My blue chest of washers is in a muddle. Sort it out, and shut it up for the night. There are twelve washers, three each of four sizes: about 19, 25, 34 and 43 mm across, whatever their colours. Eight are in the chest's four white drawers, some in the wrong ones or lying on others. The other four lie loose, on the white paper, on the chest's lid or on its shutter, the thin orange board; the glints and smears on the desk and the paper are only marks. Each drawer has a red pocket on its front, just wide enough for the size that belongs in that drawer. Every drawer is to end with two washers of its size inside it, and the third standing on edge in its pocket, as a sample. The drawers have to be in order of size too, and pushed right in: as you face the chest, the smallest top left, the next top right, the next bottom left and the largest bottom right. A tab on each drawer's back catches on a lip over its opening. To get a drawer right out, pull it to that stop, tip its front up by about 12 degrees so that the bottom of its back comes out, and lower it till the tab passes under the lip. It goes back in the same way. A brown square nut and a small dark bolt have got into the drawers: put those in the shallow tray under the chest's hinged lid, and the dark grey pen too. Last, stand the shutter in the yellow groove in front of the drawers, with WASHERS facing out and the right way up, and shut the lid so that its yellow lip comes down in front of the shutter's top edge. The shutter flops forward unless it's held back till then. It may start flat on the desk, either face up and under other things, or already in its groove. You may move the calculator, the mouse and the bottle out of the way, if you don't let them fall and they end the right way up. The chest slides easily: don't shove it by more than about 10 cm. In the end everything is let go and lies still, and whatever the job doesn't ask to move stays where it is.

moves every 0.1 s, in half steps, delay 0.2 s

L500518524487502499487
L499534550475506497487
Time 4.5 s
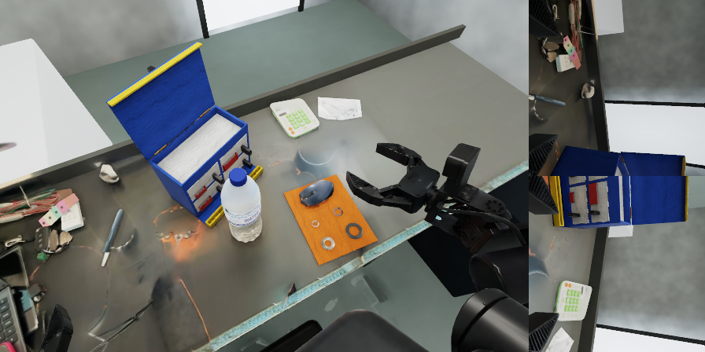C559 R550625338435525572574498568103e603647221 L404625264481524595598502519104e464652158

L504520554478510501489
L500518557479508502483
L500528562474508499487e382478561
L501520555478508499490e399476557
L493516554479508502483
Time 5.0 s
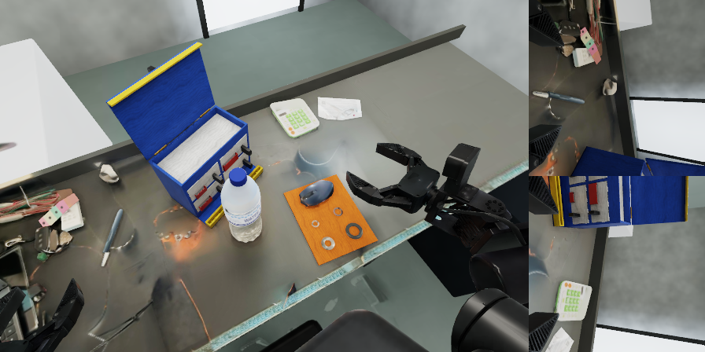C559 R550625338435525572574498568103e603647221 L404636277487548587599502513081e441648167

L499528561475508497486
L487524547476504500490
L486528551474504499484e398420546
L489530559472506498486
L490524550476506500490
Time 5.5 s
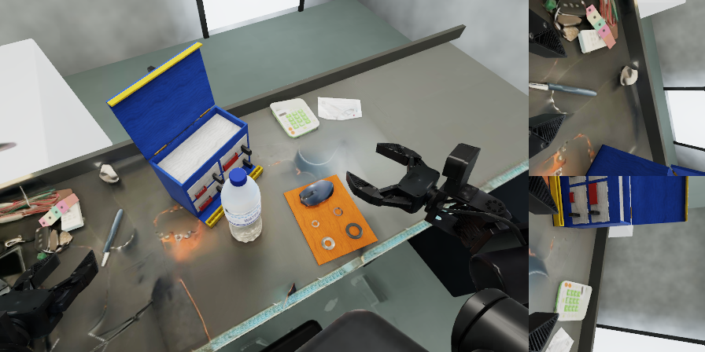C559 R550625338435525572574498568103e603647221 L405644289493564577600502508063e419636178

L495520555477506498484e444432569
L494526557475506497486e451428574
L488522551478506501490
L492518541487504500489
L500520529492502498492e487470523
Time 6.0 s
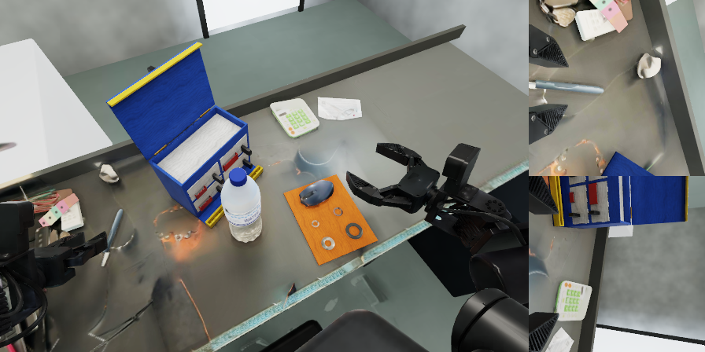C559 R550625338435525572574498568103e603647221 L403654302498581559600501502040e405621193

L503524517494502499494e486470507
L492522507495500502500
L495518506496500500500
L499514506
L501510507498502499500e487474499
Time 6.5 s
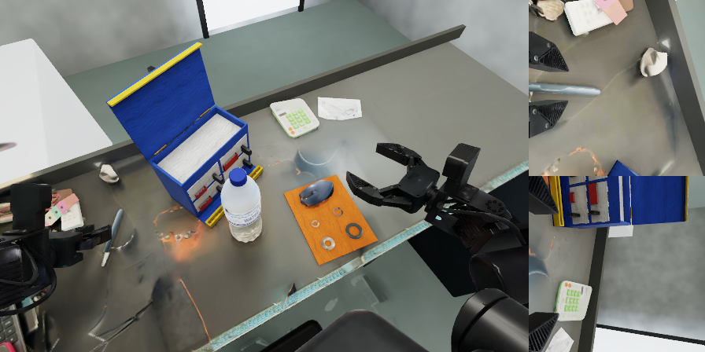C559 R550625338435525572574498568103e603647221 L403659306499583555600501501034e403615199

L501510507e484466497
L491510500495500502500
L497510503
L501508507
L502506505e492480498
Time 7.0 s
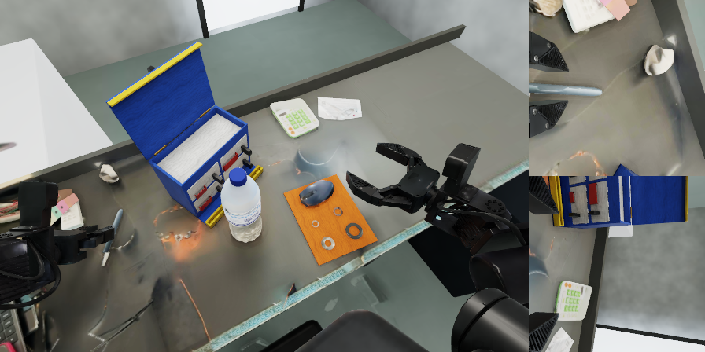C559 R550625338435525572574498568103e603647221 L403661307500585553600500500034e401612199

Le492480498
L490498498
L496498500
hold
hold
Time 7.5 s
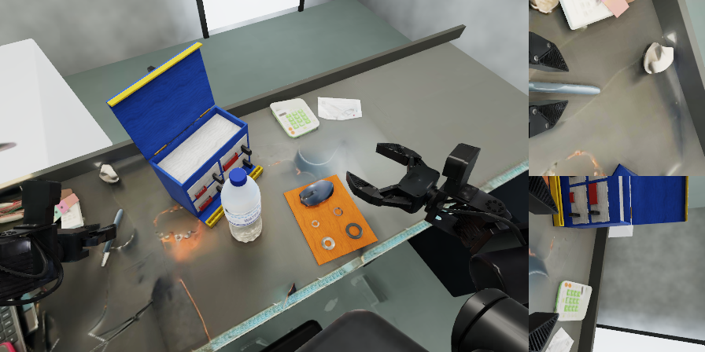C559 R550625338435525572574498568103e603647221 L404662308500585553600500499034e401610199

hold
L499506497498502499500
L502510496497504501500
L502510496499504502500
L503508497500506500500e492482490
L503510499e492480490
L496508498
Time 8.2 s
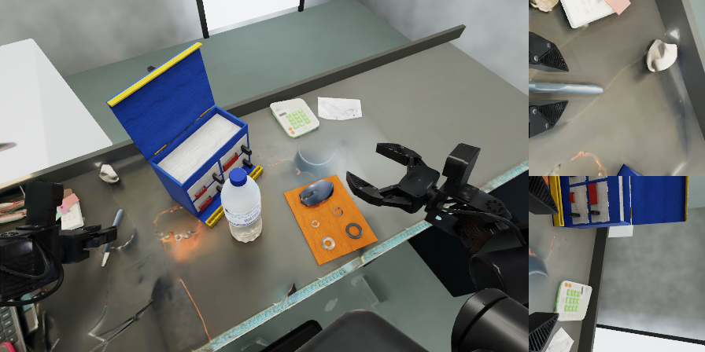C559 R550625338435525572574498568103e603647221 L404664307502585552600500496034e400609199

L501506498500502500500
L501510498
L502512501
L504510500
L504508500e495492496
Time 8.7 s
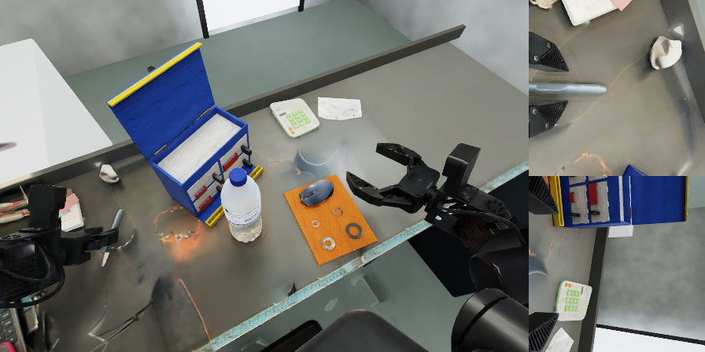C559 R550625338435525572574498568103e603647221 L404667307502585552600500495034e399607197

L504508502e495490496
L498506499
L498504499
L498506499
L500510500
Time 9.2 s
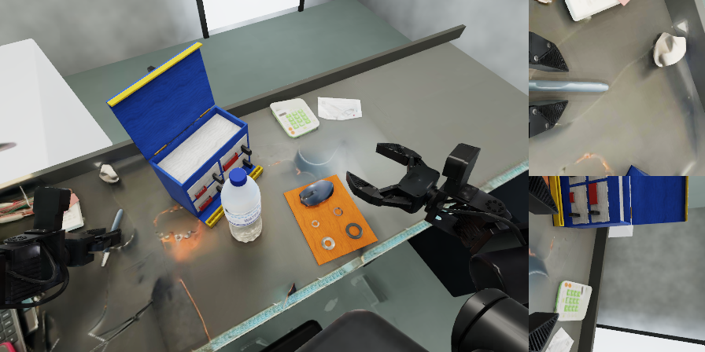C559 R550625338435525572574498568103e603647221 L404668307502585552600500495034e399606197

L501512498
L500500500
L500500500500500500500
hold
hold
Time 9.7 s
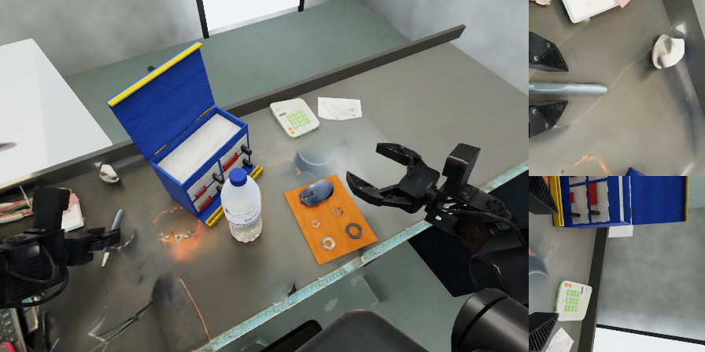C559 R550625338435525572574498568103e603647221 L404668308502585553600500495034e399606197

hold
L503500497
L507500494498502499500
L506500496498502499494
L503498497500502500494
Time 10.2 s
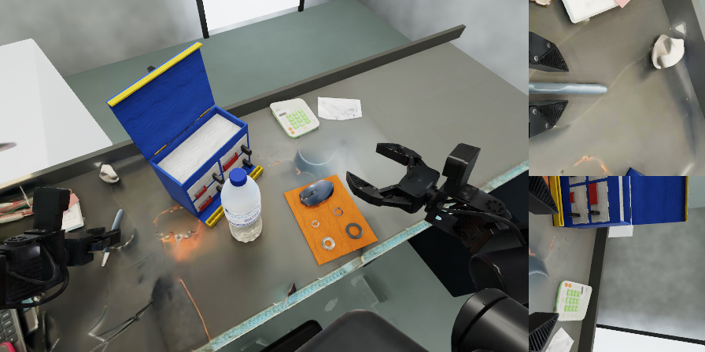C559 R550625338435525572574498568103e603647221 L404668307502585553600501495034e399606196

L503500499500502500487
L500500500500500500487
L502500501500500500487
L504500500499500497488
L504502500499500497490
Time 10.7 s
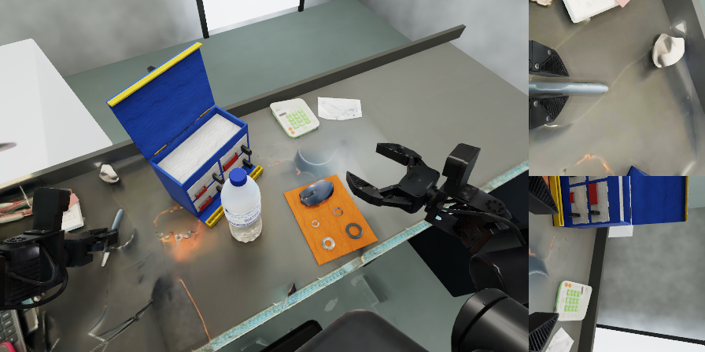C559 R550625338435525572574498568103e603647221 L404668307502585553600501494018e399606196

L504502500498500499492
L504502500500500500492
L504502500500500500495
L503502499498502499504
L503478499
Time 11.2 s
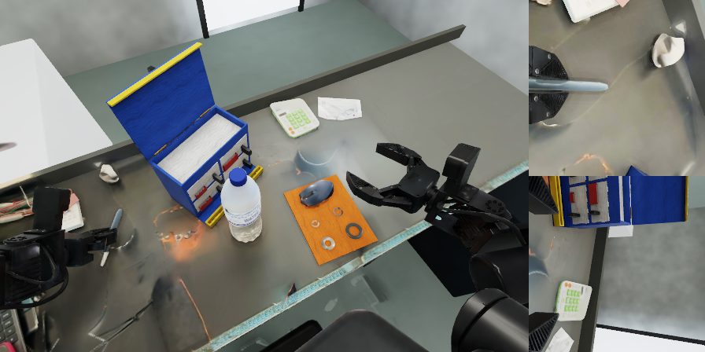C559 R550625338435525572574498568103e603647221 L404668307502585553600501495013e399606197

L503456499
L499460506
L498480508
L501496503
L501496503
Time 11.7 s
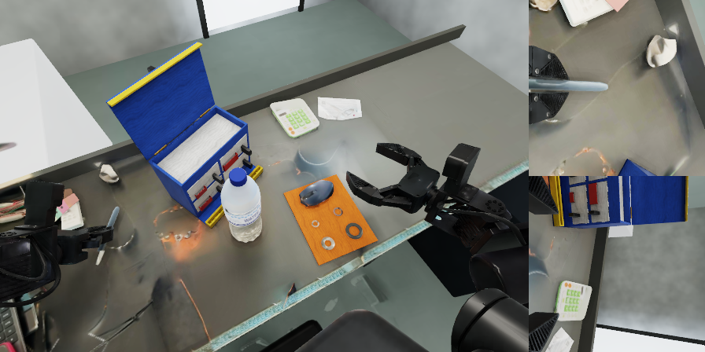C559 R550625338435525572574498568103e603647221 L404663306502586552600501494014e398604198

L501496503
L501496503
L501498503
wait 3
L522456499503506499500
L546412497503514499500
L550386501506520501500
L551384504506520501500
L554388503505520502500
L554386507505520502500e496436529
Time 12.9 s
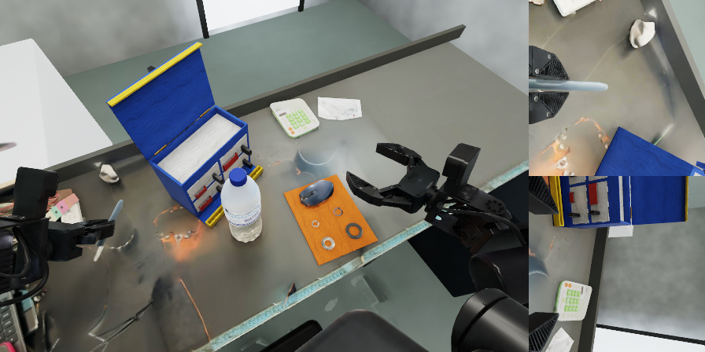C559 R550625338435525572574498568103e603647221 L416642305511585551598499480014e398596203

L563396522504518500500e501430542
L564406534504516502500
L564434542503512503500
L560458547501508503500
L556474545500508500500e519456546
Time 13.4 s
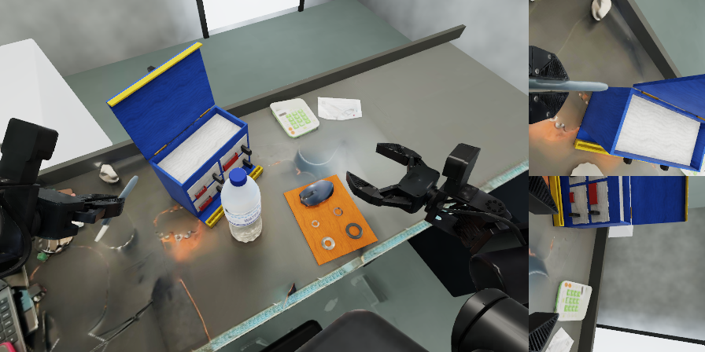C559 R550625338435525572574498568103e603647221 L431622310518584552595500467014e399585212

L537484530e510460522
L529488533500504504500
L542492543
L556492552499504502500
L539494535e519466526
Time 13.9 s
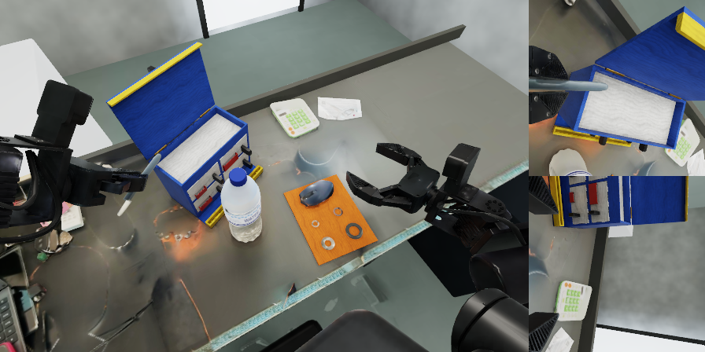C559 R550625338435525572574498568103e603647221 L442618320520584550593500463014e403577222

L539494535500504500500e520460524
L538492542499504502500
L549492551499504502500
L537496534
L536498536499504502500e531470529
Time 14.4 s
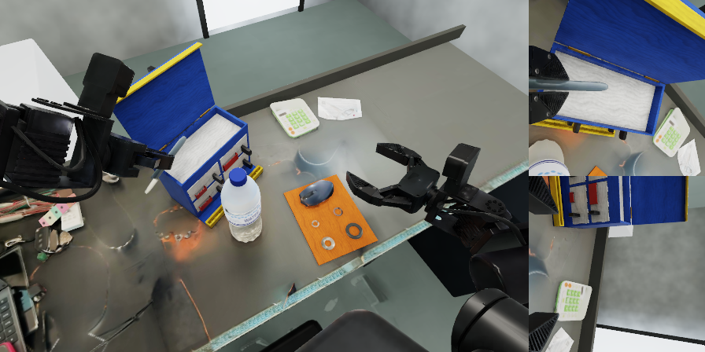C559 R550625338435525572574498568103e603647221 L455616332522584549592500460014e412570234

L541500550499504502500e541466536
L543498555500504504500
L532500536
L507518523
L486532520
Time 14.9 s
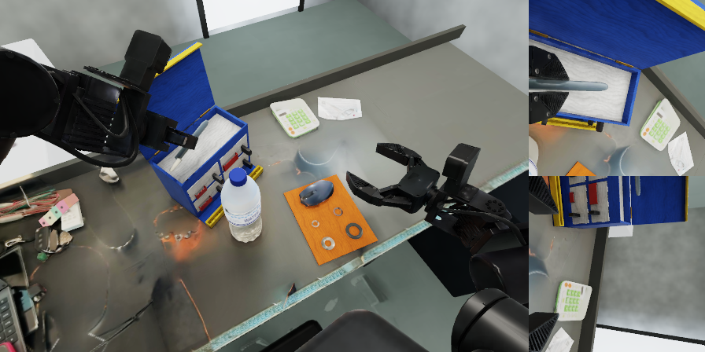C559 R550625338435525572574498568103e603647221 L463616342522585548591500458014e419566242

L484540515e498502499
L488534512e500498500
L483524508
L489518506
L496518500
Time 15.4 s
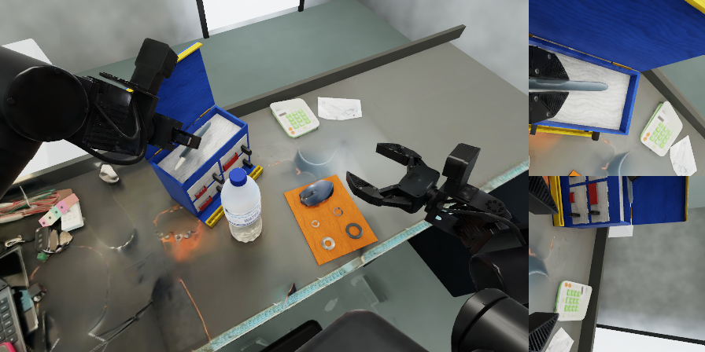C559 R550625338435525572574498568103e603647221 L461623346522585548590501457014e421567243

L496518498
L498516499
L498516499
L498516499
L496516498
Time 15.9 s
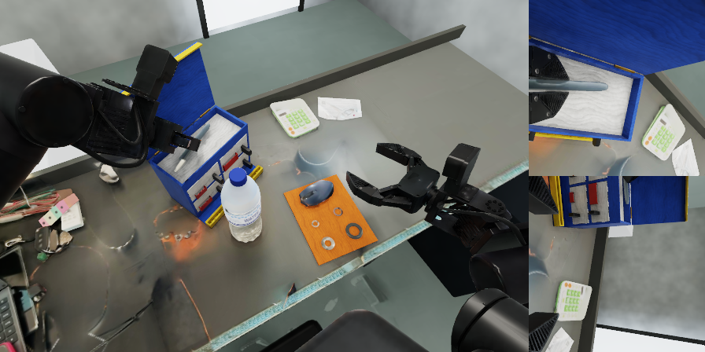C559 R550625338435525572574498568103e603647221 L460626346522585548591500458014e420568243

L496512498
L498506499
L498504499
L498504499
hold
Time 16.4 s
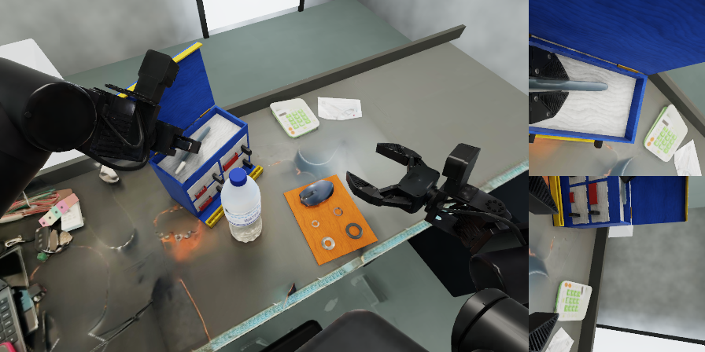C559 R550625338435525572574498568103e603647221 L460628346522585548591500458014e420569243

hold
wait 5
L500500500500502500514
L500500500500502500509
L500498500500500500506
hold
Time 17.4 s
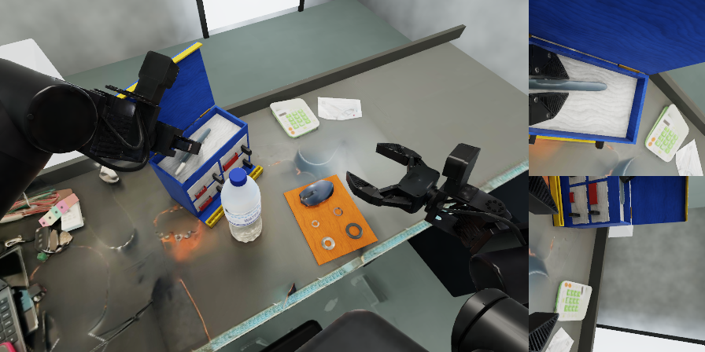C559 R550625338435525572574498568103e603647221 L460628346522585548590500457022e420569243

hold
hold
L512458492
L523418484
L518418466506504496507
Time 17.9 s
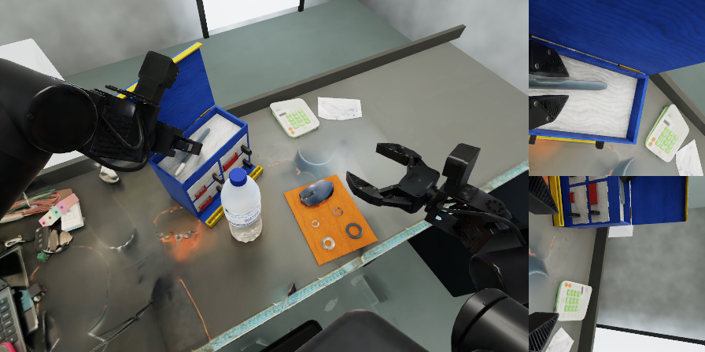C559 R550625338435525572574498568103e603647221 L461627344522586547591500458022e419568242

L506446448509506495507
L494468440509504495506
L491478439509506495512
L482484433510508493510
L477486430510508492507
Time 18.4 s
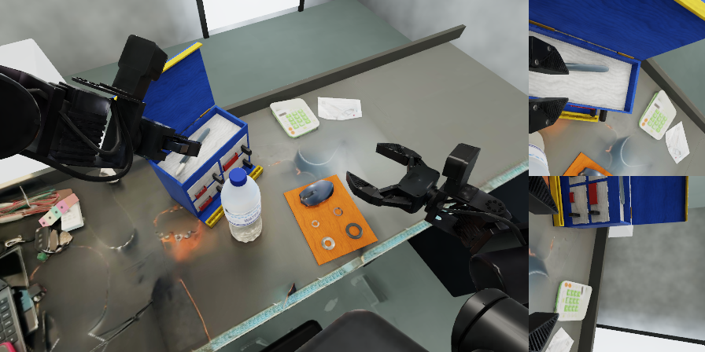C559 R550625338435525572574498568103e603647221 L463613332527582551588500453031e412566232

L483484431510508492514
L488482431512508492512
L490480431513508491509
L504474438516510490515
L523468445518512489513
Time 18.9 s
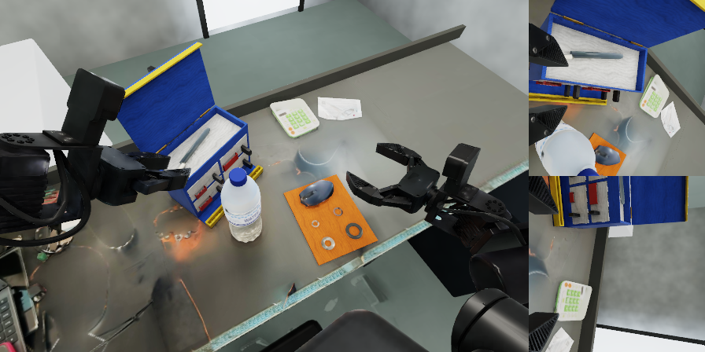C559 R550625338435525572574498568103e603647221 L460608315538573556584498446048e400571213

L527472451516512490509
L536472464516512490512
L548470478516512490510
L549474480513512491508
L534482487510508493500
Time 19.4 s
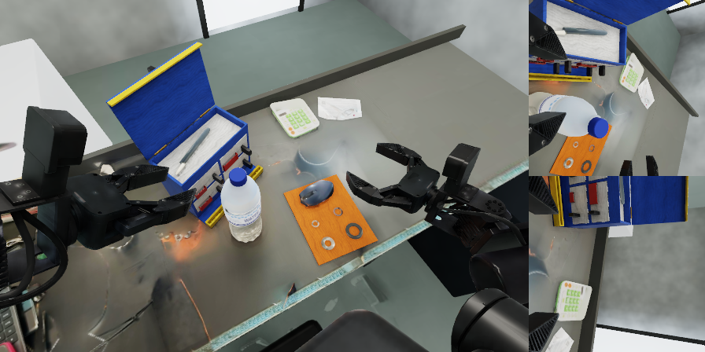C559 R550625338435525572574498568103e603647221 L469600304551560562577499437067e396576199

L529494498506504496506
L528500506504504495506
L531502505504506495500
L524504505
L522504501501504498500
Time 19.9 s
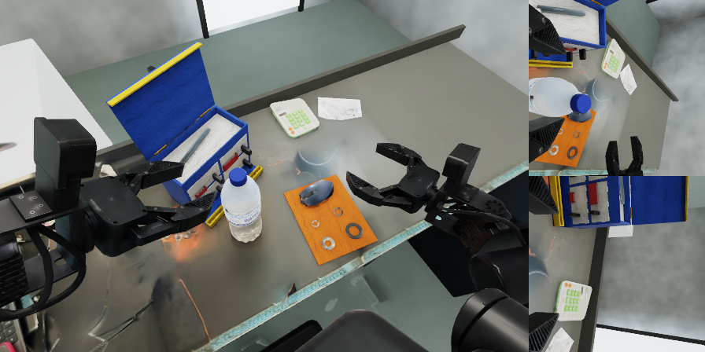C559 R550625338435525572574498568103e603647221 L477597304557553563574500433075e396578199

L519502502e502514514
L516504503e500514513
L516502503503502499500
L513500501
L513500501501502498500
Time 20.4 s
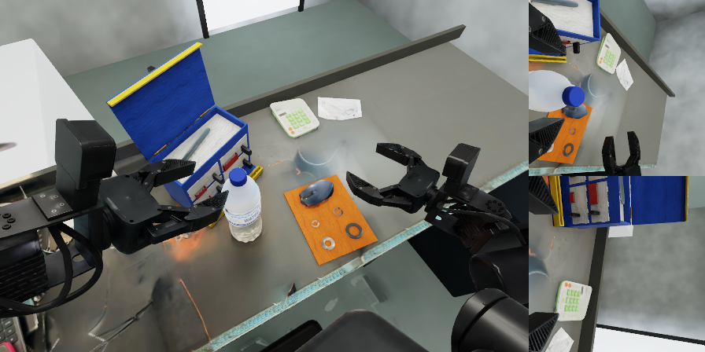C559 R550625338435525572574498568103e603647221 L481598305558552563573501432075e396580201

L513498501
L506500501
hold
hold
hold
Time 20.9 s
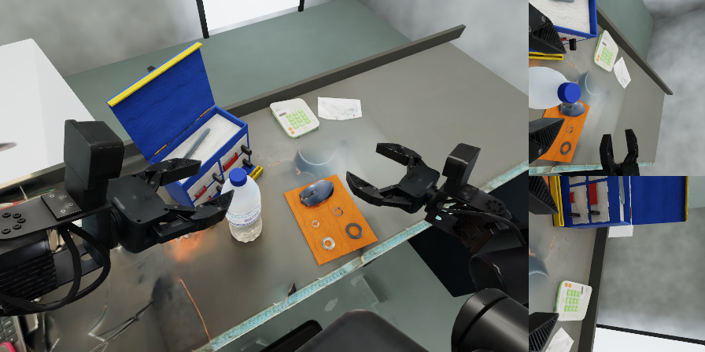C559 R550625338435525572574498568103e603647221 L483598305559551562572500431075e396580203

L517510506503500499487
L533520510503500499487
L541528512498502499483
L535526520498502499489
L529524524498502499487
L527524523498502499491
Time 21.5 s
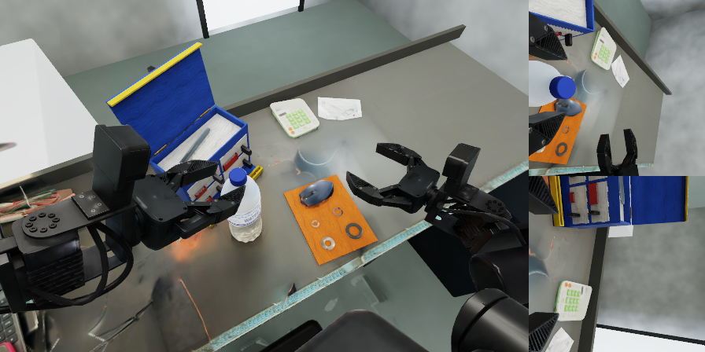C559 R550625338435525572574498568103e603647221 L489601309559550563573501431057e397582207

L518514515500500500494
L507506503500500500460
L502502501500500500460
L503502499500500500461
L500500500500500500467
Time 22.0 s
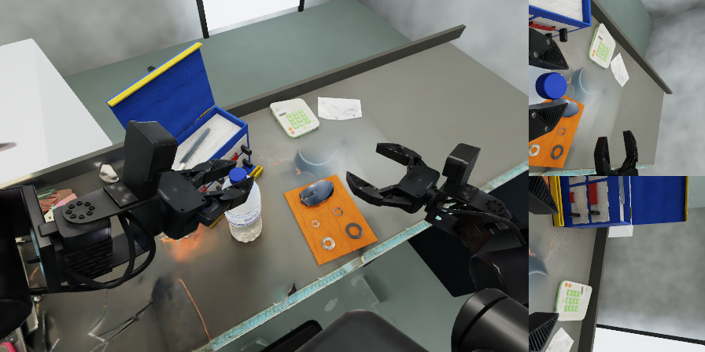C559 R550625338435525572574498568103e603647221 L492604312560550563572500431034e398584212

L501502498499500502468
L501502498499500502468
L502486496
L502472496
L503458497
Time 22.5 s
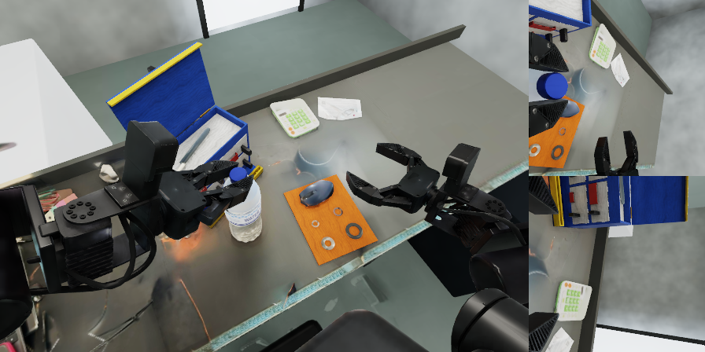C559 R550625338435525572574498568103e603647221 L492604311559551563573500431033e399583212

L502446501e504488511
L500458504e503496508
L502476505
L501490503
L501488503
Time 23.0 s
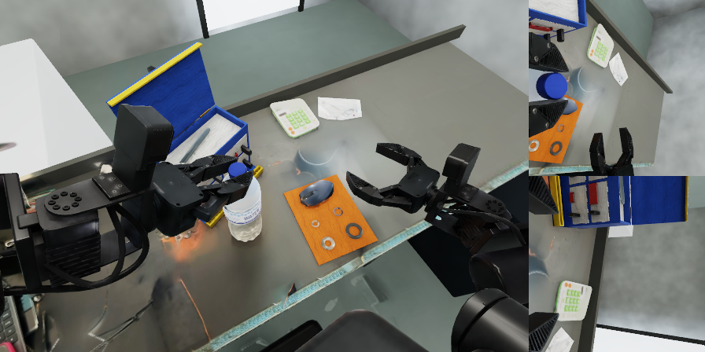C559 R550625338435525572574498568103e603647221 L492598311559551562573500431033e399581214

L501488503
L501488503
L501488503
L501488503
L501490503
L501492503
L501494503
L499496502
hold
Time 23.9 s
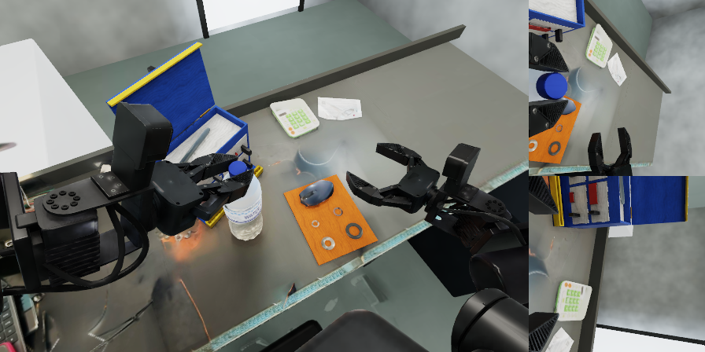C559 R550625338435525572574498568103e603647221 L492597311559551563573501431033e399581213

hold
L478490481
L457480465501500498490
L443476456
L460486473
L461488474503496499490
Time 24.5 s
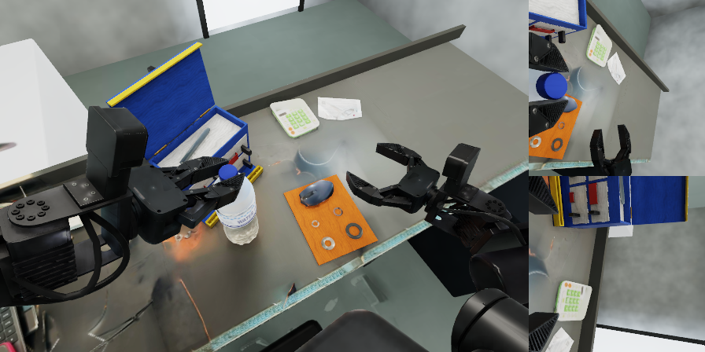C559 R550625338435525572574498568103e603647221 L486594305560550562572500431033e397580206

L453484463
L440480457
L461490475
L456490482500494500490e499506460
L443490476500492500490
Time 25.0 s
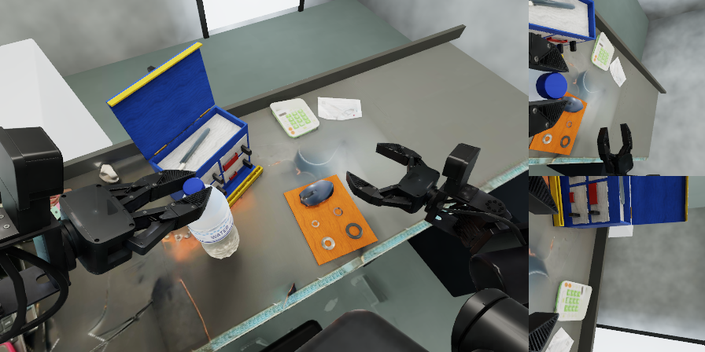C559 R550625338435525572574498568103e603647221 L476589298560548564573500432033e395579191

L435490479501490498490
L431498493500488500490
L428502504500486500490
L435502508498488499490
L440506516498486499490
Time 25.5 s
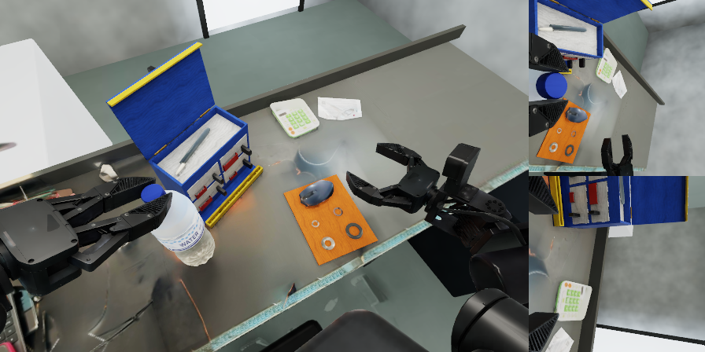C559 R550625338435525572574498568103e603647221 L461587294554548569578501438033e395580181

L437512528498484499490
L446514526497486501490
L451514526498486499490
L446516532498486499490
L452514529498488499490e498512514
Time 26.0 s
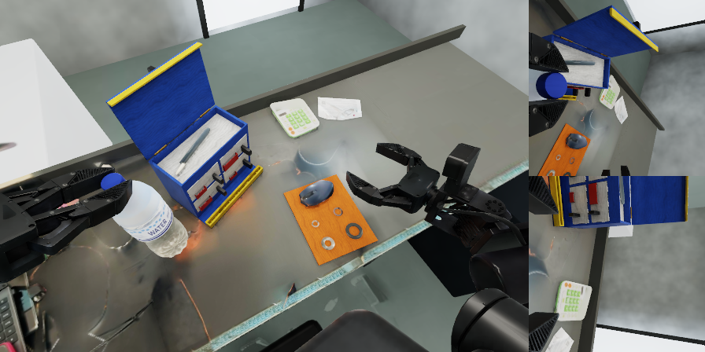C559 R550625338435525572574498568103e603647221 L447588300546548575585501447033e395580179

L454516528496488500490e498514519
L448516531496486498490
L454514528498486499490
L456516528498486499490
L449516534498486499490
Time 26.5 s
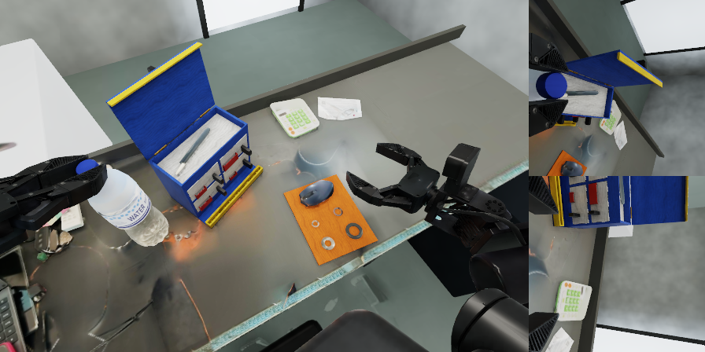C559 R550625338435525572574498568103e603647221 L432591309535549580592500460032e395582183

L453514527497488501490
L455514526497488501490
L450516532498486499490
L454514529498488499490
L465516524498490499490
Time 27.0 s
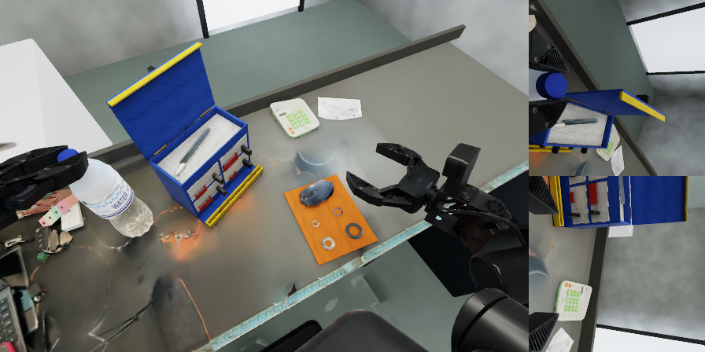C559 R550625338435525572574498568103e603647221 L420593316525550583596500471032e395583186

L469516521497490501490
L469516519499492502490
L478512514500494500490e500514513
L487510509e501512512
L494514504
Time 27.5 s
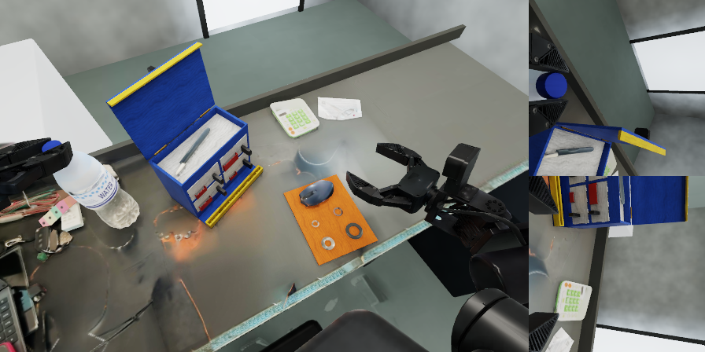C559 R550625338435525572574498568103e603647221 L412595321518550585598501478032e395584189

L497518501
L497518501
L498520499497498501490
L500518500
L503516499
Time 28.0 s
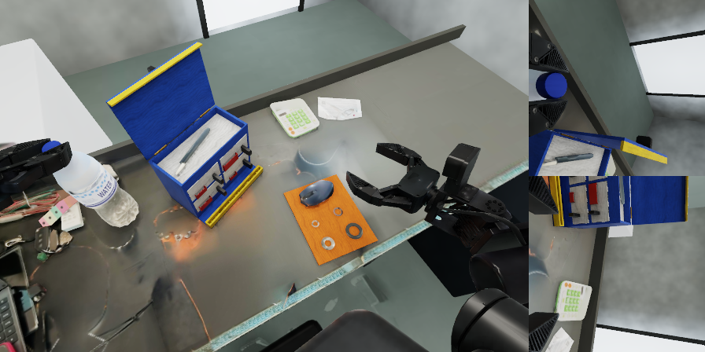C559 R550625338435525572574498568103e603647221 L410598322517550585598501480032e395586190

L503516499
L501514498
L501510498
L501506498
L503504499
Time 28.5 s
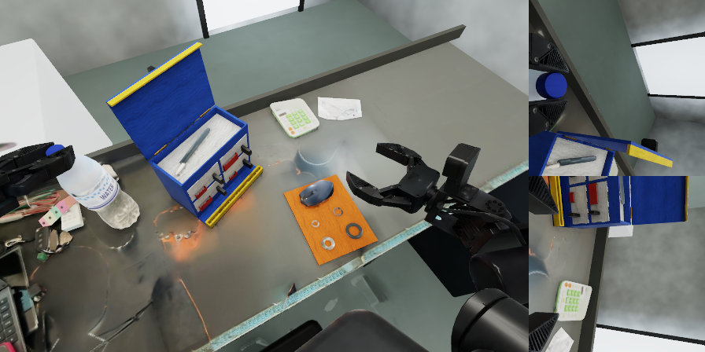C559 R550625338435525572574498568103e603647221 L410600322517550585598500480032e395587189

L501504498
L501504498
L501504498
L501504498
L501504498
hold
L502506501
L502508501
L500512500
L500512500
L500512500
L501510498
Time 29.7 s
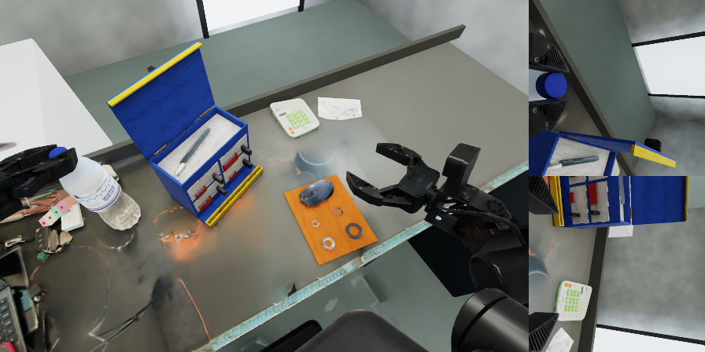C559 R550625338435525572574498568103e603647221 L410602322517550585598501480032e395587189

L498510499
L500510500
L501514498
L501518498
L499516497
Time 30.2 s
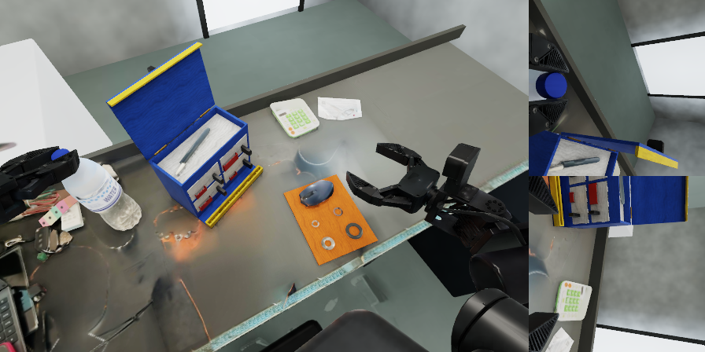C559 R550625338435525572574498568103e604647221 L410603322517549585598501480032e395588188

L499516497
L500516496
L500516496
L500516496
L499516497
L499516497
L500500500500500500490
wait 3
R496508498497490488500
R492516498496480476500 L500504500
R491516500496478470500 L500504500500500500514
R491520500494478469500e584448562 L500504500
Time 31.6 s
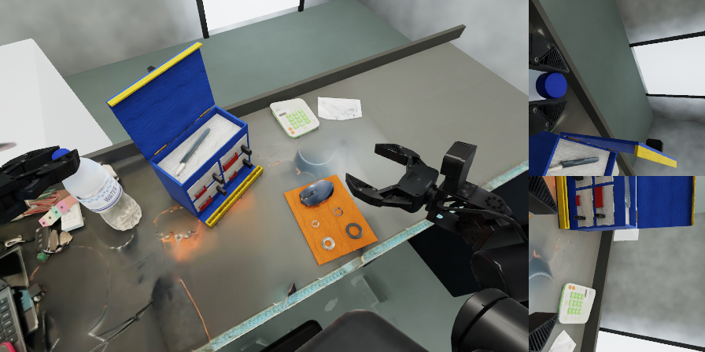C559 R549627337432532566568494573103e610644226 L410603322517549586598501480032e395588188

R491518500496476470500e580442565 L500504500500500500507
R496522500494478469500 L499506497
R493522497494478471500 L499506497497500501516
R490520498494476471500 L499506497497500501517
R492522498494476469495 L494494475498500499513
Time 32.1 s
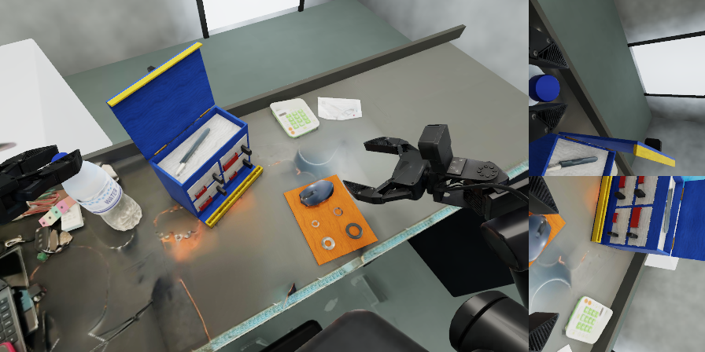C559 R546632337432553550548482586103e627631243 L411603322518548586598501479045e395588186

R492520498494476469495 L489484451498500499505
R492522498494476469495 L482480439
R492522498496478470500 L484482440
R492520498495478472500 L484482438
R492520498494476471500 L484482438
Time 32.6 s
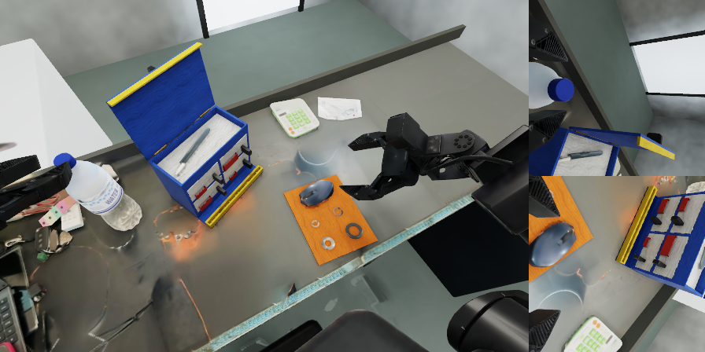C559 R544637336440573533523476594098e635613261 L409599312518549585598501479058e395585178

R493520501494476469500e501406571 L489490462
R492520498494476469500 L493500486
R493522497494478469500 L501504498
R493522497494478471500 L501504498
R495518502494476469495 L501504498
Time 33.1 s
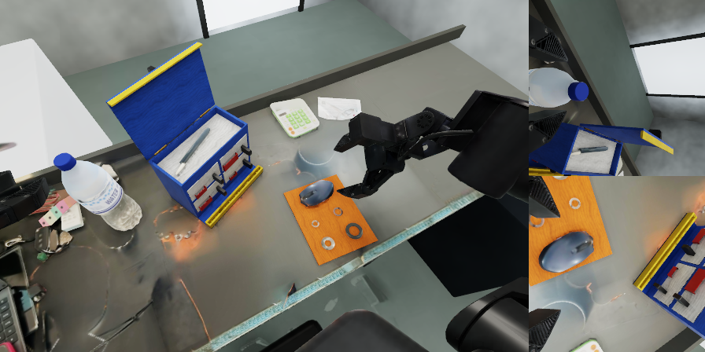C559 R542643335457588518497479598098e634590278 L407596304517549586598501479058e397582170

R497520503494478469495 L501504498
R496522500494478469495 L501504498
R496524498494478469500 L501504498
R497526497494476469500 L500504500
R495526498494476469500 L502504501
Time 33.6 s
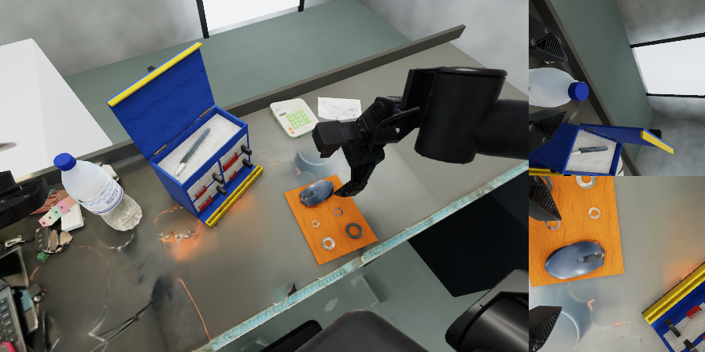C559 R540647335479598506472488595092e623566291 L407596304518549585598501479058e397582170

R496528498495484478500
R498526499497492488500
R500522500499496493500
R497518501500496496500
R497514501500496496500
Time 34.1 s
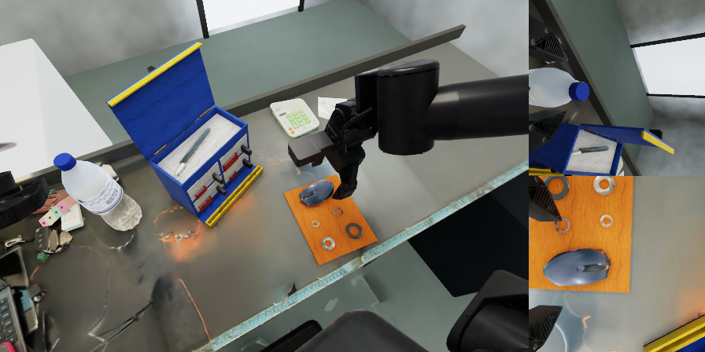C559 R539653334495600501459497591092e610556299 L407597304518549585598501479058e397582170

R499512502
R499512502499496497500
R499512502500496496500
R500512500
R500508500
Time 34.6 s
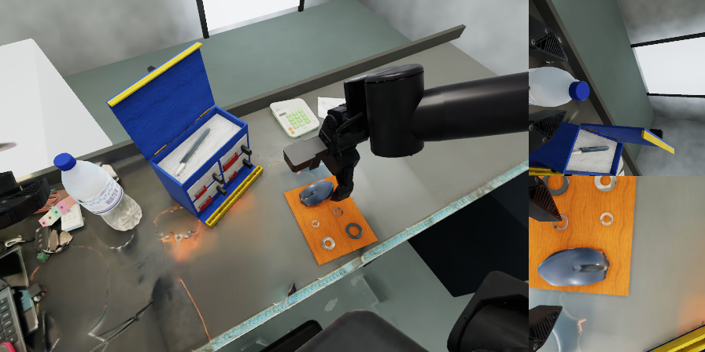C559 R539656334498600501456499590092e607556301 L407597304518549585598501479058e397582170

hold
hold
hold
R495516502498494499486
R490532507498488499486
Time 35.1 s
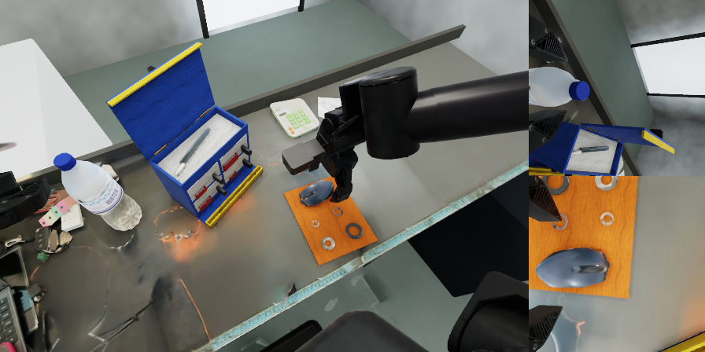C559 R539657334499600501456499590092e605556302 L407597304518549585598501479058e397582170

R497540503498492499486
R503542499498498499492
R503540499501498498494
R503538499
R502524496
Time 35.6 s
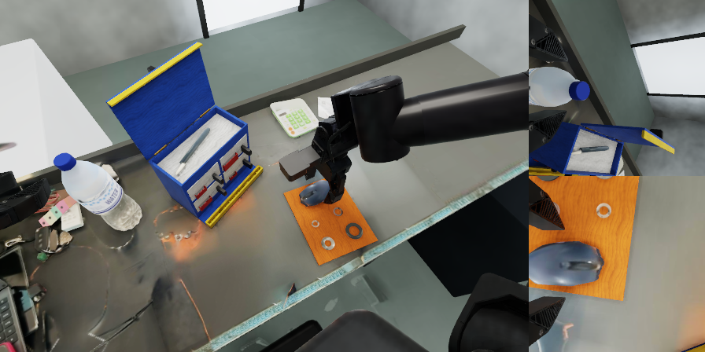C559 R537666335499600501451499587075e603558304 L407597304518549585598501479058e397582170

R501510498498500499460
R500502500500500500460
R500500500500500500460
R501500498500500500460
R501500498500500500460
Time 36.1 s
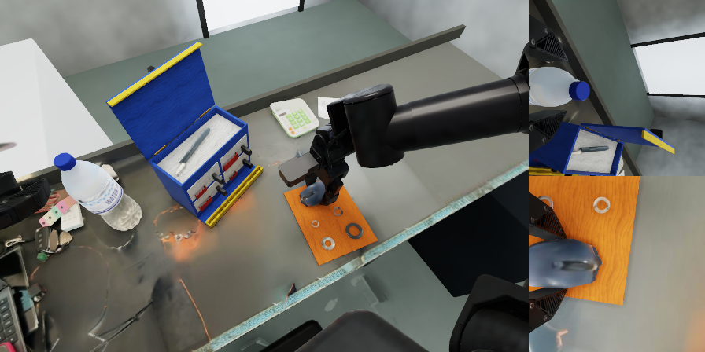C559 R537669335500600501451499587056e602560305 L407597304518549585598501479058e397582170

R501500498498500499460
R501486498
R500472500
R497464501
R497462501
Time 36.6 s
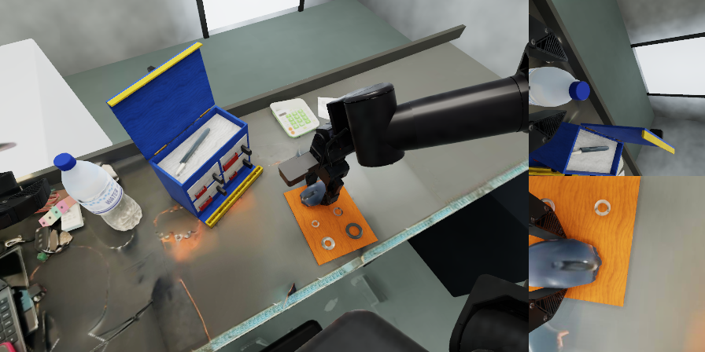C559 R538666335500600500451500587056e602559305 L407597304518549585598501479058e397582170

R497476501
R499490502
hold
hold
hold
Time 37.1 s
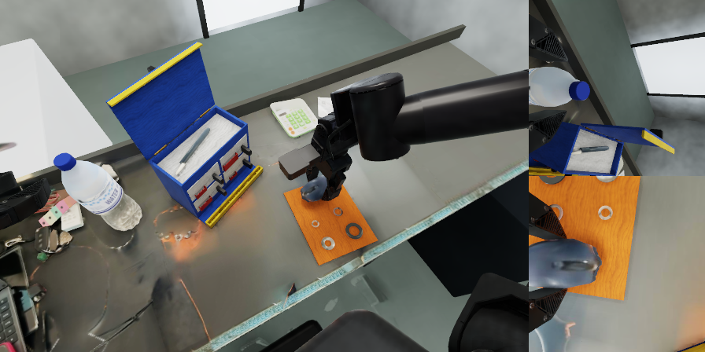C559 R537662335500600500451500587056e604558303 L407597304518549585598501479058e397582170

R522498519500506500490
R543500541500512500490
R555500554502518501490
R533500533502512501490
R532500532500510500490
R544498544500512500490
R555500554500518500490
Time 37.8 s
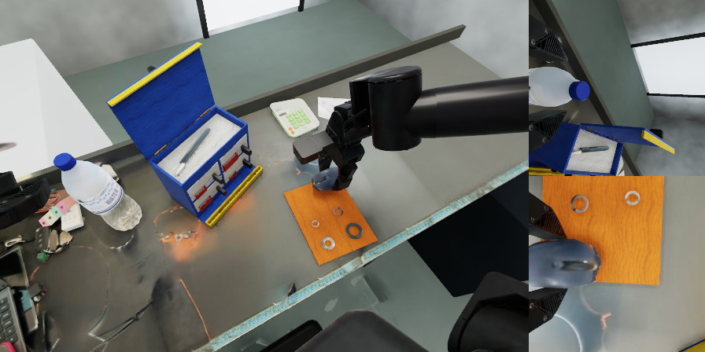C559 R547662344500600500459500591056e609560301 L407597304518549585598501479058e397582170

R533500533500512500490
R533500535502510501490
R544500542500512500490
R557502553500516500490
R535502534500510500490
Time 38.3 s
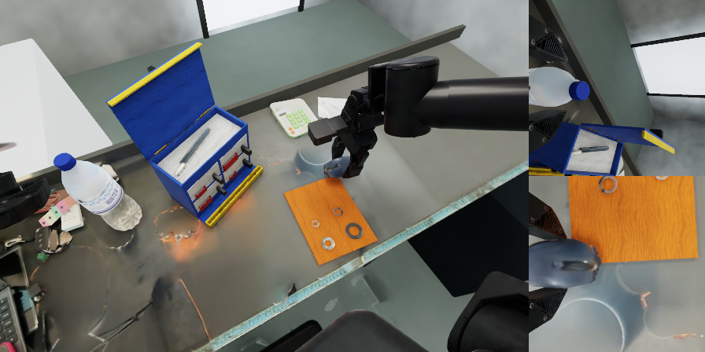C559 R559662356499600500472499596056e612562300 L407597304518549585598501479058e397582170

R536504532500512500490
R543502541500514500490
R554502551500516500490
R534502531500510500490
R534502531500510500490
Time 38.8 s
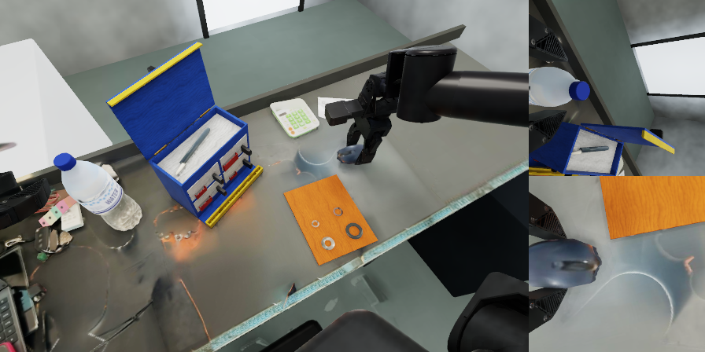C559 R570662367499600501483499598056e612564301 L407597304518549585598501479058e397582170

R543502541500514500490
R554502551500518500490
R532502530498510499490
R533502533498510499490
R540500542500512500490
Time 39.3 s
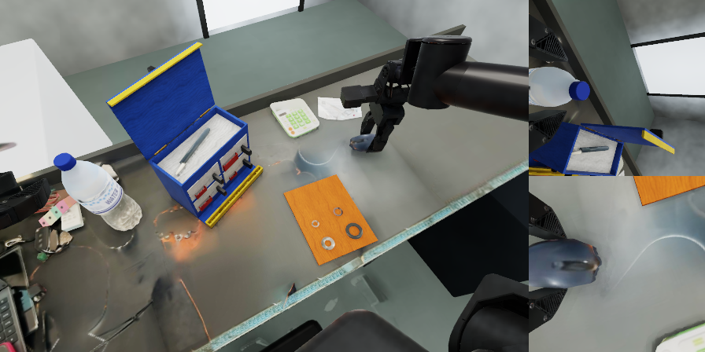C559 R579662375500600501493499600056e610566302 L407597304518549585598501479058e397582170

R554502551501516498490
R532502530500510500490
R530506527500510500490
R529506529500510500490
R532508530500510500490
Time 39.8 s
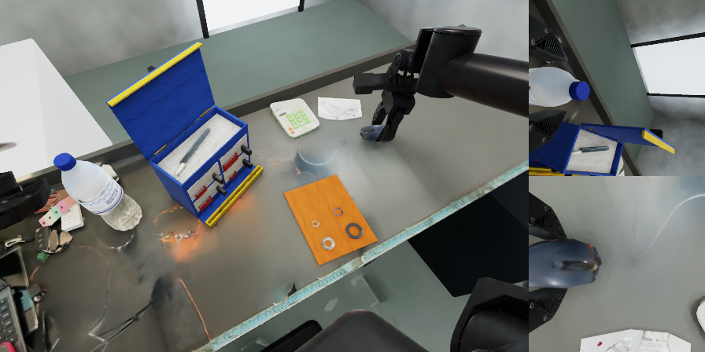C559 R588662384499600501502500600056e606569305 L407597304518549585598501479058e397582170

R524506524500508500490
R522506519500506500490
R511504509
R505510504
R499514502
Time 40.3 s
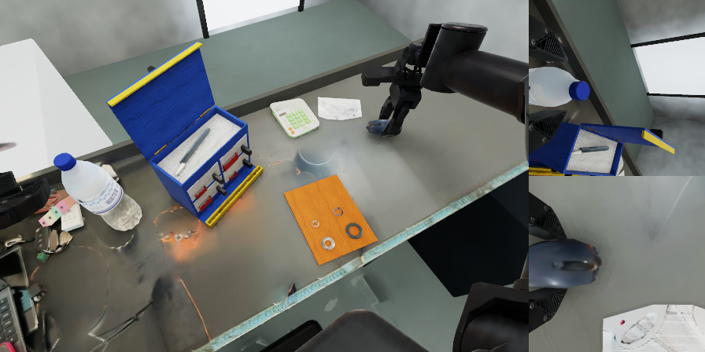C559 R595663390499600501509499600056e602573308 L407597304518549585598501479058e397582170

R499516502
R501514503
R498512504500502500490
R498512504
R499512502
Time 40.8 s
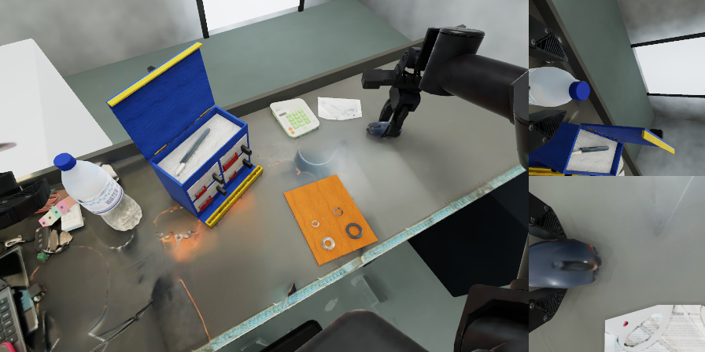C559 R595667390499600500509500600056e601575309 L407597304518549585598501479058e397582170

R501508503
R499504502
hold
hold
hold
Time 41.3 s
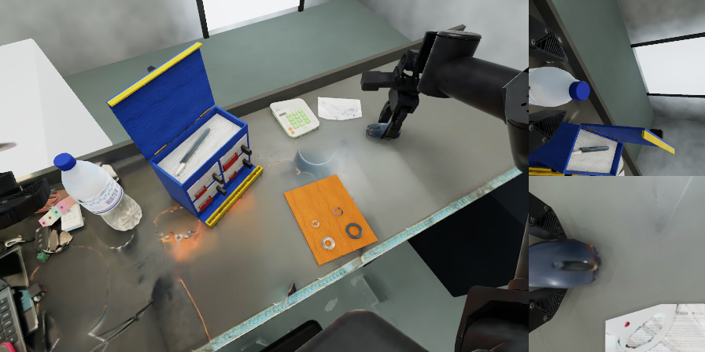C559 R595668391500600500509500600056e600576309 L407597304518549585598501479058e397582170

R497504501
R497508501
R499510502
R499510502
R500510500
R500500500
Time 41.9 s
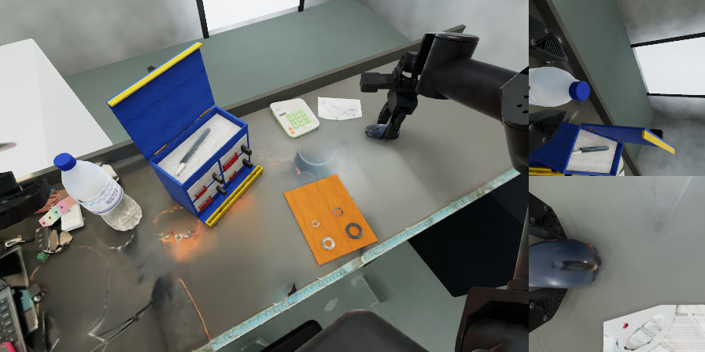C559 R595670391499600501510499600056e600577310 L407597304518549585598501479058e397582170

hold
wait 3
R502500501500500500515
R502500501500500500515
R502500501500500500513
R501502498500500500506
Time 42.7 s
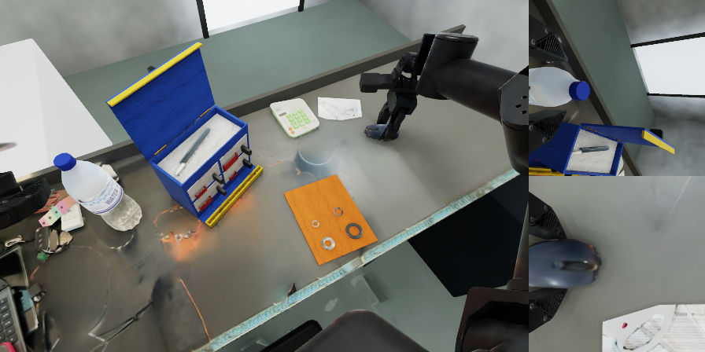C559 R595669391499600501509499600065e600577310 L407597304518549585598501479058e397582170

hold
hold
hold
hold
R500468500
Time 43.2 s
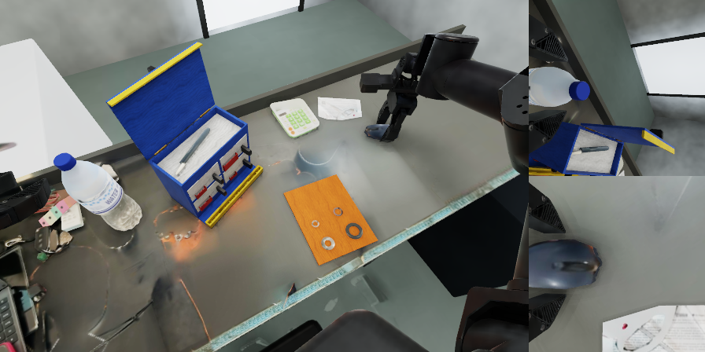C559 R595670391499600501509499600070e601575309 L407597304518549585598501479058e397582170

R500436500
R475428493502504505500
R451440482504508511500
R435464475507508514493
R429484472506508516493
R427492467506508516494
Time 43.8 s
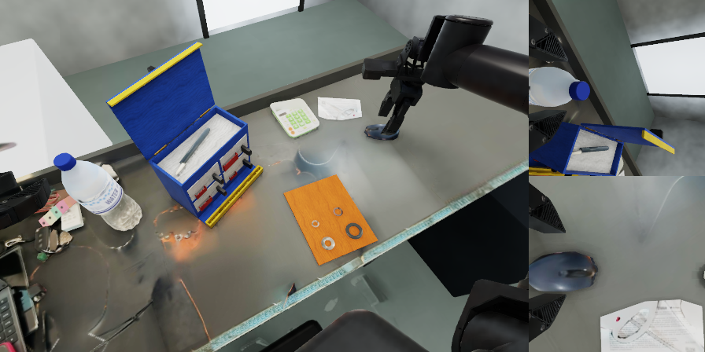C559 R588657387494600503515497599069e606569306 L407597304518549585598501479058e397582170

R452492480504504511500
R453492478502504510494
R442496473505508513495
R427494467506508516500
R455494479502506510500
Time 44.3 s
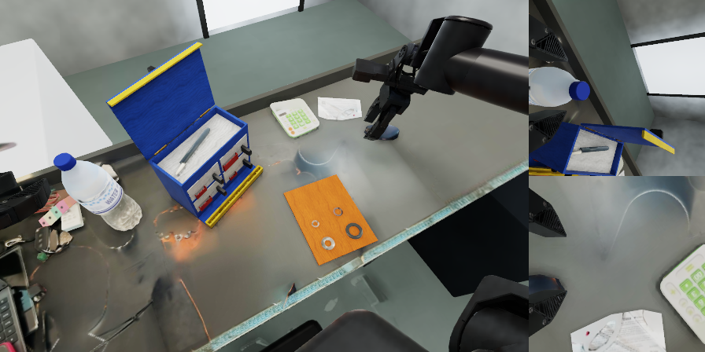C559 R572657380483598509523495597059e612567301 L407597304518549585598501479058e397582170

R454494481502504510495
R441496475506508511495
R430494466505508513500
R455494479502504510500
R456496480502504510495
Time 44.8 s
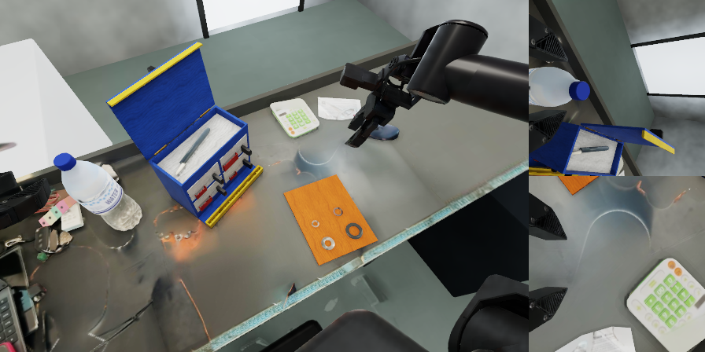C559 R560656374475596514530494595055e616568299 L407597304518549585598501479058e397582170

R443498472505510513495
R433498465505508513500
R458498476503504508500
R457500478502504510494
R444498472503508512495
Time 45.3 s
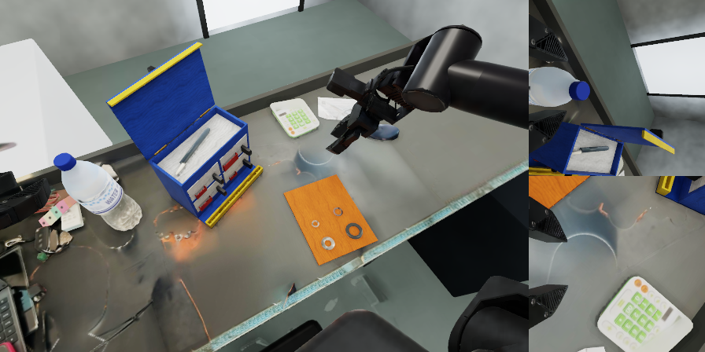C559 R547655369468593519536493593050e618570298 L407597304518549585598501479058e397582170

R434498466505508513500
R457500478503506508500
R458500476500506509494
R443498472503508512495
R433498465505508513500
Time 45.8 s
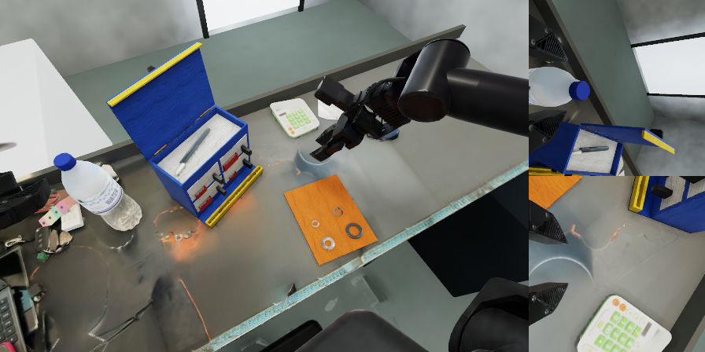C559 R535654363461588525545494589044e618571298 L407597304518549585598501479058e397582170

R460502477503504508500
R458502476502504510494
R444498474505508513494
R433500463502508514500
R459502475501504507500
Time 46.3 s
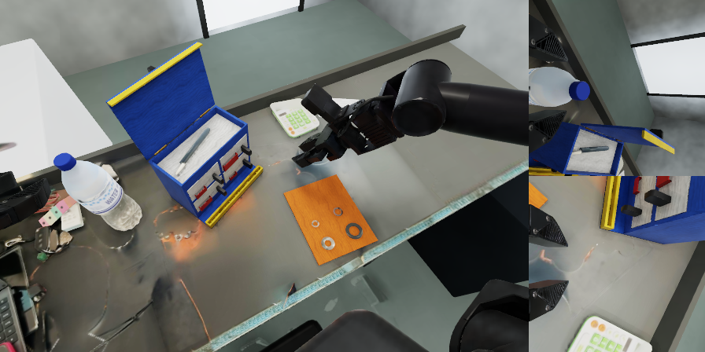C559 R521653357454582533551495586037e618572298 L407597304518549585598501479058e397582170

R459502475501504507495
R443498472503508512495
R440502464503506512500
R458504472503504508500
R465510486500504504500
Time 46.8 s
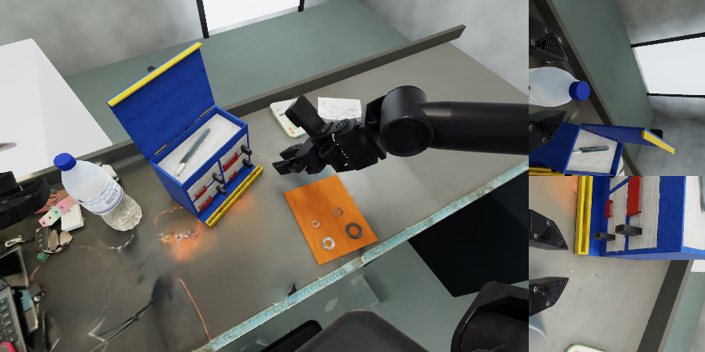C559 R508653351448576539558497582031e616574300 L407597304518549585598501479058e397582170

R465512495500502504500
R470510499
R477510503501502503500
R479506502
R485508500
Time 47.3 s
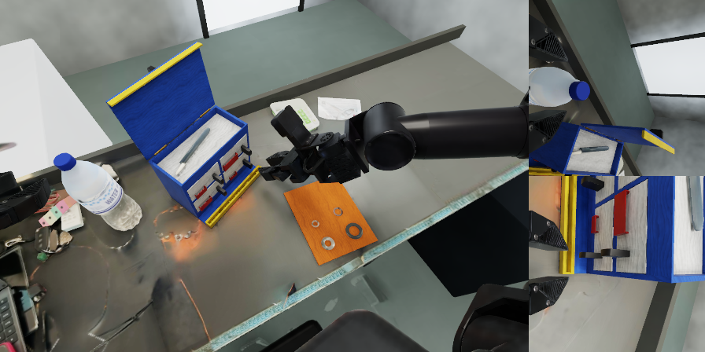C559 R500654349446574541559498580031e611574303 L407597304518549585598501479058e397582170

R487504500499502502500
R487504500
R487506500
R486504502
R490502502501502503500
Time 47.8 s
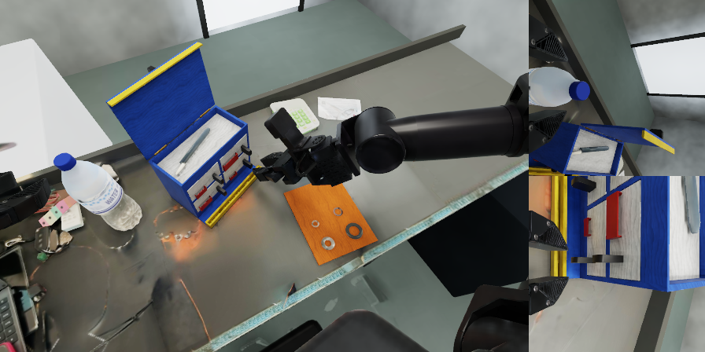C559 R497656349446573541560499580031e608575305 L407597304518549585598501479058e397582170

R494502499
R499504497
hold
hold
hold
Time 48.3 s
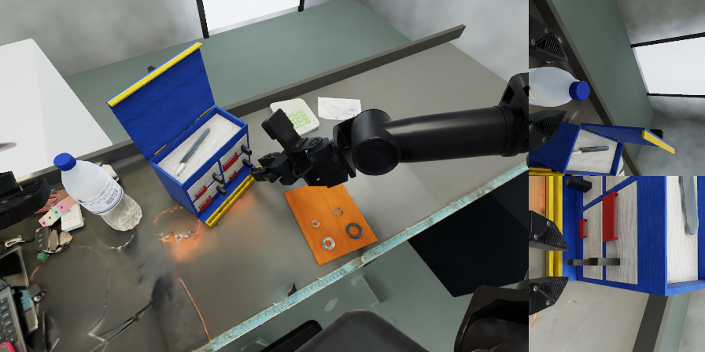C559 R495656350446573542561499579031e606575306 L407597304518549585598501479058e397582170

R489506506
R479508512
R477508512
R487504505
R489504504
R489504506
R488504508
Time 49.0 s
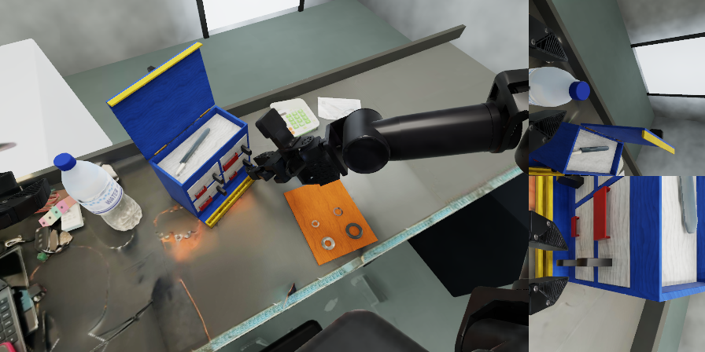C559 R492658352446573543561499579031e603575308 L407597304518549585598501479058e397582170

R489504506
R489504506
R487504505
R489504504
R496502500498498499470
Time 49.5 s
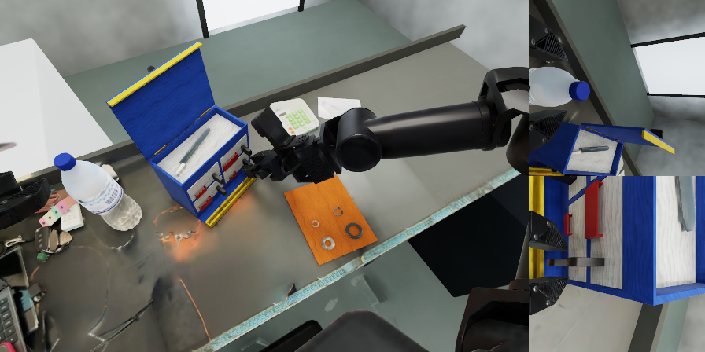C559 R489659354446573543561499579031e600575309 L407597304518549585598501479058e397582170

R498500499498498499469
R497498501500500500479
R497496501499500502493
R497496501499500502493
R497498501500500500493
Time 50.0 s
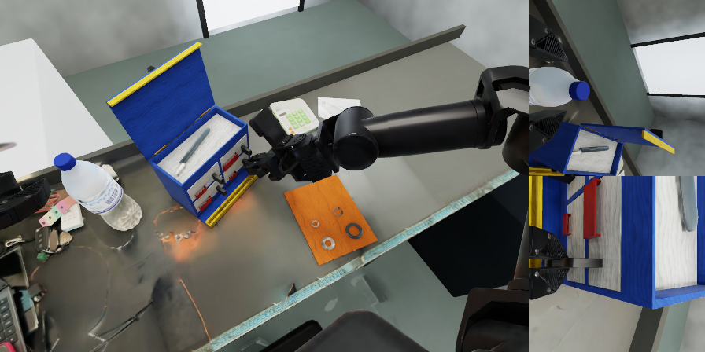C559 R489659354446573542560499580008e599575310 L407597304518549585598501479058e397582170

hold
hold
R497496501
R497496501
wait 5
R515498487
R533498476
R541500468
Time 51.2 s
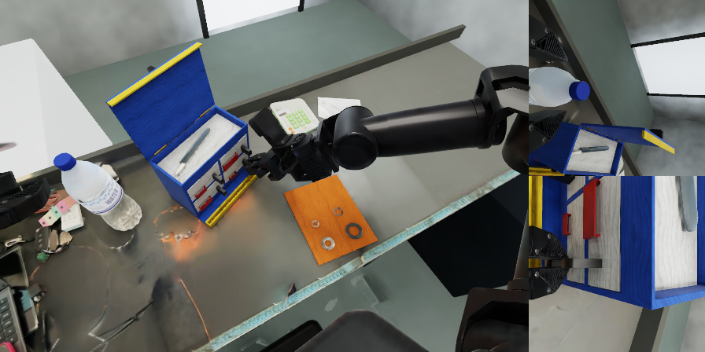C559 R490659353446573542560499580008e601575309 L407597304518549585598501479058e397582170

R544502467
R541502468
R535504472
R528504478
R517504486
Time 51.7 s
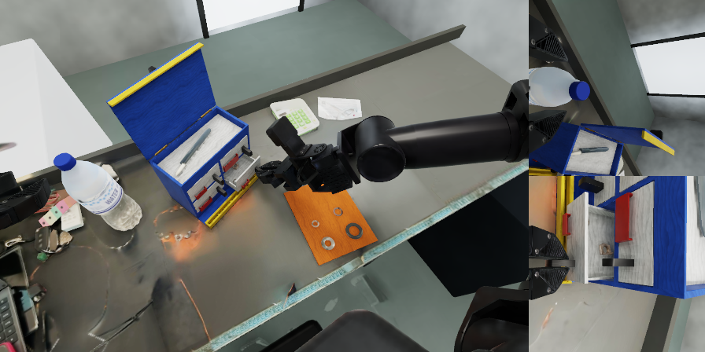C559 R499659346446573542560499580008e610576304 L407597304518549585598501479058e397582170

R516504490
R517504488
R517504488
R514504489
R513504491
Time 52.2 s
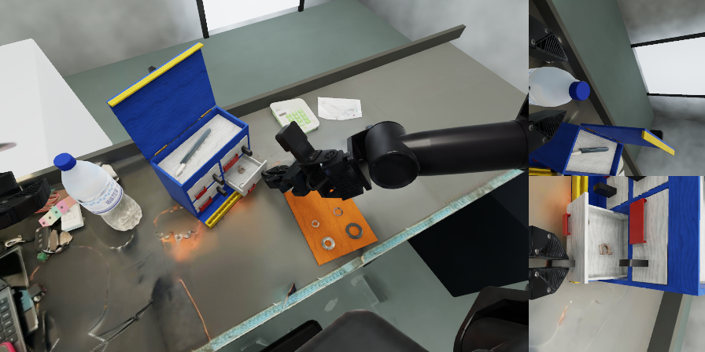C559 R503659343446573542560499580008e615577301 L407597304518549585598501479058e397582170

R513504491
R513504491
R510504492
R507504494
R505504498
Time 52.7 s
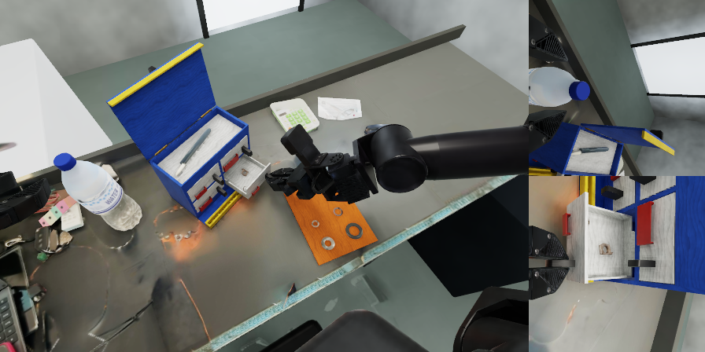C559 R505659341446573542560499580008e617578299 L407597304518549585598501479058e397582170

R503504499
R503504497
R503504497
R503504499
R503504499
R503504497
R503504497
R503504499
R503504499
R503504497
R503504497
R503504497
R503504499
R503504499
R503504499
R503504499
R503504499
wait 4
R505500494
R510498487498502499493
R513496486499502497493
R513496486499502497493
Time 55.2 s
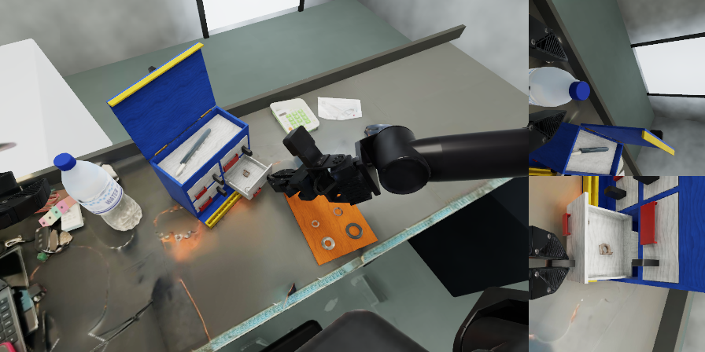C559 R507659340446573542561499579008e618578299 L407597304518549585598501479058e397582170

R509488489493502492493
R506480492489500486493
R503476499490498484493
R501476498490500484493
R500478500491500485493
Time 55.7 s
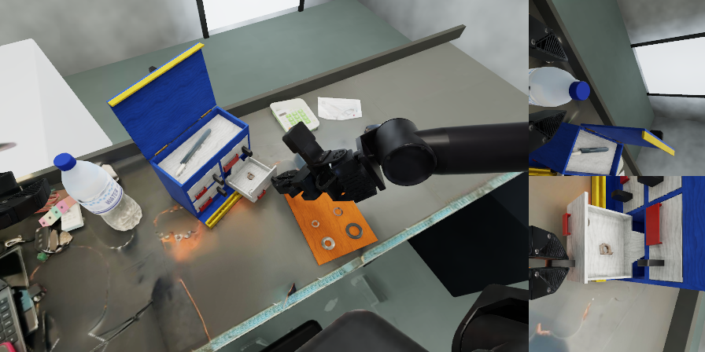C559 R509656338453580537562500579008e617575299 L407597304518549585598501479058e397582170

R500478500492498488493
R499486502496498494493
R498494504
R497500501
R497502501
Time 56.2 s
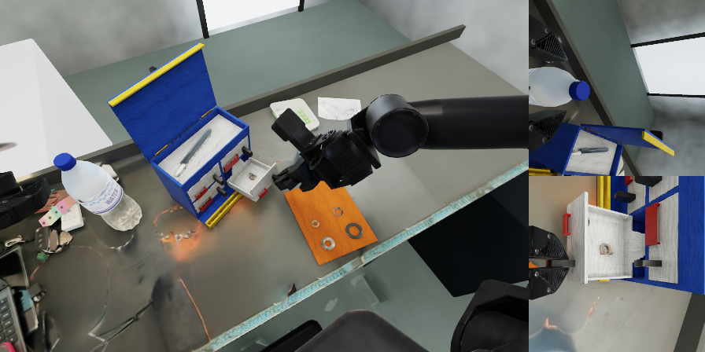C559 R510653337460586531561500579008e612570302 L407597304518549585598501479058e397582170

R498506499
R498508499
R498508499
R498508499
R498504499
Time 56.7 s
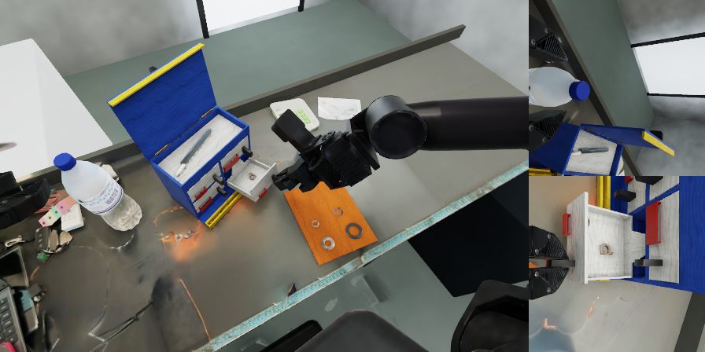C559 R509654338460586532561499579008e612570302 L407597304518549585598501479058e397582170

hold
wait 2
R505502494502502501493
R513502486
R519504482501500503493
R518502484
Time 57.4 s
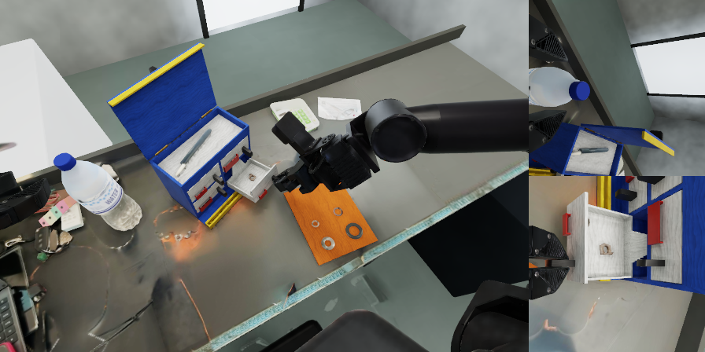C559 R511655336460585533562499579008e616573299 L407597304518549585598501479058e397582170

R530500487506492511493
R540496494513482519493
R559500505510488518493
R564498518508496512493
R554498522505500509493
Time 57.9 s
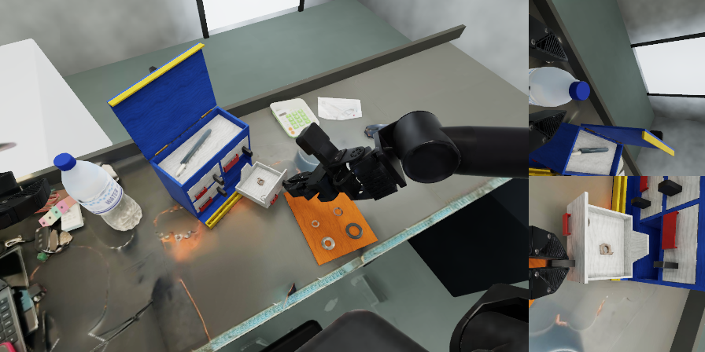C559 R519656335448578534554499584008e627579290 L407597304518549585598501479058e397582170

R551498528502504505493
R558498537501508503493
R559494544503510503493
R559494544503510503493
R562496543502512501493
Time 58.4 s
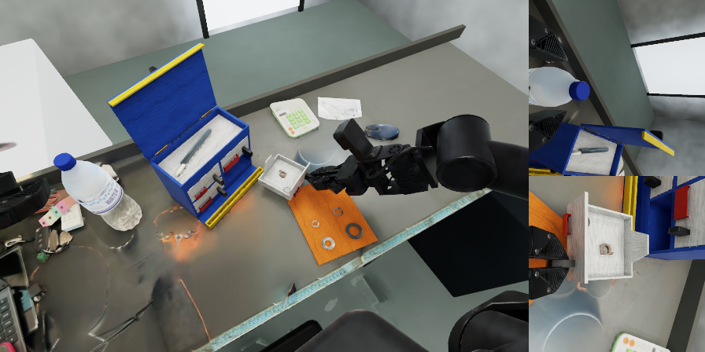C559 R534656342446575537557500583008e637587276 L407597304518549585598501479058e397582170

R560496543502512501493
R557496544503510503493
R561496545501510503493
R562496543502510501493
R562494543504510502493
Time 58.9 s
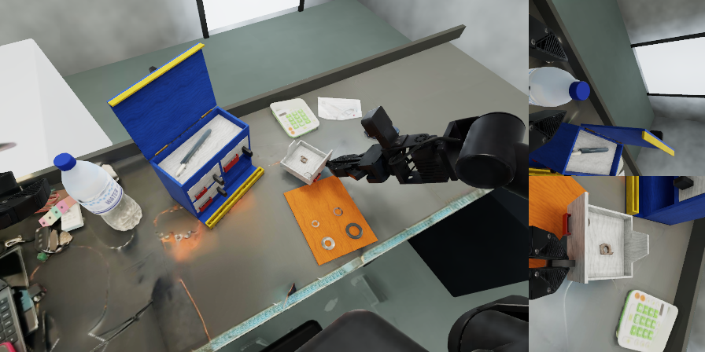C559 R549656353448574542563500577008e640591269 L407597304518549585598501479058e397582170

R560496543501510503493
R559496544502512501493
R559496544504512502493
R560498543503510503493
R559498540502510501493
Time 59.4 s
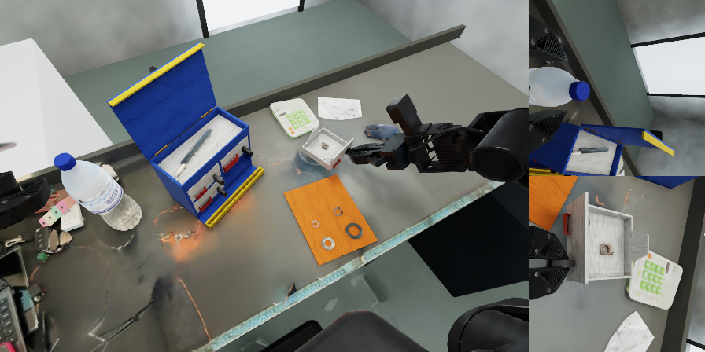C559 R564656363451573548570500572008e641593265 L407597304518549585598501479058e397582170

R537498526500506500493
R519512515
R512526512502502501493
R513534506
R511528505
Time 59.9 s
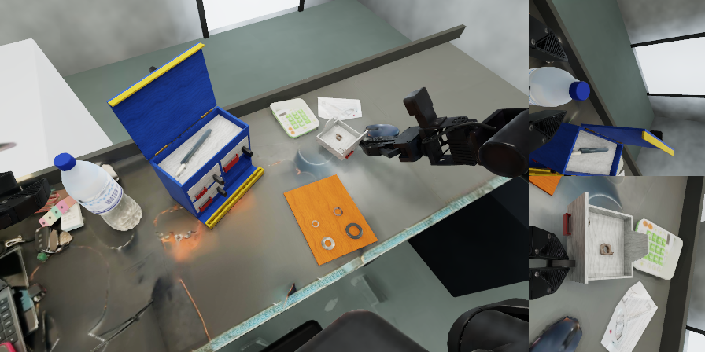C559 R573660369453572551573500568008e641593265 L407597304518549585598501479058e397582170

R509522504
R505518502500502500493
R505516502
R505512502
R504510502
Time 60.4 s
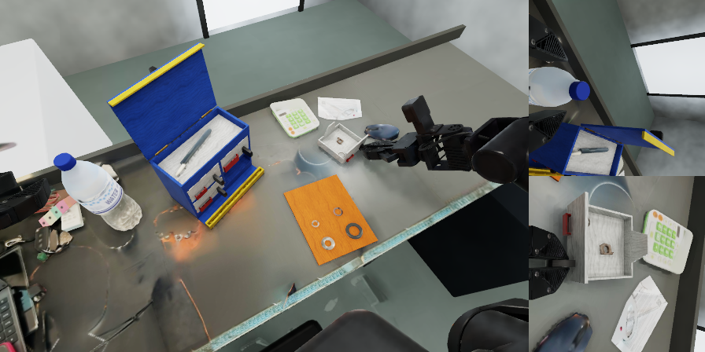C559 R575664370454572551574500567008e641594265 L407597304518549585598501479058e397582170

R500512500
R500512500
R502510501
R502504501
hold
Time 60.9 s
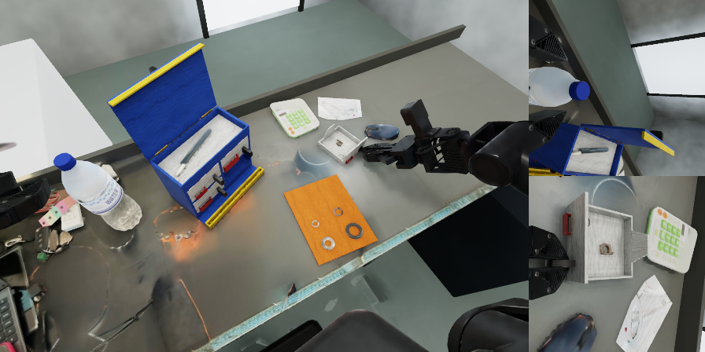C559 R575667370453572551574500567008e641594265 L407597304518549585598501479058e397582170

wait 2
R502502501500500500517
R502502501500500500517
R500502500500500500514
R498500499498500499506
R498500499
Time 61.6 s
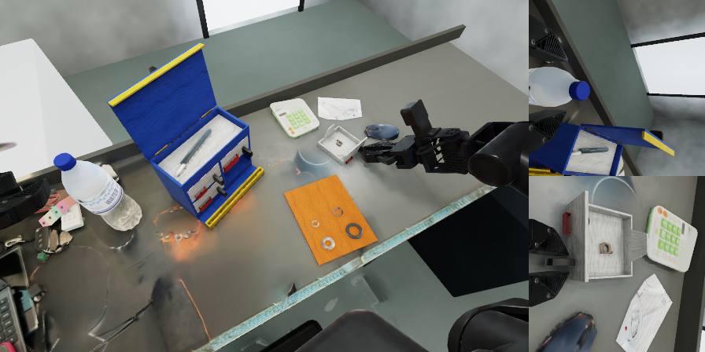C559 R576667371453572551574500567022e641594266 L407597304518549585598501479058e397582170

hold
hold
hold
R506460483
R512420468
R475400478505498502500
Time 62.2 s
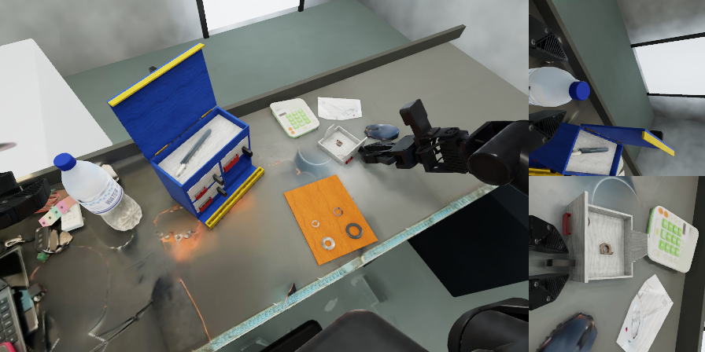C559 R576666368454574549574501567024e641594265 L407597304518549585598501479058e397582170

R439408483505496502500
R426432484504494502500
R429452487504494500500
R432466484503494499500
R431474484
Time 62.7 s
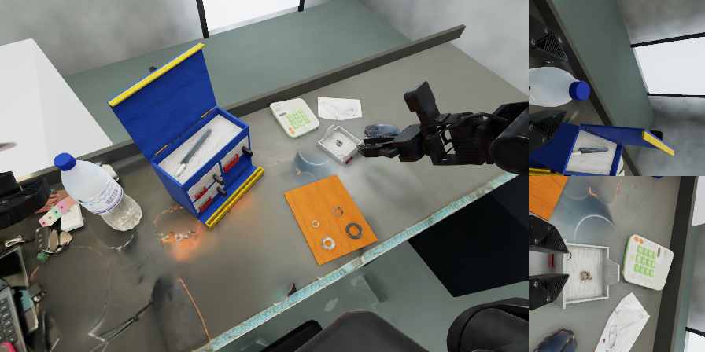C559 R564647363453573550573500569024e641593265 L407597304518549585598501479058e397582170

R429480483502494501500
R428484480500494500500
R430486481500494500500
R430486481503494499500
R429490478503494499500
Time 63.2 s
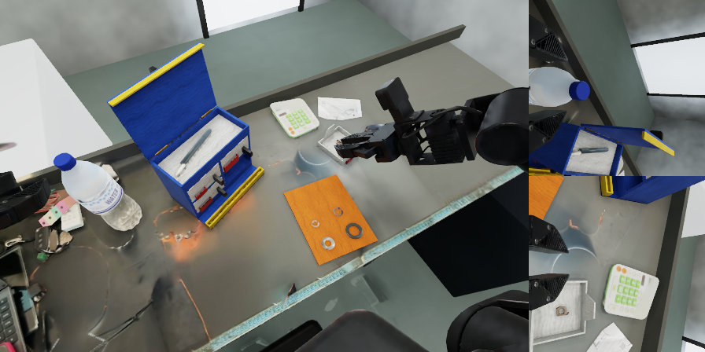C559 R547643358451573548570500572024e638589273 L407597304518549585598501479058e397582170

R456494486
R457494487
R441490484500498500500
R427490478500494500500
R457496487
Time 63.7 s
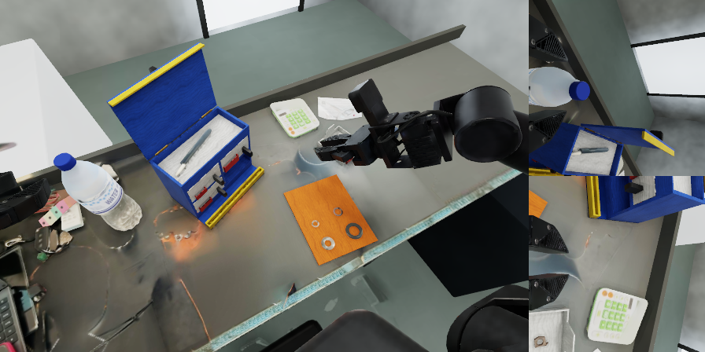C559 R532641354450573547568499573024e634584281 L407597304518549585598501479058e397582170

R458498485500496500500
R442494482500496500500
R429494477500494500500
R458498485
R458500485498496499500
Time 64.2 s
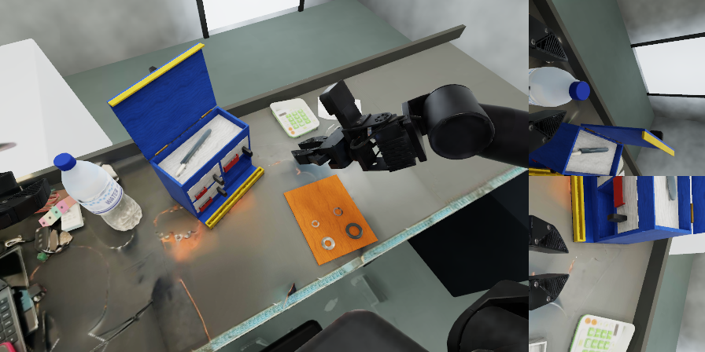C559 R518638350448572546565500576024e627577289 L407597304518549585598501479058e397582170

R441498484
R438498483501496498500
R460500486
R466504498
R466508507
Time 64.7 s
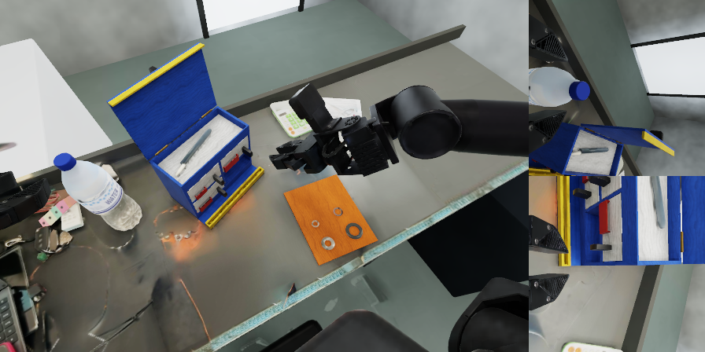C559 R506638346448573544563499577024e619571297 L407597304518549585598501479058e397582170

R471510506500498500500
R476508504
R479506503
R484504501
R488504503
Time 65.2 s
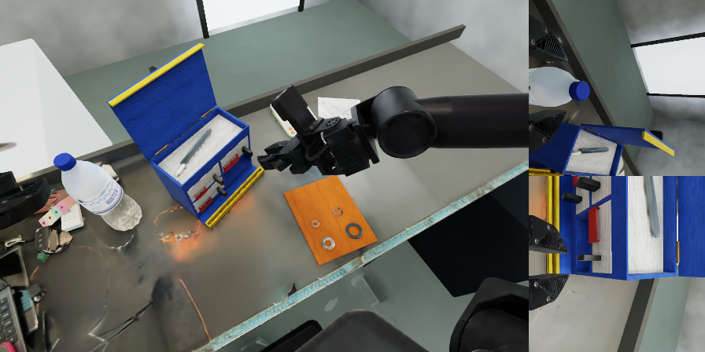C559 R499640347447573543563499578024e613568301 L407597304518549585598501479058e397582170

R487502505
R488502503
R488502503
R490502502
R495500502
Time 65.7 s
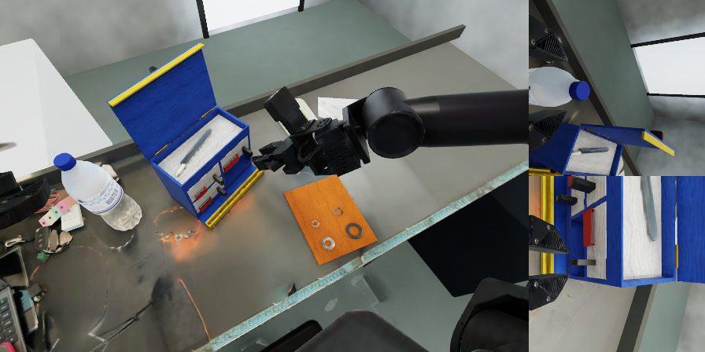C559 R497641348447573543563499578024e610568303 L407597304518549585598501479058e397582170

R497498501
R497498501
R497498501
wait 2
R489502510
R480506515
R479508512
R489506506
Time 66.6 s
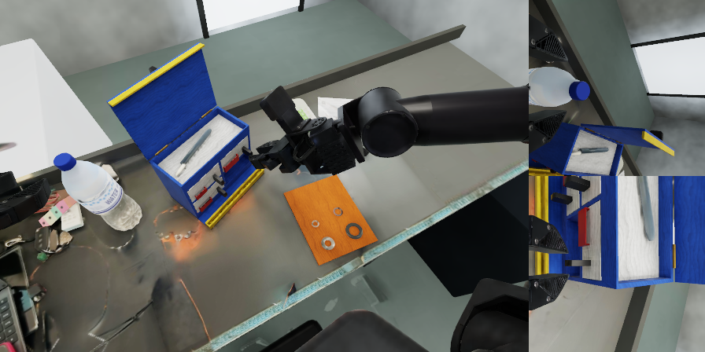C559 R494642350447573544563499578024e607567304 L407597304518549585598501479058e397582170

R490504507
R490504508
R489504506
R489504506
R489502506
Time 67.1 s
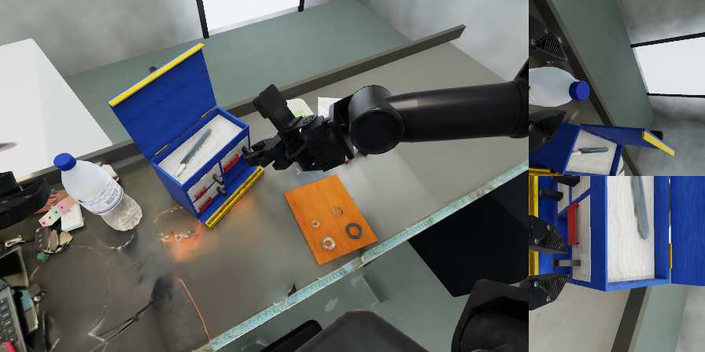C559 R491643352447573544563499578024e604567306 L407597304518549585598501479058e397582170

R490502507
R492502503
R496502500499498502476
R498502499499498502476
R501500503500500500485
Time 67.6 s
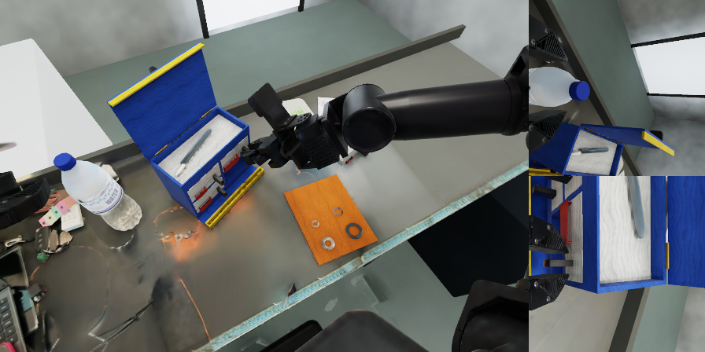C559 R489643353447573543562500578016e602566307 L407597304518549585598501479058e397582170

R500500500500500500493
R500500500500500500493
R500500500500500500493
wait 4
R517500488
R532500473
R541500468
R542500466
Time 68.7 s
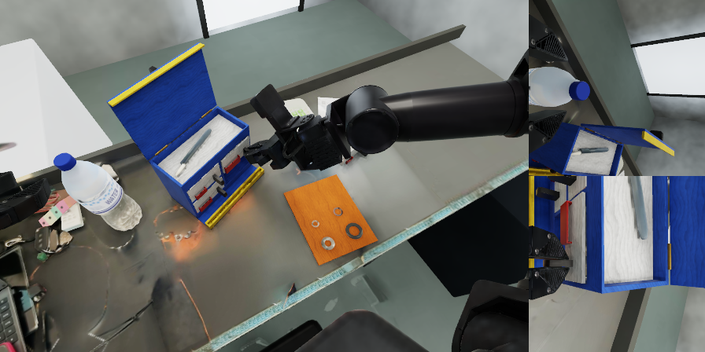C559 R492643351447573543563500578008e605567306 L407597304518549585598501479058e397582170

R538500469
R531500475
R524500480
R516500490
R513500491
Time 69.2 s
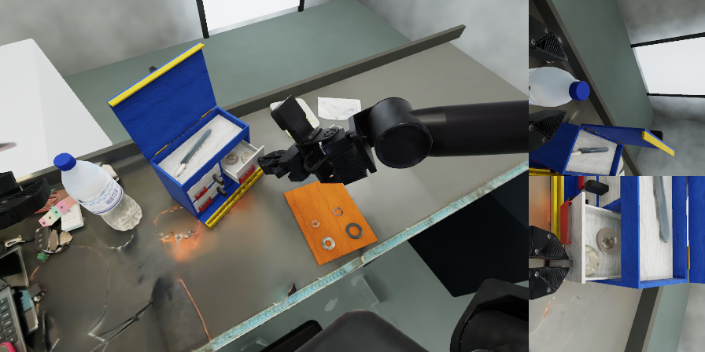C559 R501643344447573543563500578008e615570300 L407597304518549585598501479058e397582170

R514500489
R514500489
R511500490
R510498492
R510498492
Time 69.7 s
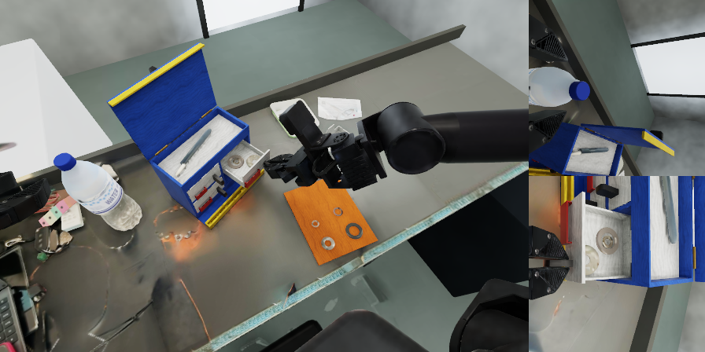C559 R504643341447573543563500578008e618572298 L407597304518549585598501479058e397582170

R510500493
R507500494
R505500498
hold
hold
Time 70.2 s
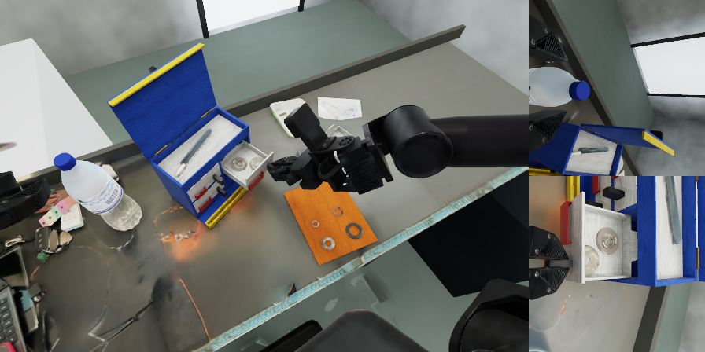C559 R506643340447573543563500578008e620573296 L407597304518549585598501479058e397582170

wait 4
R508496493497498497493
R515492487496500494493
R511484490492500490493
R507478494489500486493
R503476499489500486493
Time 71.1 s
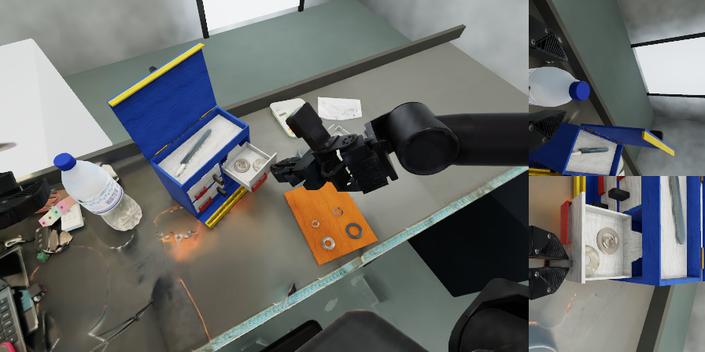C559 R508642338451578539562500578008e619570297 L407597304518549585598501479058e397582170

R502476501491500487493
R501478503491500487493
R501480503491500487493
R500488504497500492493
R498494504
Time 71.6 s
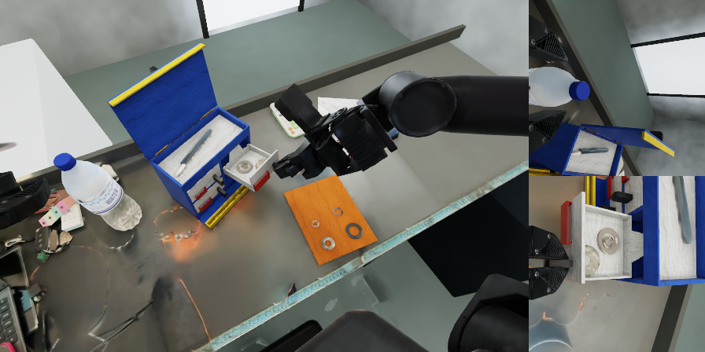C559 R509638337460586531562501578008e614564300 L407597304518549585598501479058e397582170

R499502502
R497504501
R499508502
R500510500
R500510500
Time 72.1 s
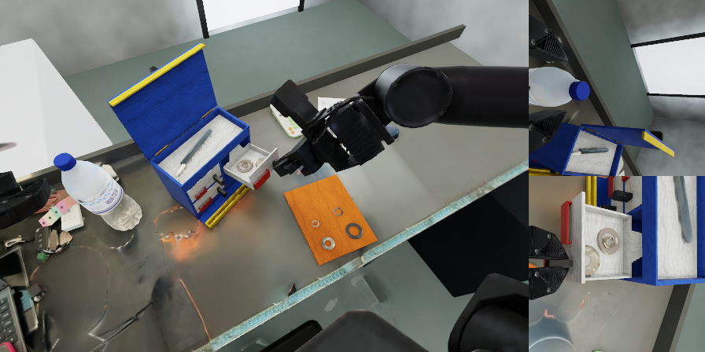C559 R509638338461586532562499578008e612562300 L407597304518549585598501479058e397582170

R498508499
R498506499
hold
hold
hold
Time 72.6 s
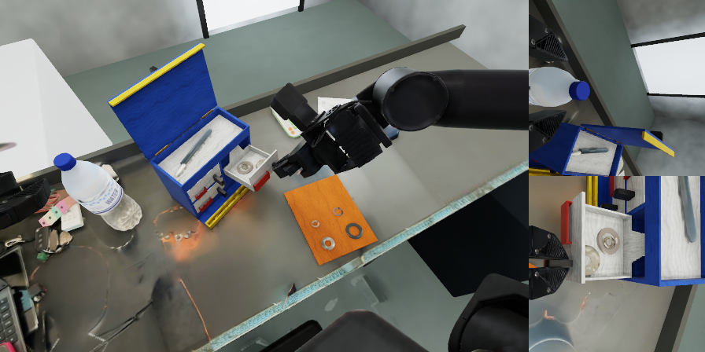C559 R509639338461587532562500578008e612563300 L407597304518549585598501479058e397582170

hold
R507500494
R515502487501500503493
R519502487
R519500487
R530498492508490510493
R544496496515480520493
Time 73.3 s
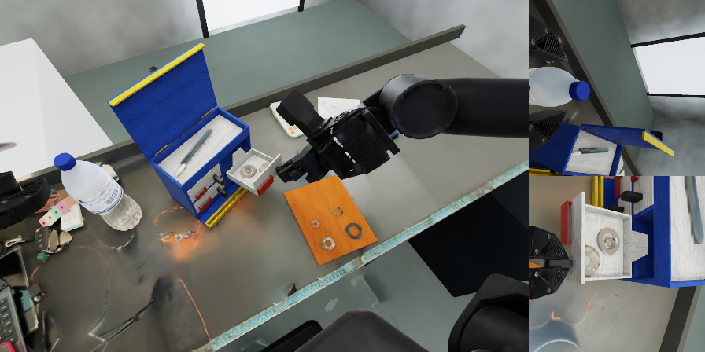C559 R512640335460586532562500578008e618567296 L407597304518549585598501479058e397582170

R553508509510490518493
R554516531507504514493
R550522536506506511493
R548530535501510507493
R545532540501516503493
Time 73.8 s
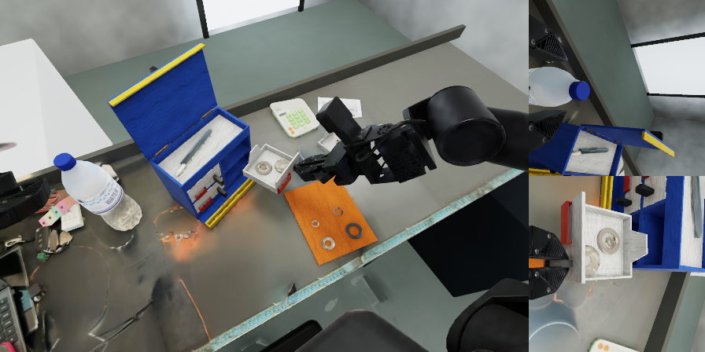C559 R524643340447576537557499582008e631580285 L407597304518549585598501479058e397582170

R546534549501518503493
R530524531499512502493
R531526529499512502493
R538528542501516503493
R547536546499518502493
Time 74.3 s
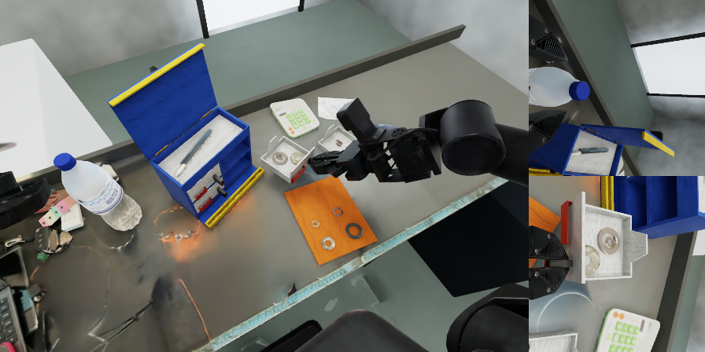C559 R533649349450574544566499575008e635586279 L407597304518549585598501479058e397582170

R532526530499510502493
R519532517500506500493
R510538511
R512542508498504499493
R509534504
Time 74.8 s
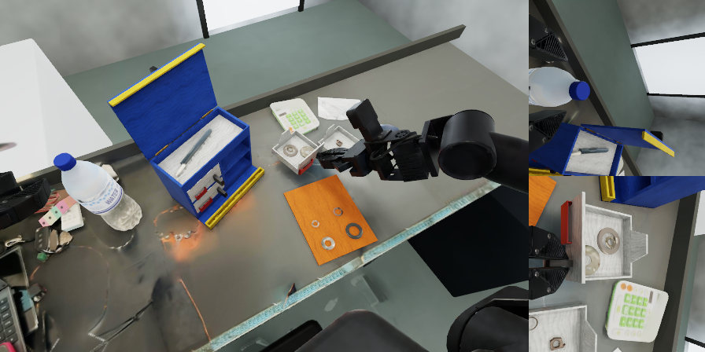C559 R540658357453573549572500569008e636587278 L407597304518549585598501479058e397582170

R507528503
R506522505500502500493
R506518505
R505516502
R504510502
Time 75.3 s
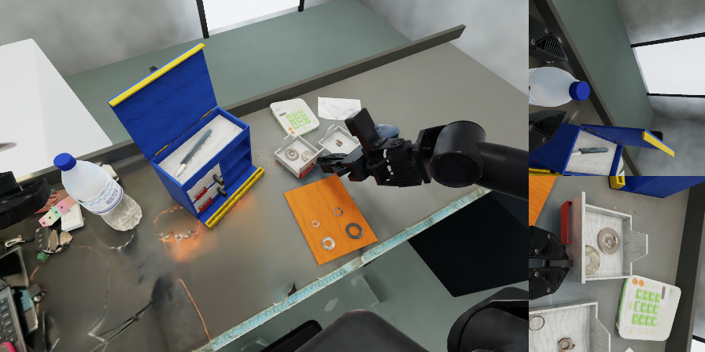C559 R542664358454573550573500568008e635587279 L407597304518549585598501479058e397582170

R502510501
R501510503
R502514501
R502510501
R501504498
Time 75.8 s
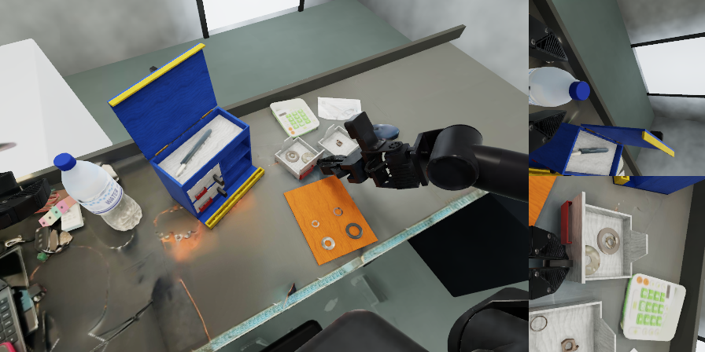C559 R542666359454573550573500568008e635587279 L407597304518549585598501479058e397582170

hold
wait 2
R502500501500502500517
R502500501500502500517
R500500500499500502514
R500500500499500502506
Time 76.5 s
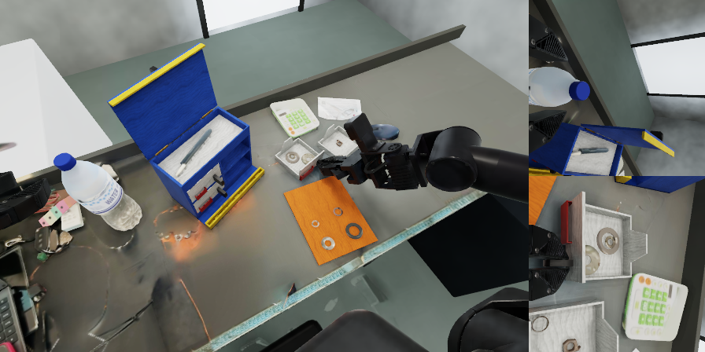C559 R542666359454573550574500567019e635587279 L407597304518549585598501479058e397582170

hold
hold
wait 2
R507462485
R511420470
R467398481506498501500
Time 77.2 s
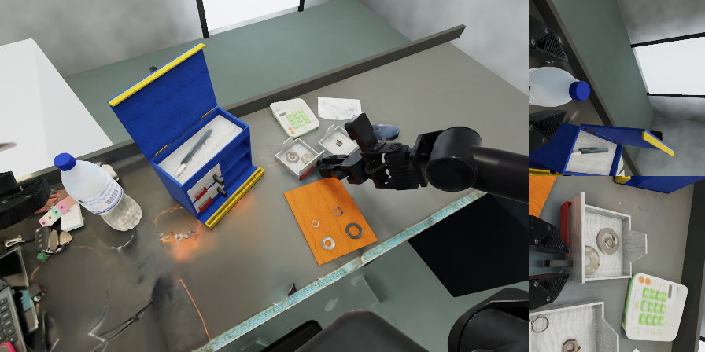C559 R543665356455575549574501568024e635587279 L407597304518549585598501479058e397582170

R431402493509496500500
R413418482507492499500
R413426478507492499500
R420446472505492498500
R430464470503492499500
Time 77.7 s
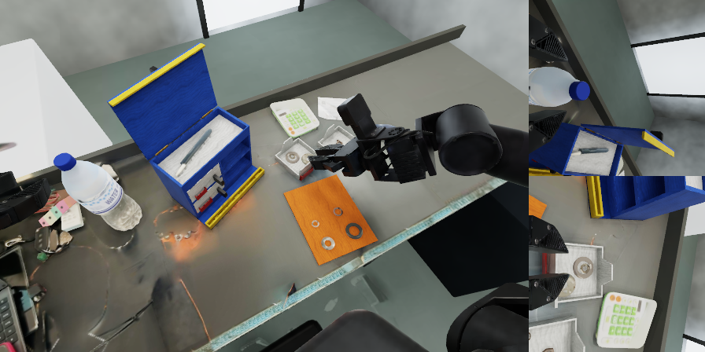C559 R529644351454573550572498569024e633583283 L407597304518549585598501479058e397582170

R435474468501494498500
R461482480
R460488477502496501500
R446488469502496501500
R437492456498492499500
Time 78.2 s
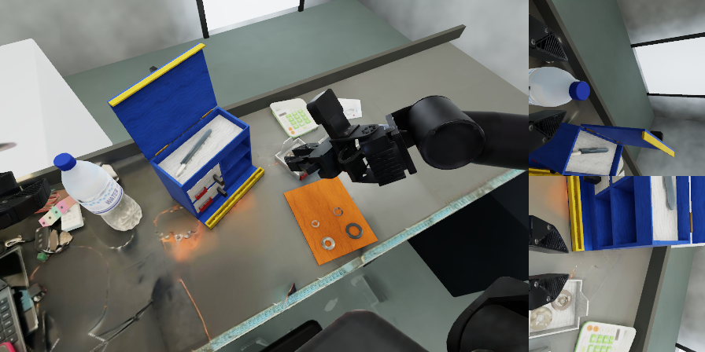C559 R515637345452572550570497571024e625574292 L407597304518549585598501479058e397582170

R462496472
R463498474
R448500465500496500500
R436500453500492500500
R463502470
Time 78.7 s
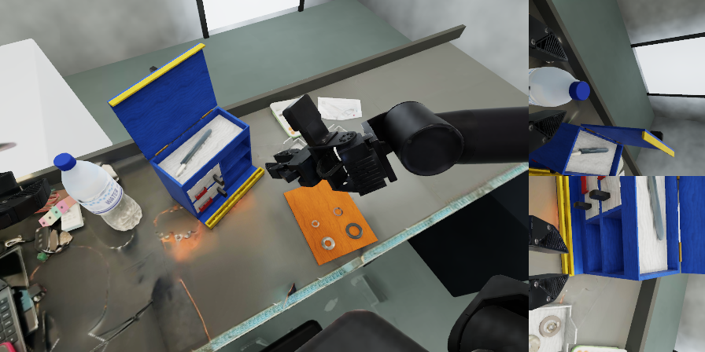C559 R502636337450572548567497574024e617568298 L407597304518549585598501479058e397582170

R464506468498496499500
R453508463497496501500
R447508456497494501500
R464508468
R468510483
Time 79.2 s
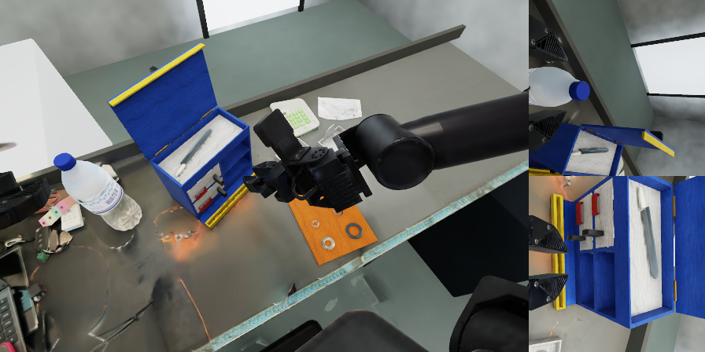C559 R490637329448572545565499576024e607564304 L407597304518549585598501479058e397582170

R470512493498496499500
R472512498
R477510498
R481510498
R486508498
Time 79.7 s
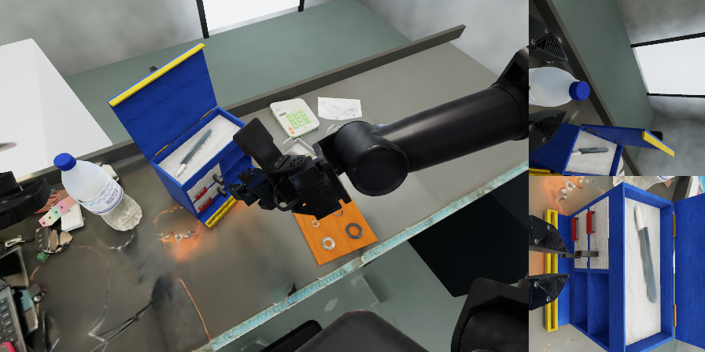C559 R483639327447573544563499578024e598562308 L407597304518549585598501479058e397582170

R487506499
R487504499
R489504499
R489504499
R492504498
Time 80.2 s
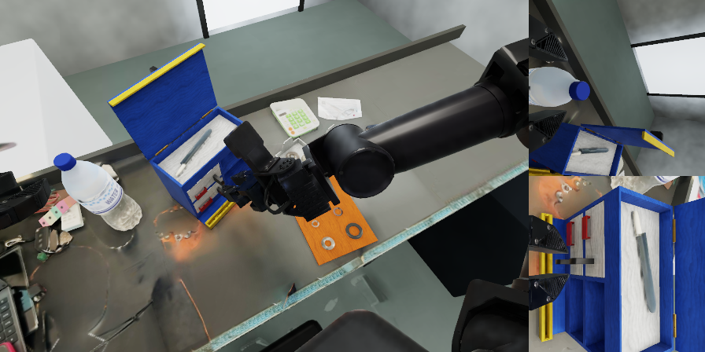C559 R480640327447573544563499578024e595562309 L407597304518549585598501479058e397582170

R496502498
hold
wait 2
R490504508
R482508516
R481508513
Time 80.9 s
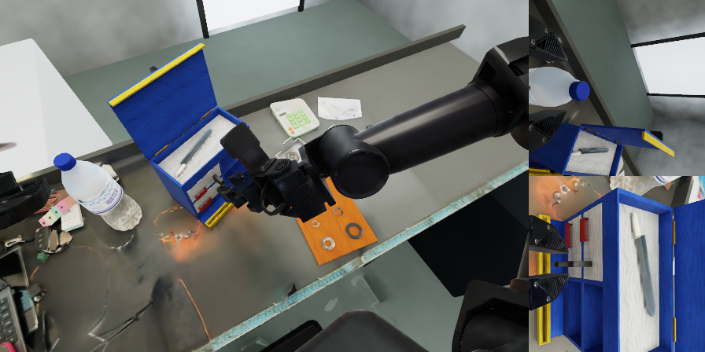C559 R478641328447573544563499578024e592562310 L407597304518549585598501479058e397582170

R489506506
R489504504
R489504506
R490504508
R490504507
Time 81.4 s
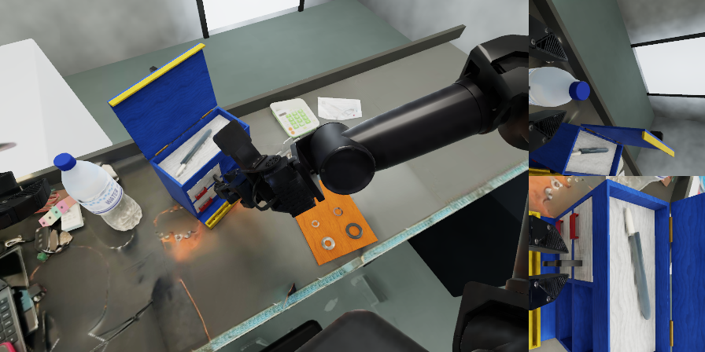C559 R475642330447573544563499577024e589562311 L407597304518549585598501479058e397582170

R490504507
R489504506
R491502505
R496500500500498500476
R498500499500498500476
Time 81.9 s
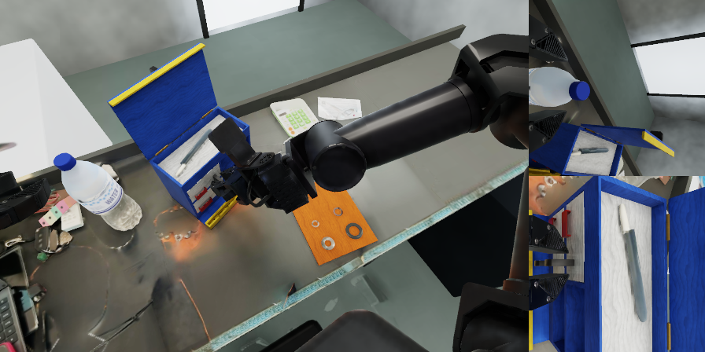C559 R473643332447573544563499577024e587562311 L407597304518549585598501479058e397582170

R498500499500498500485
R498498499500498500493
R500498500500500500493
R498498499500500500493
hold
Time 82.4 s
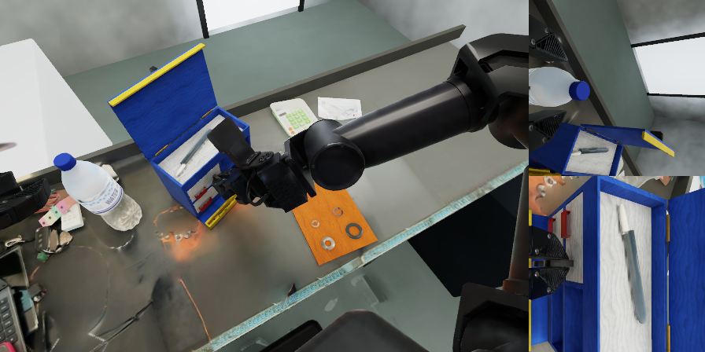C559 R473644332447573543563499578008e588563311 L407597304518549585598501479058e397582170

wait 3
R515498487
R532498473
R541500468
R541500468
R524498480
R521498483
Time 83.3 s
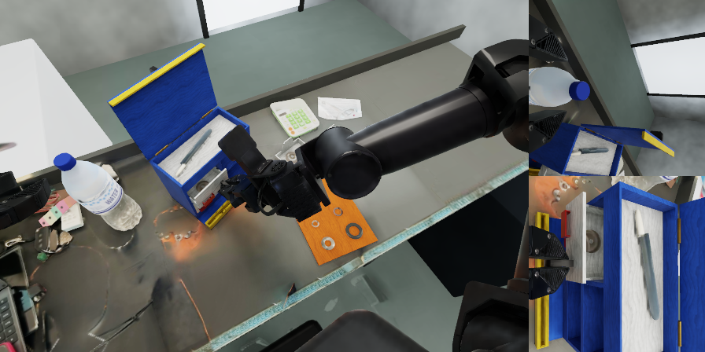C559 R480644326447573543563499578008e593563310 L407597304518549585598501479058e397582170

R524498480
R526500481
R514500489
R513498491
R513498491
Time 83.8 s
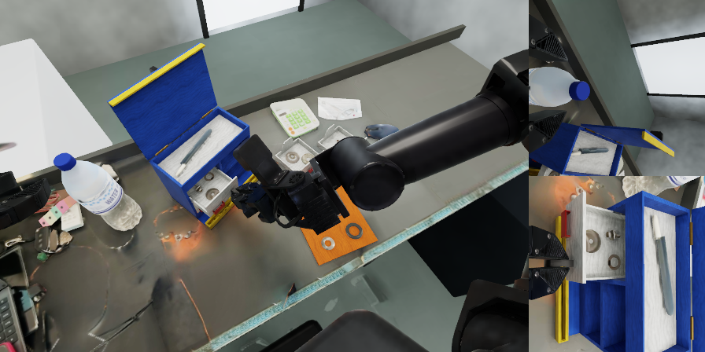C559 R485644322447573543563500578008e599565308 L407597304518549585598501479058e397582170

R513498491
R512500492
R510500492
R510500493
R510498493
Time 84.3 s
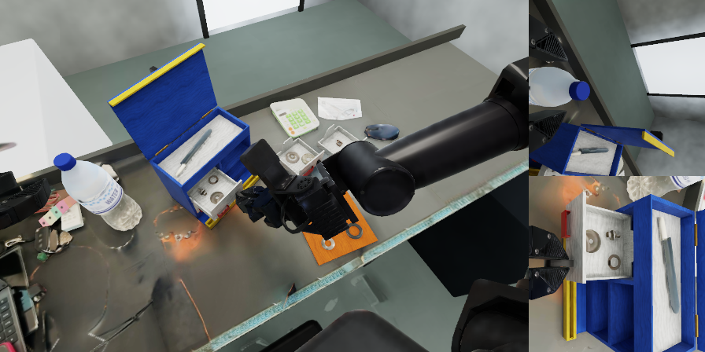C559 R488644320447573543563500578008e601565307 L407597304518549585598501479058e397582170

R509498495
R505498498
hold
hold
hold
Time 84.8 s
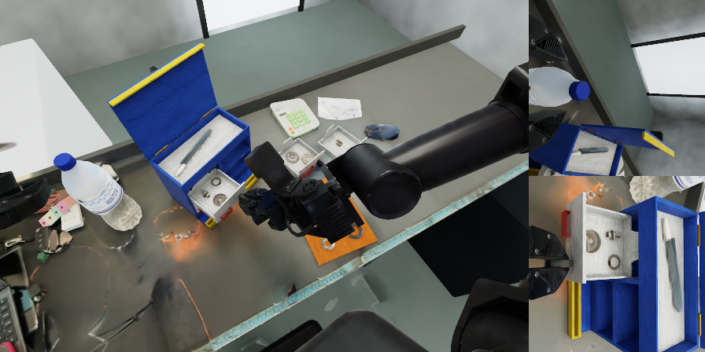C559 R489643319447573543563500578008e603565306 L407597304518549585598501479058e397582170

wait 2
R508498493499500497493
R517494488495500496493
R514484489491500491493
R507478494489500486493
R501476498490500484493
R500476500489498486493
R500478500491498487493
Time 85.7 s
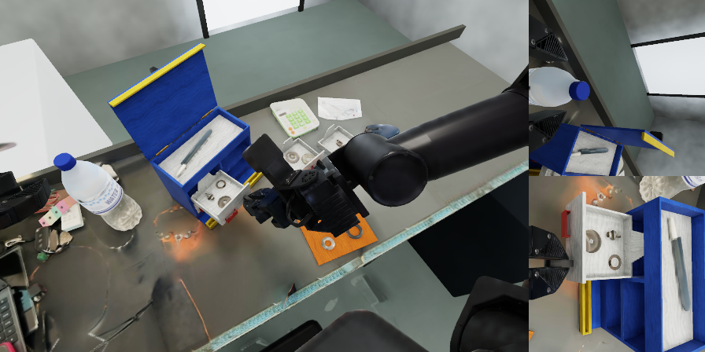C559 R492640316455581537563500578008e602560305 L407597304518549585598501479058e397582170

R498480499492500490493
R497488501496500494493
R497494501
R498502499
R498506499
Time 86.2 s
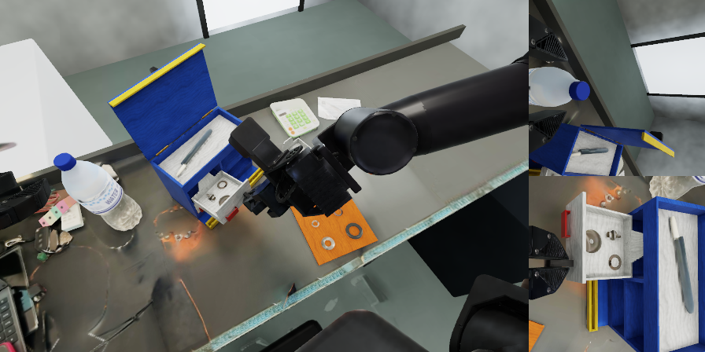C559 R493637316461587532563499578008e598555305 L407597304518549585598501479058e397582170

R498508499
R499510497
R499510497
R499512497
R499508497
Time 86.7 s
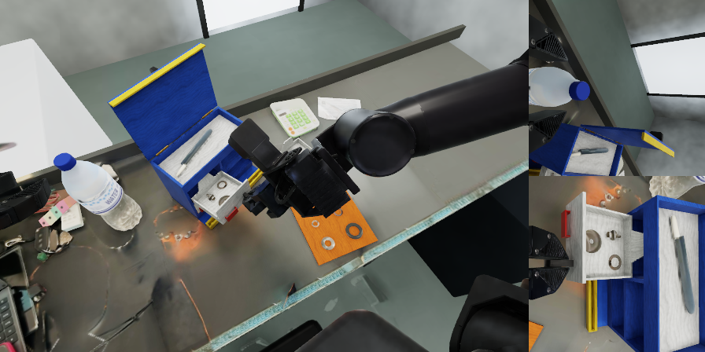C559 R493638316461587532563499578008e598555305 L407597304518549585598501479058e397582170

R501504498
hold
hold
R505504494499500502493
R515504487
R518504484
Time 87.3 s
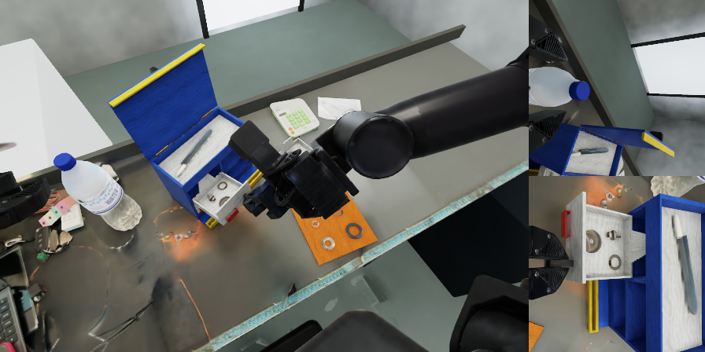C559 R493639316461586532563499578008e599556305 L407597304518549585598501479058e397582170

R517502486501500503493
R528500491508490512493
R543500493513480519493
R560504494510486518493
R569506498506494511493
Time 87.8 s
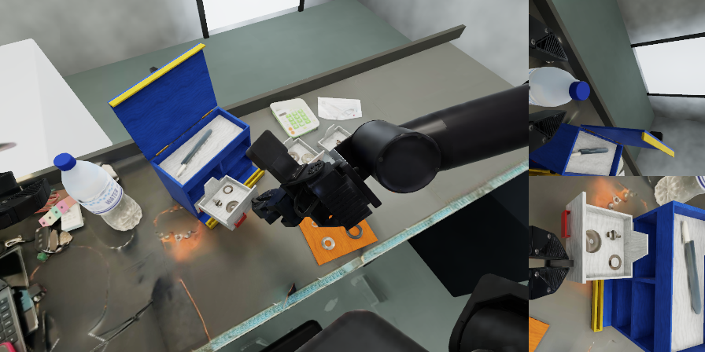C559 R500640313452581533556499583008e611563300 L407597304518549585598501479058e397582170

R562506500503496508493
R560506503501502507493
R567508508500506504493
R569508507499506502493
R567506508501508503493
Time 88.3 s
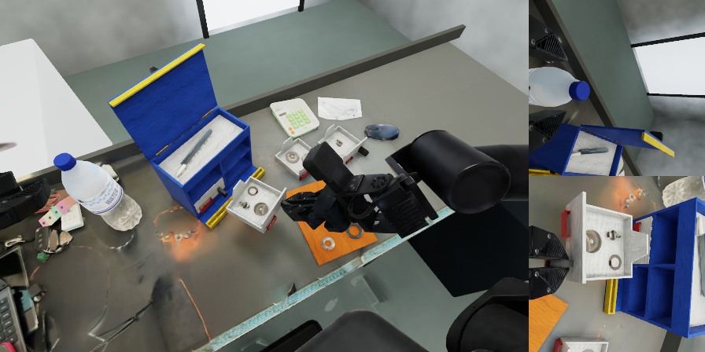C559 R519643314447577535554499584008e633584280 L407597304518549585598501479058e397582170

R565504512502508505493
R566506510500506504493
R569504512501508503493
R569504512501508503493
R569506512501508503493
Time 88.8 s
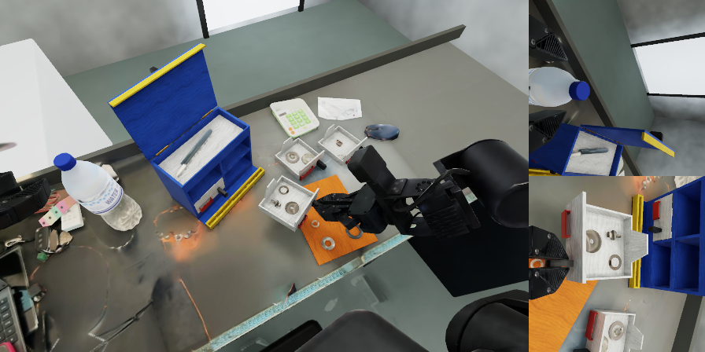C559 R536645316448576538558500581008e640601262 L407597304518549585598501479058e397582170

R569506512501508503493
R568506511503508503493
R568504511503508503493
R568506509501508503493e503492416
R570506510502508501493e511464413
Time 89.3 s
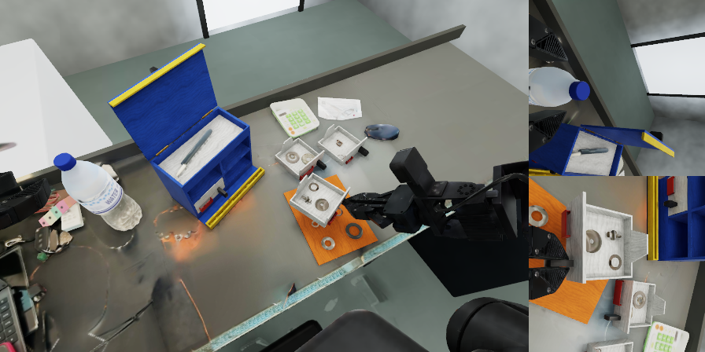C559 R554648318449575541563500578008e639613241 L407597304518549585598501479058e397582170

R575520499497506497493
R572518500498506499493
R573516503499508502493
R576516502497508501493
R573516503497508501493
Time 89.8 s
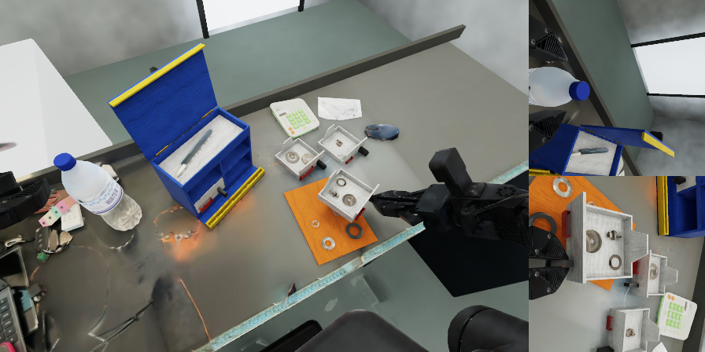C559 R572650321450574546567499574008e639609223 L407597304518549585598501479058e397582170

R574516505500508500493
R574516505500508500493
R573518503497506501493
R573516505497506501493
R568516505497508501493
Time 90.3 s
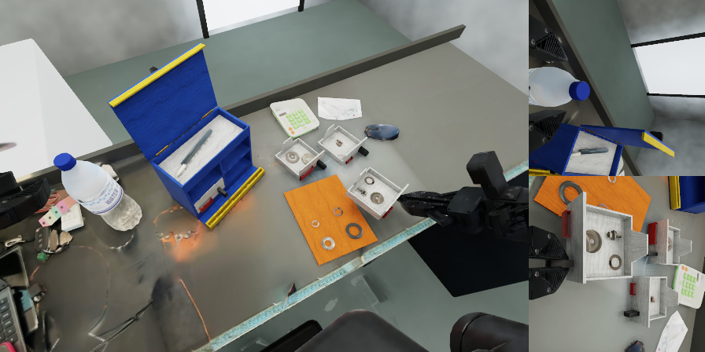C559 R590653323453573549571499570008e637604212 L407597304518549585598501479058e397582170

R543510502
R524524500
R515534500
R512536497
R510530498
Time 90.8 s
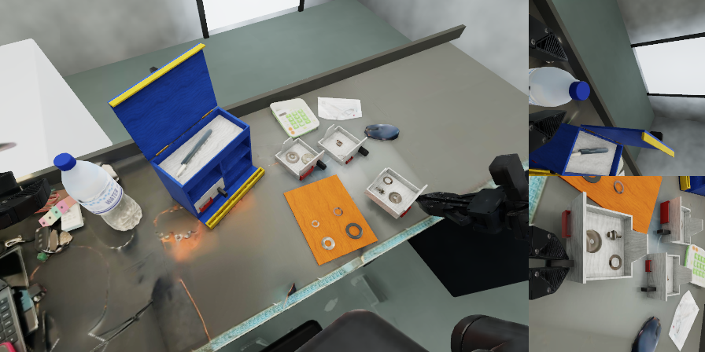C559 R601658325454574550573499568008e636603210 L407597304518549585598501479058e397582170

R507524499499502502493
R505518498
R506514501
R506512501
R502512501
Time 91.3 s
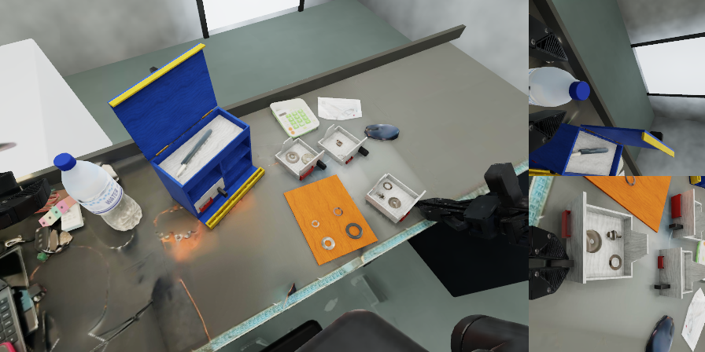C559 R603664324454574550574500567008e636604209 L407597304518549585598501479058e397582170

R500512500
R499512502
R499506502
hold
hold
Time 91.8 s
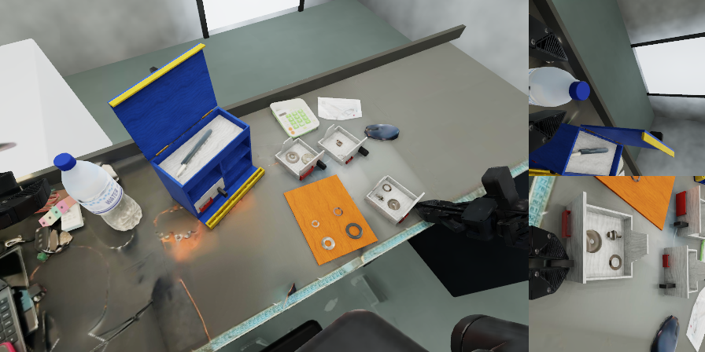C559 R603666325454573550574500567008e636604209 L407597304518549585598501479058e397582170

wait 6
R501502498500500500517
R501502498500500500517
R500502500500500500514
R502500501500500500505
hold
hold
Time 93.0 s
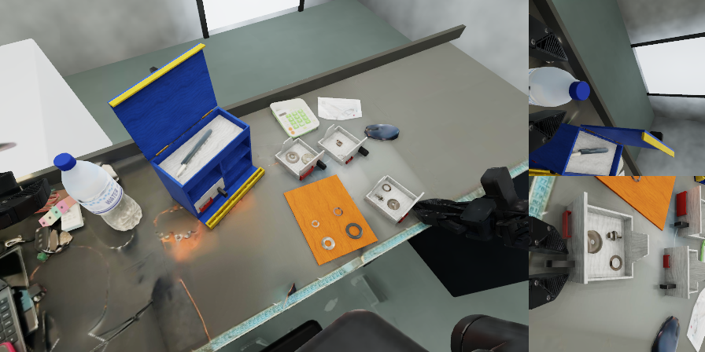C559 R603667324454573550574500567023e636604209 L407597304518549585598501479058e397582170

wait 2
R509466489500494496500
R521434479502488492500
R513446491502478486500
R498474505502472481500
R485488513501468478500
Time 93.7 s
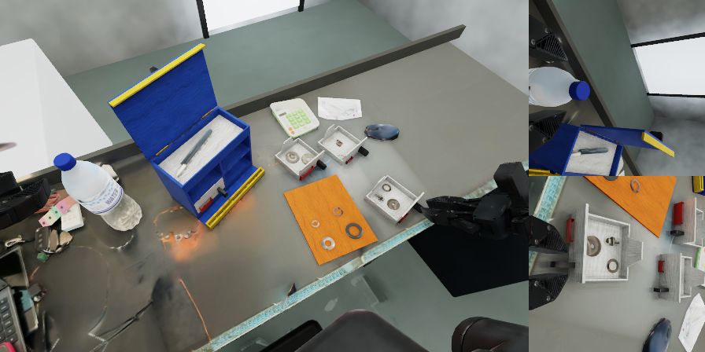C559 R605658322454576545565495576023e638598211 L407597304518549585598501479058e397582170

R485490513500468480500
R486490511500466480500
R486490511500468480500
R482490510500468480500
R481488509500466480500
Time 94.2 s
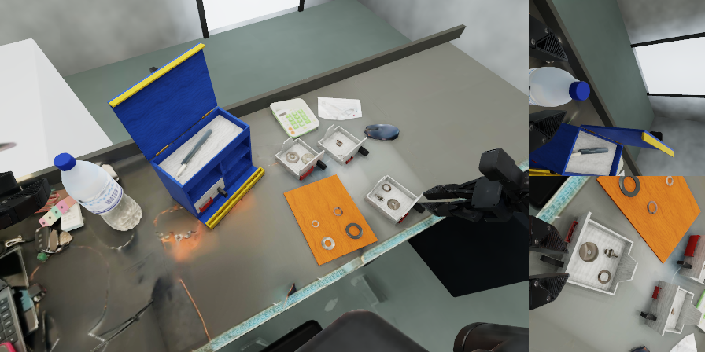C559 R601656325456583534542486590023e643591220 L407597304518549585598501479058e397582170

R481488509498466479500
R481488509498468479500
R476488509499466482500
R477490507499466482500
R477490507498468481500
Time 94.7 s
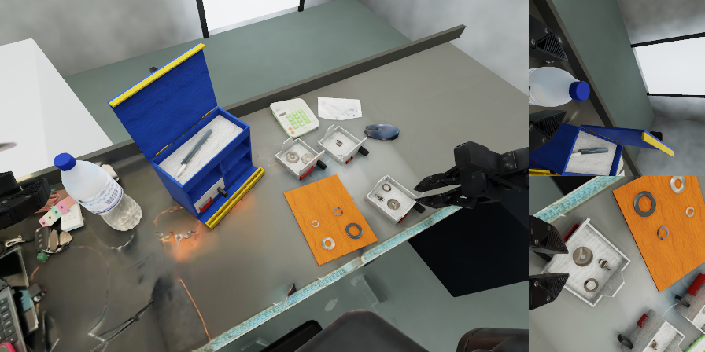C559 R596653327463591521510482598023e646585233 L407597304518549585598501479058e397582170

R475488506498466481500
R475488506499466482500
R475490506499466482500
R475492506498466481500
R475492506498466481500
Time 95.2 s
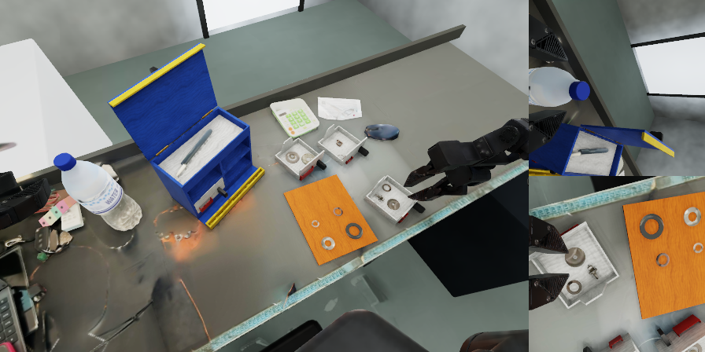C559 R590650329475596510477484596023e646581246 L407597304518549585598501479058e397582170

R473492505498466481500
R472494505499468482500
R471496506499466484500
R472496503497468483500
R483498503499482488500
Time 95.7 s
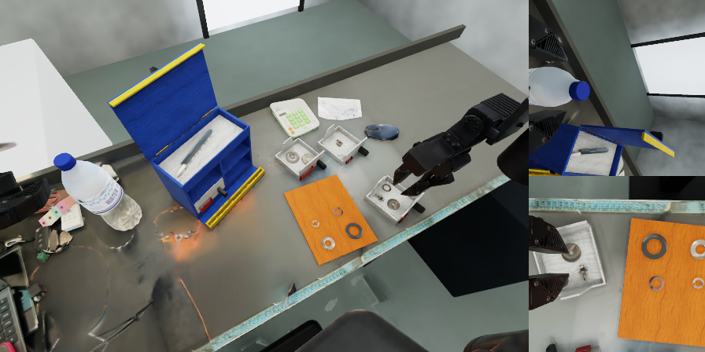C559 R584649330490599502447493584023e644580259 L407597304518549585598501479058e397582170

R488506501500488496500
R494512499500490496500
R494514499500492496500
R494514499497492497500
R494514499497492497500
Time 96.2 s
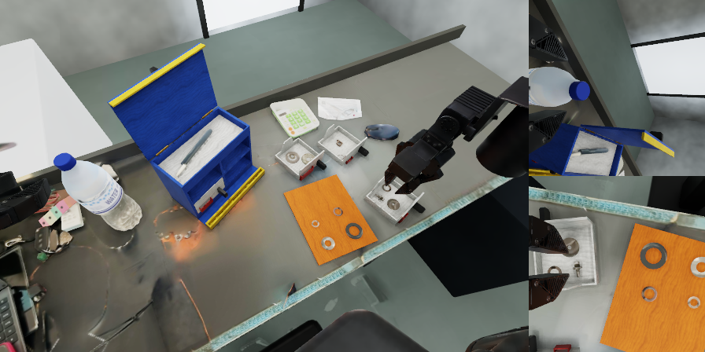C559 R581650331496600501437497577023e641580267 L407597304518549585598501479058e397582170

R496514498500494496500
R495512498500494496500
R495508498
R497504497
hold
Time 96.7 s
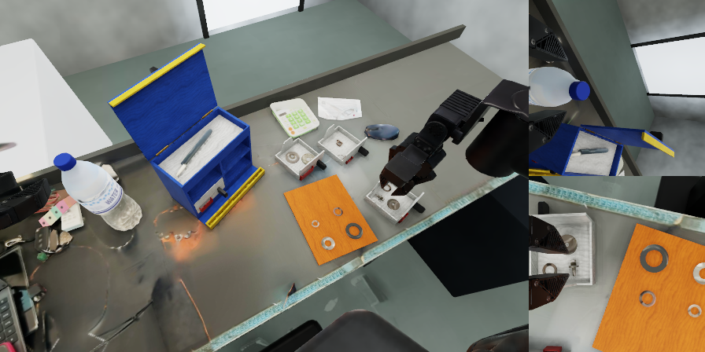C559 R580652331499600501433499574023e640580269 L407597304518549585598501479058e397582170

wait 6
R503518499500500500494
R504532500500500500494
R505528498497500501488
R503522499498500499489
R499522502500500500491
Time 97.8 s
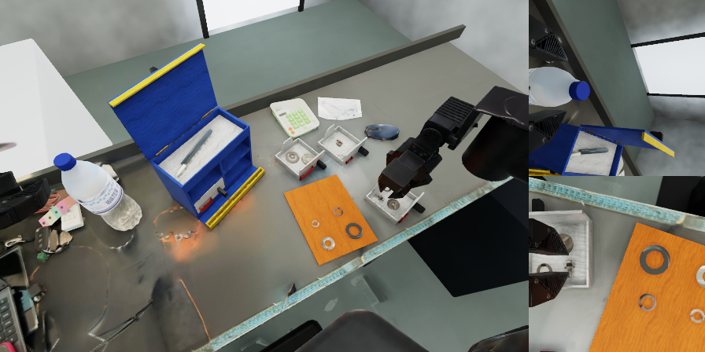C559 R581657330499600500432499574016e640581269 L407597304518549585598501479058e397582170

R497520501500500500493
R500516500500500500495
R499512502
R502512501
R499512502
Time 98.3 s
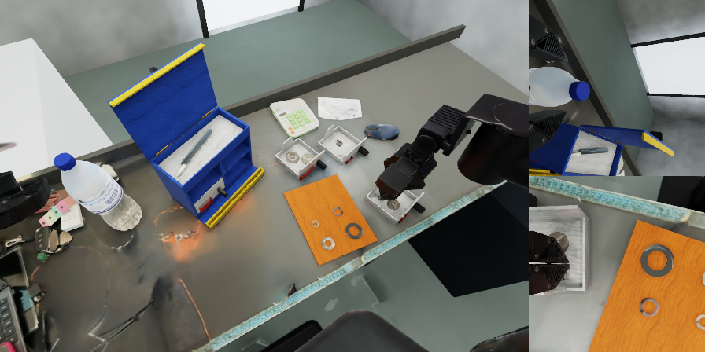C559 R581662330500600500432500574000e640581270 L407597304518549585598501479058e397582170

R499514502
R499508502
hold
hold
hold
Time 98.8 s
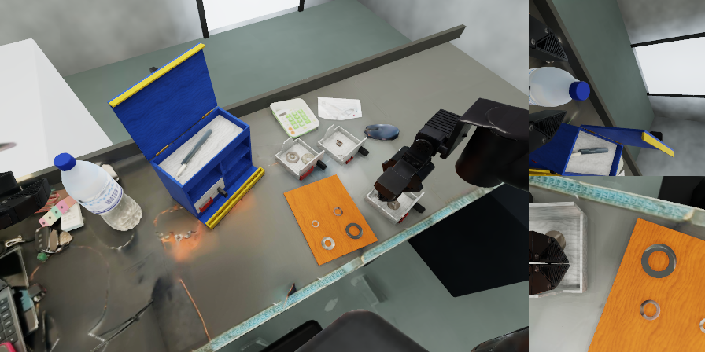C559 R581664330500600500432500574000e640581270 L407597304518549585598501479058e397582170

hold
R499502502
R500506500
R500508500
R501508498
R500508500
R500508500
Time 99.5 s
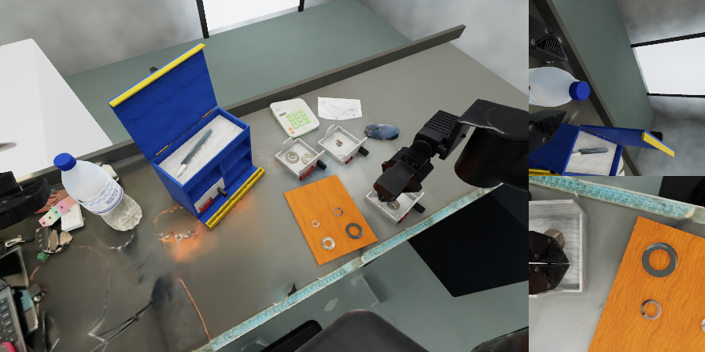C559 R581665331499600500432499574000e640581271 L407597304518549585598501479058e397582170

R500508500
R500500500
hold
R500498500
R501496498
R501496498
R501496498
R498496499
R498498499
R497500501
R501500503
R504500506
R505500509
R503500508
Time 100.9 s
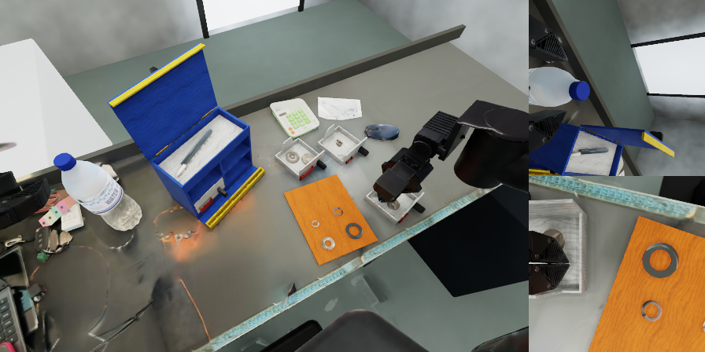C559 R581665331500600500432500574000e640581271 L407597304518549585598501479058e397582170

R503500508
R503500508
R501500507
R500500504
hold
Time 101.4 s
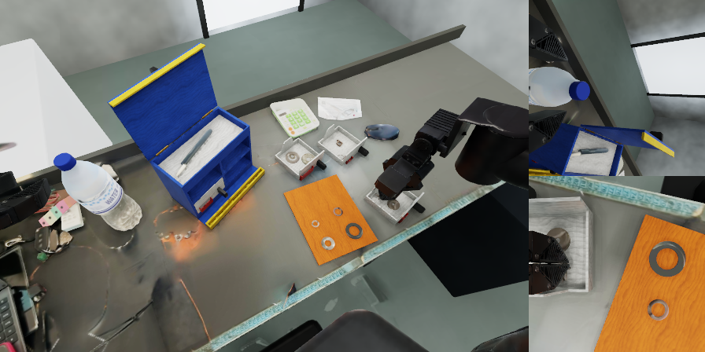C559 R582665333500600500432500574000e640581271 L407597304518549585598501479058e397582170

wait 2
R499476502501510503506
R499454502500522504506
R499462502502530505507
R497482501502534505506
R496492498501534507506
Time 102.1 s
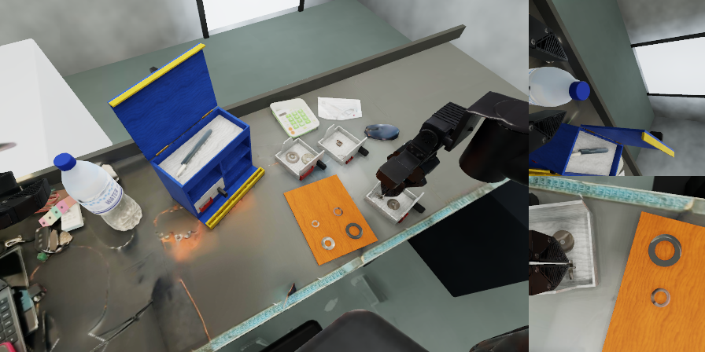C559 R582660333497600501444498583002e640581270 L407597304518549585598501479058e397582170

R496494500501534507505
R498494499500536504505
R496494498500536504500
R495494498501534507500
R495494498501534507500
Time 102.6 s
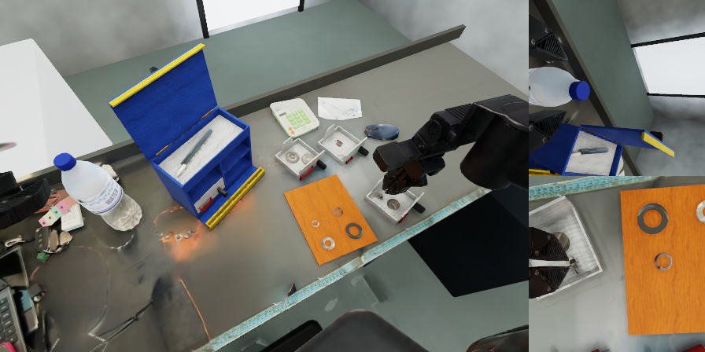C559 R582658334493600503475495597007e641581268 L407597304518549585598501479058e397582170

R498494499502534505505
R496492500502534505505
R494492499499534506506
R496492500501534507500
R496492500502536505500
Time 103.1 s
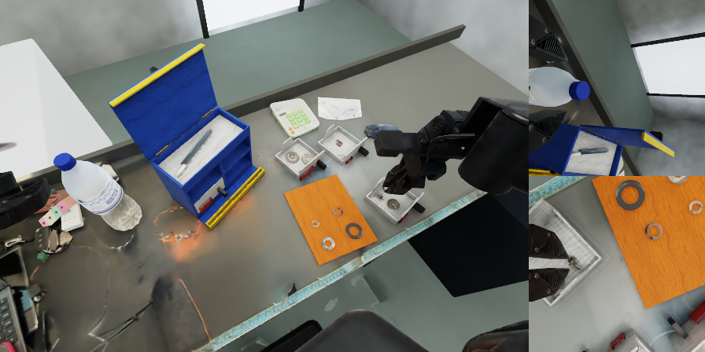C559 R582657333488599507512494599013e640582269 L407597304518549585598501479058e397582170

R496492500502534505500
R494490504501534507500
R496490505501536507500
R496488509504536506506
R496486509504534506506
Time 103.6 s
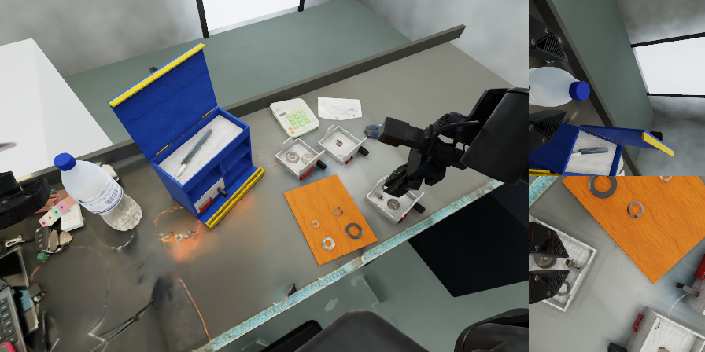C559 R581656333486598511541496591014e639583271 L407597304518549585598501479058e397582170

R497484512504534506507
R499488511503536508500
R504494506501538507505
R506498505499540506500
R505514502498526504500
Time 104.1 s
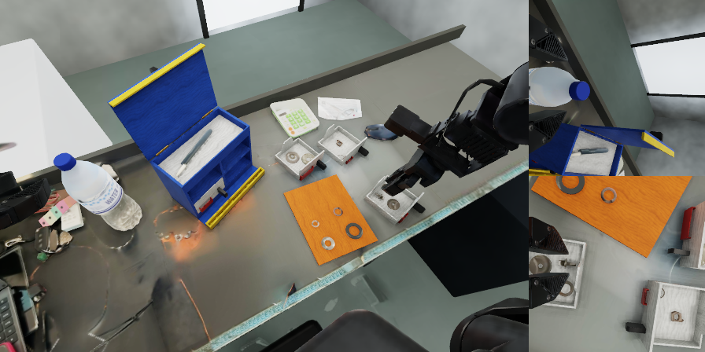C559 R580653334485597518568497573023e639584273 L407597304518549585598501479058e397582170

R506524501499514502500
R502522495500508500500
R501518494
R500516496497504501500
R500516496
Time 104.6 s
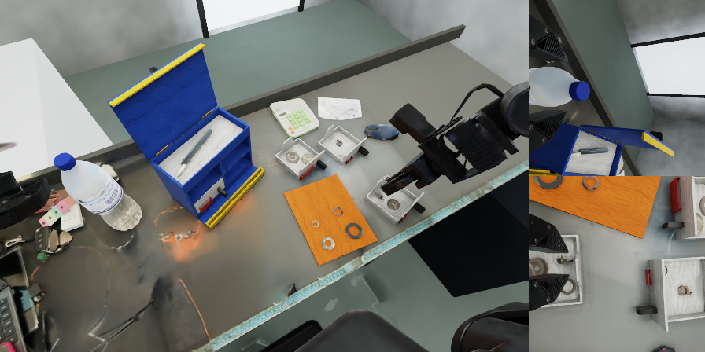C559 R581657335486597520578498562025e639584271 L407597304518549585598501479058e397582170

R502516496498506499500
R500514496500506500500
R500510496e502490495
R502506496e502488496
R502504495
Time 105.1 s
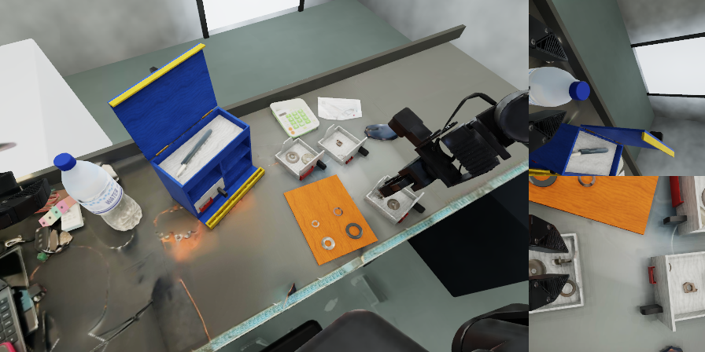C559 R581660335486597521581499559025e640584271 L407597304518549585598501479058e397582170

R500502496
hold
hold
R499506497492496494500
R499512497483494488500
R497512501482494485500
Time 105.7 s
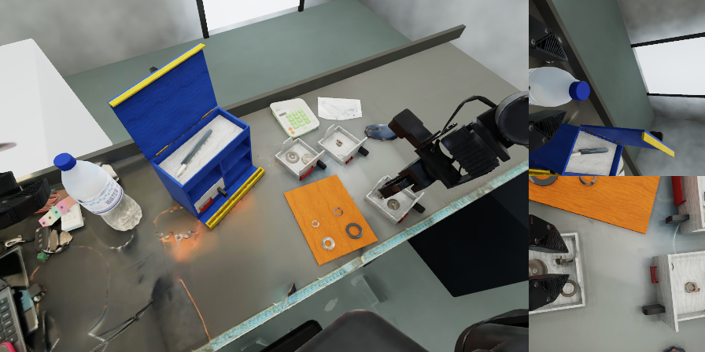C559 R581661334489598516580499560025e637583275 L407597304518549585598501479058e397582170

R498512499482494485500
R498514499482492485500
R500514500482492485500
R501514498483494488500
R501514498485496489500
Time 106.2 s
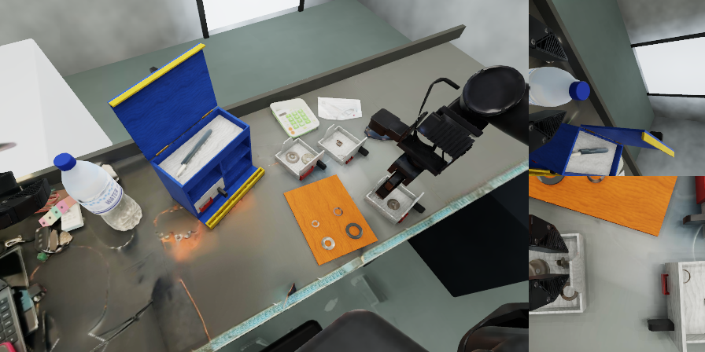C559 R580663334500600502576499565025e630581287 L407597304518549585598501479058e397582170

R499516497485496489500
R499508502493496492500
R502502505
R501508503
R500512500
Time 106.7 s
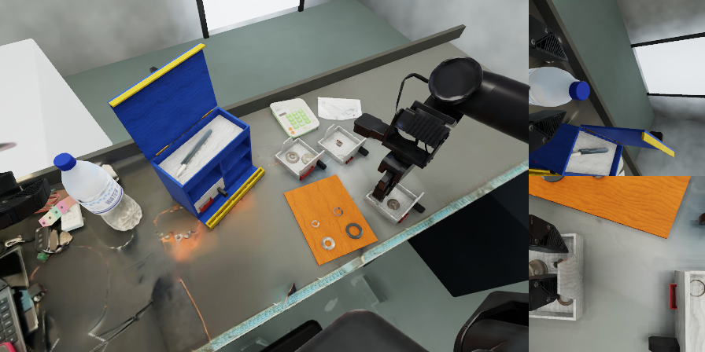C559 R580666333507600493574499567025e623579295 L407597304518549585598501479058e397582170

R499512497
R499508497
R499508497
R498508499e497490501
R500500500
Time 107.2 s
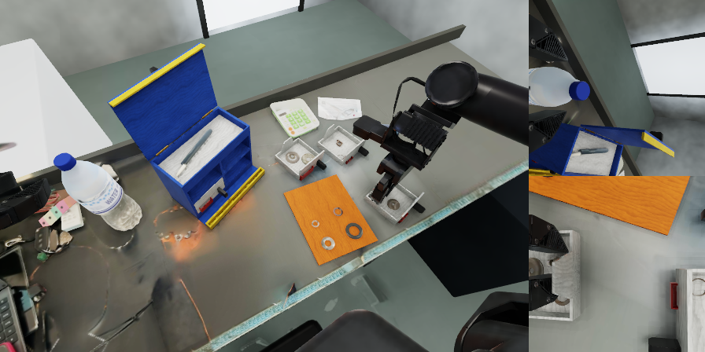C559 R580668334507600493574499568025e623579295 L407597304518549585598501479058e397582170

hold
hold
hold
hold
R501498498
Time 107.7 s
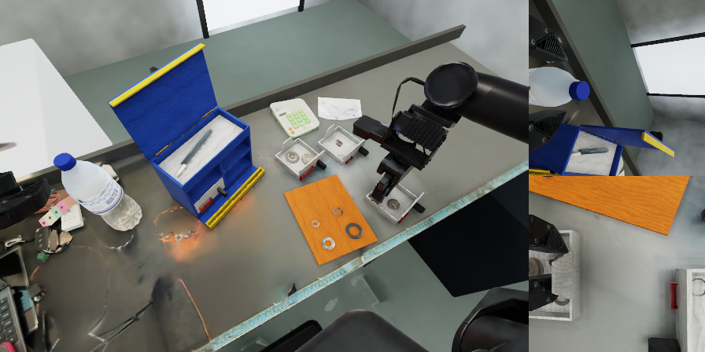C559 R580668334507600493574499567025e623578295 L407597304518549585598501479058e397582170

R499498497
R499498497500500500494
R501498498500500500494
R500500500500500500487
R500500500500500500488
R500500500498500499490
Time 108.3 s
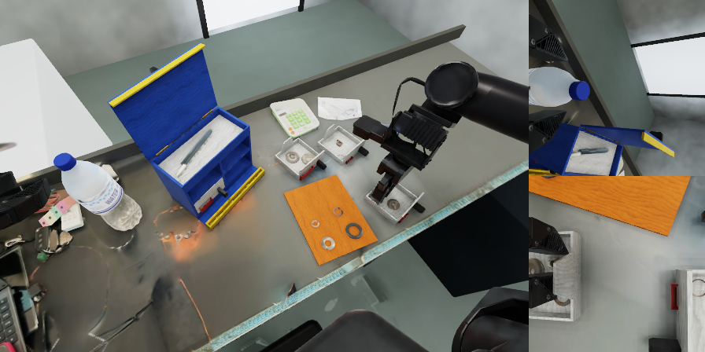C559 R580668333507600493574499567018e623578295 L407597304518549585598501479058e397582170

R500500500498500499491
R501500498499500502495
R502500496499500502495
R501472498500500500495
R499444497500498500504
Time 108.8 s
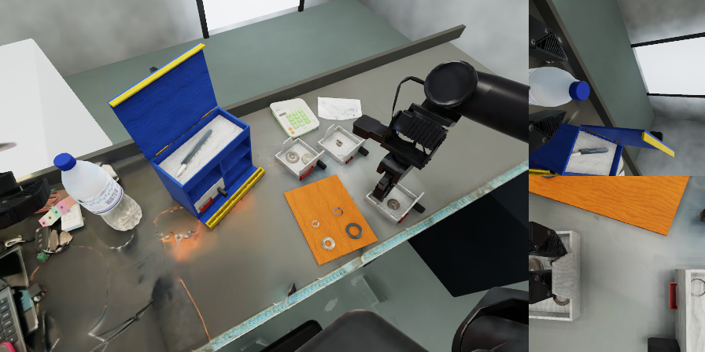C559 R581668334507600493574500567015e622576295 L407597304518549585598501479058e397582170

R499430506
R499422506
R500450509
R501480507
hold
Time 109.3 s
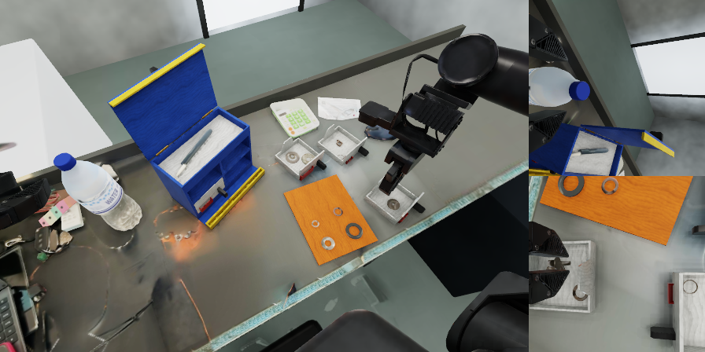C559 R580654333507600493573500568015e622567294 L407597304518549585598501479058e397582170

hold
hold
R472490505503498503500
R446480508506496507500
R433474511507494508500
R454480510506494505500e480466504
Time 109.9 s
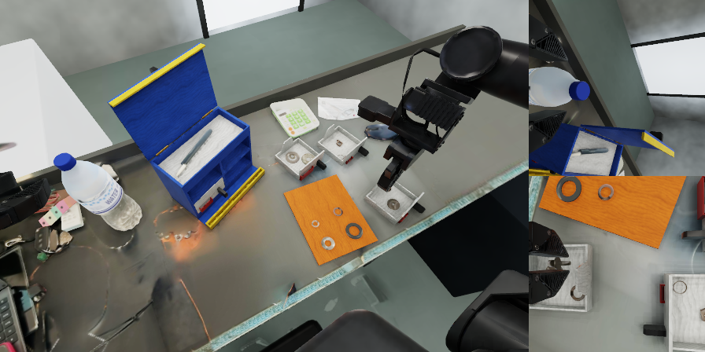C559 R575652334504600495573501569015e620564294 L407597304518549585598501479058e397582170

R454480510506494505500e479462503
R445476510506494507500
R434474509507494510500
R455482508504496506500
R455484508505494504500e476470504
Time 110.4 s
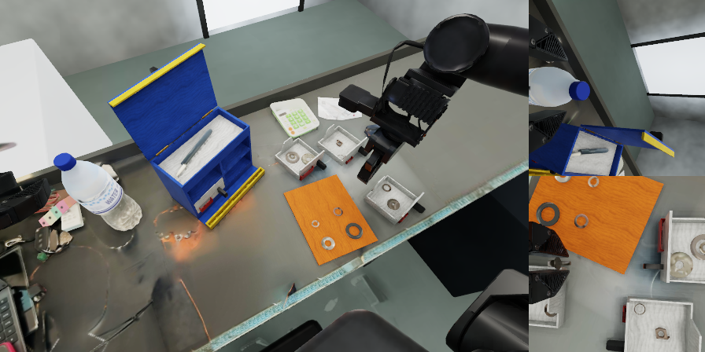C559 R560646337497600500569502572015e615556296 L407597304518549585598501479058e397582170

R440480510506494507500e470464504
R434472509507494508500
R455482506506496505500
R453482507506494507500
R440478510505494509500
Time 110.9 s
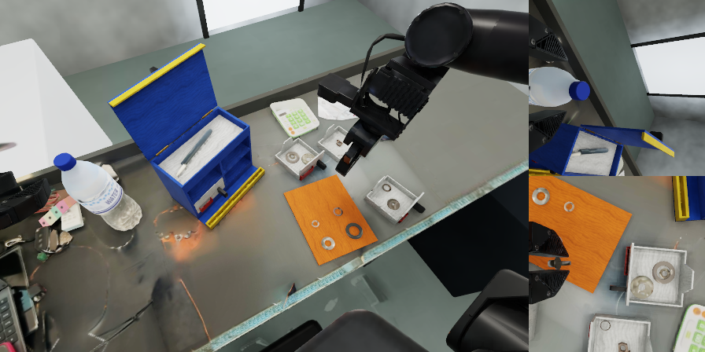C559 R546641339491599505566502575015e608550297 L407597304518549585598501479058e397582170

R431474512507494508500e464472506
R453484507505496504500e475478502
R455482506505494504500
R440478510507494510500
R431474512508494510500
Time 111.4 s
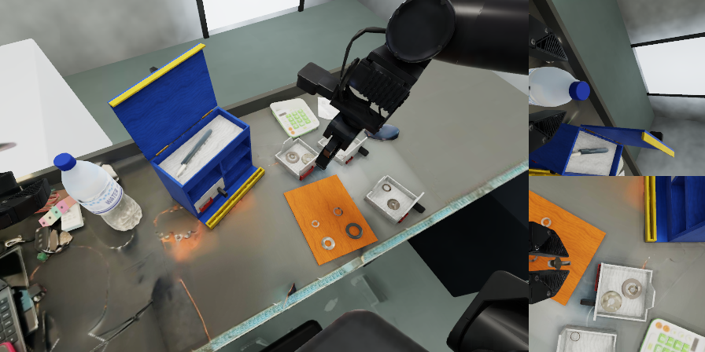C559 R534636341486599509562502578015e602546298 L407597304518549585598501479058e397582170

R454484505504496506500
R452482504504496506500
R439478509505494509500
R430474510507492510500
R455484508505496504500
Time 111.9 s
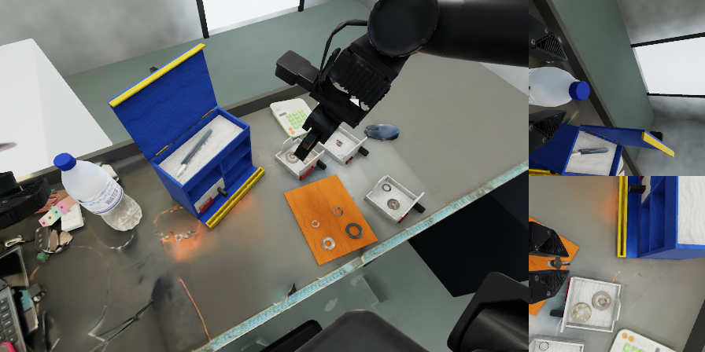C559 R517630344477596514558502581015e596543300 L407597304518549585598501479058e397582170

R453484507504496506500
R439478509505494509500
R430474510507494510500
R453484507506496507500
R451484506504494506500
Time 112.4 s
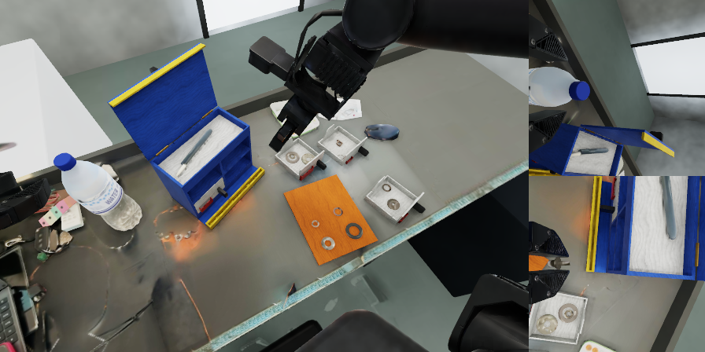C559 R504625346471594518555501584015e589541301 L407597304518549585598501479058e397582170

R439480509506494507500
R428474509507494508500
R454484505504496506500
R452488509504496506500
R439488514506494507500
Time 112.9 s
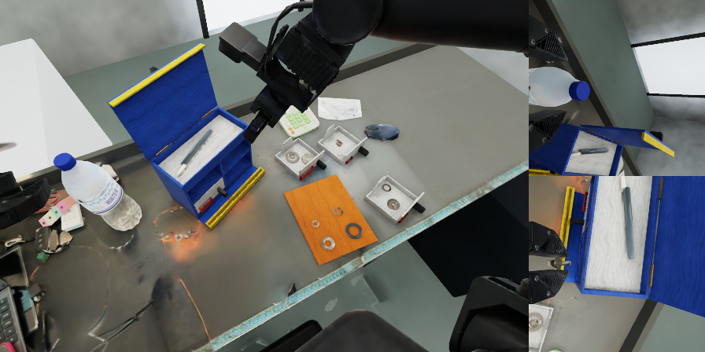C559 R491620348464591520551500586015e581539302 L407597304518549585598501479058e397582170

R428486513507492510500
R452492509504496506500
R472516509
R474530513
R479534512
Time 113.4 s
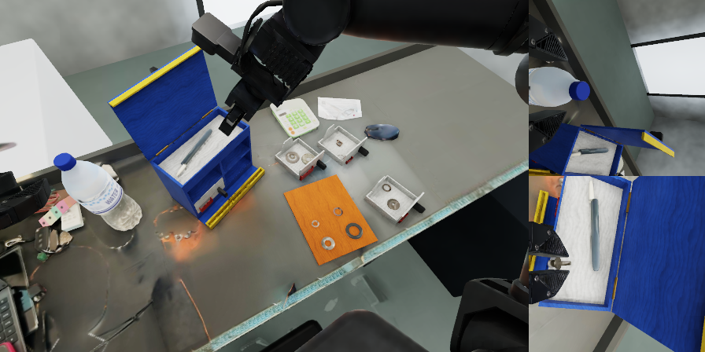C559 R478618351459588523548499588015e573540303 L407597304518549585598501479058e397582170

R484528510
R487524509
R493522506
R497520501
R500518500
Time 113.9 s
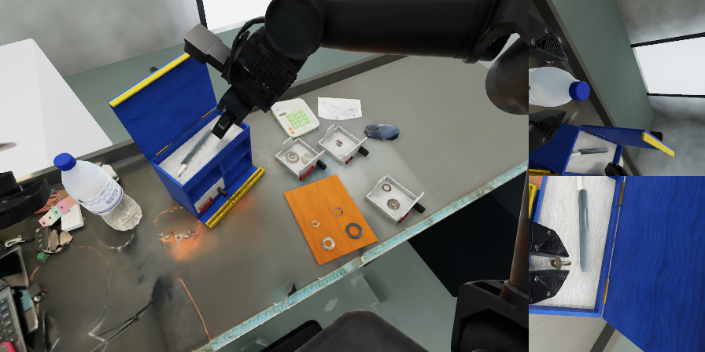C559 R474625353459588523548500588015e569543305 L407597304518549585598501479058e397582170

R502516501
R502516501
R502516501
R502514501
R502508501
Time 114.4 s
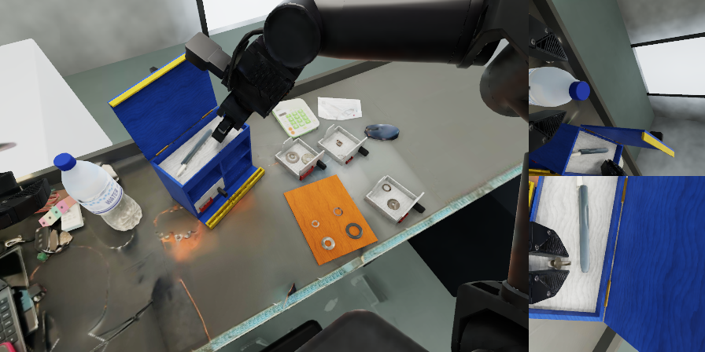C559 R474628353459588522548500588015e569544305 L407597304518549585598501479058e397582170

R502504501
hold
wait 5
R500500500502500501514
R500500500502500501509
R501500498500500500506
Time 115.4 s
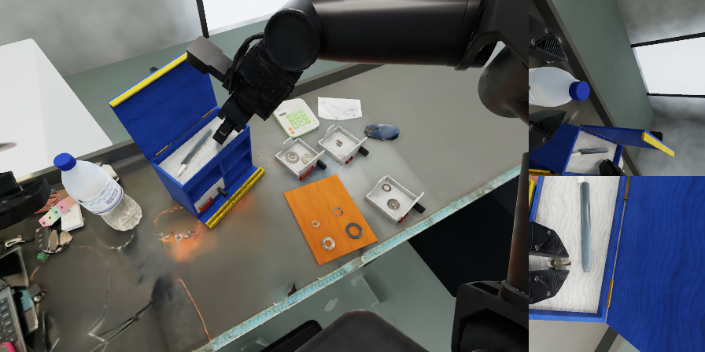C559 R474629353459588523548499588020e569545306 L407597304518549585598501479058e397582170

R500498500
hold
hold
R511454490
R523412480
R522430462504502506500
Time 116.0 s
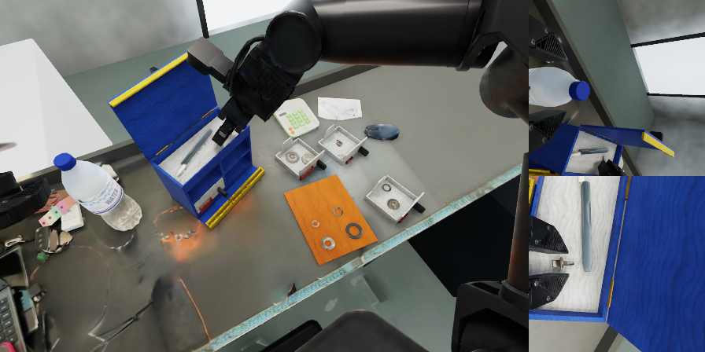C559 R476627352460589522548500588023e572544305 L407597304518549585598501479058e397582170

R522478442507504510500
R527508427503504508500
R517504453
R511514457502502505500
R512524449506506507500
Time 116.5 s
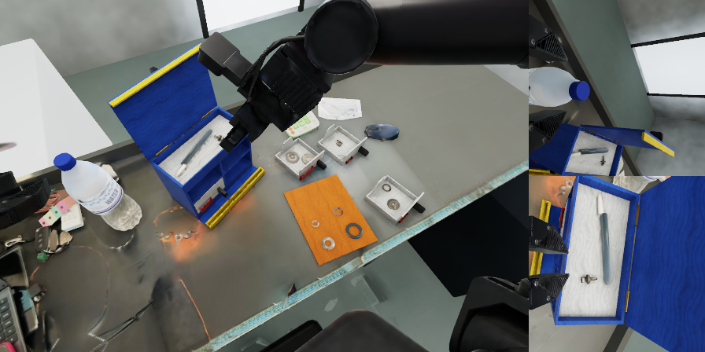C559 R482620340456586526550499586023e585541302 L407597304518549585598501479058e397582170

R516536431503504508500
R512524450502502505500
R509536462502504505500
R505552465505506509500
R509572456503506508500
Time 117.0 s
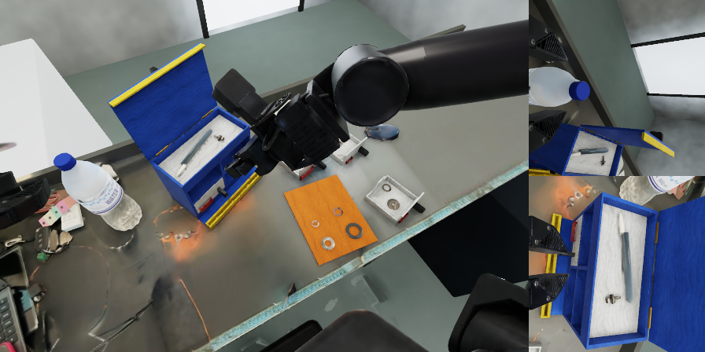C559 R484626330452581534555498583023e594546302 L407597304518549585598501479058e397582170

R509552467
R505554478500502504500
R497562492506506507500
R503578484500506504500
R503562484498502504500
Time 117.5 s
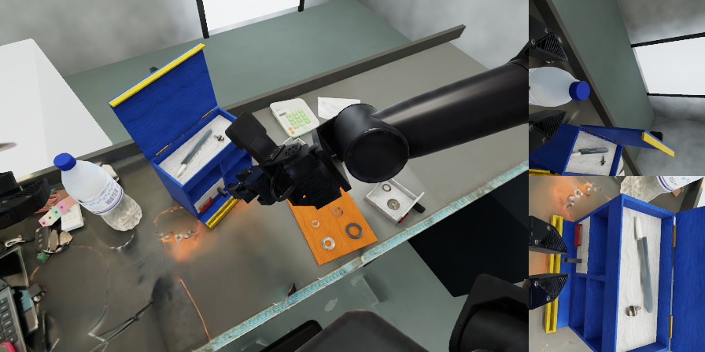C559 R484639325448575540560498580023e596554306 L407597304518549585598501479058e397582170

R495548496499502502505
R489538504499502502505
R488532508
R489528506500502500500
R489522504
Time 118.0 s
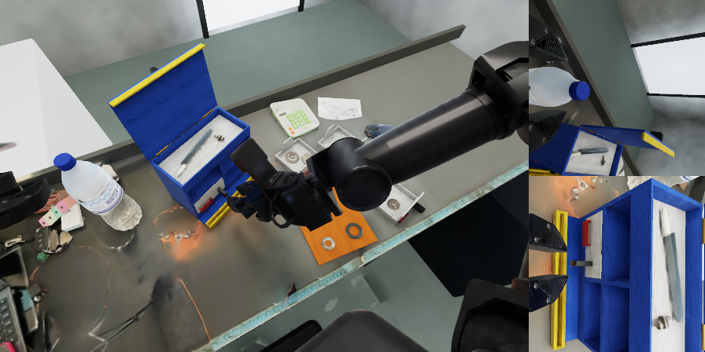C559 R482651325447574541561499579027e592561309 L407597304518549585598501479058e397582170

R495518502
R496514505
R494512504501500503500e496516505
R495512502e496516505
R495512502
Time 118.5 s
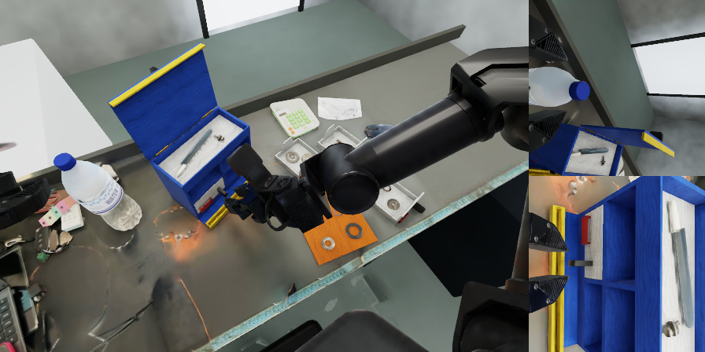C559 R480655326446573542561499579028e589564311 L407597304518549585598501479058e397582170

R494508504
R495504502
hold
hold
hold
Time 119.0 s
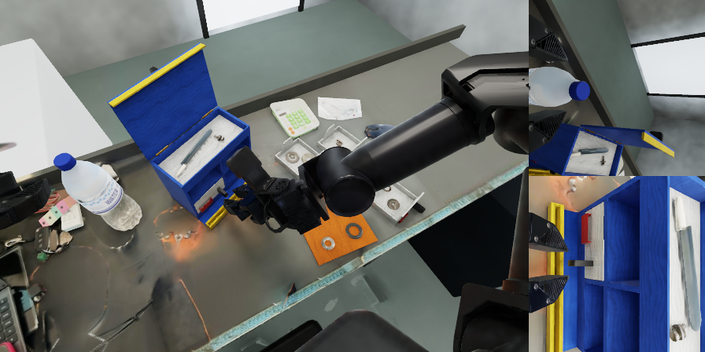C559 R480657327447573543562499579028e587565312 L407597304518549585598501479058e397582170

R488504508
R481506513
R480508515
R488504508
R491504505
R490504507
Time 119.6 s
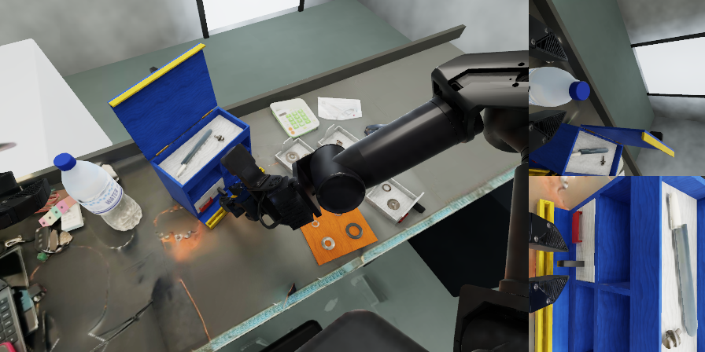C559 R476658329446573543562499579028e585566313 L407597304518549585598501479058e397582170

R490504508
R490504507
R491504505500502500500
R490504507
R493504506
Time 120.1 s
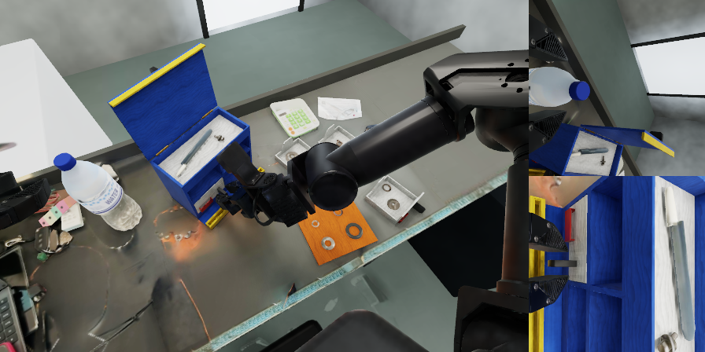C559 R474658331446573543562499579028e582566313 L407597304518549585598501479058e397582170

R497502503500500500472
R498502499500500500472
R500500500500500500482
R500500500500500500493
R501500498500500500493
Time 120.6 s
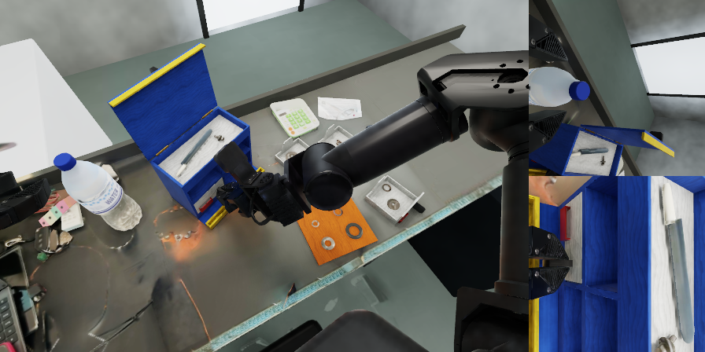C559 R473659332447573543562499578008e582567313 L407597304518549585598501479058e397582170

R501500498500500500493
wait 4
R517500488
R532500473
R541500468
R541500468
R537500471
R531500475
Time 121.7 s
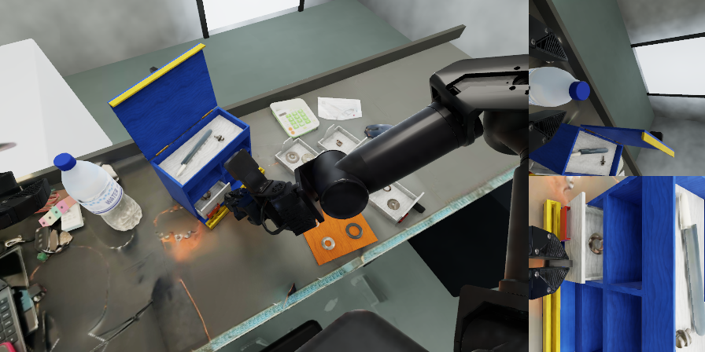C559 R480659326446572543562499578008e587567312 L407597304518549585598501479058e397582170

R524500480
R514500489
R513500491
R513500491
R513498491
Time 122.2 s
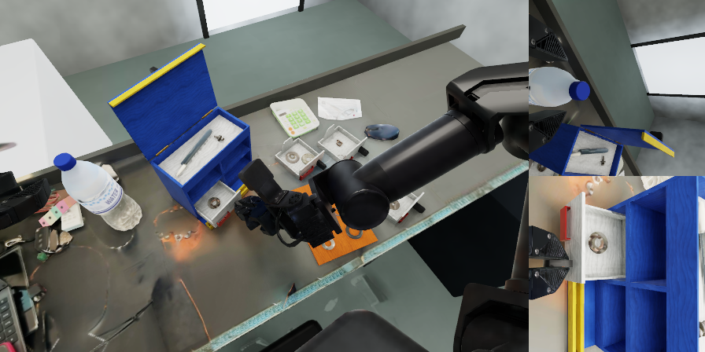C559 R486659321446573543562499578008e593568311 L407597304518549585598501479058e397582170

R512498492
R510500492
R510500493
R510500493
R507500494
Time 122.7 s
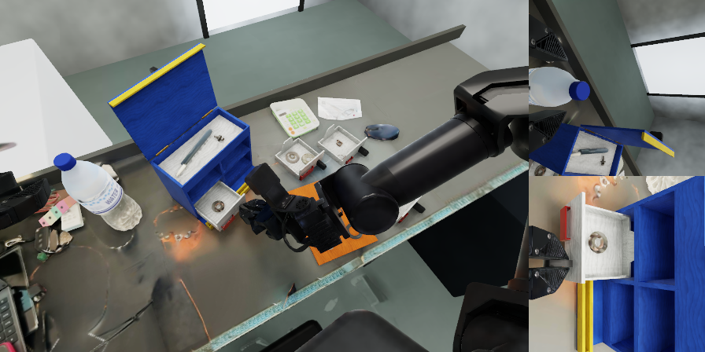C559 R488659319447573543562499578008e596568310 L407597304518549585598501479058e397582170

R503500497
hold
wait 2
R510494493497500497493
R517490488496500494493
R513484491493500490493
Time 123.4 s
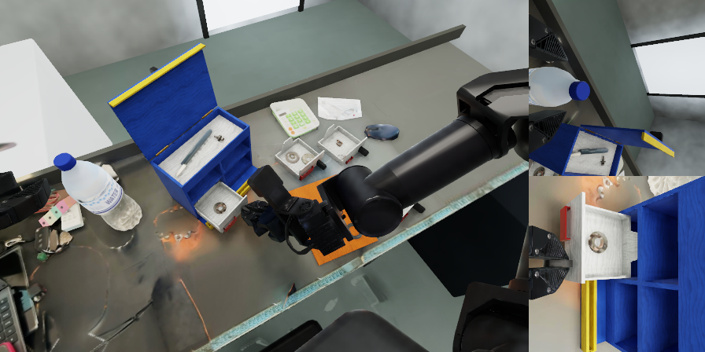C559 R491658317448574542562499578008e597567309 L407597304518549585598501479058e397582170

R506478496491500487493
R502476501489500486493
R500476500489500486493
R499478502491500487493
R499478502492498488493
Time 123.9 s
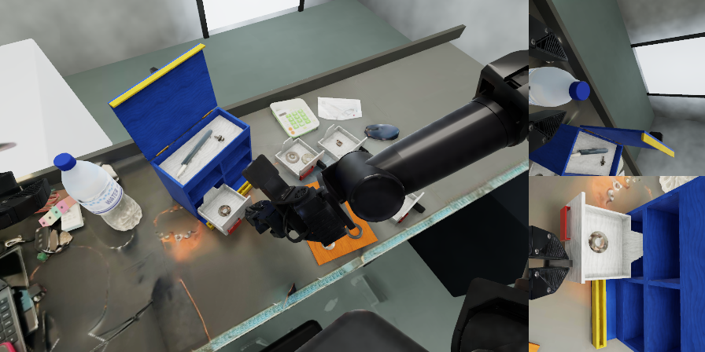C559 R493654316458584534563500578008e596560308 L407597304518549585598501479058e397582170

R497486503496498494493
R497494503
R498502504
R498506504
R498508504
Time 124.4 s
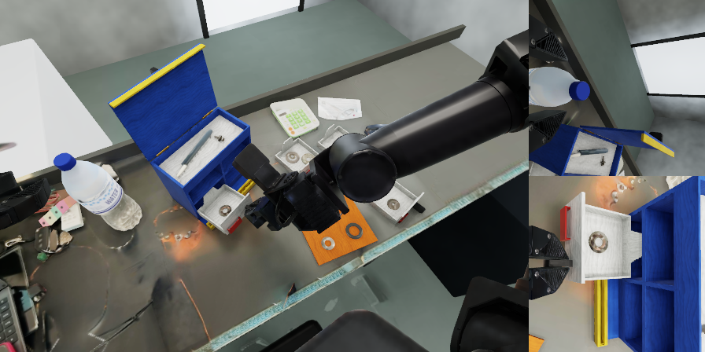C559 R493652316461586532562499579008e593556307 L407597304518549585598501479058e397582170

R498508504
R498508504
R498508504
R499504502
hold
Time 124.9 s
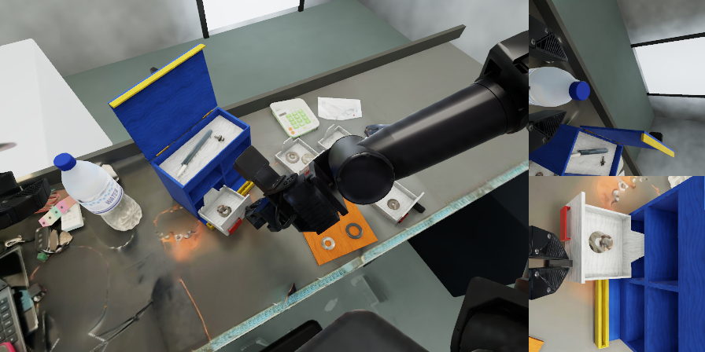C559 R493654316461586532562499579008e593557308 L407597304518549585598501479058e397582170

hold
hold
hold
hold
R505502498
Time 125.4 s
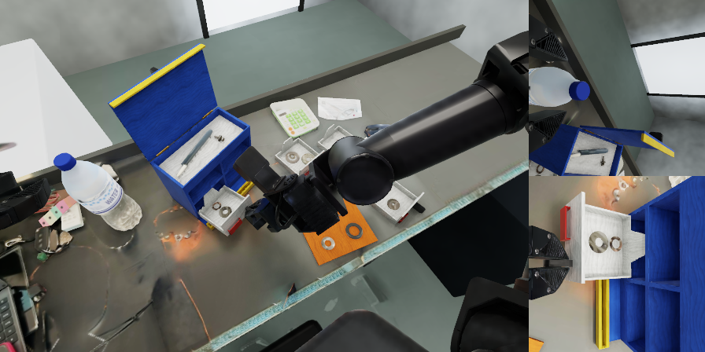C559 R493655316461586532562499578008e594558308 L407597304518549585598501479058e397582170

R514502493501500503493
R521504488
R523504484
R531498490507490510493
R540496494513480519493
R549502489510476518493
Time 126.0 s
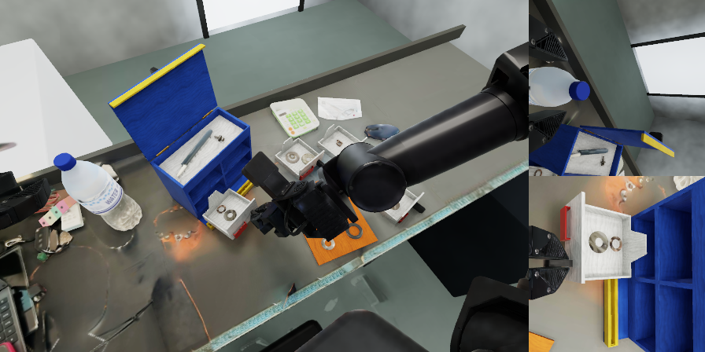C559 R497655314456583533559499581008e602562305 L407597304518549585598501479058e397582170

R546502486505472513493
R540500490502470510493
R536498494501468507493
R533498495502468505493
R531496499502470505493
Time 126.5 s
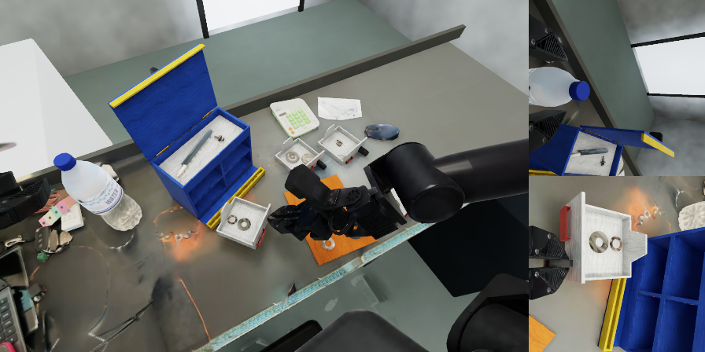C559 R508656310438576521533500595008e625575292 L407597304518549585598501479058e397582170

R530500496500468504493
R530504496500468504493
R522518499500480504493
R511528501499492502493
R508534493498494499493
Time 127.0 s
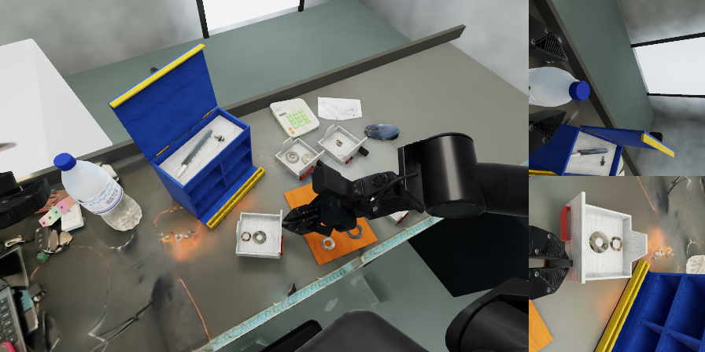C559 R515657309432573504505499600008e634587280 L407597304518549585598501479058e397582170

R507528494
R507524494498496499493
R506518496
R505516498498498499493
R503510497
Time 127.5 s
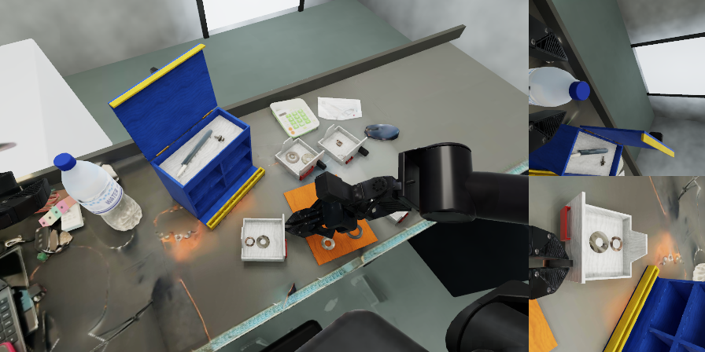C559 R516663308432573501501499600008e635589279 L407597304518549585598501479058e397582170

R503512497
R501514498
R503516499
R503510499
R502504501
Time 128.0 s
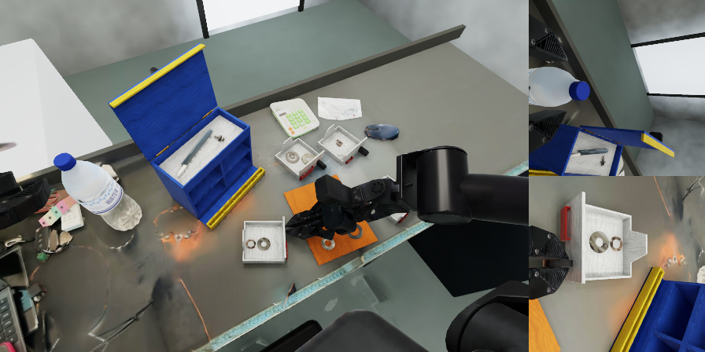C559 R516666308432573500500500600008e635589279 L407597304518549585598501479058e397582170

hold
hold
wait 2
R501502498500500500517
R501502498500500500517
R501500498500500500514
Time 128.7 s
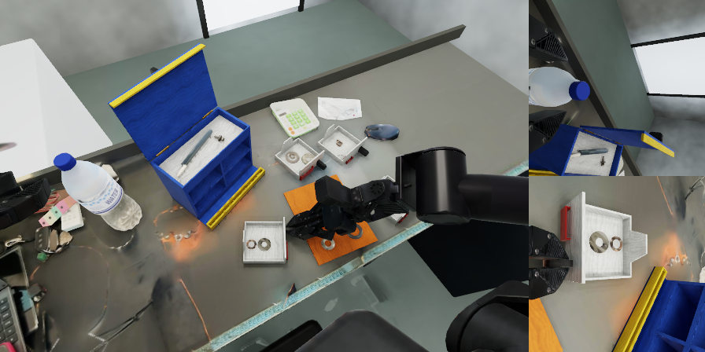C559 R516666308432573500500500600010e635589280 L407597304518549585598501479058e397582170

R500500500500500500506
hold
hold
hold
hold
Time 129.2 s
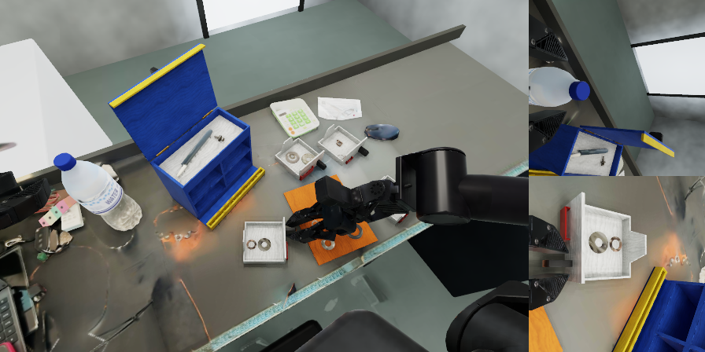C559 R516666308432573500500500600024e634587281 L407597304518549585598501479058e397582170

R514466502
R527430504498498499500
R482416516499498493505
R440430521497498483505
R432462513503496475507
R436488495506498472505
R448500483504496477500
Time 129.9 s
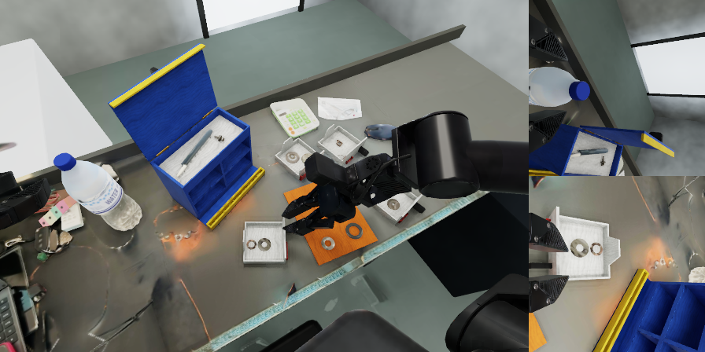C559 R508651309442581497501505600030e622572291 L407597304518549585598501479058e397582170

R456512476505496480500
R464522473504500482500
R469522471505500485500
R475518478505500489500
R483512484503498493500
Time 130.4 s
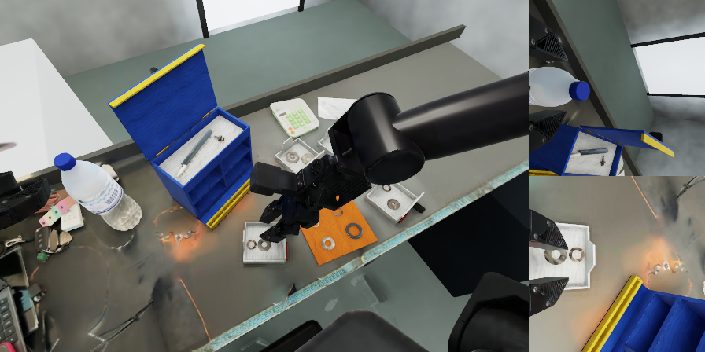C559 R499655303456590500501501600032e599553303 L407597304518549585598501479058e397582170

R488512492500498491500
R488514497501500489500
R488514497502500490500
R491512496502500492500
R493510497501500494500
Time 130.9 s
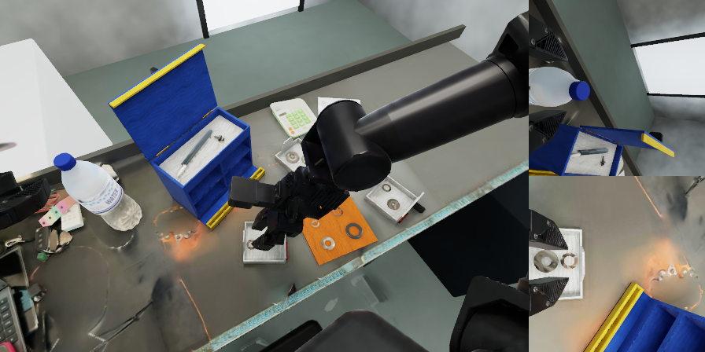C559 R496658301462593501501500600032e588549306 L407597304518549585598501479058e397582170

R493510497501500494500
R493510497499500493500
R493510497501498494500
R496506498
hold
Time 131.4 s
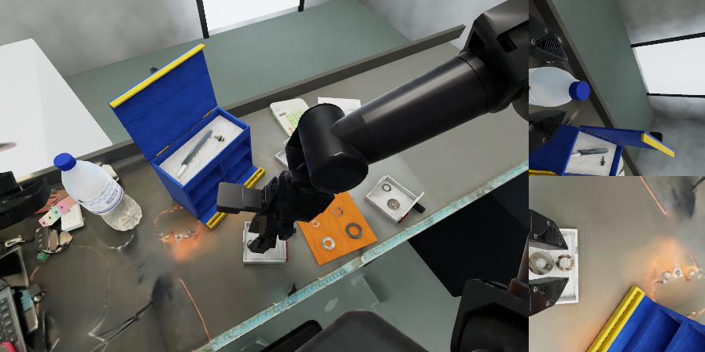C559 R494661300468595501501499600032e580548307 L407597304518549585598501479058e397582170

hold
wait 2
R500504500500500491500
R500510500499500482500
R498512499501498478500
R498506499500498487500
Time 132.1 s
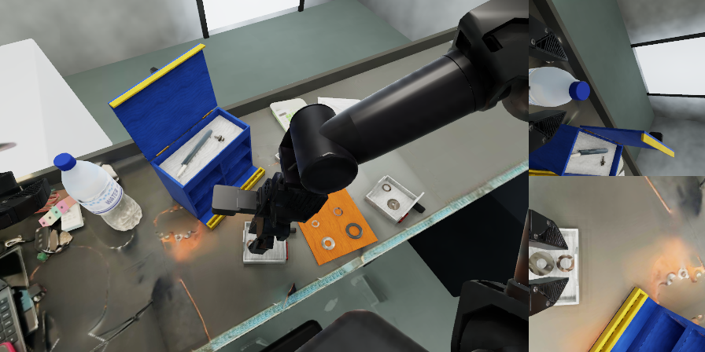C559 R494662300475597501501500600032e574547306 L407597304518549585598501479058e397582170

R498506499500498487500
R501510498499498482500
R499512497500496480500
R498508499501498487500
R498508499500500491500
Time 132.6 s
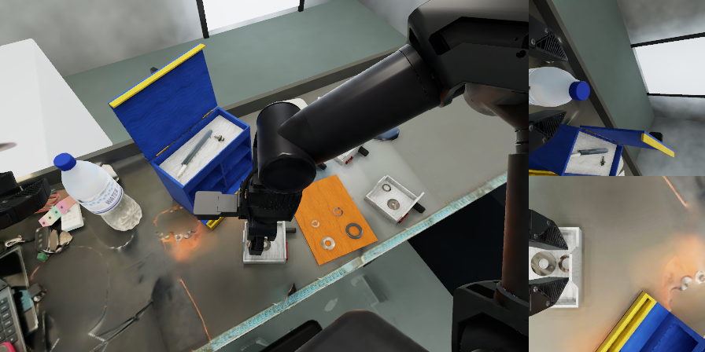C559 R495664300490600500499500600032e561545305 L407597304518549585598501479058e397582170

R500510500499500488500
R501512498500498487500e465522504
R501510498500500491500e482524510
R495510496
R498510499
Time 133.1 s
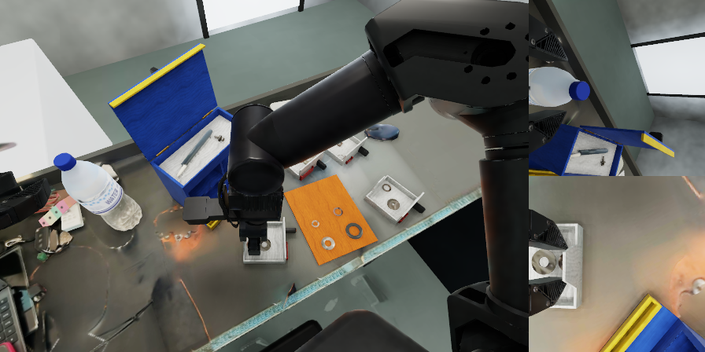C559 R495667300500600500499500600032e552547304 L407597304518549585598501479058e397582170

R500510500
R500510500e506520511
R500510500e507524514
R499508497
R500500500
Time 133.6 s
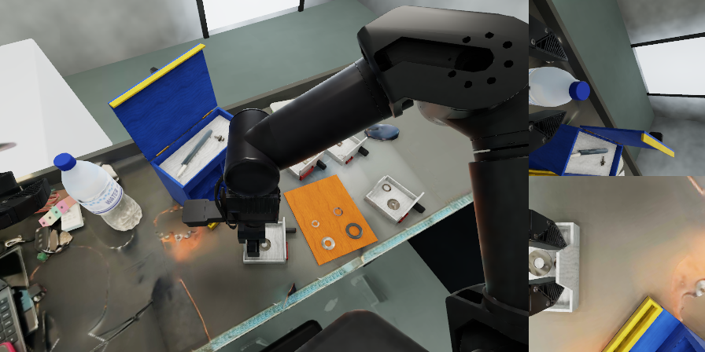C559 R494669300500600500499500600032e552550306 L407597304518549585598501479058e397582170

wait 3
R500502500
hold
R500502500502498501494
R500502500502498501494
R500502500500500500487
R502502501500500500487
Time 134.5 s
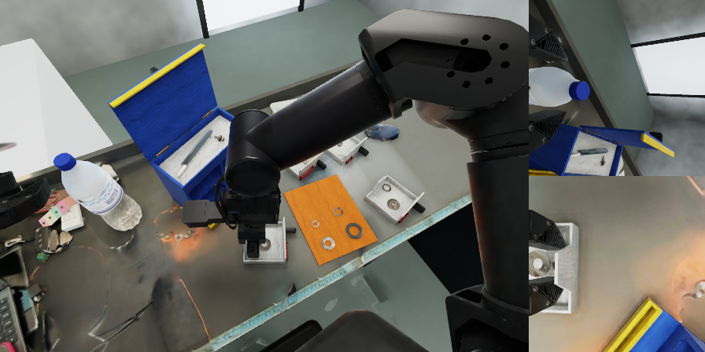C559 R494669300499600500498500600029e553551306 L407597304518549585598501479058e397582170

R501504503501500498487
R503504503501500498490
R503504503500500500494
R503504503500500500494
R503474503503500499494
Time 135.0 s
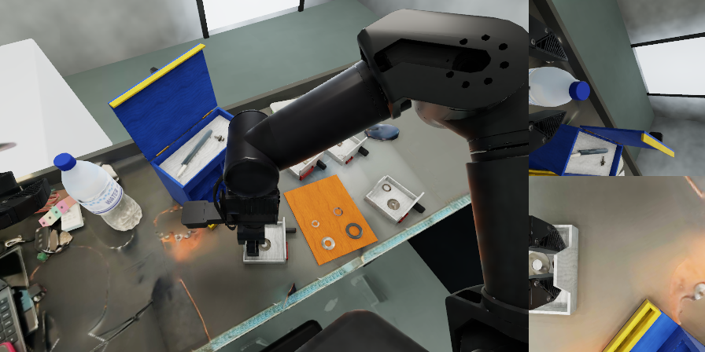C559 R494669299499600500498500600023e553550306 L407597304518549585598501479058e397582170

R503444503503500499504
R497426503e522470490
R495424502e522472490
R493454501
R495482502
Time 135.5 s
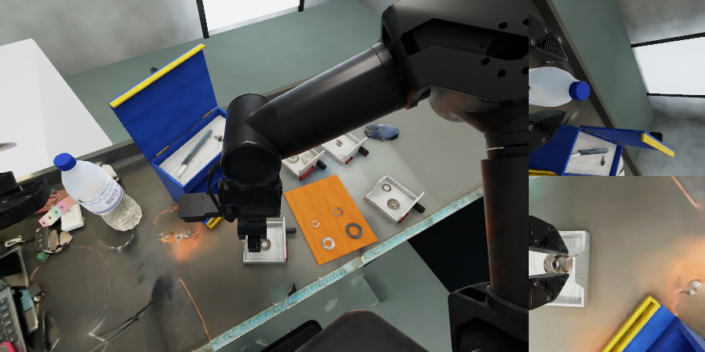C559 R495656300500600501498499600023e556546305 L407597304518549585598501479058e397582170

hold
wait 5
R528494506498506499500
R558490513500512500500
R571488522502516501500
R544492514500510500500
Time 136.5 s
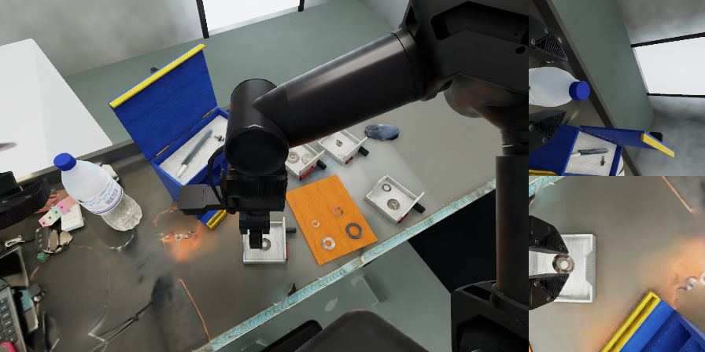C559 R502653301500600501503499600023e563544304 L407597304518549585598501479058e397582170

R544492514500510500500
R559490516500514500500
R570488519500516500500
R544492514502510501500
R544494514502510501500
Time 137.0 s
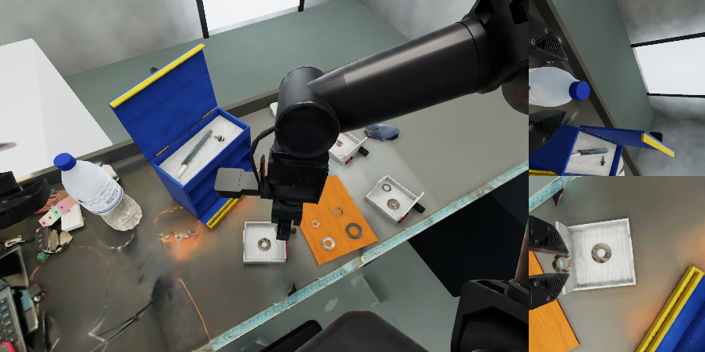C559 R515651304500600500514500599023e577543304 L407597304518549585598501479058e397582170

R559492516500512500500
R570488519500516500500
R544492514502510501500
R546494514502510501500
R561496521501514498500
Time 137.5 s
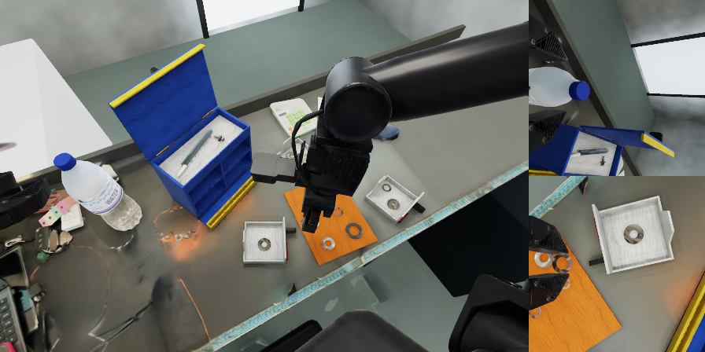C559 R529649308500600500524500597023e594545301 L407597304518549585598501479058e397582170

R569496527501516498500
R542498519502510501500
R541500521502510501500
R558502527502512501500
R566502533502516501500
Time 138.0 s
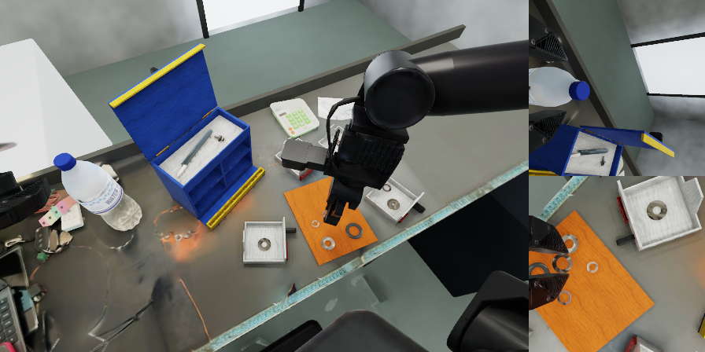C559 R541648312500600500533500594023e605548298 L407597304518549585598501479058e397582170

R541502521500512500500e531504481
R541504525500512500500e524500480
R557506535503512499500
R565508536502516501500
R538506522499510502500
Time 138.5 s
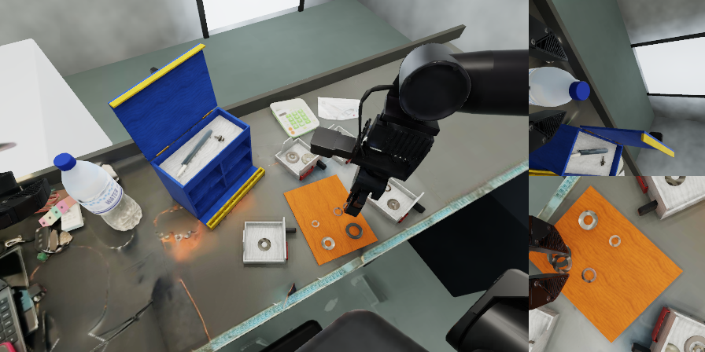C559 R556649318501600501543499590023e615552294 L407597304518549585598501479058e397582170

R538506524500510500500e520508485
R554508531502514501500e526512481
R565510536502516501500
R539506525500510500500
R536508523500512500500
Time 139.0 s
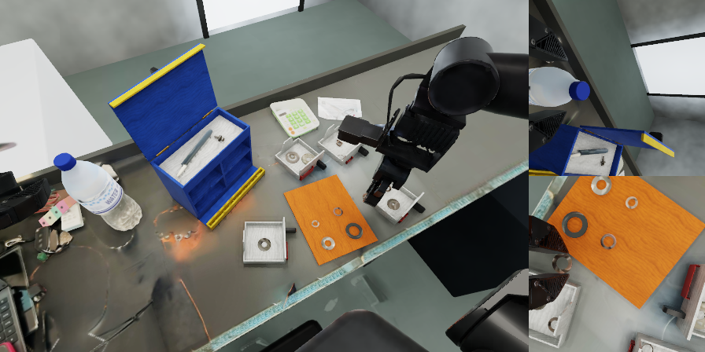C559 R569652325500600501553499585023e623559289 L407597304518549585598501479058e397582170

R554514531500514500500
R561518535500516500500e524524482
R535510520502510501500e511498485
R520522514
R513536510500502500500
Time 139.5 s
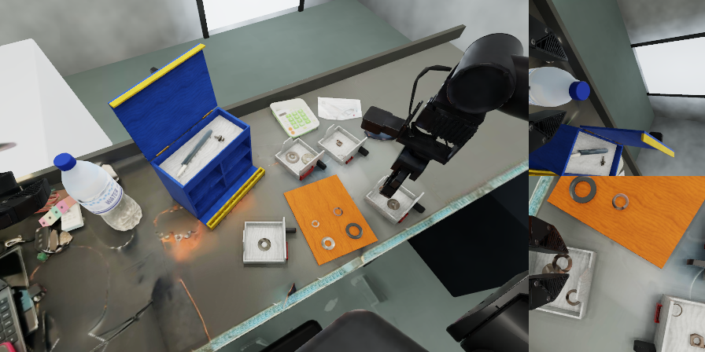C559 R580655331500600500561500579023e627565287 L407597304518549585598501479058e397582170

R508540502e497496501
R511534501e496484500
R513526501501502498500
R510522502
R505518502e492480503
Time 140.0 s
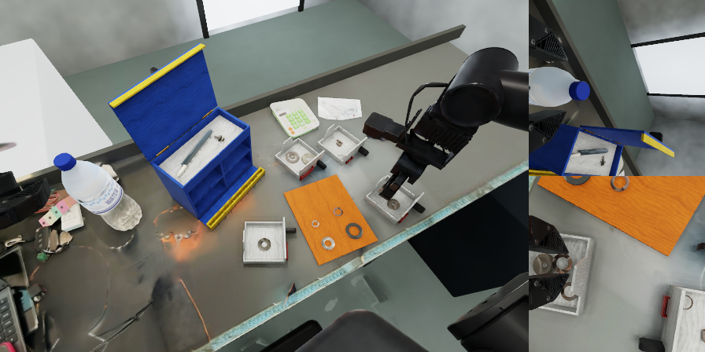C559 R582663333500600500562500578023e627563286 L407597304518549585598501479058e397582170

R503512503e488470503
R508510502
R504512500
R504514500
R503514499e491490505
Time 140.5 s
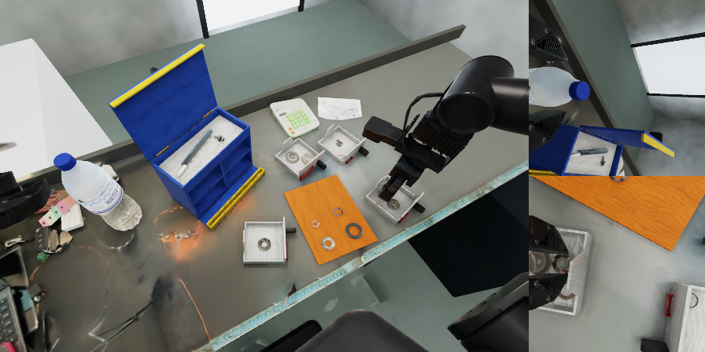C559 R583666333500600501562500578023e626561286 L407597304518549585598501479058e397582170

R502510501e492486503
R505506498
R503504497
hold
hold
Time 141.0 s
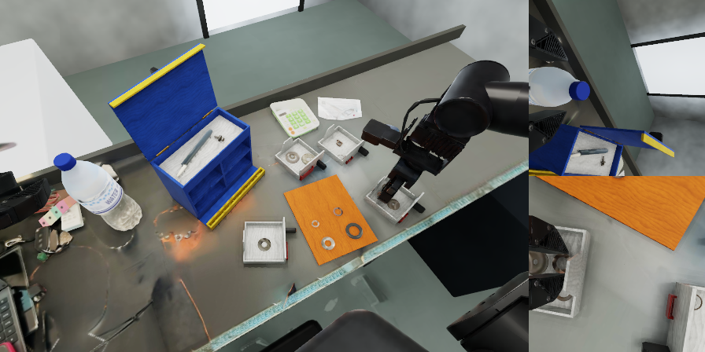C559 R583668333500600501563500578023e626560287 L407597304518549585598501479058e397582170

hold
hold
R501500503500502500514
R501500503500502500509
R501500503501500498506
hold
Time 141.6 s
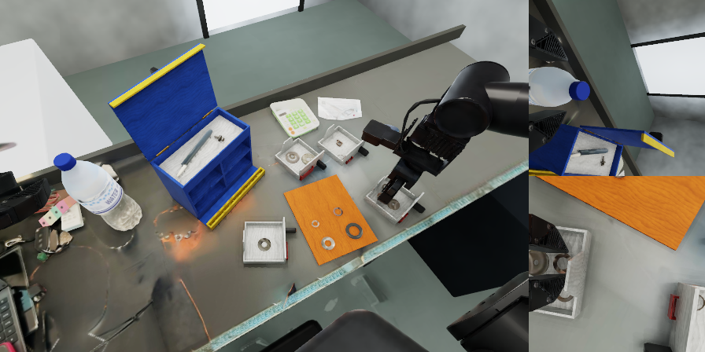C559 R583668333500600500563500578031e626560287 L407597304518549585598501479058e397582170

hold
hold
R508476493500506500500
R516452485500512500500
R515464491502512501512
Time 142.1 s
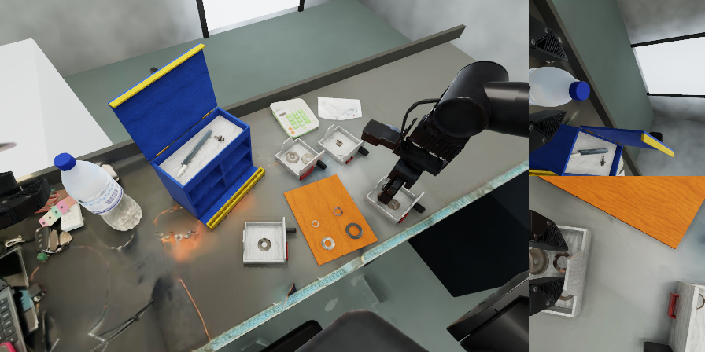C559 R584665331501600500565500576032e626559286 L407597304518549585598501479058e397582170

R513486495502510501512
R513498491500508500509e500476485
R510500492500508500500e498474486
R513500491500506500500
R512500492500506500500
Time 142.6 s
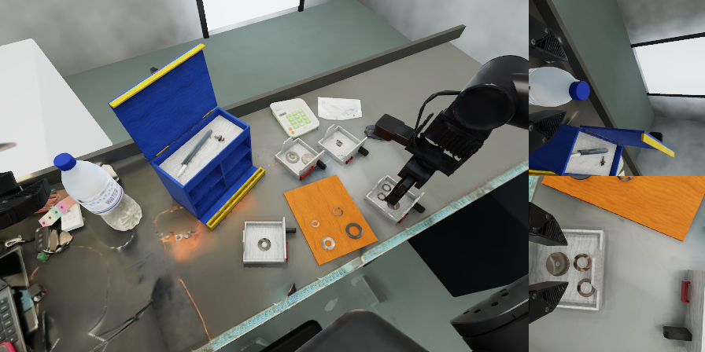C559 R587662330500600500571499571043e628556282 L407597304518549585598501479058e397582170

R510498493500508500500
R509500495
R505500498
hold
hold
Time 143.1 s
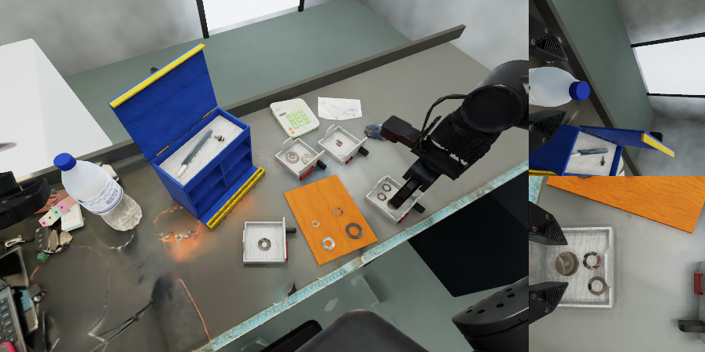C559 R589662328500600500574500567043e629555280 L407597304518549585598501479058e397582170

hold
R501504503
R500510500
R500514500
R501514498
R503510499
R502510501
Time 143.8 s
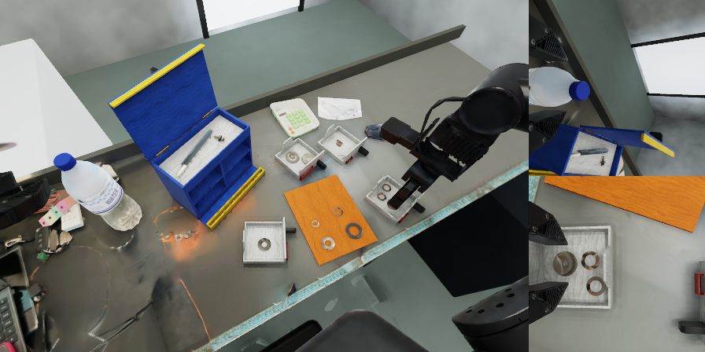C559 R588664328500600500574500568043e629556280 L407597304518549585598501479058e397582170

R500512500
R501514498
R502512501
R503512499
R503514499
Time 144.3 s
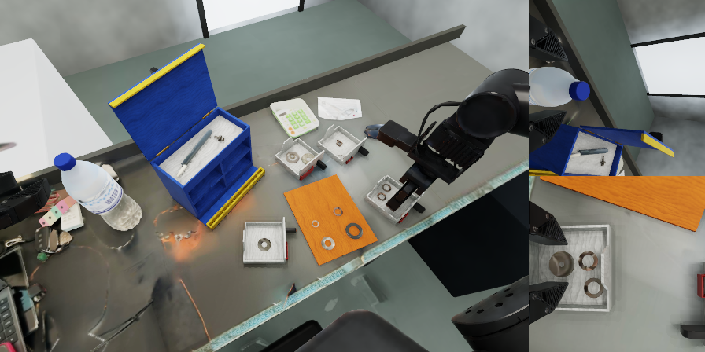C559 R588666328500600500574500568043e629557281 L407597304518549585598501479058e397582170

R503514499
R503512499
R502510501
R502510501
R502508501
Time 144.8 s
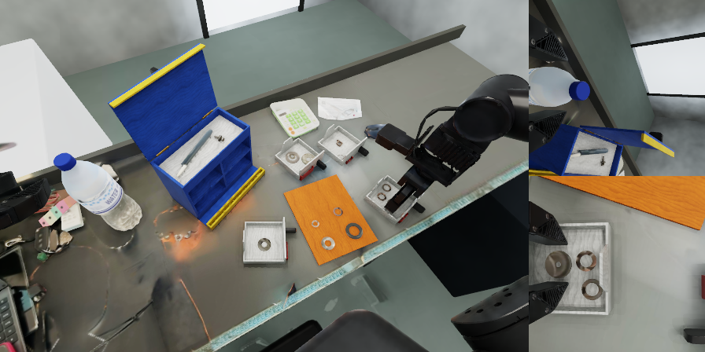C559 R588669328500600500574500568043e629559282 L407597304518549585598501479058e397582170

R500500500
hold
R500498500
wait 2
R501502498
hold
R503502499500500500494
R502500501500500500494
R500500500500500500487
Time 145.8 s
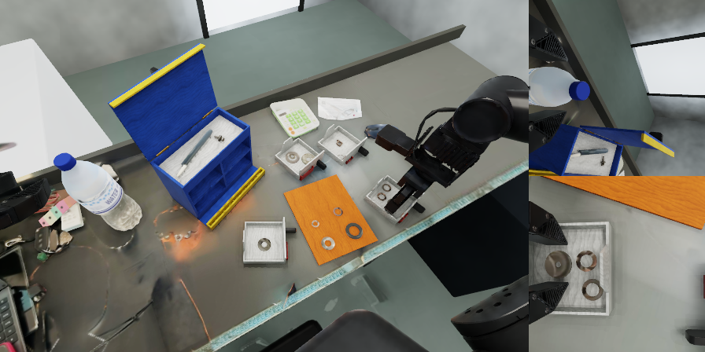C559 R589669328500600500574500567043e629559282 L407597304518549585598501479058e397582170

R500502500500500500487
R500502500500500500487
R503502499500500500488
R503502499500500500489
R503502499500500500494
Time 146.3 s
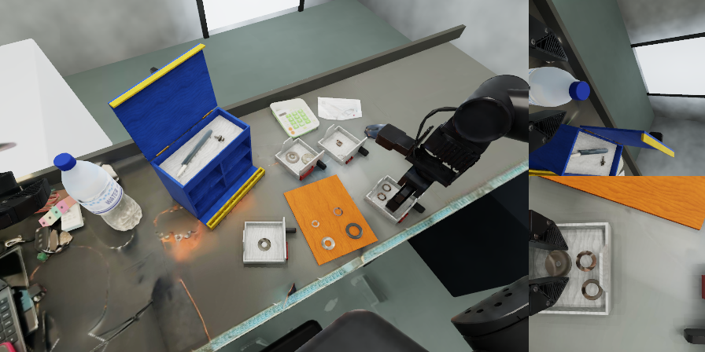C559 R588669328500600501574500567032e629558281 L407597304518549585598501479058e397582170

R503502499500500500494
R503472499500500500494
R503444499500500500504
R500428504
R498426504
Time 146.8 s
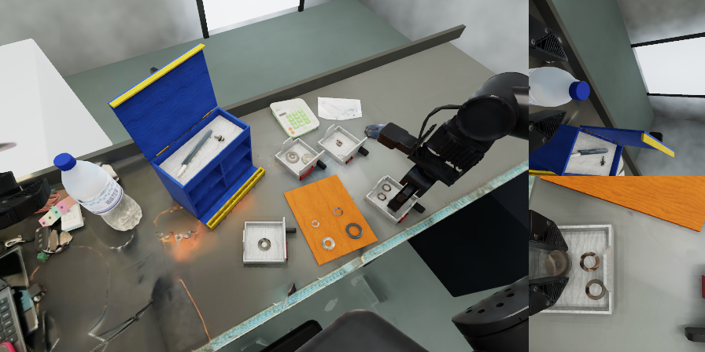C559 R589662327500600500574500567032e629555280 L407597304518549585598501479058e397582170

R498454504
R499484506
hold
hold
hold
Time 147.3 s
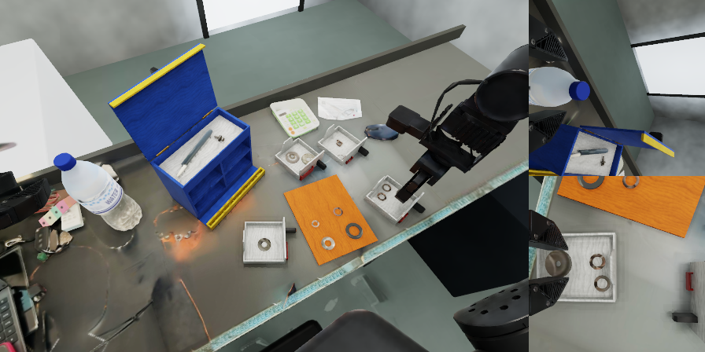C559 R589654328500600501574500567032e627549278 L407597304518549585598501479058e397582170

hold
R471496491498494499500
R443490485498488499500
R431490482500484500500
R455494488501488498500
R456494486501488498500
R441492484500486500500
R431490482500484500500
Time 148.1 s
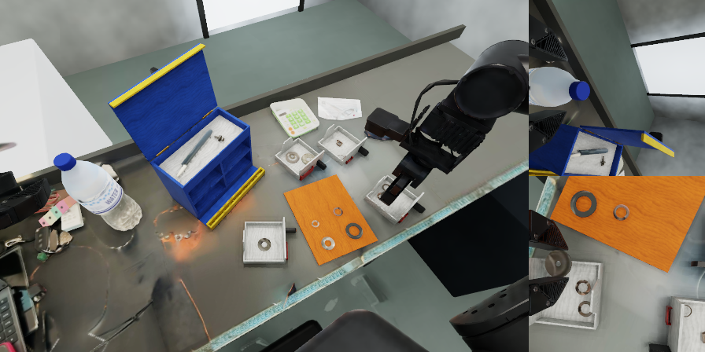C559 R573651324500600501566500575032e621545282 L407597304518549585598501479058e397582170

R455494488499490497500
R456496486499490497500
R441494484500488500500
R431490482500484500500
R457494489501488498500
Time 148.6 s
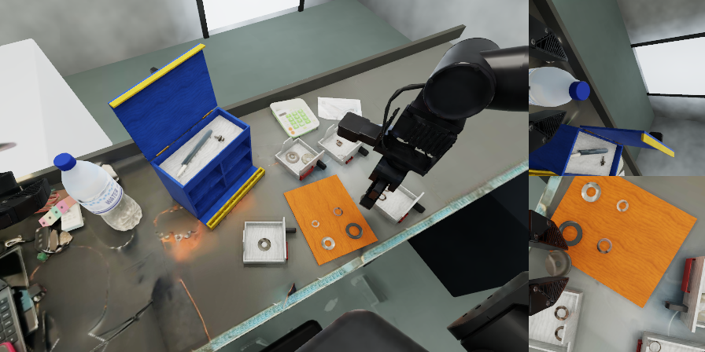C559 R560649321499600500558500581032e612540287 L407597304518549585598501479058e397582170

R454498486500490500500
R440498482498488499500
R431496482501484498500
R453498487500488500500
R453502487500490500500
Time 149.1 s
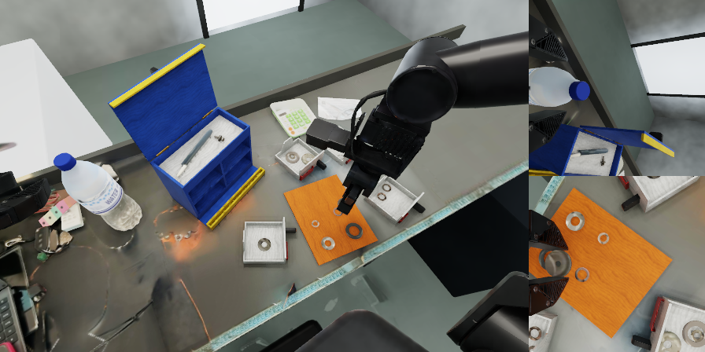C559 R544648317500600501548500588032e599534291 L407597304518549585598501479058e397582170

R439504483500488500500
R431502484501484498500
R455502488499490497500
R451506487498490499500
R439510483500486500500
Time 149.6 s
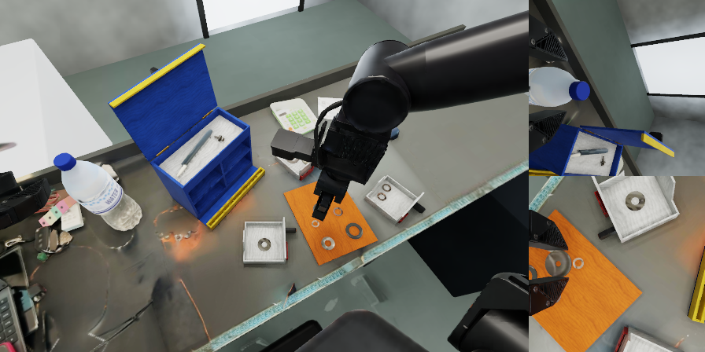C559 R532648314500600501540499592032e587532294 L407597304518549585598501479058e397582170

R428512480500484500500
R454508486500490500500
R453508487500490500500e460508510
R439510483500488500500
R428512480498486499500
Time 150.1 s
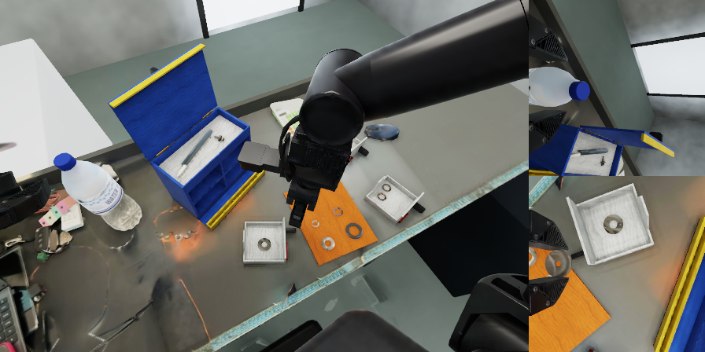C559 R518650311500600501530499595032e573531296 L407597304518549585598501479058e397582170

R451508487498490499500
R453512487500490500500
R441516484500488500500
R432516480500484500500
R455512488500490500500e468528516
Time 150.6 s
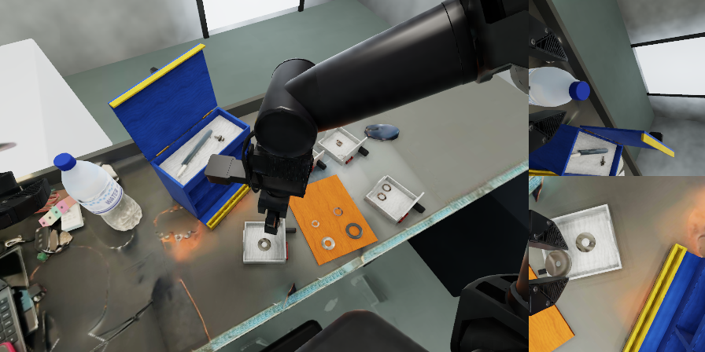C559 R503653307500600500520500598032e561534298 L407597304518549585598501479058e397582170

R477528492e488538527
R485542493497498501500
R488542492
R491534496
R495528498e498532519
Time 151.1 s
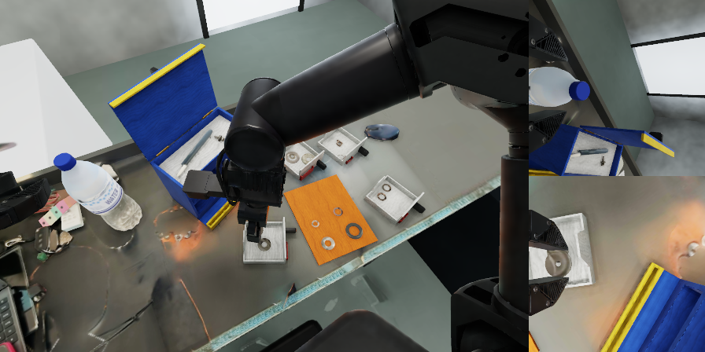C559 R495660305499600500514500599032e554541301 L407597304518549585598501479058e397582170

R498522499500498500500e503532521
R495518496
R496512498
R497512501
R497512501e503522512
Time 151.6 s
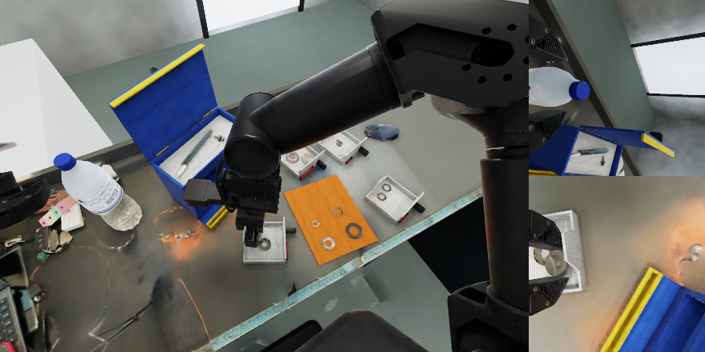C559 R494665304499600500513500599032e553547305 L407597304518549585598501479058e397582170

R500514500e504526515
R499514497
R500508500
hold
hold
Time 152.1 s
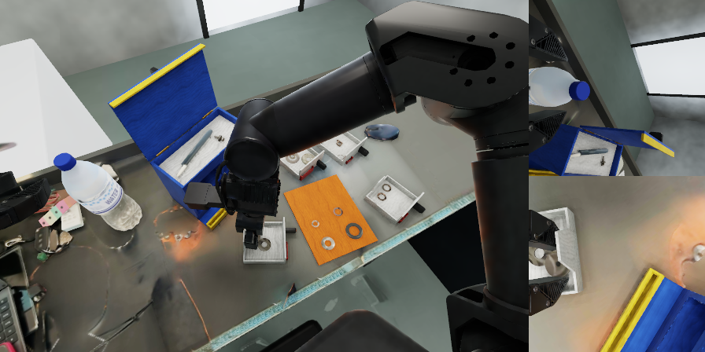C559 R494667304500600500513500599032e554550306 L407597304518549585598501479058e397582170

hold
hold
R499500502502500501514
R500500500500500500509
R501500498500500500506
hold
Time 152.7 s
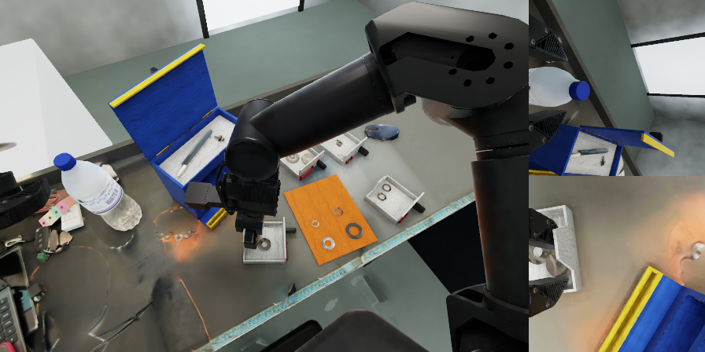C559 R494667305499600500513500599040e554550306 L407597304518549585598501479058e397582170

hold
hold
R503456497
R507412499499498502500
R518412508502496521500
R538438509505496533500
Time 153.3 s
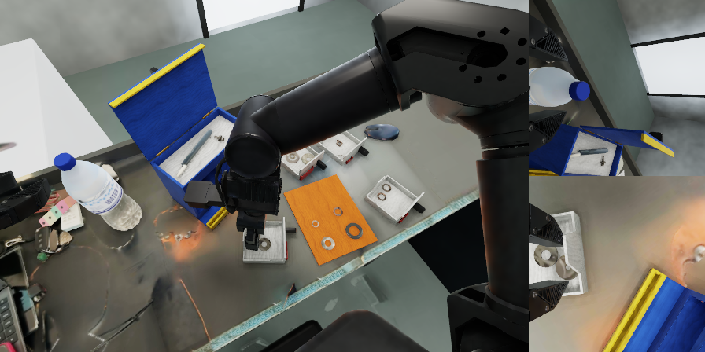C559 R495659304499600500513500599040e561548305 L407597304518549585598501479058e397582170

R554460503501496536496
R552470502501494536500
R551480499500494538494
R552488497500494538500
R554500496501496536495
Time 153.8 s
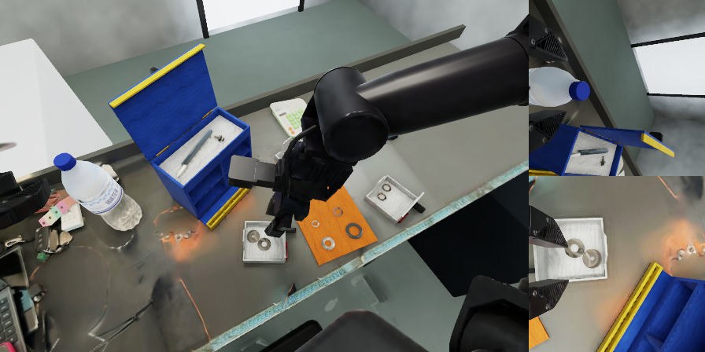C559 R508649307465594503507500600035e601556300 L407597304518549585598501479058e397582170

R552508497499496535500
R551516495499496535500
R546518497498498532500
R530514492496498523500
R512522492496500514500
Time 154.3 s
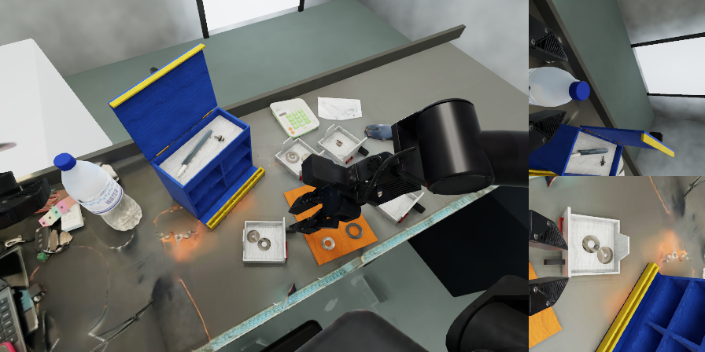C559 R520651309439579502502499600032e631581284 L407597304518549585598501479058e397582170

R502528495498500508500
R502530492498500505500
R502524492
R502520495498498504500
R503516499
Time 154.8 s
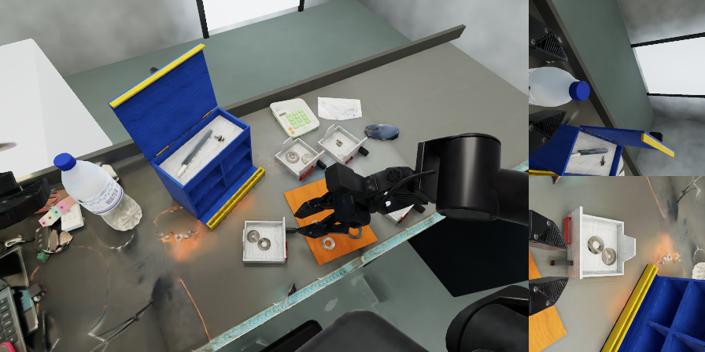C559 R521656308434575502502499600032e638592273 L407597304518549585598501479058e397582170

R503518497
R501516498499500502500
R501516498498500504500
R503514497
R503508497
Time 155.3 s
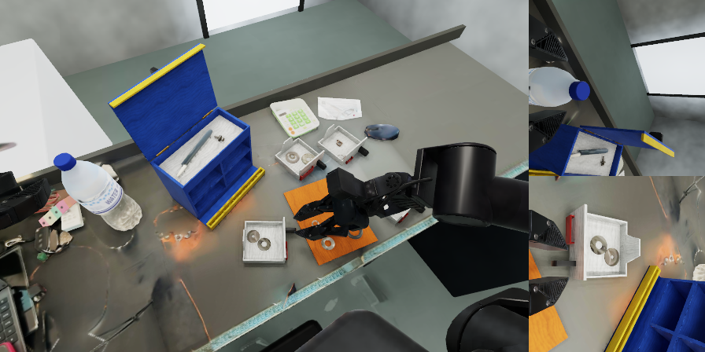C559 R521659308432573502501499600032e638593272 L407597304518549585598501479058e397582170

hold
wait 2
R494512499
R487520499
R487522499
R494512499
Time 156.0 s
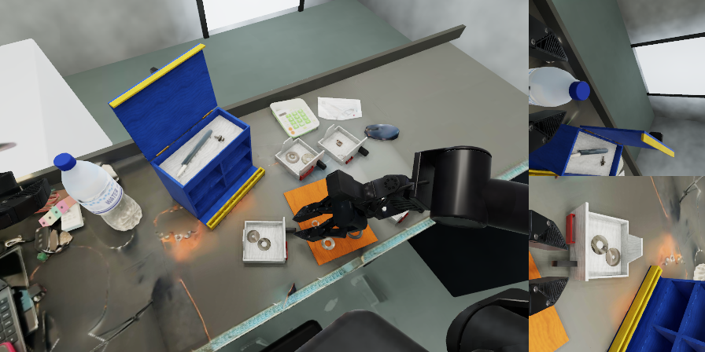C559 R520662308431573501501499600032e638593273 L407597304518549585598501479058e397582170

R496510498
R494510499
R492512498
R494512499
R494512499
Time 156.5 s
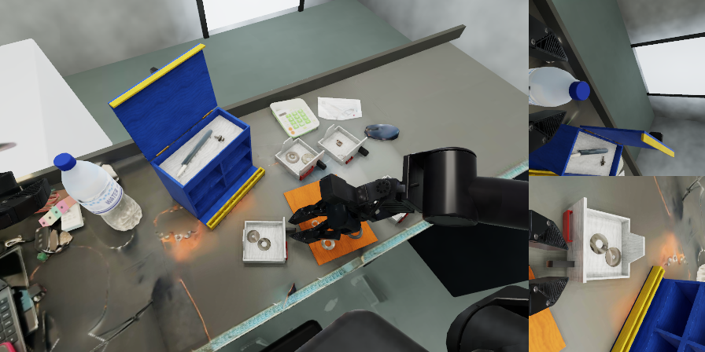C559 R518664308431573501501499600032e636590277 L407597304518549585598501479058e397582170

R494512499
R498508499
R501504498500500500469
R500502500500500500469
R500502500500500500479
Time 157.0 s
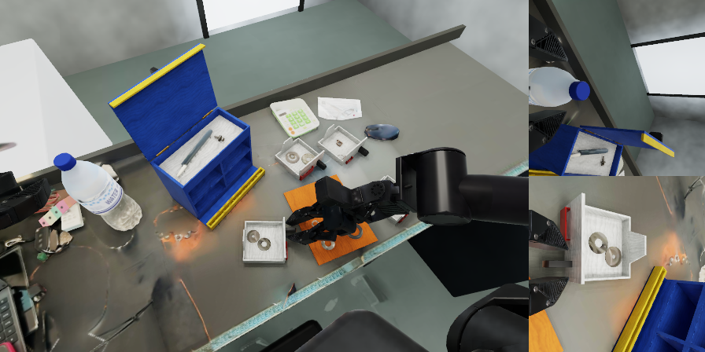C559 R516666308431573501501499600015e635588280 L407597304518549585598501479058e397582170

R500502500500500500493
R500502500500500500493
R500502500500500500493
R502502501
R502502501
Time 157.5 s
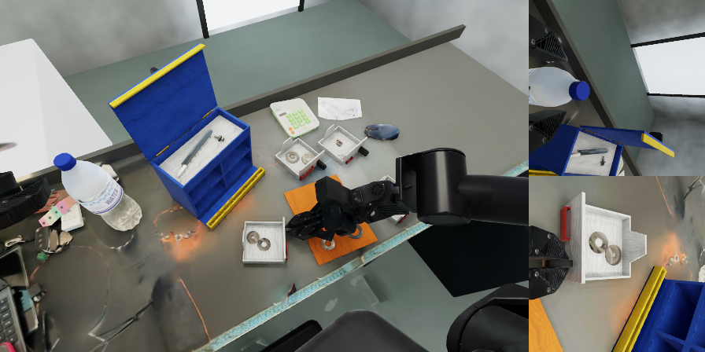C559 R516666308431573501501499600008e635588280 L407597304518549585598501479058e397582170

R503500499
R501500498
R500502500
hold
hold
hold
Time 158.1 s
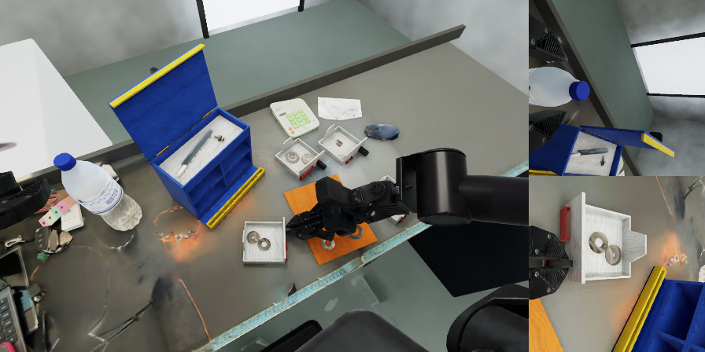C559 R516666308431573501501499600008e634588280 L407597304518549585598501479058e397582170

hold
R495462502500508496493
R489422504499516493493
R472422514502524492493
R463450518503530488493
R467474514502530486493
R467478514500532485493
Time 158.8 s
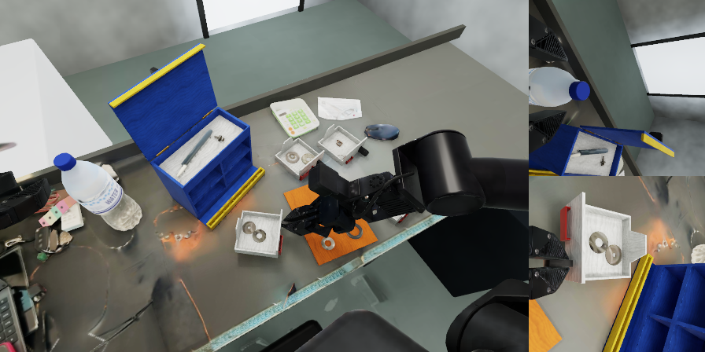C559 R513655309439578511521502598008e629580286 L407597304518549585598501479058e397582170

R466484511498532486493
R462486511500532487493
R462496511499522488493
R465502510499512493493
R472504509499508497493
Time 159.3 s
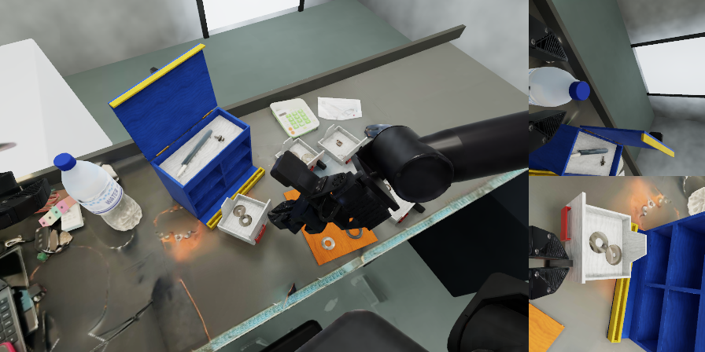C559 R504652312455586526549500587008e611563300 L407597304518549585598501479058e397582170

R476504504499506497493
R480502506499506497493
R482500505
R487498505500504500493
R488498503
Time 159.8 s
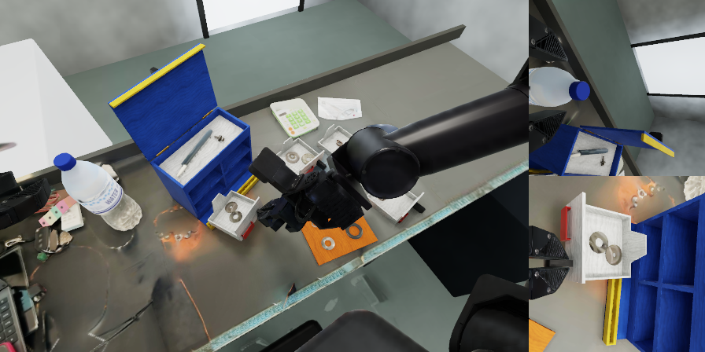C559 R499653314458587527554499584008e602559305 L407597304518549585598501479058e397582170

R485498504500504500493
R485500504501506498493
R490498502
R494498499
R497498501
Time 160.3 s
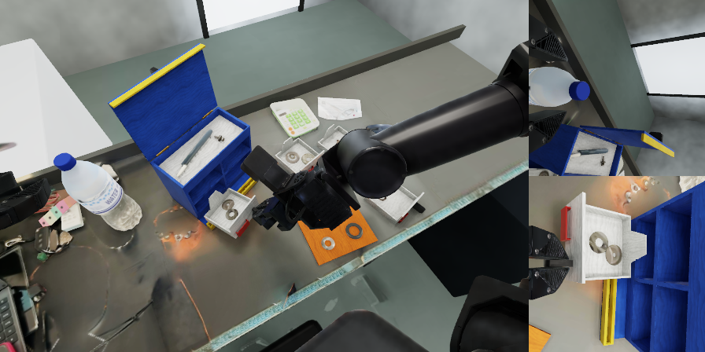C559 R497654315461587529557499582008e598558306 L407597304518549585598501479058e397582170

R497496501
R497496501
R497496501
R497496501
R497496501
R497496501
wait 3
R493500506
R487500509
R482502510
R482502510
R491498509497498501493
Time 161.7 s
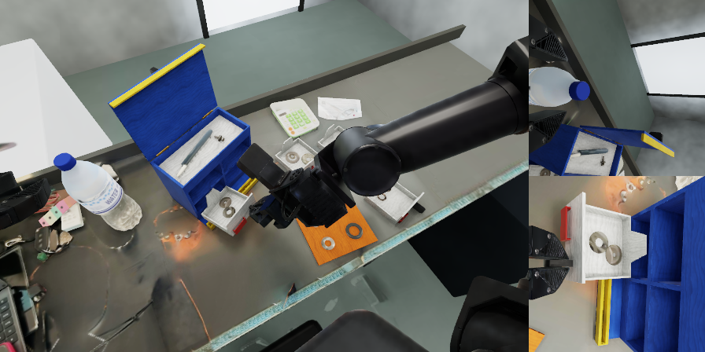C559 R494653317461587529557499582008e596558307 L407597304518549585598501479058e397582170

R501494507497496501493
R504488511
R502488510502496501493
R501494507
R502500505503500503493
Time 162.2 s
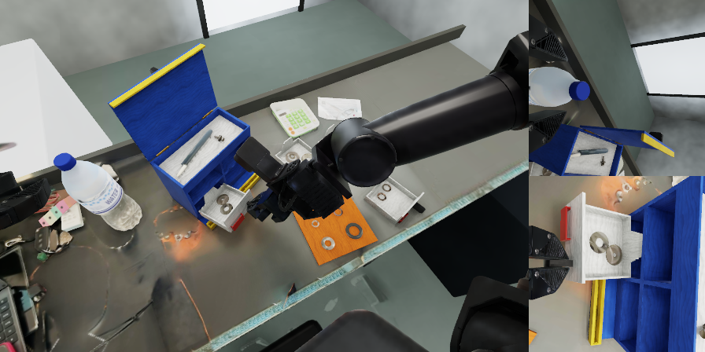C559 R494652318459587527555500584008e596558307 L407597304518549585598501479058e397582170

R501510503507502510493
R498516499508504512493
R495520498509508513493
R493524497512510517493
R494524495510510516493
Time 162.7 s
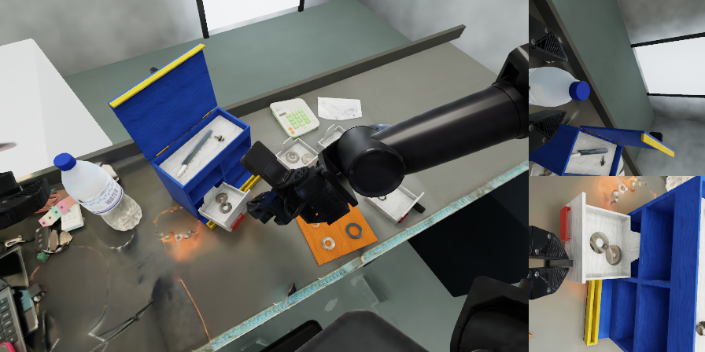C559 R493654319453582533556499583008e599562307 L407597304518549585598501479058e397582170

R495522496508508512493
R495518498507506510493
R499512497502504505493
R498508499
R494506504
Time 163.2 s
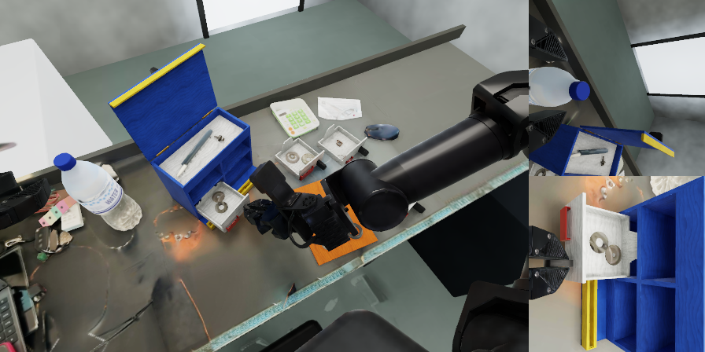C559 R491658318447574542561500579008e600569309 L407597304518549585598501479058e397582170

R491506505502500501493
R491506505
R493506501
R496504500
R501504498
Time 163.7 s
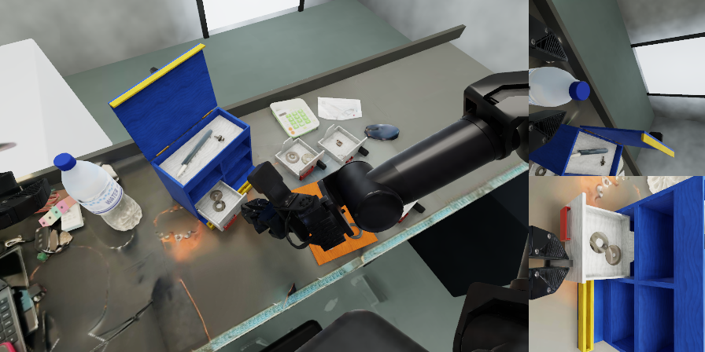C559 R489658320446573542561499579008e598570309 L407597304518549585598501479058e397582170

R501504498
R501504498
R502504496
R502504496
R502504496
R502504496
R502504496
R501504498
R501504498
R503504499
R503504499
R503504499
R501504498
R501504498
R503502499
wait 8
R494502504502502501493
R485504509
R481502513504500502493
R479500517
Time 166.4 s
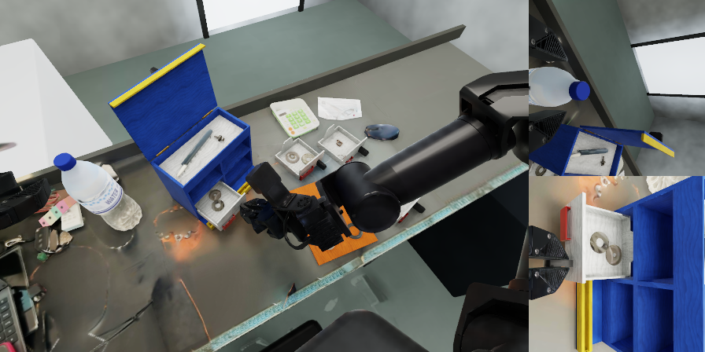C559 R488659320447573543562499579008e596570310 L407597304518549585598501479058e397582170

R476498520502500501514
R473498521502500501508
R470494522503500503505
R471492520
R478490514
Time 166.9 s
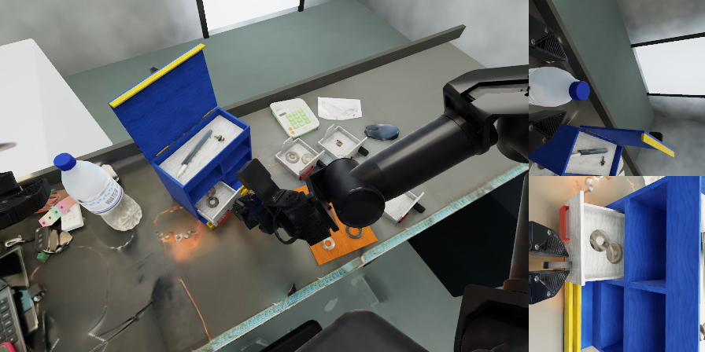C559 R483660324447573544562498579015e591570312 L407597304518549585598501479058e397582170

R481490513
R481492513
R481492513
R482492511
R482492510
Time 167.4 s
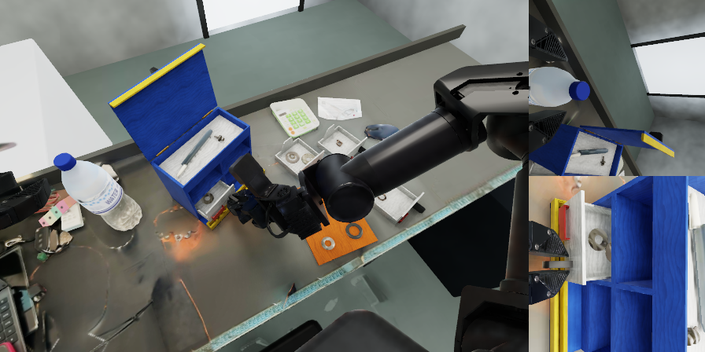C559 R480660327447572544562498578015e588570312 L407597304518549585598501479058e397582170

R482492510
R485492509
R488490508
R491492505
R492492503
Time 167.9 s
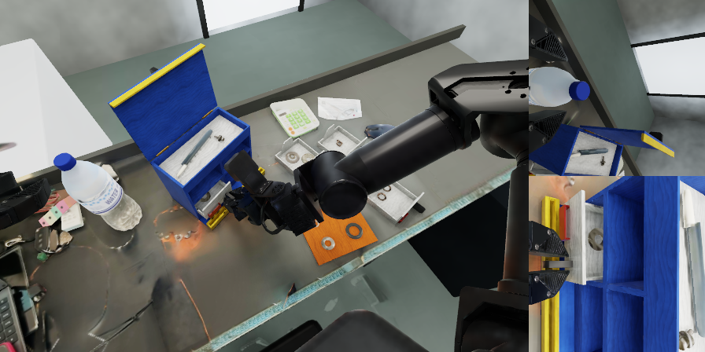C559 R478660328447572544562498578015e586569313 L407597304518549585598501479058e397582170

R492492503
R492490503
R492490503
R492490503
R492490503
R492490503
R492494503
R495496502
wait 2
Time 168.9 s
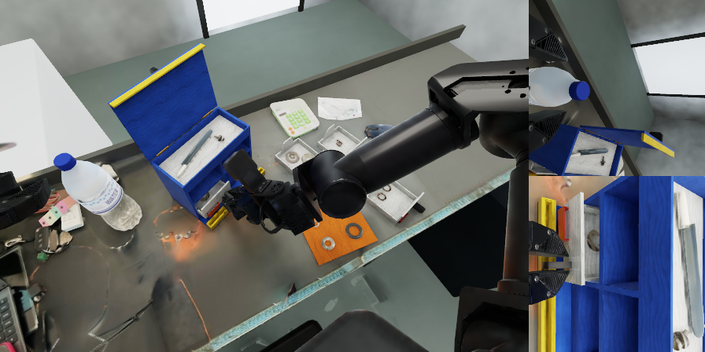C559 R477659328446572544562498579015e588569312 L407597304518549585598501479058e397582170

hold
R525488489499500497507
R551478479497500497507
R558476478497500497505
R551486512492498488500
R548492544485498480500
R537484563490500482500
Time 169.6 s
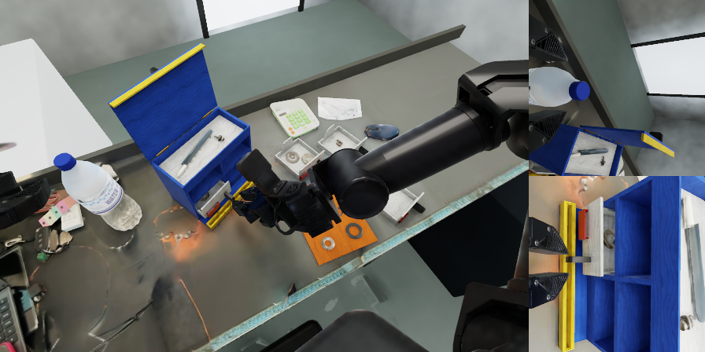C559 R489657326451579538560499580021e595565310 L407597304518549585598501479058e397582170

R537486563490500482500
R543492559487498481500
R541490560490498482500
R541490560490500482505
R543494559487500481505
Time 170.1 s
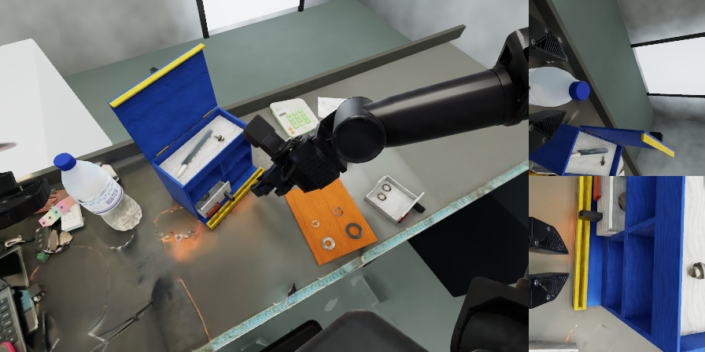C559 R498655338463589528558498582021e594557308 L407597304518549585598501479058e397582170

R540492558489500482500
R540492558487498481500
R543494559486498478500
R541496558489500480500
R541500554489500480500
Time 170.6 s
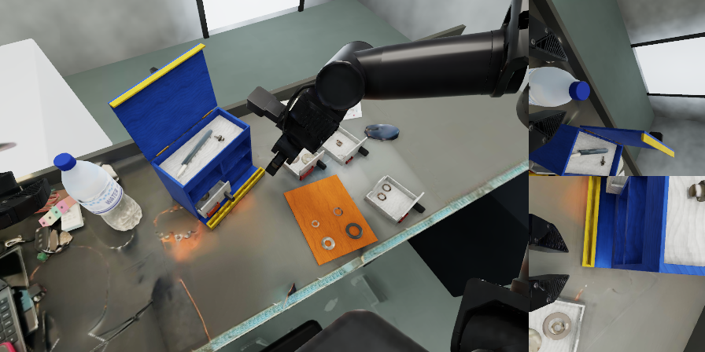C559 R510654353481597514555499583026e581553308 L407597304518549585598501479058e397582170

R542500552487498481500
R536500547490498482500
R523502530494500489500
R518514519495502491500
R517522516494502493500
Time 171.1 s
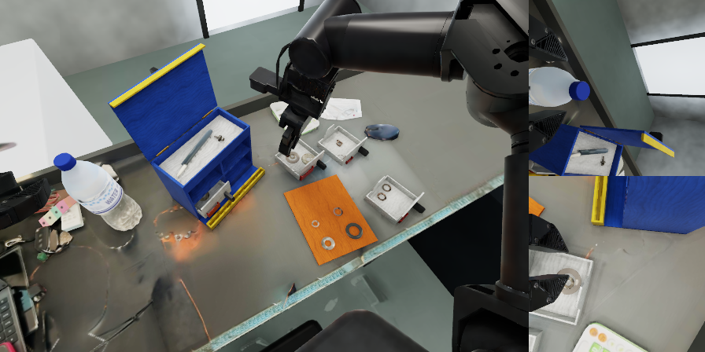C559 R517653363493600505553499585026e568553310 L407597304518549585598501479058e397582170

R515524511496500494500
R513520510498500495500
R510516507497500497500
R508514506
R507512508497500497500
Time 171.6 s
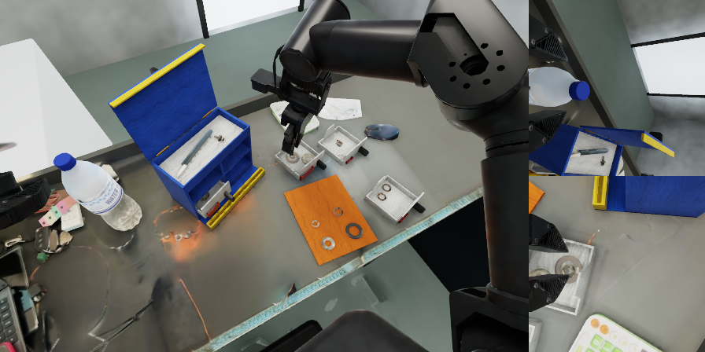C559 R520658366497600502554499584026e562557311 L407597304518549585598501479058e397582170

R506510507
R506512505500500496500
R509510504
R505506502
R504502502
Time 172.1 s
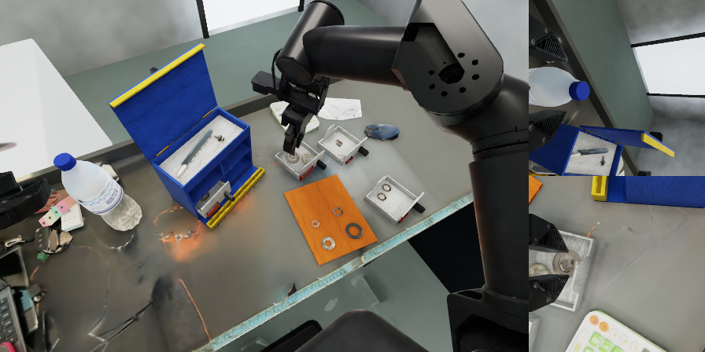C559 R522660367500600501553499585026e560559311 L407597304518549585598501479058e397582170

hold
hold
R502506501
R503512499
R503514499
R501514498498500499500
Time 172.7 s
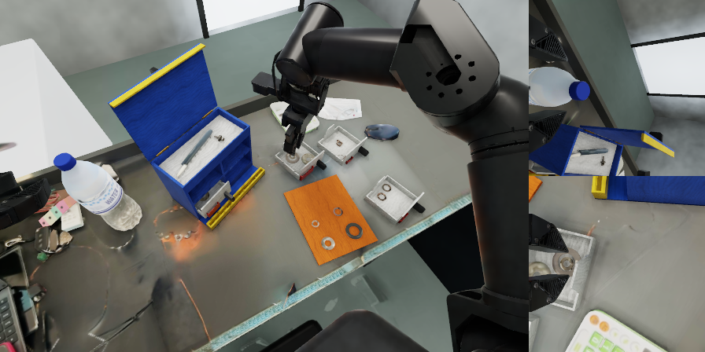C559 R522661368500600502553499585026e560559311 L407597304518549585598501479058e397582170

R501512498
R500512500
R502512501
R503514499
R503514499
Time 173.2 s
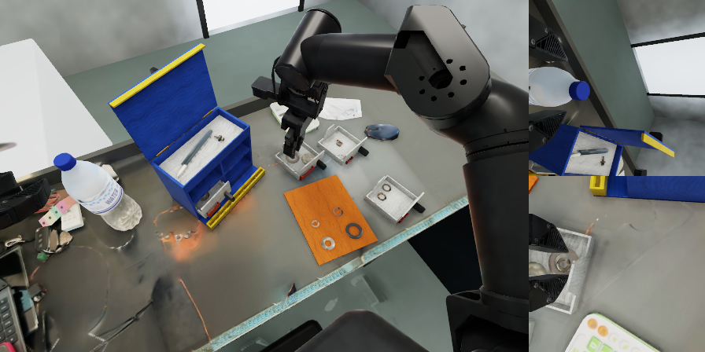C559 R522664368500600501553499585026e559561312 L407597304518549585598501479058e397582170

R501514498
R501514498
R500512500
R500510500
R500508500
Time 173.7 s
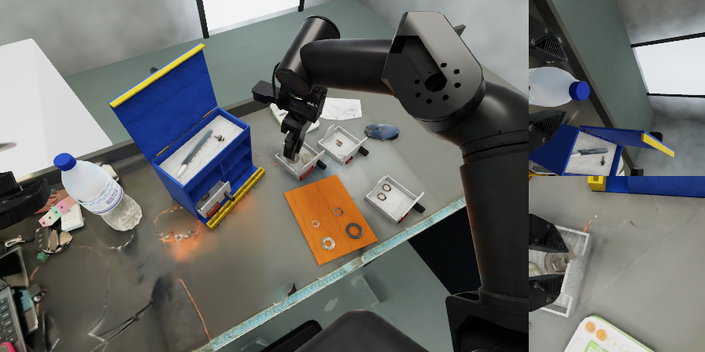C559 R522667367500600501553499585026e559563312 L407597304518549585598501479058e397582170

R500508500
R500508500
R500510500
R500500500
hold
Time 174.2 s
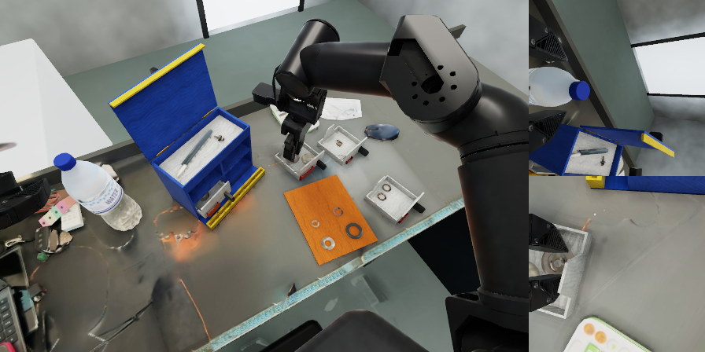C559 R522668368500600501553499585026e559563312 L407597304518549585598501479058e397582170

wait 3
R501502498
R501502498500500500494
R501500498500500500494
R501500498500500500487
R502502501500500500487
R504502502500500500489
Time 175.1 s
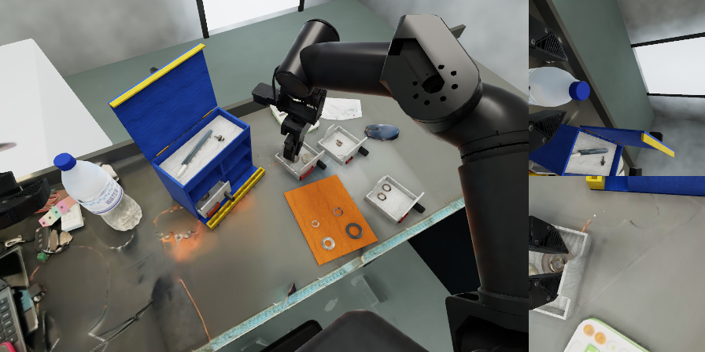C559 R522668367500600501553499585020e559563312 L407597304518549585598501479058e397582170

R504502502500500500491
R504502502500502500494
R504502502498502499494
R504472502498500499504
R503444499
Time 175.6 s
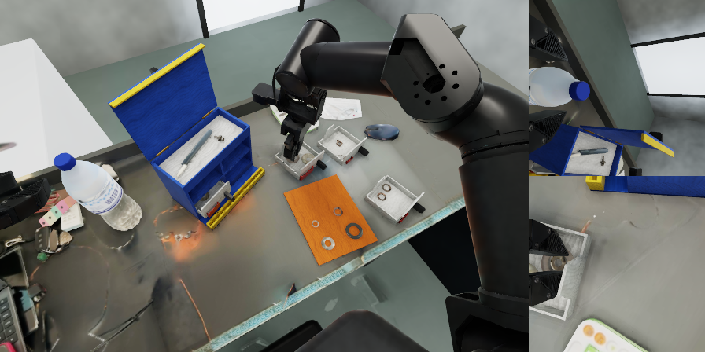C559 R522668367500600500553500585018e559562312 L407597304518549585598501479058e397582170

R498424504
R498422504
R500452504
R500482504
hold
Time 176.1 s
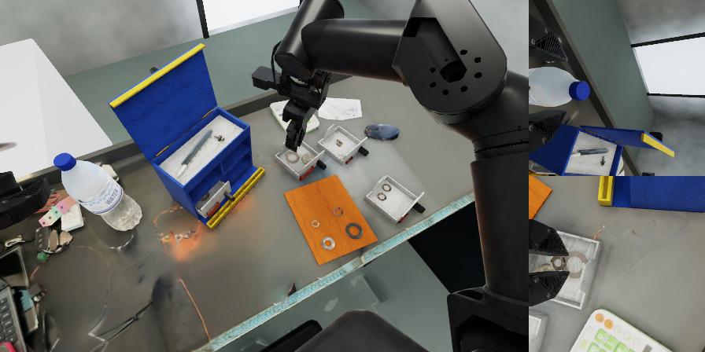C559 R522654367500600500553500585018e560556310 L407597304518549585598501479058e397582170

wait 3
R529494504502508501500
R558490509502514501500
R566488510500516500500
R564490509500516500500
R568492509500516500500
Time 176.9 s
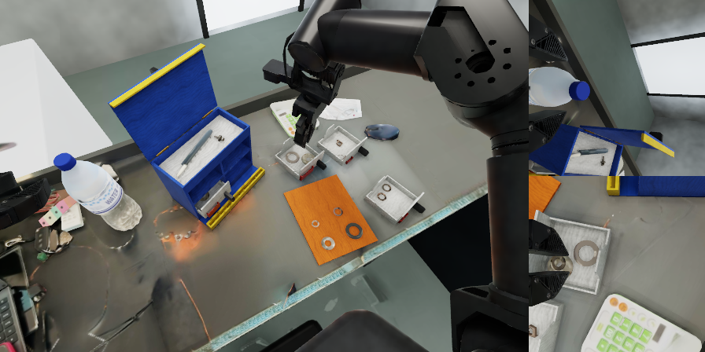C559 R533652369500600501560499580018e567554310 L407597304518549585598501479058e397582170

R565492508500516500500
R564498509500516500500
R568504509499516502500
R567506508500516500500
R564512509500516500500
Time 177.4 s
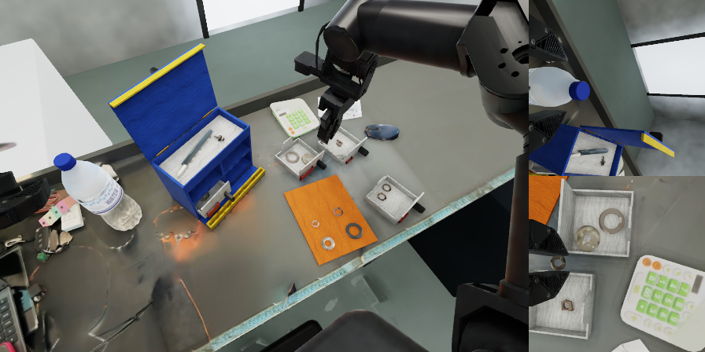C559 R548651371500600500570500571018e576554310 L407597304518549585598501479058e397582170

R564520509500516500500
R562522509500516500500
R536534503500510500500
R514542502
R507542499
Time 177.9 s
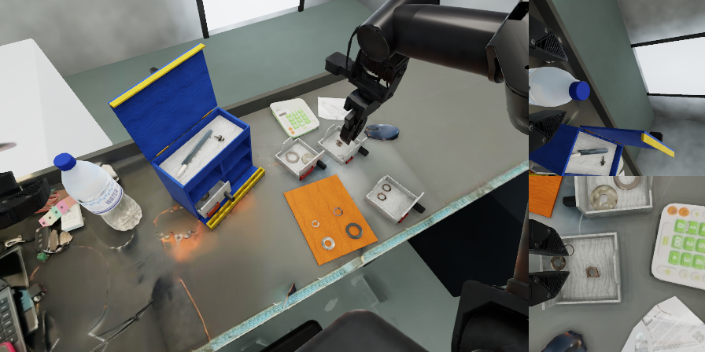C559 R562656373501600501578499562018e584556310 L407597304518549585598501479058e397582170

R505534498
R505528498
R503522499499502502500
R503520499
R502512501
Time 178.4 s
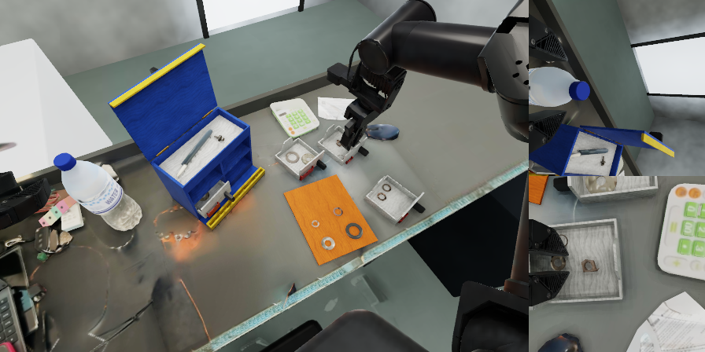C559 R564663373500600500579500562018e585560311 L407597304518549585598501479058e397582170

R500512500
R500512500
R500514500
R498514499
R498510499
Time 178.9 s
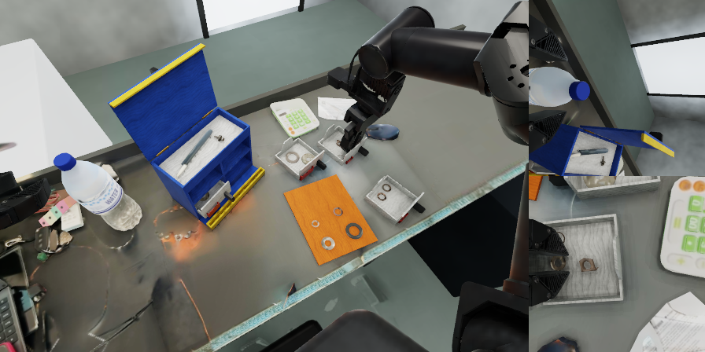C559 R564666373500600500579500562018e585561311 L407597304518549585598501479058e397582170

R498506499
hold
hold
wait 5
R500500500500500500514
R500500500500500500509
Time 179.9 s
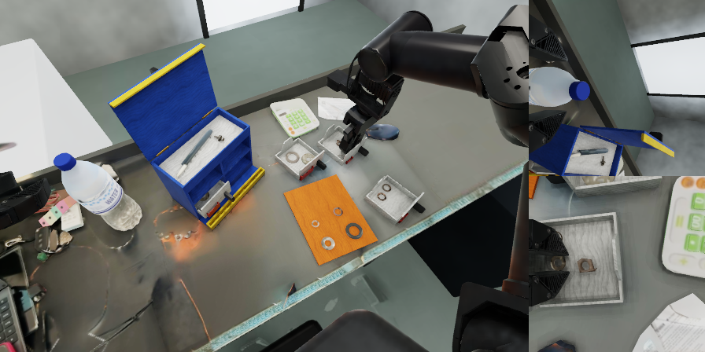C559 R564668373500600500579500562018e585562311 L407597304518549585598501479058e397582170

R500500500500500500506
hold
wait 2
R492476512505496504500
R483454523511490509500
R479462528516486514506
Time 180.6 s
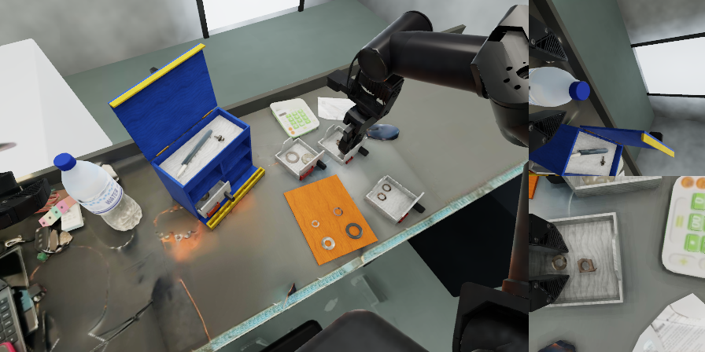C559 R564667373499600501578500562026e587562311 L407597304518549585598501479058e397582170

R483482519514486513506
R491494511510488511500
R494494508506492505500
R495496506505494504500
R493496510507492508500
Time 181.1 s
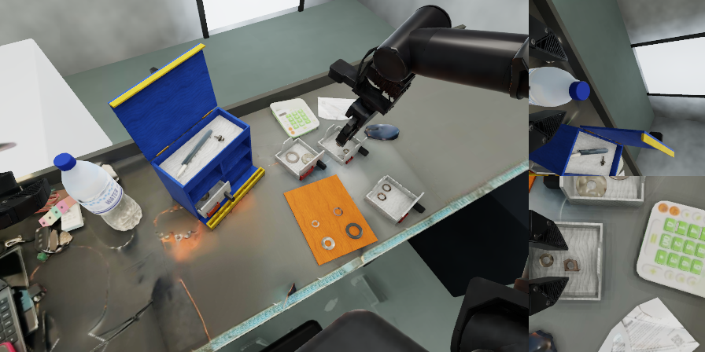C559 R560662378489599511571500571032e595559308 L407597304518549585598501479058e397582170

R493496510509492509500
R493496510507492508500
R496496509506492505500
R498498504
hold
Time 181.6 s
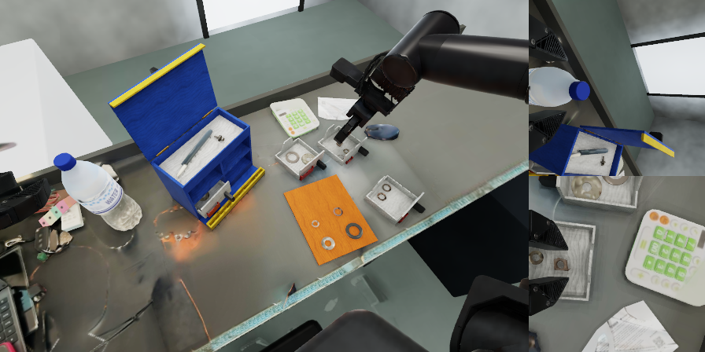C559 R558661381483597517566499575032e599560306 L407597304518549585598501479058e397582170

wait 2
R502502501
R499508502
R500512500
R500514500
R499514502
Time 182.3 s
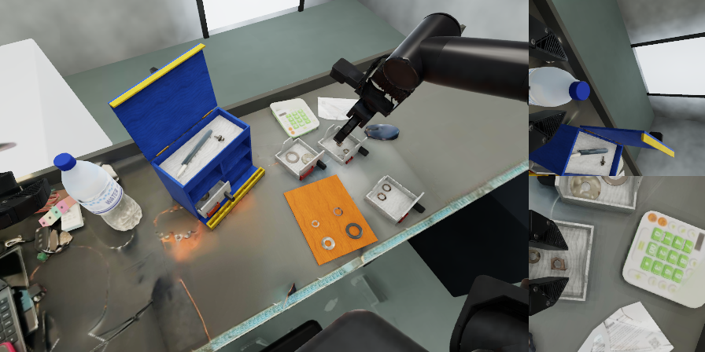C559 R558663381482597517565499576032e600560306 L407597304518549585598501479058e397582170

R499514502
R499512502
R500508500
R500508500
R499510502
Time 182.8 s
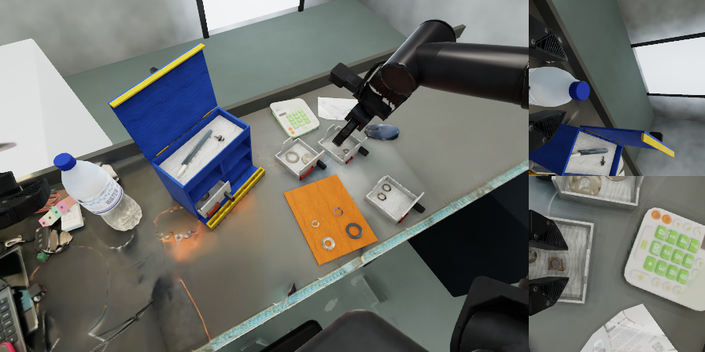C559 R558665381482597517565499576032e599562307 L407597304518549585598501479058e397582170

R500512500
R500510500
R500508500
R500508500
R499508502
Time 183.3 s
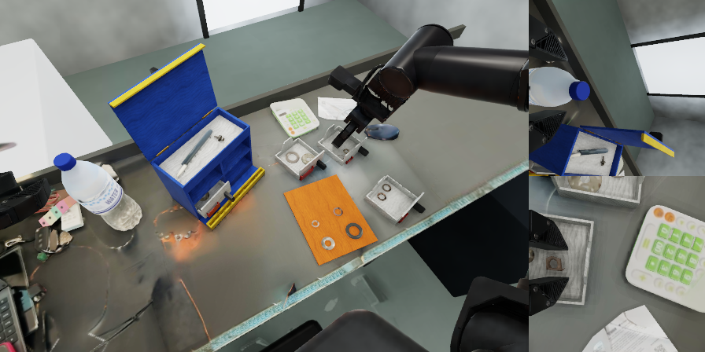C559 R558668381482597517565499576032e599562307 L407597304518549585598501479058e397582170

R500500500
R500500500
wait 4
R503500497
R501498498499498502494
R501498498499498502494
R502498501500500500487
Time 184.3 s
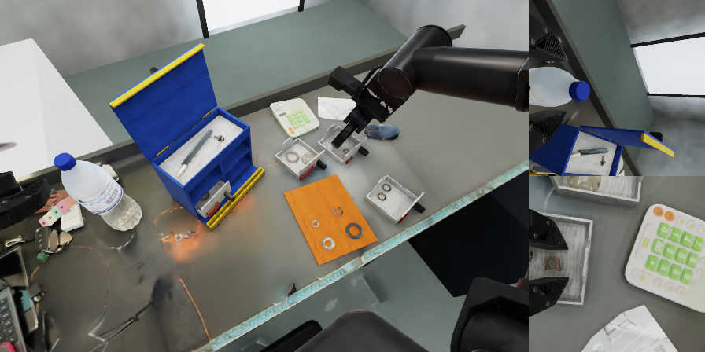C559 R558668381482597516565500576031e599563307 L407597304518549585598501479058e397582170

R502500501500500500487
R501500503501500498487
R505500504501500498488
R504500502501500498490
R502502501500500500491
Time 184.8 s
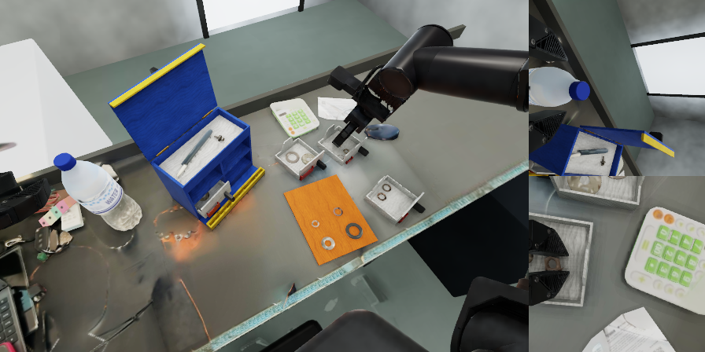C559 R558667381481597516565500576017e599563307 L407597304518549585598501479058e397582170

R502500501500500500494
R502500501500500500494
R502472501500500500504
R502444501
R498426505
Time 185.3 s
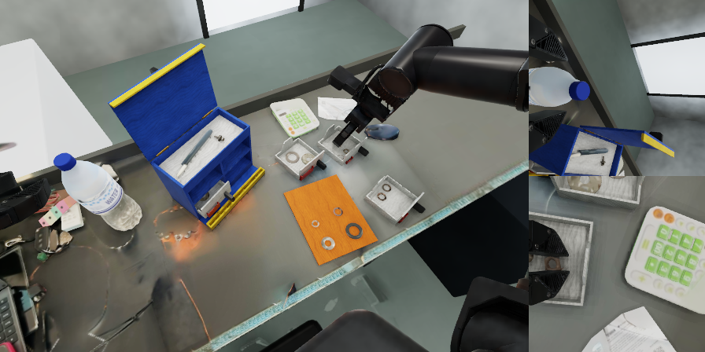C559 R558666380482597515565501576016e599561307 L407597304518549585598501479058e397582170

R498424505
R498452504
R500482504
R502498501
hold
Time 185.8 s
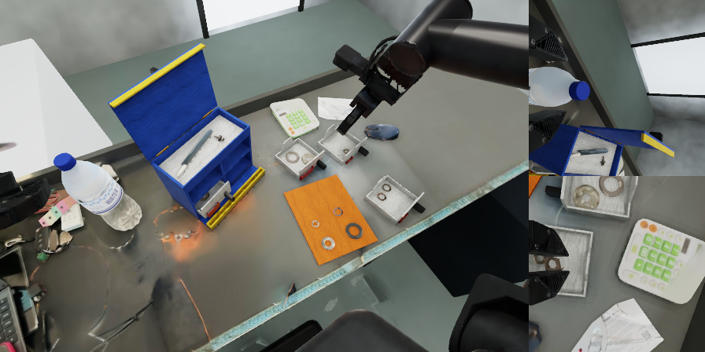C559 R558653381481597516565500576016e599556305 L407597304518549585598501479058e397582170

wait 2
R476488489
R452478476503496499500
R432470471502494501500
R457478483
R459480484502496501500
R448478474502496501500
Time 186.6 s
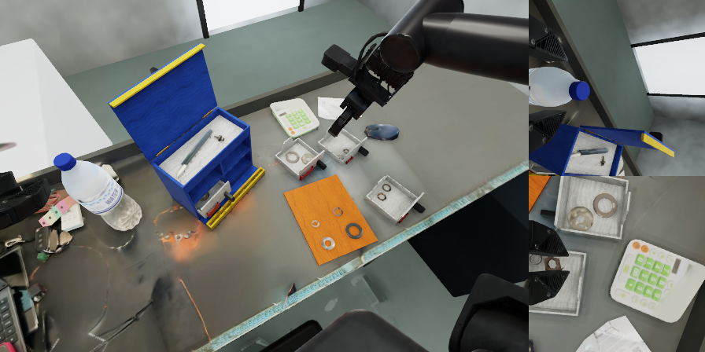C559 R549649376481597516563500577016e597553305 L407597304518549585598501479058e397582170

R433470469502494501500
R461480484
R461480484502496501500
R450476475500496500500
R433468469502494501500
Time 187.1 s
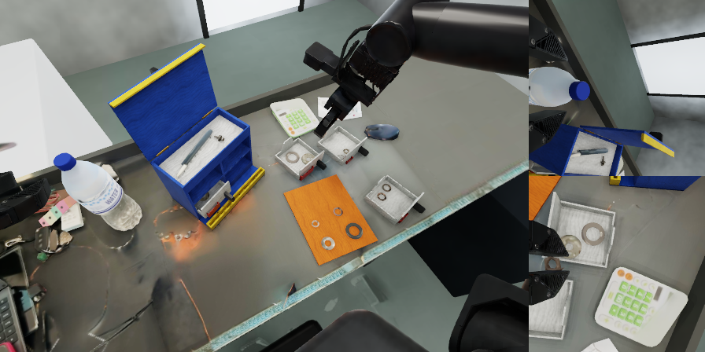C559 R536644370481597516561500579016e593550304 L407597304518549585598501479058e397582170

R459480484
R462482483502496501500
R450478475500496500500
R435470468499494502500
R461480484e486496502
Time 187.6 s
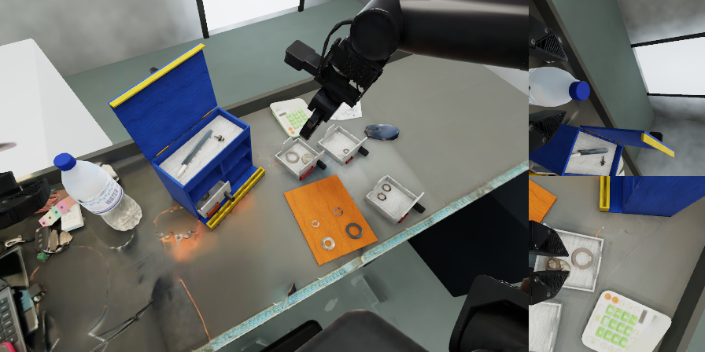C559 R525639364480597515559500581016e589547304 L407597304518549585598501479058e397582170

R463480485502496501500
R449480477502496501500
R435474468502494501500
R460482482
R461480484
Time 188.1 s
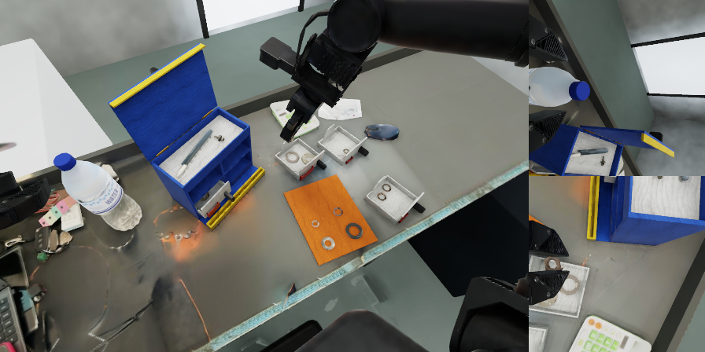C559 R512634357478597514556500583016e582544304 L407597304518549585598501479058e397582170

R448476479502496501500
R436470471502494501500
R462480483
R463480485502496501500
R449476477
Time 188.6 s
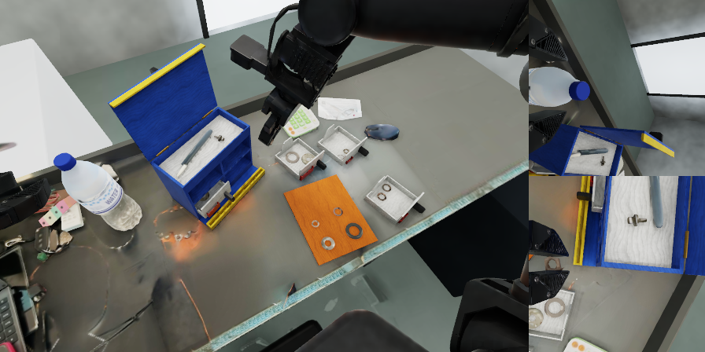C559 R501629352478596514553500585016e574540303 L407597304518549585598501479058e397582170

R435470470502494501500
R463480485
R462480483
R448476474500498500500
R436472471502494501500
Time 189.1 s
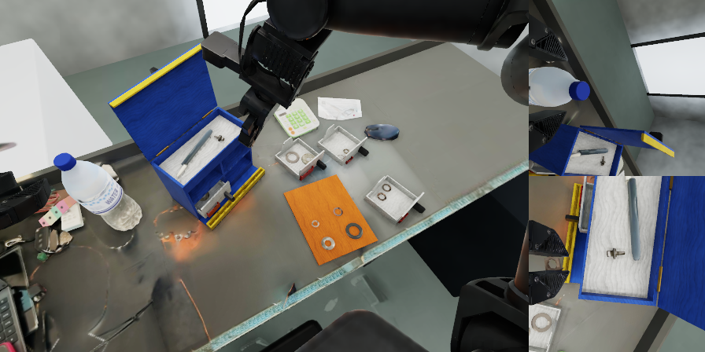C559 R490624346477596514551500586016e566537301 L407597304518549585598501479058e397582170

R461482484
R458486485
R442488482500496500500
R437490480e446514497
R461496489e473516505
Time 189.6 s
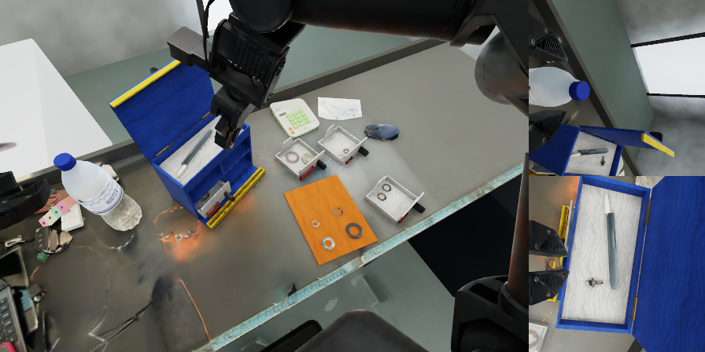C559 R476619341476596514548500588016e557536298 L407597304518549585598501479058e397582170

R476516500
R482532510
R482534510
R485528509
R488520508
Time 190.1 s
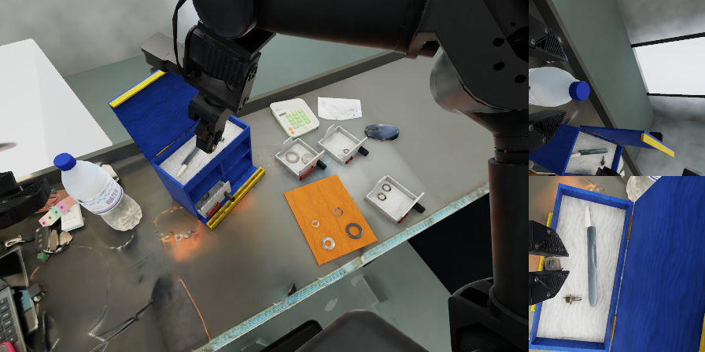C559 R469623341476596514547499588016e549541300 L407597304518549585598501479058e397582170

R494518504e503522517
R497516501e510522518
R497516497
R499514497
R500514500
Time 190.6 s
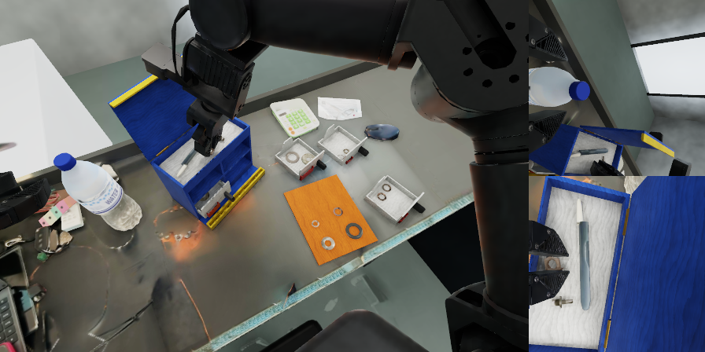C559 R468627342476596513547499588016e548545302 L407597304518549585598501479058e397582170

R500514500
R500510500
R502506501e508512510
Re507510508
hold
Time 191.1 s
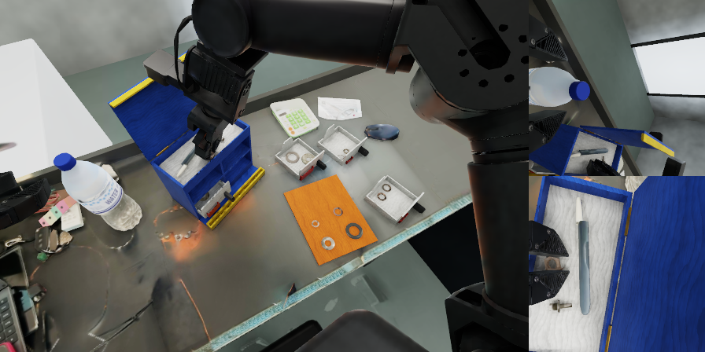C559 R468629342477596514547499588016e548546303 L407597304518549585598501479058e397582170

hold
hold
R498500499502500501514
R498500499502500501509
R500500500500500500506
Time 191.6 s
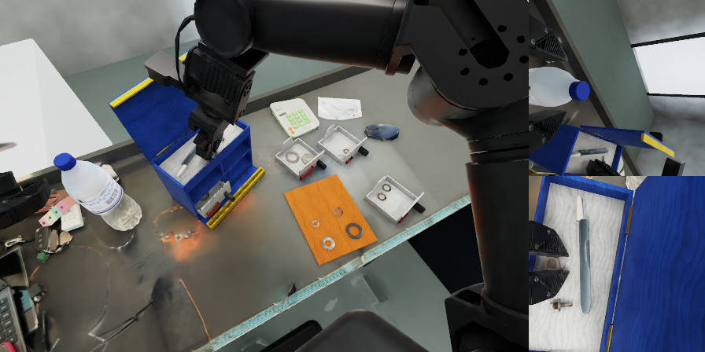C559 R468630342476596514547499588018e549547303 L407597304518549585598501479058e397582170

hold
hold
hold
R511458490
R524416480
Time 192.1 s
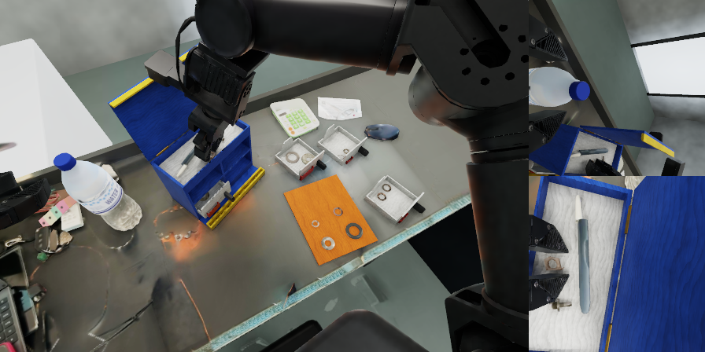C559 R468630342476596514547499588024e552546303 L407597304518549585598501479058e397582170

R544432491504500506500
R563476498507502508500
R575504495507504508500
R572512497507504510500
R569520503507504510500
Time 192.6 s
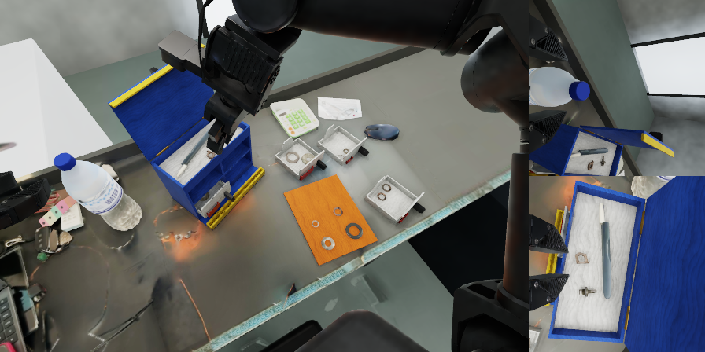C559 R480620340472594518549498587024e566542303 L407597304518549585598501479058e397582170

R569526507507504510500
R546516501504502506500
R547518504504504506500
R555522510507506508500
R568530509505506509500
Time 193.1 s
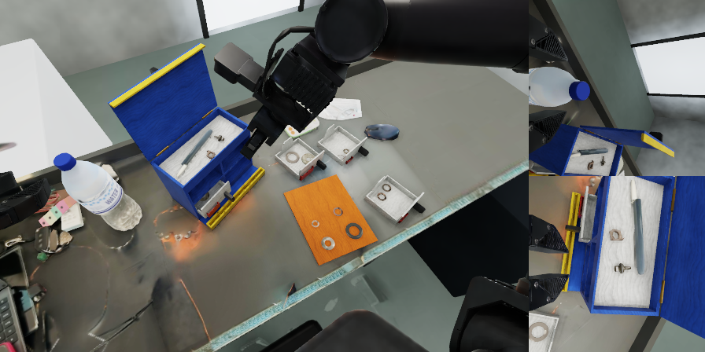C559 R494625341466591524551497586024e589546304 L407597304518549585598501479058e397582170

R543520502504504506500
R542520504504506506500
R555526510506506507500
R568534511505510509500
R542522504503506508500
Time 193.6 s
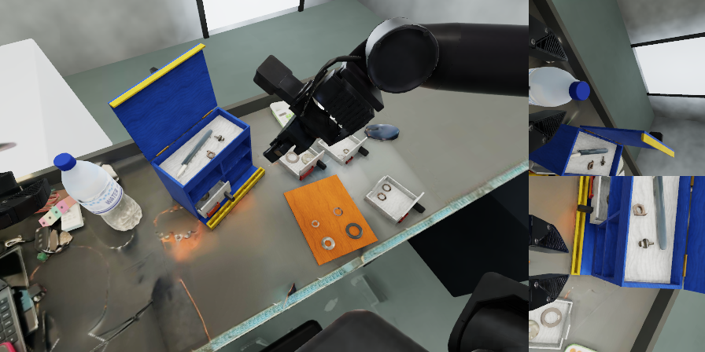C559 R508631344462587530556496583024e606555301 L407597304518549585598501479058e397582170

R540522505503506508500
R550528510505510509500
R563538511505512509500
R540526505502506505500
R539526502501506507500
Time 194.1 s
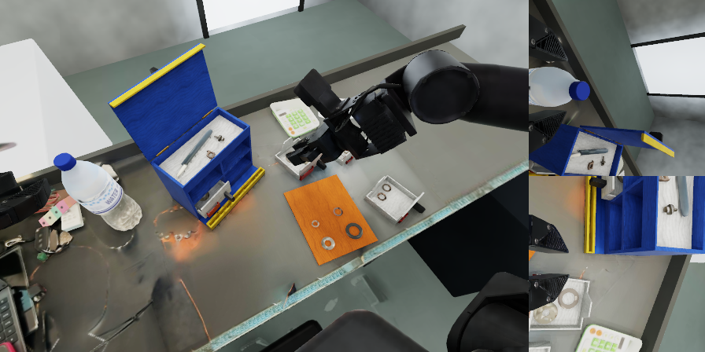C559 R521638348458582538562495578024e621568294 L407597304518549585598501479058e397582170

R551532508505508509500
R563540507502512510500
R539528502500508504500
R538526504502508505500
R550530510505508509500
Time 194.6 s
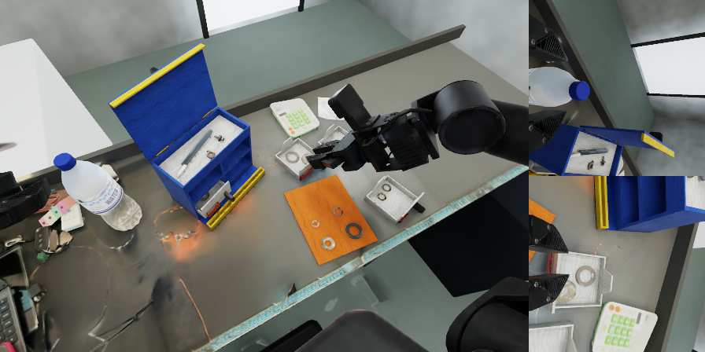C559 R533645350456579543568497573024e632581283 L407597304518549585598501479058e397582170

R557538506502510510500
R539528500501508507500
R519528502500504504500
R508532506
R508534506499502502500
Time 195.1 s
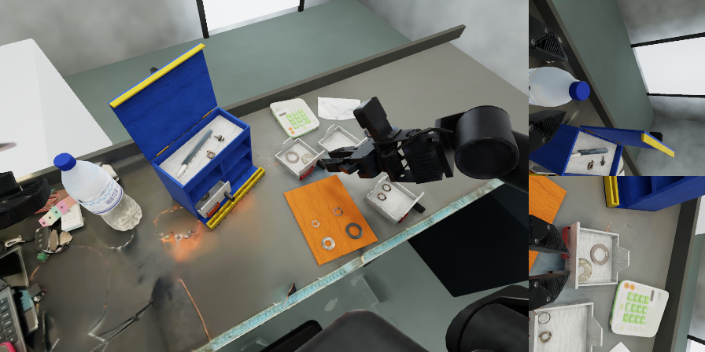C559 R543652353454574549572498569024e638591274 L407597304518549585598501479058e397582170

R506528505
R505524502499502502500
R505518502
R504516502
R503514503500502500500
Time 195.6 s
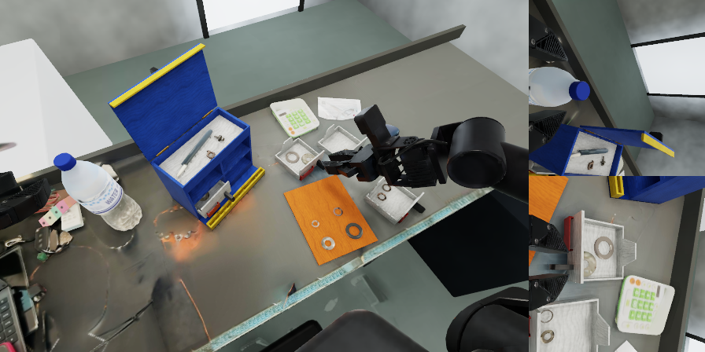C559 R545657355454573550573499568024e638592273 L407597304518549585598501479058e397582170

R504514502
R505516502500502500500
R504512502
R501508498
hold
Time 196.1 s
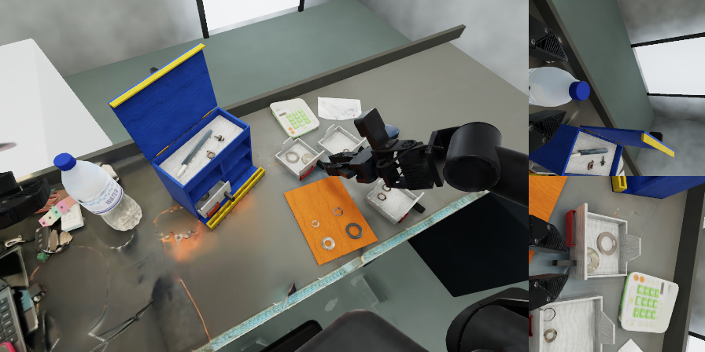C559 R545660355454573551574499568024e638592273 L407597304518549585598501479058e397582170

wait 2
R496512505
R491518509
R492522507
R497514503
R499512502
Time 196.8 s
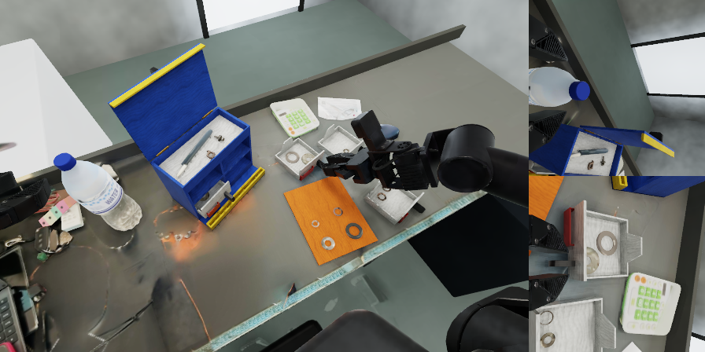C559 R543663357454573551574499568024e637591275 L407597304518549585598501479058e397582170

R498510505
R498512505
R496512505
R496512505
R497512503
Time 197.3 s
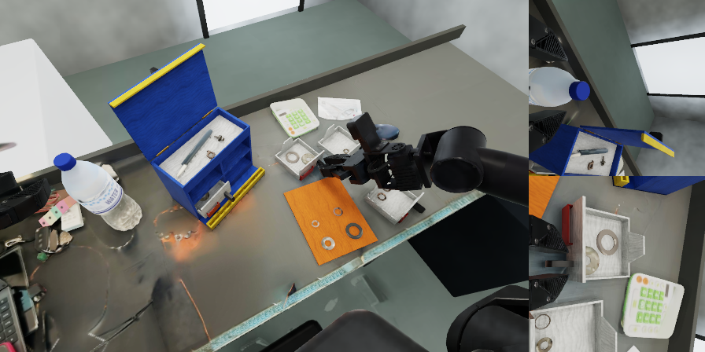C559 R542665358454573551574499568024e636589277 L407597304518549585598501479058e397582170

R499508502500500500476
R500504500500500500476
R500500500500500500484
R501500498500500500493
R501502498500500500493
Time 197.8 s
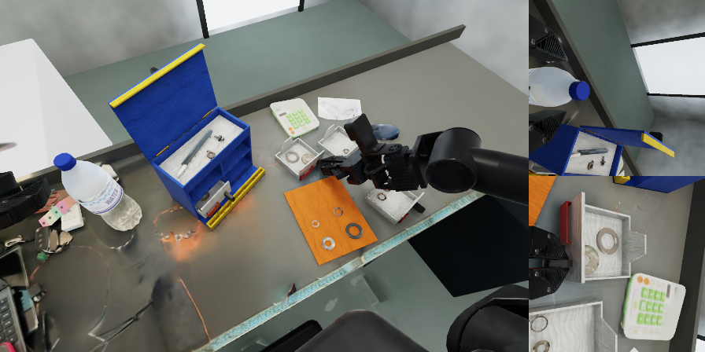C559 R542666359454573551574499568008e635588278 L407597304518549585598501479058e397582170

R501500498500500500493
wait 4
R494464493498498499493
R490428489498496499493
R468426479499490497493
R455452464496484494493
R458474461497484492493
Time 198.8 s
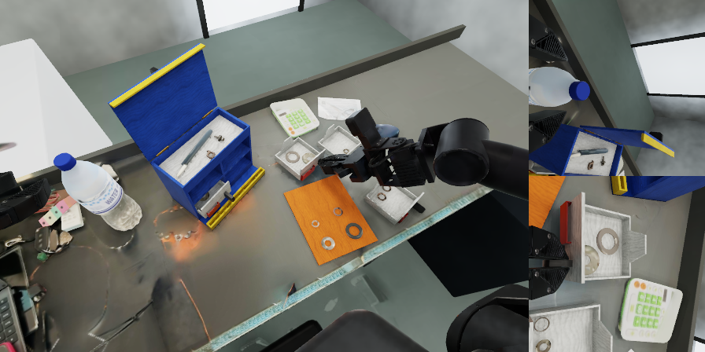C559 R540658355454575547572500570008e635587279 L407597304518549585598501479058e397582170

R460478462497484492493
R454482452495482491493
R457482459494484493493
R456484456494484493493
R456484458495484491493
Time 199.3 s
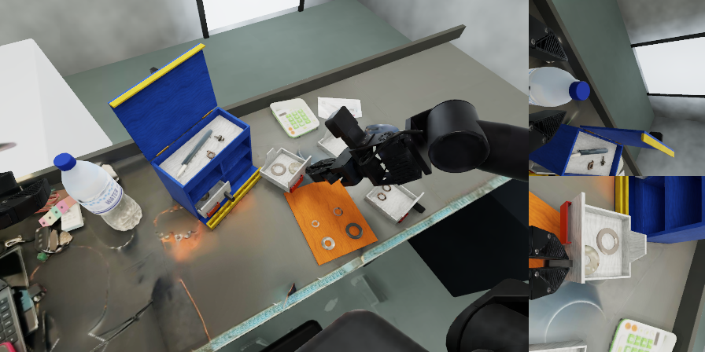C559 R528653341454582534559499581008e630579287 L407597304518549585598501479058e397582170

R458486461495484491493
R476490480498492495493
R476496500499500497493
R471502506499504497493
R473506507499504497493
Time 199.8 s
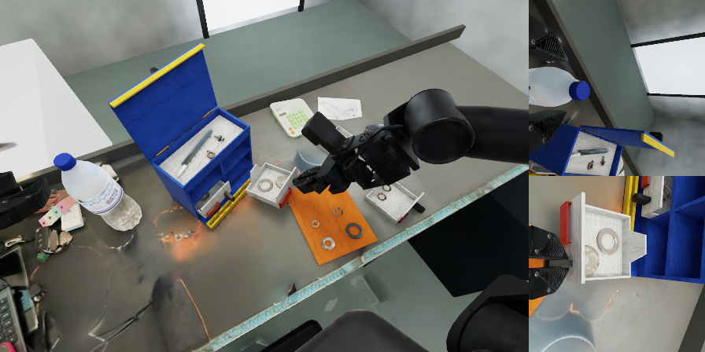C559 R521652335456585528553500585008e623572293 L407597304518549585598501479058e397582170

R478506505499504497493
R482504505
R483502503498502499493
R486502502
R487500505500504500493
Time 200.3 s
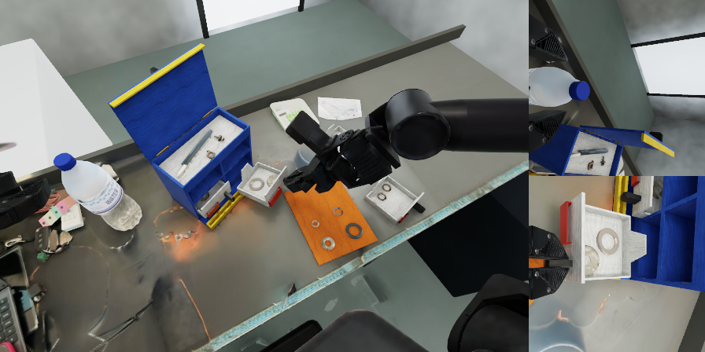C559 R516653335458587528555500584008e617567298 L407597304518549585598501479058e397582170

R488500503
R488500503498502499493
R492500503
R496498505
R497498503
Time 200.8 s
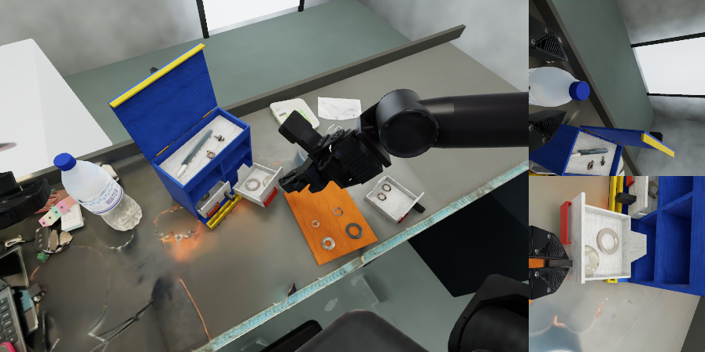C559 R513654336460587528556500583008e613566300 L407597304518549585598501479058e397582170

R497498503
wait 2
R492498507
R486500511
R483502512
R483502512
R491496511
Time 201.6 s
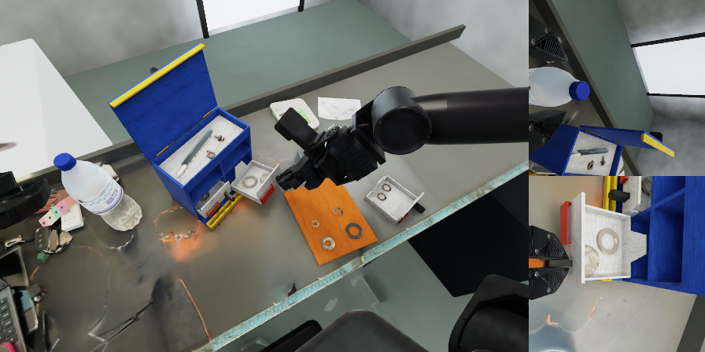C559 R511654338460587528557500582008e612565301 L407597304518549585598501479058e397582170

R498492508502498501493
R503488508
R502486510502496501493
R503492508
R501498507503500503493
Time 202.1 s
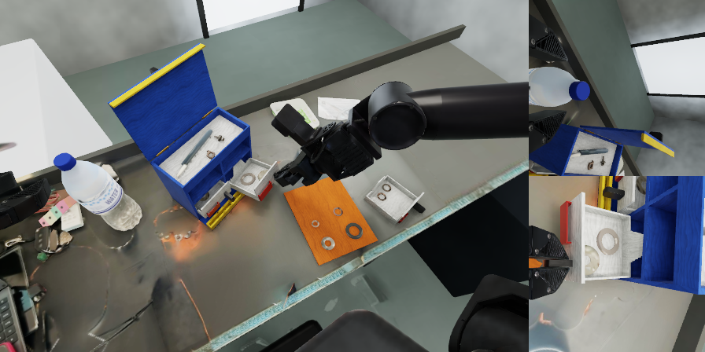C559 R510653340459587527555499583008e611565302 L407597304518549585598501479058e397582170

R500506504507502510493
R499514502508504512493
R496520498509508515493
R495522498512510517493
R493522497510510516493
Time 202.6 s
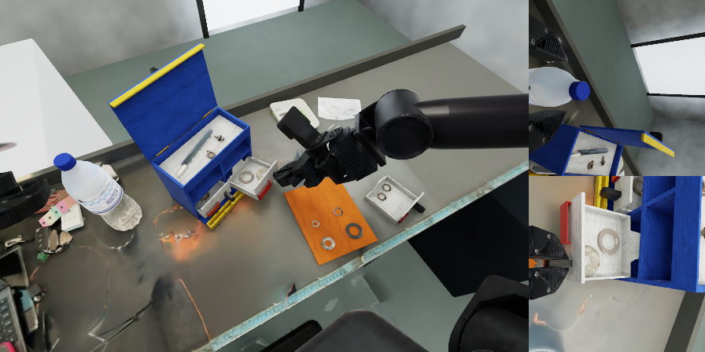C559 R509654340453582533557500582008e615569300 L407597304518549585598501479058e397582170

R493518497509508513493
R495516498507506510493
R499510497502504505493
R497506501
R494504504502500501493
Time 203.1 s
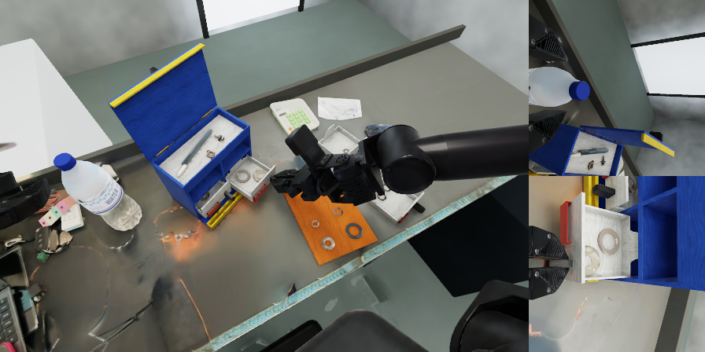C559 R507658340447574542562500579008e618575298 L407597304518549585598501479058e397582170

R490504507
R490504507502500501493
R494504504
hold
hold
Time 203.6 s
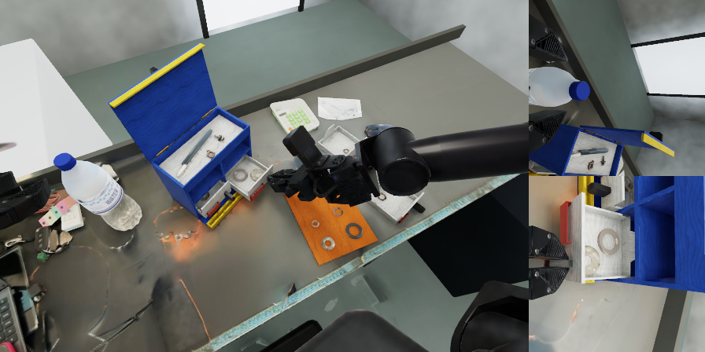C559 R505659341446573543562500579008e616574300 L407597304518549585598501479058e397582170

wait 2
R493502506
R485502513
R482502516502500501493
R482502516
R479500517500498500514
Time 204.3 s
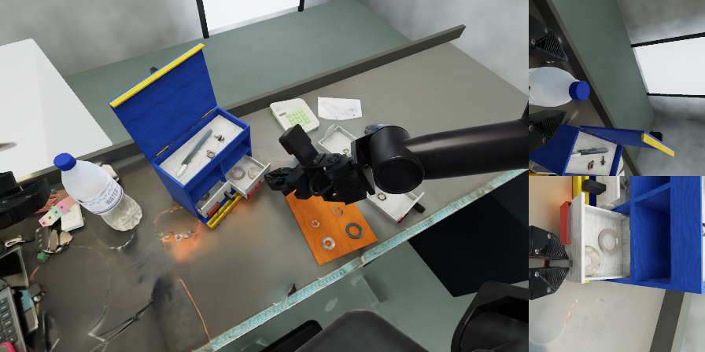C559 R503659343446572543562499579008e614574302 L407597304518549585598501479058e397582170

R476500518500500500508
R477500516500500500506
R481500513
R484498510
R487498509
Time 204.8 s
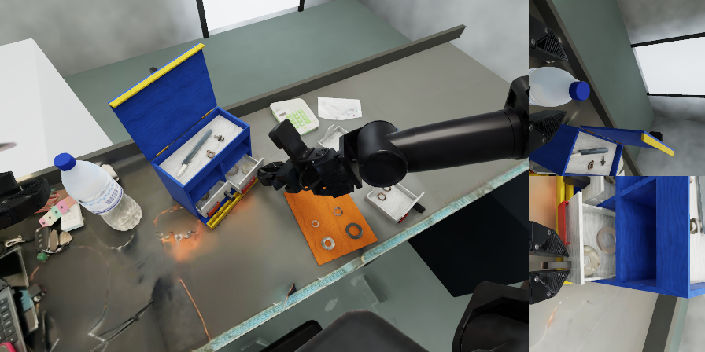C559 R498659347446572543562499579015e608572305 L407597304518549585598501479058e397582170

R488498508
R489498506
R489498506
R489498506
R489498506
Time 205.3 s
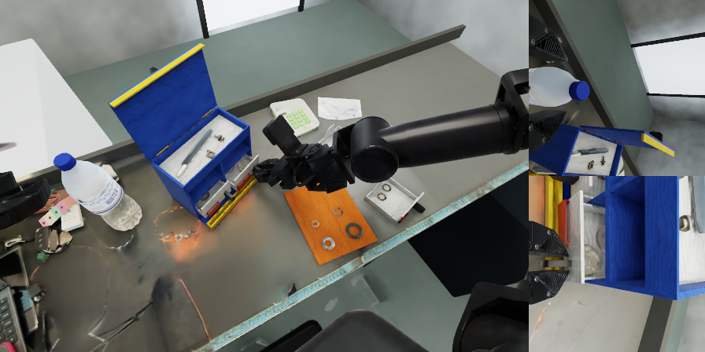C559 R495659349446572543562499579015e605572307 L407597304518549585598501479058e397582170

R493498501
hold
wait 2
R524488487499500502507
R549478474499500502507
R562474471500502500505
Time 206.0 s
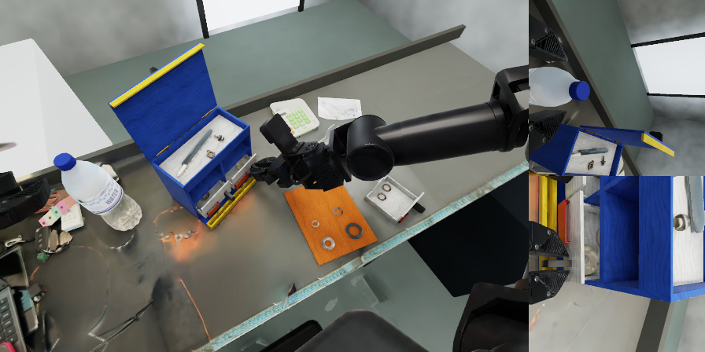C559 R496658349446572543561499579017e606572306 L407597304518549585598501479058e397582170

R540480481
R541482501
R559482516502502501500
R569480523502506501500
R548486515
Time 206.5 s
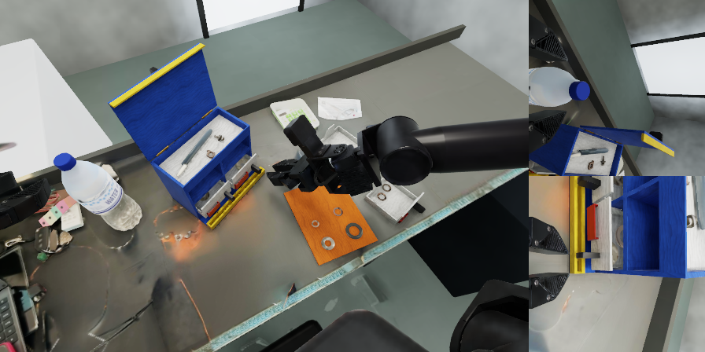C559 R510654346446572543562499578022e620575297 L407597304518549585598501479058e397582170

R546484514
R561484517500504500500
R568480524501506503500
R544482518
R549486518502504501500
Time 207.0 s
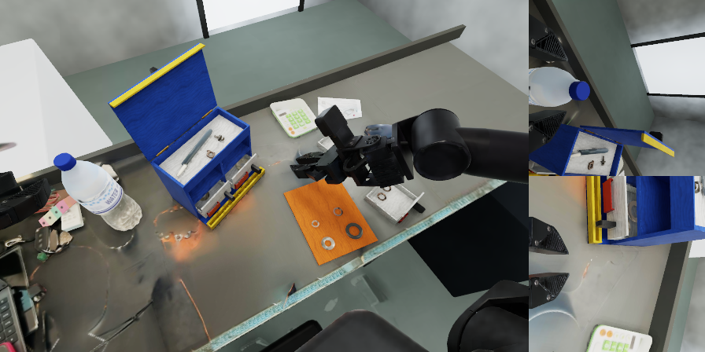C559 R525651350448573545564499577022e630581286 L407597304518549585598501479058e397582170

R562486519500504500500
R570484525499506502500
R547486522
R548492520502504501500
R562496519503504499500
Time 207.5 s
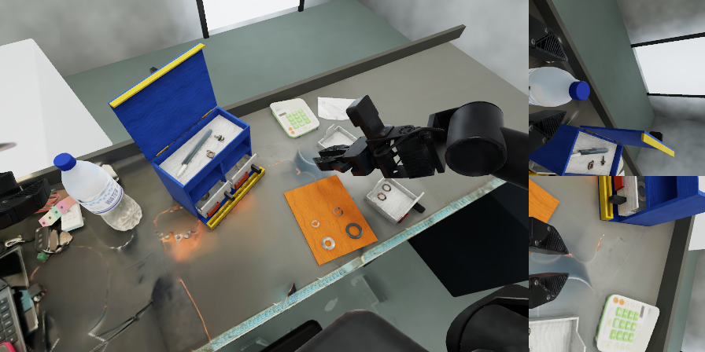C559 R539649354449573546567500575022e637589276 L407597304518549585598501479058e397582170

R573498522502506501500
R550496516
R550502516500506500505
R562508517500506500505
R572510520
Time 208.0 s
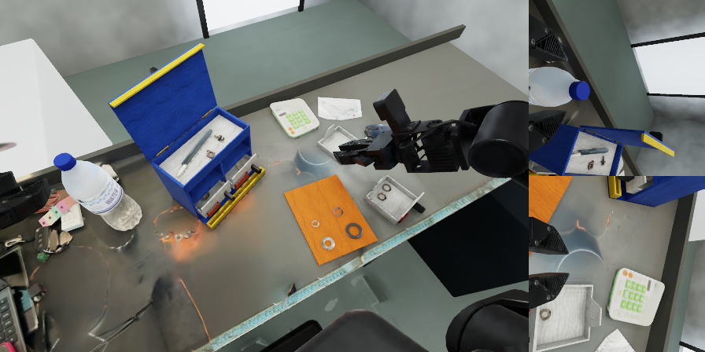C559 R553649358450572548568499573023e640595268 L407597304518549585598501479058e397582170

R551508512
R551508512498504499500
R562512517498504499500
R566512519500506500500
R553510513
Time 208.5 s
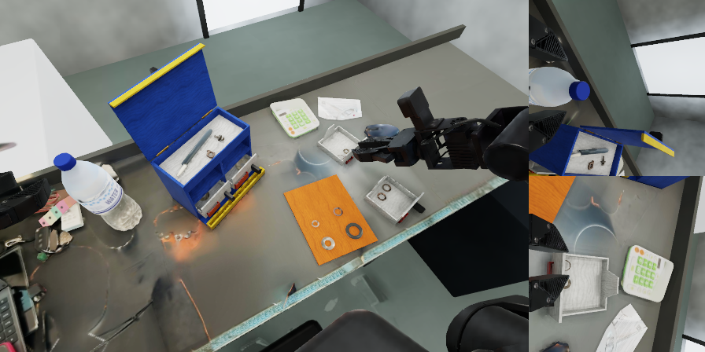C559 R568651362451572549570500571026e641597262 L407597304518549585598501479058e397582170

R534518513
R520524514498504499500
R514528508
R509522509e497510503
R508520506e497510501
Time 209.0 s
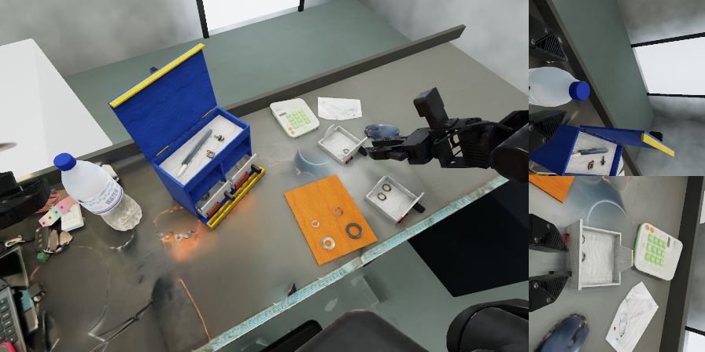C559 R576656366453573550572500569026e642598260 L407597304518549585598501479058e397582170

R504512506
R506510507
R506510505
R505512504
R505512504
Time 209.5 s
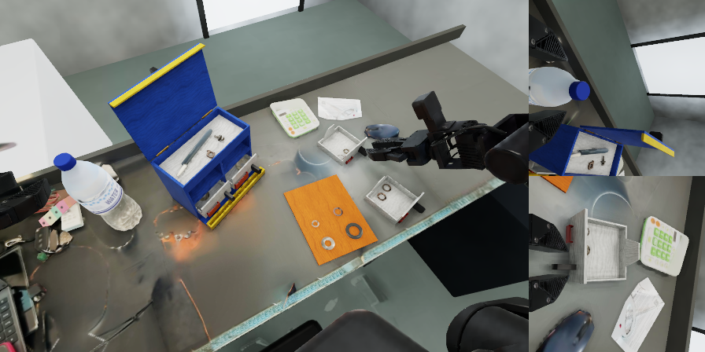C559 R578659367453573550573500569026e641599261 L407597304518549585598501479058e397582170

R504508502
R502504501
hold
hold
hold
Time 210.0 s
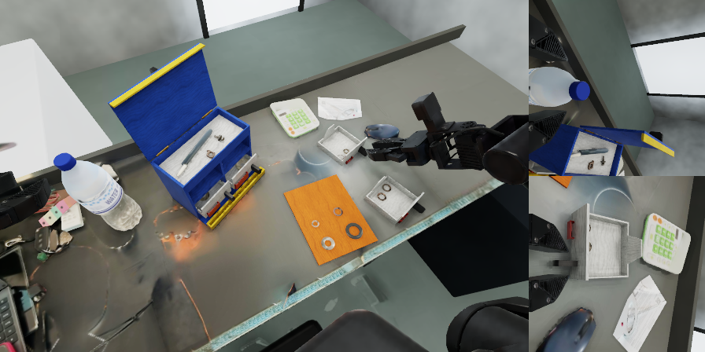C559 R578660368453573550573500569026e641599261 L407597304518549585598501479058e397582170

R496512505500502500500
R491520509
R490520508
R493510506
R494506504
R495506506
R495510506
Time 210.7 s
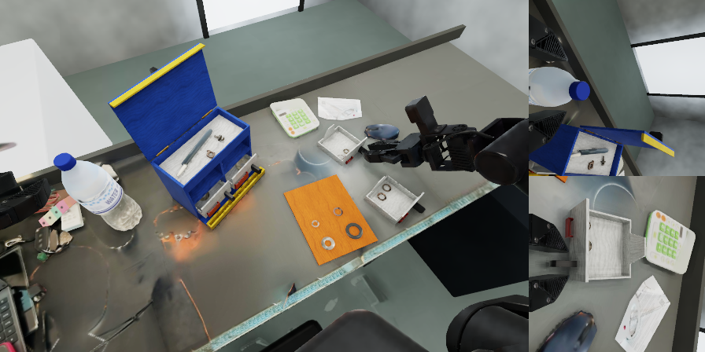C559 R576664369453573550573500568026e641598263 L407597304518549585598501479058e397582170

R495510506
R493510506500502500500
R493508506
R497504503500502500474
R499500502500500500474
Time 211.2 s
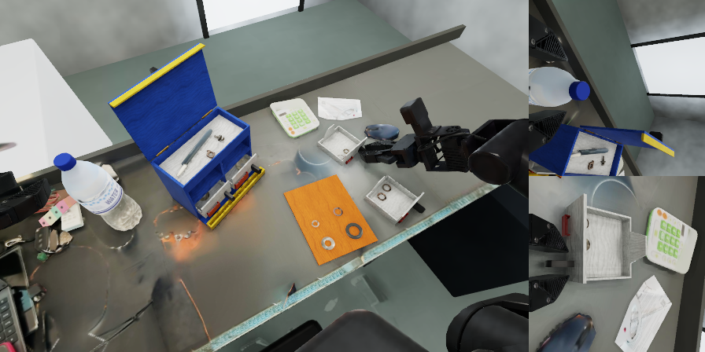C559 R575666371454573551574500568022e640598265 L407597304518549585598501479058e397582170

R500498500500500500483
R500498500500500500493
R500500500500500500493
R500500500502500501493
hold
hold
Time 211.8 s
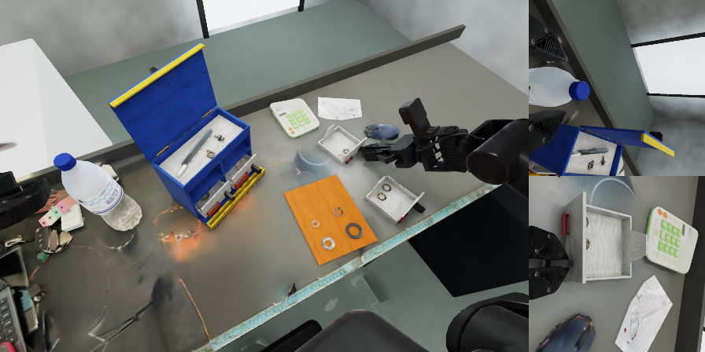C559 R575666371454573551574500568008e640598265 L407597304518549585598501479058e397582170

hold
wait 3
R491458491498500499493
R479416484499498497493
R459418479503494499493
R449452468501494498493
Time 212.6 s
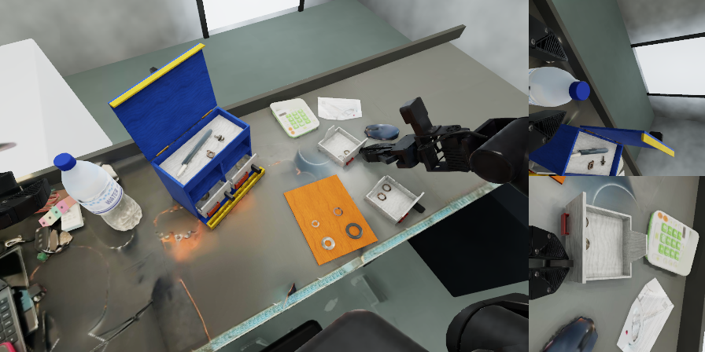C559 R573660368454574549573500568008e640598265 L407597304518549585598501479058e397582170

R448474459499494497493
R464478477501494498493
R464480477501494498493
R454480466499494497493
R443476456499492497493
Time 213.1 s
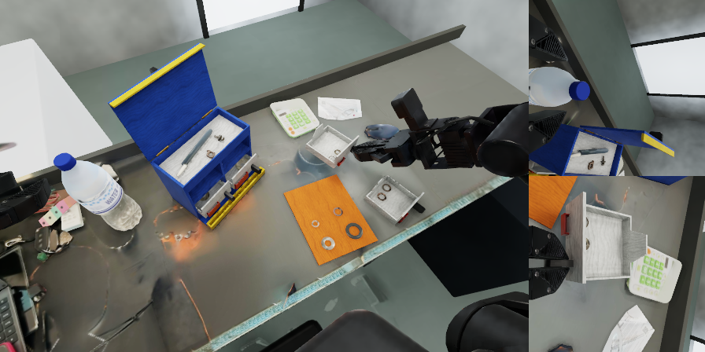C559 R563653360453575546570500571008e640596266 L407597304518549585598501479058e397582170

R465480475
R465480475500496496493
R455480464500494496493
R444476459499490497493
R468484474
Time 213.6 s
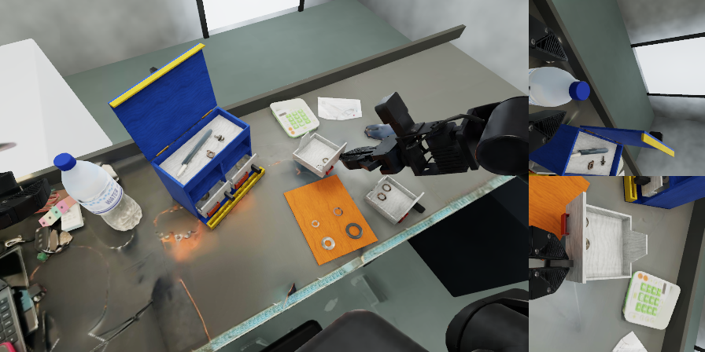C559 R551649350453577542566499575008e639594270 L407597304518549585598501479058e397582170

R467484476500496496493
R455482464500494496493
R443478456499490497493
R466486473
R468486474499496497493
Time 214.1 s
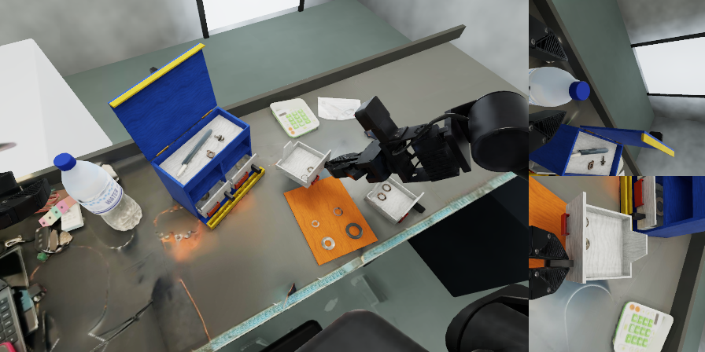C559 R539645340452579538562499579008e637589275 L407597304518549585598501479058e397582170

R455482464500494496493
R445480457500492496493
R464486473
R467488472499494497493
R456484462497494497493
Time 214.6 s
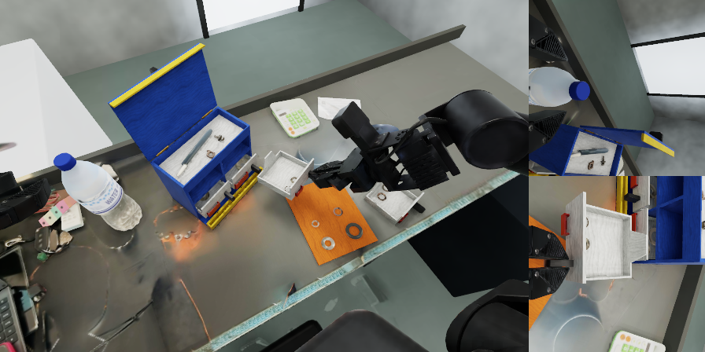C559 R529641332453581535558499581008e633581282 L407597304518549585598501479058e397582170

R447480456498492495493
R466488473500494496493
R466486473501494498493
R455482464499494497493
R446480455500492496493
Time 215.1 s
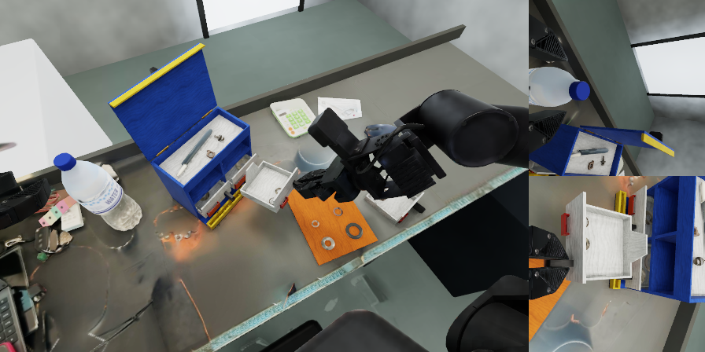C559 R519638323453583531555500584008e627573289 L407597304518549585598501479058e397582170

R466486473501494498493
R464496482499498497493
R455498484498502495493
R456502485498500495493e443450529
R470500493
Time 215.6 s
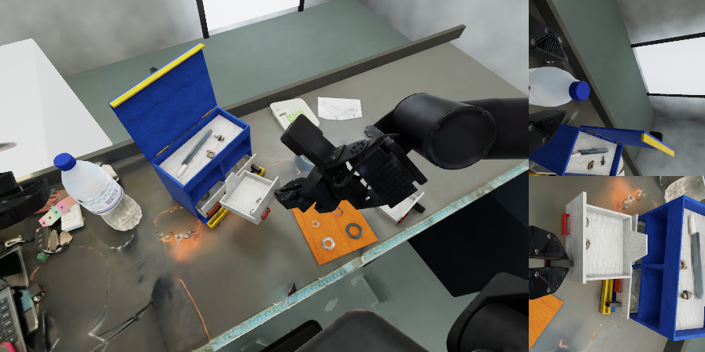C559 R507635315455585528552500585008e618564296 L407597304518549585598501479058e397582170

R478504501500502496493
R476506504500506496493
R480508504499504497493
R486506502499502497493
R486504502
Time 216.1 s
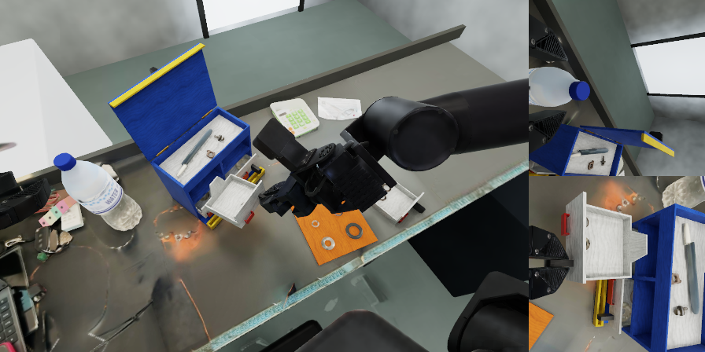C559 R501636315457586528554499584008e608557301 L407597304518549585598501479058e397582170

R488504503499504497493
R488504503
R488502503
R489502504500502500493
R494500504
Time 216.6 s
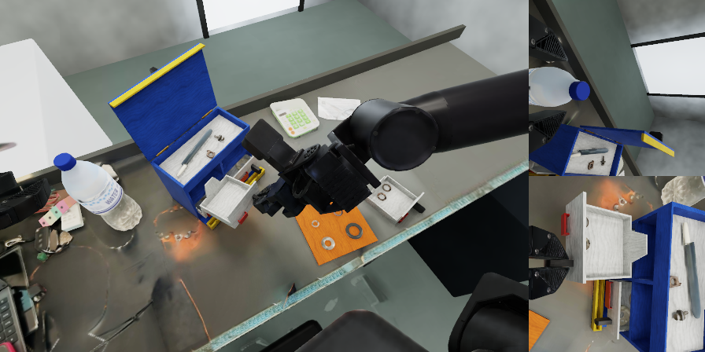C559 R497638315459587528555499583008e604555302 L407597304518549585598501479058e397582170

R497500501
hold
hold
hold
R493500506
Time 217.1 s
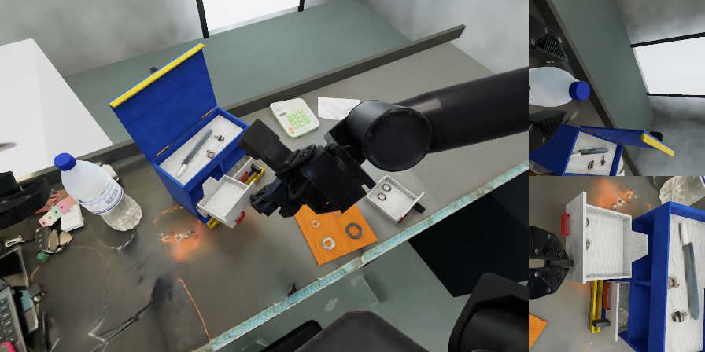C559 R497638315459587528556500583008e602555303 L407597304518549585598501479058e397582170

R486502511
R483502514
R484502515
R492496512
R500492509500498500493
R502488510500496500493
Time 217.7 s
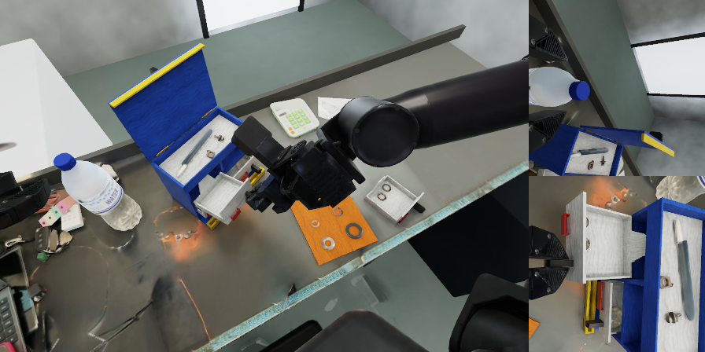C559 R494638318460587528556499583008e599554304 L407597304518549585598501479058e397582170

R501484512502496501493
R502490510
R501498507503500503493
R498508504507502510493
R497516501508504512493
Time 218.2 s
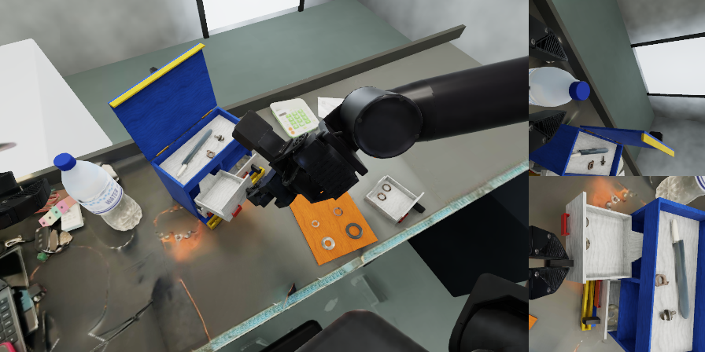C559 R494637319457586528554499584008e601556304 L407597304518549585598501479058e397582170

R496518498509508515493
R495522498510510516493
R492520498510510516493
R492518498509508513493
R494516499507506510493
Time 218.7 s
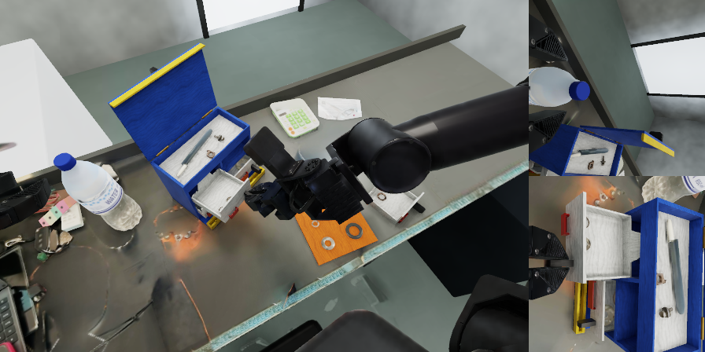C559 R492641319449577538559499581008e605562304 L407597304518549585598501479058e397582170

R498510499502502505493
R497506503
R493504506502500501493
R490504507
R490504507502502501493
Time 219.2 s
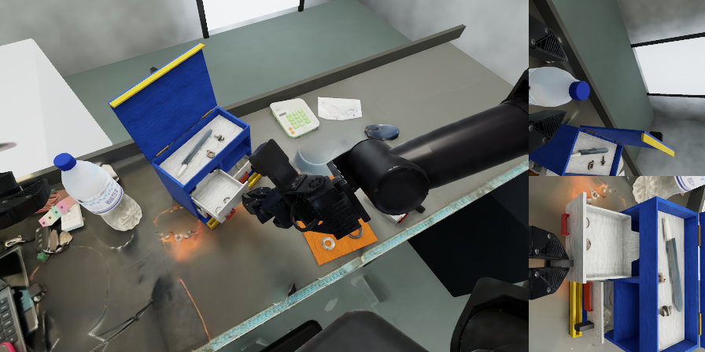C559 R490643319446573541561500580008e605565305 L407597304518549585598501479058e397582170

R493502506
R497502503
hold
hold
hold
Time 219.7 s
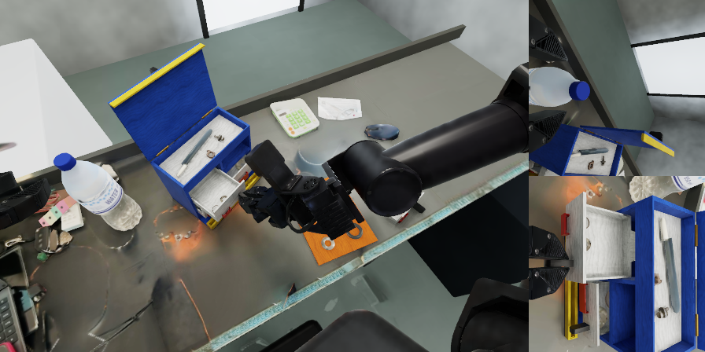C559 R489643320446573542561499579008e603565306 L407597304518549585598501479058e397582170

R494502508
R485502513502500501493
R483502514
R481502513
R480500515500500500514
R477500516499500502508
R476500518499500502506
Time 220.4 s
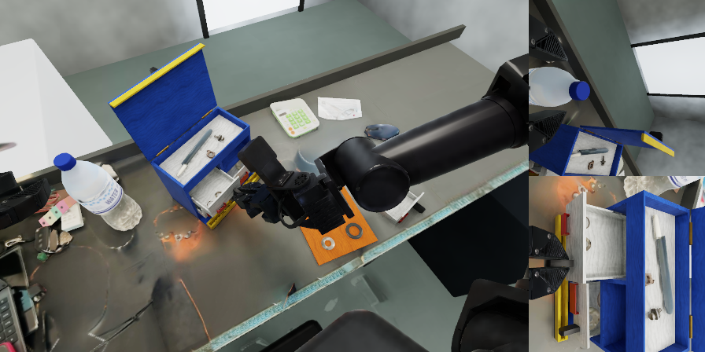C559 R484644324446572543561499579012e598564308 L407597304518549585598501479058e397582170

R476500518
R475498517
R477498516
R481500513
R488500508
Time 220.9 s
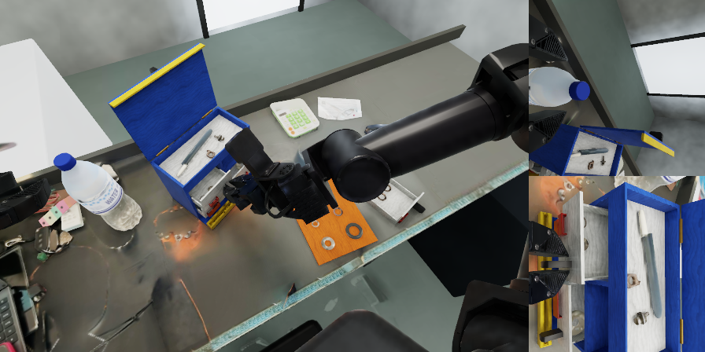C559 R479644328445572543561499579015e594564310 L407597304518549585598501479058e397582170

R490500507
R490498507
R490500507
R489500506
R489500506
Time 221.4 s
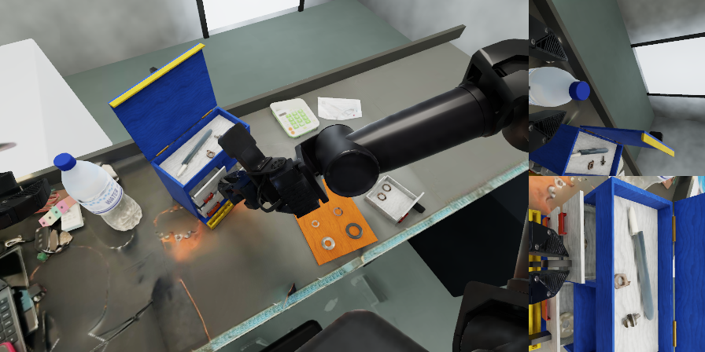C559 R476644330445572543562499579015e591563310 L407597304518549585598501479058e397582170

R490500507
R495500502
hold
hold
hold
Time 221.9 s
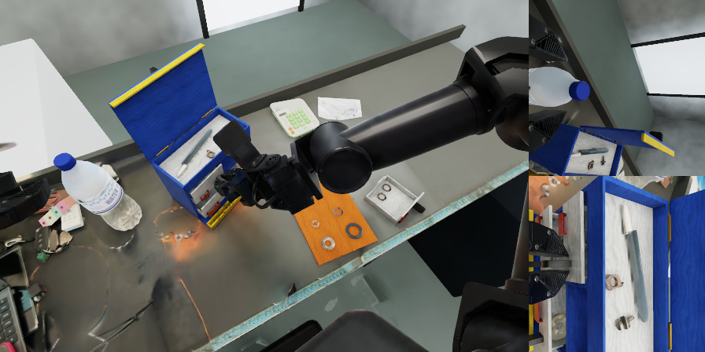C559 R475644331445572543562499579015e591563310 L407597304518549585598501479058e397582170

R525492485500500500507
R549482470500500500507
R560476466500500500505
R538482480
R545490492502502501500
R565496497
R574498496500504500500
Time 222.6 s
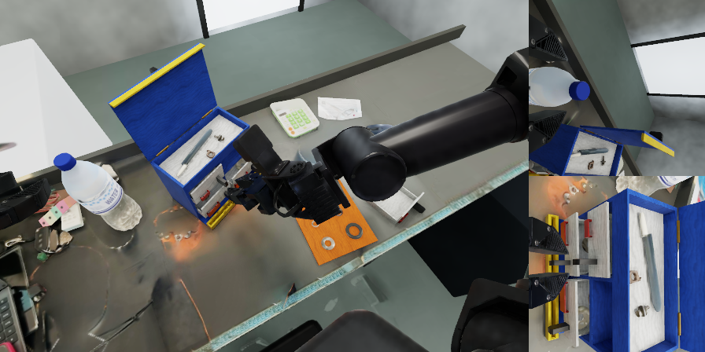C559 R486640325445572543562499579022e602564306 L407597304518549585598501479058e397582170

R547496497
R547496497
R563496498500502500500
R573496498
R547494499502504501500
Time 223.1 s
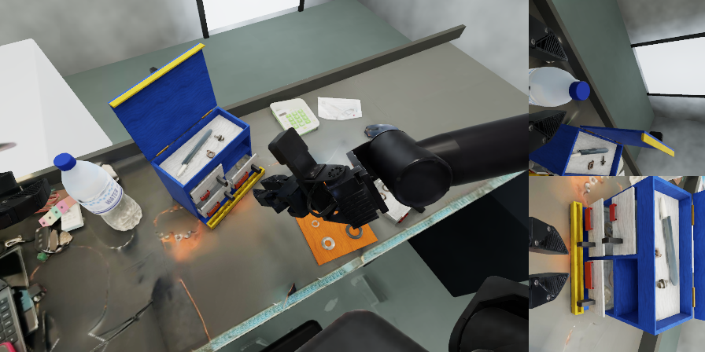C559 R504640324447573544563499577022e620572296 L407597304518549585598501479058e397582170

R547494499
R561496497
R571496499499504502500
R546492501
R544490500
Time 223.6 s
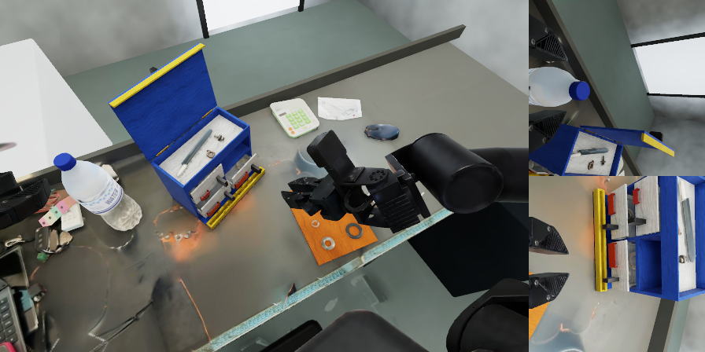C559 R519641323449573545565499576022e633584281 L407597304518549585598501479058e397582170

R560494499502502501500
R570492501501506503500
R545492503
R544494505
R560498499502502501500
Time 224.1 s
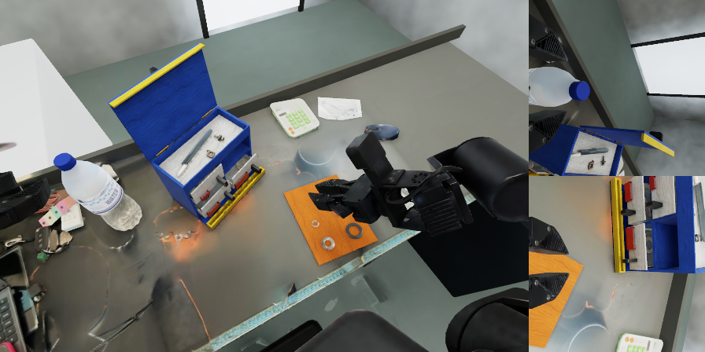C559 R532640322449573546567500574022e640597266 L407597304518549585598501479058e397582170

R572496502
R548496502
R548498505502506501500
R562504500
R570504501502506501500
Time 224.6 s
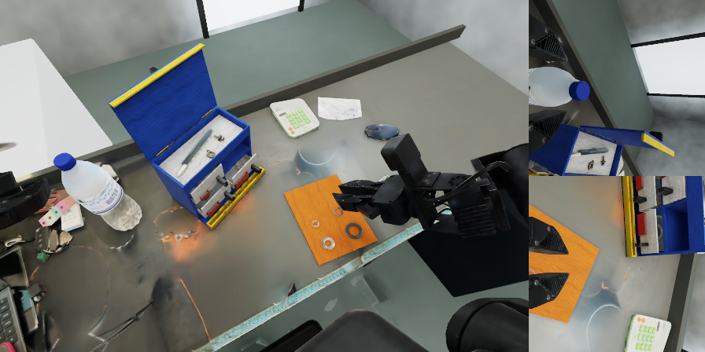C559 R546641321450573546567499574022e640608251 L407597304518549585598501479058e397582170

R546500501
R546502501501504503505e496508441
R560508499502502501505e495504423
R575516495
R547512493
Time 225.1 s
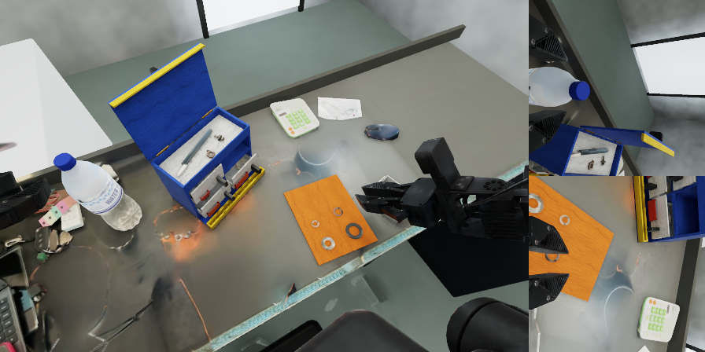C559 R561643322451572548569499572025e638614236 L407597304518549585598501479058e397582170

R545512492497504501500e502466433
R560514494e502450418
R579526490497506497500
R552520491
R550516492
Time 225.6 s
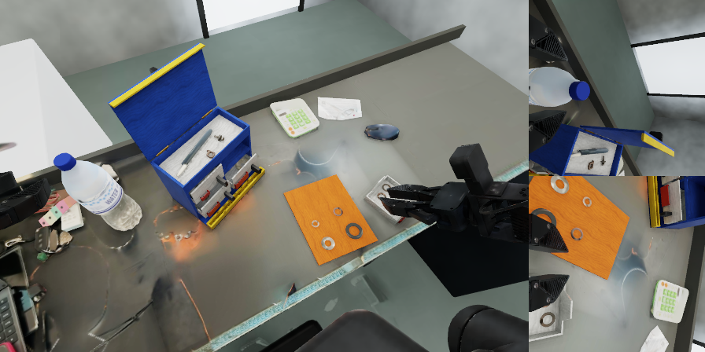C559 R576645321452572550571498571026e637610219 L407597304518549585598501479058e397582170

R562516495499502502500
R574522492497506501500
R550518492
R549516494
R560516494498502499500
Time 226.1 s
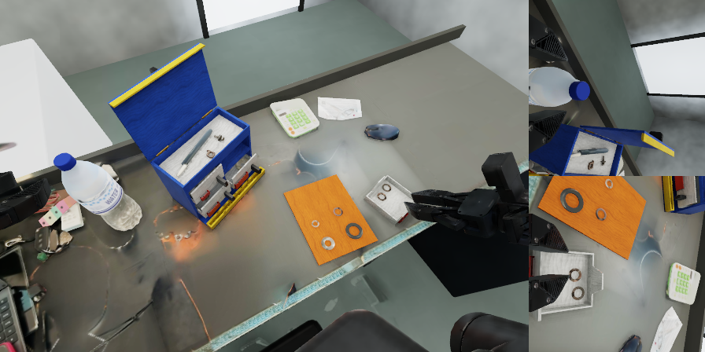C559 R590649320453572551573499569026e635604207 L407597304518549585598501479058e397582170

R565520492
R549516494
R531522499
R518528504499504502500
R511528505
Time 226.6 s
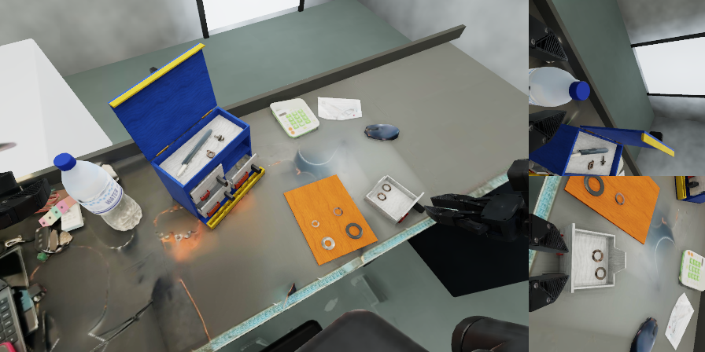C559 R603652320454573551573499568026e634602204 L407597304518549585598501479058e397582170

R509522504
R506518505
R505514504
R505512504
R505512504
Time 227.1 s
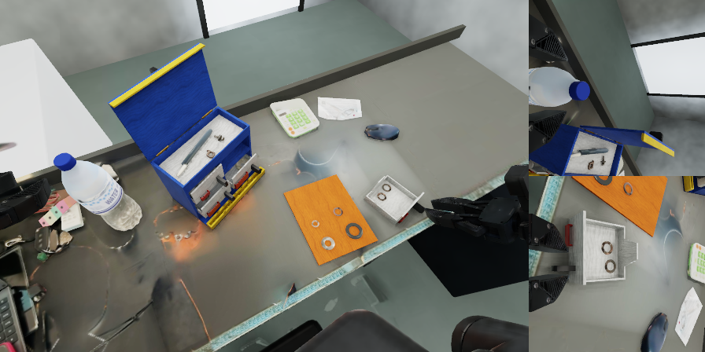C559 R605658320454573551574500567026e634603204 L407597304518549585598501479058e397582170

R503512503
R503510503
R503506503
hold
hold
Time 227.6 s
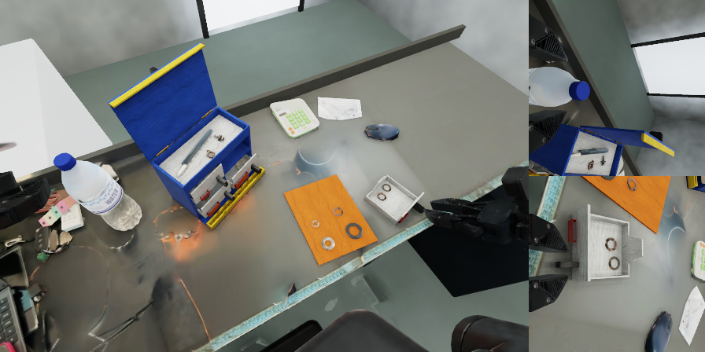C559 R606660321454573551574500567026e634603205 L407597304518549585598501479058e397582170

hold
R493510506
R489518510
R489518510
R495510506
R495508506
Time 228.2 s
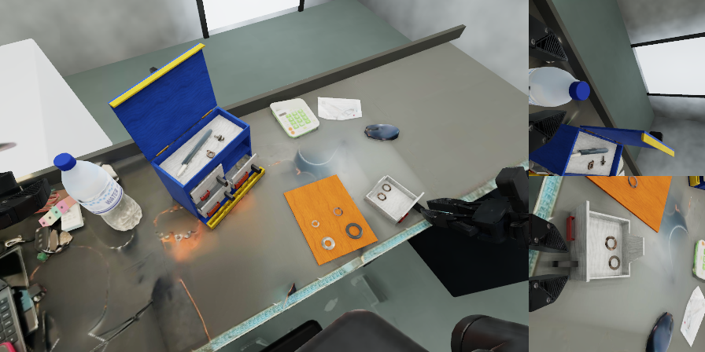C559 R605663322454573551574500567026e634604206 L407597304518549585598501479058e397582170

R495510506
R493510506
R495510506
R495510506
R495510506
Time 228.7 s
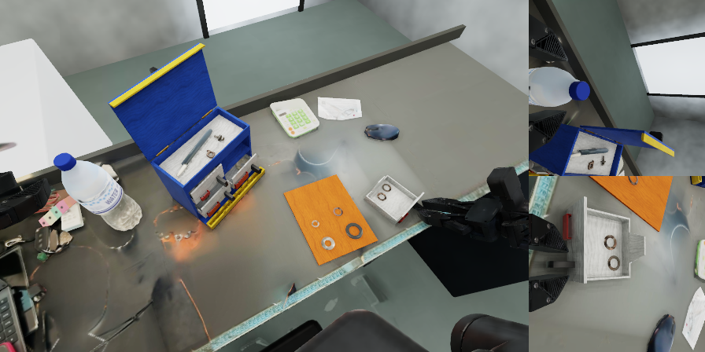C559 R603665324454573551574500567026e634606208 L407597304518549585598501479058e397582170

R496506505
R499502502501500498474
R502500501501500498474
R500500500500500500483
R500500500500500500493
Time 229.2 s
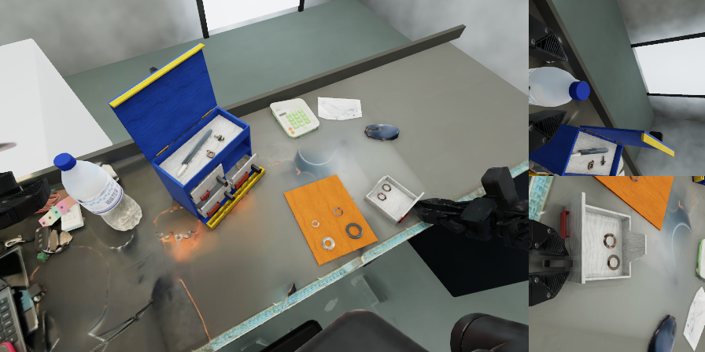C559 R603666325454573551574499567008e635606209 L407597304518549585598501479058e397582170

R500500500500500500493
R500500500500500500493
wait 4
R486458502498498499493
R471414502
R449424510502492496493
R439458514501490494493
R429472511498490495493
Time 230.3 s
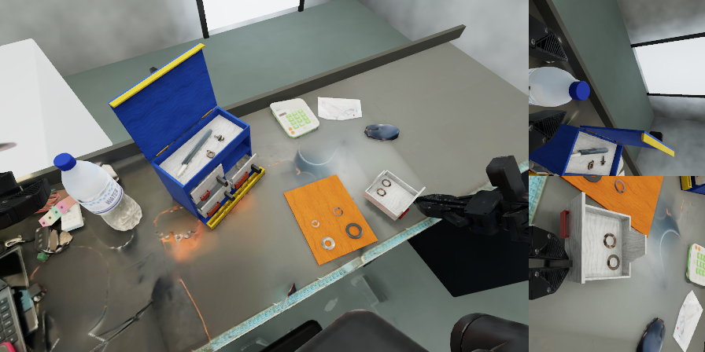C559 R597655325454574549573500568008e637605212 L407597304518549585598501479058e397582170

R449478510501494498493
R451478511501494498493
R440480510499492497493
R425472514500490496493
R449480510502494496493
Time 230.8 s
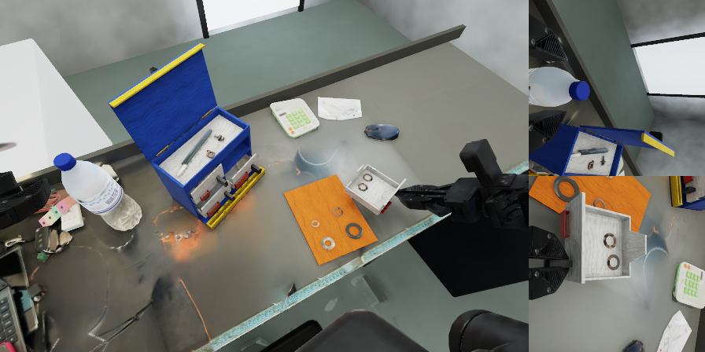C559 R582651327453576544568500573008e640606225 L407597304518549585598501479058e397582170

R449478512502492496493
R439480509497492497493
R427472515501490498493
R449478514501494498493e508468559
R450480512501494498493e511448558
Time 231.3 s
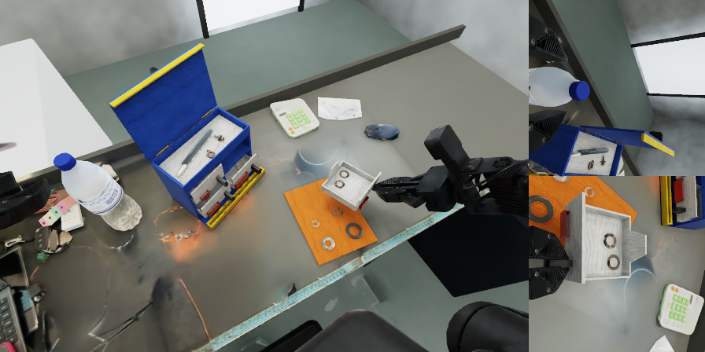C559 R567646329453579540564499577008e641607244 L407597304518549585598501479058e397582170

R447486511498494495493
R435484508495492496493
R454486510497494497493
R454486510499494497493
R441482508499492497493
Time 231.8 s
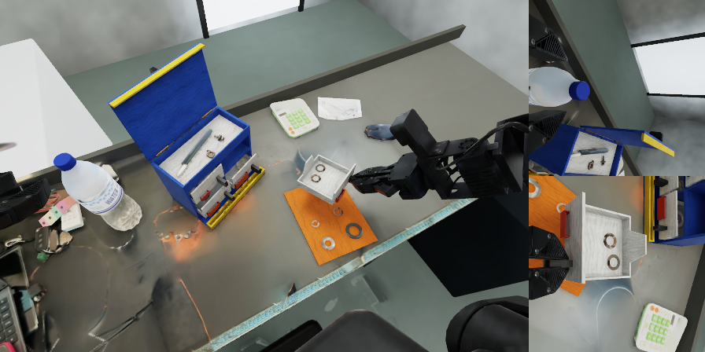C559 R553642331453581536560499580008e641596262 L407597304518549585598501479058e397582170

R432480509498490495493e477434575
R455488508497494497493
R455490508497494497493
R441486508497494497493
R432482509498492495493
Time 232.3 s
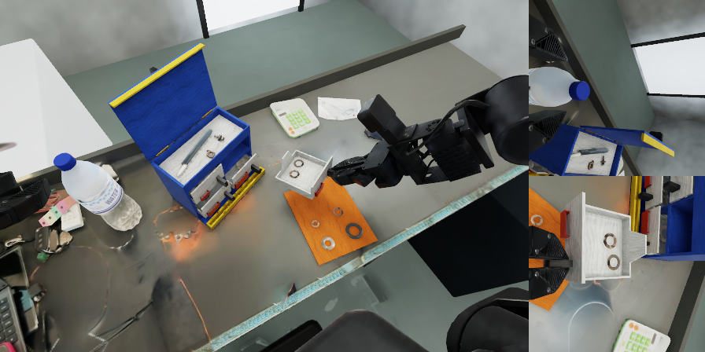C559 R539637333453582532555499584008e636584277 L407597304518549585598501479058e397582170

R455490506497494497493
R455496506497498497493
R447502505495502496493
R447502505498500495493
R465504504
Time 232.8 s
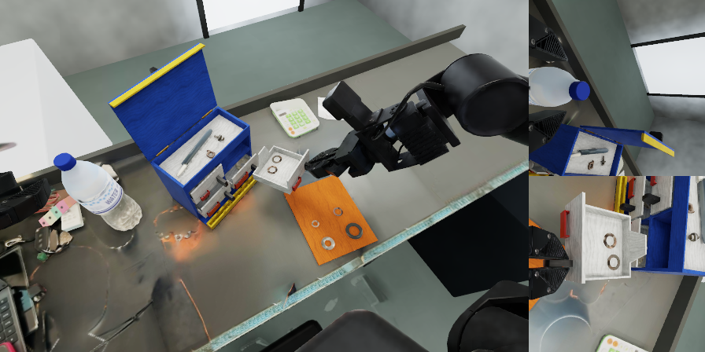C559 R523634336455584529552499585008e626574290 L407597304518549585598501479058e397582170

R474508504497502497493
R477510503497504497493
R479510502497504497493
R483510499
R487508500499502497493
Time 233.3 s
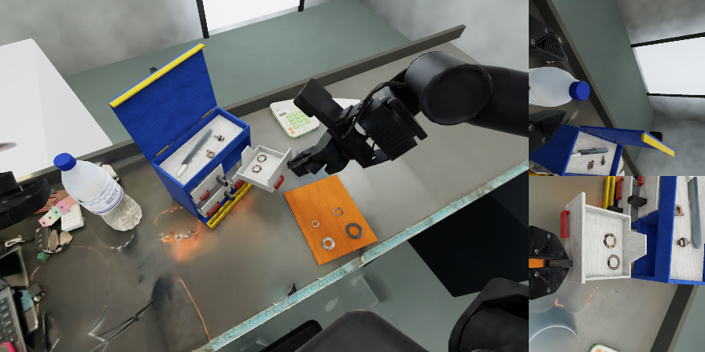C559 R516636336457586528554499584008e619569297 L407597304518549585598501479058e397582170

R489506499
R488506501498504499493
R490506502
R491508500
R494506499
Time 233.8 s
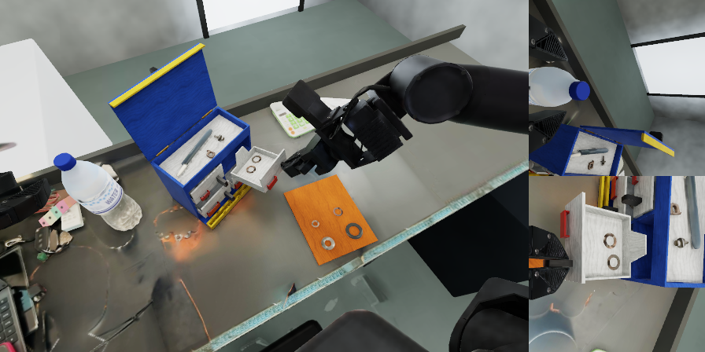C559 R514637337459587528556499583008e616568299 L407597304518549585598501479058e397582170

hold
hold
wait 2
R494502504
R487502509
R485504513
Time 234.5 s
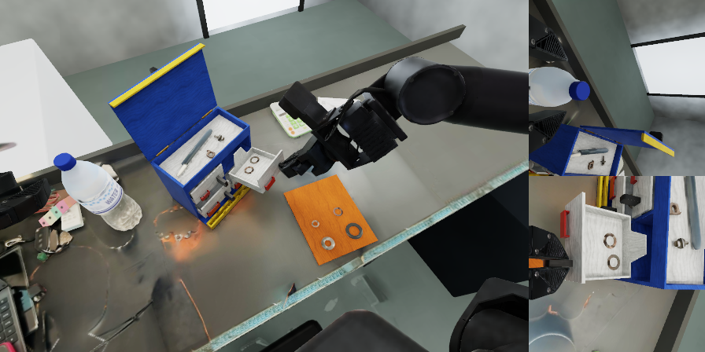C559 R512638337459587528556499583008e614567300 L407597304518549585598501479058e397582170

R485504513
R493498510
R501492507498498499493
R503488508500496500493
R501484512
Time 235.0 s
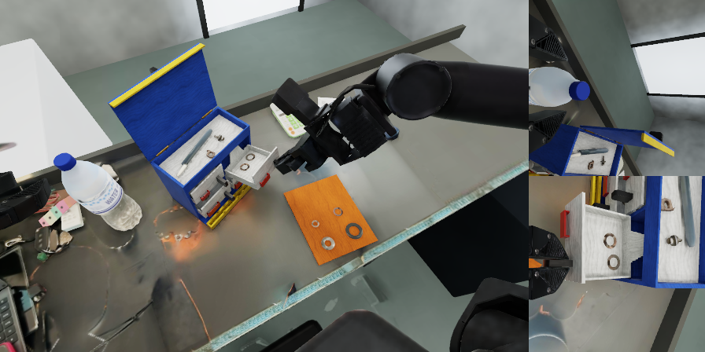C559 R510638339459587527556500583008e612566301 L407597304518549585598501479058e397582170

R501490507
R501496507503498503493
R500504504507502508493
R497512501509504513493
R496518498510506516493
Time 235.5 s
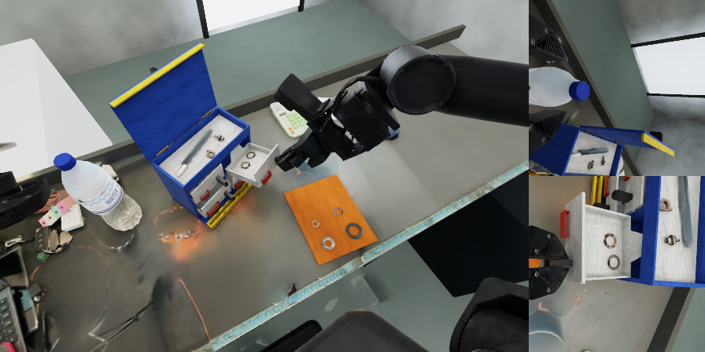C559 R510637341457585529555500584008e614568300 L407597304518549585598501479058e397582170

R495522498512510517493
R493520497511510514493
R495518498509508513493
R495516498508506510493
R498508499505502504493
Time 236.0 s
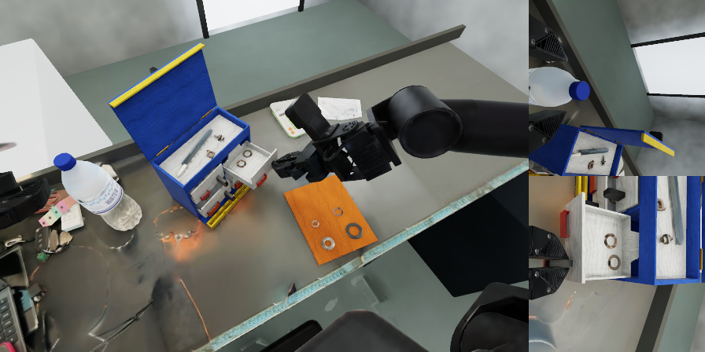C559 R508642340448576540560499580008e620574297 L407597304518549585598501479058e397582170

R497504503
R493502506501500503493
R490504507
R491504505
R492502503
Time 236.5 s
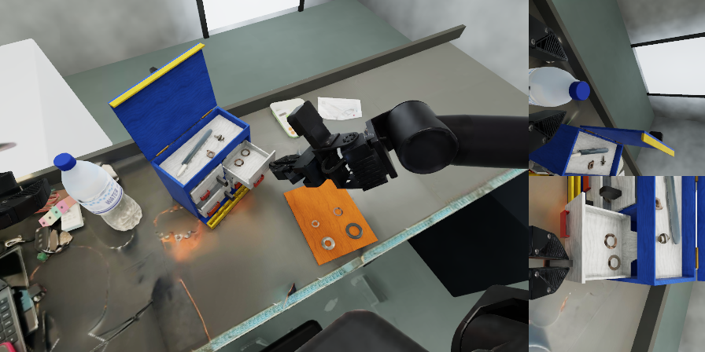C559 R506643341446573542561500579008e621576296 L407597304518549585598501479058e397582170

R496502500
hold
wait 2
R493502506
R485502513
R483502514
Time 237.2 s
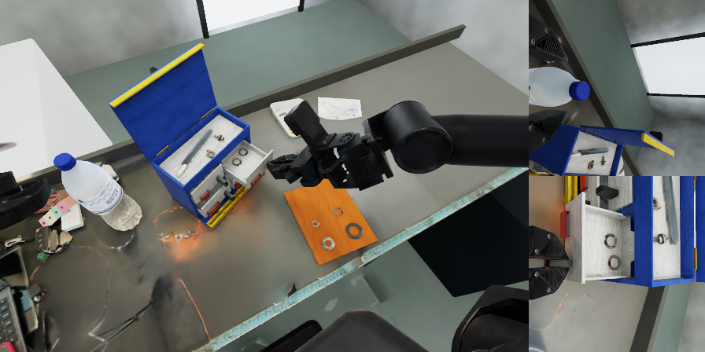C559 R504643342446573542561499579008e619575298 L407597304518549585598501479058e397582170

R481502513
R480502515502500501514
R477500516502500501508
R477500516500500500506
R476498518
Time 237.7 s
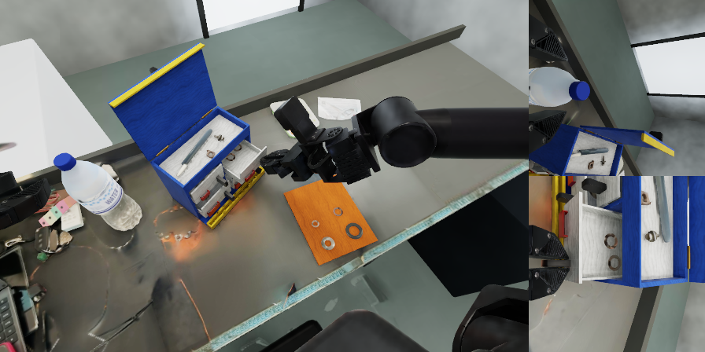C559 R499644346446572543561499579015e614574301 L407597304518549585598501479058e397582170

R474496519
R475496515
R479498512
R488498508
R490498507
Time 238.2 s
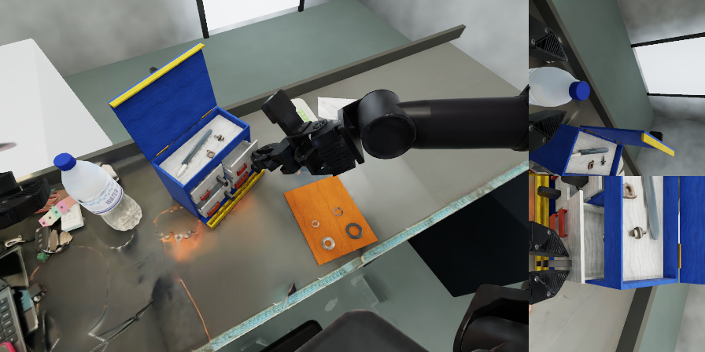C559 R495644350446573543561499579015e609573305 L407597304518549585598501479058e397582170

R489496506
R487496505
R489496506
R488498508
R488498508
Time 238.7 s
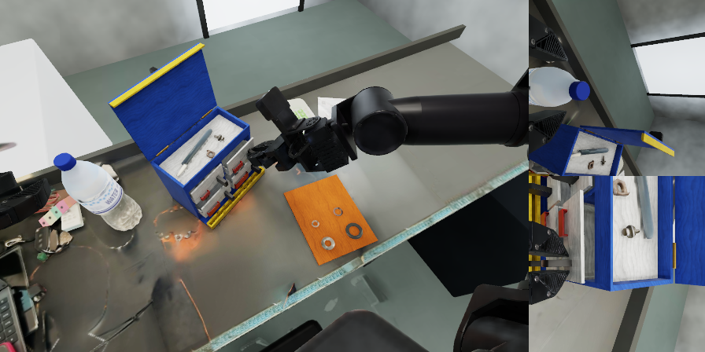C559 R493644352446573543561499579015e606572306 L407597304518549585598501479058e397582170

R492496503
R496496500
R496496498
R498496499
R498496499
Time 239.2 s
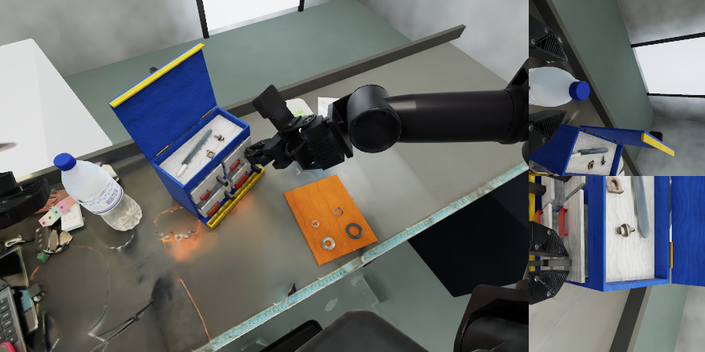C559 R491644353446573543561499579015e607572306 L407597304518549585598501479058e397582170

R498496499
R498496499
R498496499
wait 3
R524492482498498499507
R546484466499498497507
R552478462499498497505
R556492464497488488500
R561508468495480478500
R536504488500488487500
R536504492498488486500
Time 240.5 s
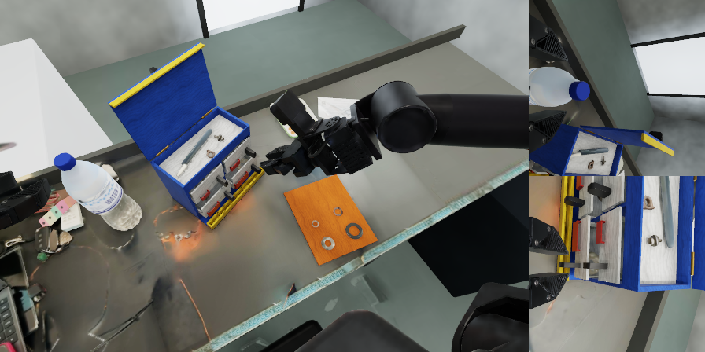C559 R505643342450580534553497585022e614571301 L407597304518549585598501479058e397582170

R552516478492480479500
R560516479494478475506
R561516477496478476506
R559516476494478475506
R558518474494478475500
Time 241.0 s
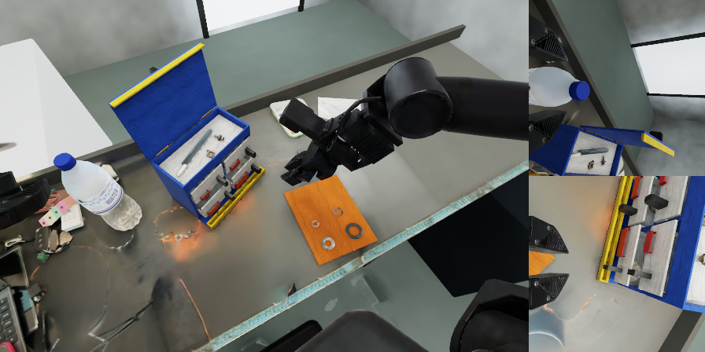C559 R518647337461589522537493593026e615569300 L407597304518549585598501479058e397582170

R557518476494476475500
R560520470492476474500
R559518472494476475500
R559518472494476475500
R557520471494478475506
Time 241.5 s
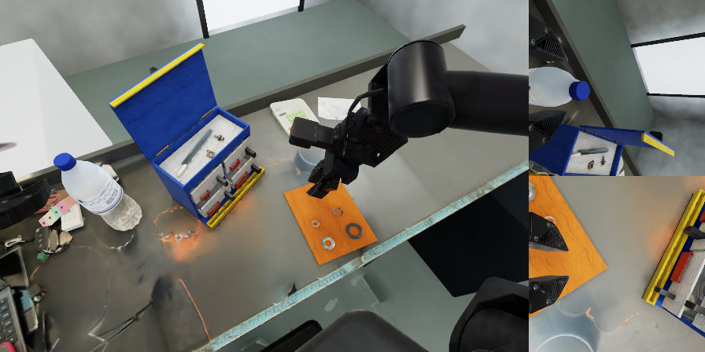C559 R534652329479597509514494599029e615566300 L407597304518549585598501479058e397582170

R551518475495480478506e494478499
R538514480495486482500e495476498
R524518491499492488500
R515524496499494493500
R512526492498494495500
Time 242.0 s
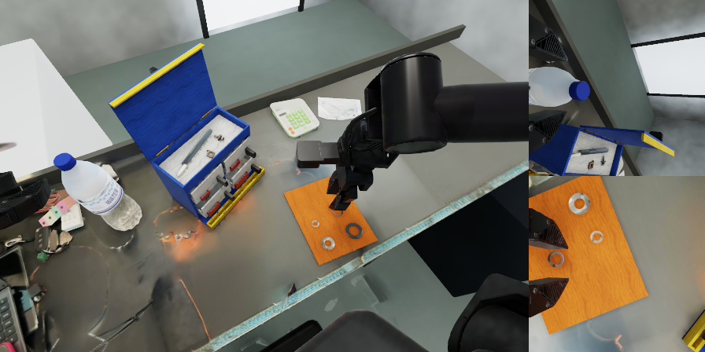C559 R545656324495600502499498600034e614564299 L407597304518549585598501479058e397582170

R512524492497496497500
R510520493499496497500
R507516494e494484499
R506516496499498497500e491480500
R509510504
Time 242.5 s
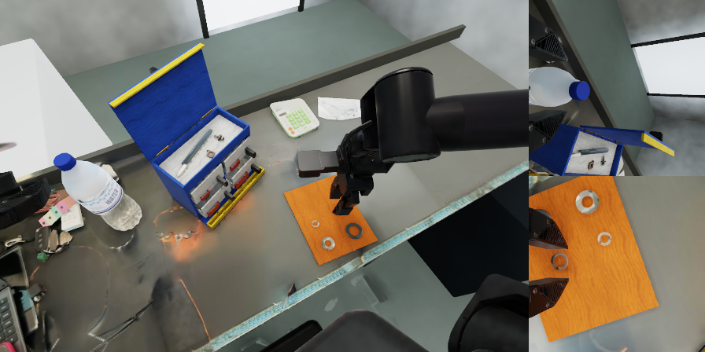C559 R547661322497600500495499600034e613564300 L407597304518549585598501479058e397582170

R507510503500498496500
R504510500
R503508499
R503506499
hold
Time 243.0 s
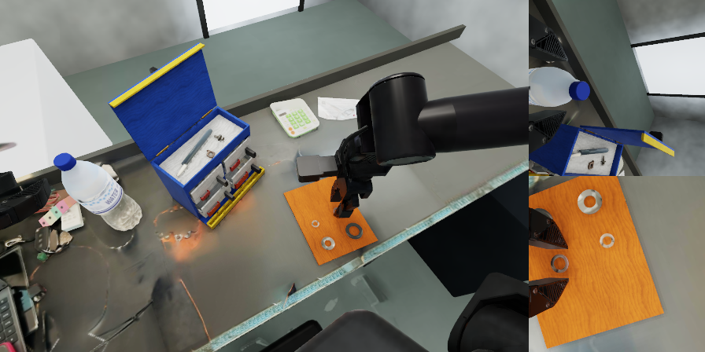C559 R548663322499600500494500600034e612562300 L407597304518549585598501479058e397582170

hold
hold
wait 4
R500504500
R500510500
R500512500
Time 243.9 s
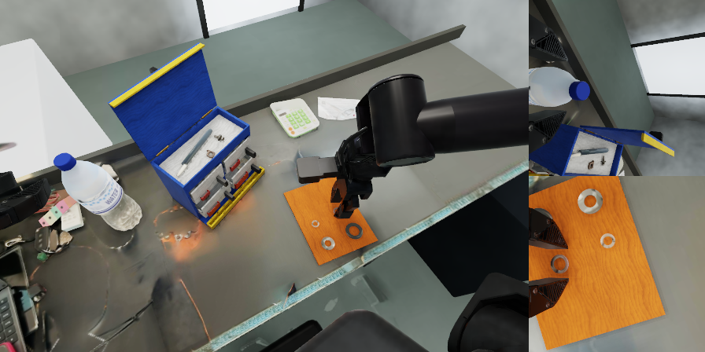C559 R548663322500600500494500600034e612562300 L407597304518549585598501479058e397582170

R500508500
R502508501
R500510500
R501510503
R500510500
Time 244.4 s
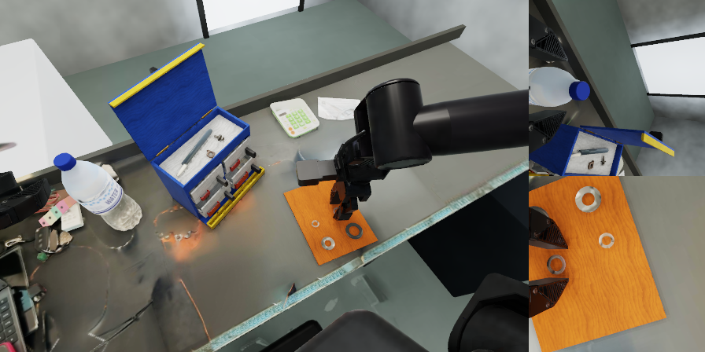C559 R548666322500600501494499600034e611563301 L407597304518549585598501479058e397582170

R501512503e493490501
R500508500e494488499
R503504503
R500504504
R501506503
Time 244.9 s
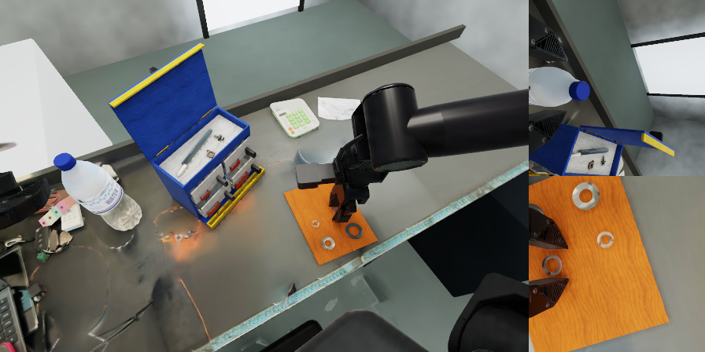C559 R548669322500600500494500600034e610562301 L407597304518549585598501479058e397582170

R500500500
hold
R500498500
R500496500
hold
R499498502
R499500502
R499500502500500500494
R501500503500500500494
R501498503500500500487
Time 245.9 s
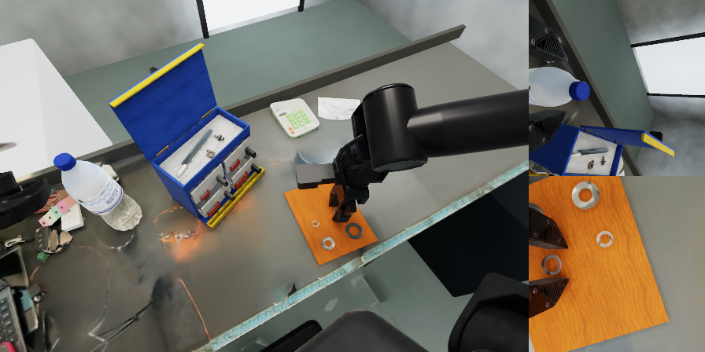C559 R548669322500600500494500600032e610562301 L407597304518549585598501479058e397582170

R501500503500500500487
R501500503500500500487
R501500503500500500488
R501500503500500500494
R501500503502500501494
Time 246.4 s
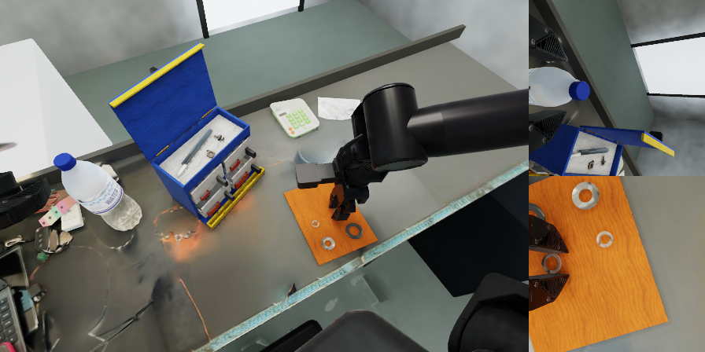C559 R548668322499600500494500600024e610562301 L407597304518549585598501479058e397582170

R501476503502500501494
R501450503500500500504
R498460505
R496484509
R499496502
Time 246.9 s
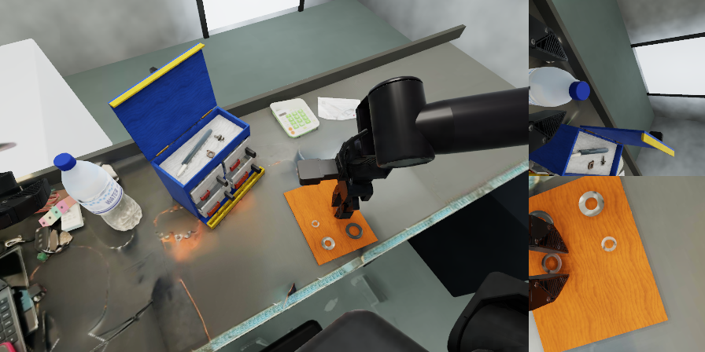C559 R548663322499600500494500600024e612561300 L407597304518549585598501479058e397582170

hold
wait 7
R488494503505504509500
R473488505507508519500
R467484509507508523500
R466484511508508526500
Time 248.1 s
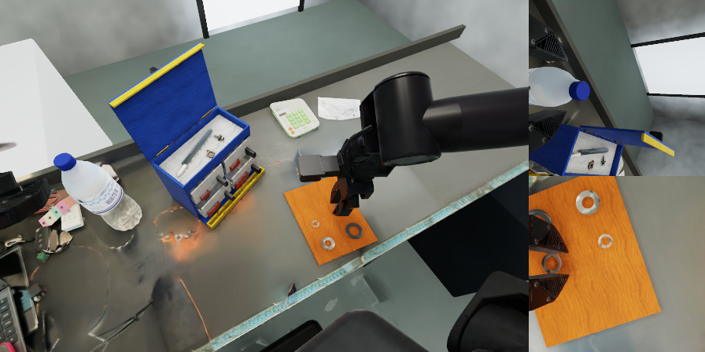C559 R545661323491600503497497600024e616563297 L407597304518549585598501479058e397582170

R467484509508510526500
R468484507506510525500
R467484509507508523500
R468484507509508524500
R468484507509510524500
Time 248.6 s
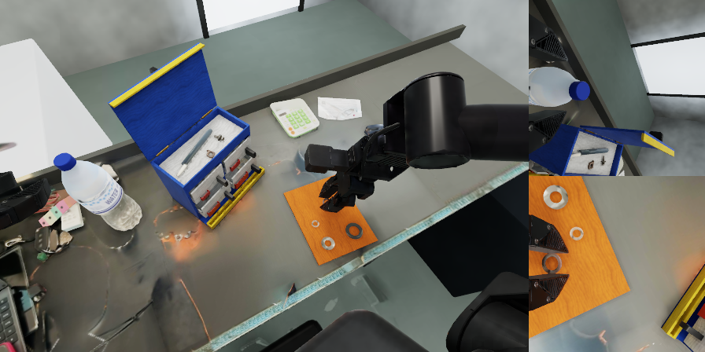C559 R537657325472596510506491599024e624570292 L407597304518549585598501479058e397582170

R468484507506510525500
R470484508506508525500
R471484511509510524500
R470484508507510523500
R470488504505508522500
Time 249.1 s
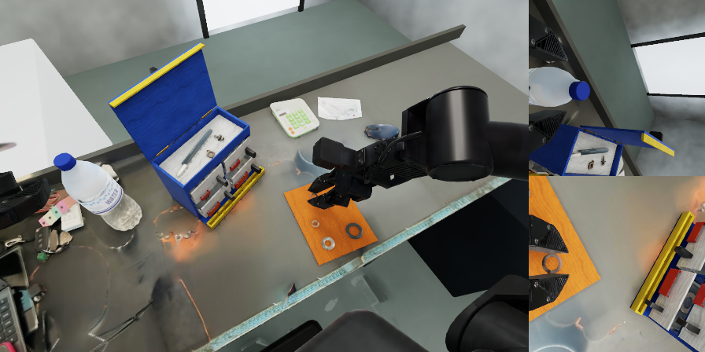C559 R529652327453586520517486598024e631579285 L407597304518549585598501479058e397582170

R472490505507508523500
R472490505507510523500
R472490505505510522500
R472490505505508522500
R473492505505510522500
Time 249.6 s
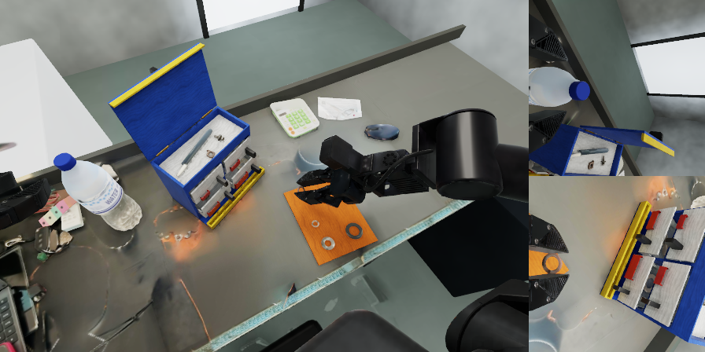C559 R520648329438573530527484595024e635587279 L407597304518549585598501479058e397582170

R474492504505510522500
R472492503505508522500
R472492503505508522500
R472494503505510522500
R472494503505510522500
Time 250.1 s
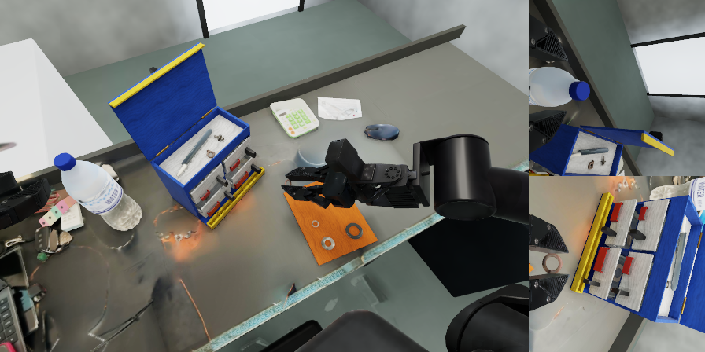C559 R513643331427556539538485591024e637592275 L407597304518549585598501479058e397582170

R473496501505508522500
R475496502505508522500
R475498502503508521500
R474498504504508520500
R474500504504508520500
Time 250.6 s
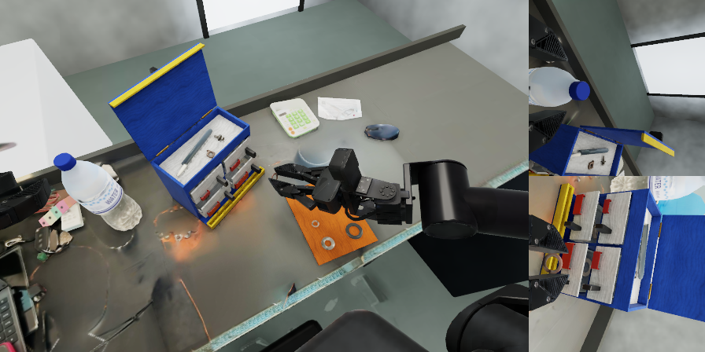C559 R504637333420533550550490586024e632589281 L407597304518549585598501479058e397582170

R475502502504508520500
R474510499505506518500e416460592
R470510499505506518500e419496575
R467510500504506520500
R463504503503506521500
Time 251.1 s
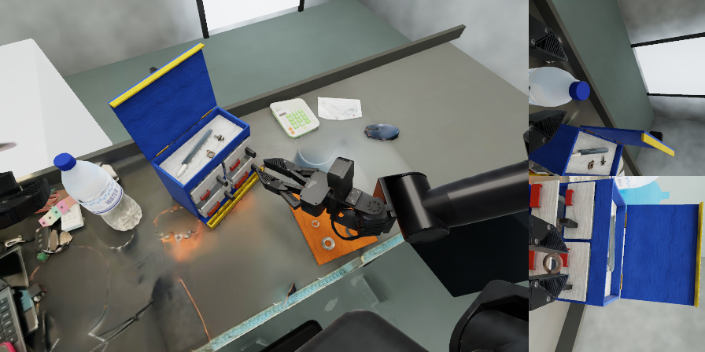C559 R497634335419514558557494582024e619580297 L407597304518549585598501479058e397582170

R463514509501504512500
R467516514
R475512515501502503500
R481508513
R482510510
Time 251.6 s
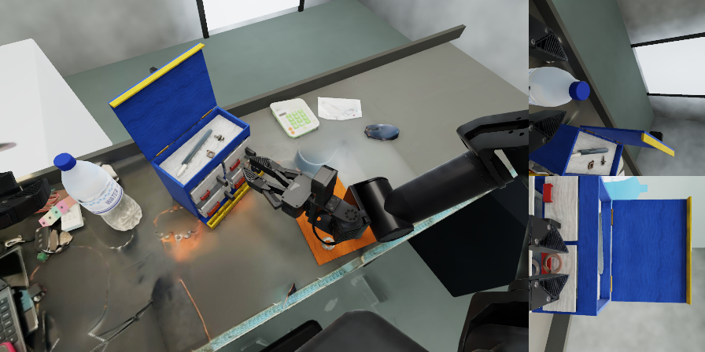C559 R489634339421504561561499579024e605585307 L407597304518549585598501479058e397582170

R487506509
R490504507499500502500
R490504507
R490506507
R490504507501500503500
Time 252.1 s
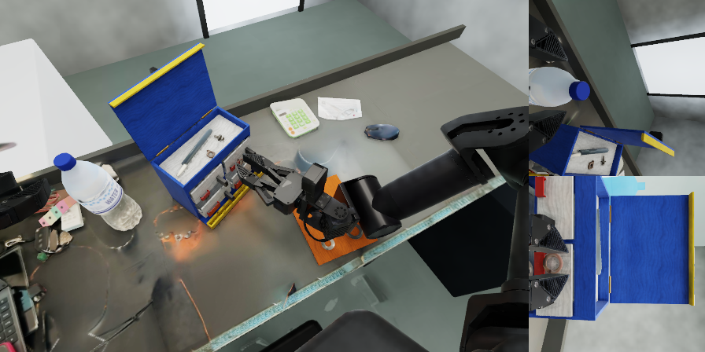C559 R486635341421503561561499579024e601586309 L407597304518549585598501479058e397582170

R493504506
R497506501
hold
hold
hold
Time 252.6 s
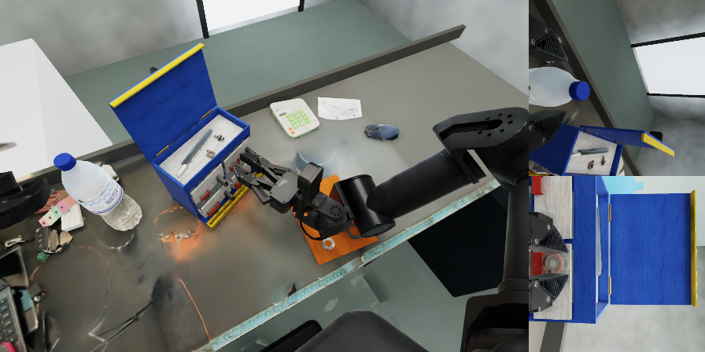C559 R484636342421502561561500579024e598587310 L407597304518549585598501479059e397582170

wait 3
R496500505
R491500509
R489500510
R489502510
R490502508
R491502509
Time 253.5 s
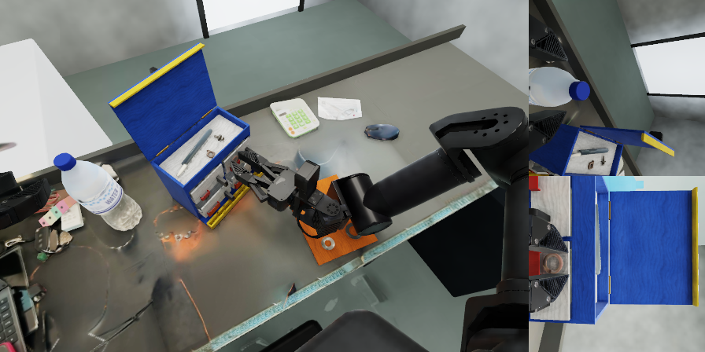C559 R482636344421502561561500579024e597588311 L407597304518549585598501479059e397582170

R493504506
R497508503
R500510500
R500512500
R500508500
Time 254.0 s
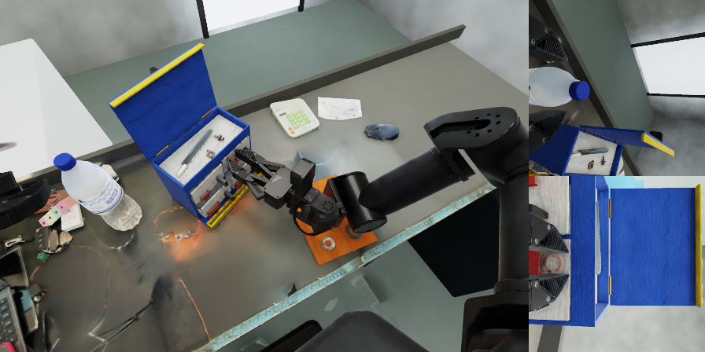C559 R481637345421502561561500579024e595588311 L407597304518549585598501479059e397582170

R499506502
R499504502500502500514
R498502499500502500505
hold
hold
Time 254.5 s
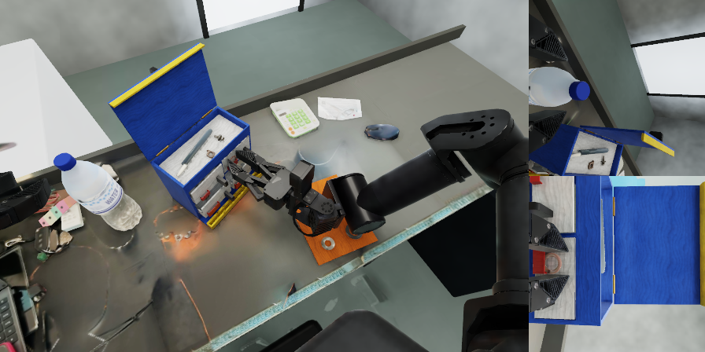C559 R481638345421502562562500579031e594589311 L407597304518549585598501479059e397582170

hold
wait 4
R497500503
R493500506
R491500509
R495500506
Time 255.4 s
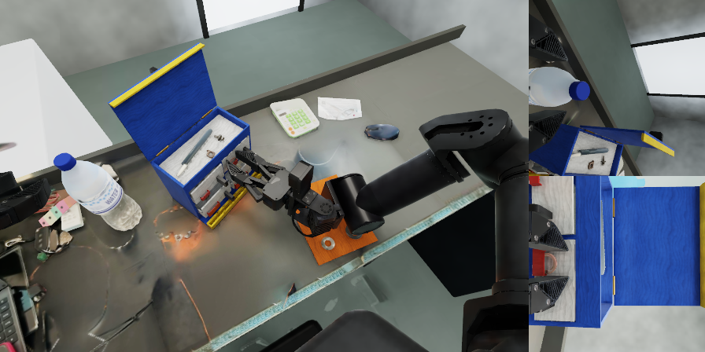C559 R480638345421502562562500579029e594589312 L407597304518549585598501479059e397582170

R498500504
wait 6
R525498485
R548494467
R560494459
R541494473
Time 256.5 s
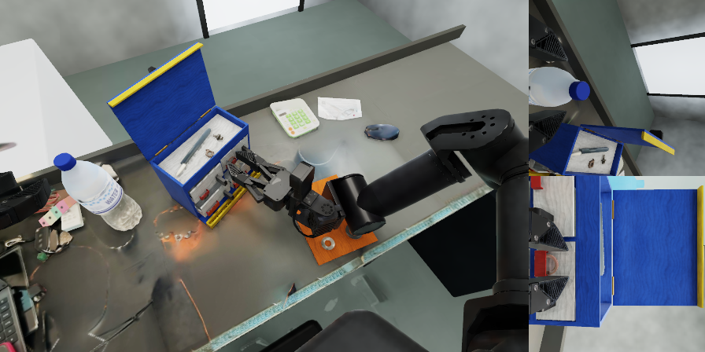C559 R484638342421502561561500579029e598588310 L407597304518549585598501479059e397582170

R541502477496494485500
R549508470492488470500
R549502479491490467500
R538496484492488470500e595468427
R534494489494488471500e590492418
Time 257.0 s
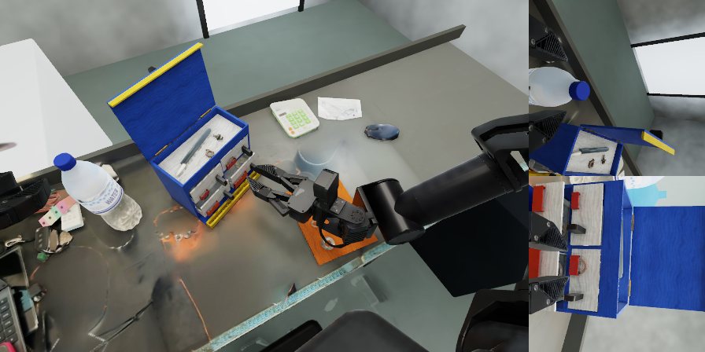C559 R495642333419521555555494583029e615583300 L407597304518549585598501479059e397582170

R533492491494490471500
R527490488494488471500
R524486491494486471500
R521482492495488473500
R523484493495488472500
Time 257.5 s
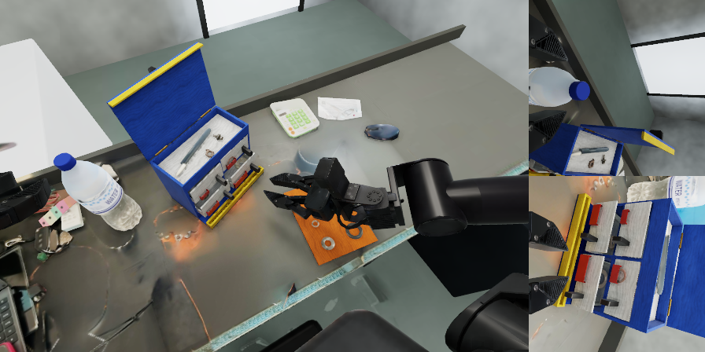C559 R506647328426554540539486591029e631582285 L407597304518549585598501479059e397582170

R526498487494486469500
R529504489495484467500
R532508488493484466500
R534508489492486464500
R534508489492486464500
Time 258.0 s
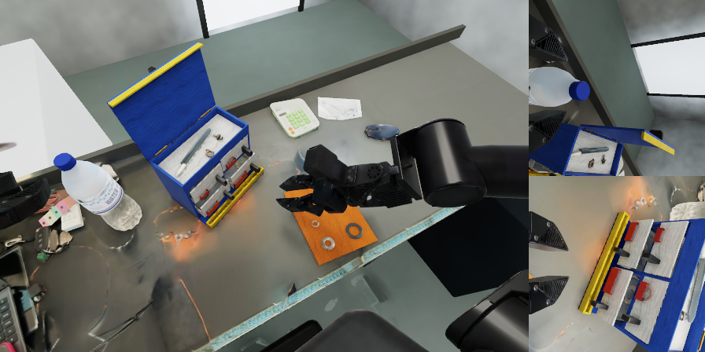C559 R513648323439575527523485596029e628573287 L407597304518549585598501479059e397582170

R532510488492486464500
R533514486492486465500
R533514484492486465500e435436521
R534514483491486463500
R532514484490486465500
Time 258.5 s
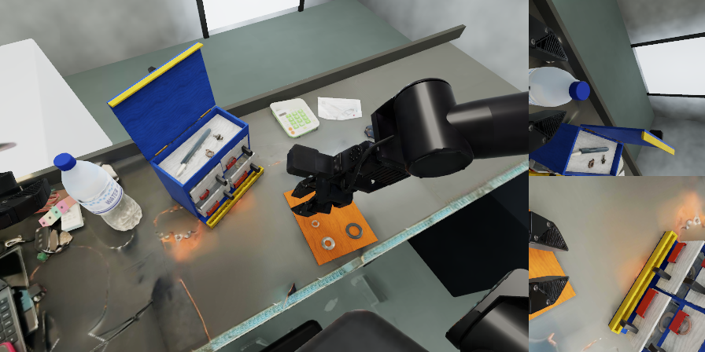C559 R522652319464592513506488599029e613550293 L407597304518549585598501479059e397582170

R533516484492486465500
R533518484492486465500
R518512489494492480500
R508516497498496490500
R509522495497496492500
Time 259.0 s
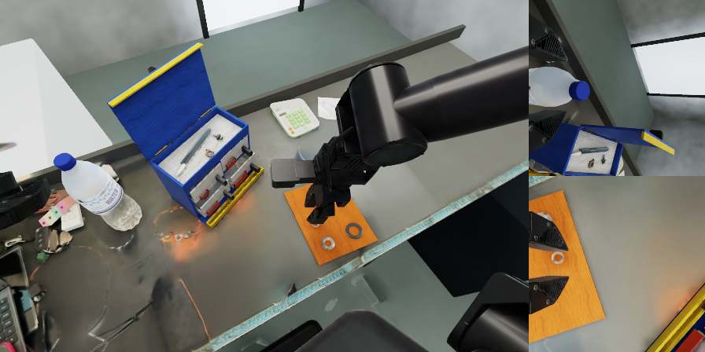C559 R529655315491600504493496600029e596540297 L407597304518549585598501479059e397582170

R507524494497496492500
R504520495498498495500
R503516497498498495500
R503512499
R503512499499500497500
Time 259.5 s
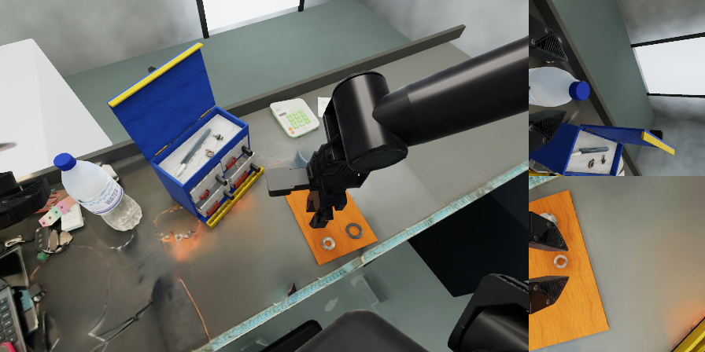C559 R531660314497600502490498599029e590540299 L407597304518549585598501479059e397582170

R503512499499500497500
R503512499500498496500
R503508499
R500504500e502508505
hold
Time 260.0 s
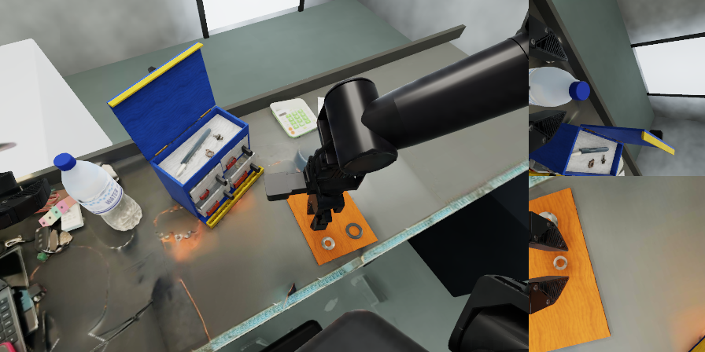C559 R532663314500600501488499599029e587540301 L407597304518549585598501479059e397582170

hold
hold
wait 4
R500504500
R500510500
R501514498
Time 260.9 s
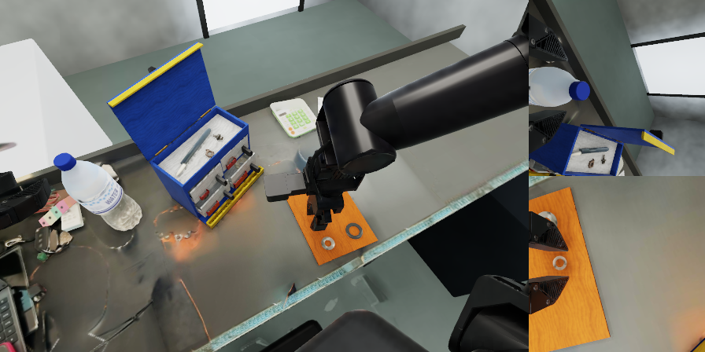C559 R532663314500600501489499599029e587541301 L407597304518549585598501479059e397582170

R501510498
R501510498
R501512498
R501510498
R501510498
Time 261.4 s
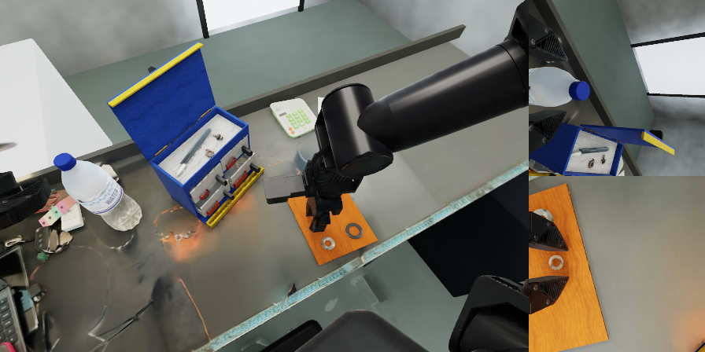C559 R532666314499600501489499599029e587543302 L407597304518549585598501479059e397582170

R500512500
R503510499
R503508499
R501508498
R501508498
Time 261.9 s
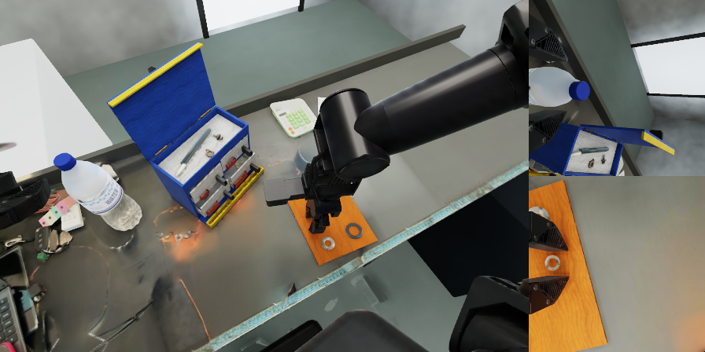C559 R532668314500600501488499599029e586544303 L407597304518549585598501479059e397582170

R503508499
R503508499
R500500500
hold
R500498500
R501496498
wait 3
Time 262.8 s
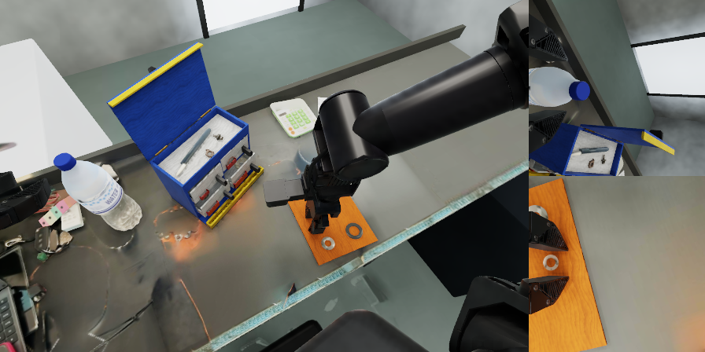C559 R532668314500600502488498599030e586544304 L407597304518549585598501479059e397582170

R502500496
R502502495
R502502496497500501494
R500502500497500501494
R499500502500500500487
R499500502500500500487
R500500500500500500488
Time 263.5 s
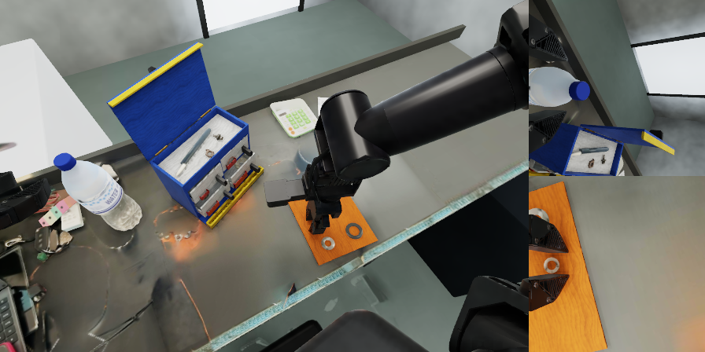C559 R532668313499600500488500599022e586544303 L407597304518549585598501479059e397582170

R500500500500500500490
R500500500500500500494
R500500500500500500494
R499476502500500500494
R499450502500500500504
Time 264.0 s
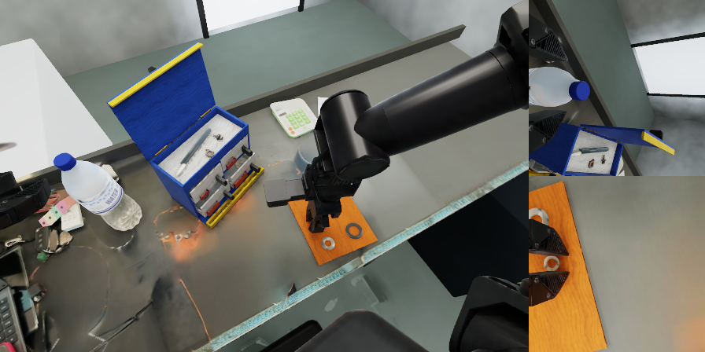C559 R532668313499600500488500599018e587544303 L407597304518549585598501479059e397582170

R496462505
R497486503
hold
hold
hold
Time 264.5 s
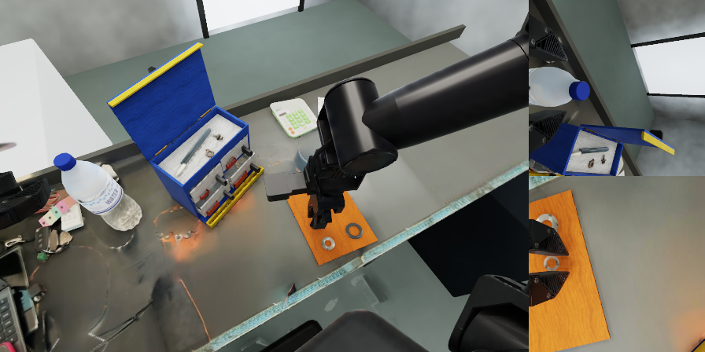C559 R532662313499600500488500599018e590541301 L407597304518549585598501479059e397582170

hold
R487494500504504511500
R473488501506508520500
R467484500506510525500
R467484500507510523500
R468486498505510522500
R467486500506510525500
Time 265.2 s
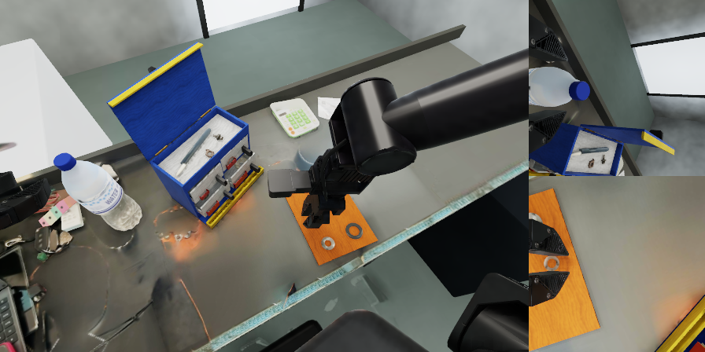C559 R525659313482598506497493600018e599545299 L407597304518549585598501479059e397582170

R469486501506510525500
R470486497504508524500
R468484498506508525500
R469484501507510523500
R470486499507510523500
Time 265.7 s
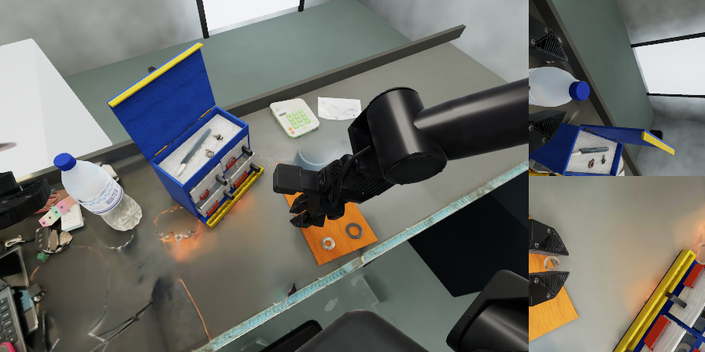C559 R517655314462591515507487599018e610552297 L407597304518549585598501479059e397582170

R468486498504510524500
R469486497504508524500
R470488497507508523500
R471490496504510524500
R469490495504510524500
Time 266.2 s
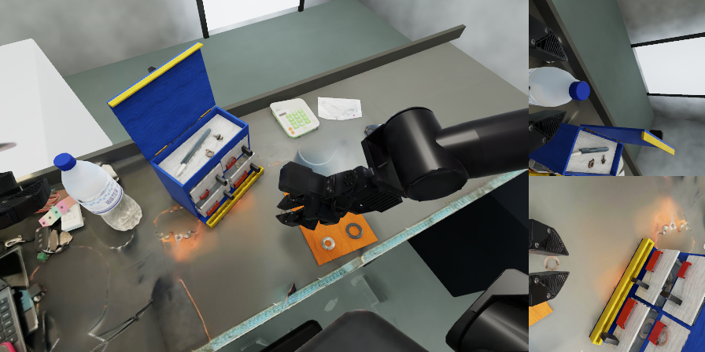C559 R508651314445580525519483597018e618561295 L407597304518549585598501479059e397582170

R470490497505510522500
R472492494505508522500
R471492496504508524500e512538497
R472492494503508523500
R472492494503510521500
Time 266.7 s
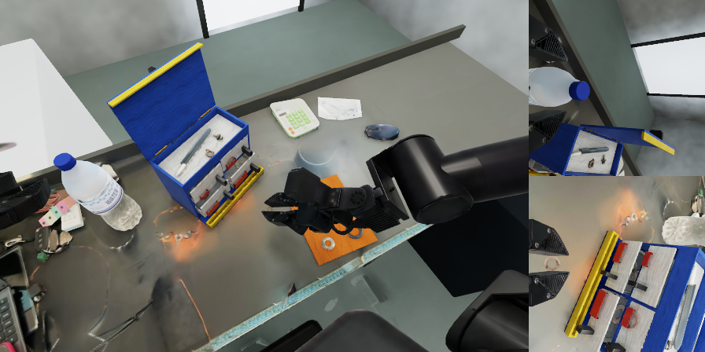C559 R501647315432566534530483594018e622569294 L407597304518549585598501479059e397582170

R472494494503510521500
R471496491503508521500
R473496492503508521500
R473496492503508521500
R471498496503508521500
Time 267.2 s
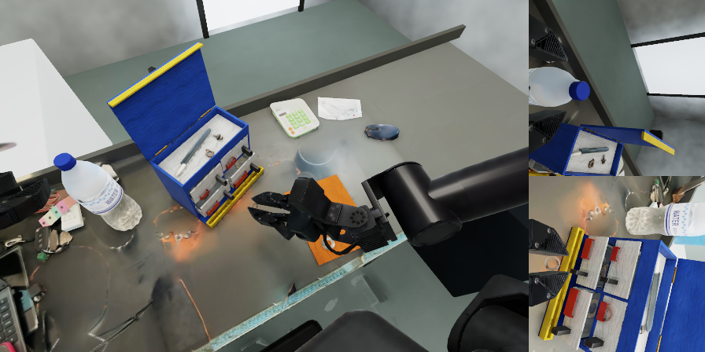C559 R493642315423547543542485590018e619574297 L407597304518549585598501479059e397582170

R471498496505508522500
R472498494505508522500
R471500491503508521500
R470498493503508521500
R468496494503508521500
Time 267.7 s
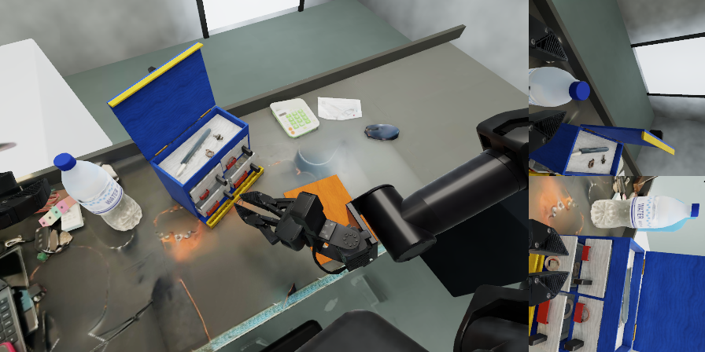C559 R485638315419527553552490585018e608580305 L407597304518549585598501479059e397582170

R466496498503508521500
R464496497505506522500
R463496499505508522500
R464504508502506514500
R464510512501500507500
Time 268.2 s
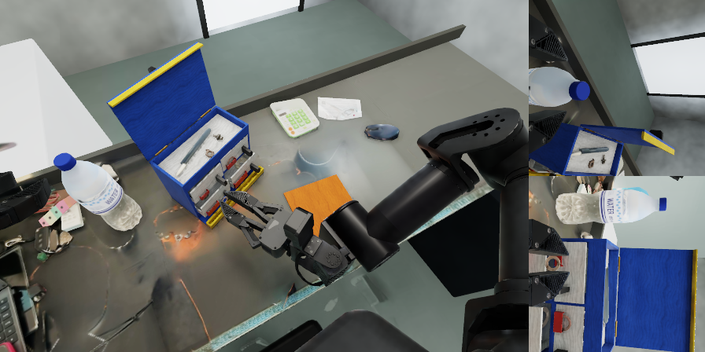C559 R477635316421507561561497580018e594590311 L407597304518549585598501479059e397582170

R473508516e482522501
R477506512501500503500e489520499
R482504511
R483506508499502502500
R487502505
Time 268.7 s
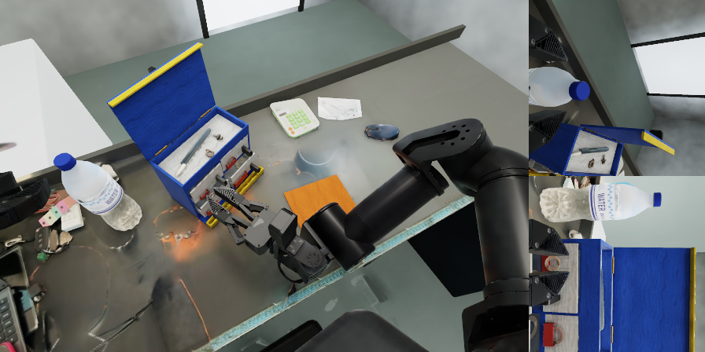C559 R471637319421504561561498579018e587596312 L407597304518549585598501479059e397582170

R489504506
R490502507501500503500
R489502506
R490502502
R493502501
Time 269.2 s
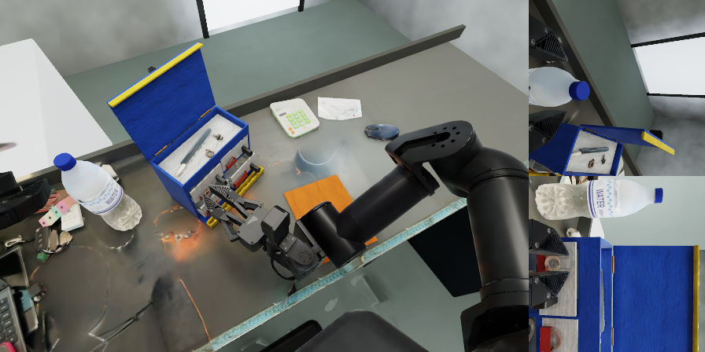C559 R468637321421502562562499579018e585598313 L407597304518549585598501479059e397582170

hold
hold
hold
R494500504
R490500508499498502500
R486500511
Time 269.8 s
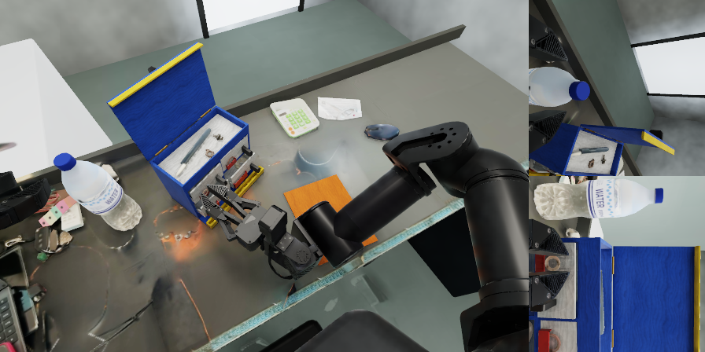C559 R466637322421502561561499579018e584598313 L407597304518549585598501479059e397582170

R488502512
R491500505
R497502501
R500504500
R499506502
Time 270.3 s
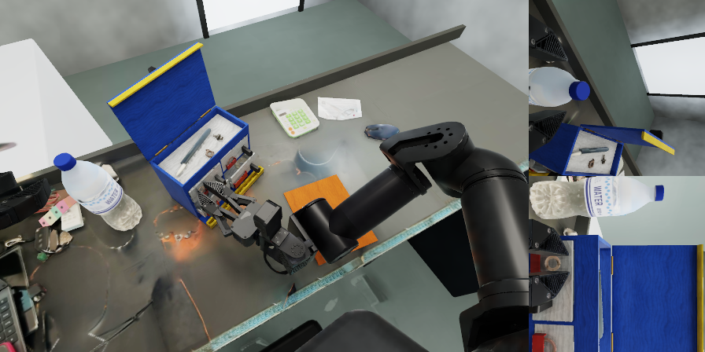C559 R464638323421502561561500579018e582598313 L407597304518549585598501479059e397582170

R498506499
R498504499
R498504499
R498502499500498500514
R499500497500498500505
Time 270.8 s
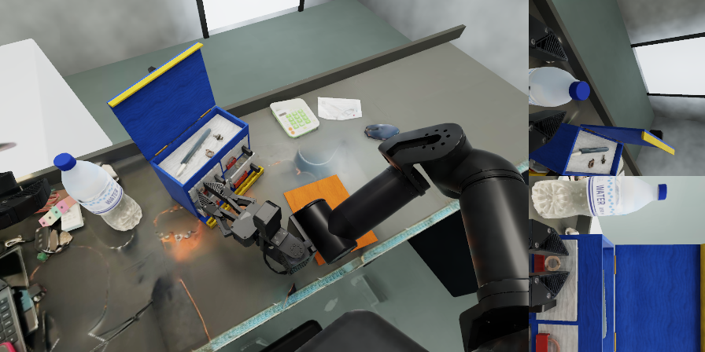C559 R464639324421502561561500579019e582599313 L407597304518549585598501479059e397582170

hold
hold
hold
hold
hold
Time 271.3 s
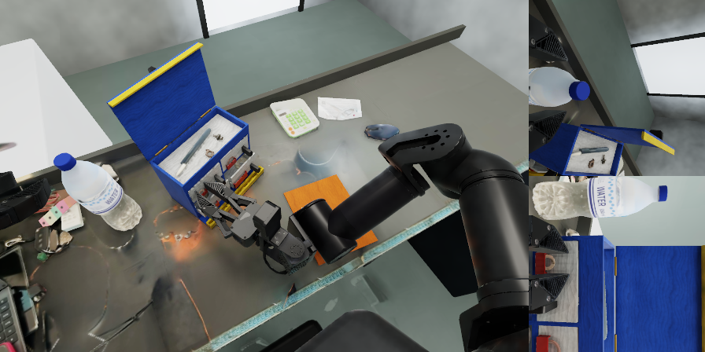C559 R464639324421502561561500580023e582599313 L407597304518549585598501479059e397582170

hold
hold
R496500505
R492500507
R490500507
R494498504
R495498502
R496498500
R497498501
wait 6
R521494483
R547492464
R560496455
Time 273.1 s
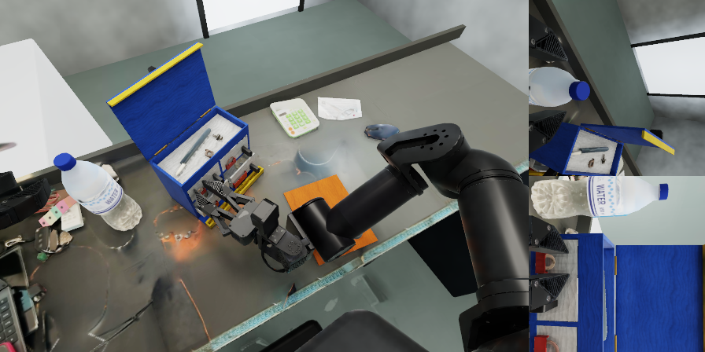C559 R464638323420501560560499580023e583598313 L407597304518549585598501479059e397582170

R543500469
R547502475493496486500
R562504475491490472500
R546496486495492482500
R541492492496494480500e572458473
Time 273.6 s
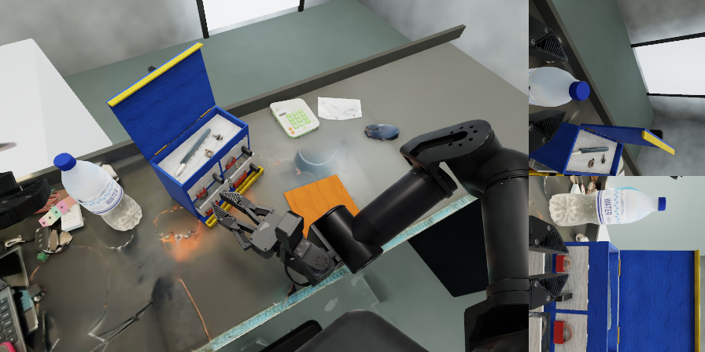C559 R478638315418513556556496582023e598592309 L407597304518549585598501479059e397582170

R548504487493488468500
R555492490491488467505
R555488494493488468505
R553486494494488469506
R553486495494488469500
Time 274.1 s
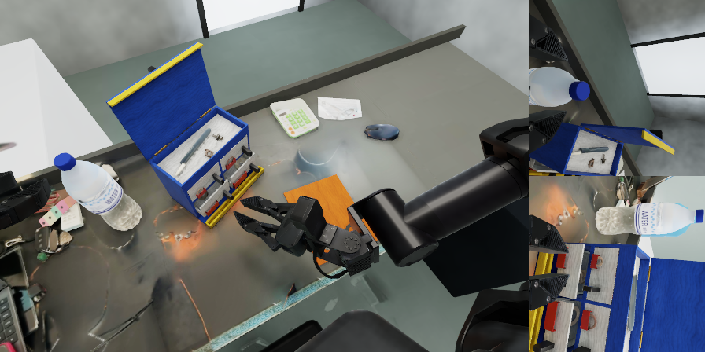C559 R490641311420539545545489589027e617581299 L407597304518549585598501479059e397582170

R549486494494488471500
R547486497495488472500
R546492497496486470500
R547496497495486467500
R548502500495486467506
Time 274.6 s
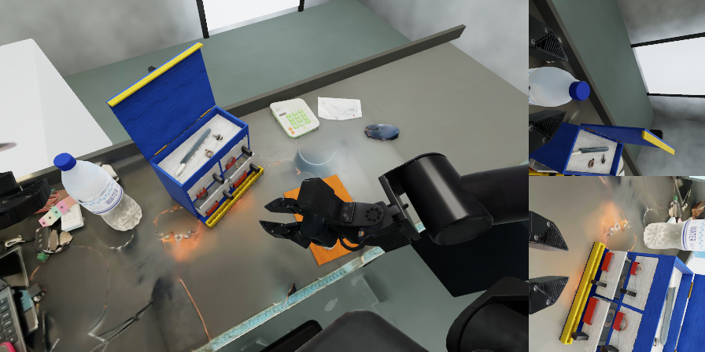C559 R504643307432567531529486595030e629577288 L407597304518549585598501479059e397582170

R548506500495486467506
R550512496493488466506
R550516496493486466500
R553520495494486464500
R553522494492486464500
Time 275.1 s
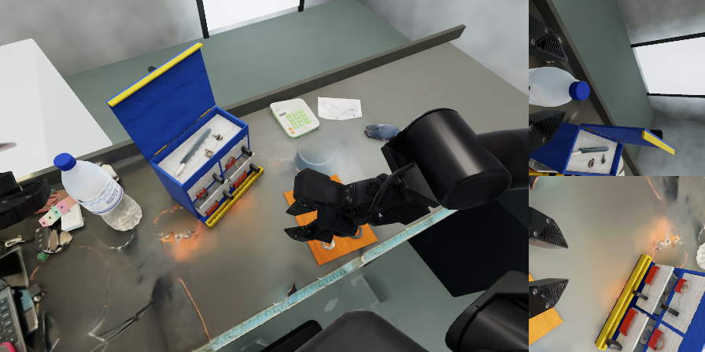C559 R517646305453587517512487598037e624567291 L407597304518549585598501479059e397582170

R552526491492486465500
R554528492492486465500
R555530490492486464506
R550528492493488466506
R534520493495492478500
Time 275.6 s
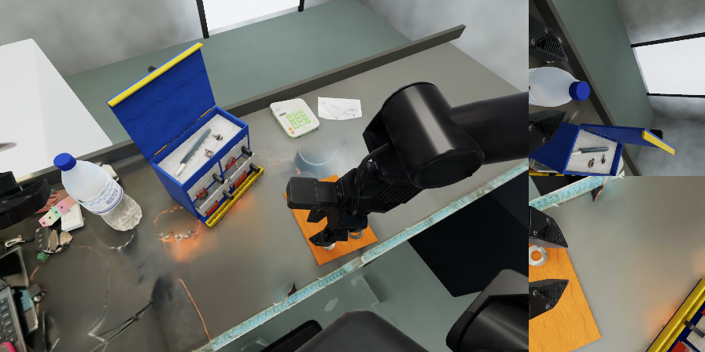C559 R531652302482598506496493600038e613555296 L407597304518549585598501479059e397582170

R521524497497496488500
R515530496498496490500
R513530495497496492500
R512526497497498492500
R511522496498500495500
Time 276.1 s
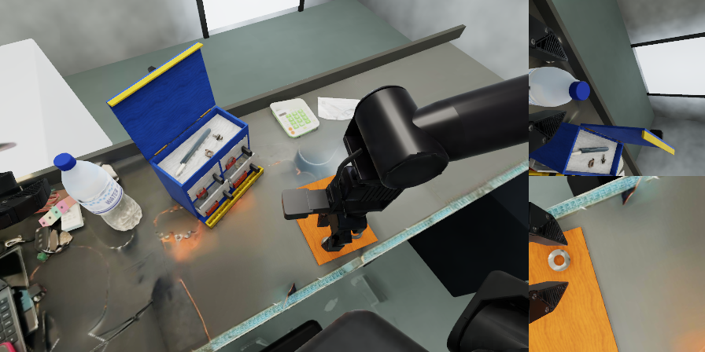C559 R537658302494600502490497599043e605551300 L407597304518549585598501479059e397582170

R508518497498498495500
R508516497
R508516497
R508516497499500497500
R508516497498498495500
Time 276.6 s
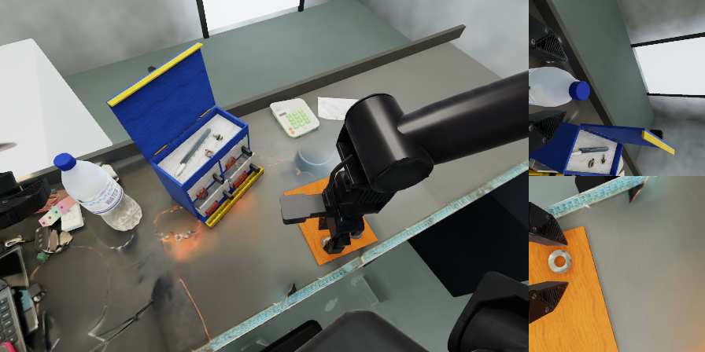C559 R538662301498600501489499599043e602552302 L407597304518549585598501479059e397582170

R507510499
R505506498
R504504500
R504504500
R503504497
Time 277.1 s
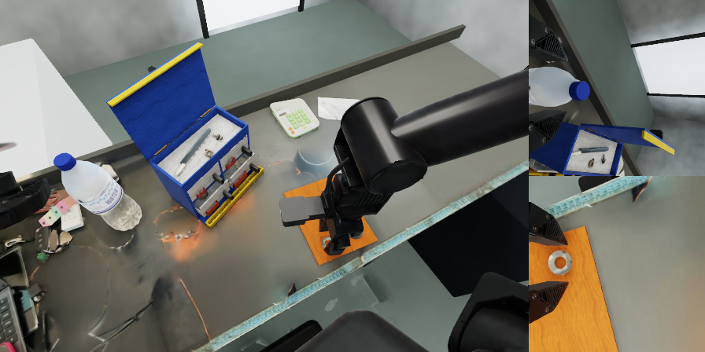C559 R539663301499600500488500599043e601552303 L407597304518549585598501479059e397582170

R503504497
R503504499
R503504499
R503504499
R503504499
R503504499
R503502499
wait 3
R502506501
R501510498
R502514496
R502510496
R501510498
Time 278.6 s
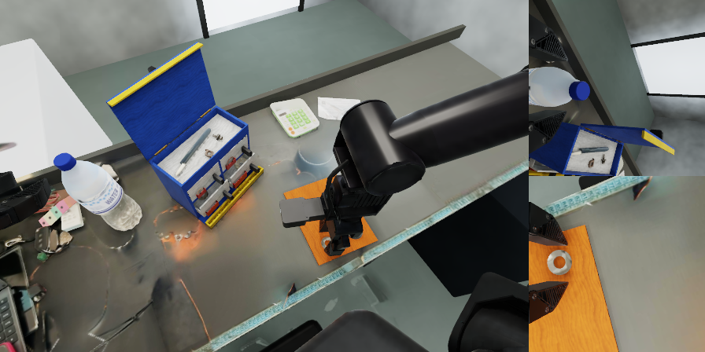C559 R539665301499600500488500599043e600553303 L407597304518549585598501479059e397582170

R498512499
R501510498
R500510500
R500512500
R502510501
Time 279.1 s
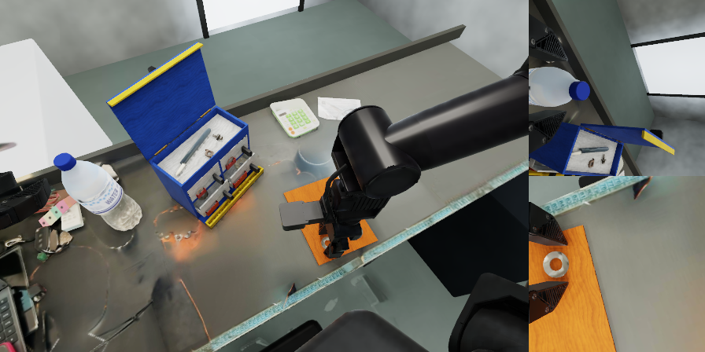C559 R539667300499600500488500599043e600554304 L407597304518549585598501479059e397582170

R502508501
R500508500
R500508500
R500508500
R500500500
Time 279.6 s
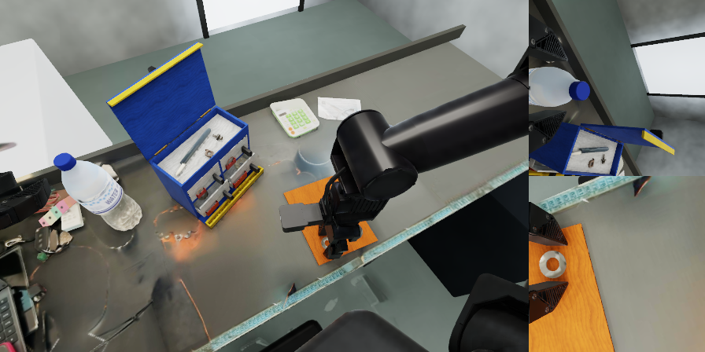C559 R539669300500600500488500599043e599555304 L407597304518549585598501479059e397582170

hold
R500498500
R500496500
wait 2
R501500498
R500500500
R500500500500502500494
R500500500500502500494
R499502502500500500487
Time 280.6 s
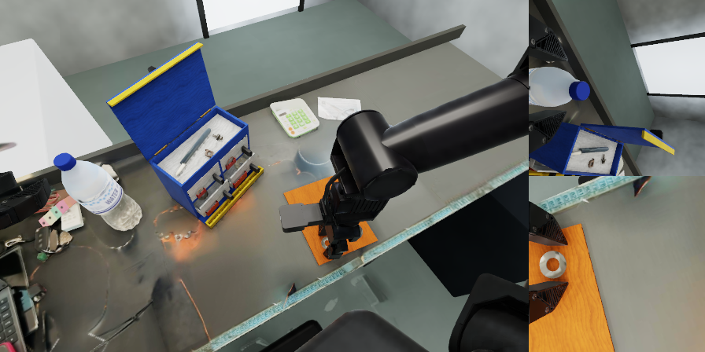C559 R539669300500600500488500599042e599555304 L407597304518549585598501479059e397582170

R499500502500500500487
R500500500500500500487
R502502501500500500489
R502502501500500500490
R500502500500500500494
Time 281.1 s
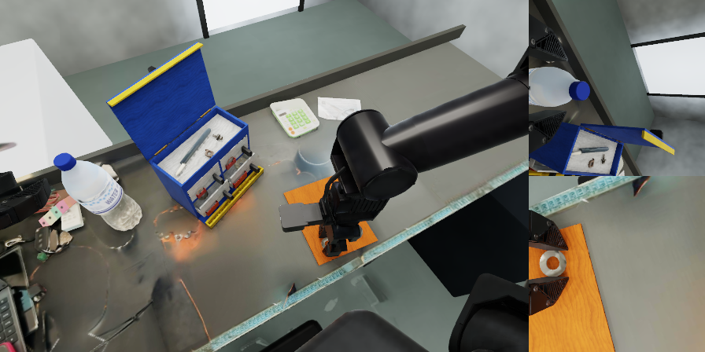C559 R539669300500600500489500599031e599555304 L407597304518549585598501479059e397582170

R502502501500500500494
R502478501500500500494
R500452500500500500504
R495462502
R496484505
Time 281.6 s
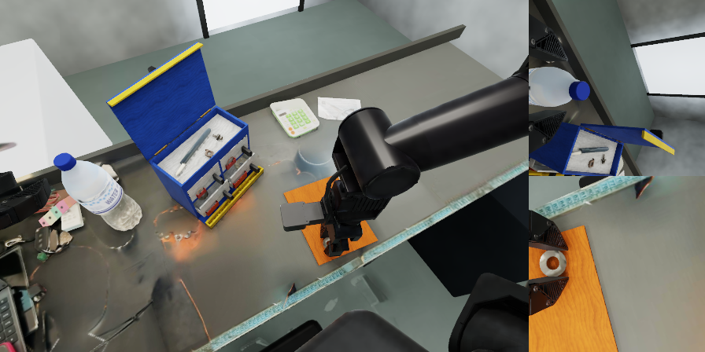C559 R540664300500600500489500599031e600553303 L407597304518549585598501479059e397582170

hold
hold
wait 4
R483498503502504510500
R471494506506508520500
R466492507507510523500
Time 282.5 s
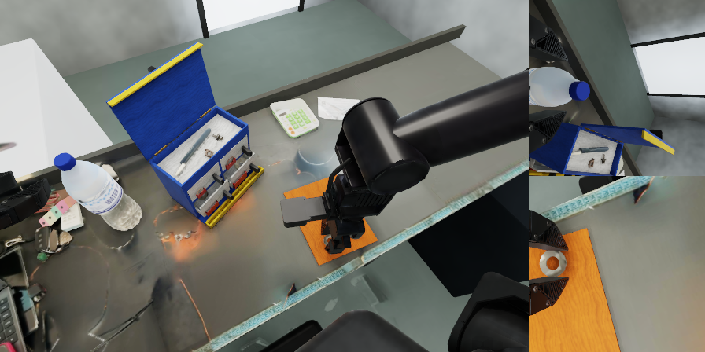C559 R538662301497600501490499599031e603553302 L407597304518549585598501479059e397582170

R467494505505510522500
R467494505505510522500
R466494507507510523500
R466494507507510523500
R467494505505510522500
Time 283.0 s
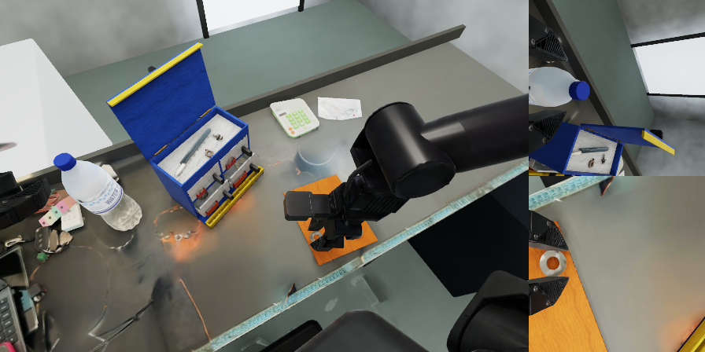C559 R529660302476597508499491600031e613559298 L407597304518549585598501479059e397582170

R467494505505510522500
R467494505505510522500
R468496503505510522500
R470496504505510522500
R471498502504510524500
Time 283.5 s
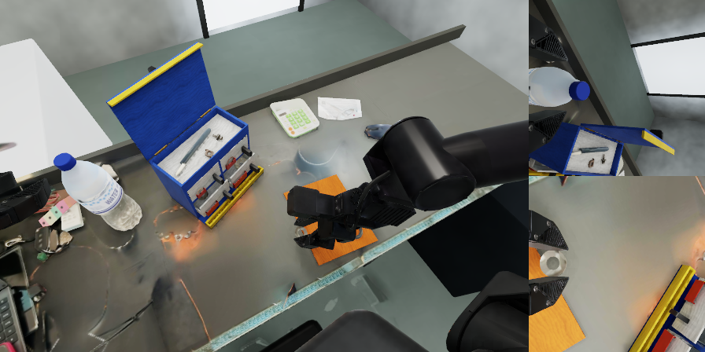C559 R519657305456588518512486598031e621568294 L407597304518549585598501479059e397582170

R469498501504510524500
R470498499503510521500
R471498502503510521500
R471498502503510521500
R472500498503510521500
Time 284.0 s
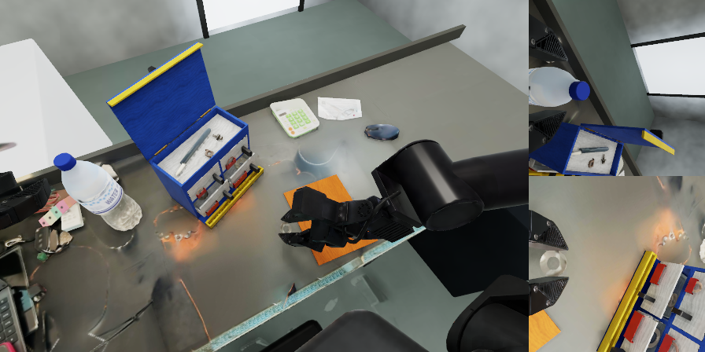C559 R510655307440575527524484596031e626576291 L407597304518549585598501479059e397582170

R471500500503510521500
R472502498503510521500
R472504498504510520500
R473506496502508519500
R472504498502508521500
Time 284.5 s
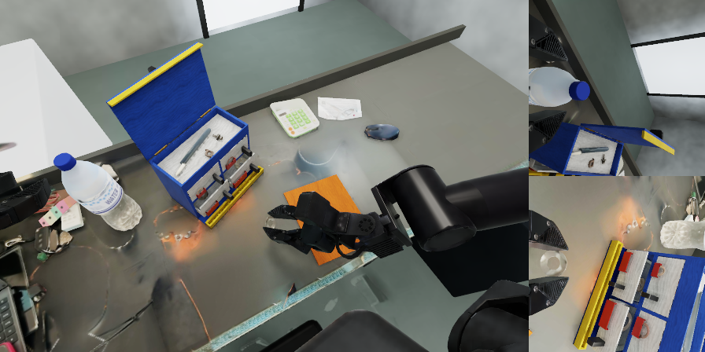C559 R502652309429560537535484592031e626580291 L407597304518549585598501479059e397582170

R473506501502510521500
R474508499502510519500
R474508499504510520500
R471506500504508520500
R470508499502508519500
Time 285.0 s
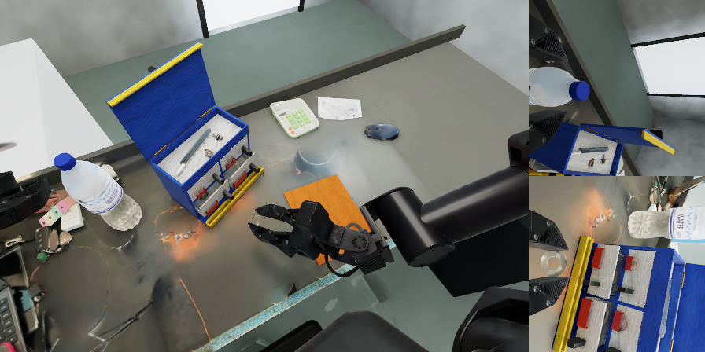C559 R493649310422540547546488588031e617584299 L407597304518549585598501479059e397582170

R469504501503508521500
R468506498503508521500
R469508501504510520500
R466504502503508521500
R463504505503508521500
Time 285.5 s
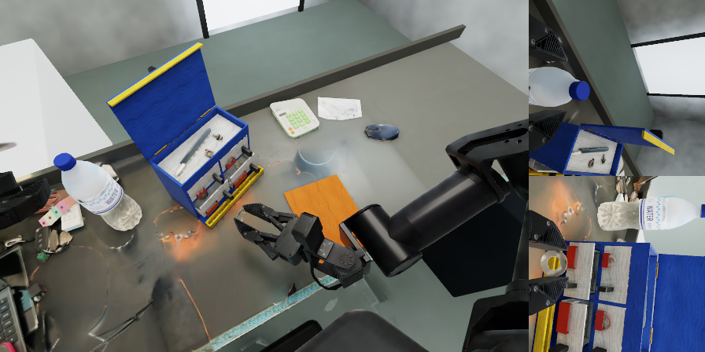C559 R485648312420523555555493583031e604592307 L407597304518549585598501479059e397582170

R464504508505510522500
R463510509504506515500
R467518514503502508500
R474512519502502505500
R480508515502502505500
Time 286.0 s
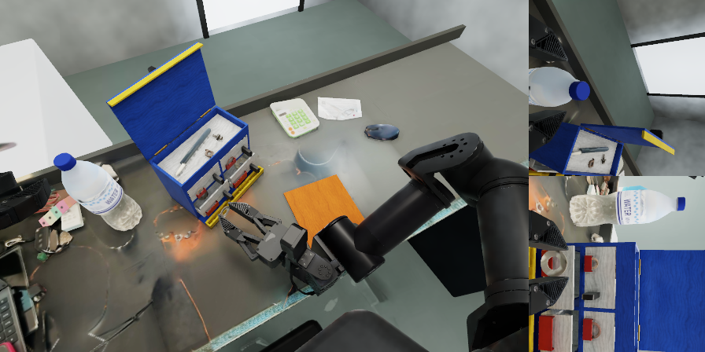C559 R476648315420508560560499580031e591602310 L407597304518549585598501479059e397582170

R484506510
R486508507501500503500
R488506508
R490506507501500503500
R490504507
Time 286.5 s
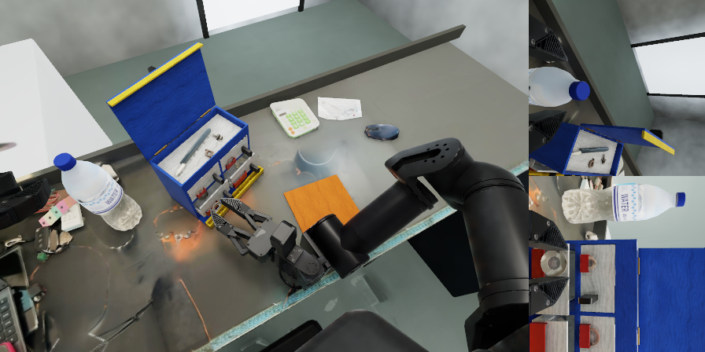C559 R472649318421505560561499580031e587606310 L407597304518549585598501479059e397582170

R489506504501500503500
R491504505
R496504500
hold
hold
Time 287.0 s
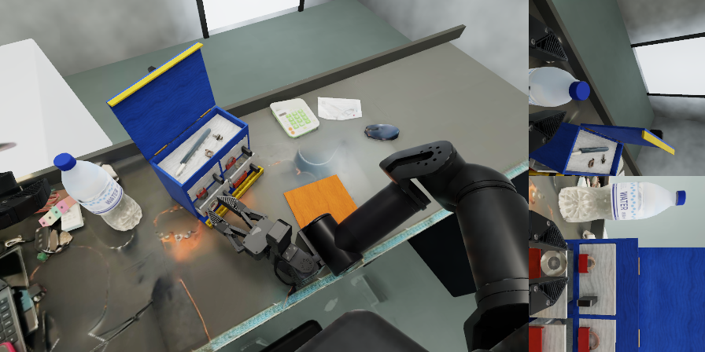C559 R470650319420502561561500580031e584607310 L407597304518549585598501479059e397582170

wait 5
R495502506
R489502510
R486500511
R484498510
R490502507
R495504502
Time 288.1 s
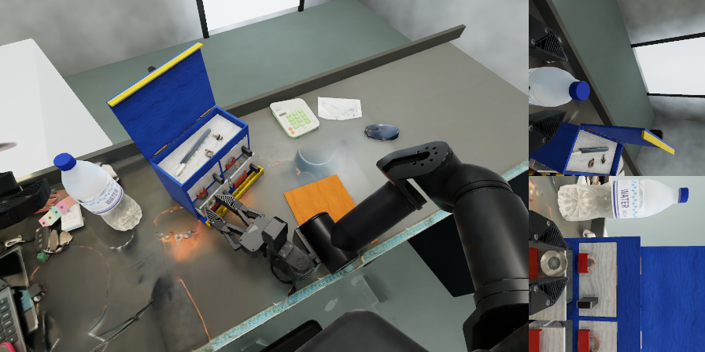C559 R467651321421503561561500579031e583608310 L407597304518549585598501479059e397582170

R498508499
R499510497
R499510497497500497500
R499510497493500490500
R499502497496498494514
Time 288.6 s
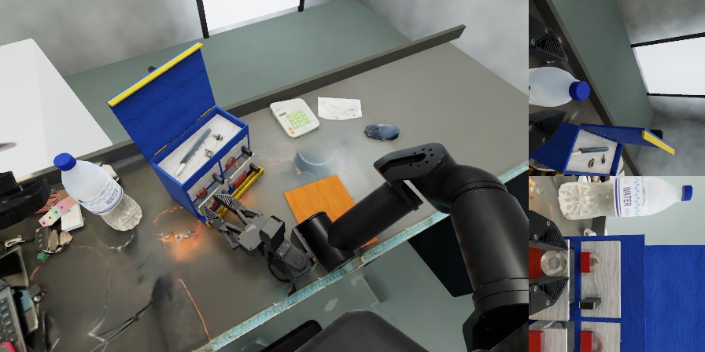C559 R467653322421504561561500579031e582608310 L407597304518549585598501479059e397582170

R501498498499498497507
R501502498
hold
hold
hold
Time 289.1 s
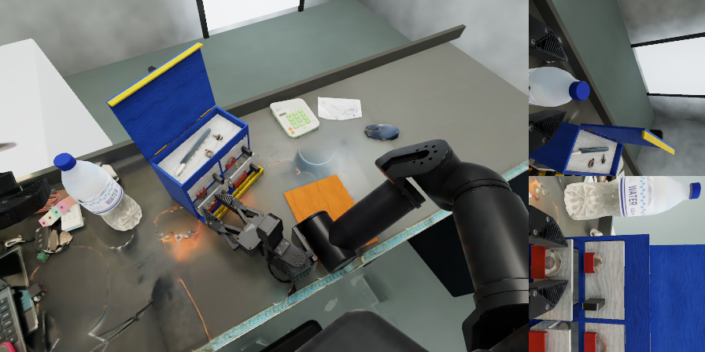C559 R467653321421508561561500579038e582606311 L407597304518549585598501479059e397582170

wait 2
R494500504499500497500
R490498508495500496500
R491496505
R493496506499500497500
R490498507497500497500
R490496507
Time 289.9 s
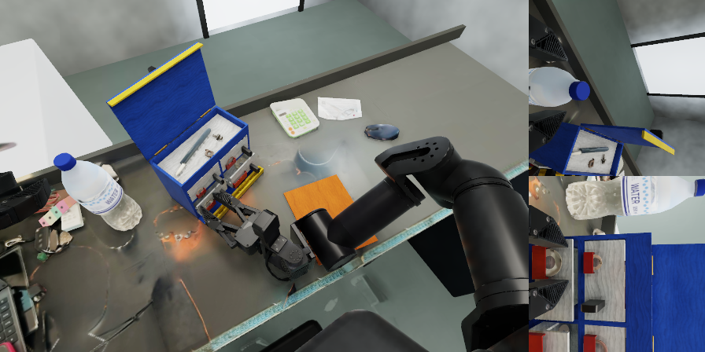C559 R465654323421512561561500579038e582605311 L407597304518549585598501479059e397582170

R491496505497500497500
R489498506498500495500
R489496506498500495500
R494496504
R497496501
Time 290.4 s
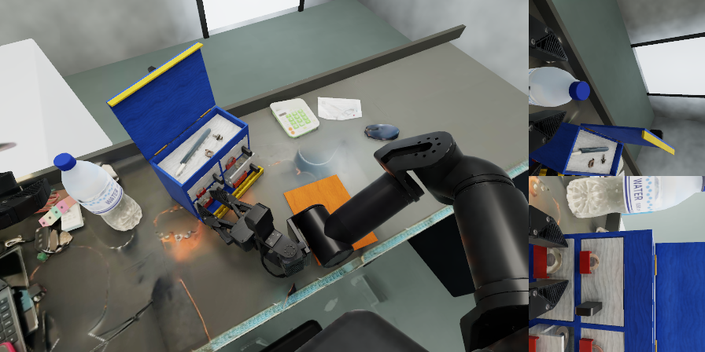C559 R463654324422517560561500579038e581603312 L407597304518549585598501479059e397582170

hold
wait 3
R524494482
R547490464
R560498455
R539502472
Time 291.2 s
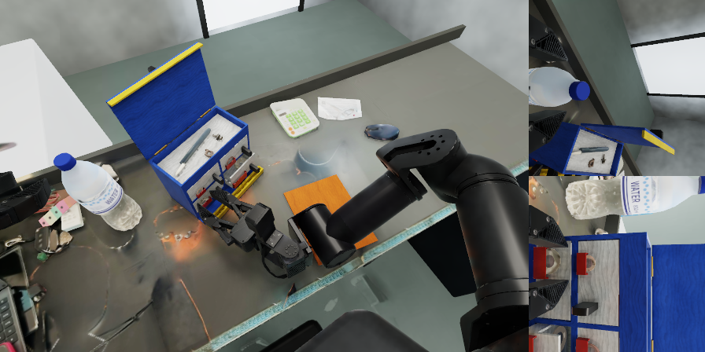C559 R467652321422516560561500579038e584601312 L407597304518549585598501479059e397582170

R541502477498498495500
R558498474496496489500
R563496472494496489500
R564494485493494481500
R567494493491490472500
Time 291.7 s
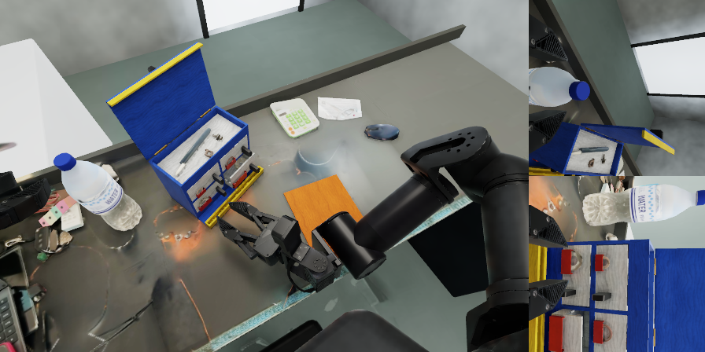C559 R480651313421522558559498581038e598596308 L407597304518549585598501479059e397582170

R572484502490490469504
R571478504490490469500e619446422
R570476506492490470505e612472408
R566472506493490473500
R564474509493490473500
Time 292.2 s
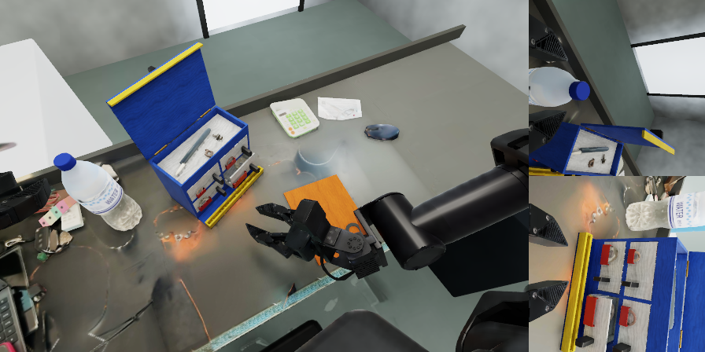C559 R498652311427552544547492588042e621584296 L407597304518549585598501479059e397582170

R561474510495490473500
R560476512495490473500
R564484509494490471500
R564490514494490471506
R563494511494488471505
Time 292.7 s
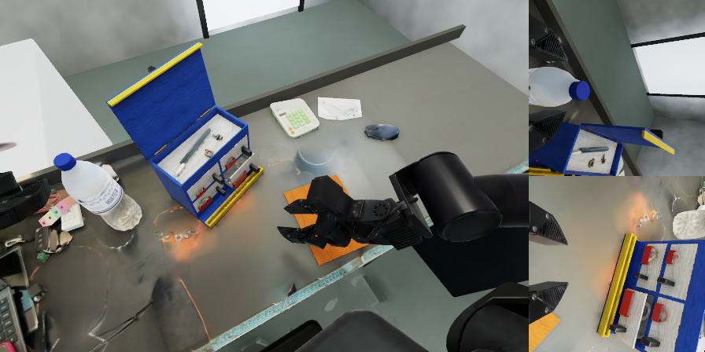C559 R516650309441575530534490594043e633584282 L407597304518549585598501479059e397582170

R567500508494488469505
R567504507493488468500
R566508506490488469500
R566510506490490469500
R568512505491490467500
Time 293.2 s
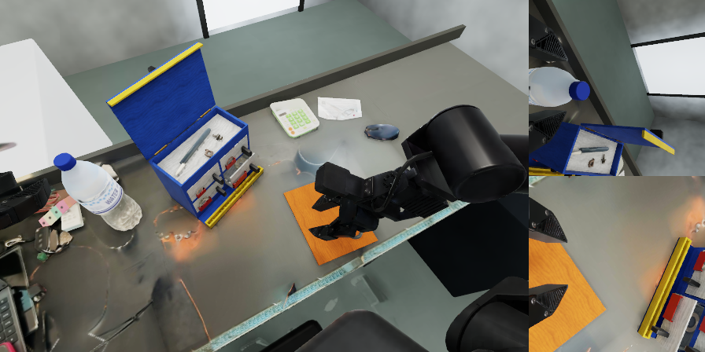C559 R533652309462591516519491598049e631578285 L407597304518549585598501479059e397582170

R567514502491488467500
R565516503492488470500
R556514502493490473500
R543512498492492479500
R529522500495496487500
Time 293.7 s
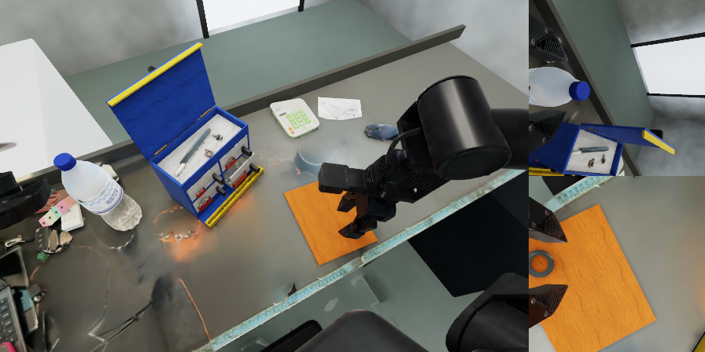C559 R550655309488599505507496600049e626571290 L407597304518549585598501479059e397582170

R521528498498498490500
R517528497497498492500e491486505
R512524499498498495500e492484503
R513518501498498495500
R509514500
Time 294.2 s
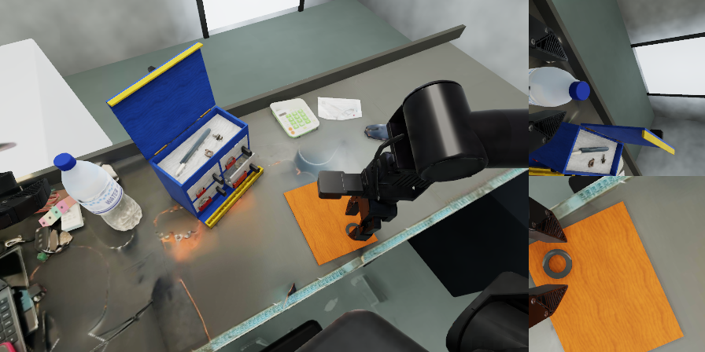C559 R555660309496600502504498600049e623568293 L407597304518549585598501479059e397582170

R507514499
R508516497499500497500
R509516495498500495500e489482504
R508514497e489478504
R507506503
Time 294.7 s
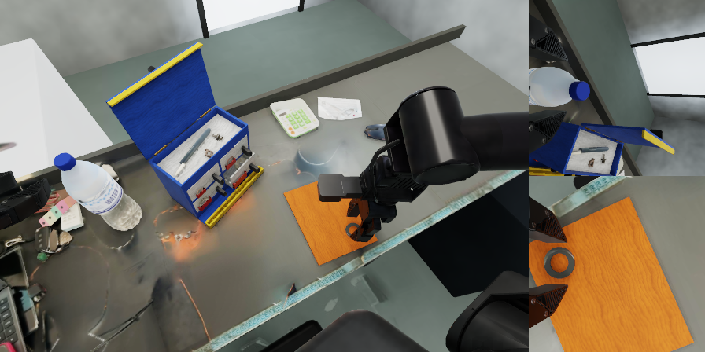C559 R556663309498600501503500600049e622567293 L407597304518549585598501479059e397582170

R504502502
hold
hold
hold
hold
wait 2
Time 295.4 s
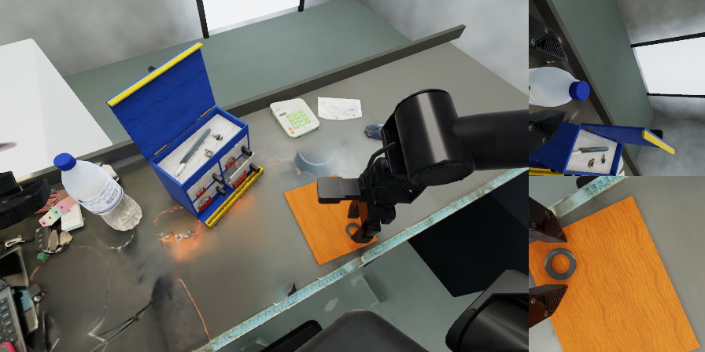C559 R557664309499600501503499600049e621565293 L407597304518549585598501479059e397582170

hold
R500506500498492499500
R500510500498484499500
R501514494498482499500
R502510492500488500500
R502510492500492500500
R499510497500494500500e496486498
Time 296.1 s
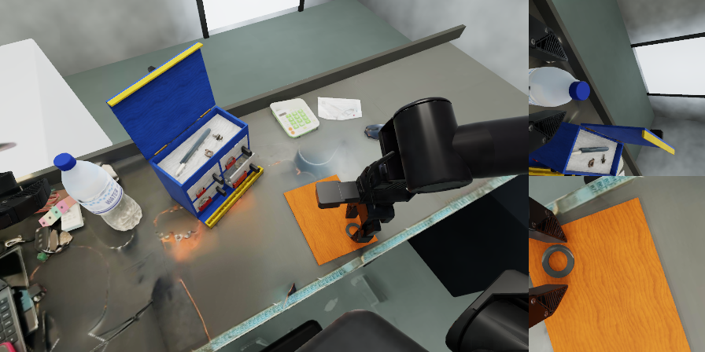C559 R557666309500600501492499600049e621565293 L407597304518549585598501479059e397582170

R499510497497494501500e496484500
R504510502
R502510501
R502508501
R502508501
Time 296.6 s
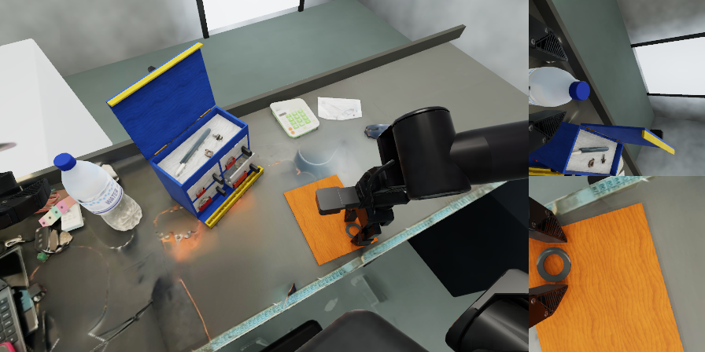C559 R557668308499600500488500599049e621564293 L407597304518549585598501479059e397582170

R500508500
R500508500e492490503
R500500500
hold
R500498500
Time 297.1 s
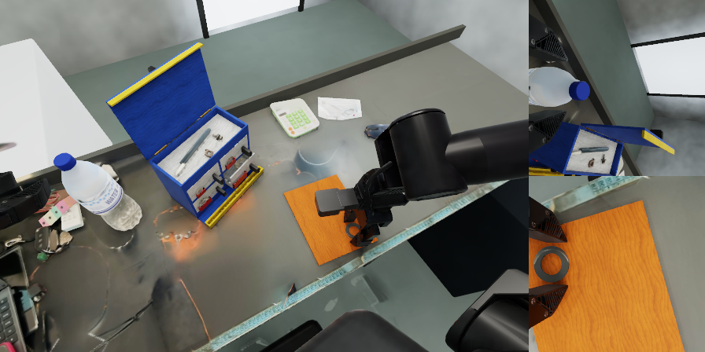C559 R557669309499600500488500599050e620563294 L407597304518549585598501479059e397582170

hold
R501500498
hold
R501502498500500500494
R501500498501500498494
R501500498500500500487
R502502501500500500487
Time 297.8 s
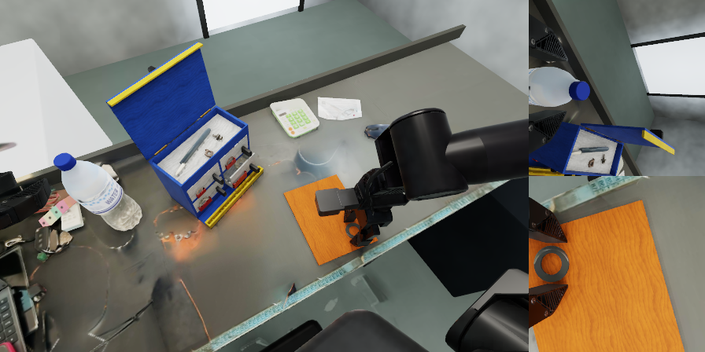C559 R557669308500600500489499599047e620562294 L407597304518549585598501479059e397582170

R502502501500500500487
R502504501500500500490
R502504501500500500494
R502504501500500500494
R502478501500500500494
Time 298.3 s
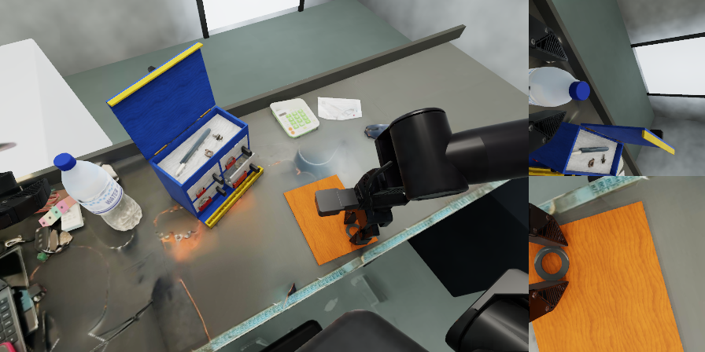C559 R557669308499600500488500599041e620562293 L407597304518549585598501479059e397582170

R502454501500500500504
R498462504
R496486505
Re496492500
Re495492502
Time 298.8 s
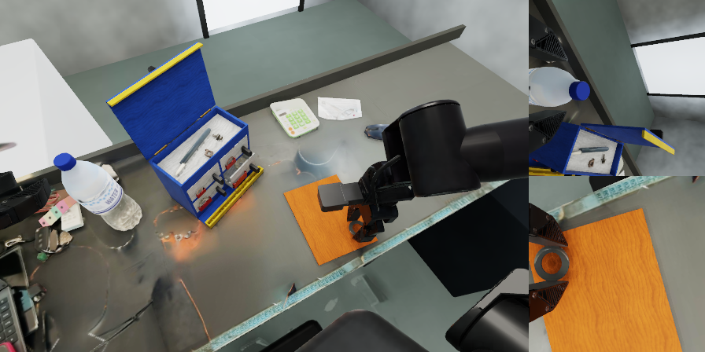C559 R557663308499600500488500599041e622561292 L407597304518549585598501479059e397582170

hold
hold
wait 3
R484496506503506508500
R470492513507510519500
R464488516507510523500
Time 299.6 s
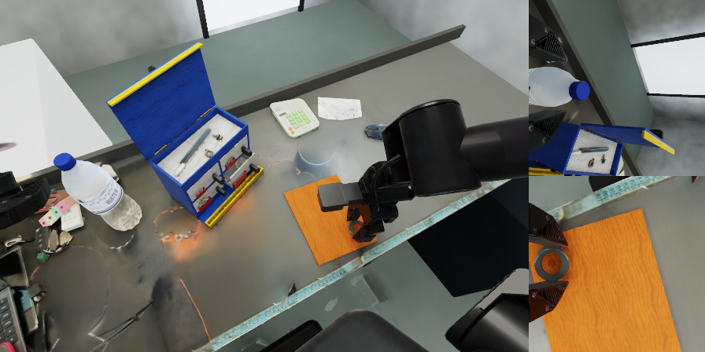C559 R556663309497600501490499599041e623563290 L407597304518549585598501479059e397582170

R463488514506508525500
R463490514506508525500
R463490509504510524500
R462490511507510523500
R463490514509510524500
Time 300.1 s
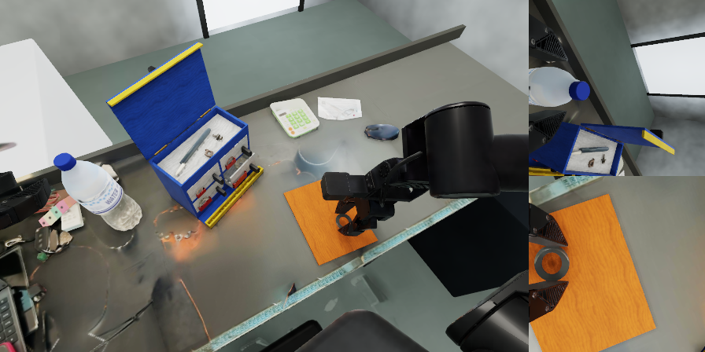C559 R547661313477597508500492600041e631577285 L407597304518549585598501479059e397582170

R462488511506510525500e514592469
R461488509504510526500
R462488511506508525500
R465490510507508523500
R464492508504510524500e508536468
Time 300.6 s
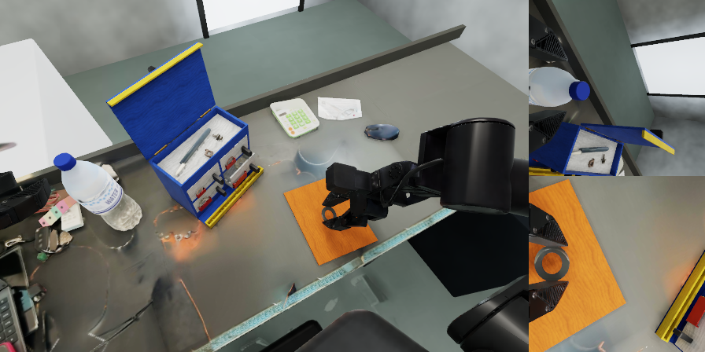C559 R538658317458589517511486598041e634596277 L407597304518549585598501479059e397582170

R465492510504510524500e509528467
R472496509503510521500
R471494511505510522500
R466492511505510522500
R467494509505510522500
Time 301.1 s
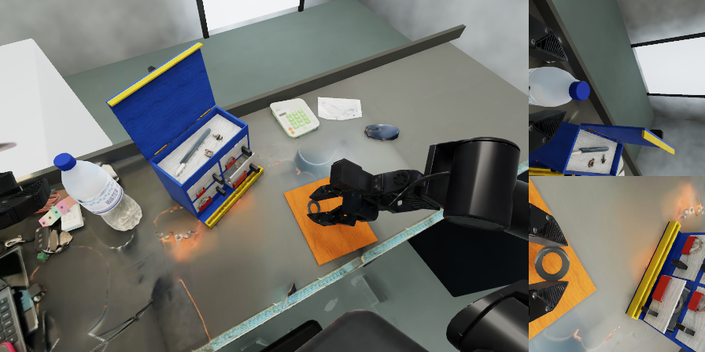C559 R528655321442577527523484596041e635608269 L407597304518549585598501479059e397582170

R465494508505510522500
R467496505504510524500
R466494507504508524500
R467498505503508521500e495522472
R467496509503510521500e496520476
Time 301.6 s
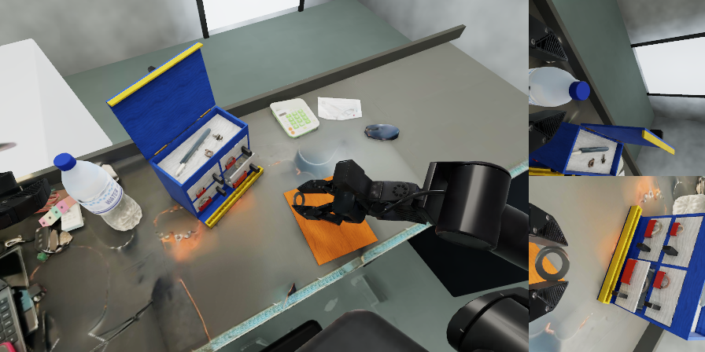C559 R519652324430561537534484593041e634617260 L407597304518549585598501479059e397582170

R467498509503510521500
R469498510503510521500
R468496507504508524500
R467494509504508524500
R467500509503510521500
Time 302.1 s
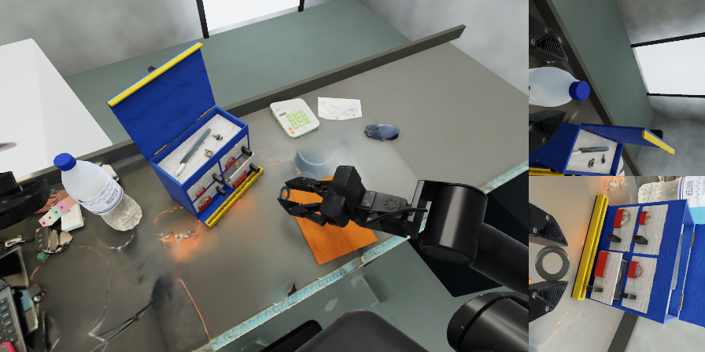C559 R510648328422543546545487588041e631624253 L407597304518549585598501479059e397582170

R465494510505510522500
R463492509504508524500
R465494510504510524500
R464494512505510522500
R461496513505508522500
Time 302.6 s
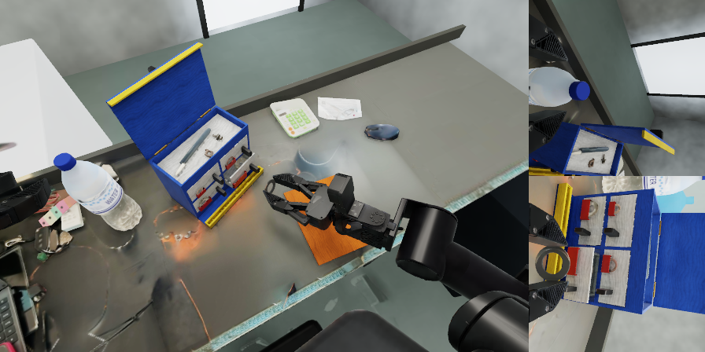C559 R502646331420523555555493583041e625634248 L407597304518549585598501479059e397582170

R459494517504508524500
R460502519503506517500
R464508521504502511500
R471506520504502506500
R475506515502500505500
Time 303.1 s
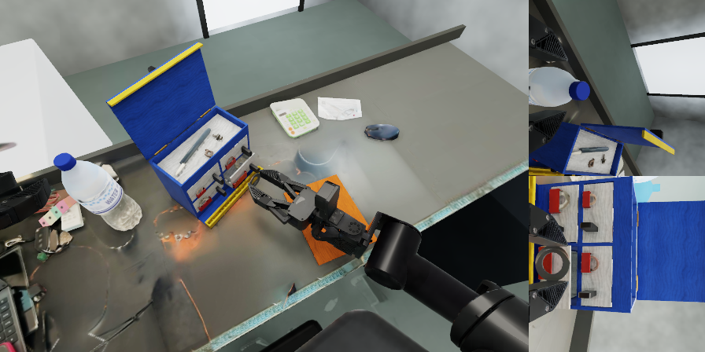C559 R493646336421508561561499579041e615643246 L407597304518549585598501479059e397582170

R482500511
R485502509501500503500
R488502508
R489502506501500503500
R489500506
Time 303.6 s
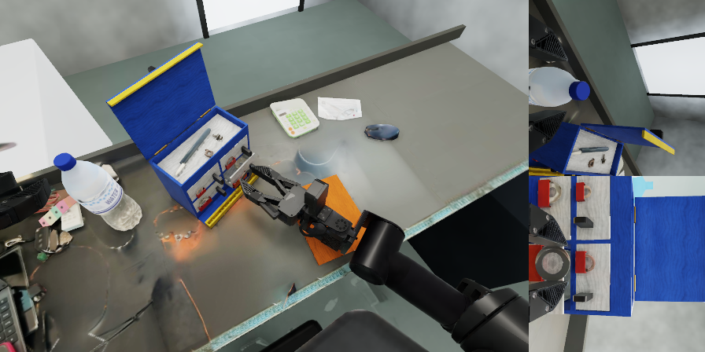C559 R488647339421504561561500579041e609647248 L407597304518549585598501479059e397582170

R489502506503500503500
R489502506
R493504501
hold
hold
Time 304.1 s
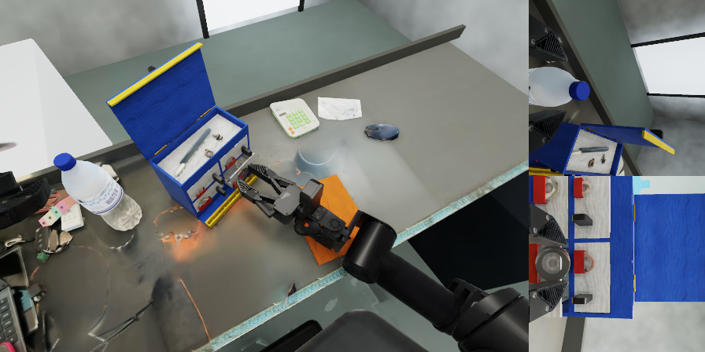C559 R486648340421502562562500579041e606648248 L407597304518549585598501479059e397582170

hold
R495498502
R490498507
R488500508
R488502508
R488502508
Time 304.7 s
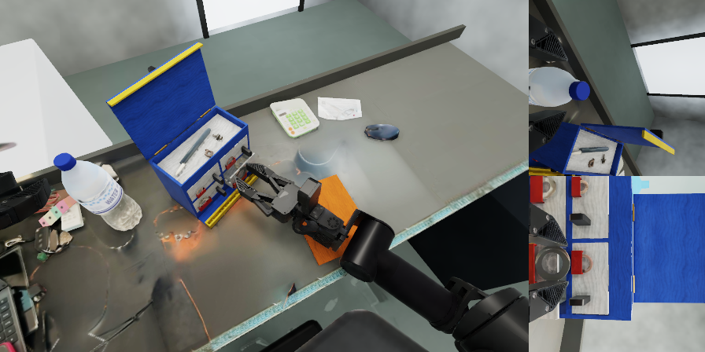C559 R485647341421502562562500579041e605649249 L407597304518549585598501479059e397582170

R488502508
R494504504
R497508501
R498510499
R498510499
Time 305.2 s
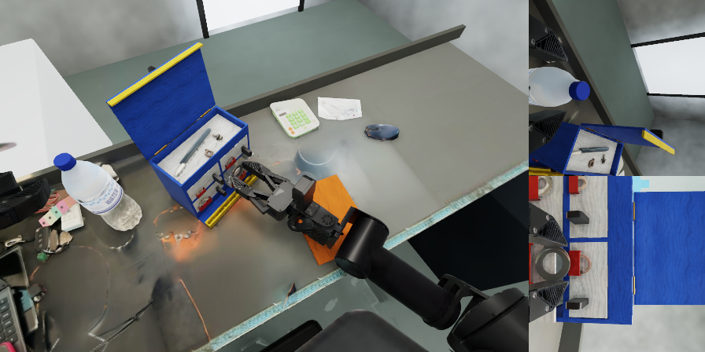C559 R483648343421502562562500579041e603650251 L407597304518549585598501479059e397582170

R500510500497500497500
R500512500496500494500
R502508501496500494500
R502512501495500496500
R502510501497502497514
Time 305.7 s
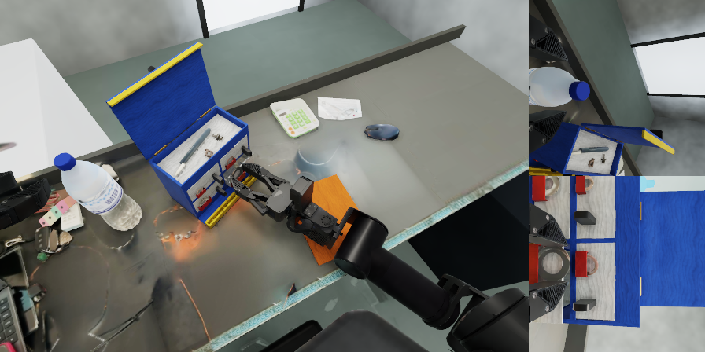C559 R483650343421505561561499579041e603650251 L407597304518549585598501479059e397582170

R502510501497502497507
hold
hold
hold
hold
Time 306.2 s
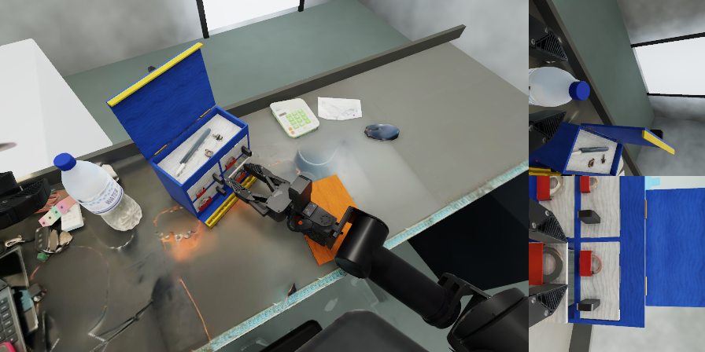C559 R483651343422508562562499579048e602649252 L407597304518549585598501479059e397582170

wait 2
R494502504499500497500
R489502510495500496500
R490494507
R490494507499500497500
R490498507497500497500
R490494507
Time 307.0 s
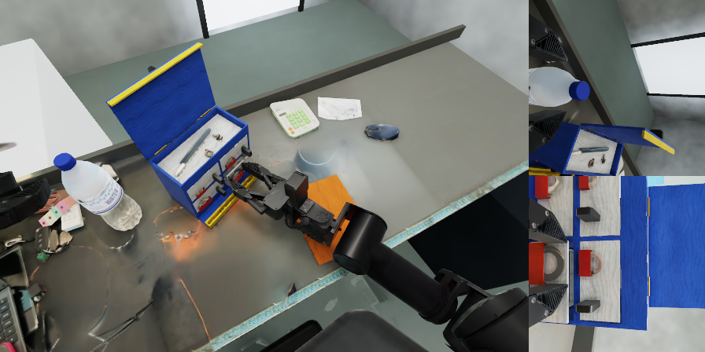C559 R481652344422512562562500578048e601650254 L407597304518549585598501479059e397582170

R490494508499500497500
R488498508498500495500
R488496508497498497500
R492494503
R497496501
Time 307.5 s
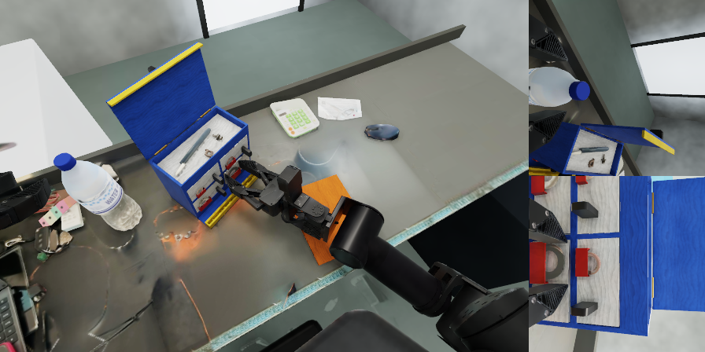C559 R479652346422516561562499579048e600650256 L407597304518549585598501479059e397582170

hold
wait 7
R524494482
R547492464
R562504456
R543512469
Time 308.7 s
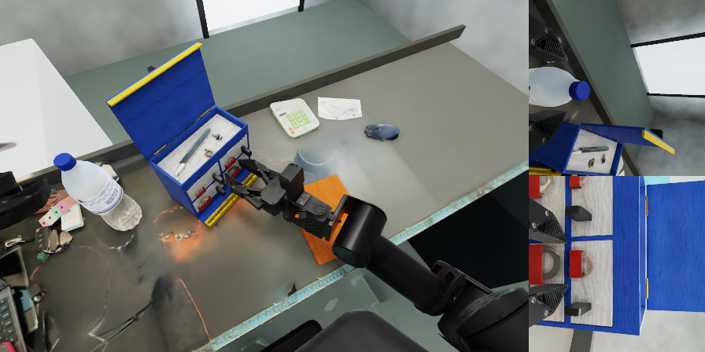C559 R482649343422514560561500579048e603648255 L407597304518549585598501479059e397582170

R546510472502496492500
R561506468506488487500
R548510478505490489500
R530516496507486485500
R524514505511476481500
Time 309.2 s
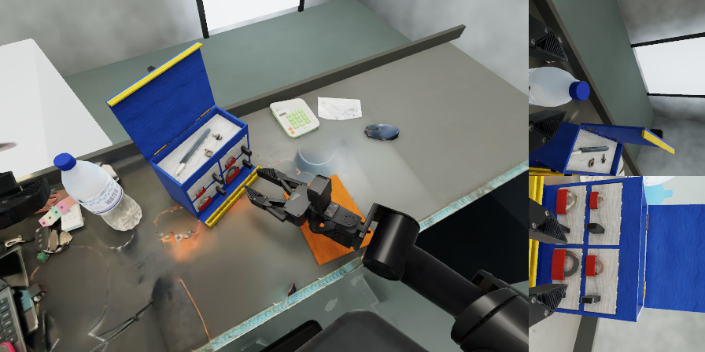C559 R494648335419516556556494583048e617641251 L407597304518549585598501479059e397582170

R530512516515474476500
R529512518517474477500
R527510517517474477500e524462539
R529512518515474476500e517464539
R527508519516474479505
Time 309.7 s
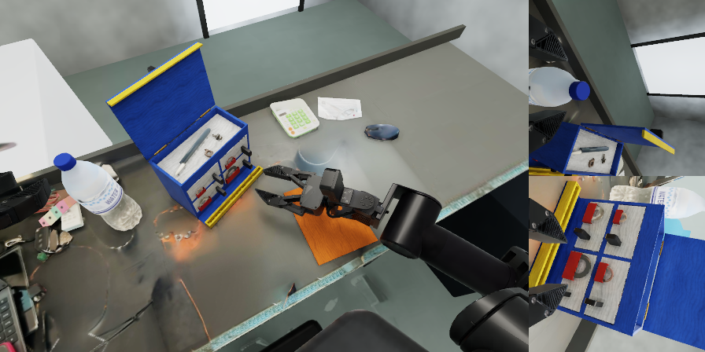C559 R499650336411526536530475592048e625631260 L407597304518549585598501479059e397582170

R528508520516476479505
R527510517517474477505
R527510519517474477500
R527510519516474479500
R527510517516474479500
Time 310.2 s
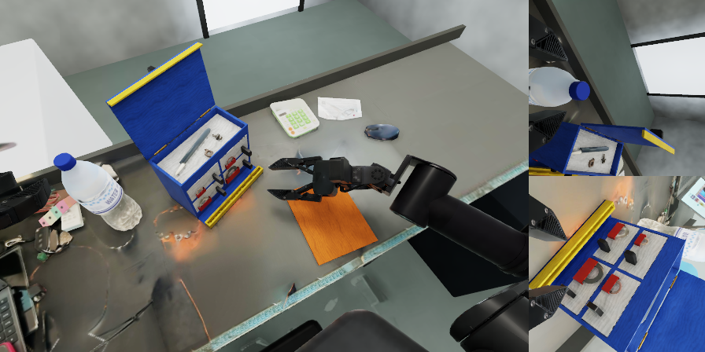C559 R505651338410539517500459591053e627622270 L407597304518549585598501479059e397582170

R527510519514474478500
R525508518514474478500
R524506520516474479500
R524506520518474480500
R524504520518474480505
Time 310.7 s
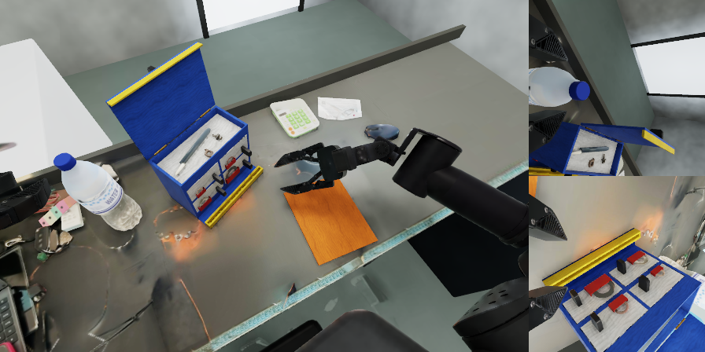C559 R511653340417556499465449579054e624616280 L407597304518549585598501479059e397582170

R524504520516474479505
R521504521515474481505
R519504520515474481500
R520504518515474481500
R520502518515474481500
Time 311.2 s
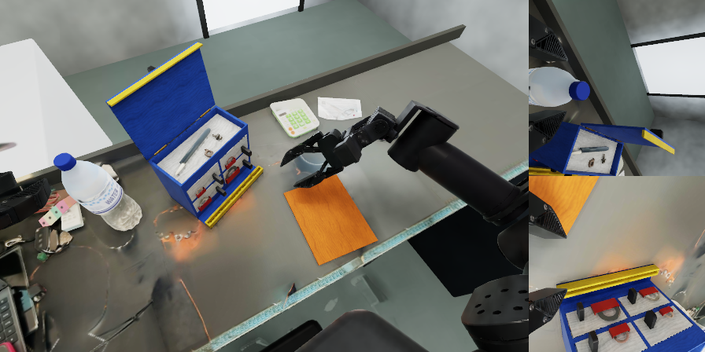C559 R518655343431572488436449558059e617615289 L407597304518549585598501479059e397582170

R520502518515474481500
R520502518515474481500
R520504518515474481500
R521504516515474481500
R521504516515472481505
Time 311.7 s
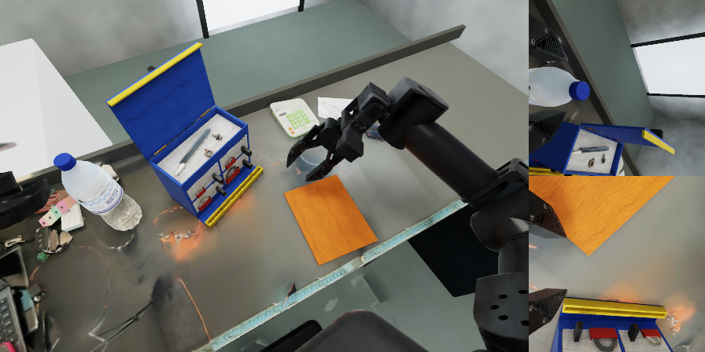C559 R524656346450585483416456531059e608614297 L407597304518549585598501479059e397582170

R519504515515472481505
R519504515515474481505e475466530
R519504515514474480500e480460528
R526504516514474478500
R522504514515472481500
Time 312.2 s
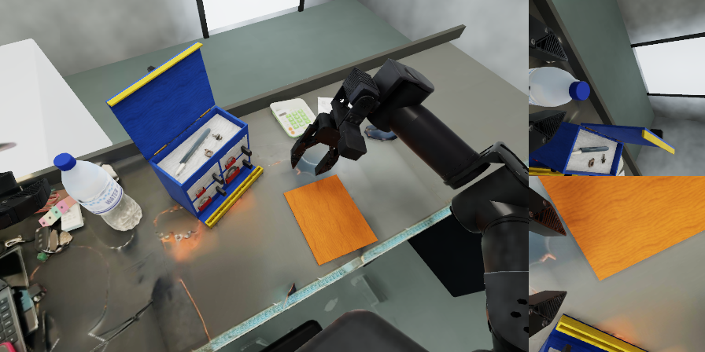C559 R529657348469594485405469504065e601610303 L407597304518549585598501479059e397582170

R523504513515472481500
R523506513514474478500e480468519
R522508514514474478500e485460519
R527508517516472479500
R517518510511482485505
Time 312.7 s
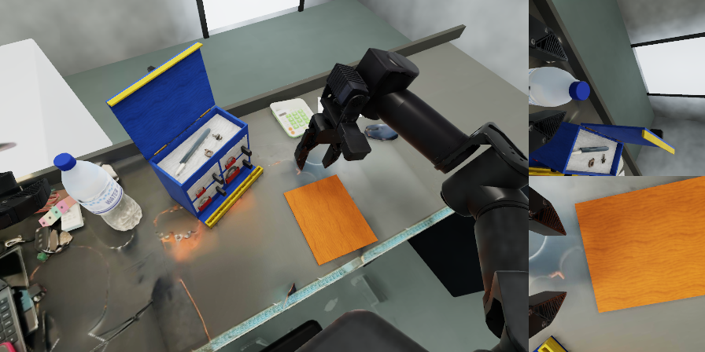C559 R536658352491599495404490473065e595604308 L407597304518549585598501479059e397582170

R507528503503492493505
R506530501500496496500e500484504
R507528499e505478504
R514516504502498495500
R508516502
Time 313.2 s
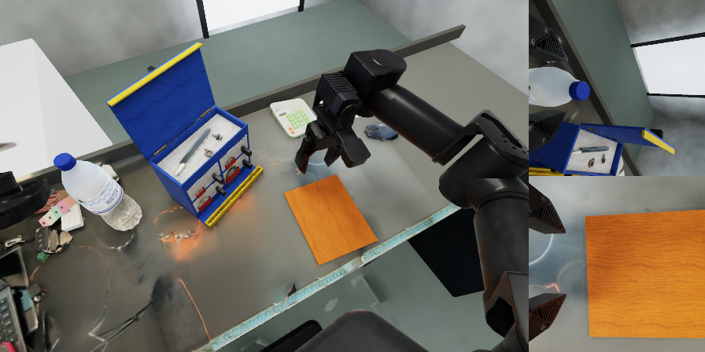C559 R537662353497600498406496465070e593600310 L407597304518549585598501479059e397582170

R504516500501498498500
R504518500e503482503
R504518500501500498500e503478503
R511510505
R504506500
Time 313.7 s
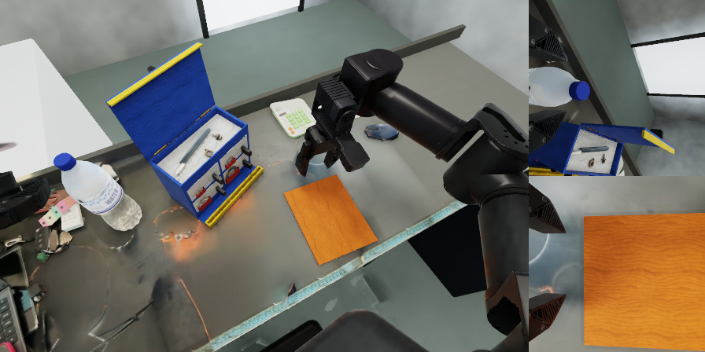C559 R538666353499600500407499463070e593598310 L407597304518549585598501479059e397582170

R503506499
R503504499
R503504499
R504506500
R504506500
R504504500
R504504500
R503504499
R503506499
R503506499
R503504499
R503504499
R503506499
R503506499
R503504499
R503504499
R503506499
R503506499
R503504499
R503504499
R503506499
R503506499
R503504499
R503504499
R503510499
R503514497
R504516495
R504516495
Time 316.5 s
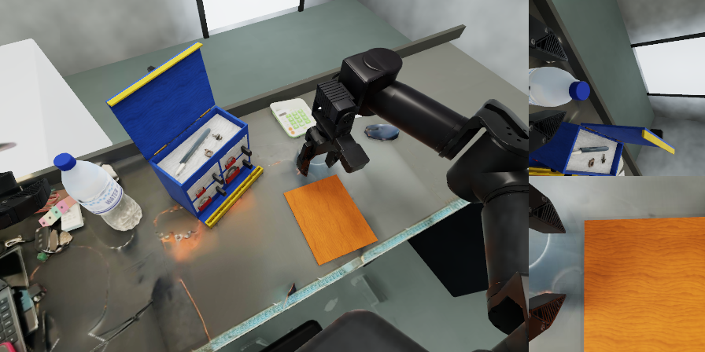C559 R538666353499600500407499463070e594597310 L407597304518549585598501479059e397582170

R503516497e501490503
R503514497e499488502
R506510501
R505514498
R503514497
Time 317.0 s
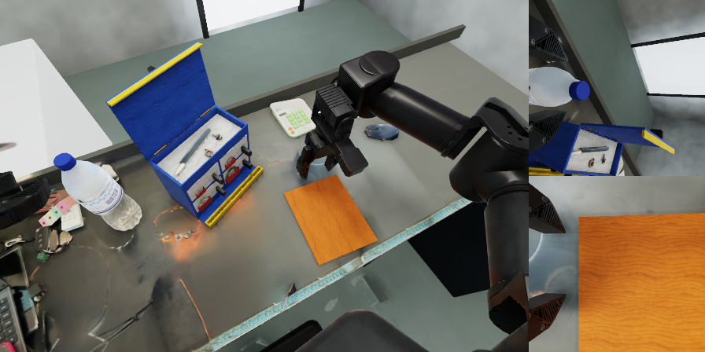C559 R538669353499600500407499463070e594596310 L407597304518549585598501479059e397582170

R503514497
R503512499
R503514499
R503514499
R503512497
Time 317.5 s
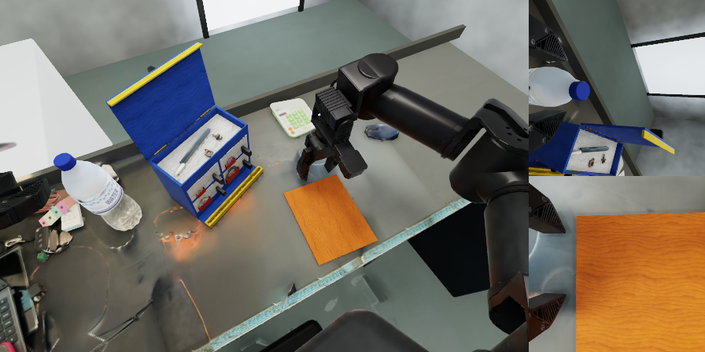C559 R538671353499600500407499463070e594597310 L407597304518549585598501479059e397582170

R503512499
R503514499
R500500500
R500500500500500500500
hold
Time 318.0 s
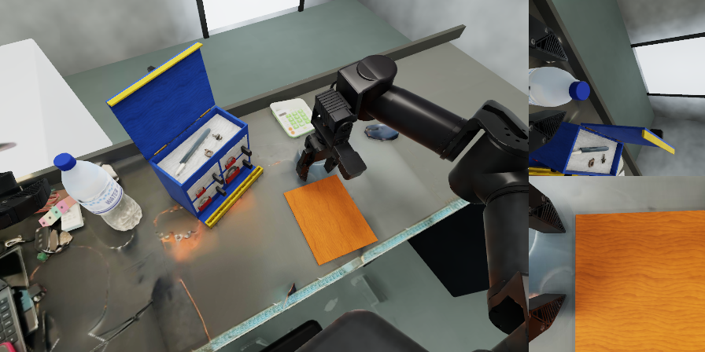C559 R538671353499600500407499462071e594597310 L407597304518549585598501479059e397582170

hold
R503504499
R505504494
R509502489496502498500
R517502477496506498500
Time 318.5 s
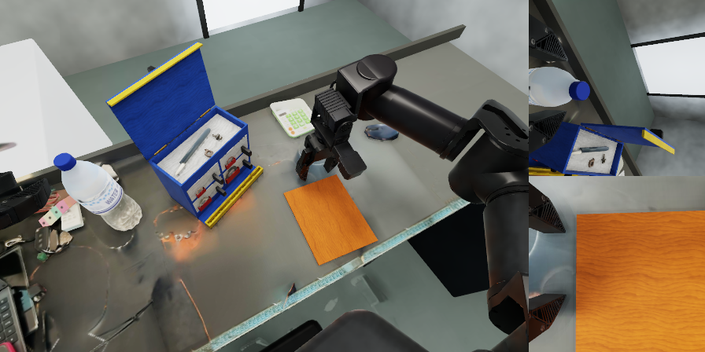C559 R538671352499600501407499462071e596597310 L407597304518549585598501479059e397582170

R523504469498508499500
R529506460498510499500
R531508461499512497500
R531508461499512497500
R530506459498512499500
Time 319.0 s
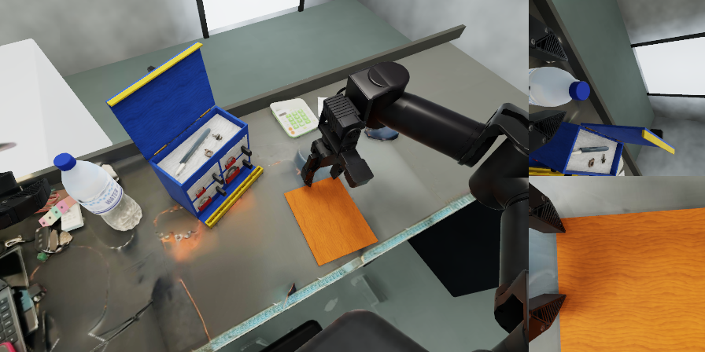C559 R543671346499600500405499469071e604596306 L407597304518549585598501479059e397582170

R528506458498512499500
R526506457498512499500
R524506456498512499500
R525506459498512499500
R524506458498512499500
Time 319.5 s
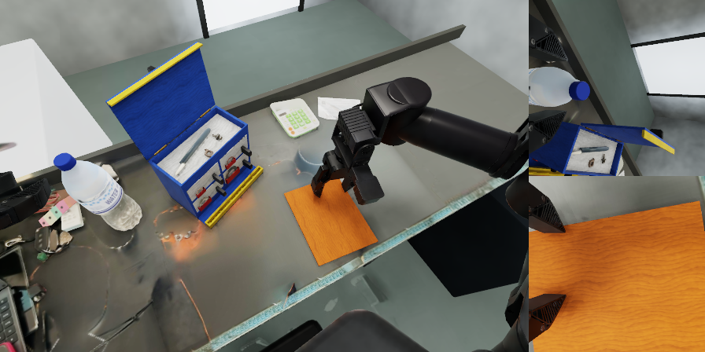C559 R549671336500600500402500480071e616594299 L407597304518549585598501479059e397582170

R523506455498512499500
R520506456497510501500
R517506464497508501500
R515506472498508499500
R511506481
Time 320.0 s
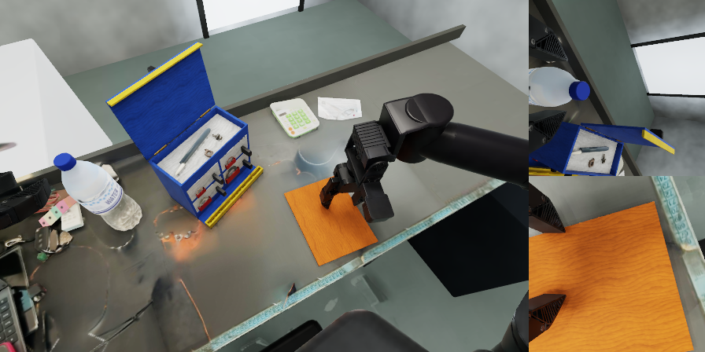C559 R553671327499600500401499489071e624591293 L407597304518549585598501479059e397582170

R508506482498504499500
R507506484
R507506484498504499500
R507506484498506499500
R507506484
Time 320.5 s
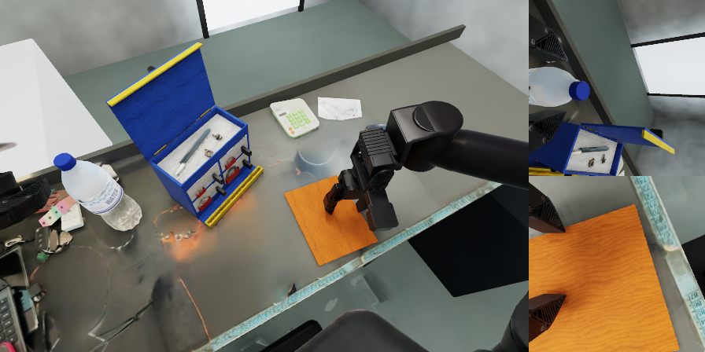C559 R555671324499600500400499492071e627589290 L407597304518549585598501479059e397582170

R507506484498504499500
R507506485
R505506489
R502506495
R502506496
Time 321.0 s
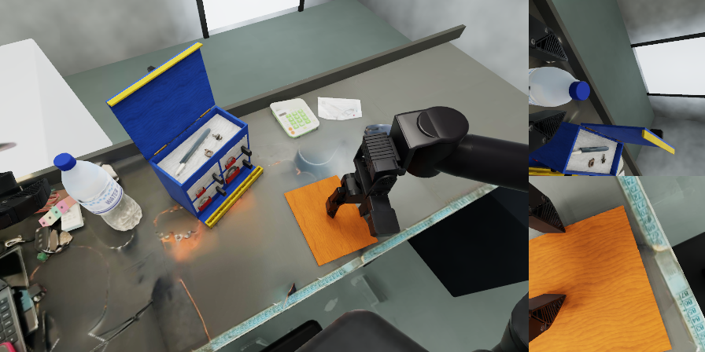C559 R556671321500600500400500495071e628588289 L407597304518549585598501479059e397582170

R502506496
R503506497
R503506497
R502506496
R502506496
R489492519500496500500
R477480545500490500500
R471472555499490502500
R468482560501488503500
R466494566502484501500
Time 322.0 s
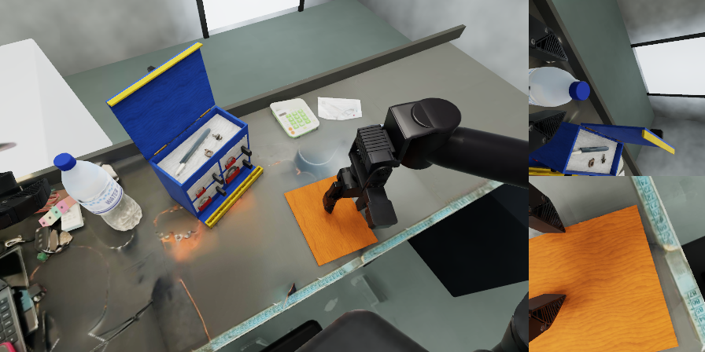C559 R552668327500600499401500489071e623591294 L407597304518549585598501479059e397582170

R464500569502482501500
R464498569502482501500
R469498563500486500500
R473500554500488500500
R478500543500490500500
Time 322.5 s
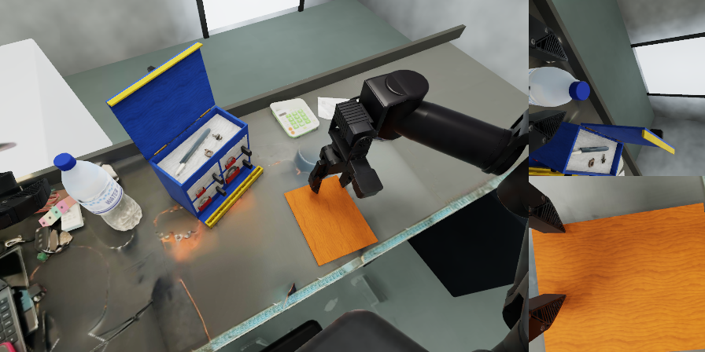C559 R544667342499600499404499473071e609595304 L407597304518549585598501479059e397582170

R488498527
R493506521503496499500
R496514518501494498500
R492514514
R493510515500498500500
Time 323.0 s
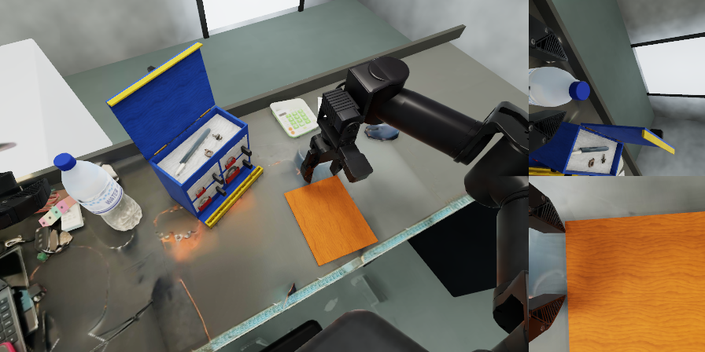C559 R540669349500600499406499465071e599597308 L407597304518549585598501479059e397582170

R495508511
R496506509500498500500
R498508505
R501508503e499492502
R502508501e504492500
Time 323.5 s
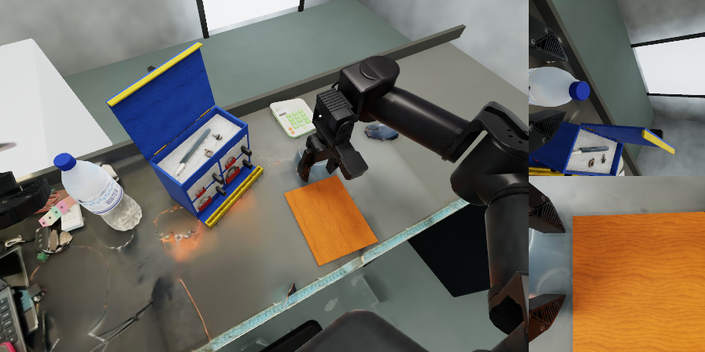C559 R539671352500600499407499463071e595597310 L407597304518549585598501479059e397582170

R505508502
R504506502
R504506500
R504506500
R504506500
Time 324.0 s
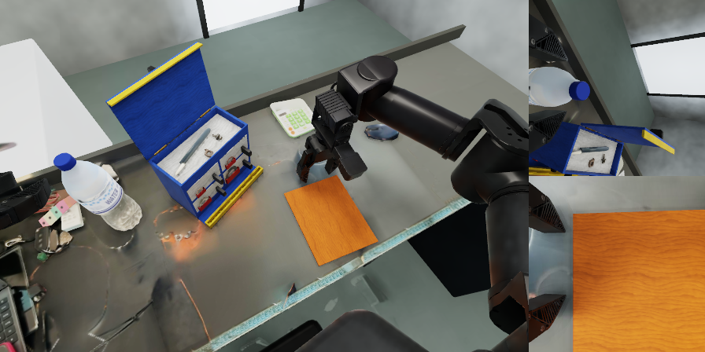C559 R538672352499600499407499463071e596597310 L407597304518549585598501479059e397582170

R504506500
R504506500
R504506500
R504506500
R504506500
R504506500
R507506494
R509506489
R512506483
R513506482500504500500
R516506479500506500500
R520506476498506499500
R521506472498508499500
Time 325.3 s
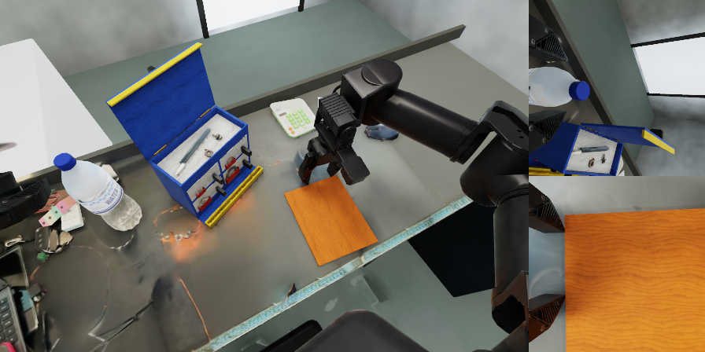C559 R541672348499600500406499466071e601596308 L407597304518549585598501479059e397582170

R524506471499510497500
R527504466498510499500
R526504463498510499500
R526504463498510499500
R524504462498510499500
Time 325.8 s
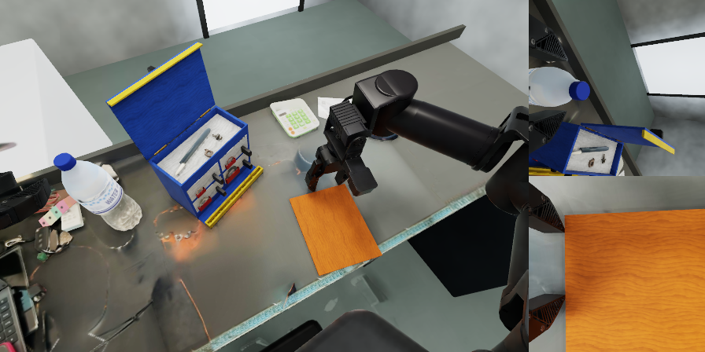C559 R545672342499600500403499474071e609595303 L407597304518549585598501479059e397582170

R524504462498510499500
R522504462498510499500
R520504461500512500500
R520504461500512500500
R520504461498510499500
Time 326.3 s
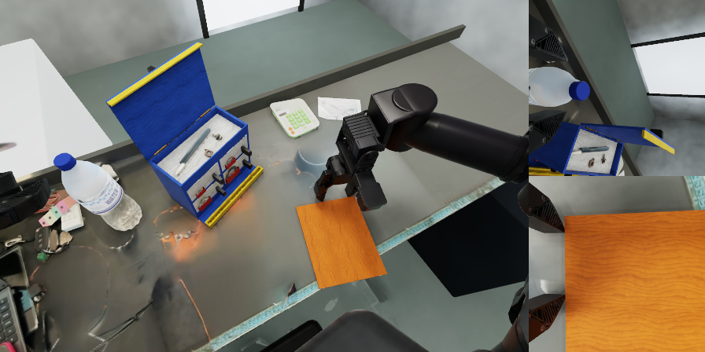C559 R550672333499600500401499484071e618593297 L407597304518549585598501479059e397582170

R518504464498510499500
R512504475498506499500
R510504478498504499500
R510504478498506499500
R510504478
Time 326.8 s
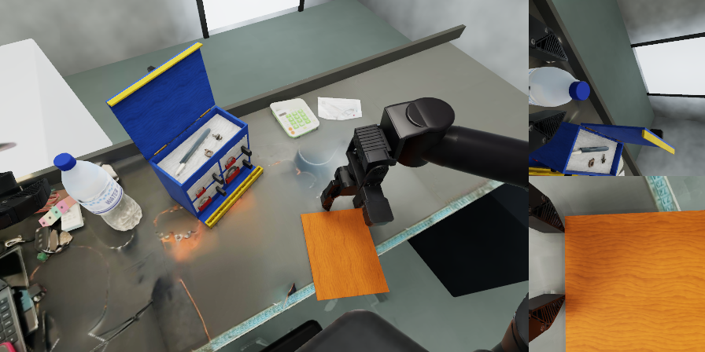C559 R553672326500600500400500490071e625590292 L407597304518549585598501479059e397582170

R507504484499504502500
R506504487
R508504486498504499500
R507504485
R507504484498504499500
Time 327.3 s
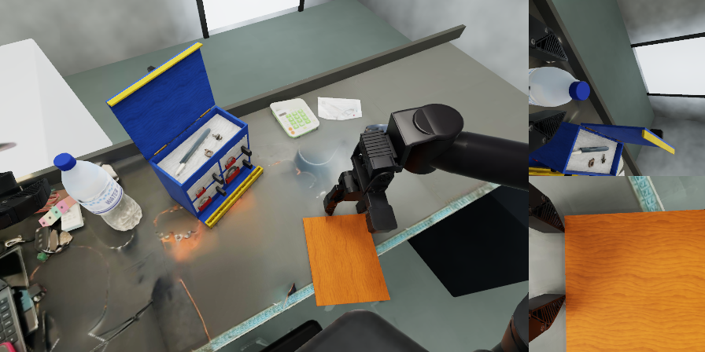C559 R555672323499600500400499494071e627589290 L407597304518549585598501479059e397582170

R507504485
R504504491
R502504495
R503504497
R503504497
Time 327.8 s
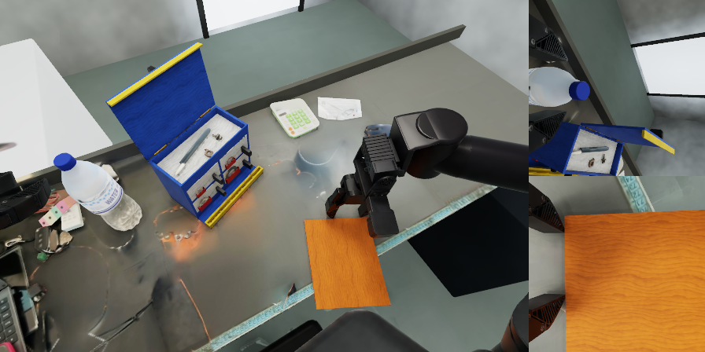C559 R555672321499600500400499495071e629587288 L407597304518549585598501479059e397582170

R502504496
R502504496
R503504497
R503504497
R502504496
R502504496
R503504497
R503504497
R513462501
R522420505499502502500
R526432490503502517495
R530466459503500528495
R533486458500502520500
R532500453497502521494
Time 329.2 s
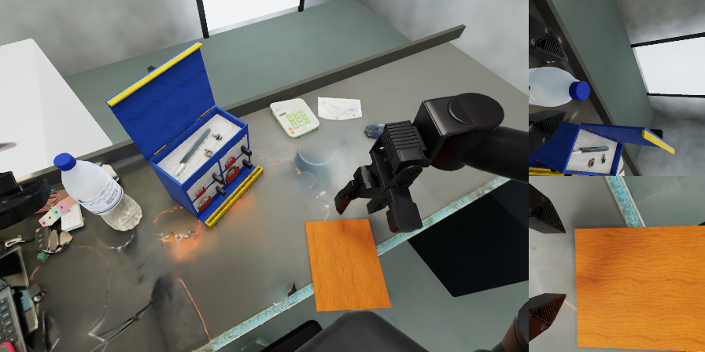C559 R560660316486599499401486495067e635580277 L407597304518549585598501479059e397582170

R531506442497500530495
R532506455498502519500
R531504457499502522495e514458431
R528504444498500532495e514456416
R533506458497502516500
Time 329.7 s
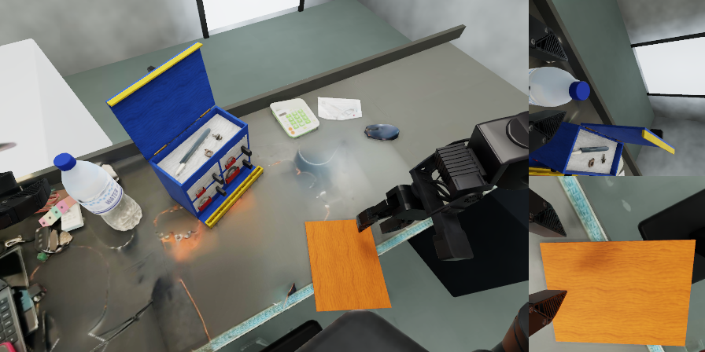C559 R564660305464593499407464495061e642572260 L407597304518549585598501479059e397582170

R526506461498502519494
R523504454498500532495
R533504451497504536493
R530504459497504536495
R526504468497504536492
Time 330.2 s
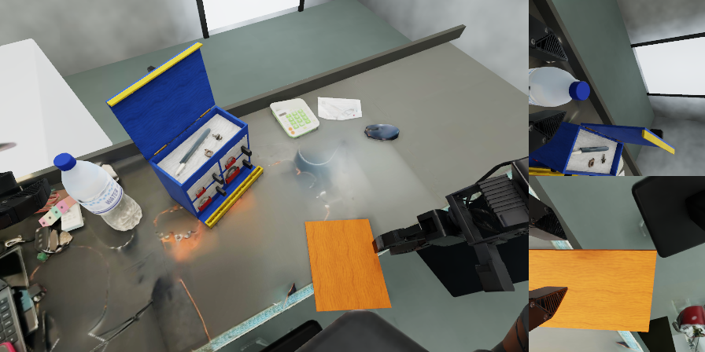C559 R571661292442581496419441495053e645568244 L407597304518549585598501479059e397582170

R521504472499504537494
R519504478498502539492e501528474
R517504481498502539495e501524487
R518506484497502536492
R518506484497502536494
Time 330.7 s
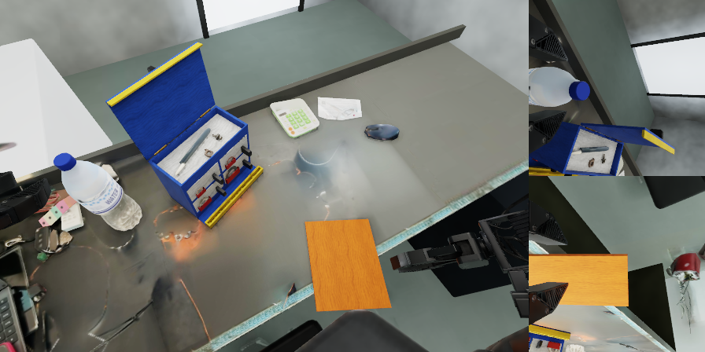C559 R577662284417556495444417496043e646576235 L407597304518549585598501479059e397582170

R502520490499502530494
R489530495498502523500
R489522495498500514500
R491518500
R489514504
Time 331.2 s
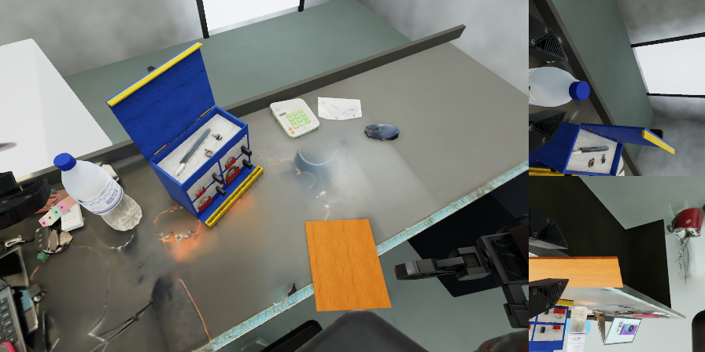C559 R577665282406534494466406498035e646582236 L407597304518549585598501479059e397582170

R489512504
R492512503e500496513
R494510504e500496513
R496512500
R495512502
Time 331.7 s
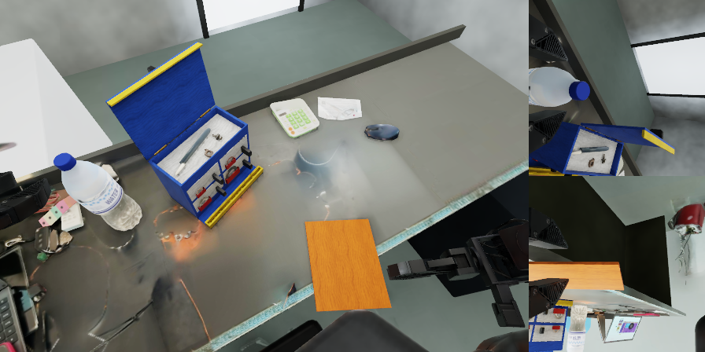C559 R574668283406533494467406498035e646584239 L407597304518549585598501479059e397582170

R494510504
R497506503
hold
hold
hold
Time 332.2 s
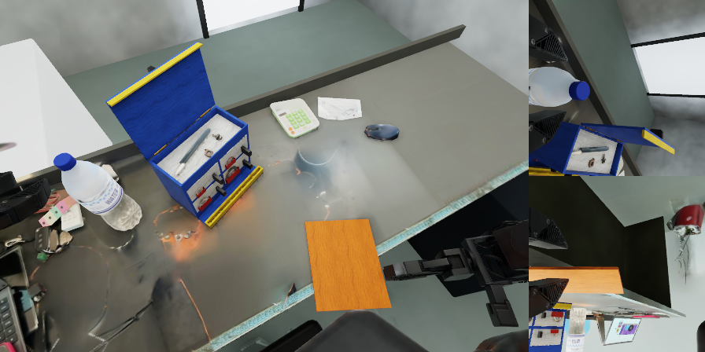C559 R573670283406534494466406498035e646584241 L407597304518549585598501479059e397582170

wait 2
R487498499
R474498499
R468496498
R468496498500502500500
R477480496500502500492
R491466496499500502492
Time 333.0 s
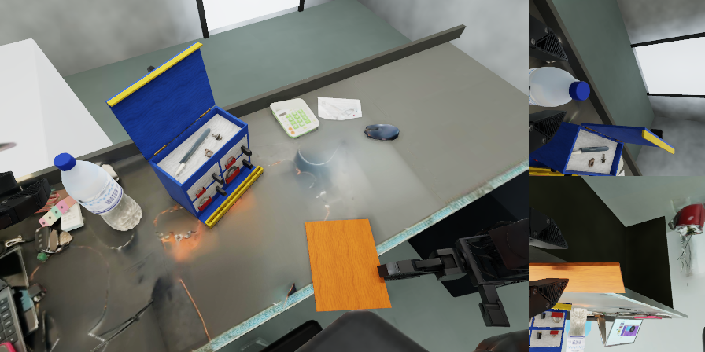C559 R567670283406534496466406499035e646584241 L407597304518549585598501479059e397582170

R496458500500498500486e500474491
R494458499500500500490e500470491
R491456496500500500484
R491456496501500498488
R495472498500498500482
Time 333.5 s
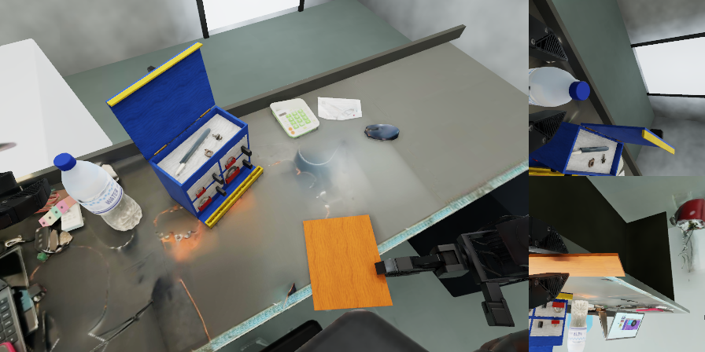C559 R564659283406534496466406499016e646580238 L407597304518549585598501479059e397582170

R499490497500498500487
R501498498500500500494
hold
hold
hold
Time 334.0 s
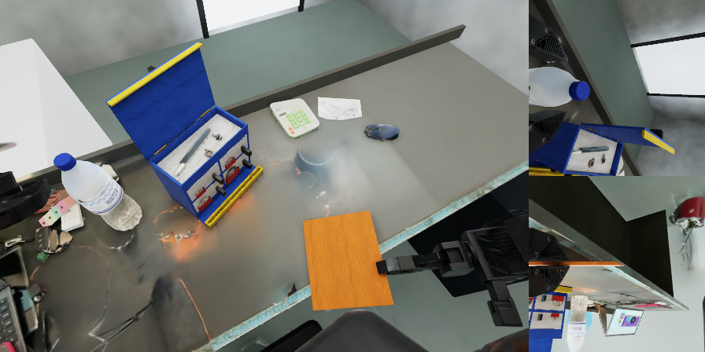C559 R564656283406534496466406499004e646578236 L407597304518549585598501479059e397582170

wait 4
R495458506499500497497
R488414512495502496497
R462412526488510492497
R445436534480514486497e493436530
R437450533474514484497e489432543
R436458530473516481497
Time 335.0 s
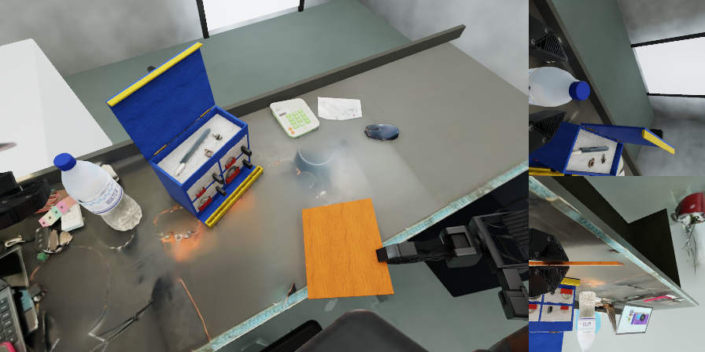C559 R557641288408539500461409511004e645570236 L407597304518549585598501479059e397582170

R435460527474516484497
R433460527474514484497
R432458528474514484497
R432456528474514484497
R432456528474516484497e484468541
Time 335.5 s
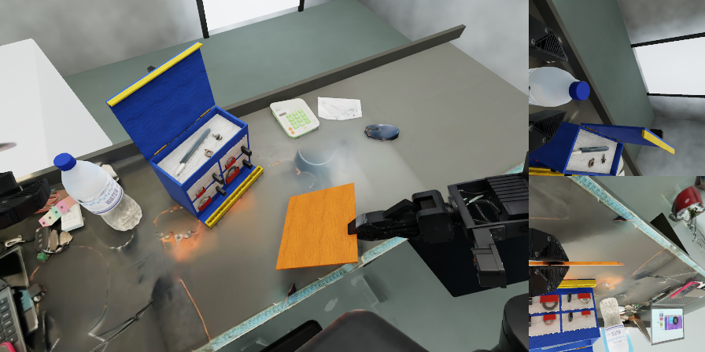C559 R540630298416554503451422540004e642558246 L407597304518549585598501479059e397582170

R430456528477516483497e484478545
R430458528477514483497
R429452529476514485497
R429450531476514485497
R427448530478514486497
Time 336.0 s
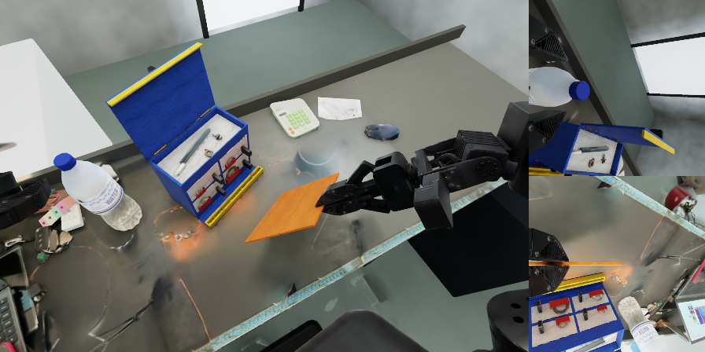C559 R524620307427568501450445566004e638558261 L407597304518549585598501479059e397582170

R429460520486506487497
R449460516488506497497
R456458524484514501497
R456462515487510500497
R455464493496498505497
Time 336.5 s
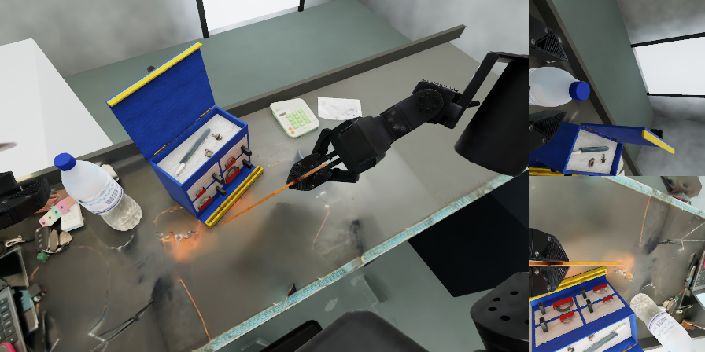C559 R514613315437578497453465581004e630581286 L407597304518549585598501479059e397582170

R485480500
R497492503
R498496504
R499496502
R497496501
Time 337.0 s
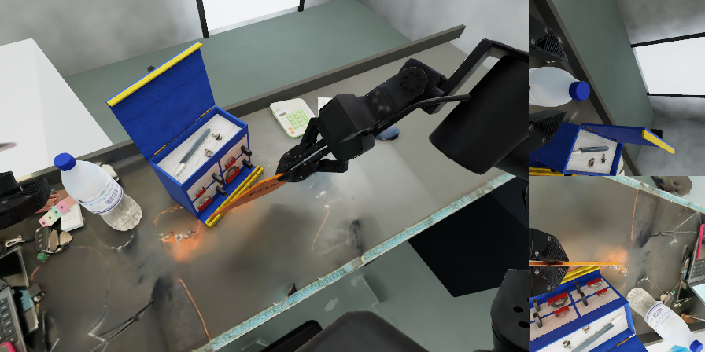C559 R508609314436577495453466582004e620594296 L407597304518549585598501479059e397582170

R497496501
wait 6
R488506503504498491497 L527514495506506501494
R476512504508494482497 L552526491511512501494
R468510498509490480497 L563548483506516501495
R469508501511490481497 L562550484506516501492
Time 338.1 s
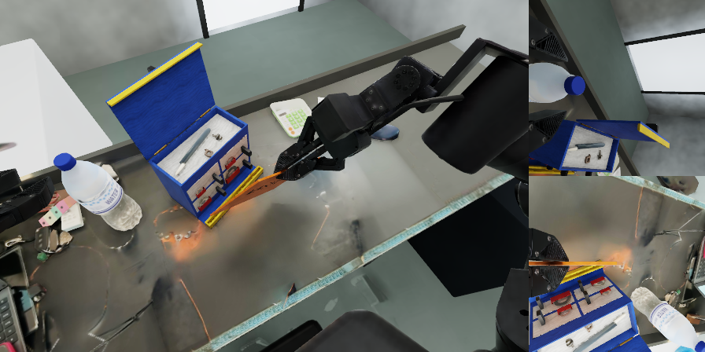C559 R506611315443582497448467579004e614592301 L414598304523544587596503474054e398582166

R471508502512492479497 L562548484506516501493
R471510502510492478497 L562548484506516501495
R469510501510490478497 L559550485507514499493
R470510504510492478497 L559554485505514498494
R472510505510492478497 L559556485505514498495
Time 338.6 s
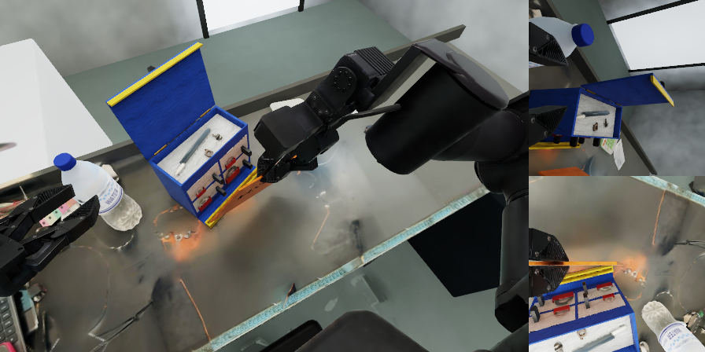C559 R498614316460592501437471572004e598585310 L429608301534536587592507461045e400582160

R472510505511492476497e446442517 L559556487507514499493
R472512505511492476497e446434513 L557560486504514500494
R473508507512492479497 L556560488505514498500
R472510509512492479497 L556558488505514498493
R469514510511494476497 L554562487503512497494
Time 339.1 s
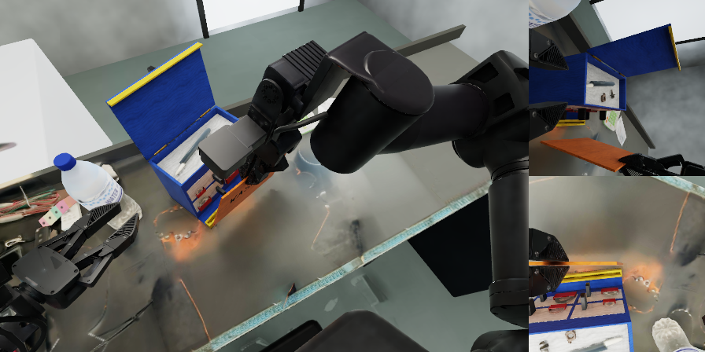C559 R492617317476597507428478566004e584575314 L442619299544530585587511451037e400584161

R467516509510494478497e434442496 L551560490505512498500
R467518516507494485497e452452494 L550562492505512498494
R469514525506498492497 L549562494505510498495
R472518522 L546556497505510498500
R483512514 L530538496501508498500
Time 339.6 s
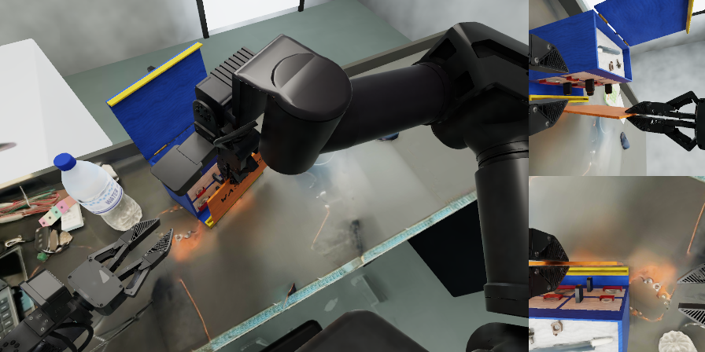C559 R483621321491599513422485561004e571565314 L455633297553525581581515443029e399591165

R496508505e495482496 L517528510
R499504502e501476494 L512524521
R500496504 L514524522501502498500e503538521
L511520518e503534517
L509520513
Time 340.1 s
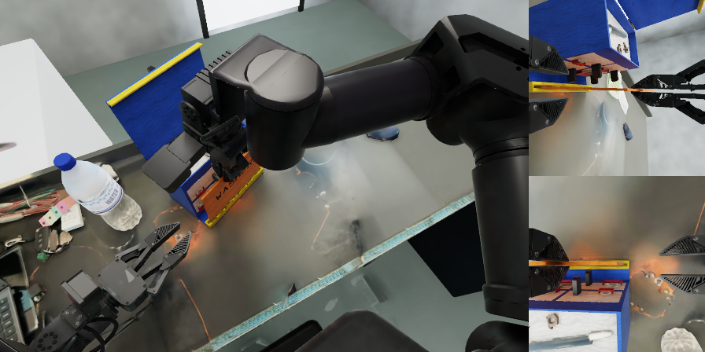C559 R481623322491599514422485561004e568563313 L460640300556523579578515440028e399599171

L507514510
L504510511
Re500484496 L502510510
Re500482496 L503510508
R501496503 L505510509
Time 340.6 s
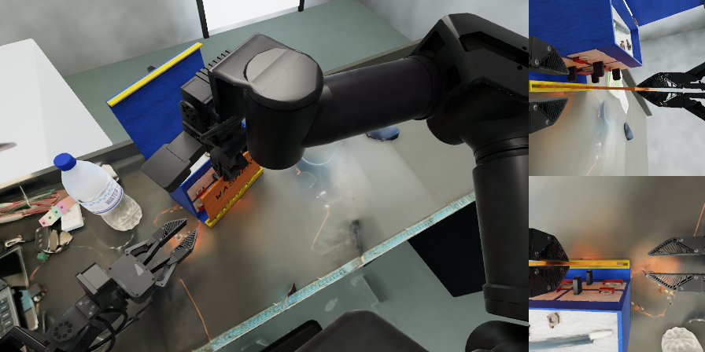C559 R481623322491599513422485561004e568562313 L461643303557523579578515440028e399603173

L505510509
L503506503
hold
hold
hold
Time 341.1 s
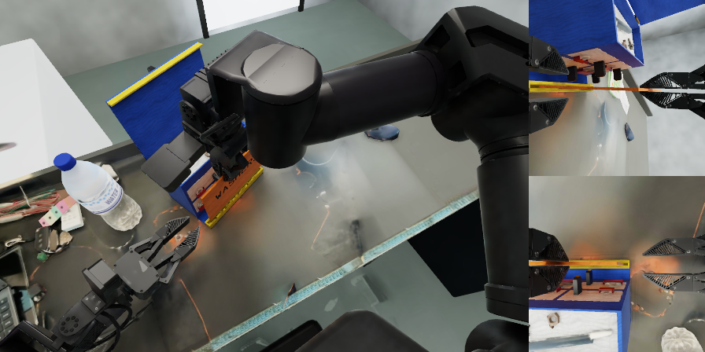C559 R481623322491599514422485561004e568561312 L462644304556523579579515440028e399605175

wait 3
R498504499
R499508497
R499510497
R500512500
R500512500
R500512500
R498512499
R497512501
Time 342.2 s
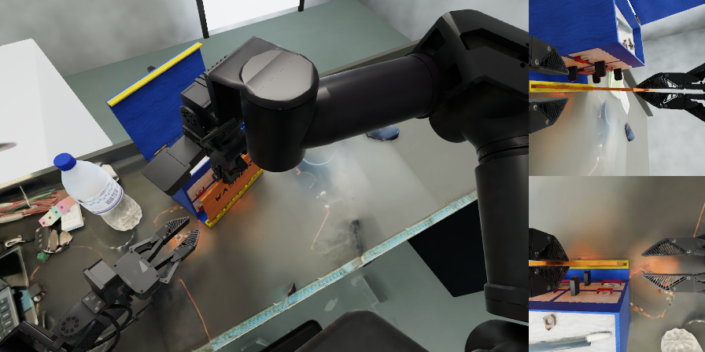C559 R481625322491599513422485561004e568561313 L462644304556523579579515440028e399605175

R496510498
R495508496
R495504496
R496502494
R499504497497498501497
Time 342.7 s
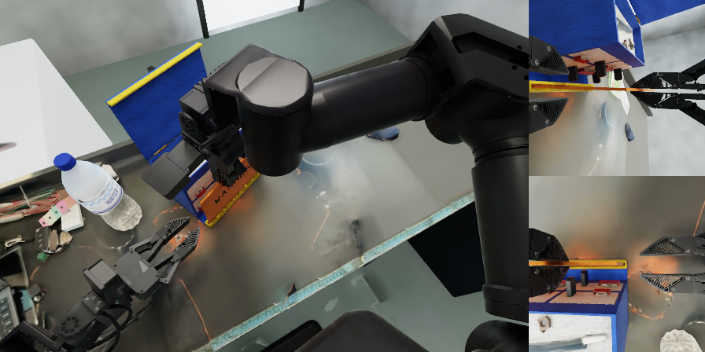C559 R480627321491599514422485561004e567562313 L462644304556523579579515440028e399605175

R501504503497498503497
R504506506494498504497
R504506506494500504497
R504508506
R502510505497500503497
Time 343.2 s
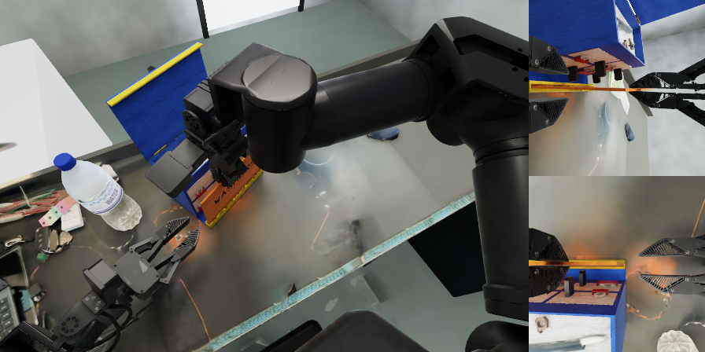C559 R480628322489599511422485560004e569564313 L462644304556523579579515440028e399605175

R502510505497498503497
R502510505
R503510503
R503508503
R501504503
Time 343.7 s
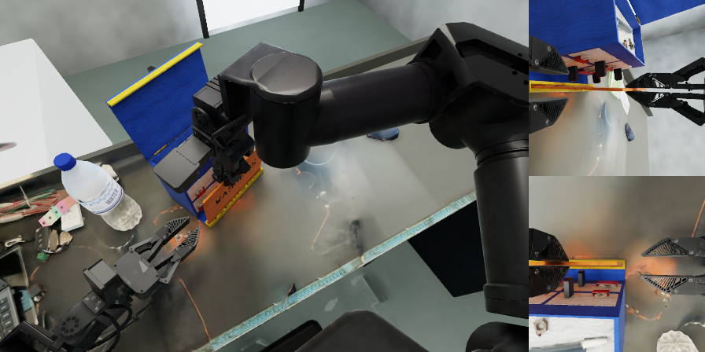C559 R480630323487599509421485560004e571566314 L462644304556523579579515440028e399605175

hold
hold
R500504500 L512504517502500501500
R500506500 L522508528
R500504500 L521502521
L518500519502502501494
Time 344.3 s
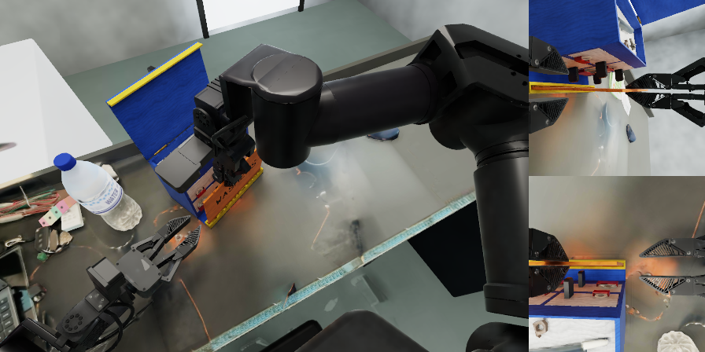C559 R480630323487599509421485560004e571566314 L464646306556523580579515440028e400607177

L514504522502500501494
L517502521501500498495
L512500512
L510498511500500500493
L508500512500500500493
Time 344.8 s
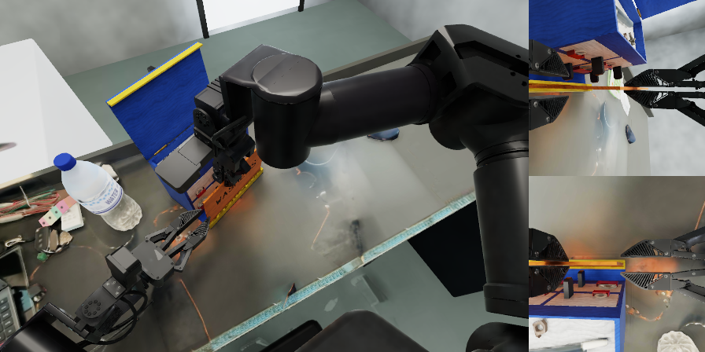C559 R480630323487599509421485560004e571566314 L468647311556523579579515440022e400611182

L508498510500502500495
L507500510
L508498510
L508500510
L506498507
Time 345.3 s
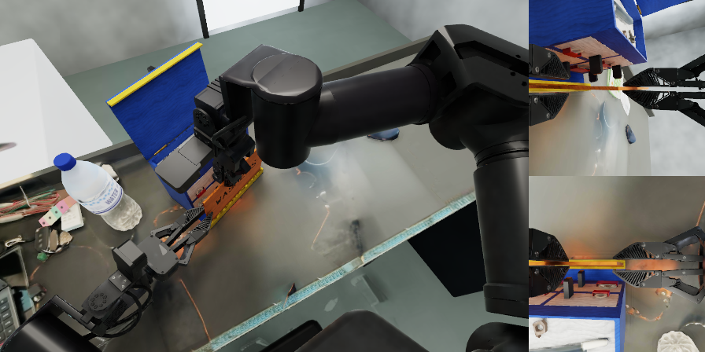C559 R480630323487599509421485560004e571566314 L469647313557523579578515440016e401612184

L503498503503500499493
L501498503503500499493
L502500501500500500495
hold
L503496499
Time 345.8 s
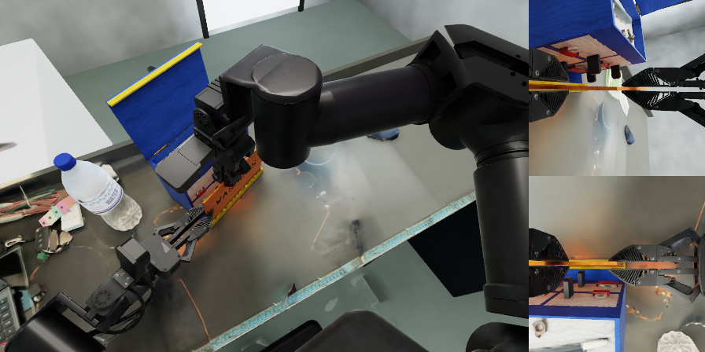C559 R480630323487599509421485560004e571566314 L469648314556523579578516440009e401613185

L503496499
L502496501
L502496501
L502496501
L502496501
L502496501
L503496499
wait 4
R502502501500500500515
R502502501500500500515
R500502500500500500512
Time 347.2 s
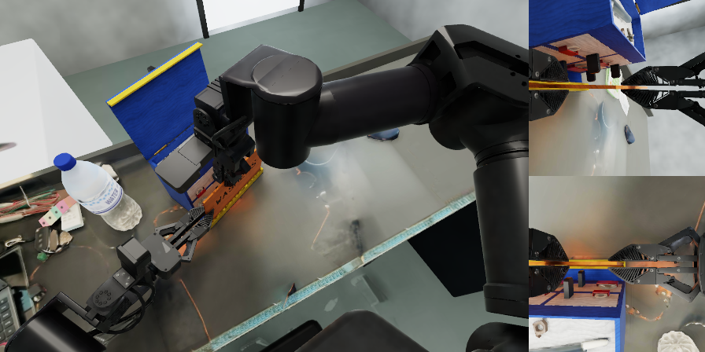C559 R480631323487599509421485560006e571566314 L470647314557523579578516440009e401613185

R500500500500500500505
hold
hold
hold
hold
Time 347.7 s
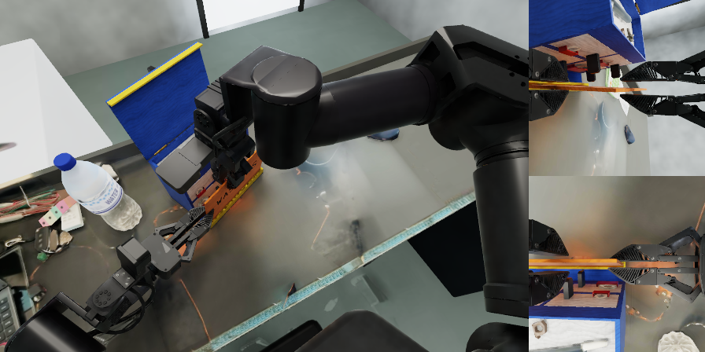C559 R480631323487599509421485560018e571566314 L470647314557523579578516440009e401613185

R501470503499502502500
R504440506498504504500
R500422509499506506500
R494428523497510512500 L499500502499500497500
R486434540494516517500 L497500503
R486440544492518518500 L496500505497500497500
R485442544492516518495 L496500505
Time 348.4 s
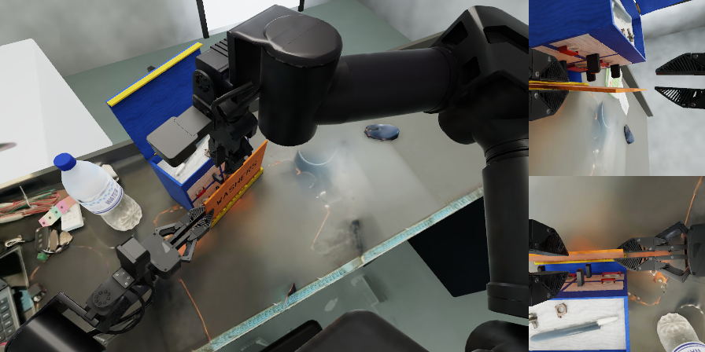C559 R480616328481598507427481566018e573562313 L470647314557522579578515440009e401613185

R484442545492516518495 L496500505497500497500
R485444544492516518500 L497500503
R485444544494516519500 L496500505497500497500
R485444544494518519500 L496500505
R485446542493518516500 L496500505499500497500
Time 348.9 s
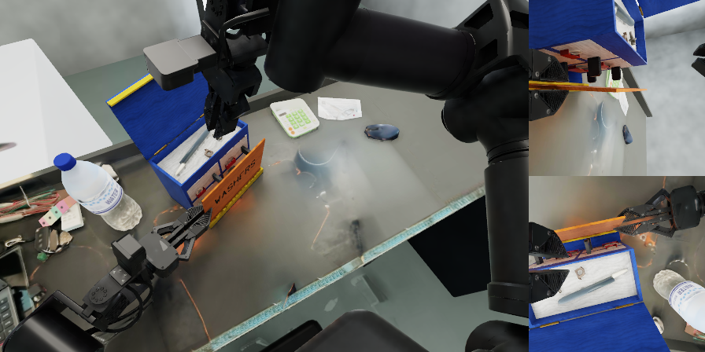C559 R476600340465594504443475578014e573561313 L469647314558523578579510439009e401613186

R483444543492518518500 L498500504497500497500
R480440544491518520500 L496500505497500497500
R485450537492516518500 L496498505497500497500
R483454538491518520495 L498498504
R478452543489522524495
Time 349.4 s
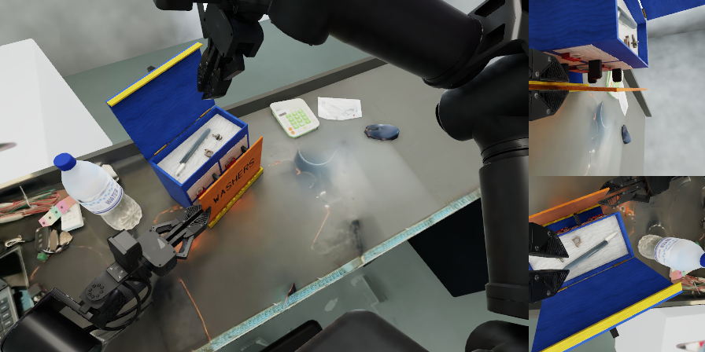C559 R472589350453588504458474587013e571561312 L468647315558523578579506439009e401613186

R476456542487524525500
R479462537485524524500
R478470534485526524500
R477476531485526524500
R478482525485524524500
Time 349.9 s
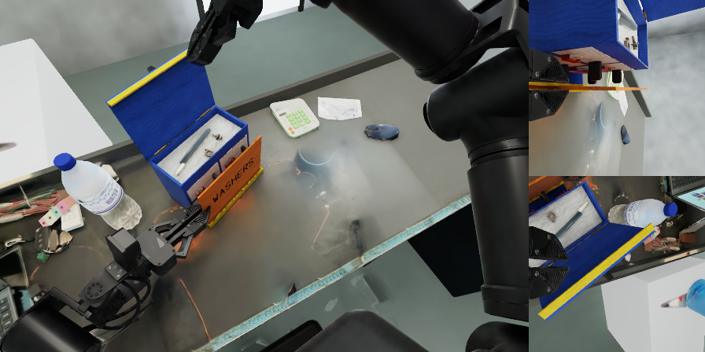C559 R467579361437577508485478596007e567562313 L468647315558523578579506439009e401613186

R478484525485524524500
R477486522485522524500
R477488522483522523500
R471496524483524523495
R462502525485524524495
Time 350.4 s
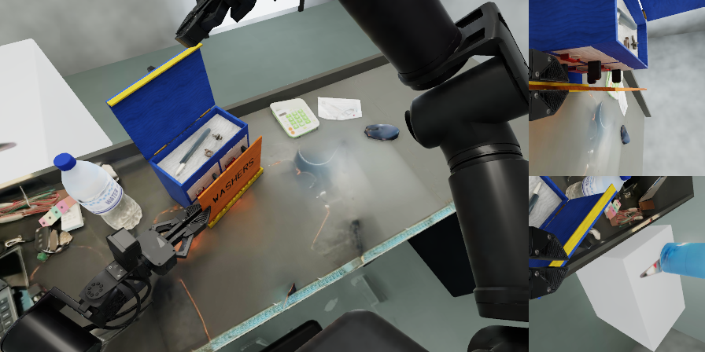C559 R462575369425564514510490599007e563567314 L468647315558523578579506439009e401613186

R461516513489512515500
R467524505493502506500
R473522505
R480516504
R485514504
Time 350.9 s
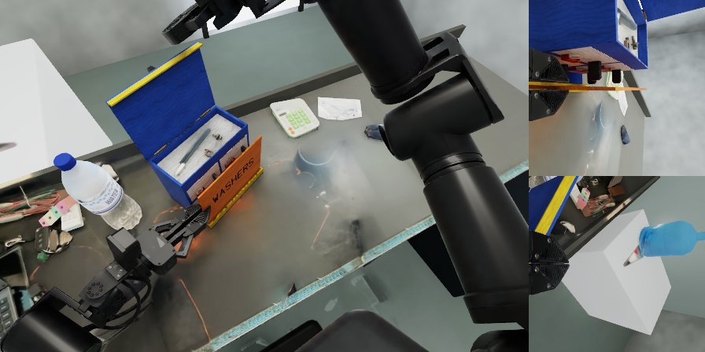C559 R453578373420558518522499598000e557573314 L468647315558523578579506439009e401613186

R487512505
R489510504
R492508503
R492508503
R492508503
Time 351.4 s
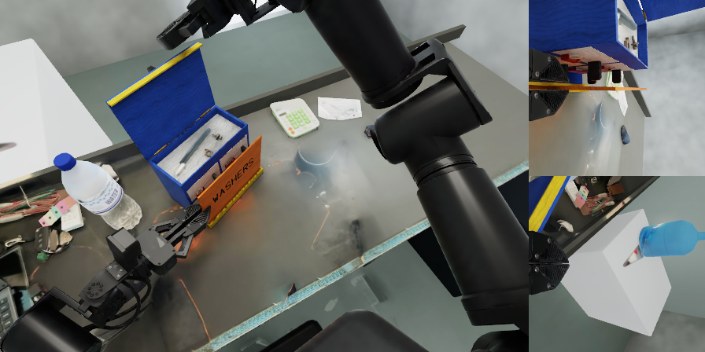C559 R450581373420558518521499598000e554574313 L468647315558523578579506439009e401613186

R492508503499502502500
R494506504
R496502498
hold
hold
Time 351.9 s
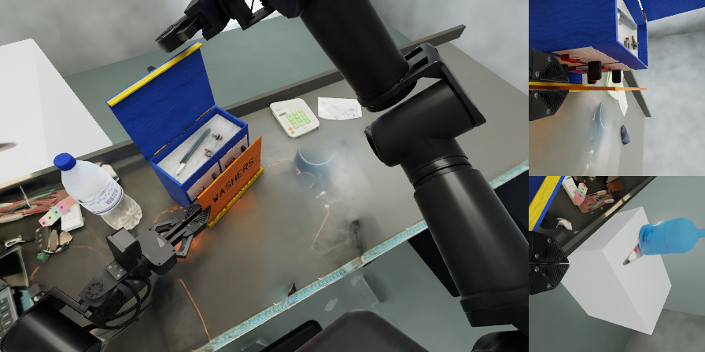C559 R449583374420557519523499597000e554576314 L468647315558523578579506439009e401613186

hold
R509508495
R517520492
R532518484
R542508471
R552510462
R558514459
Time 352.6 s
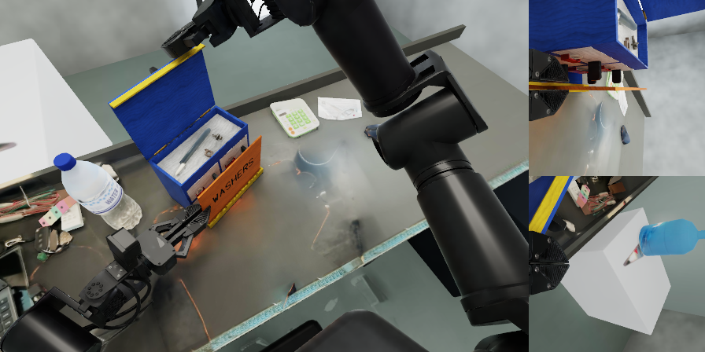C559 R454584370420557519522499597000e560580315 L468647315558523578579506439009e401613186

R547514469e551522504
R545520470e553522500
R554524468
R550522472
R546528472
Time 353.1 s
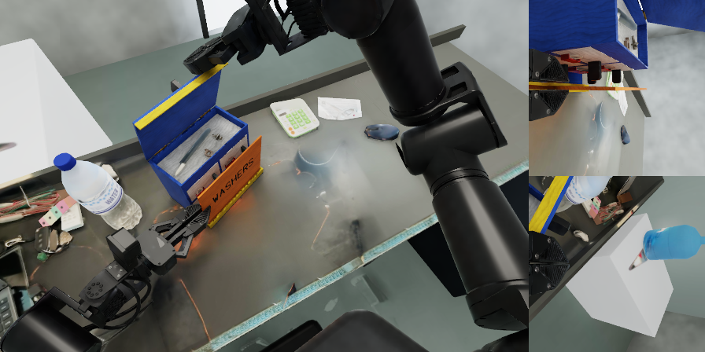C559 R467587360420557519522499598000e572588315 L468647315558523578579506439009e401613186

R548536467
R542536471e560526488
R538542474e566520486
R544554481
R537552477
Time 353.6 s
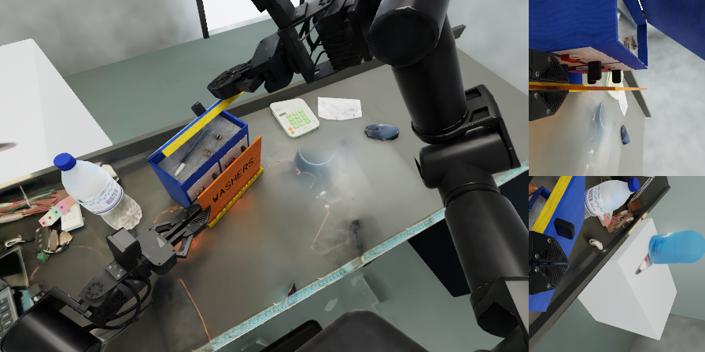C559 R477595353420556519522499598000e584597313 L468647315558523578579506439009e401613186

R529556480
R524556482e564516474
R524558482e566506475
R519540493
R508536493
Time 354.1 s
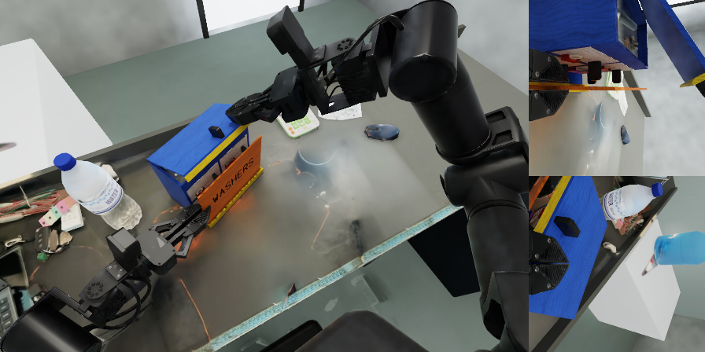C559 R485608347420556519522499597000e597603308 L468647315558523578579506439009e401613186

R504532495
R506534496e527498488
R504526495e525494489
R506524496
R503518497
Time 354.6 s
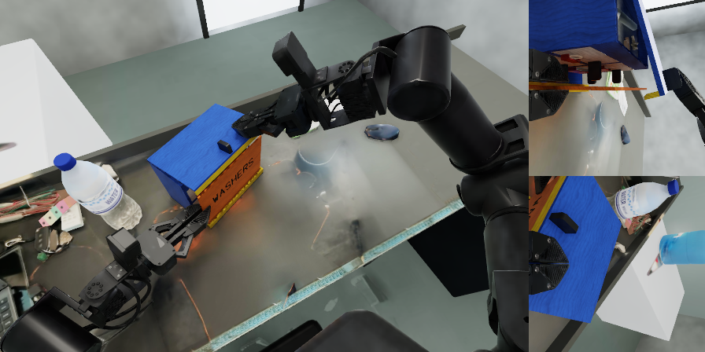C559 R486614346420557519522499597000e603604305 L468647315558523578579506439009e401613186

R503518499
R503516499
R502516496
R502514496
R501510498
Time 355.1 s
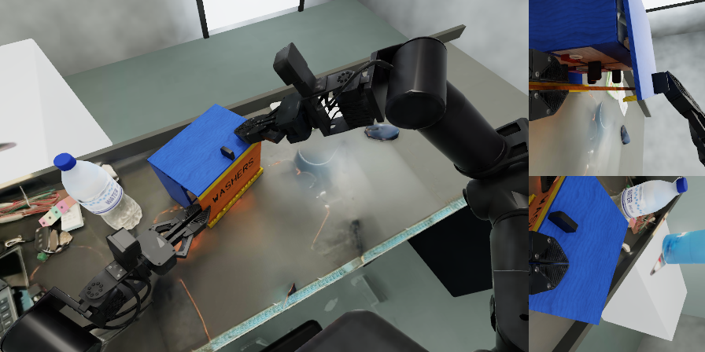C559 R486618346420557519523499597000e605604303 L468647315558523578579506439009e401613186

R503506499
hold
hold
hold
hold
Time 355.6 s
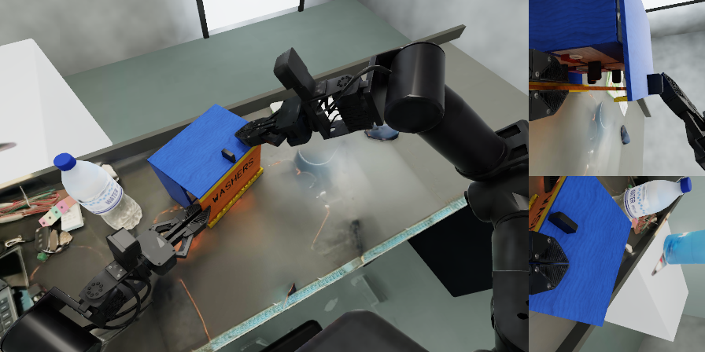C559 R486619345420557519522500597000e606605303 L468647315558523578579506439009e401613186

R500504500
R500508500
R500512500
R498514499
R498514499
R499512497
R501514498
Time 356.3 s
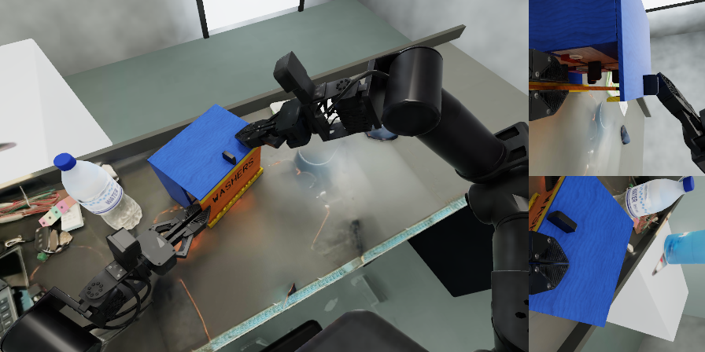C559 R486621346420556519523499597000e607605302 L468647315558523578579506439009e401613186

R501518498
R500500500500500500500
R500500500
hold
hold
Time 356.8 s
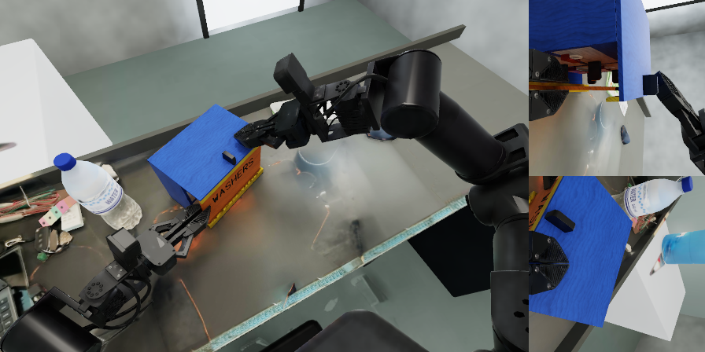C559 R486621346419556519522499597000e607605302 L468647315558523578579506439009e401613186

hold
R519480491500500500507 L500502500500500500508
R539460483500500500507 L500502500500500500508
R543450487502502501506 L500500500500500500506
R550466505502502501519
R563480522502500501519
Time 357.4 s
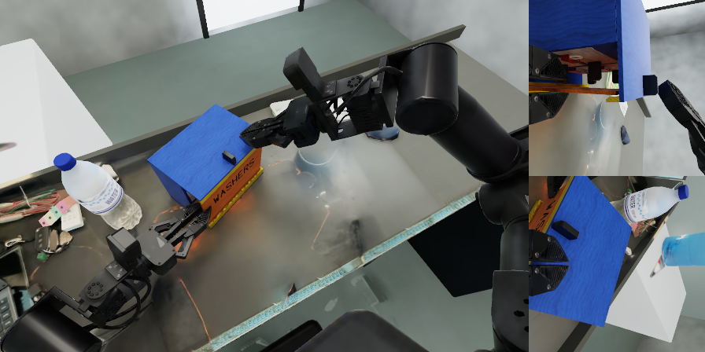C559 R493614343419556518522500598005e613601299 L468647315558523578579506439015e401613186

R557490524503502499514
R559494525501502498524 L489496486
R563492526500500500520 L478492470
R557494528500502500514e535478472 L478494470
R530500516501502498505e515496487 L482486463500500500509
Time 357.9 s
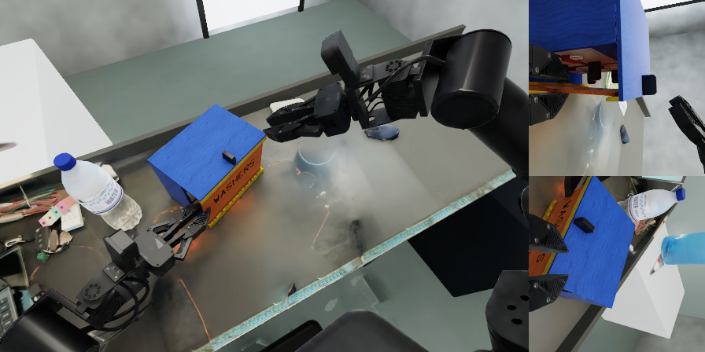C559 R506611348419555518521499598035e621596294 L466646313558523578579506439016e400611184

R507500503 L485474456500500500509
L485478460500500500507
L493480468500500500518
L497482472500500500517
L499480478500500500512
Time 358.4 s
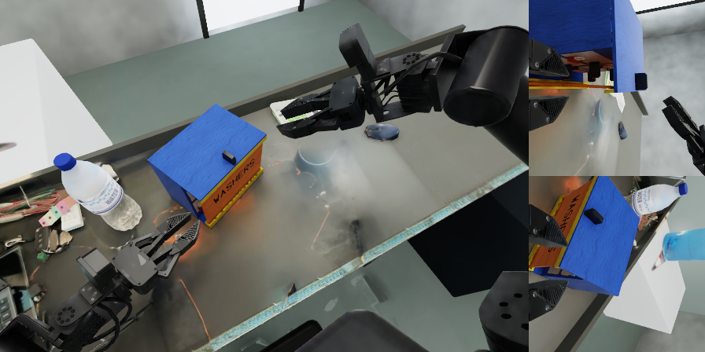C559 R510611349419556519522499597039e625593292 L463640304559522578579506439032e399604175

L499486482
L500488485
L499490488
L498492490
L501492489
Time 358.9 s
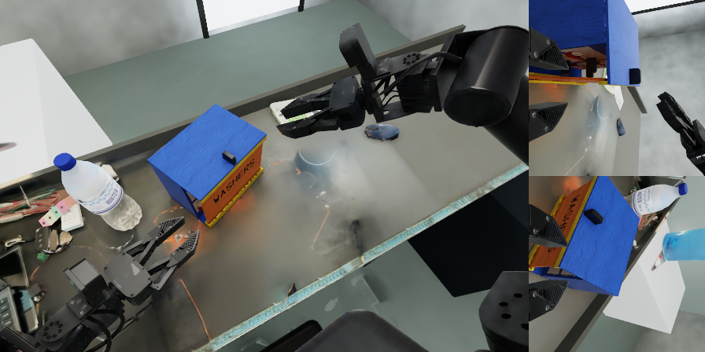C559 R510611349419556519522499597039e625593292 L463637300559523578579506439040e399600171

L501492489
L500492491
L501494494
L502496496
hold
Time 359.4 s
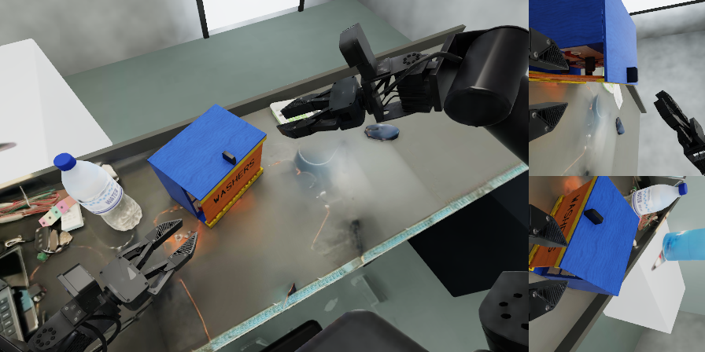C559 R510611349419556519522499597039e625593292 L463636298558523578579506439040e399598170

hold
hold
hold
hold
hold
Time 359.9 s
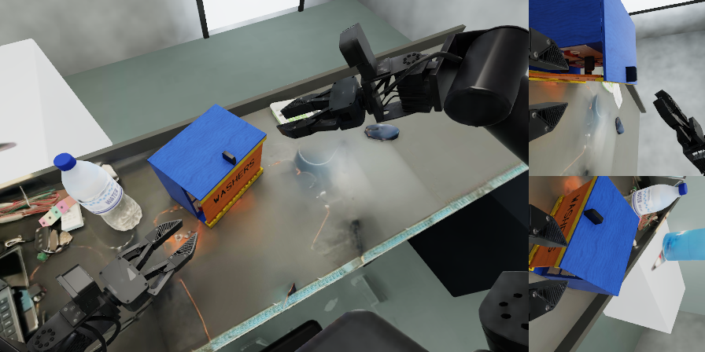C559 R510611349419556519522499597039e625593292 L463635298558523578579506439040e399598169

hold
hold
hold
hold
hold
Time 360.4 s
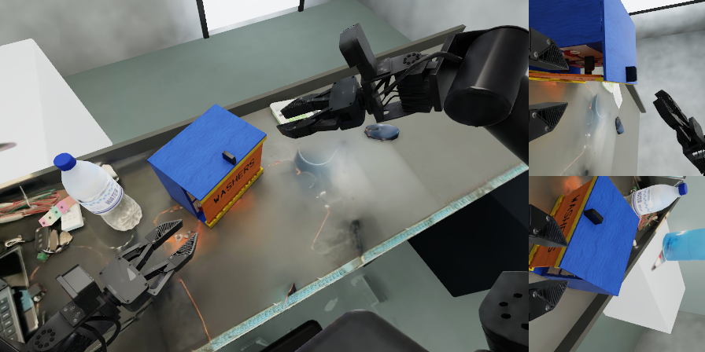C559 R510611349419556519522499597039e625593292 L463635298559523578579506439040e399598169

hold
hold
hold
hold
hold
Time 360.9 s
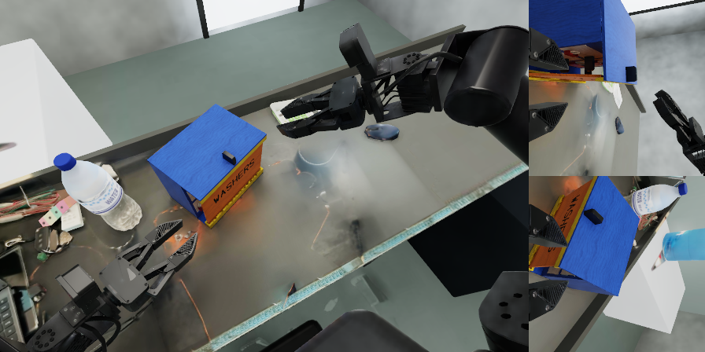C559 R510611349419556519522499597039e625593292 L463635298559523578579506439040e399598169

done
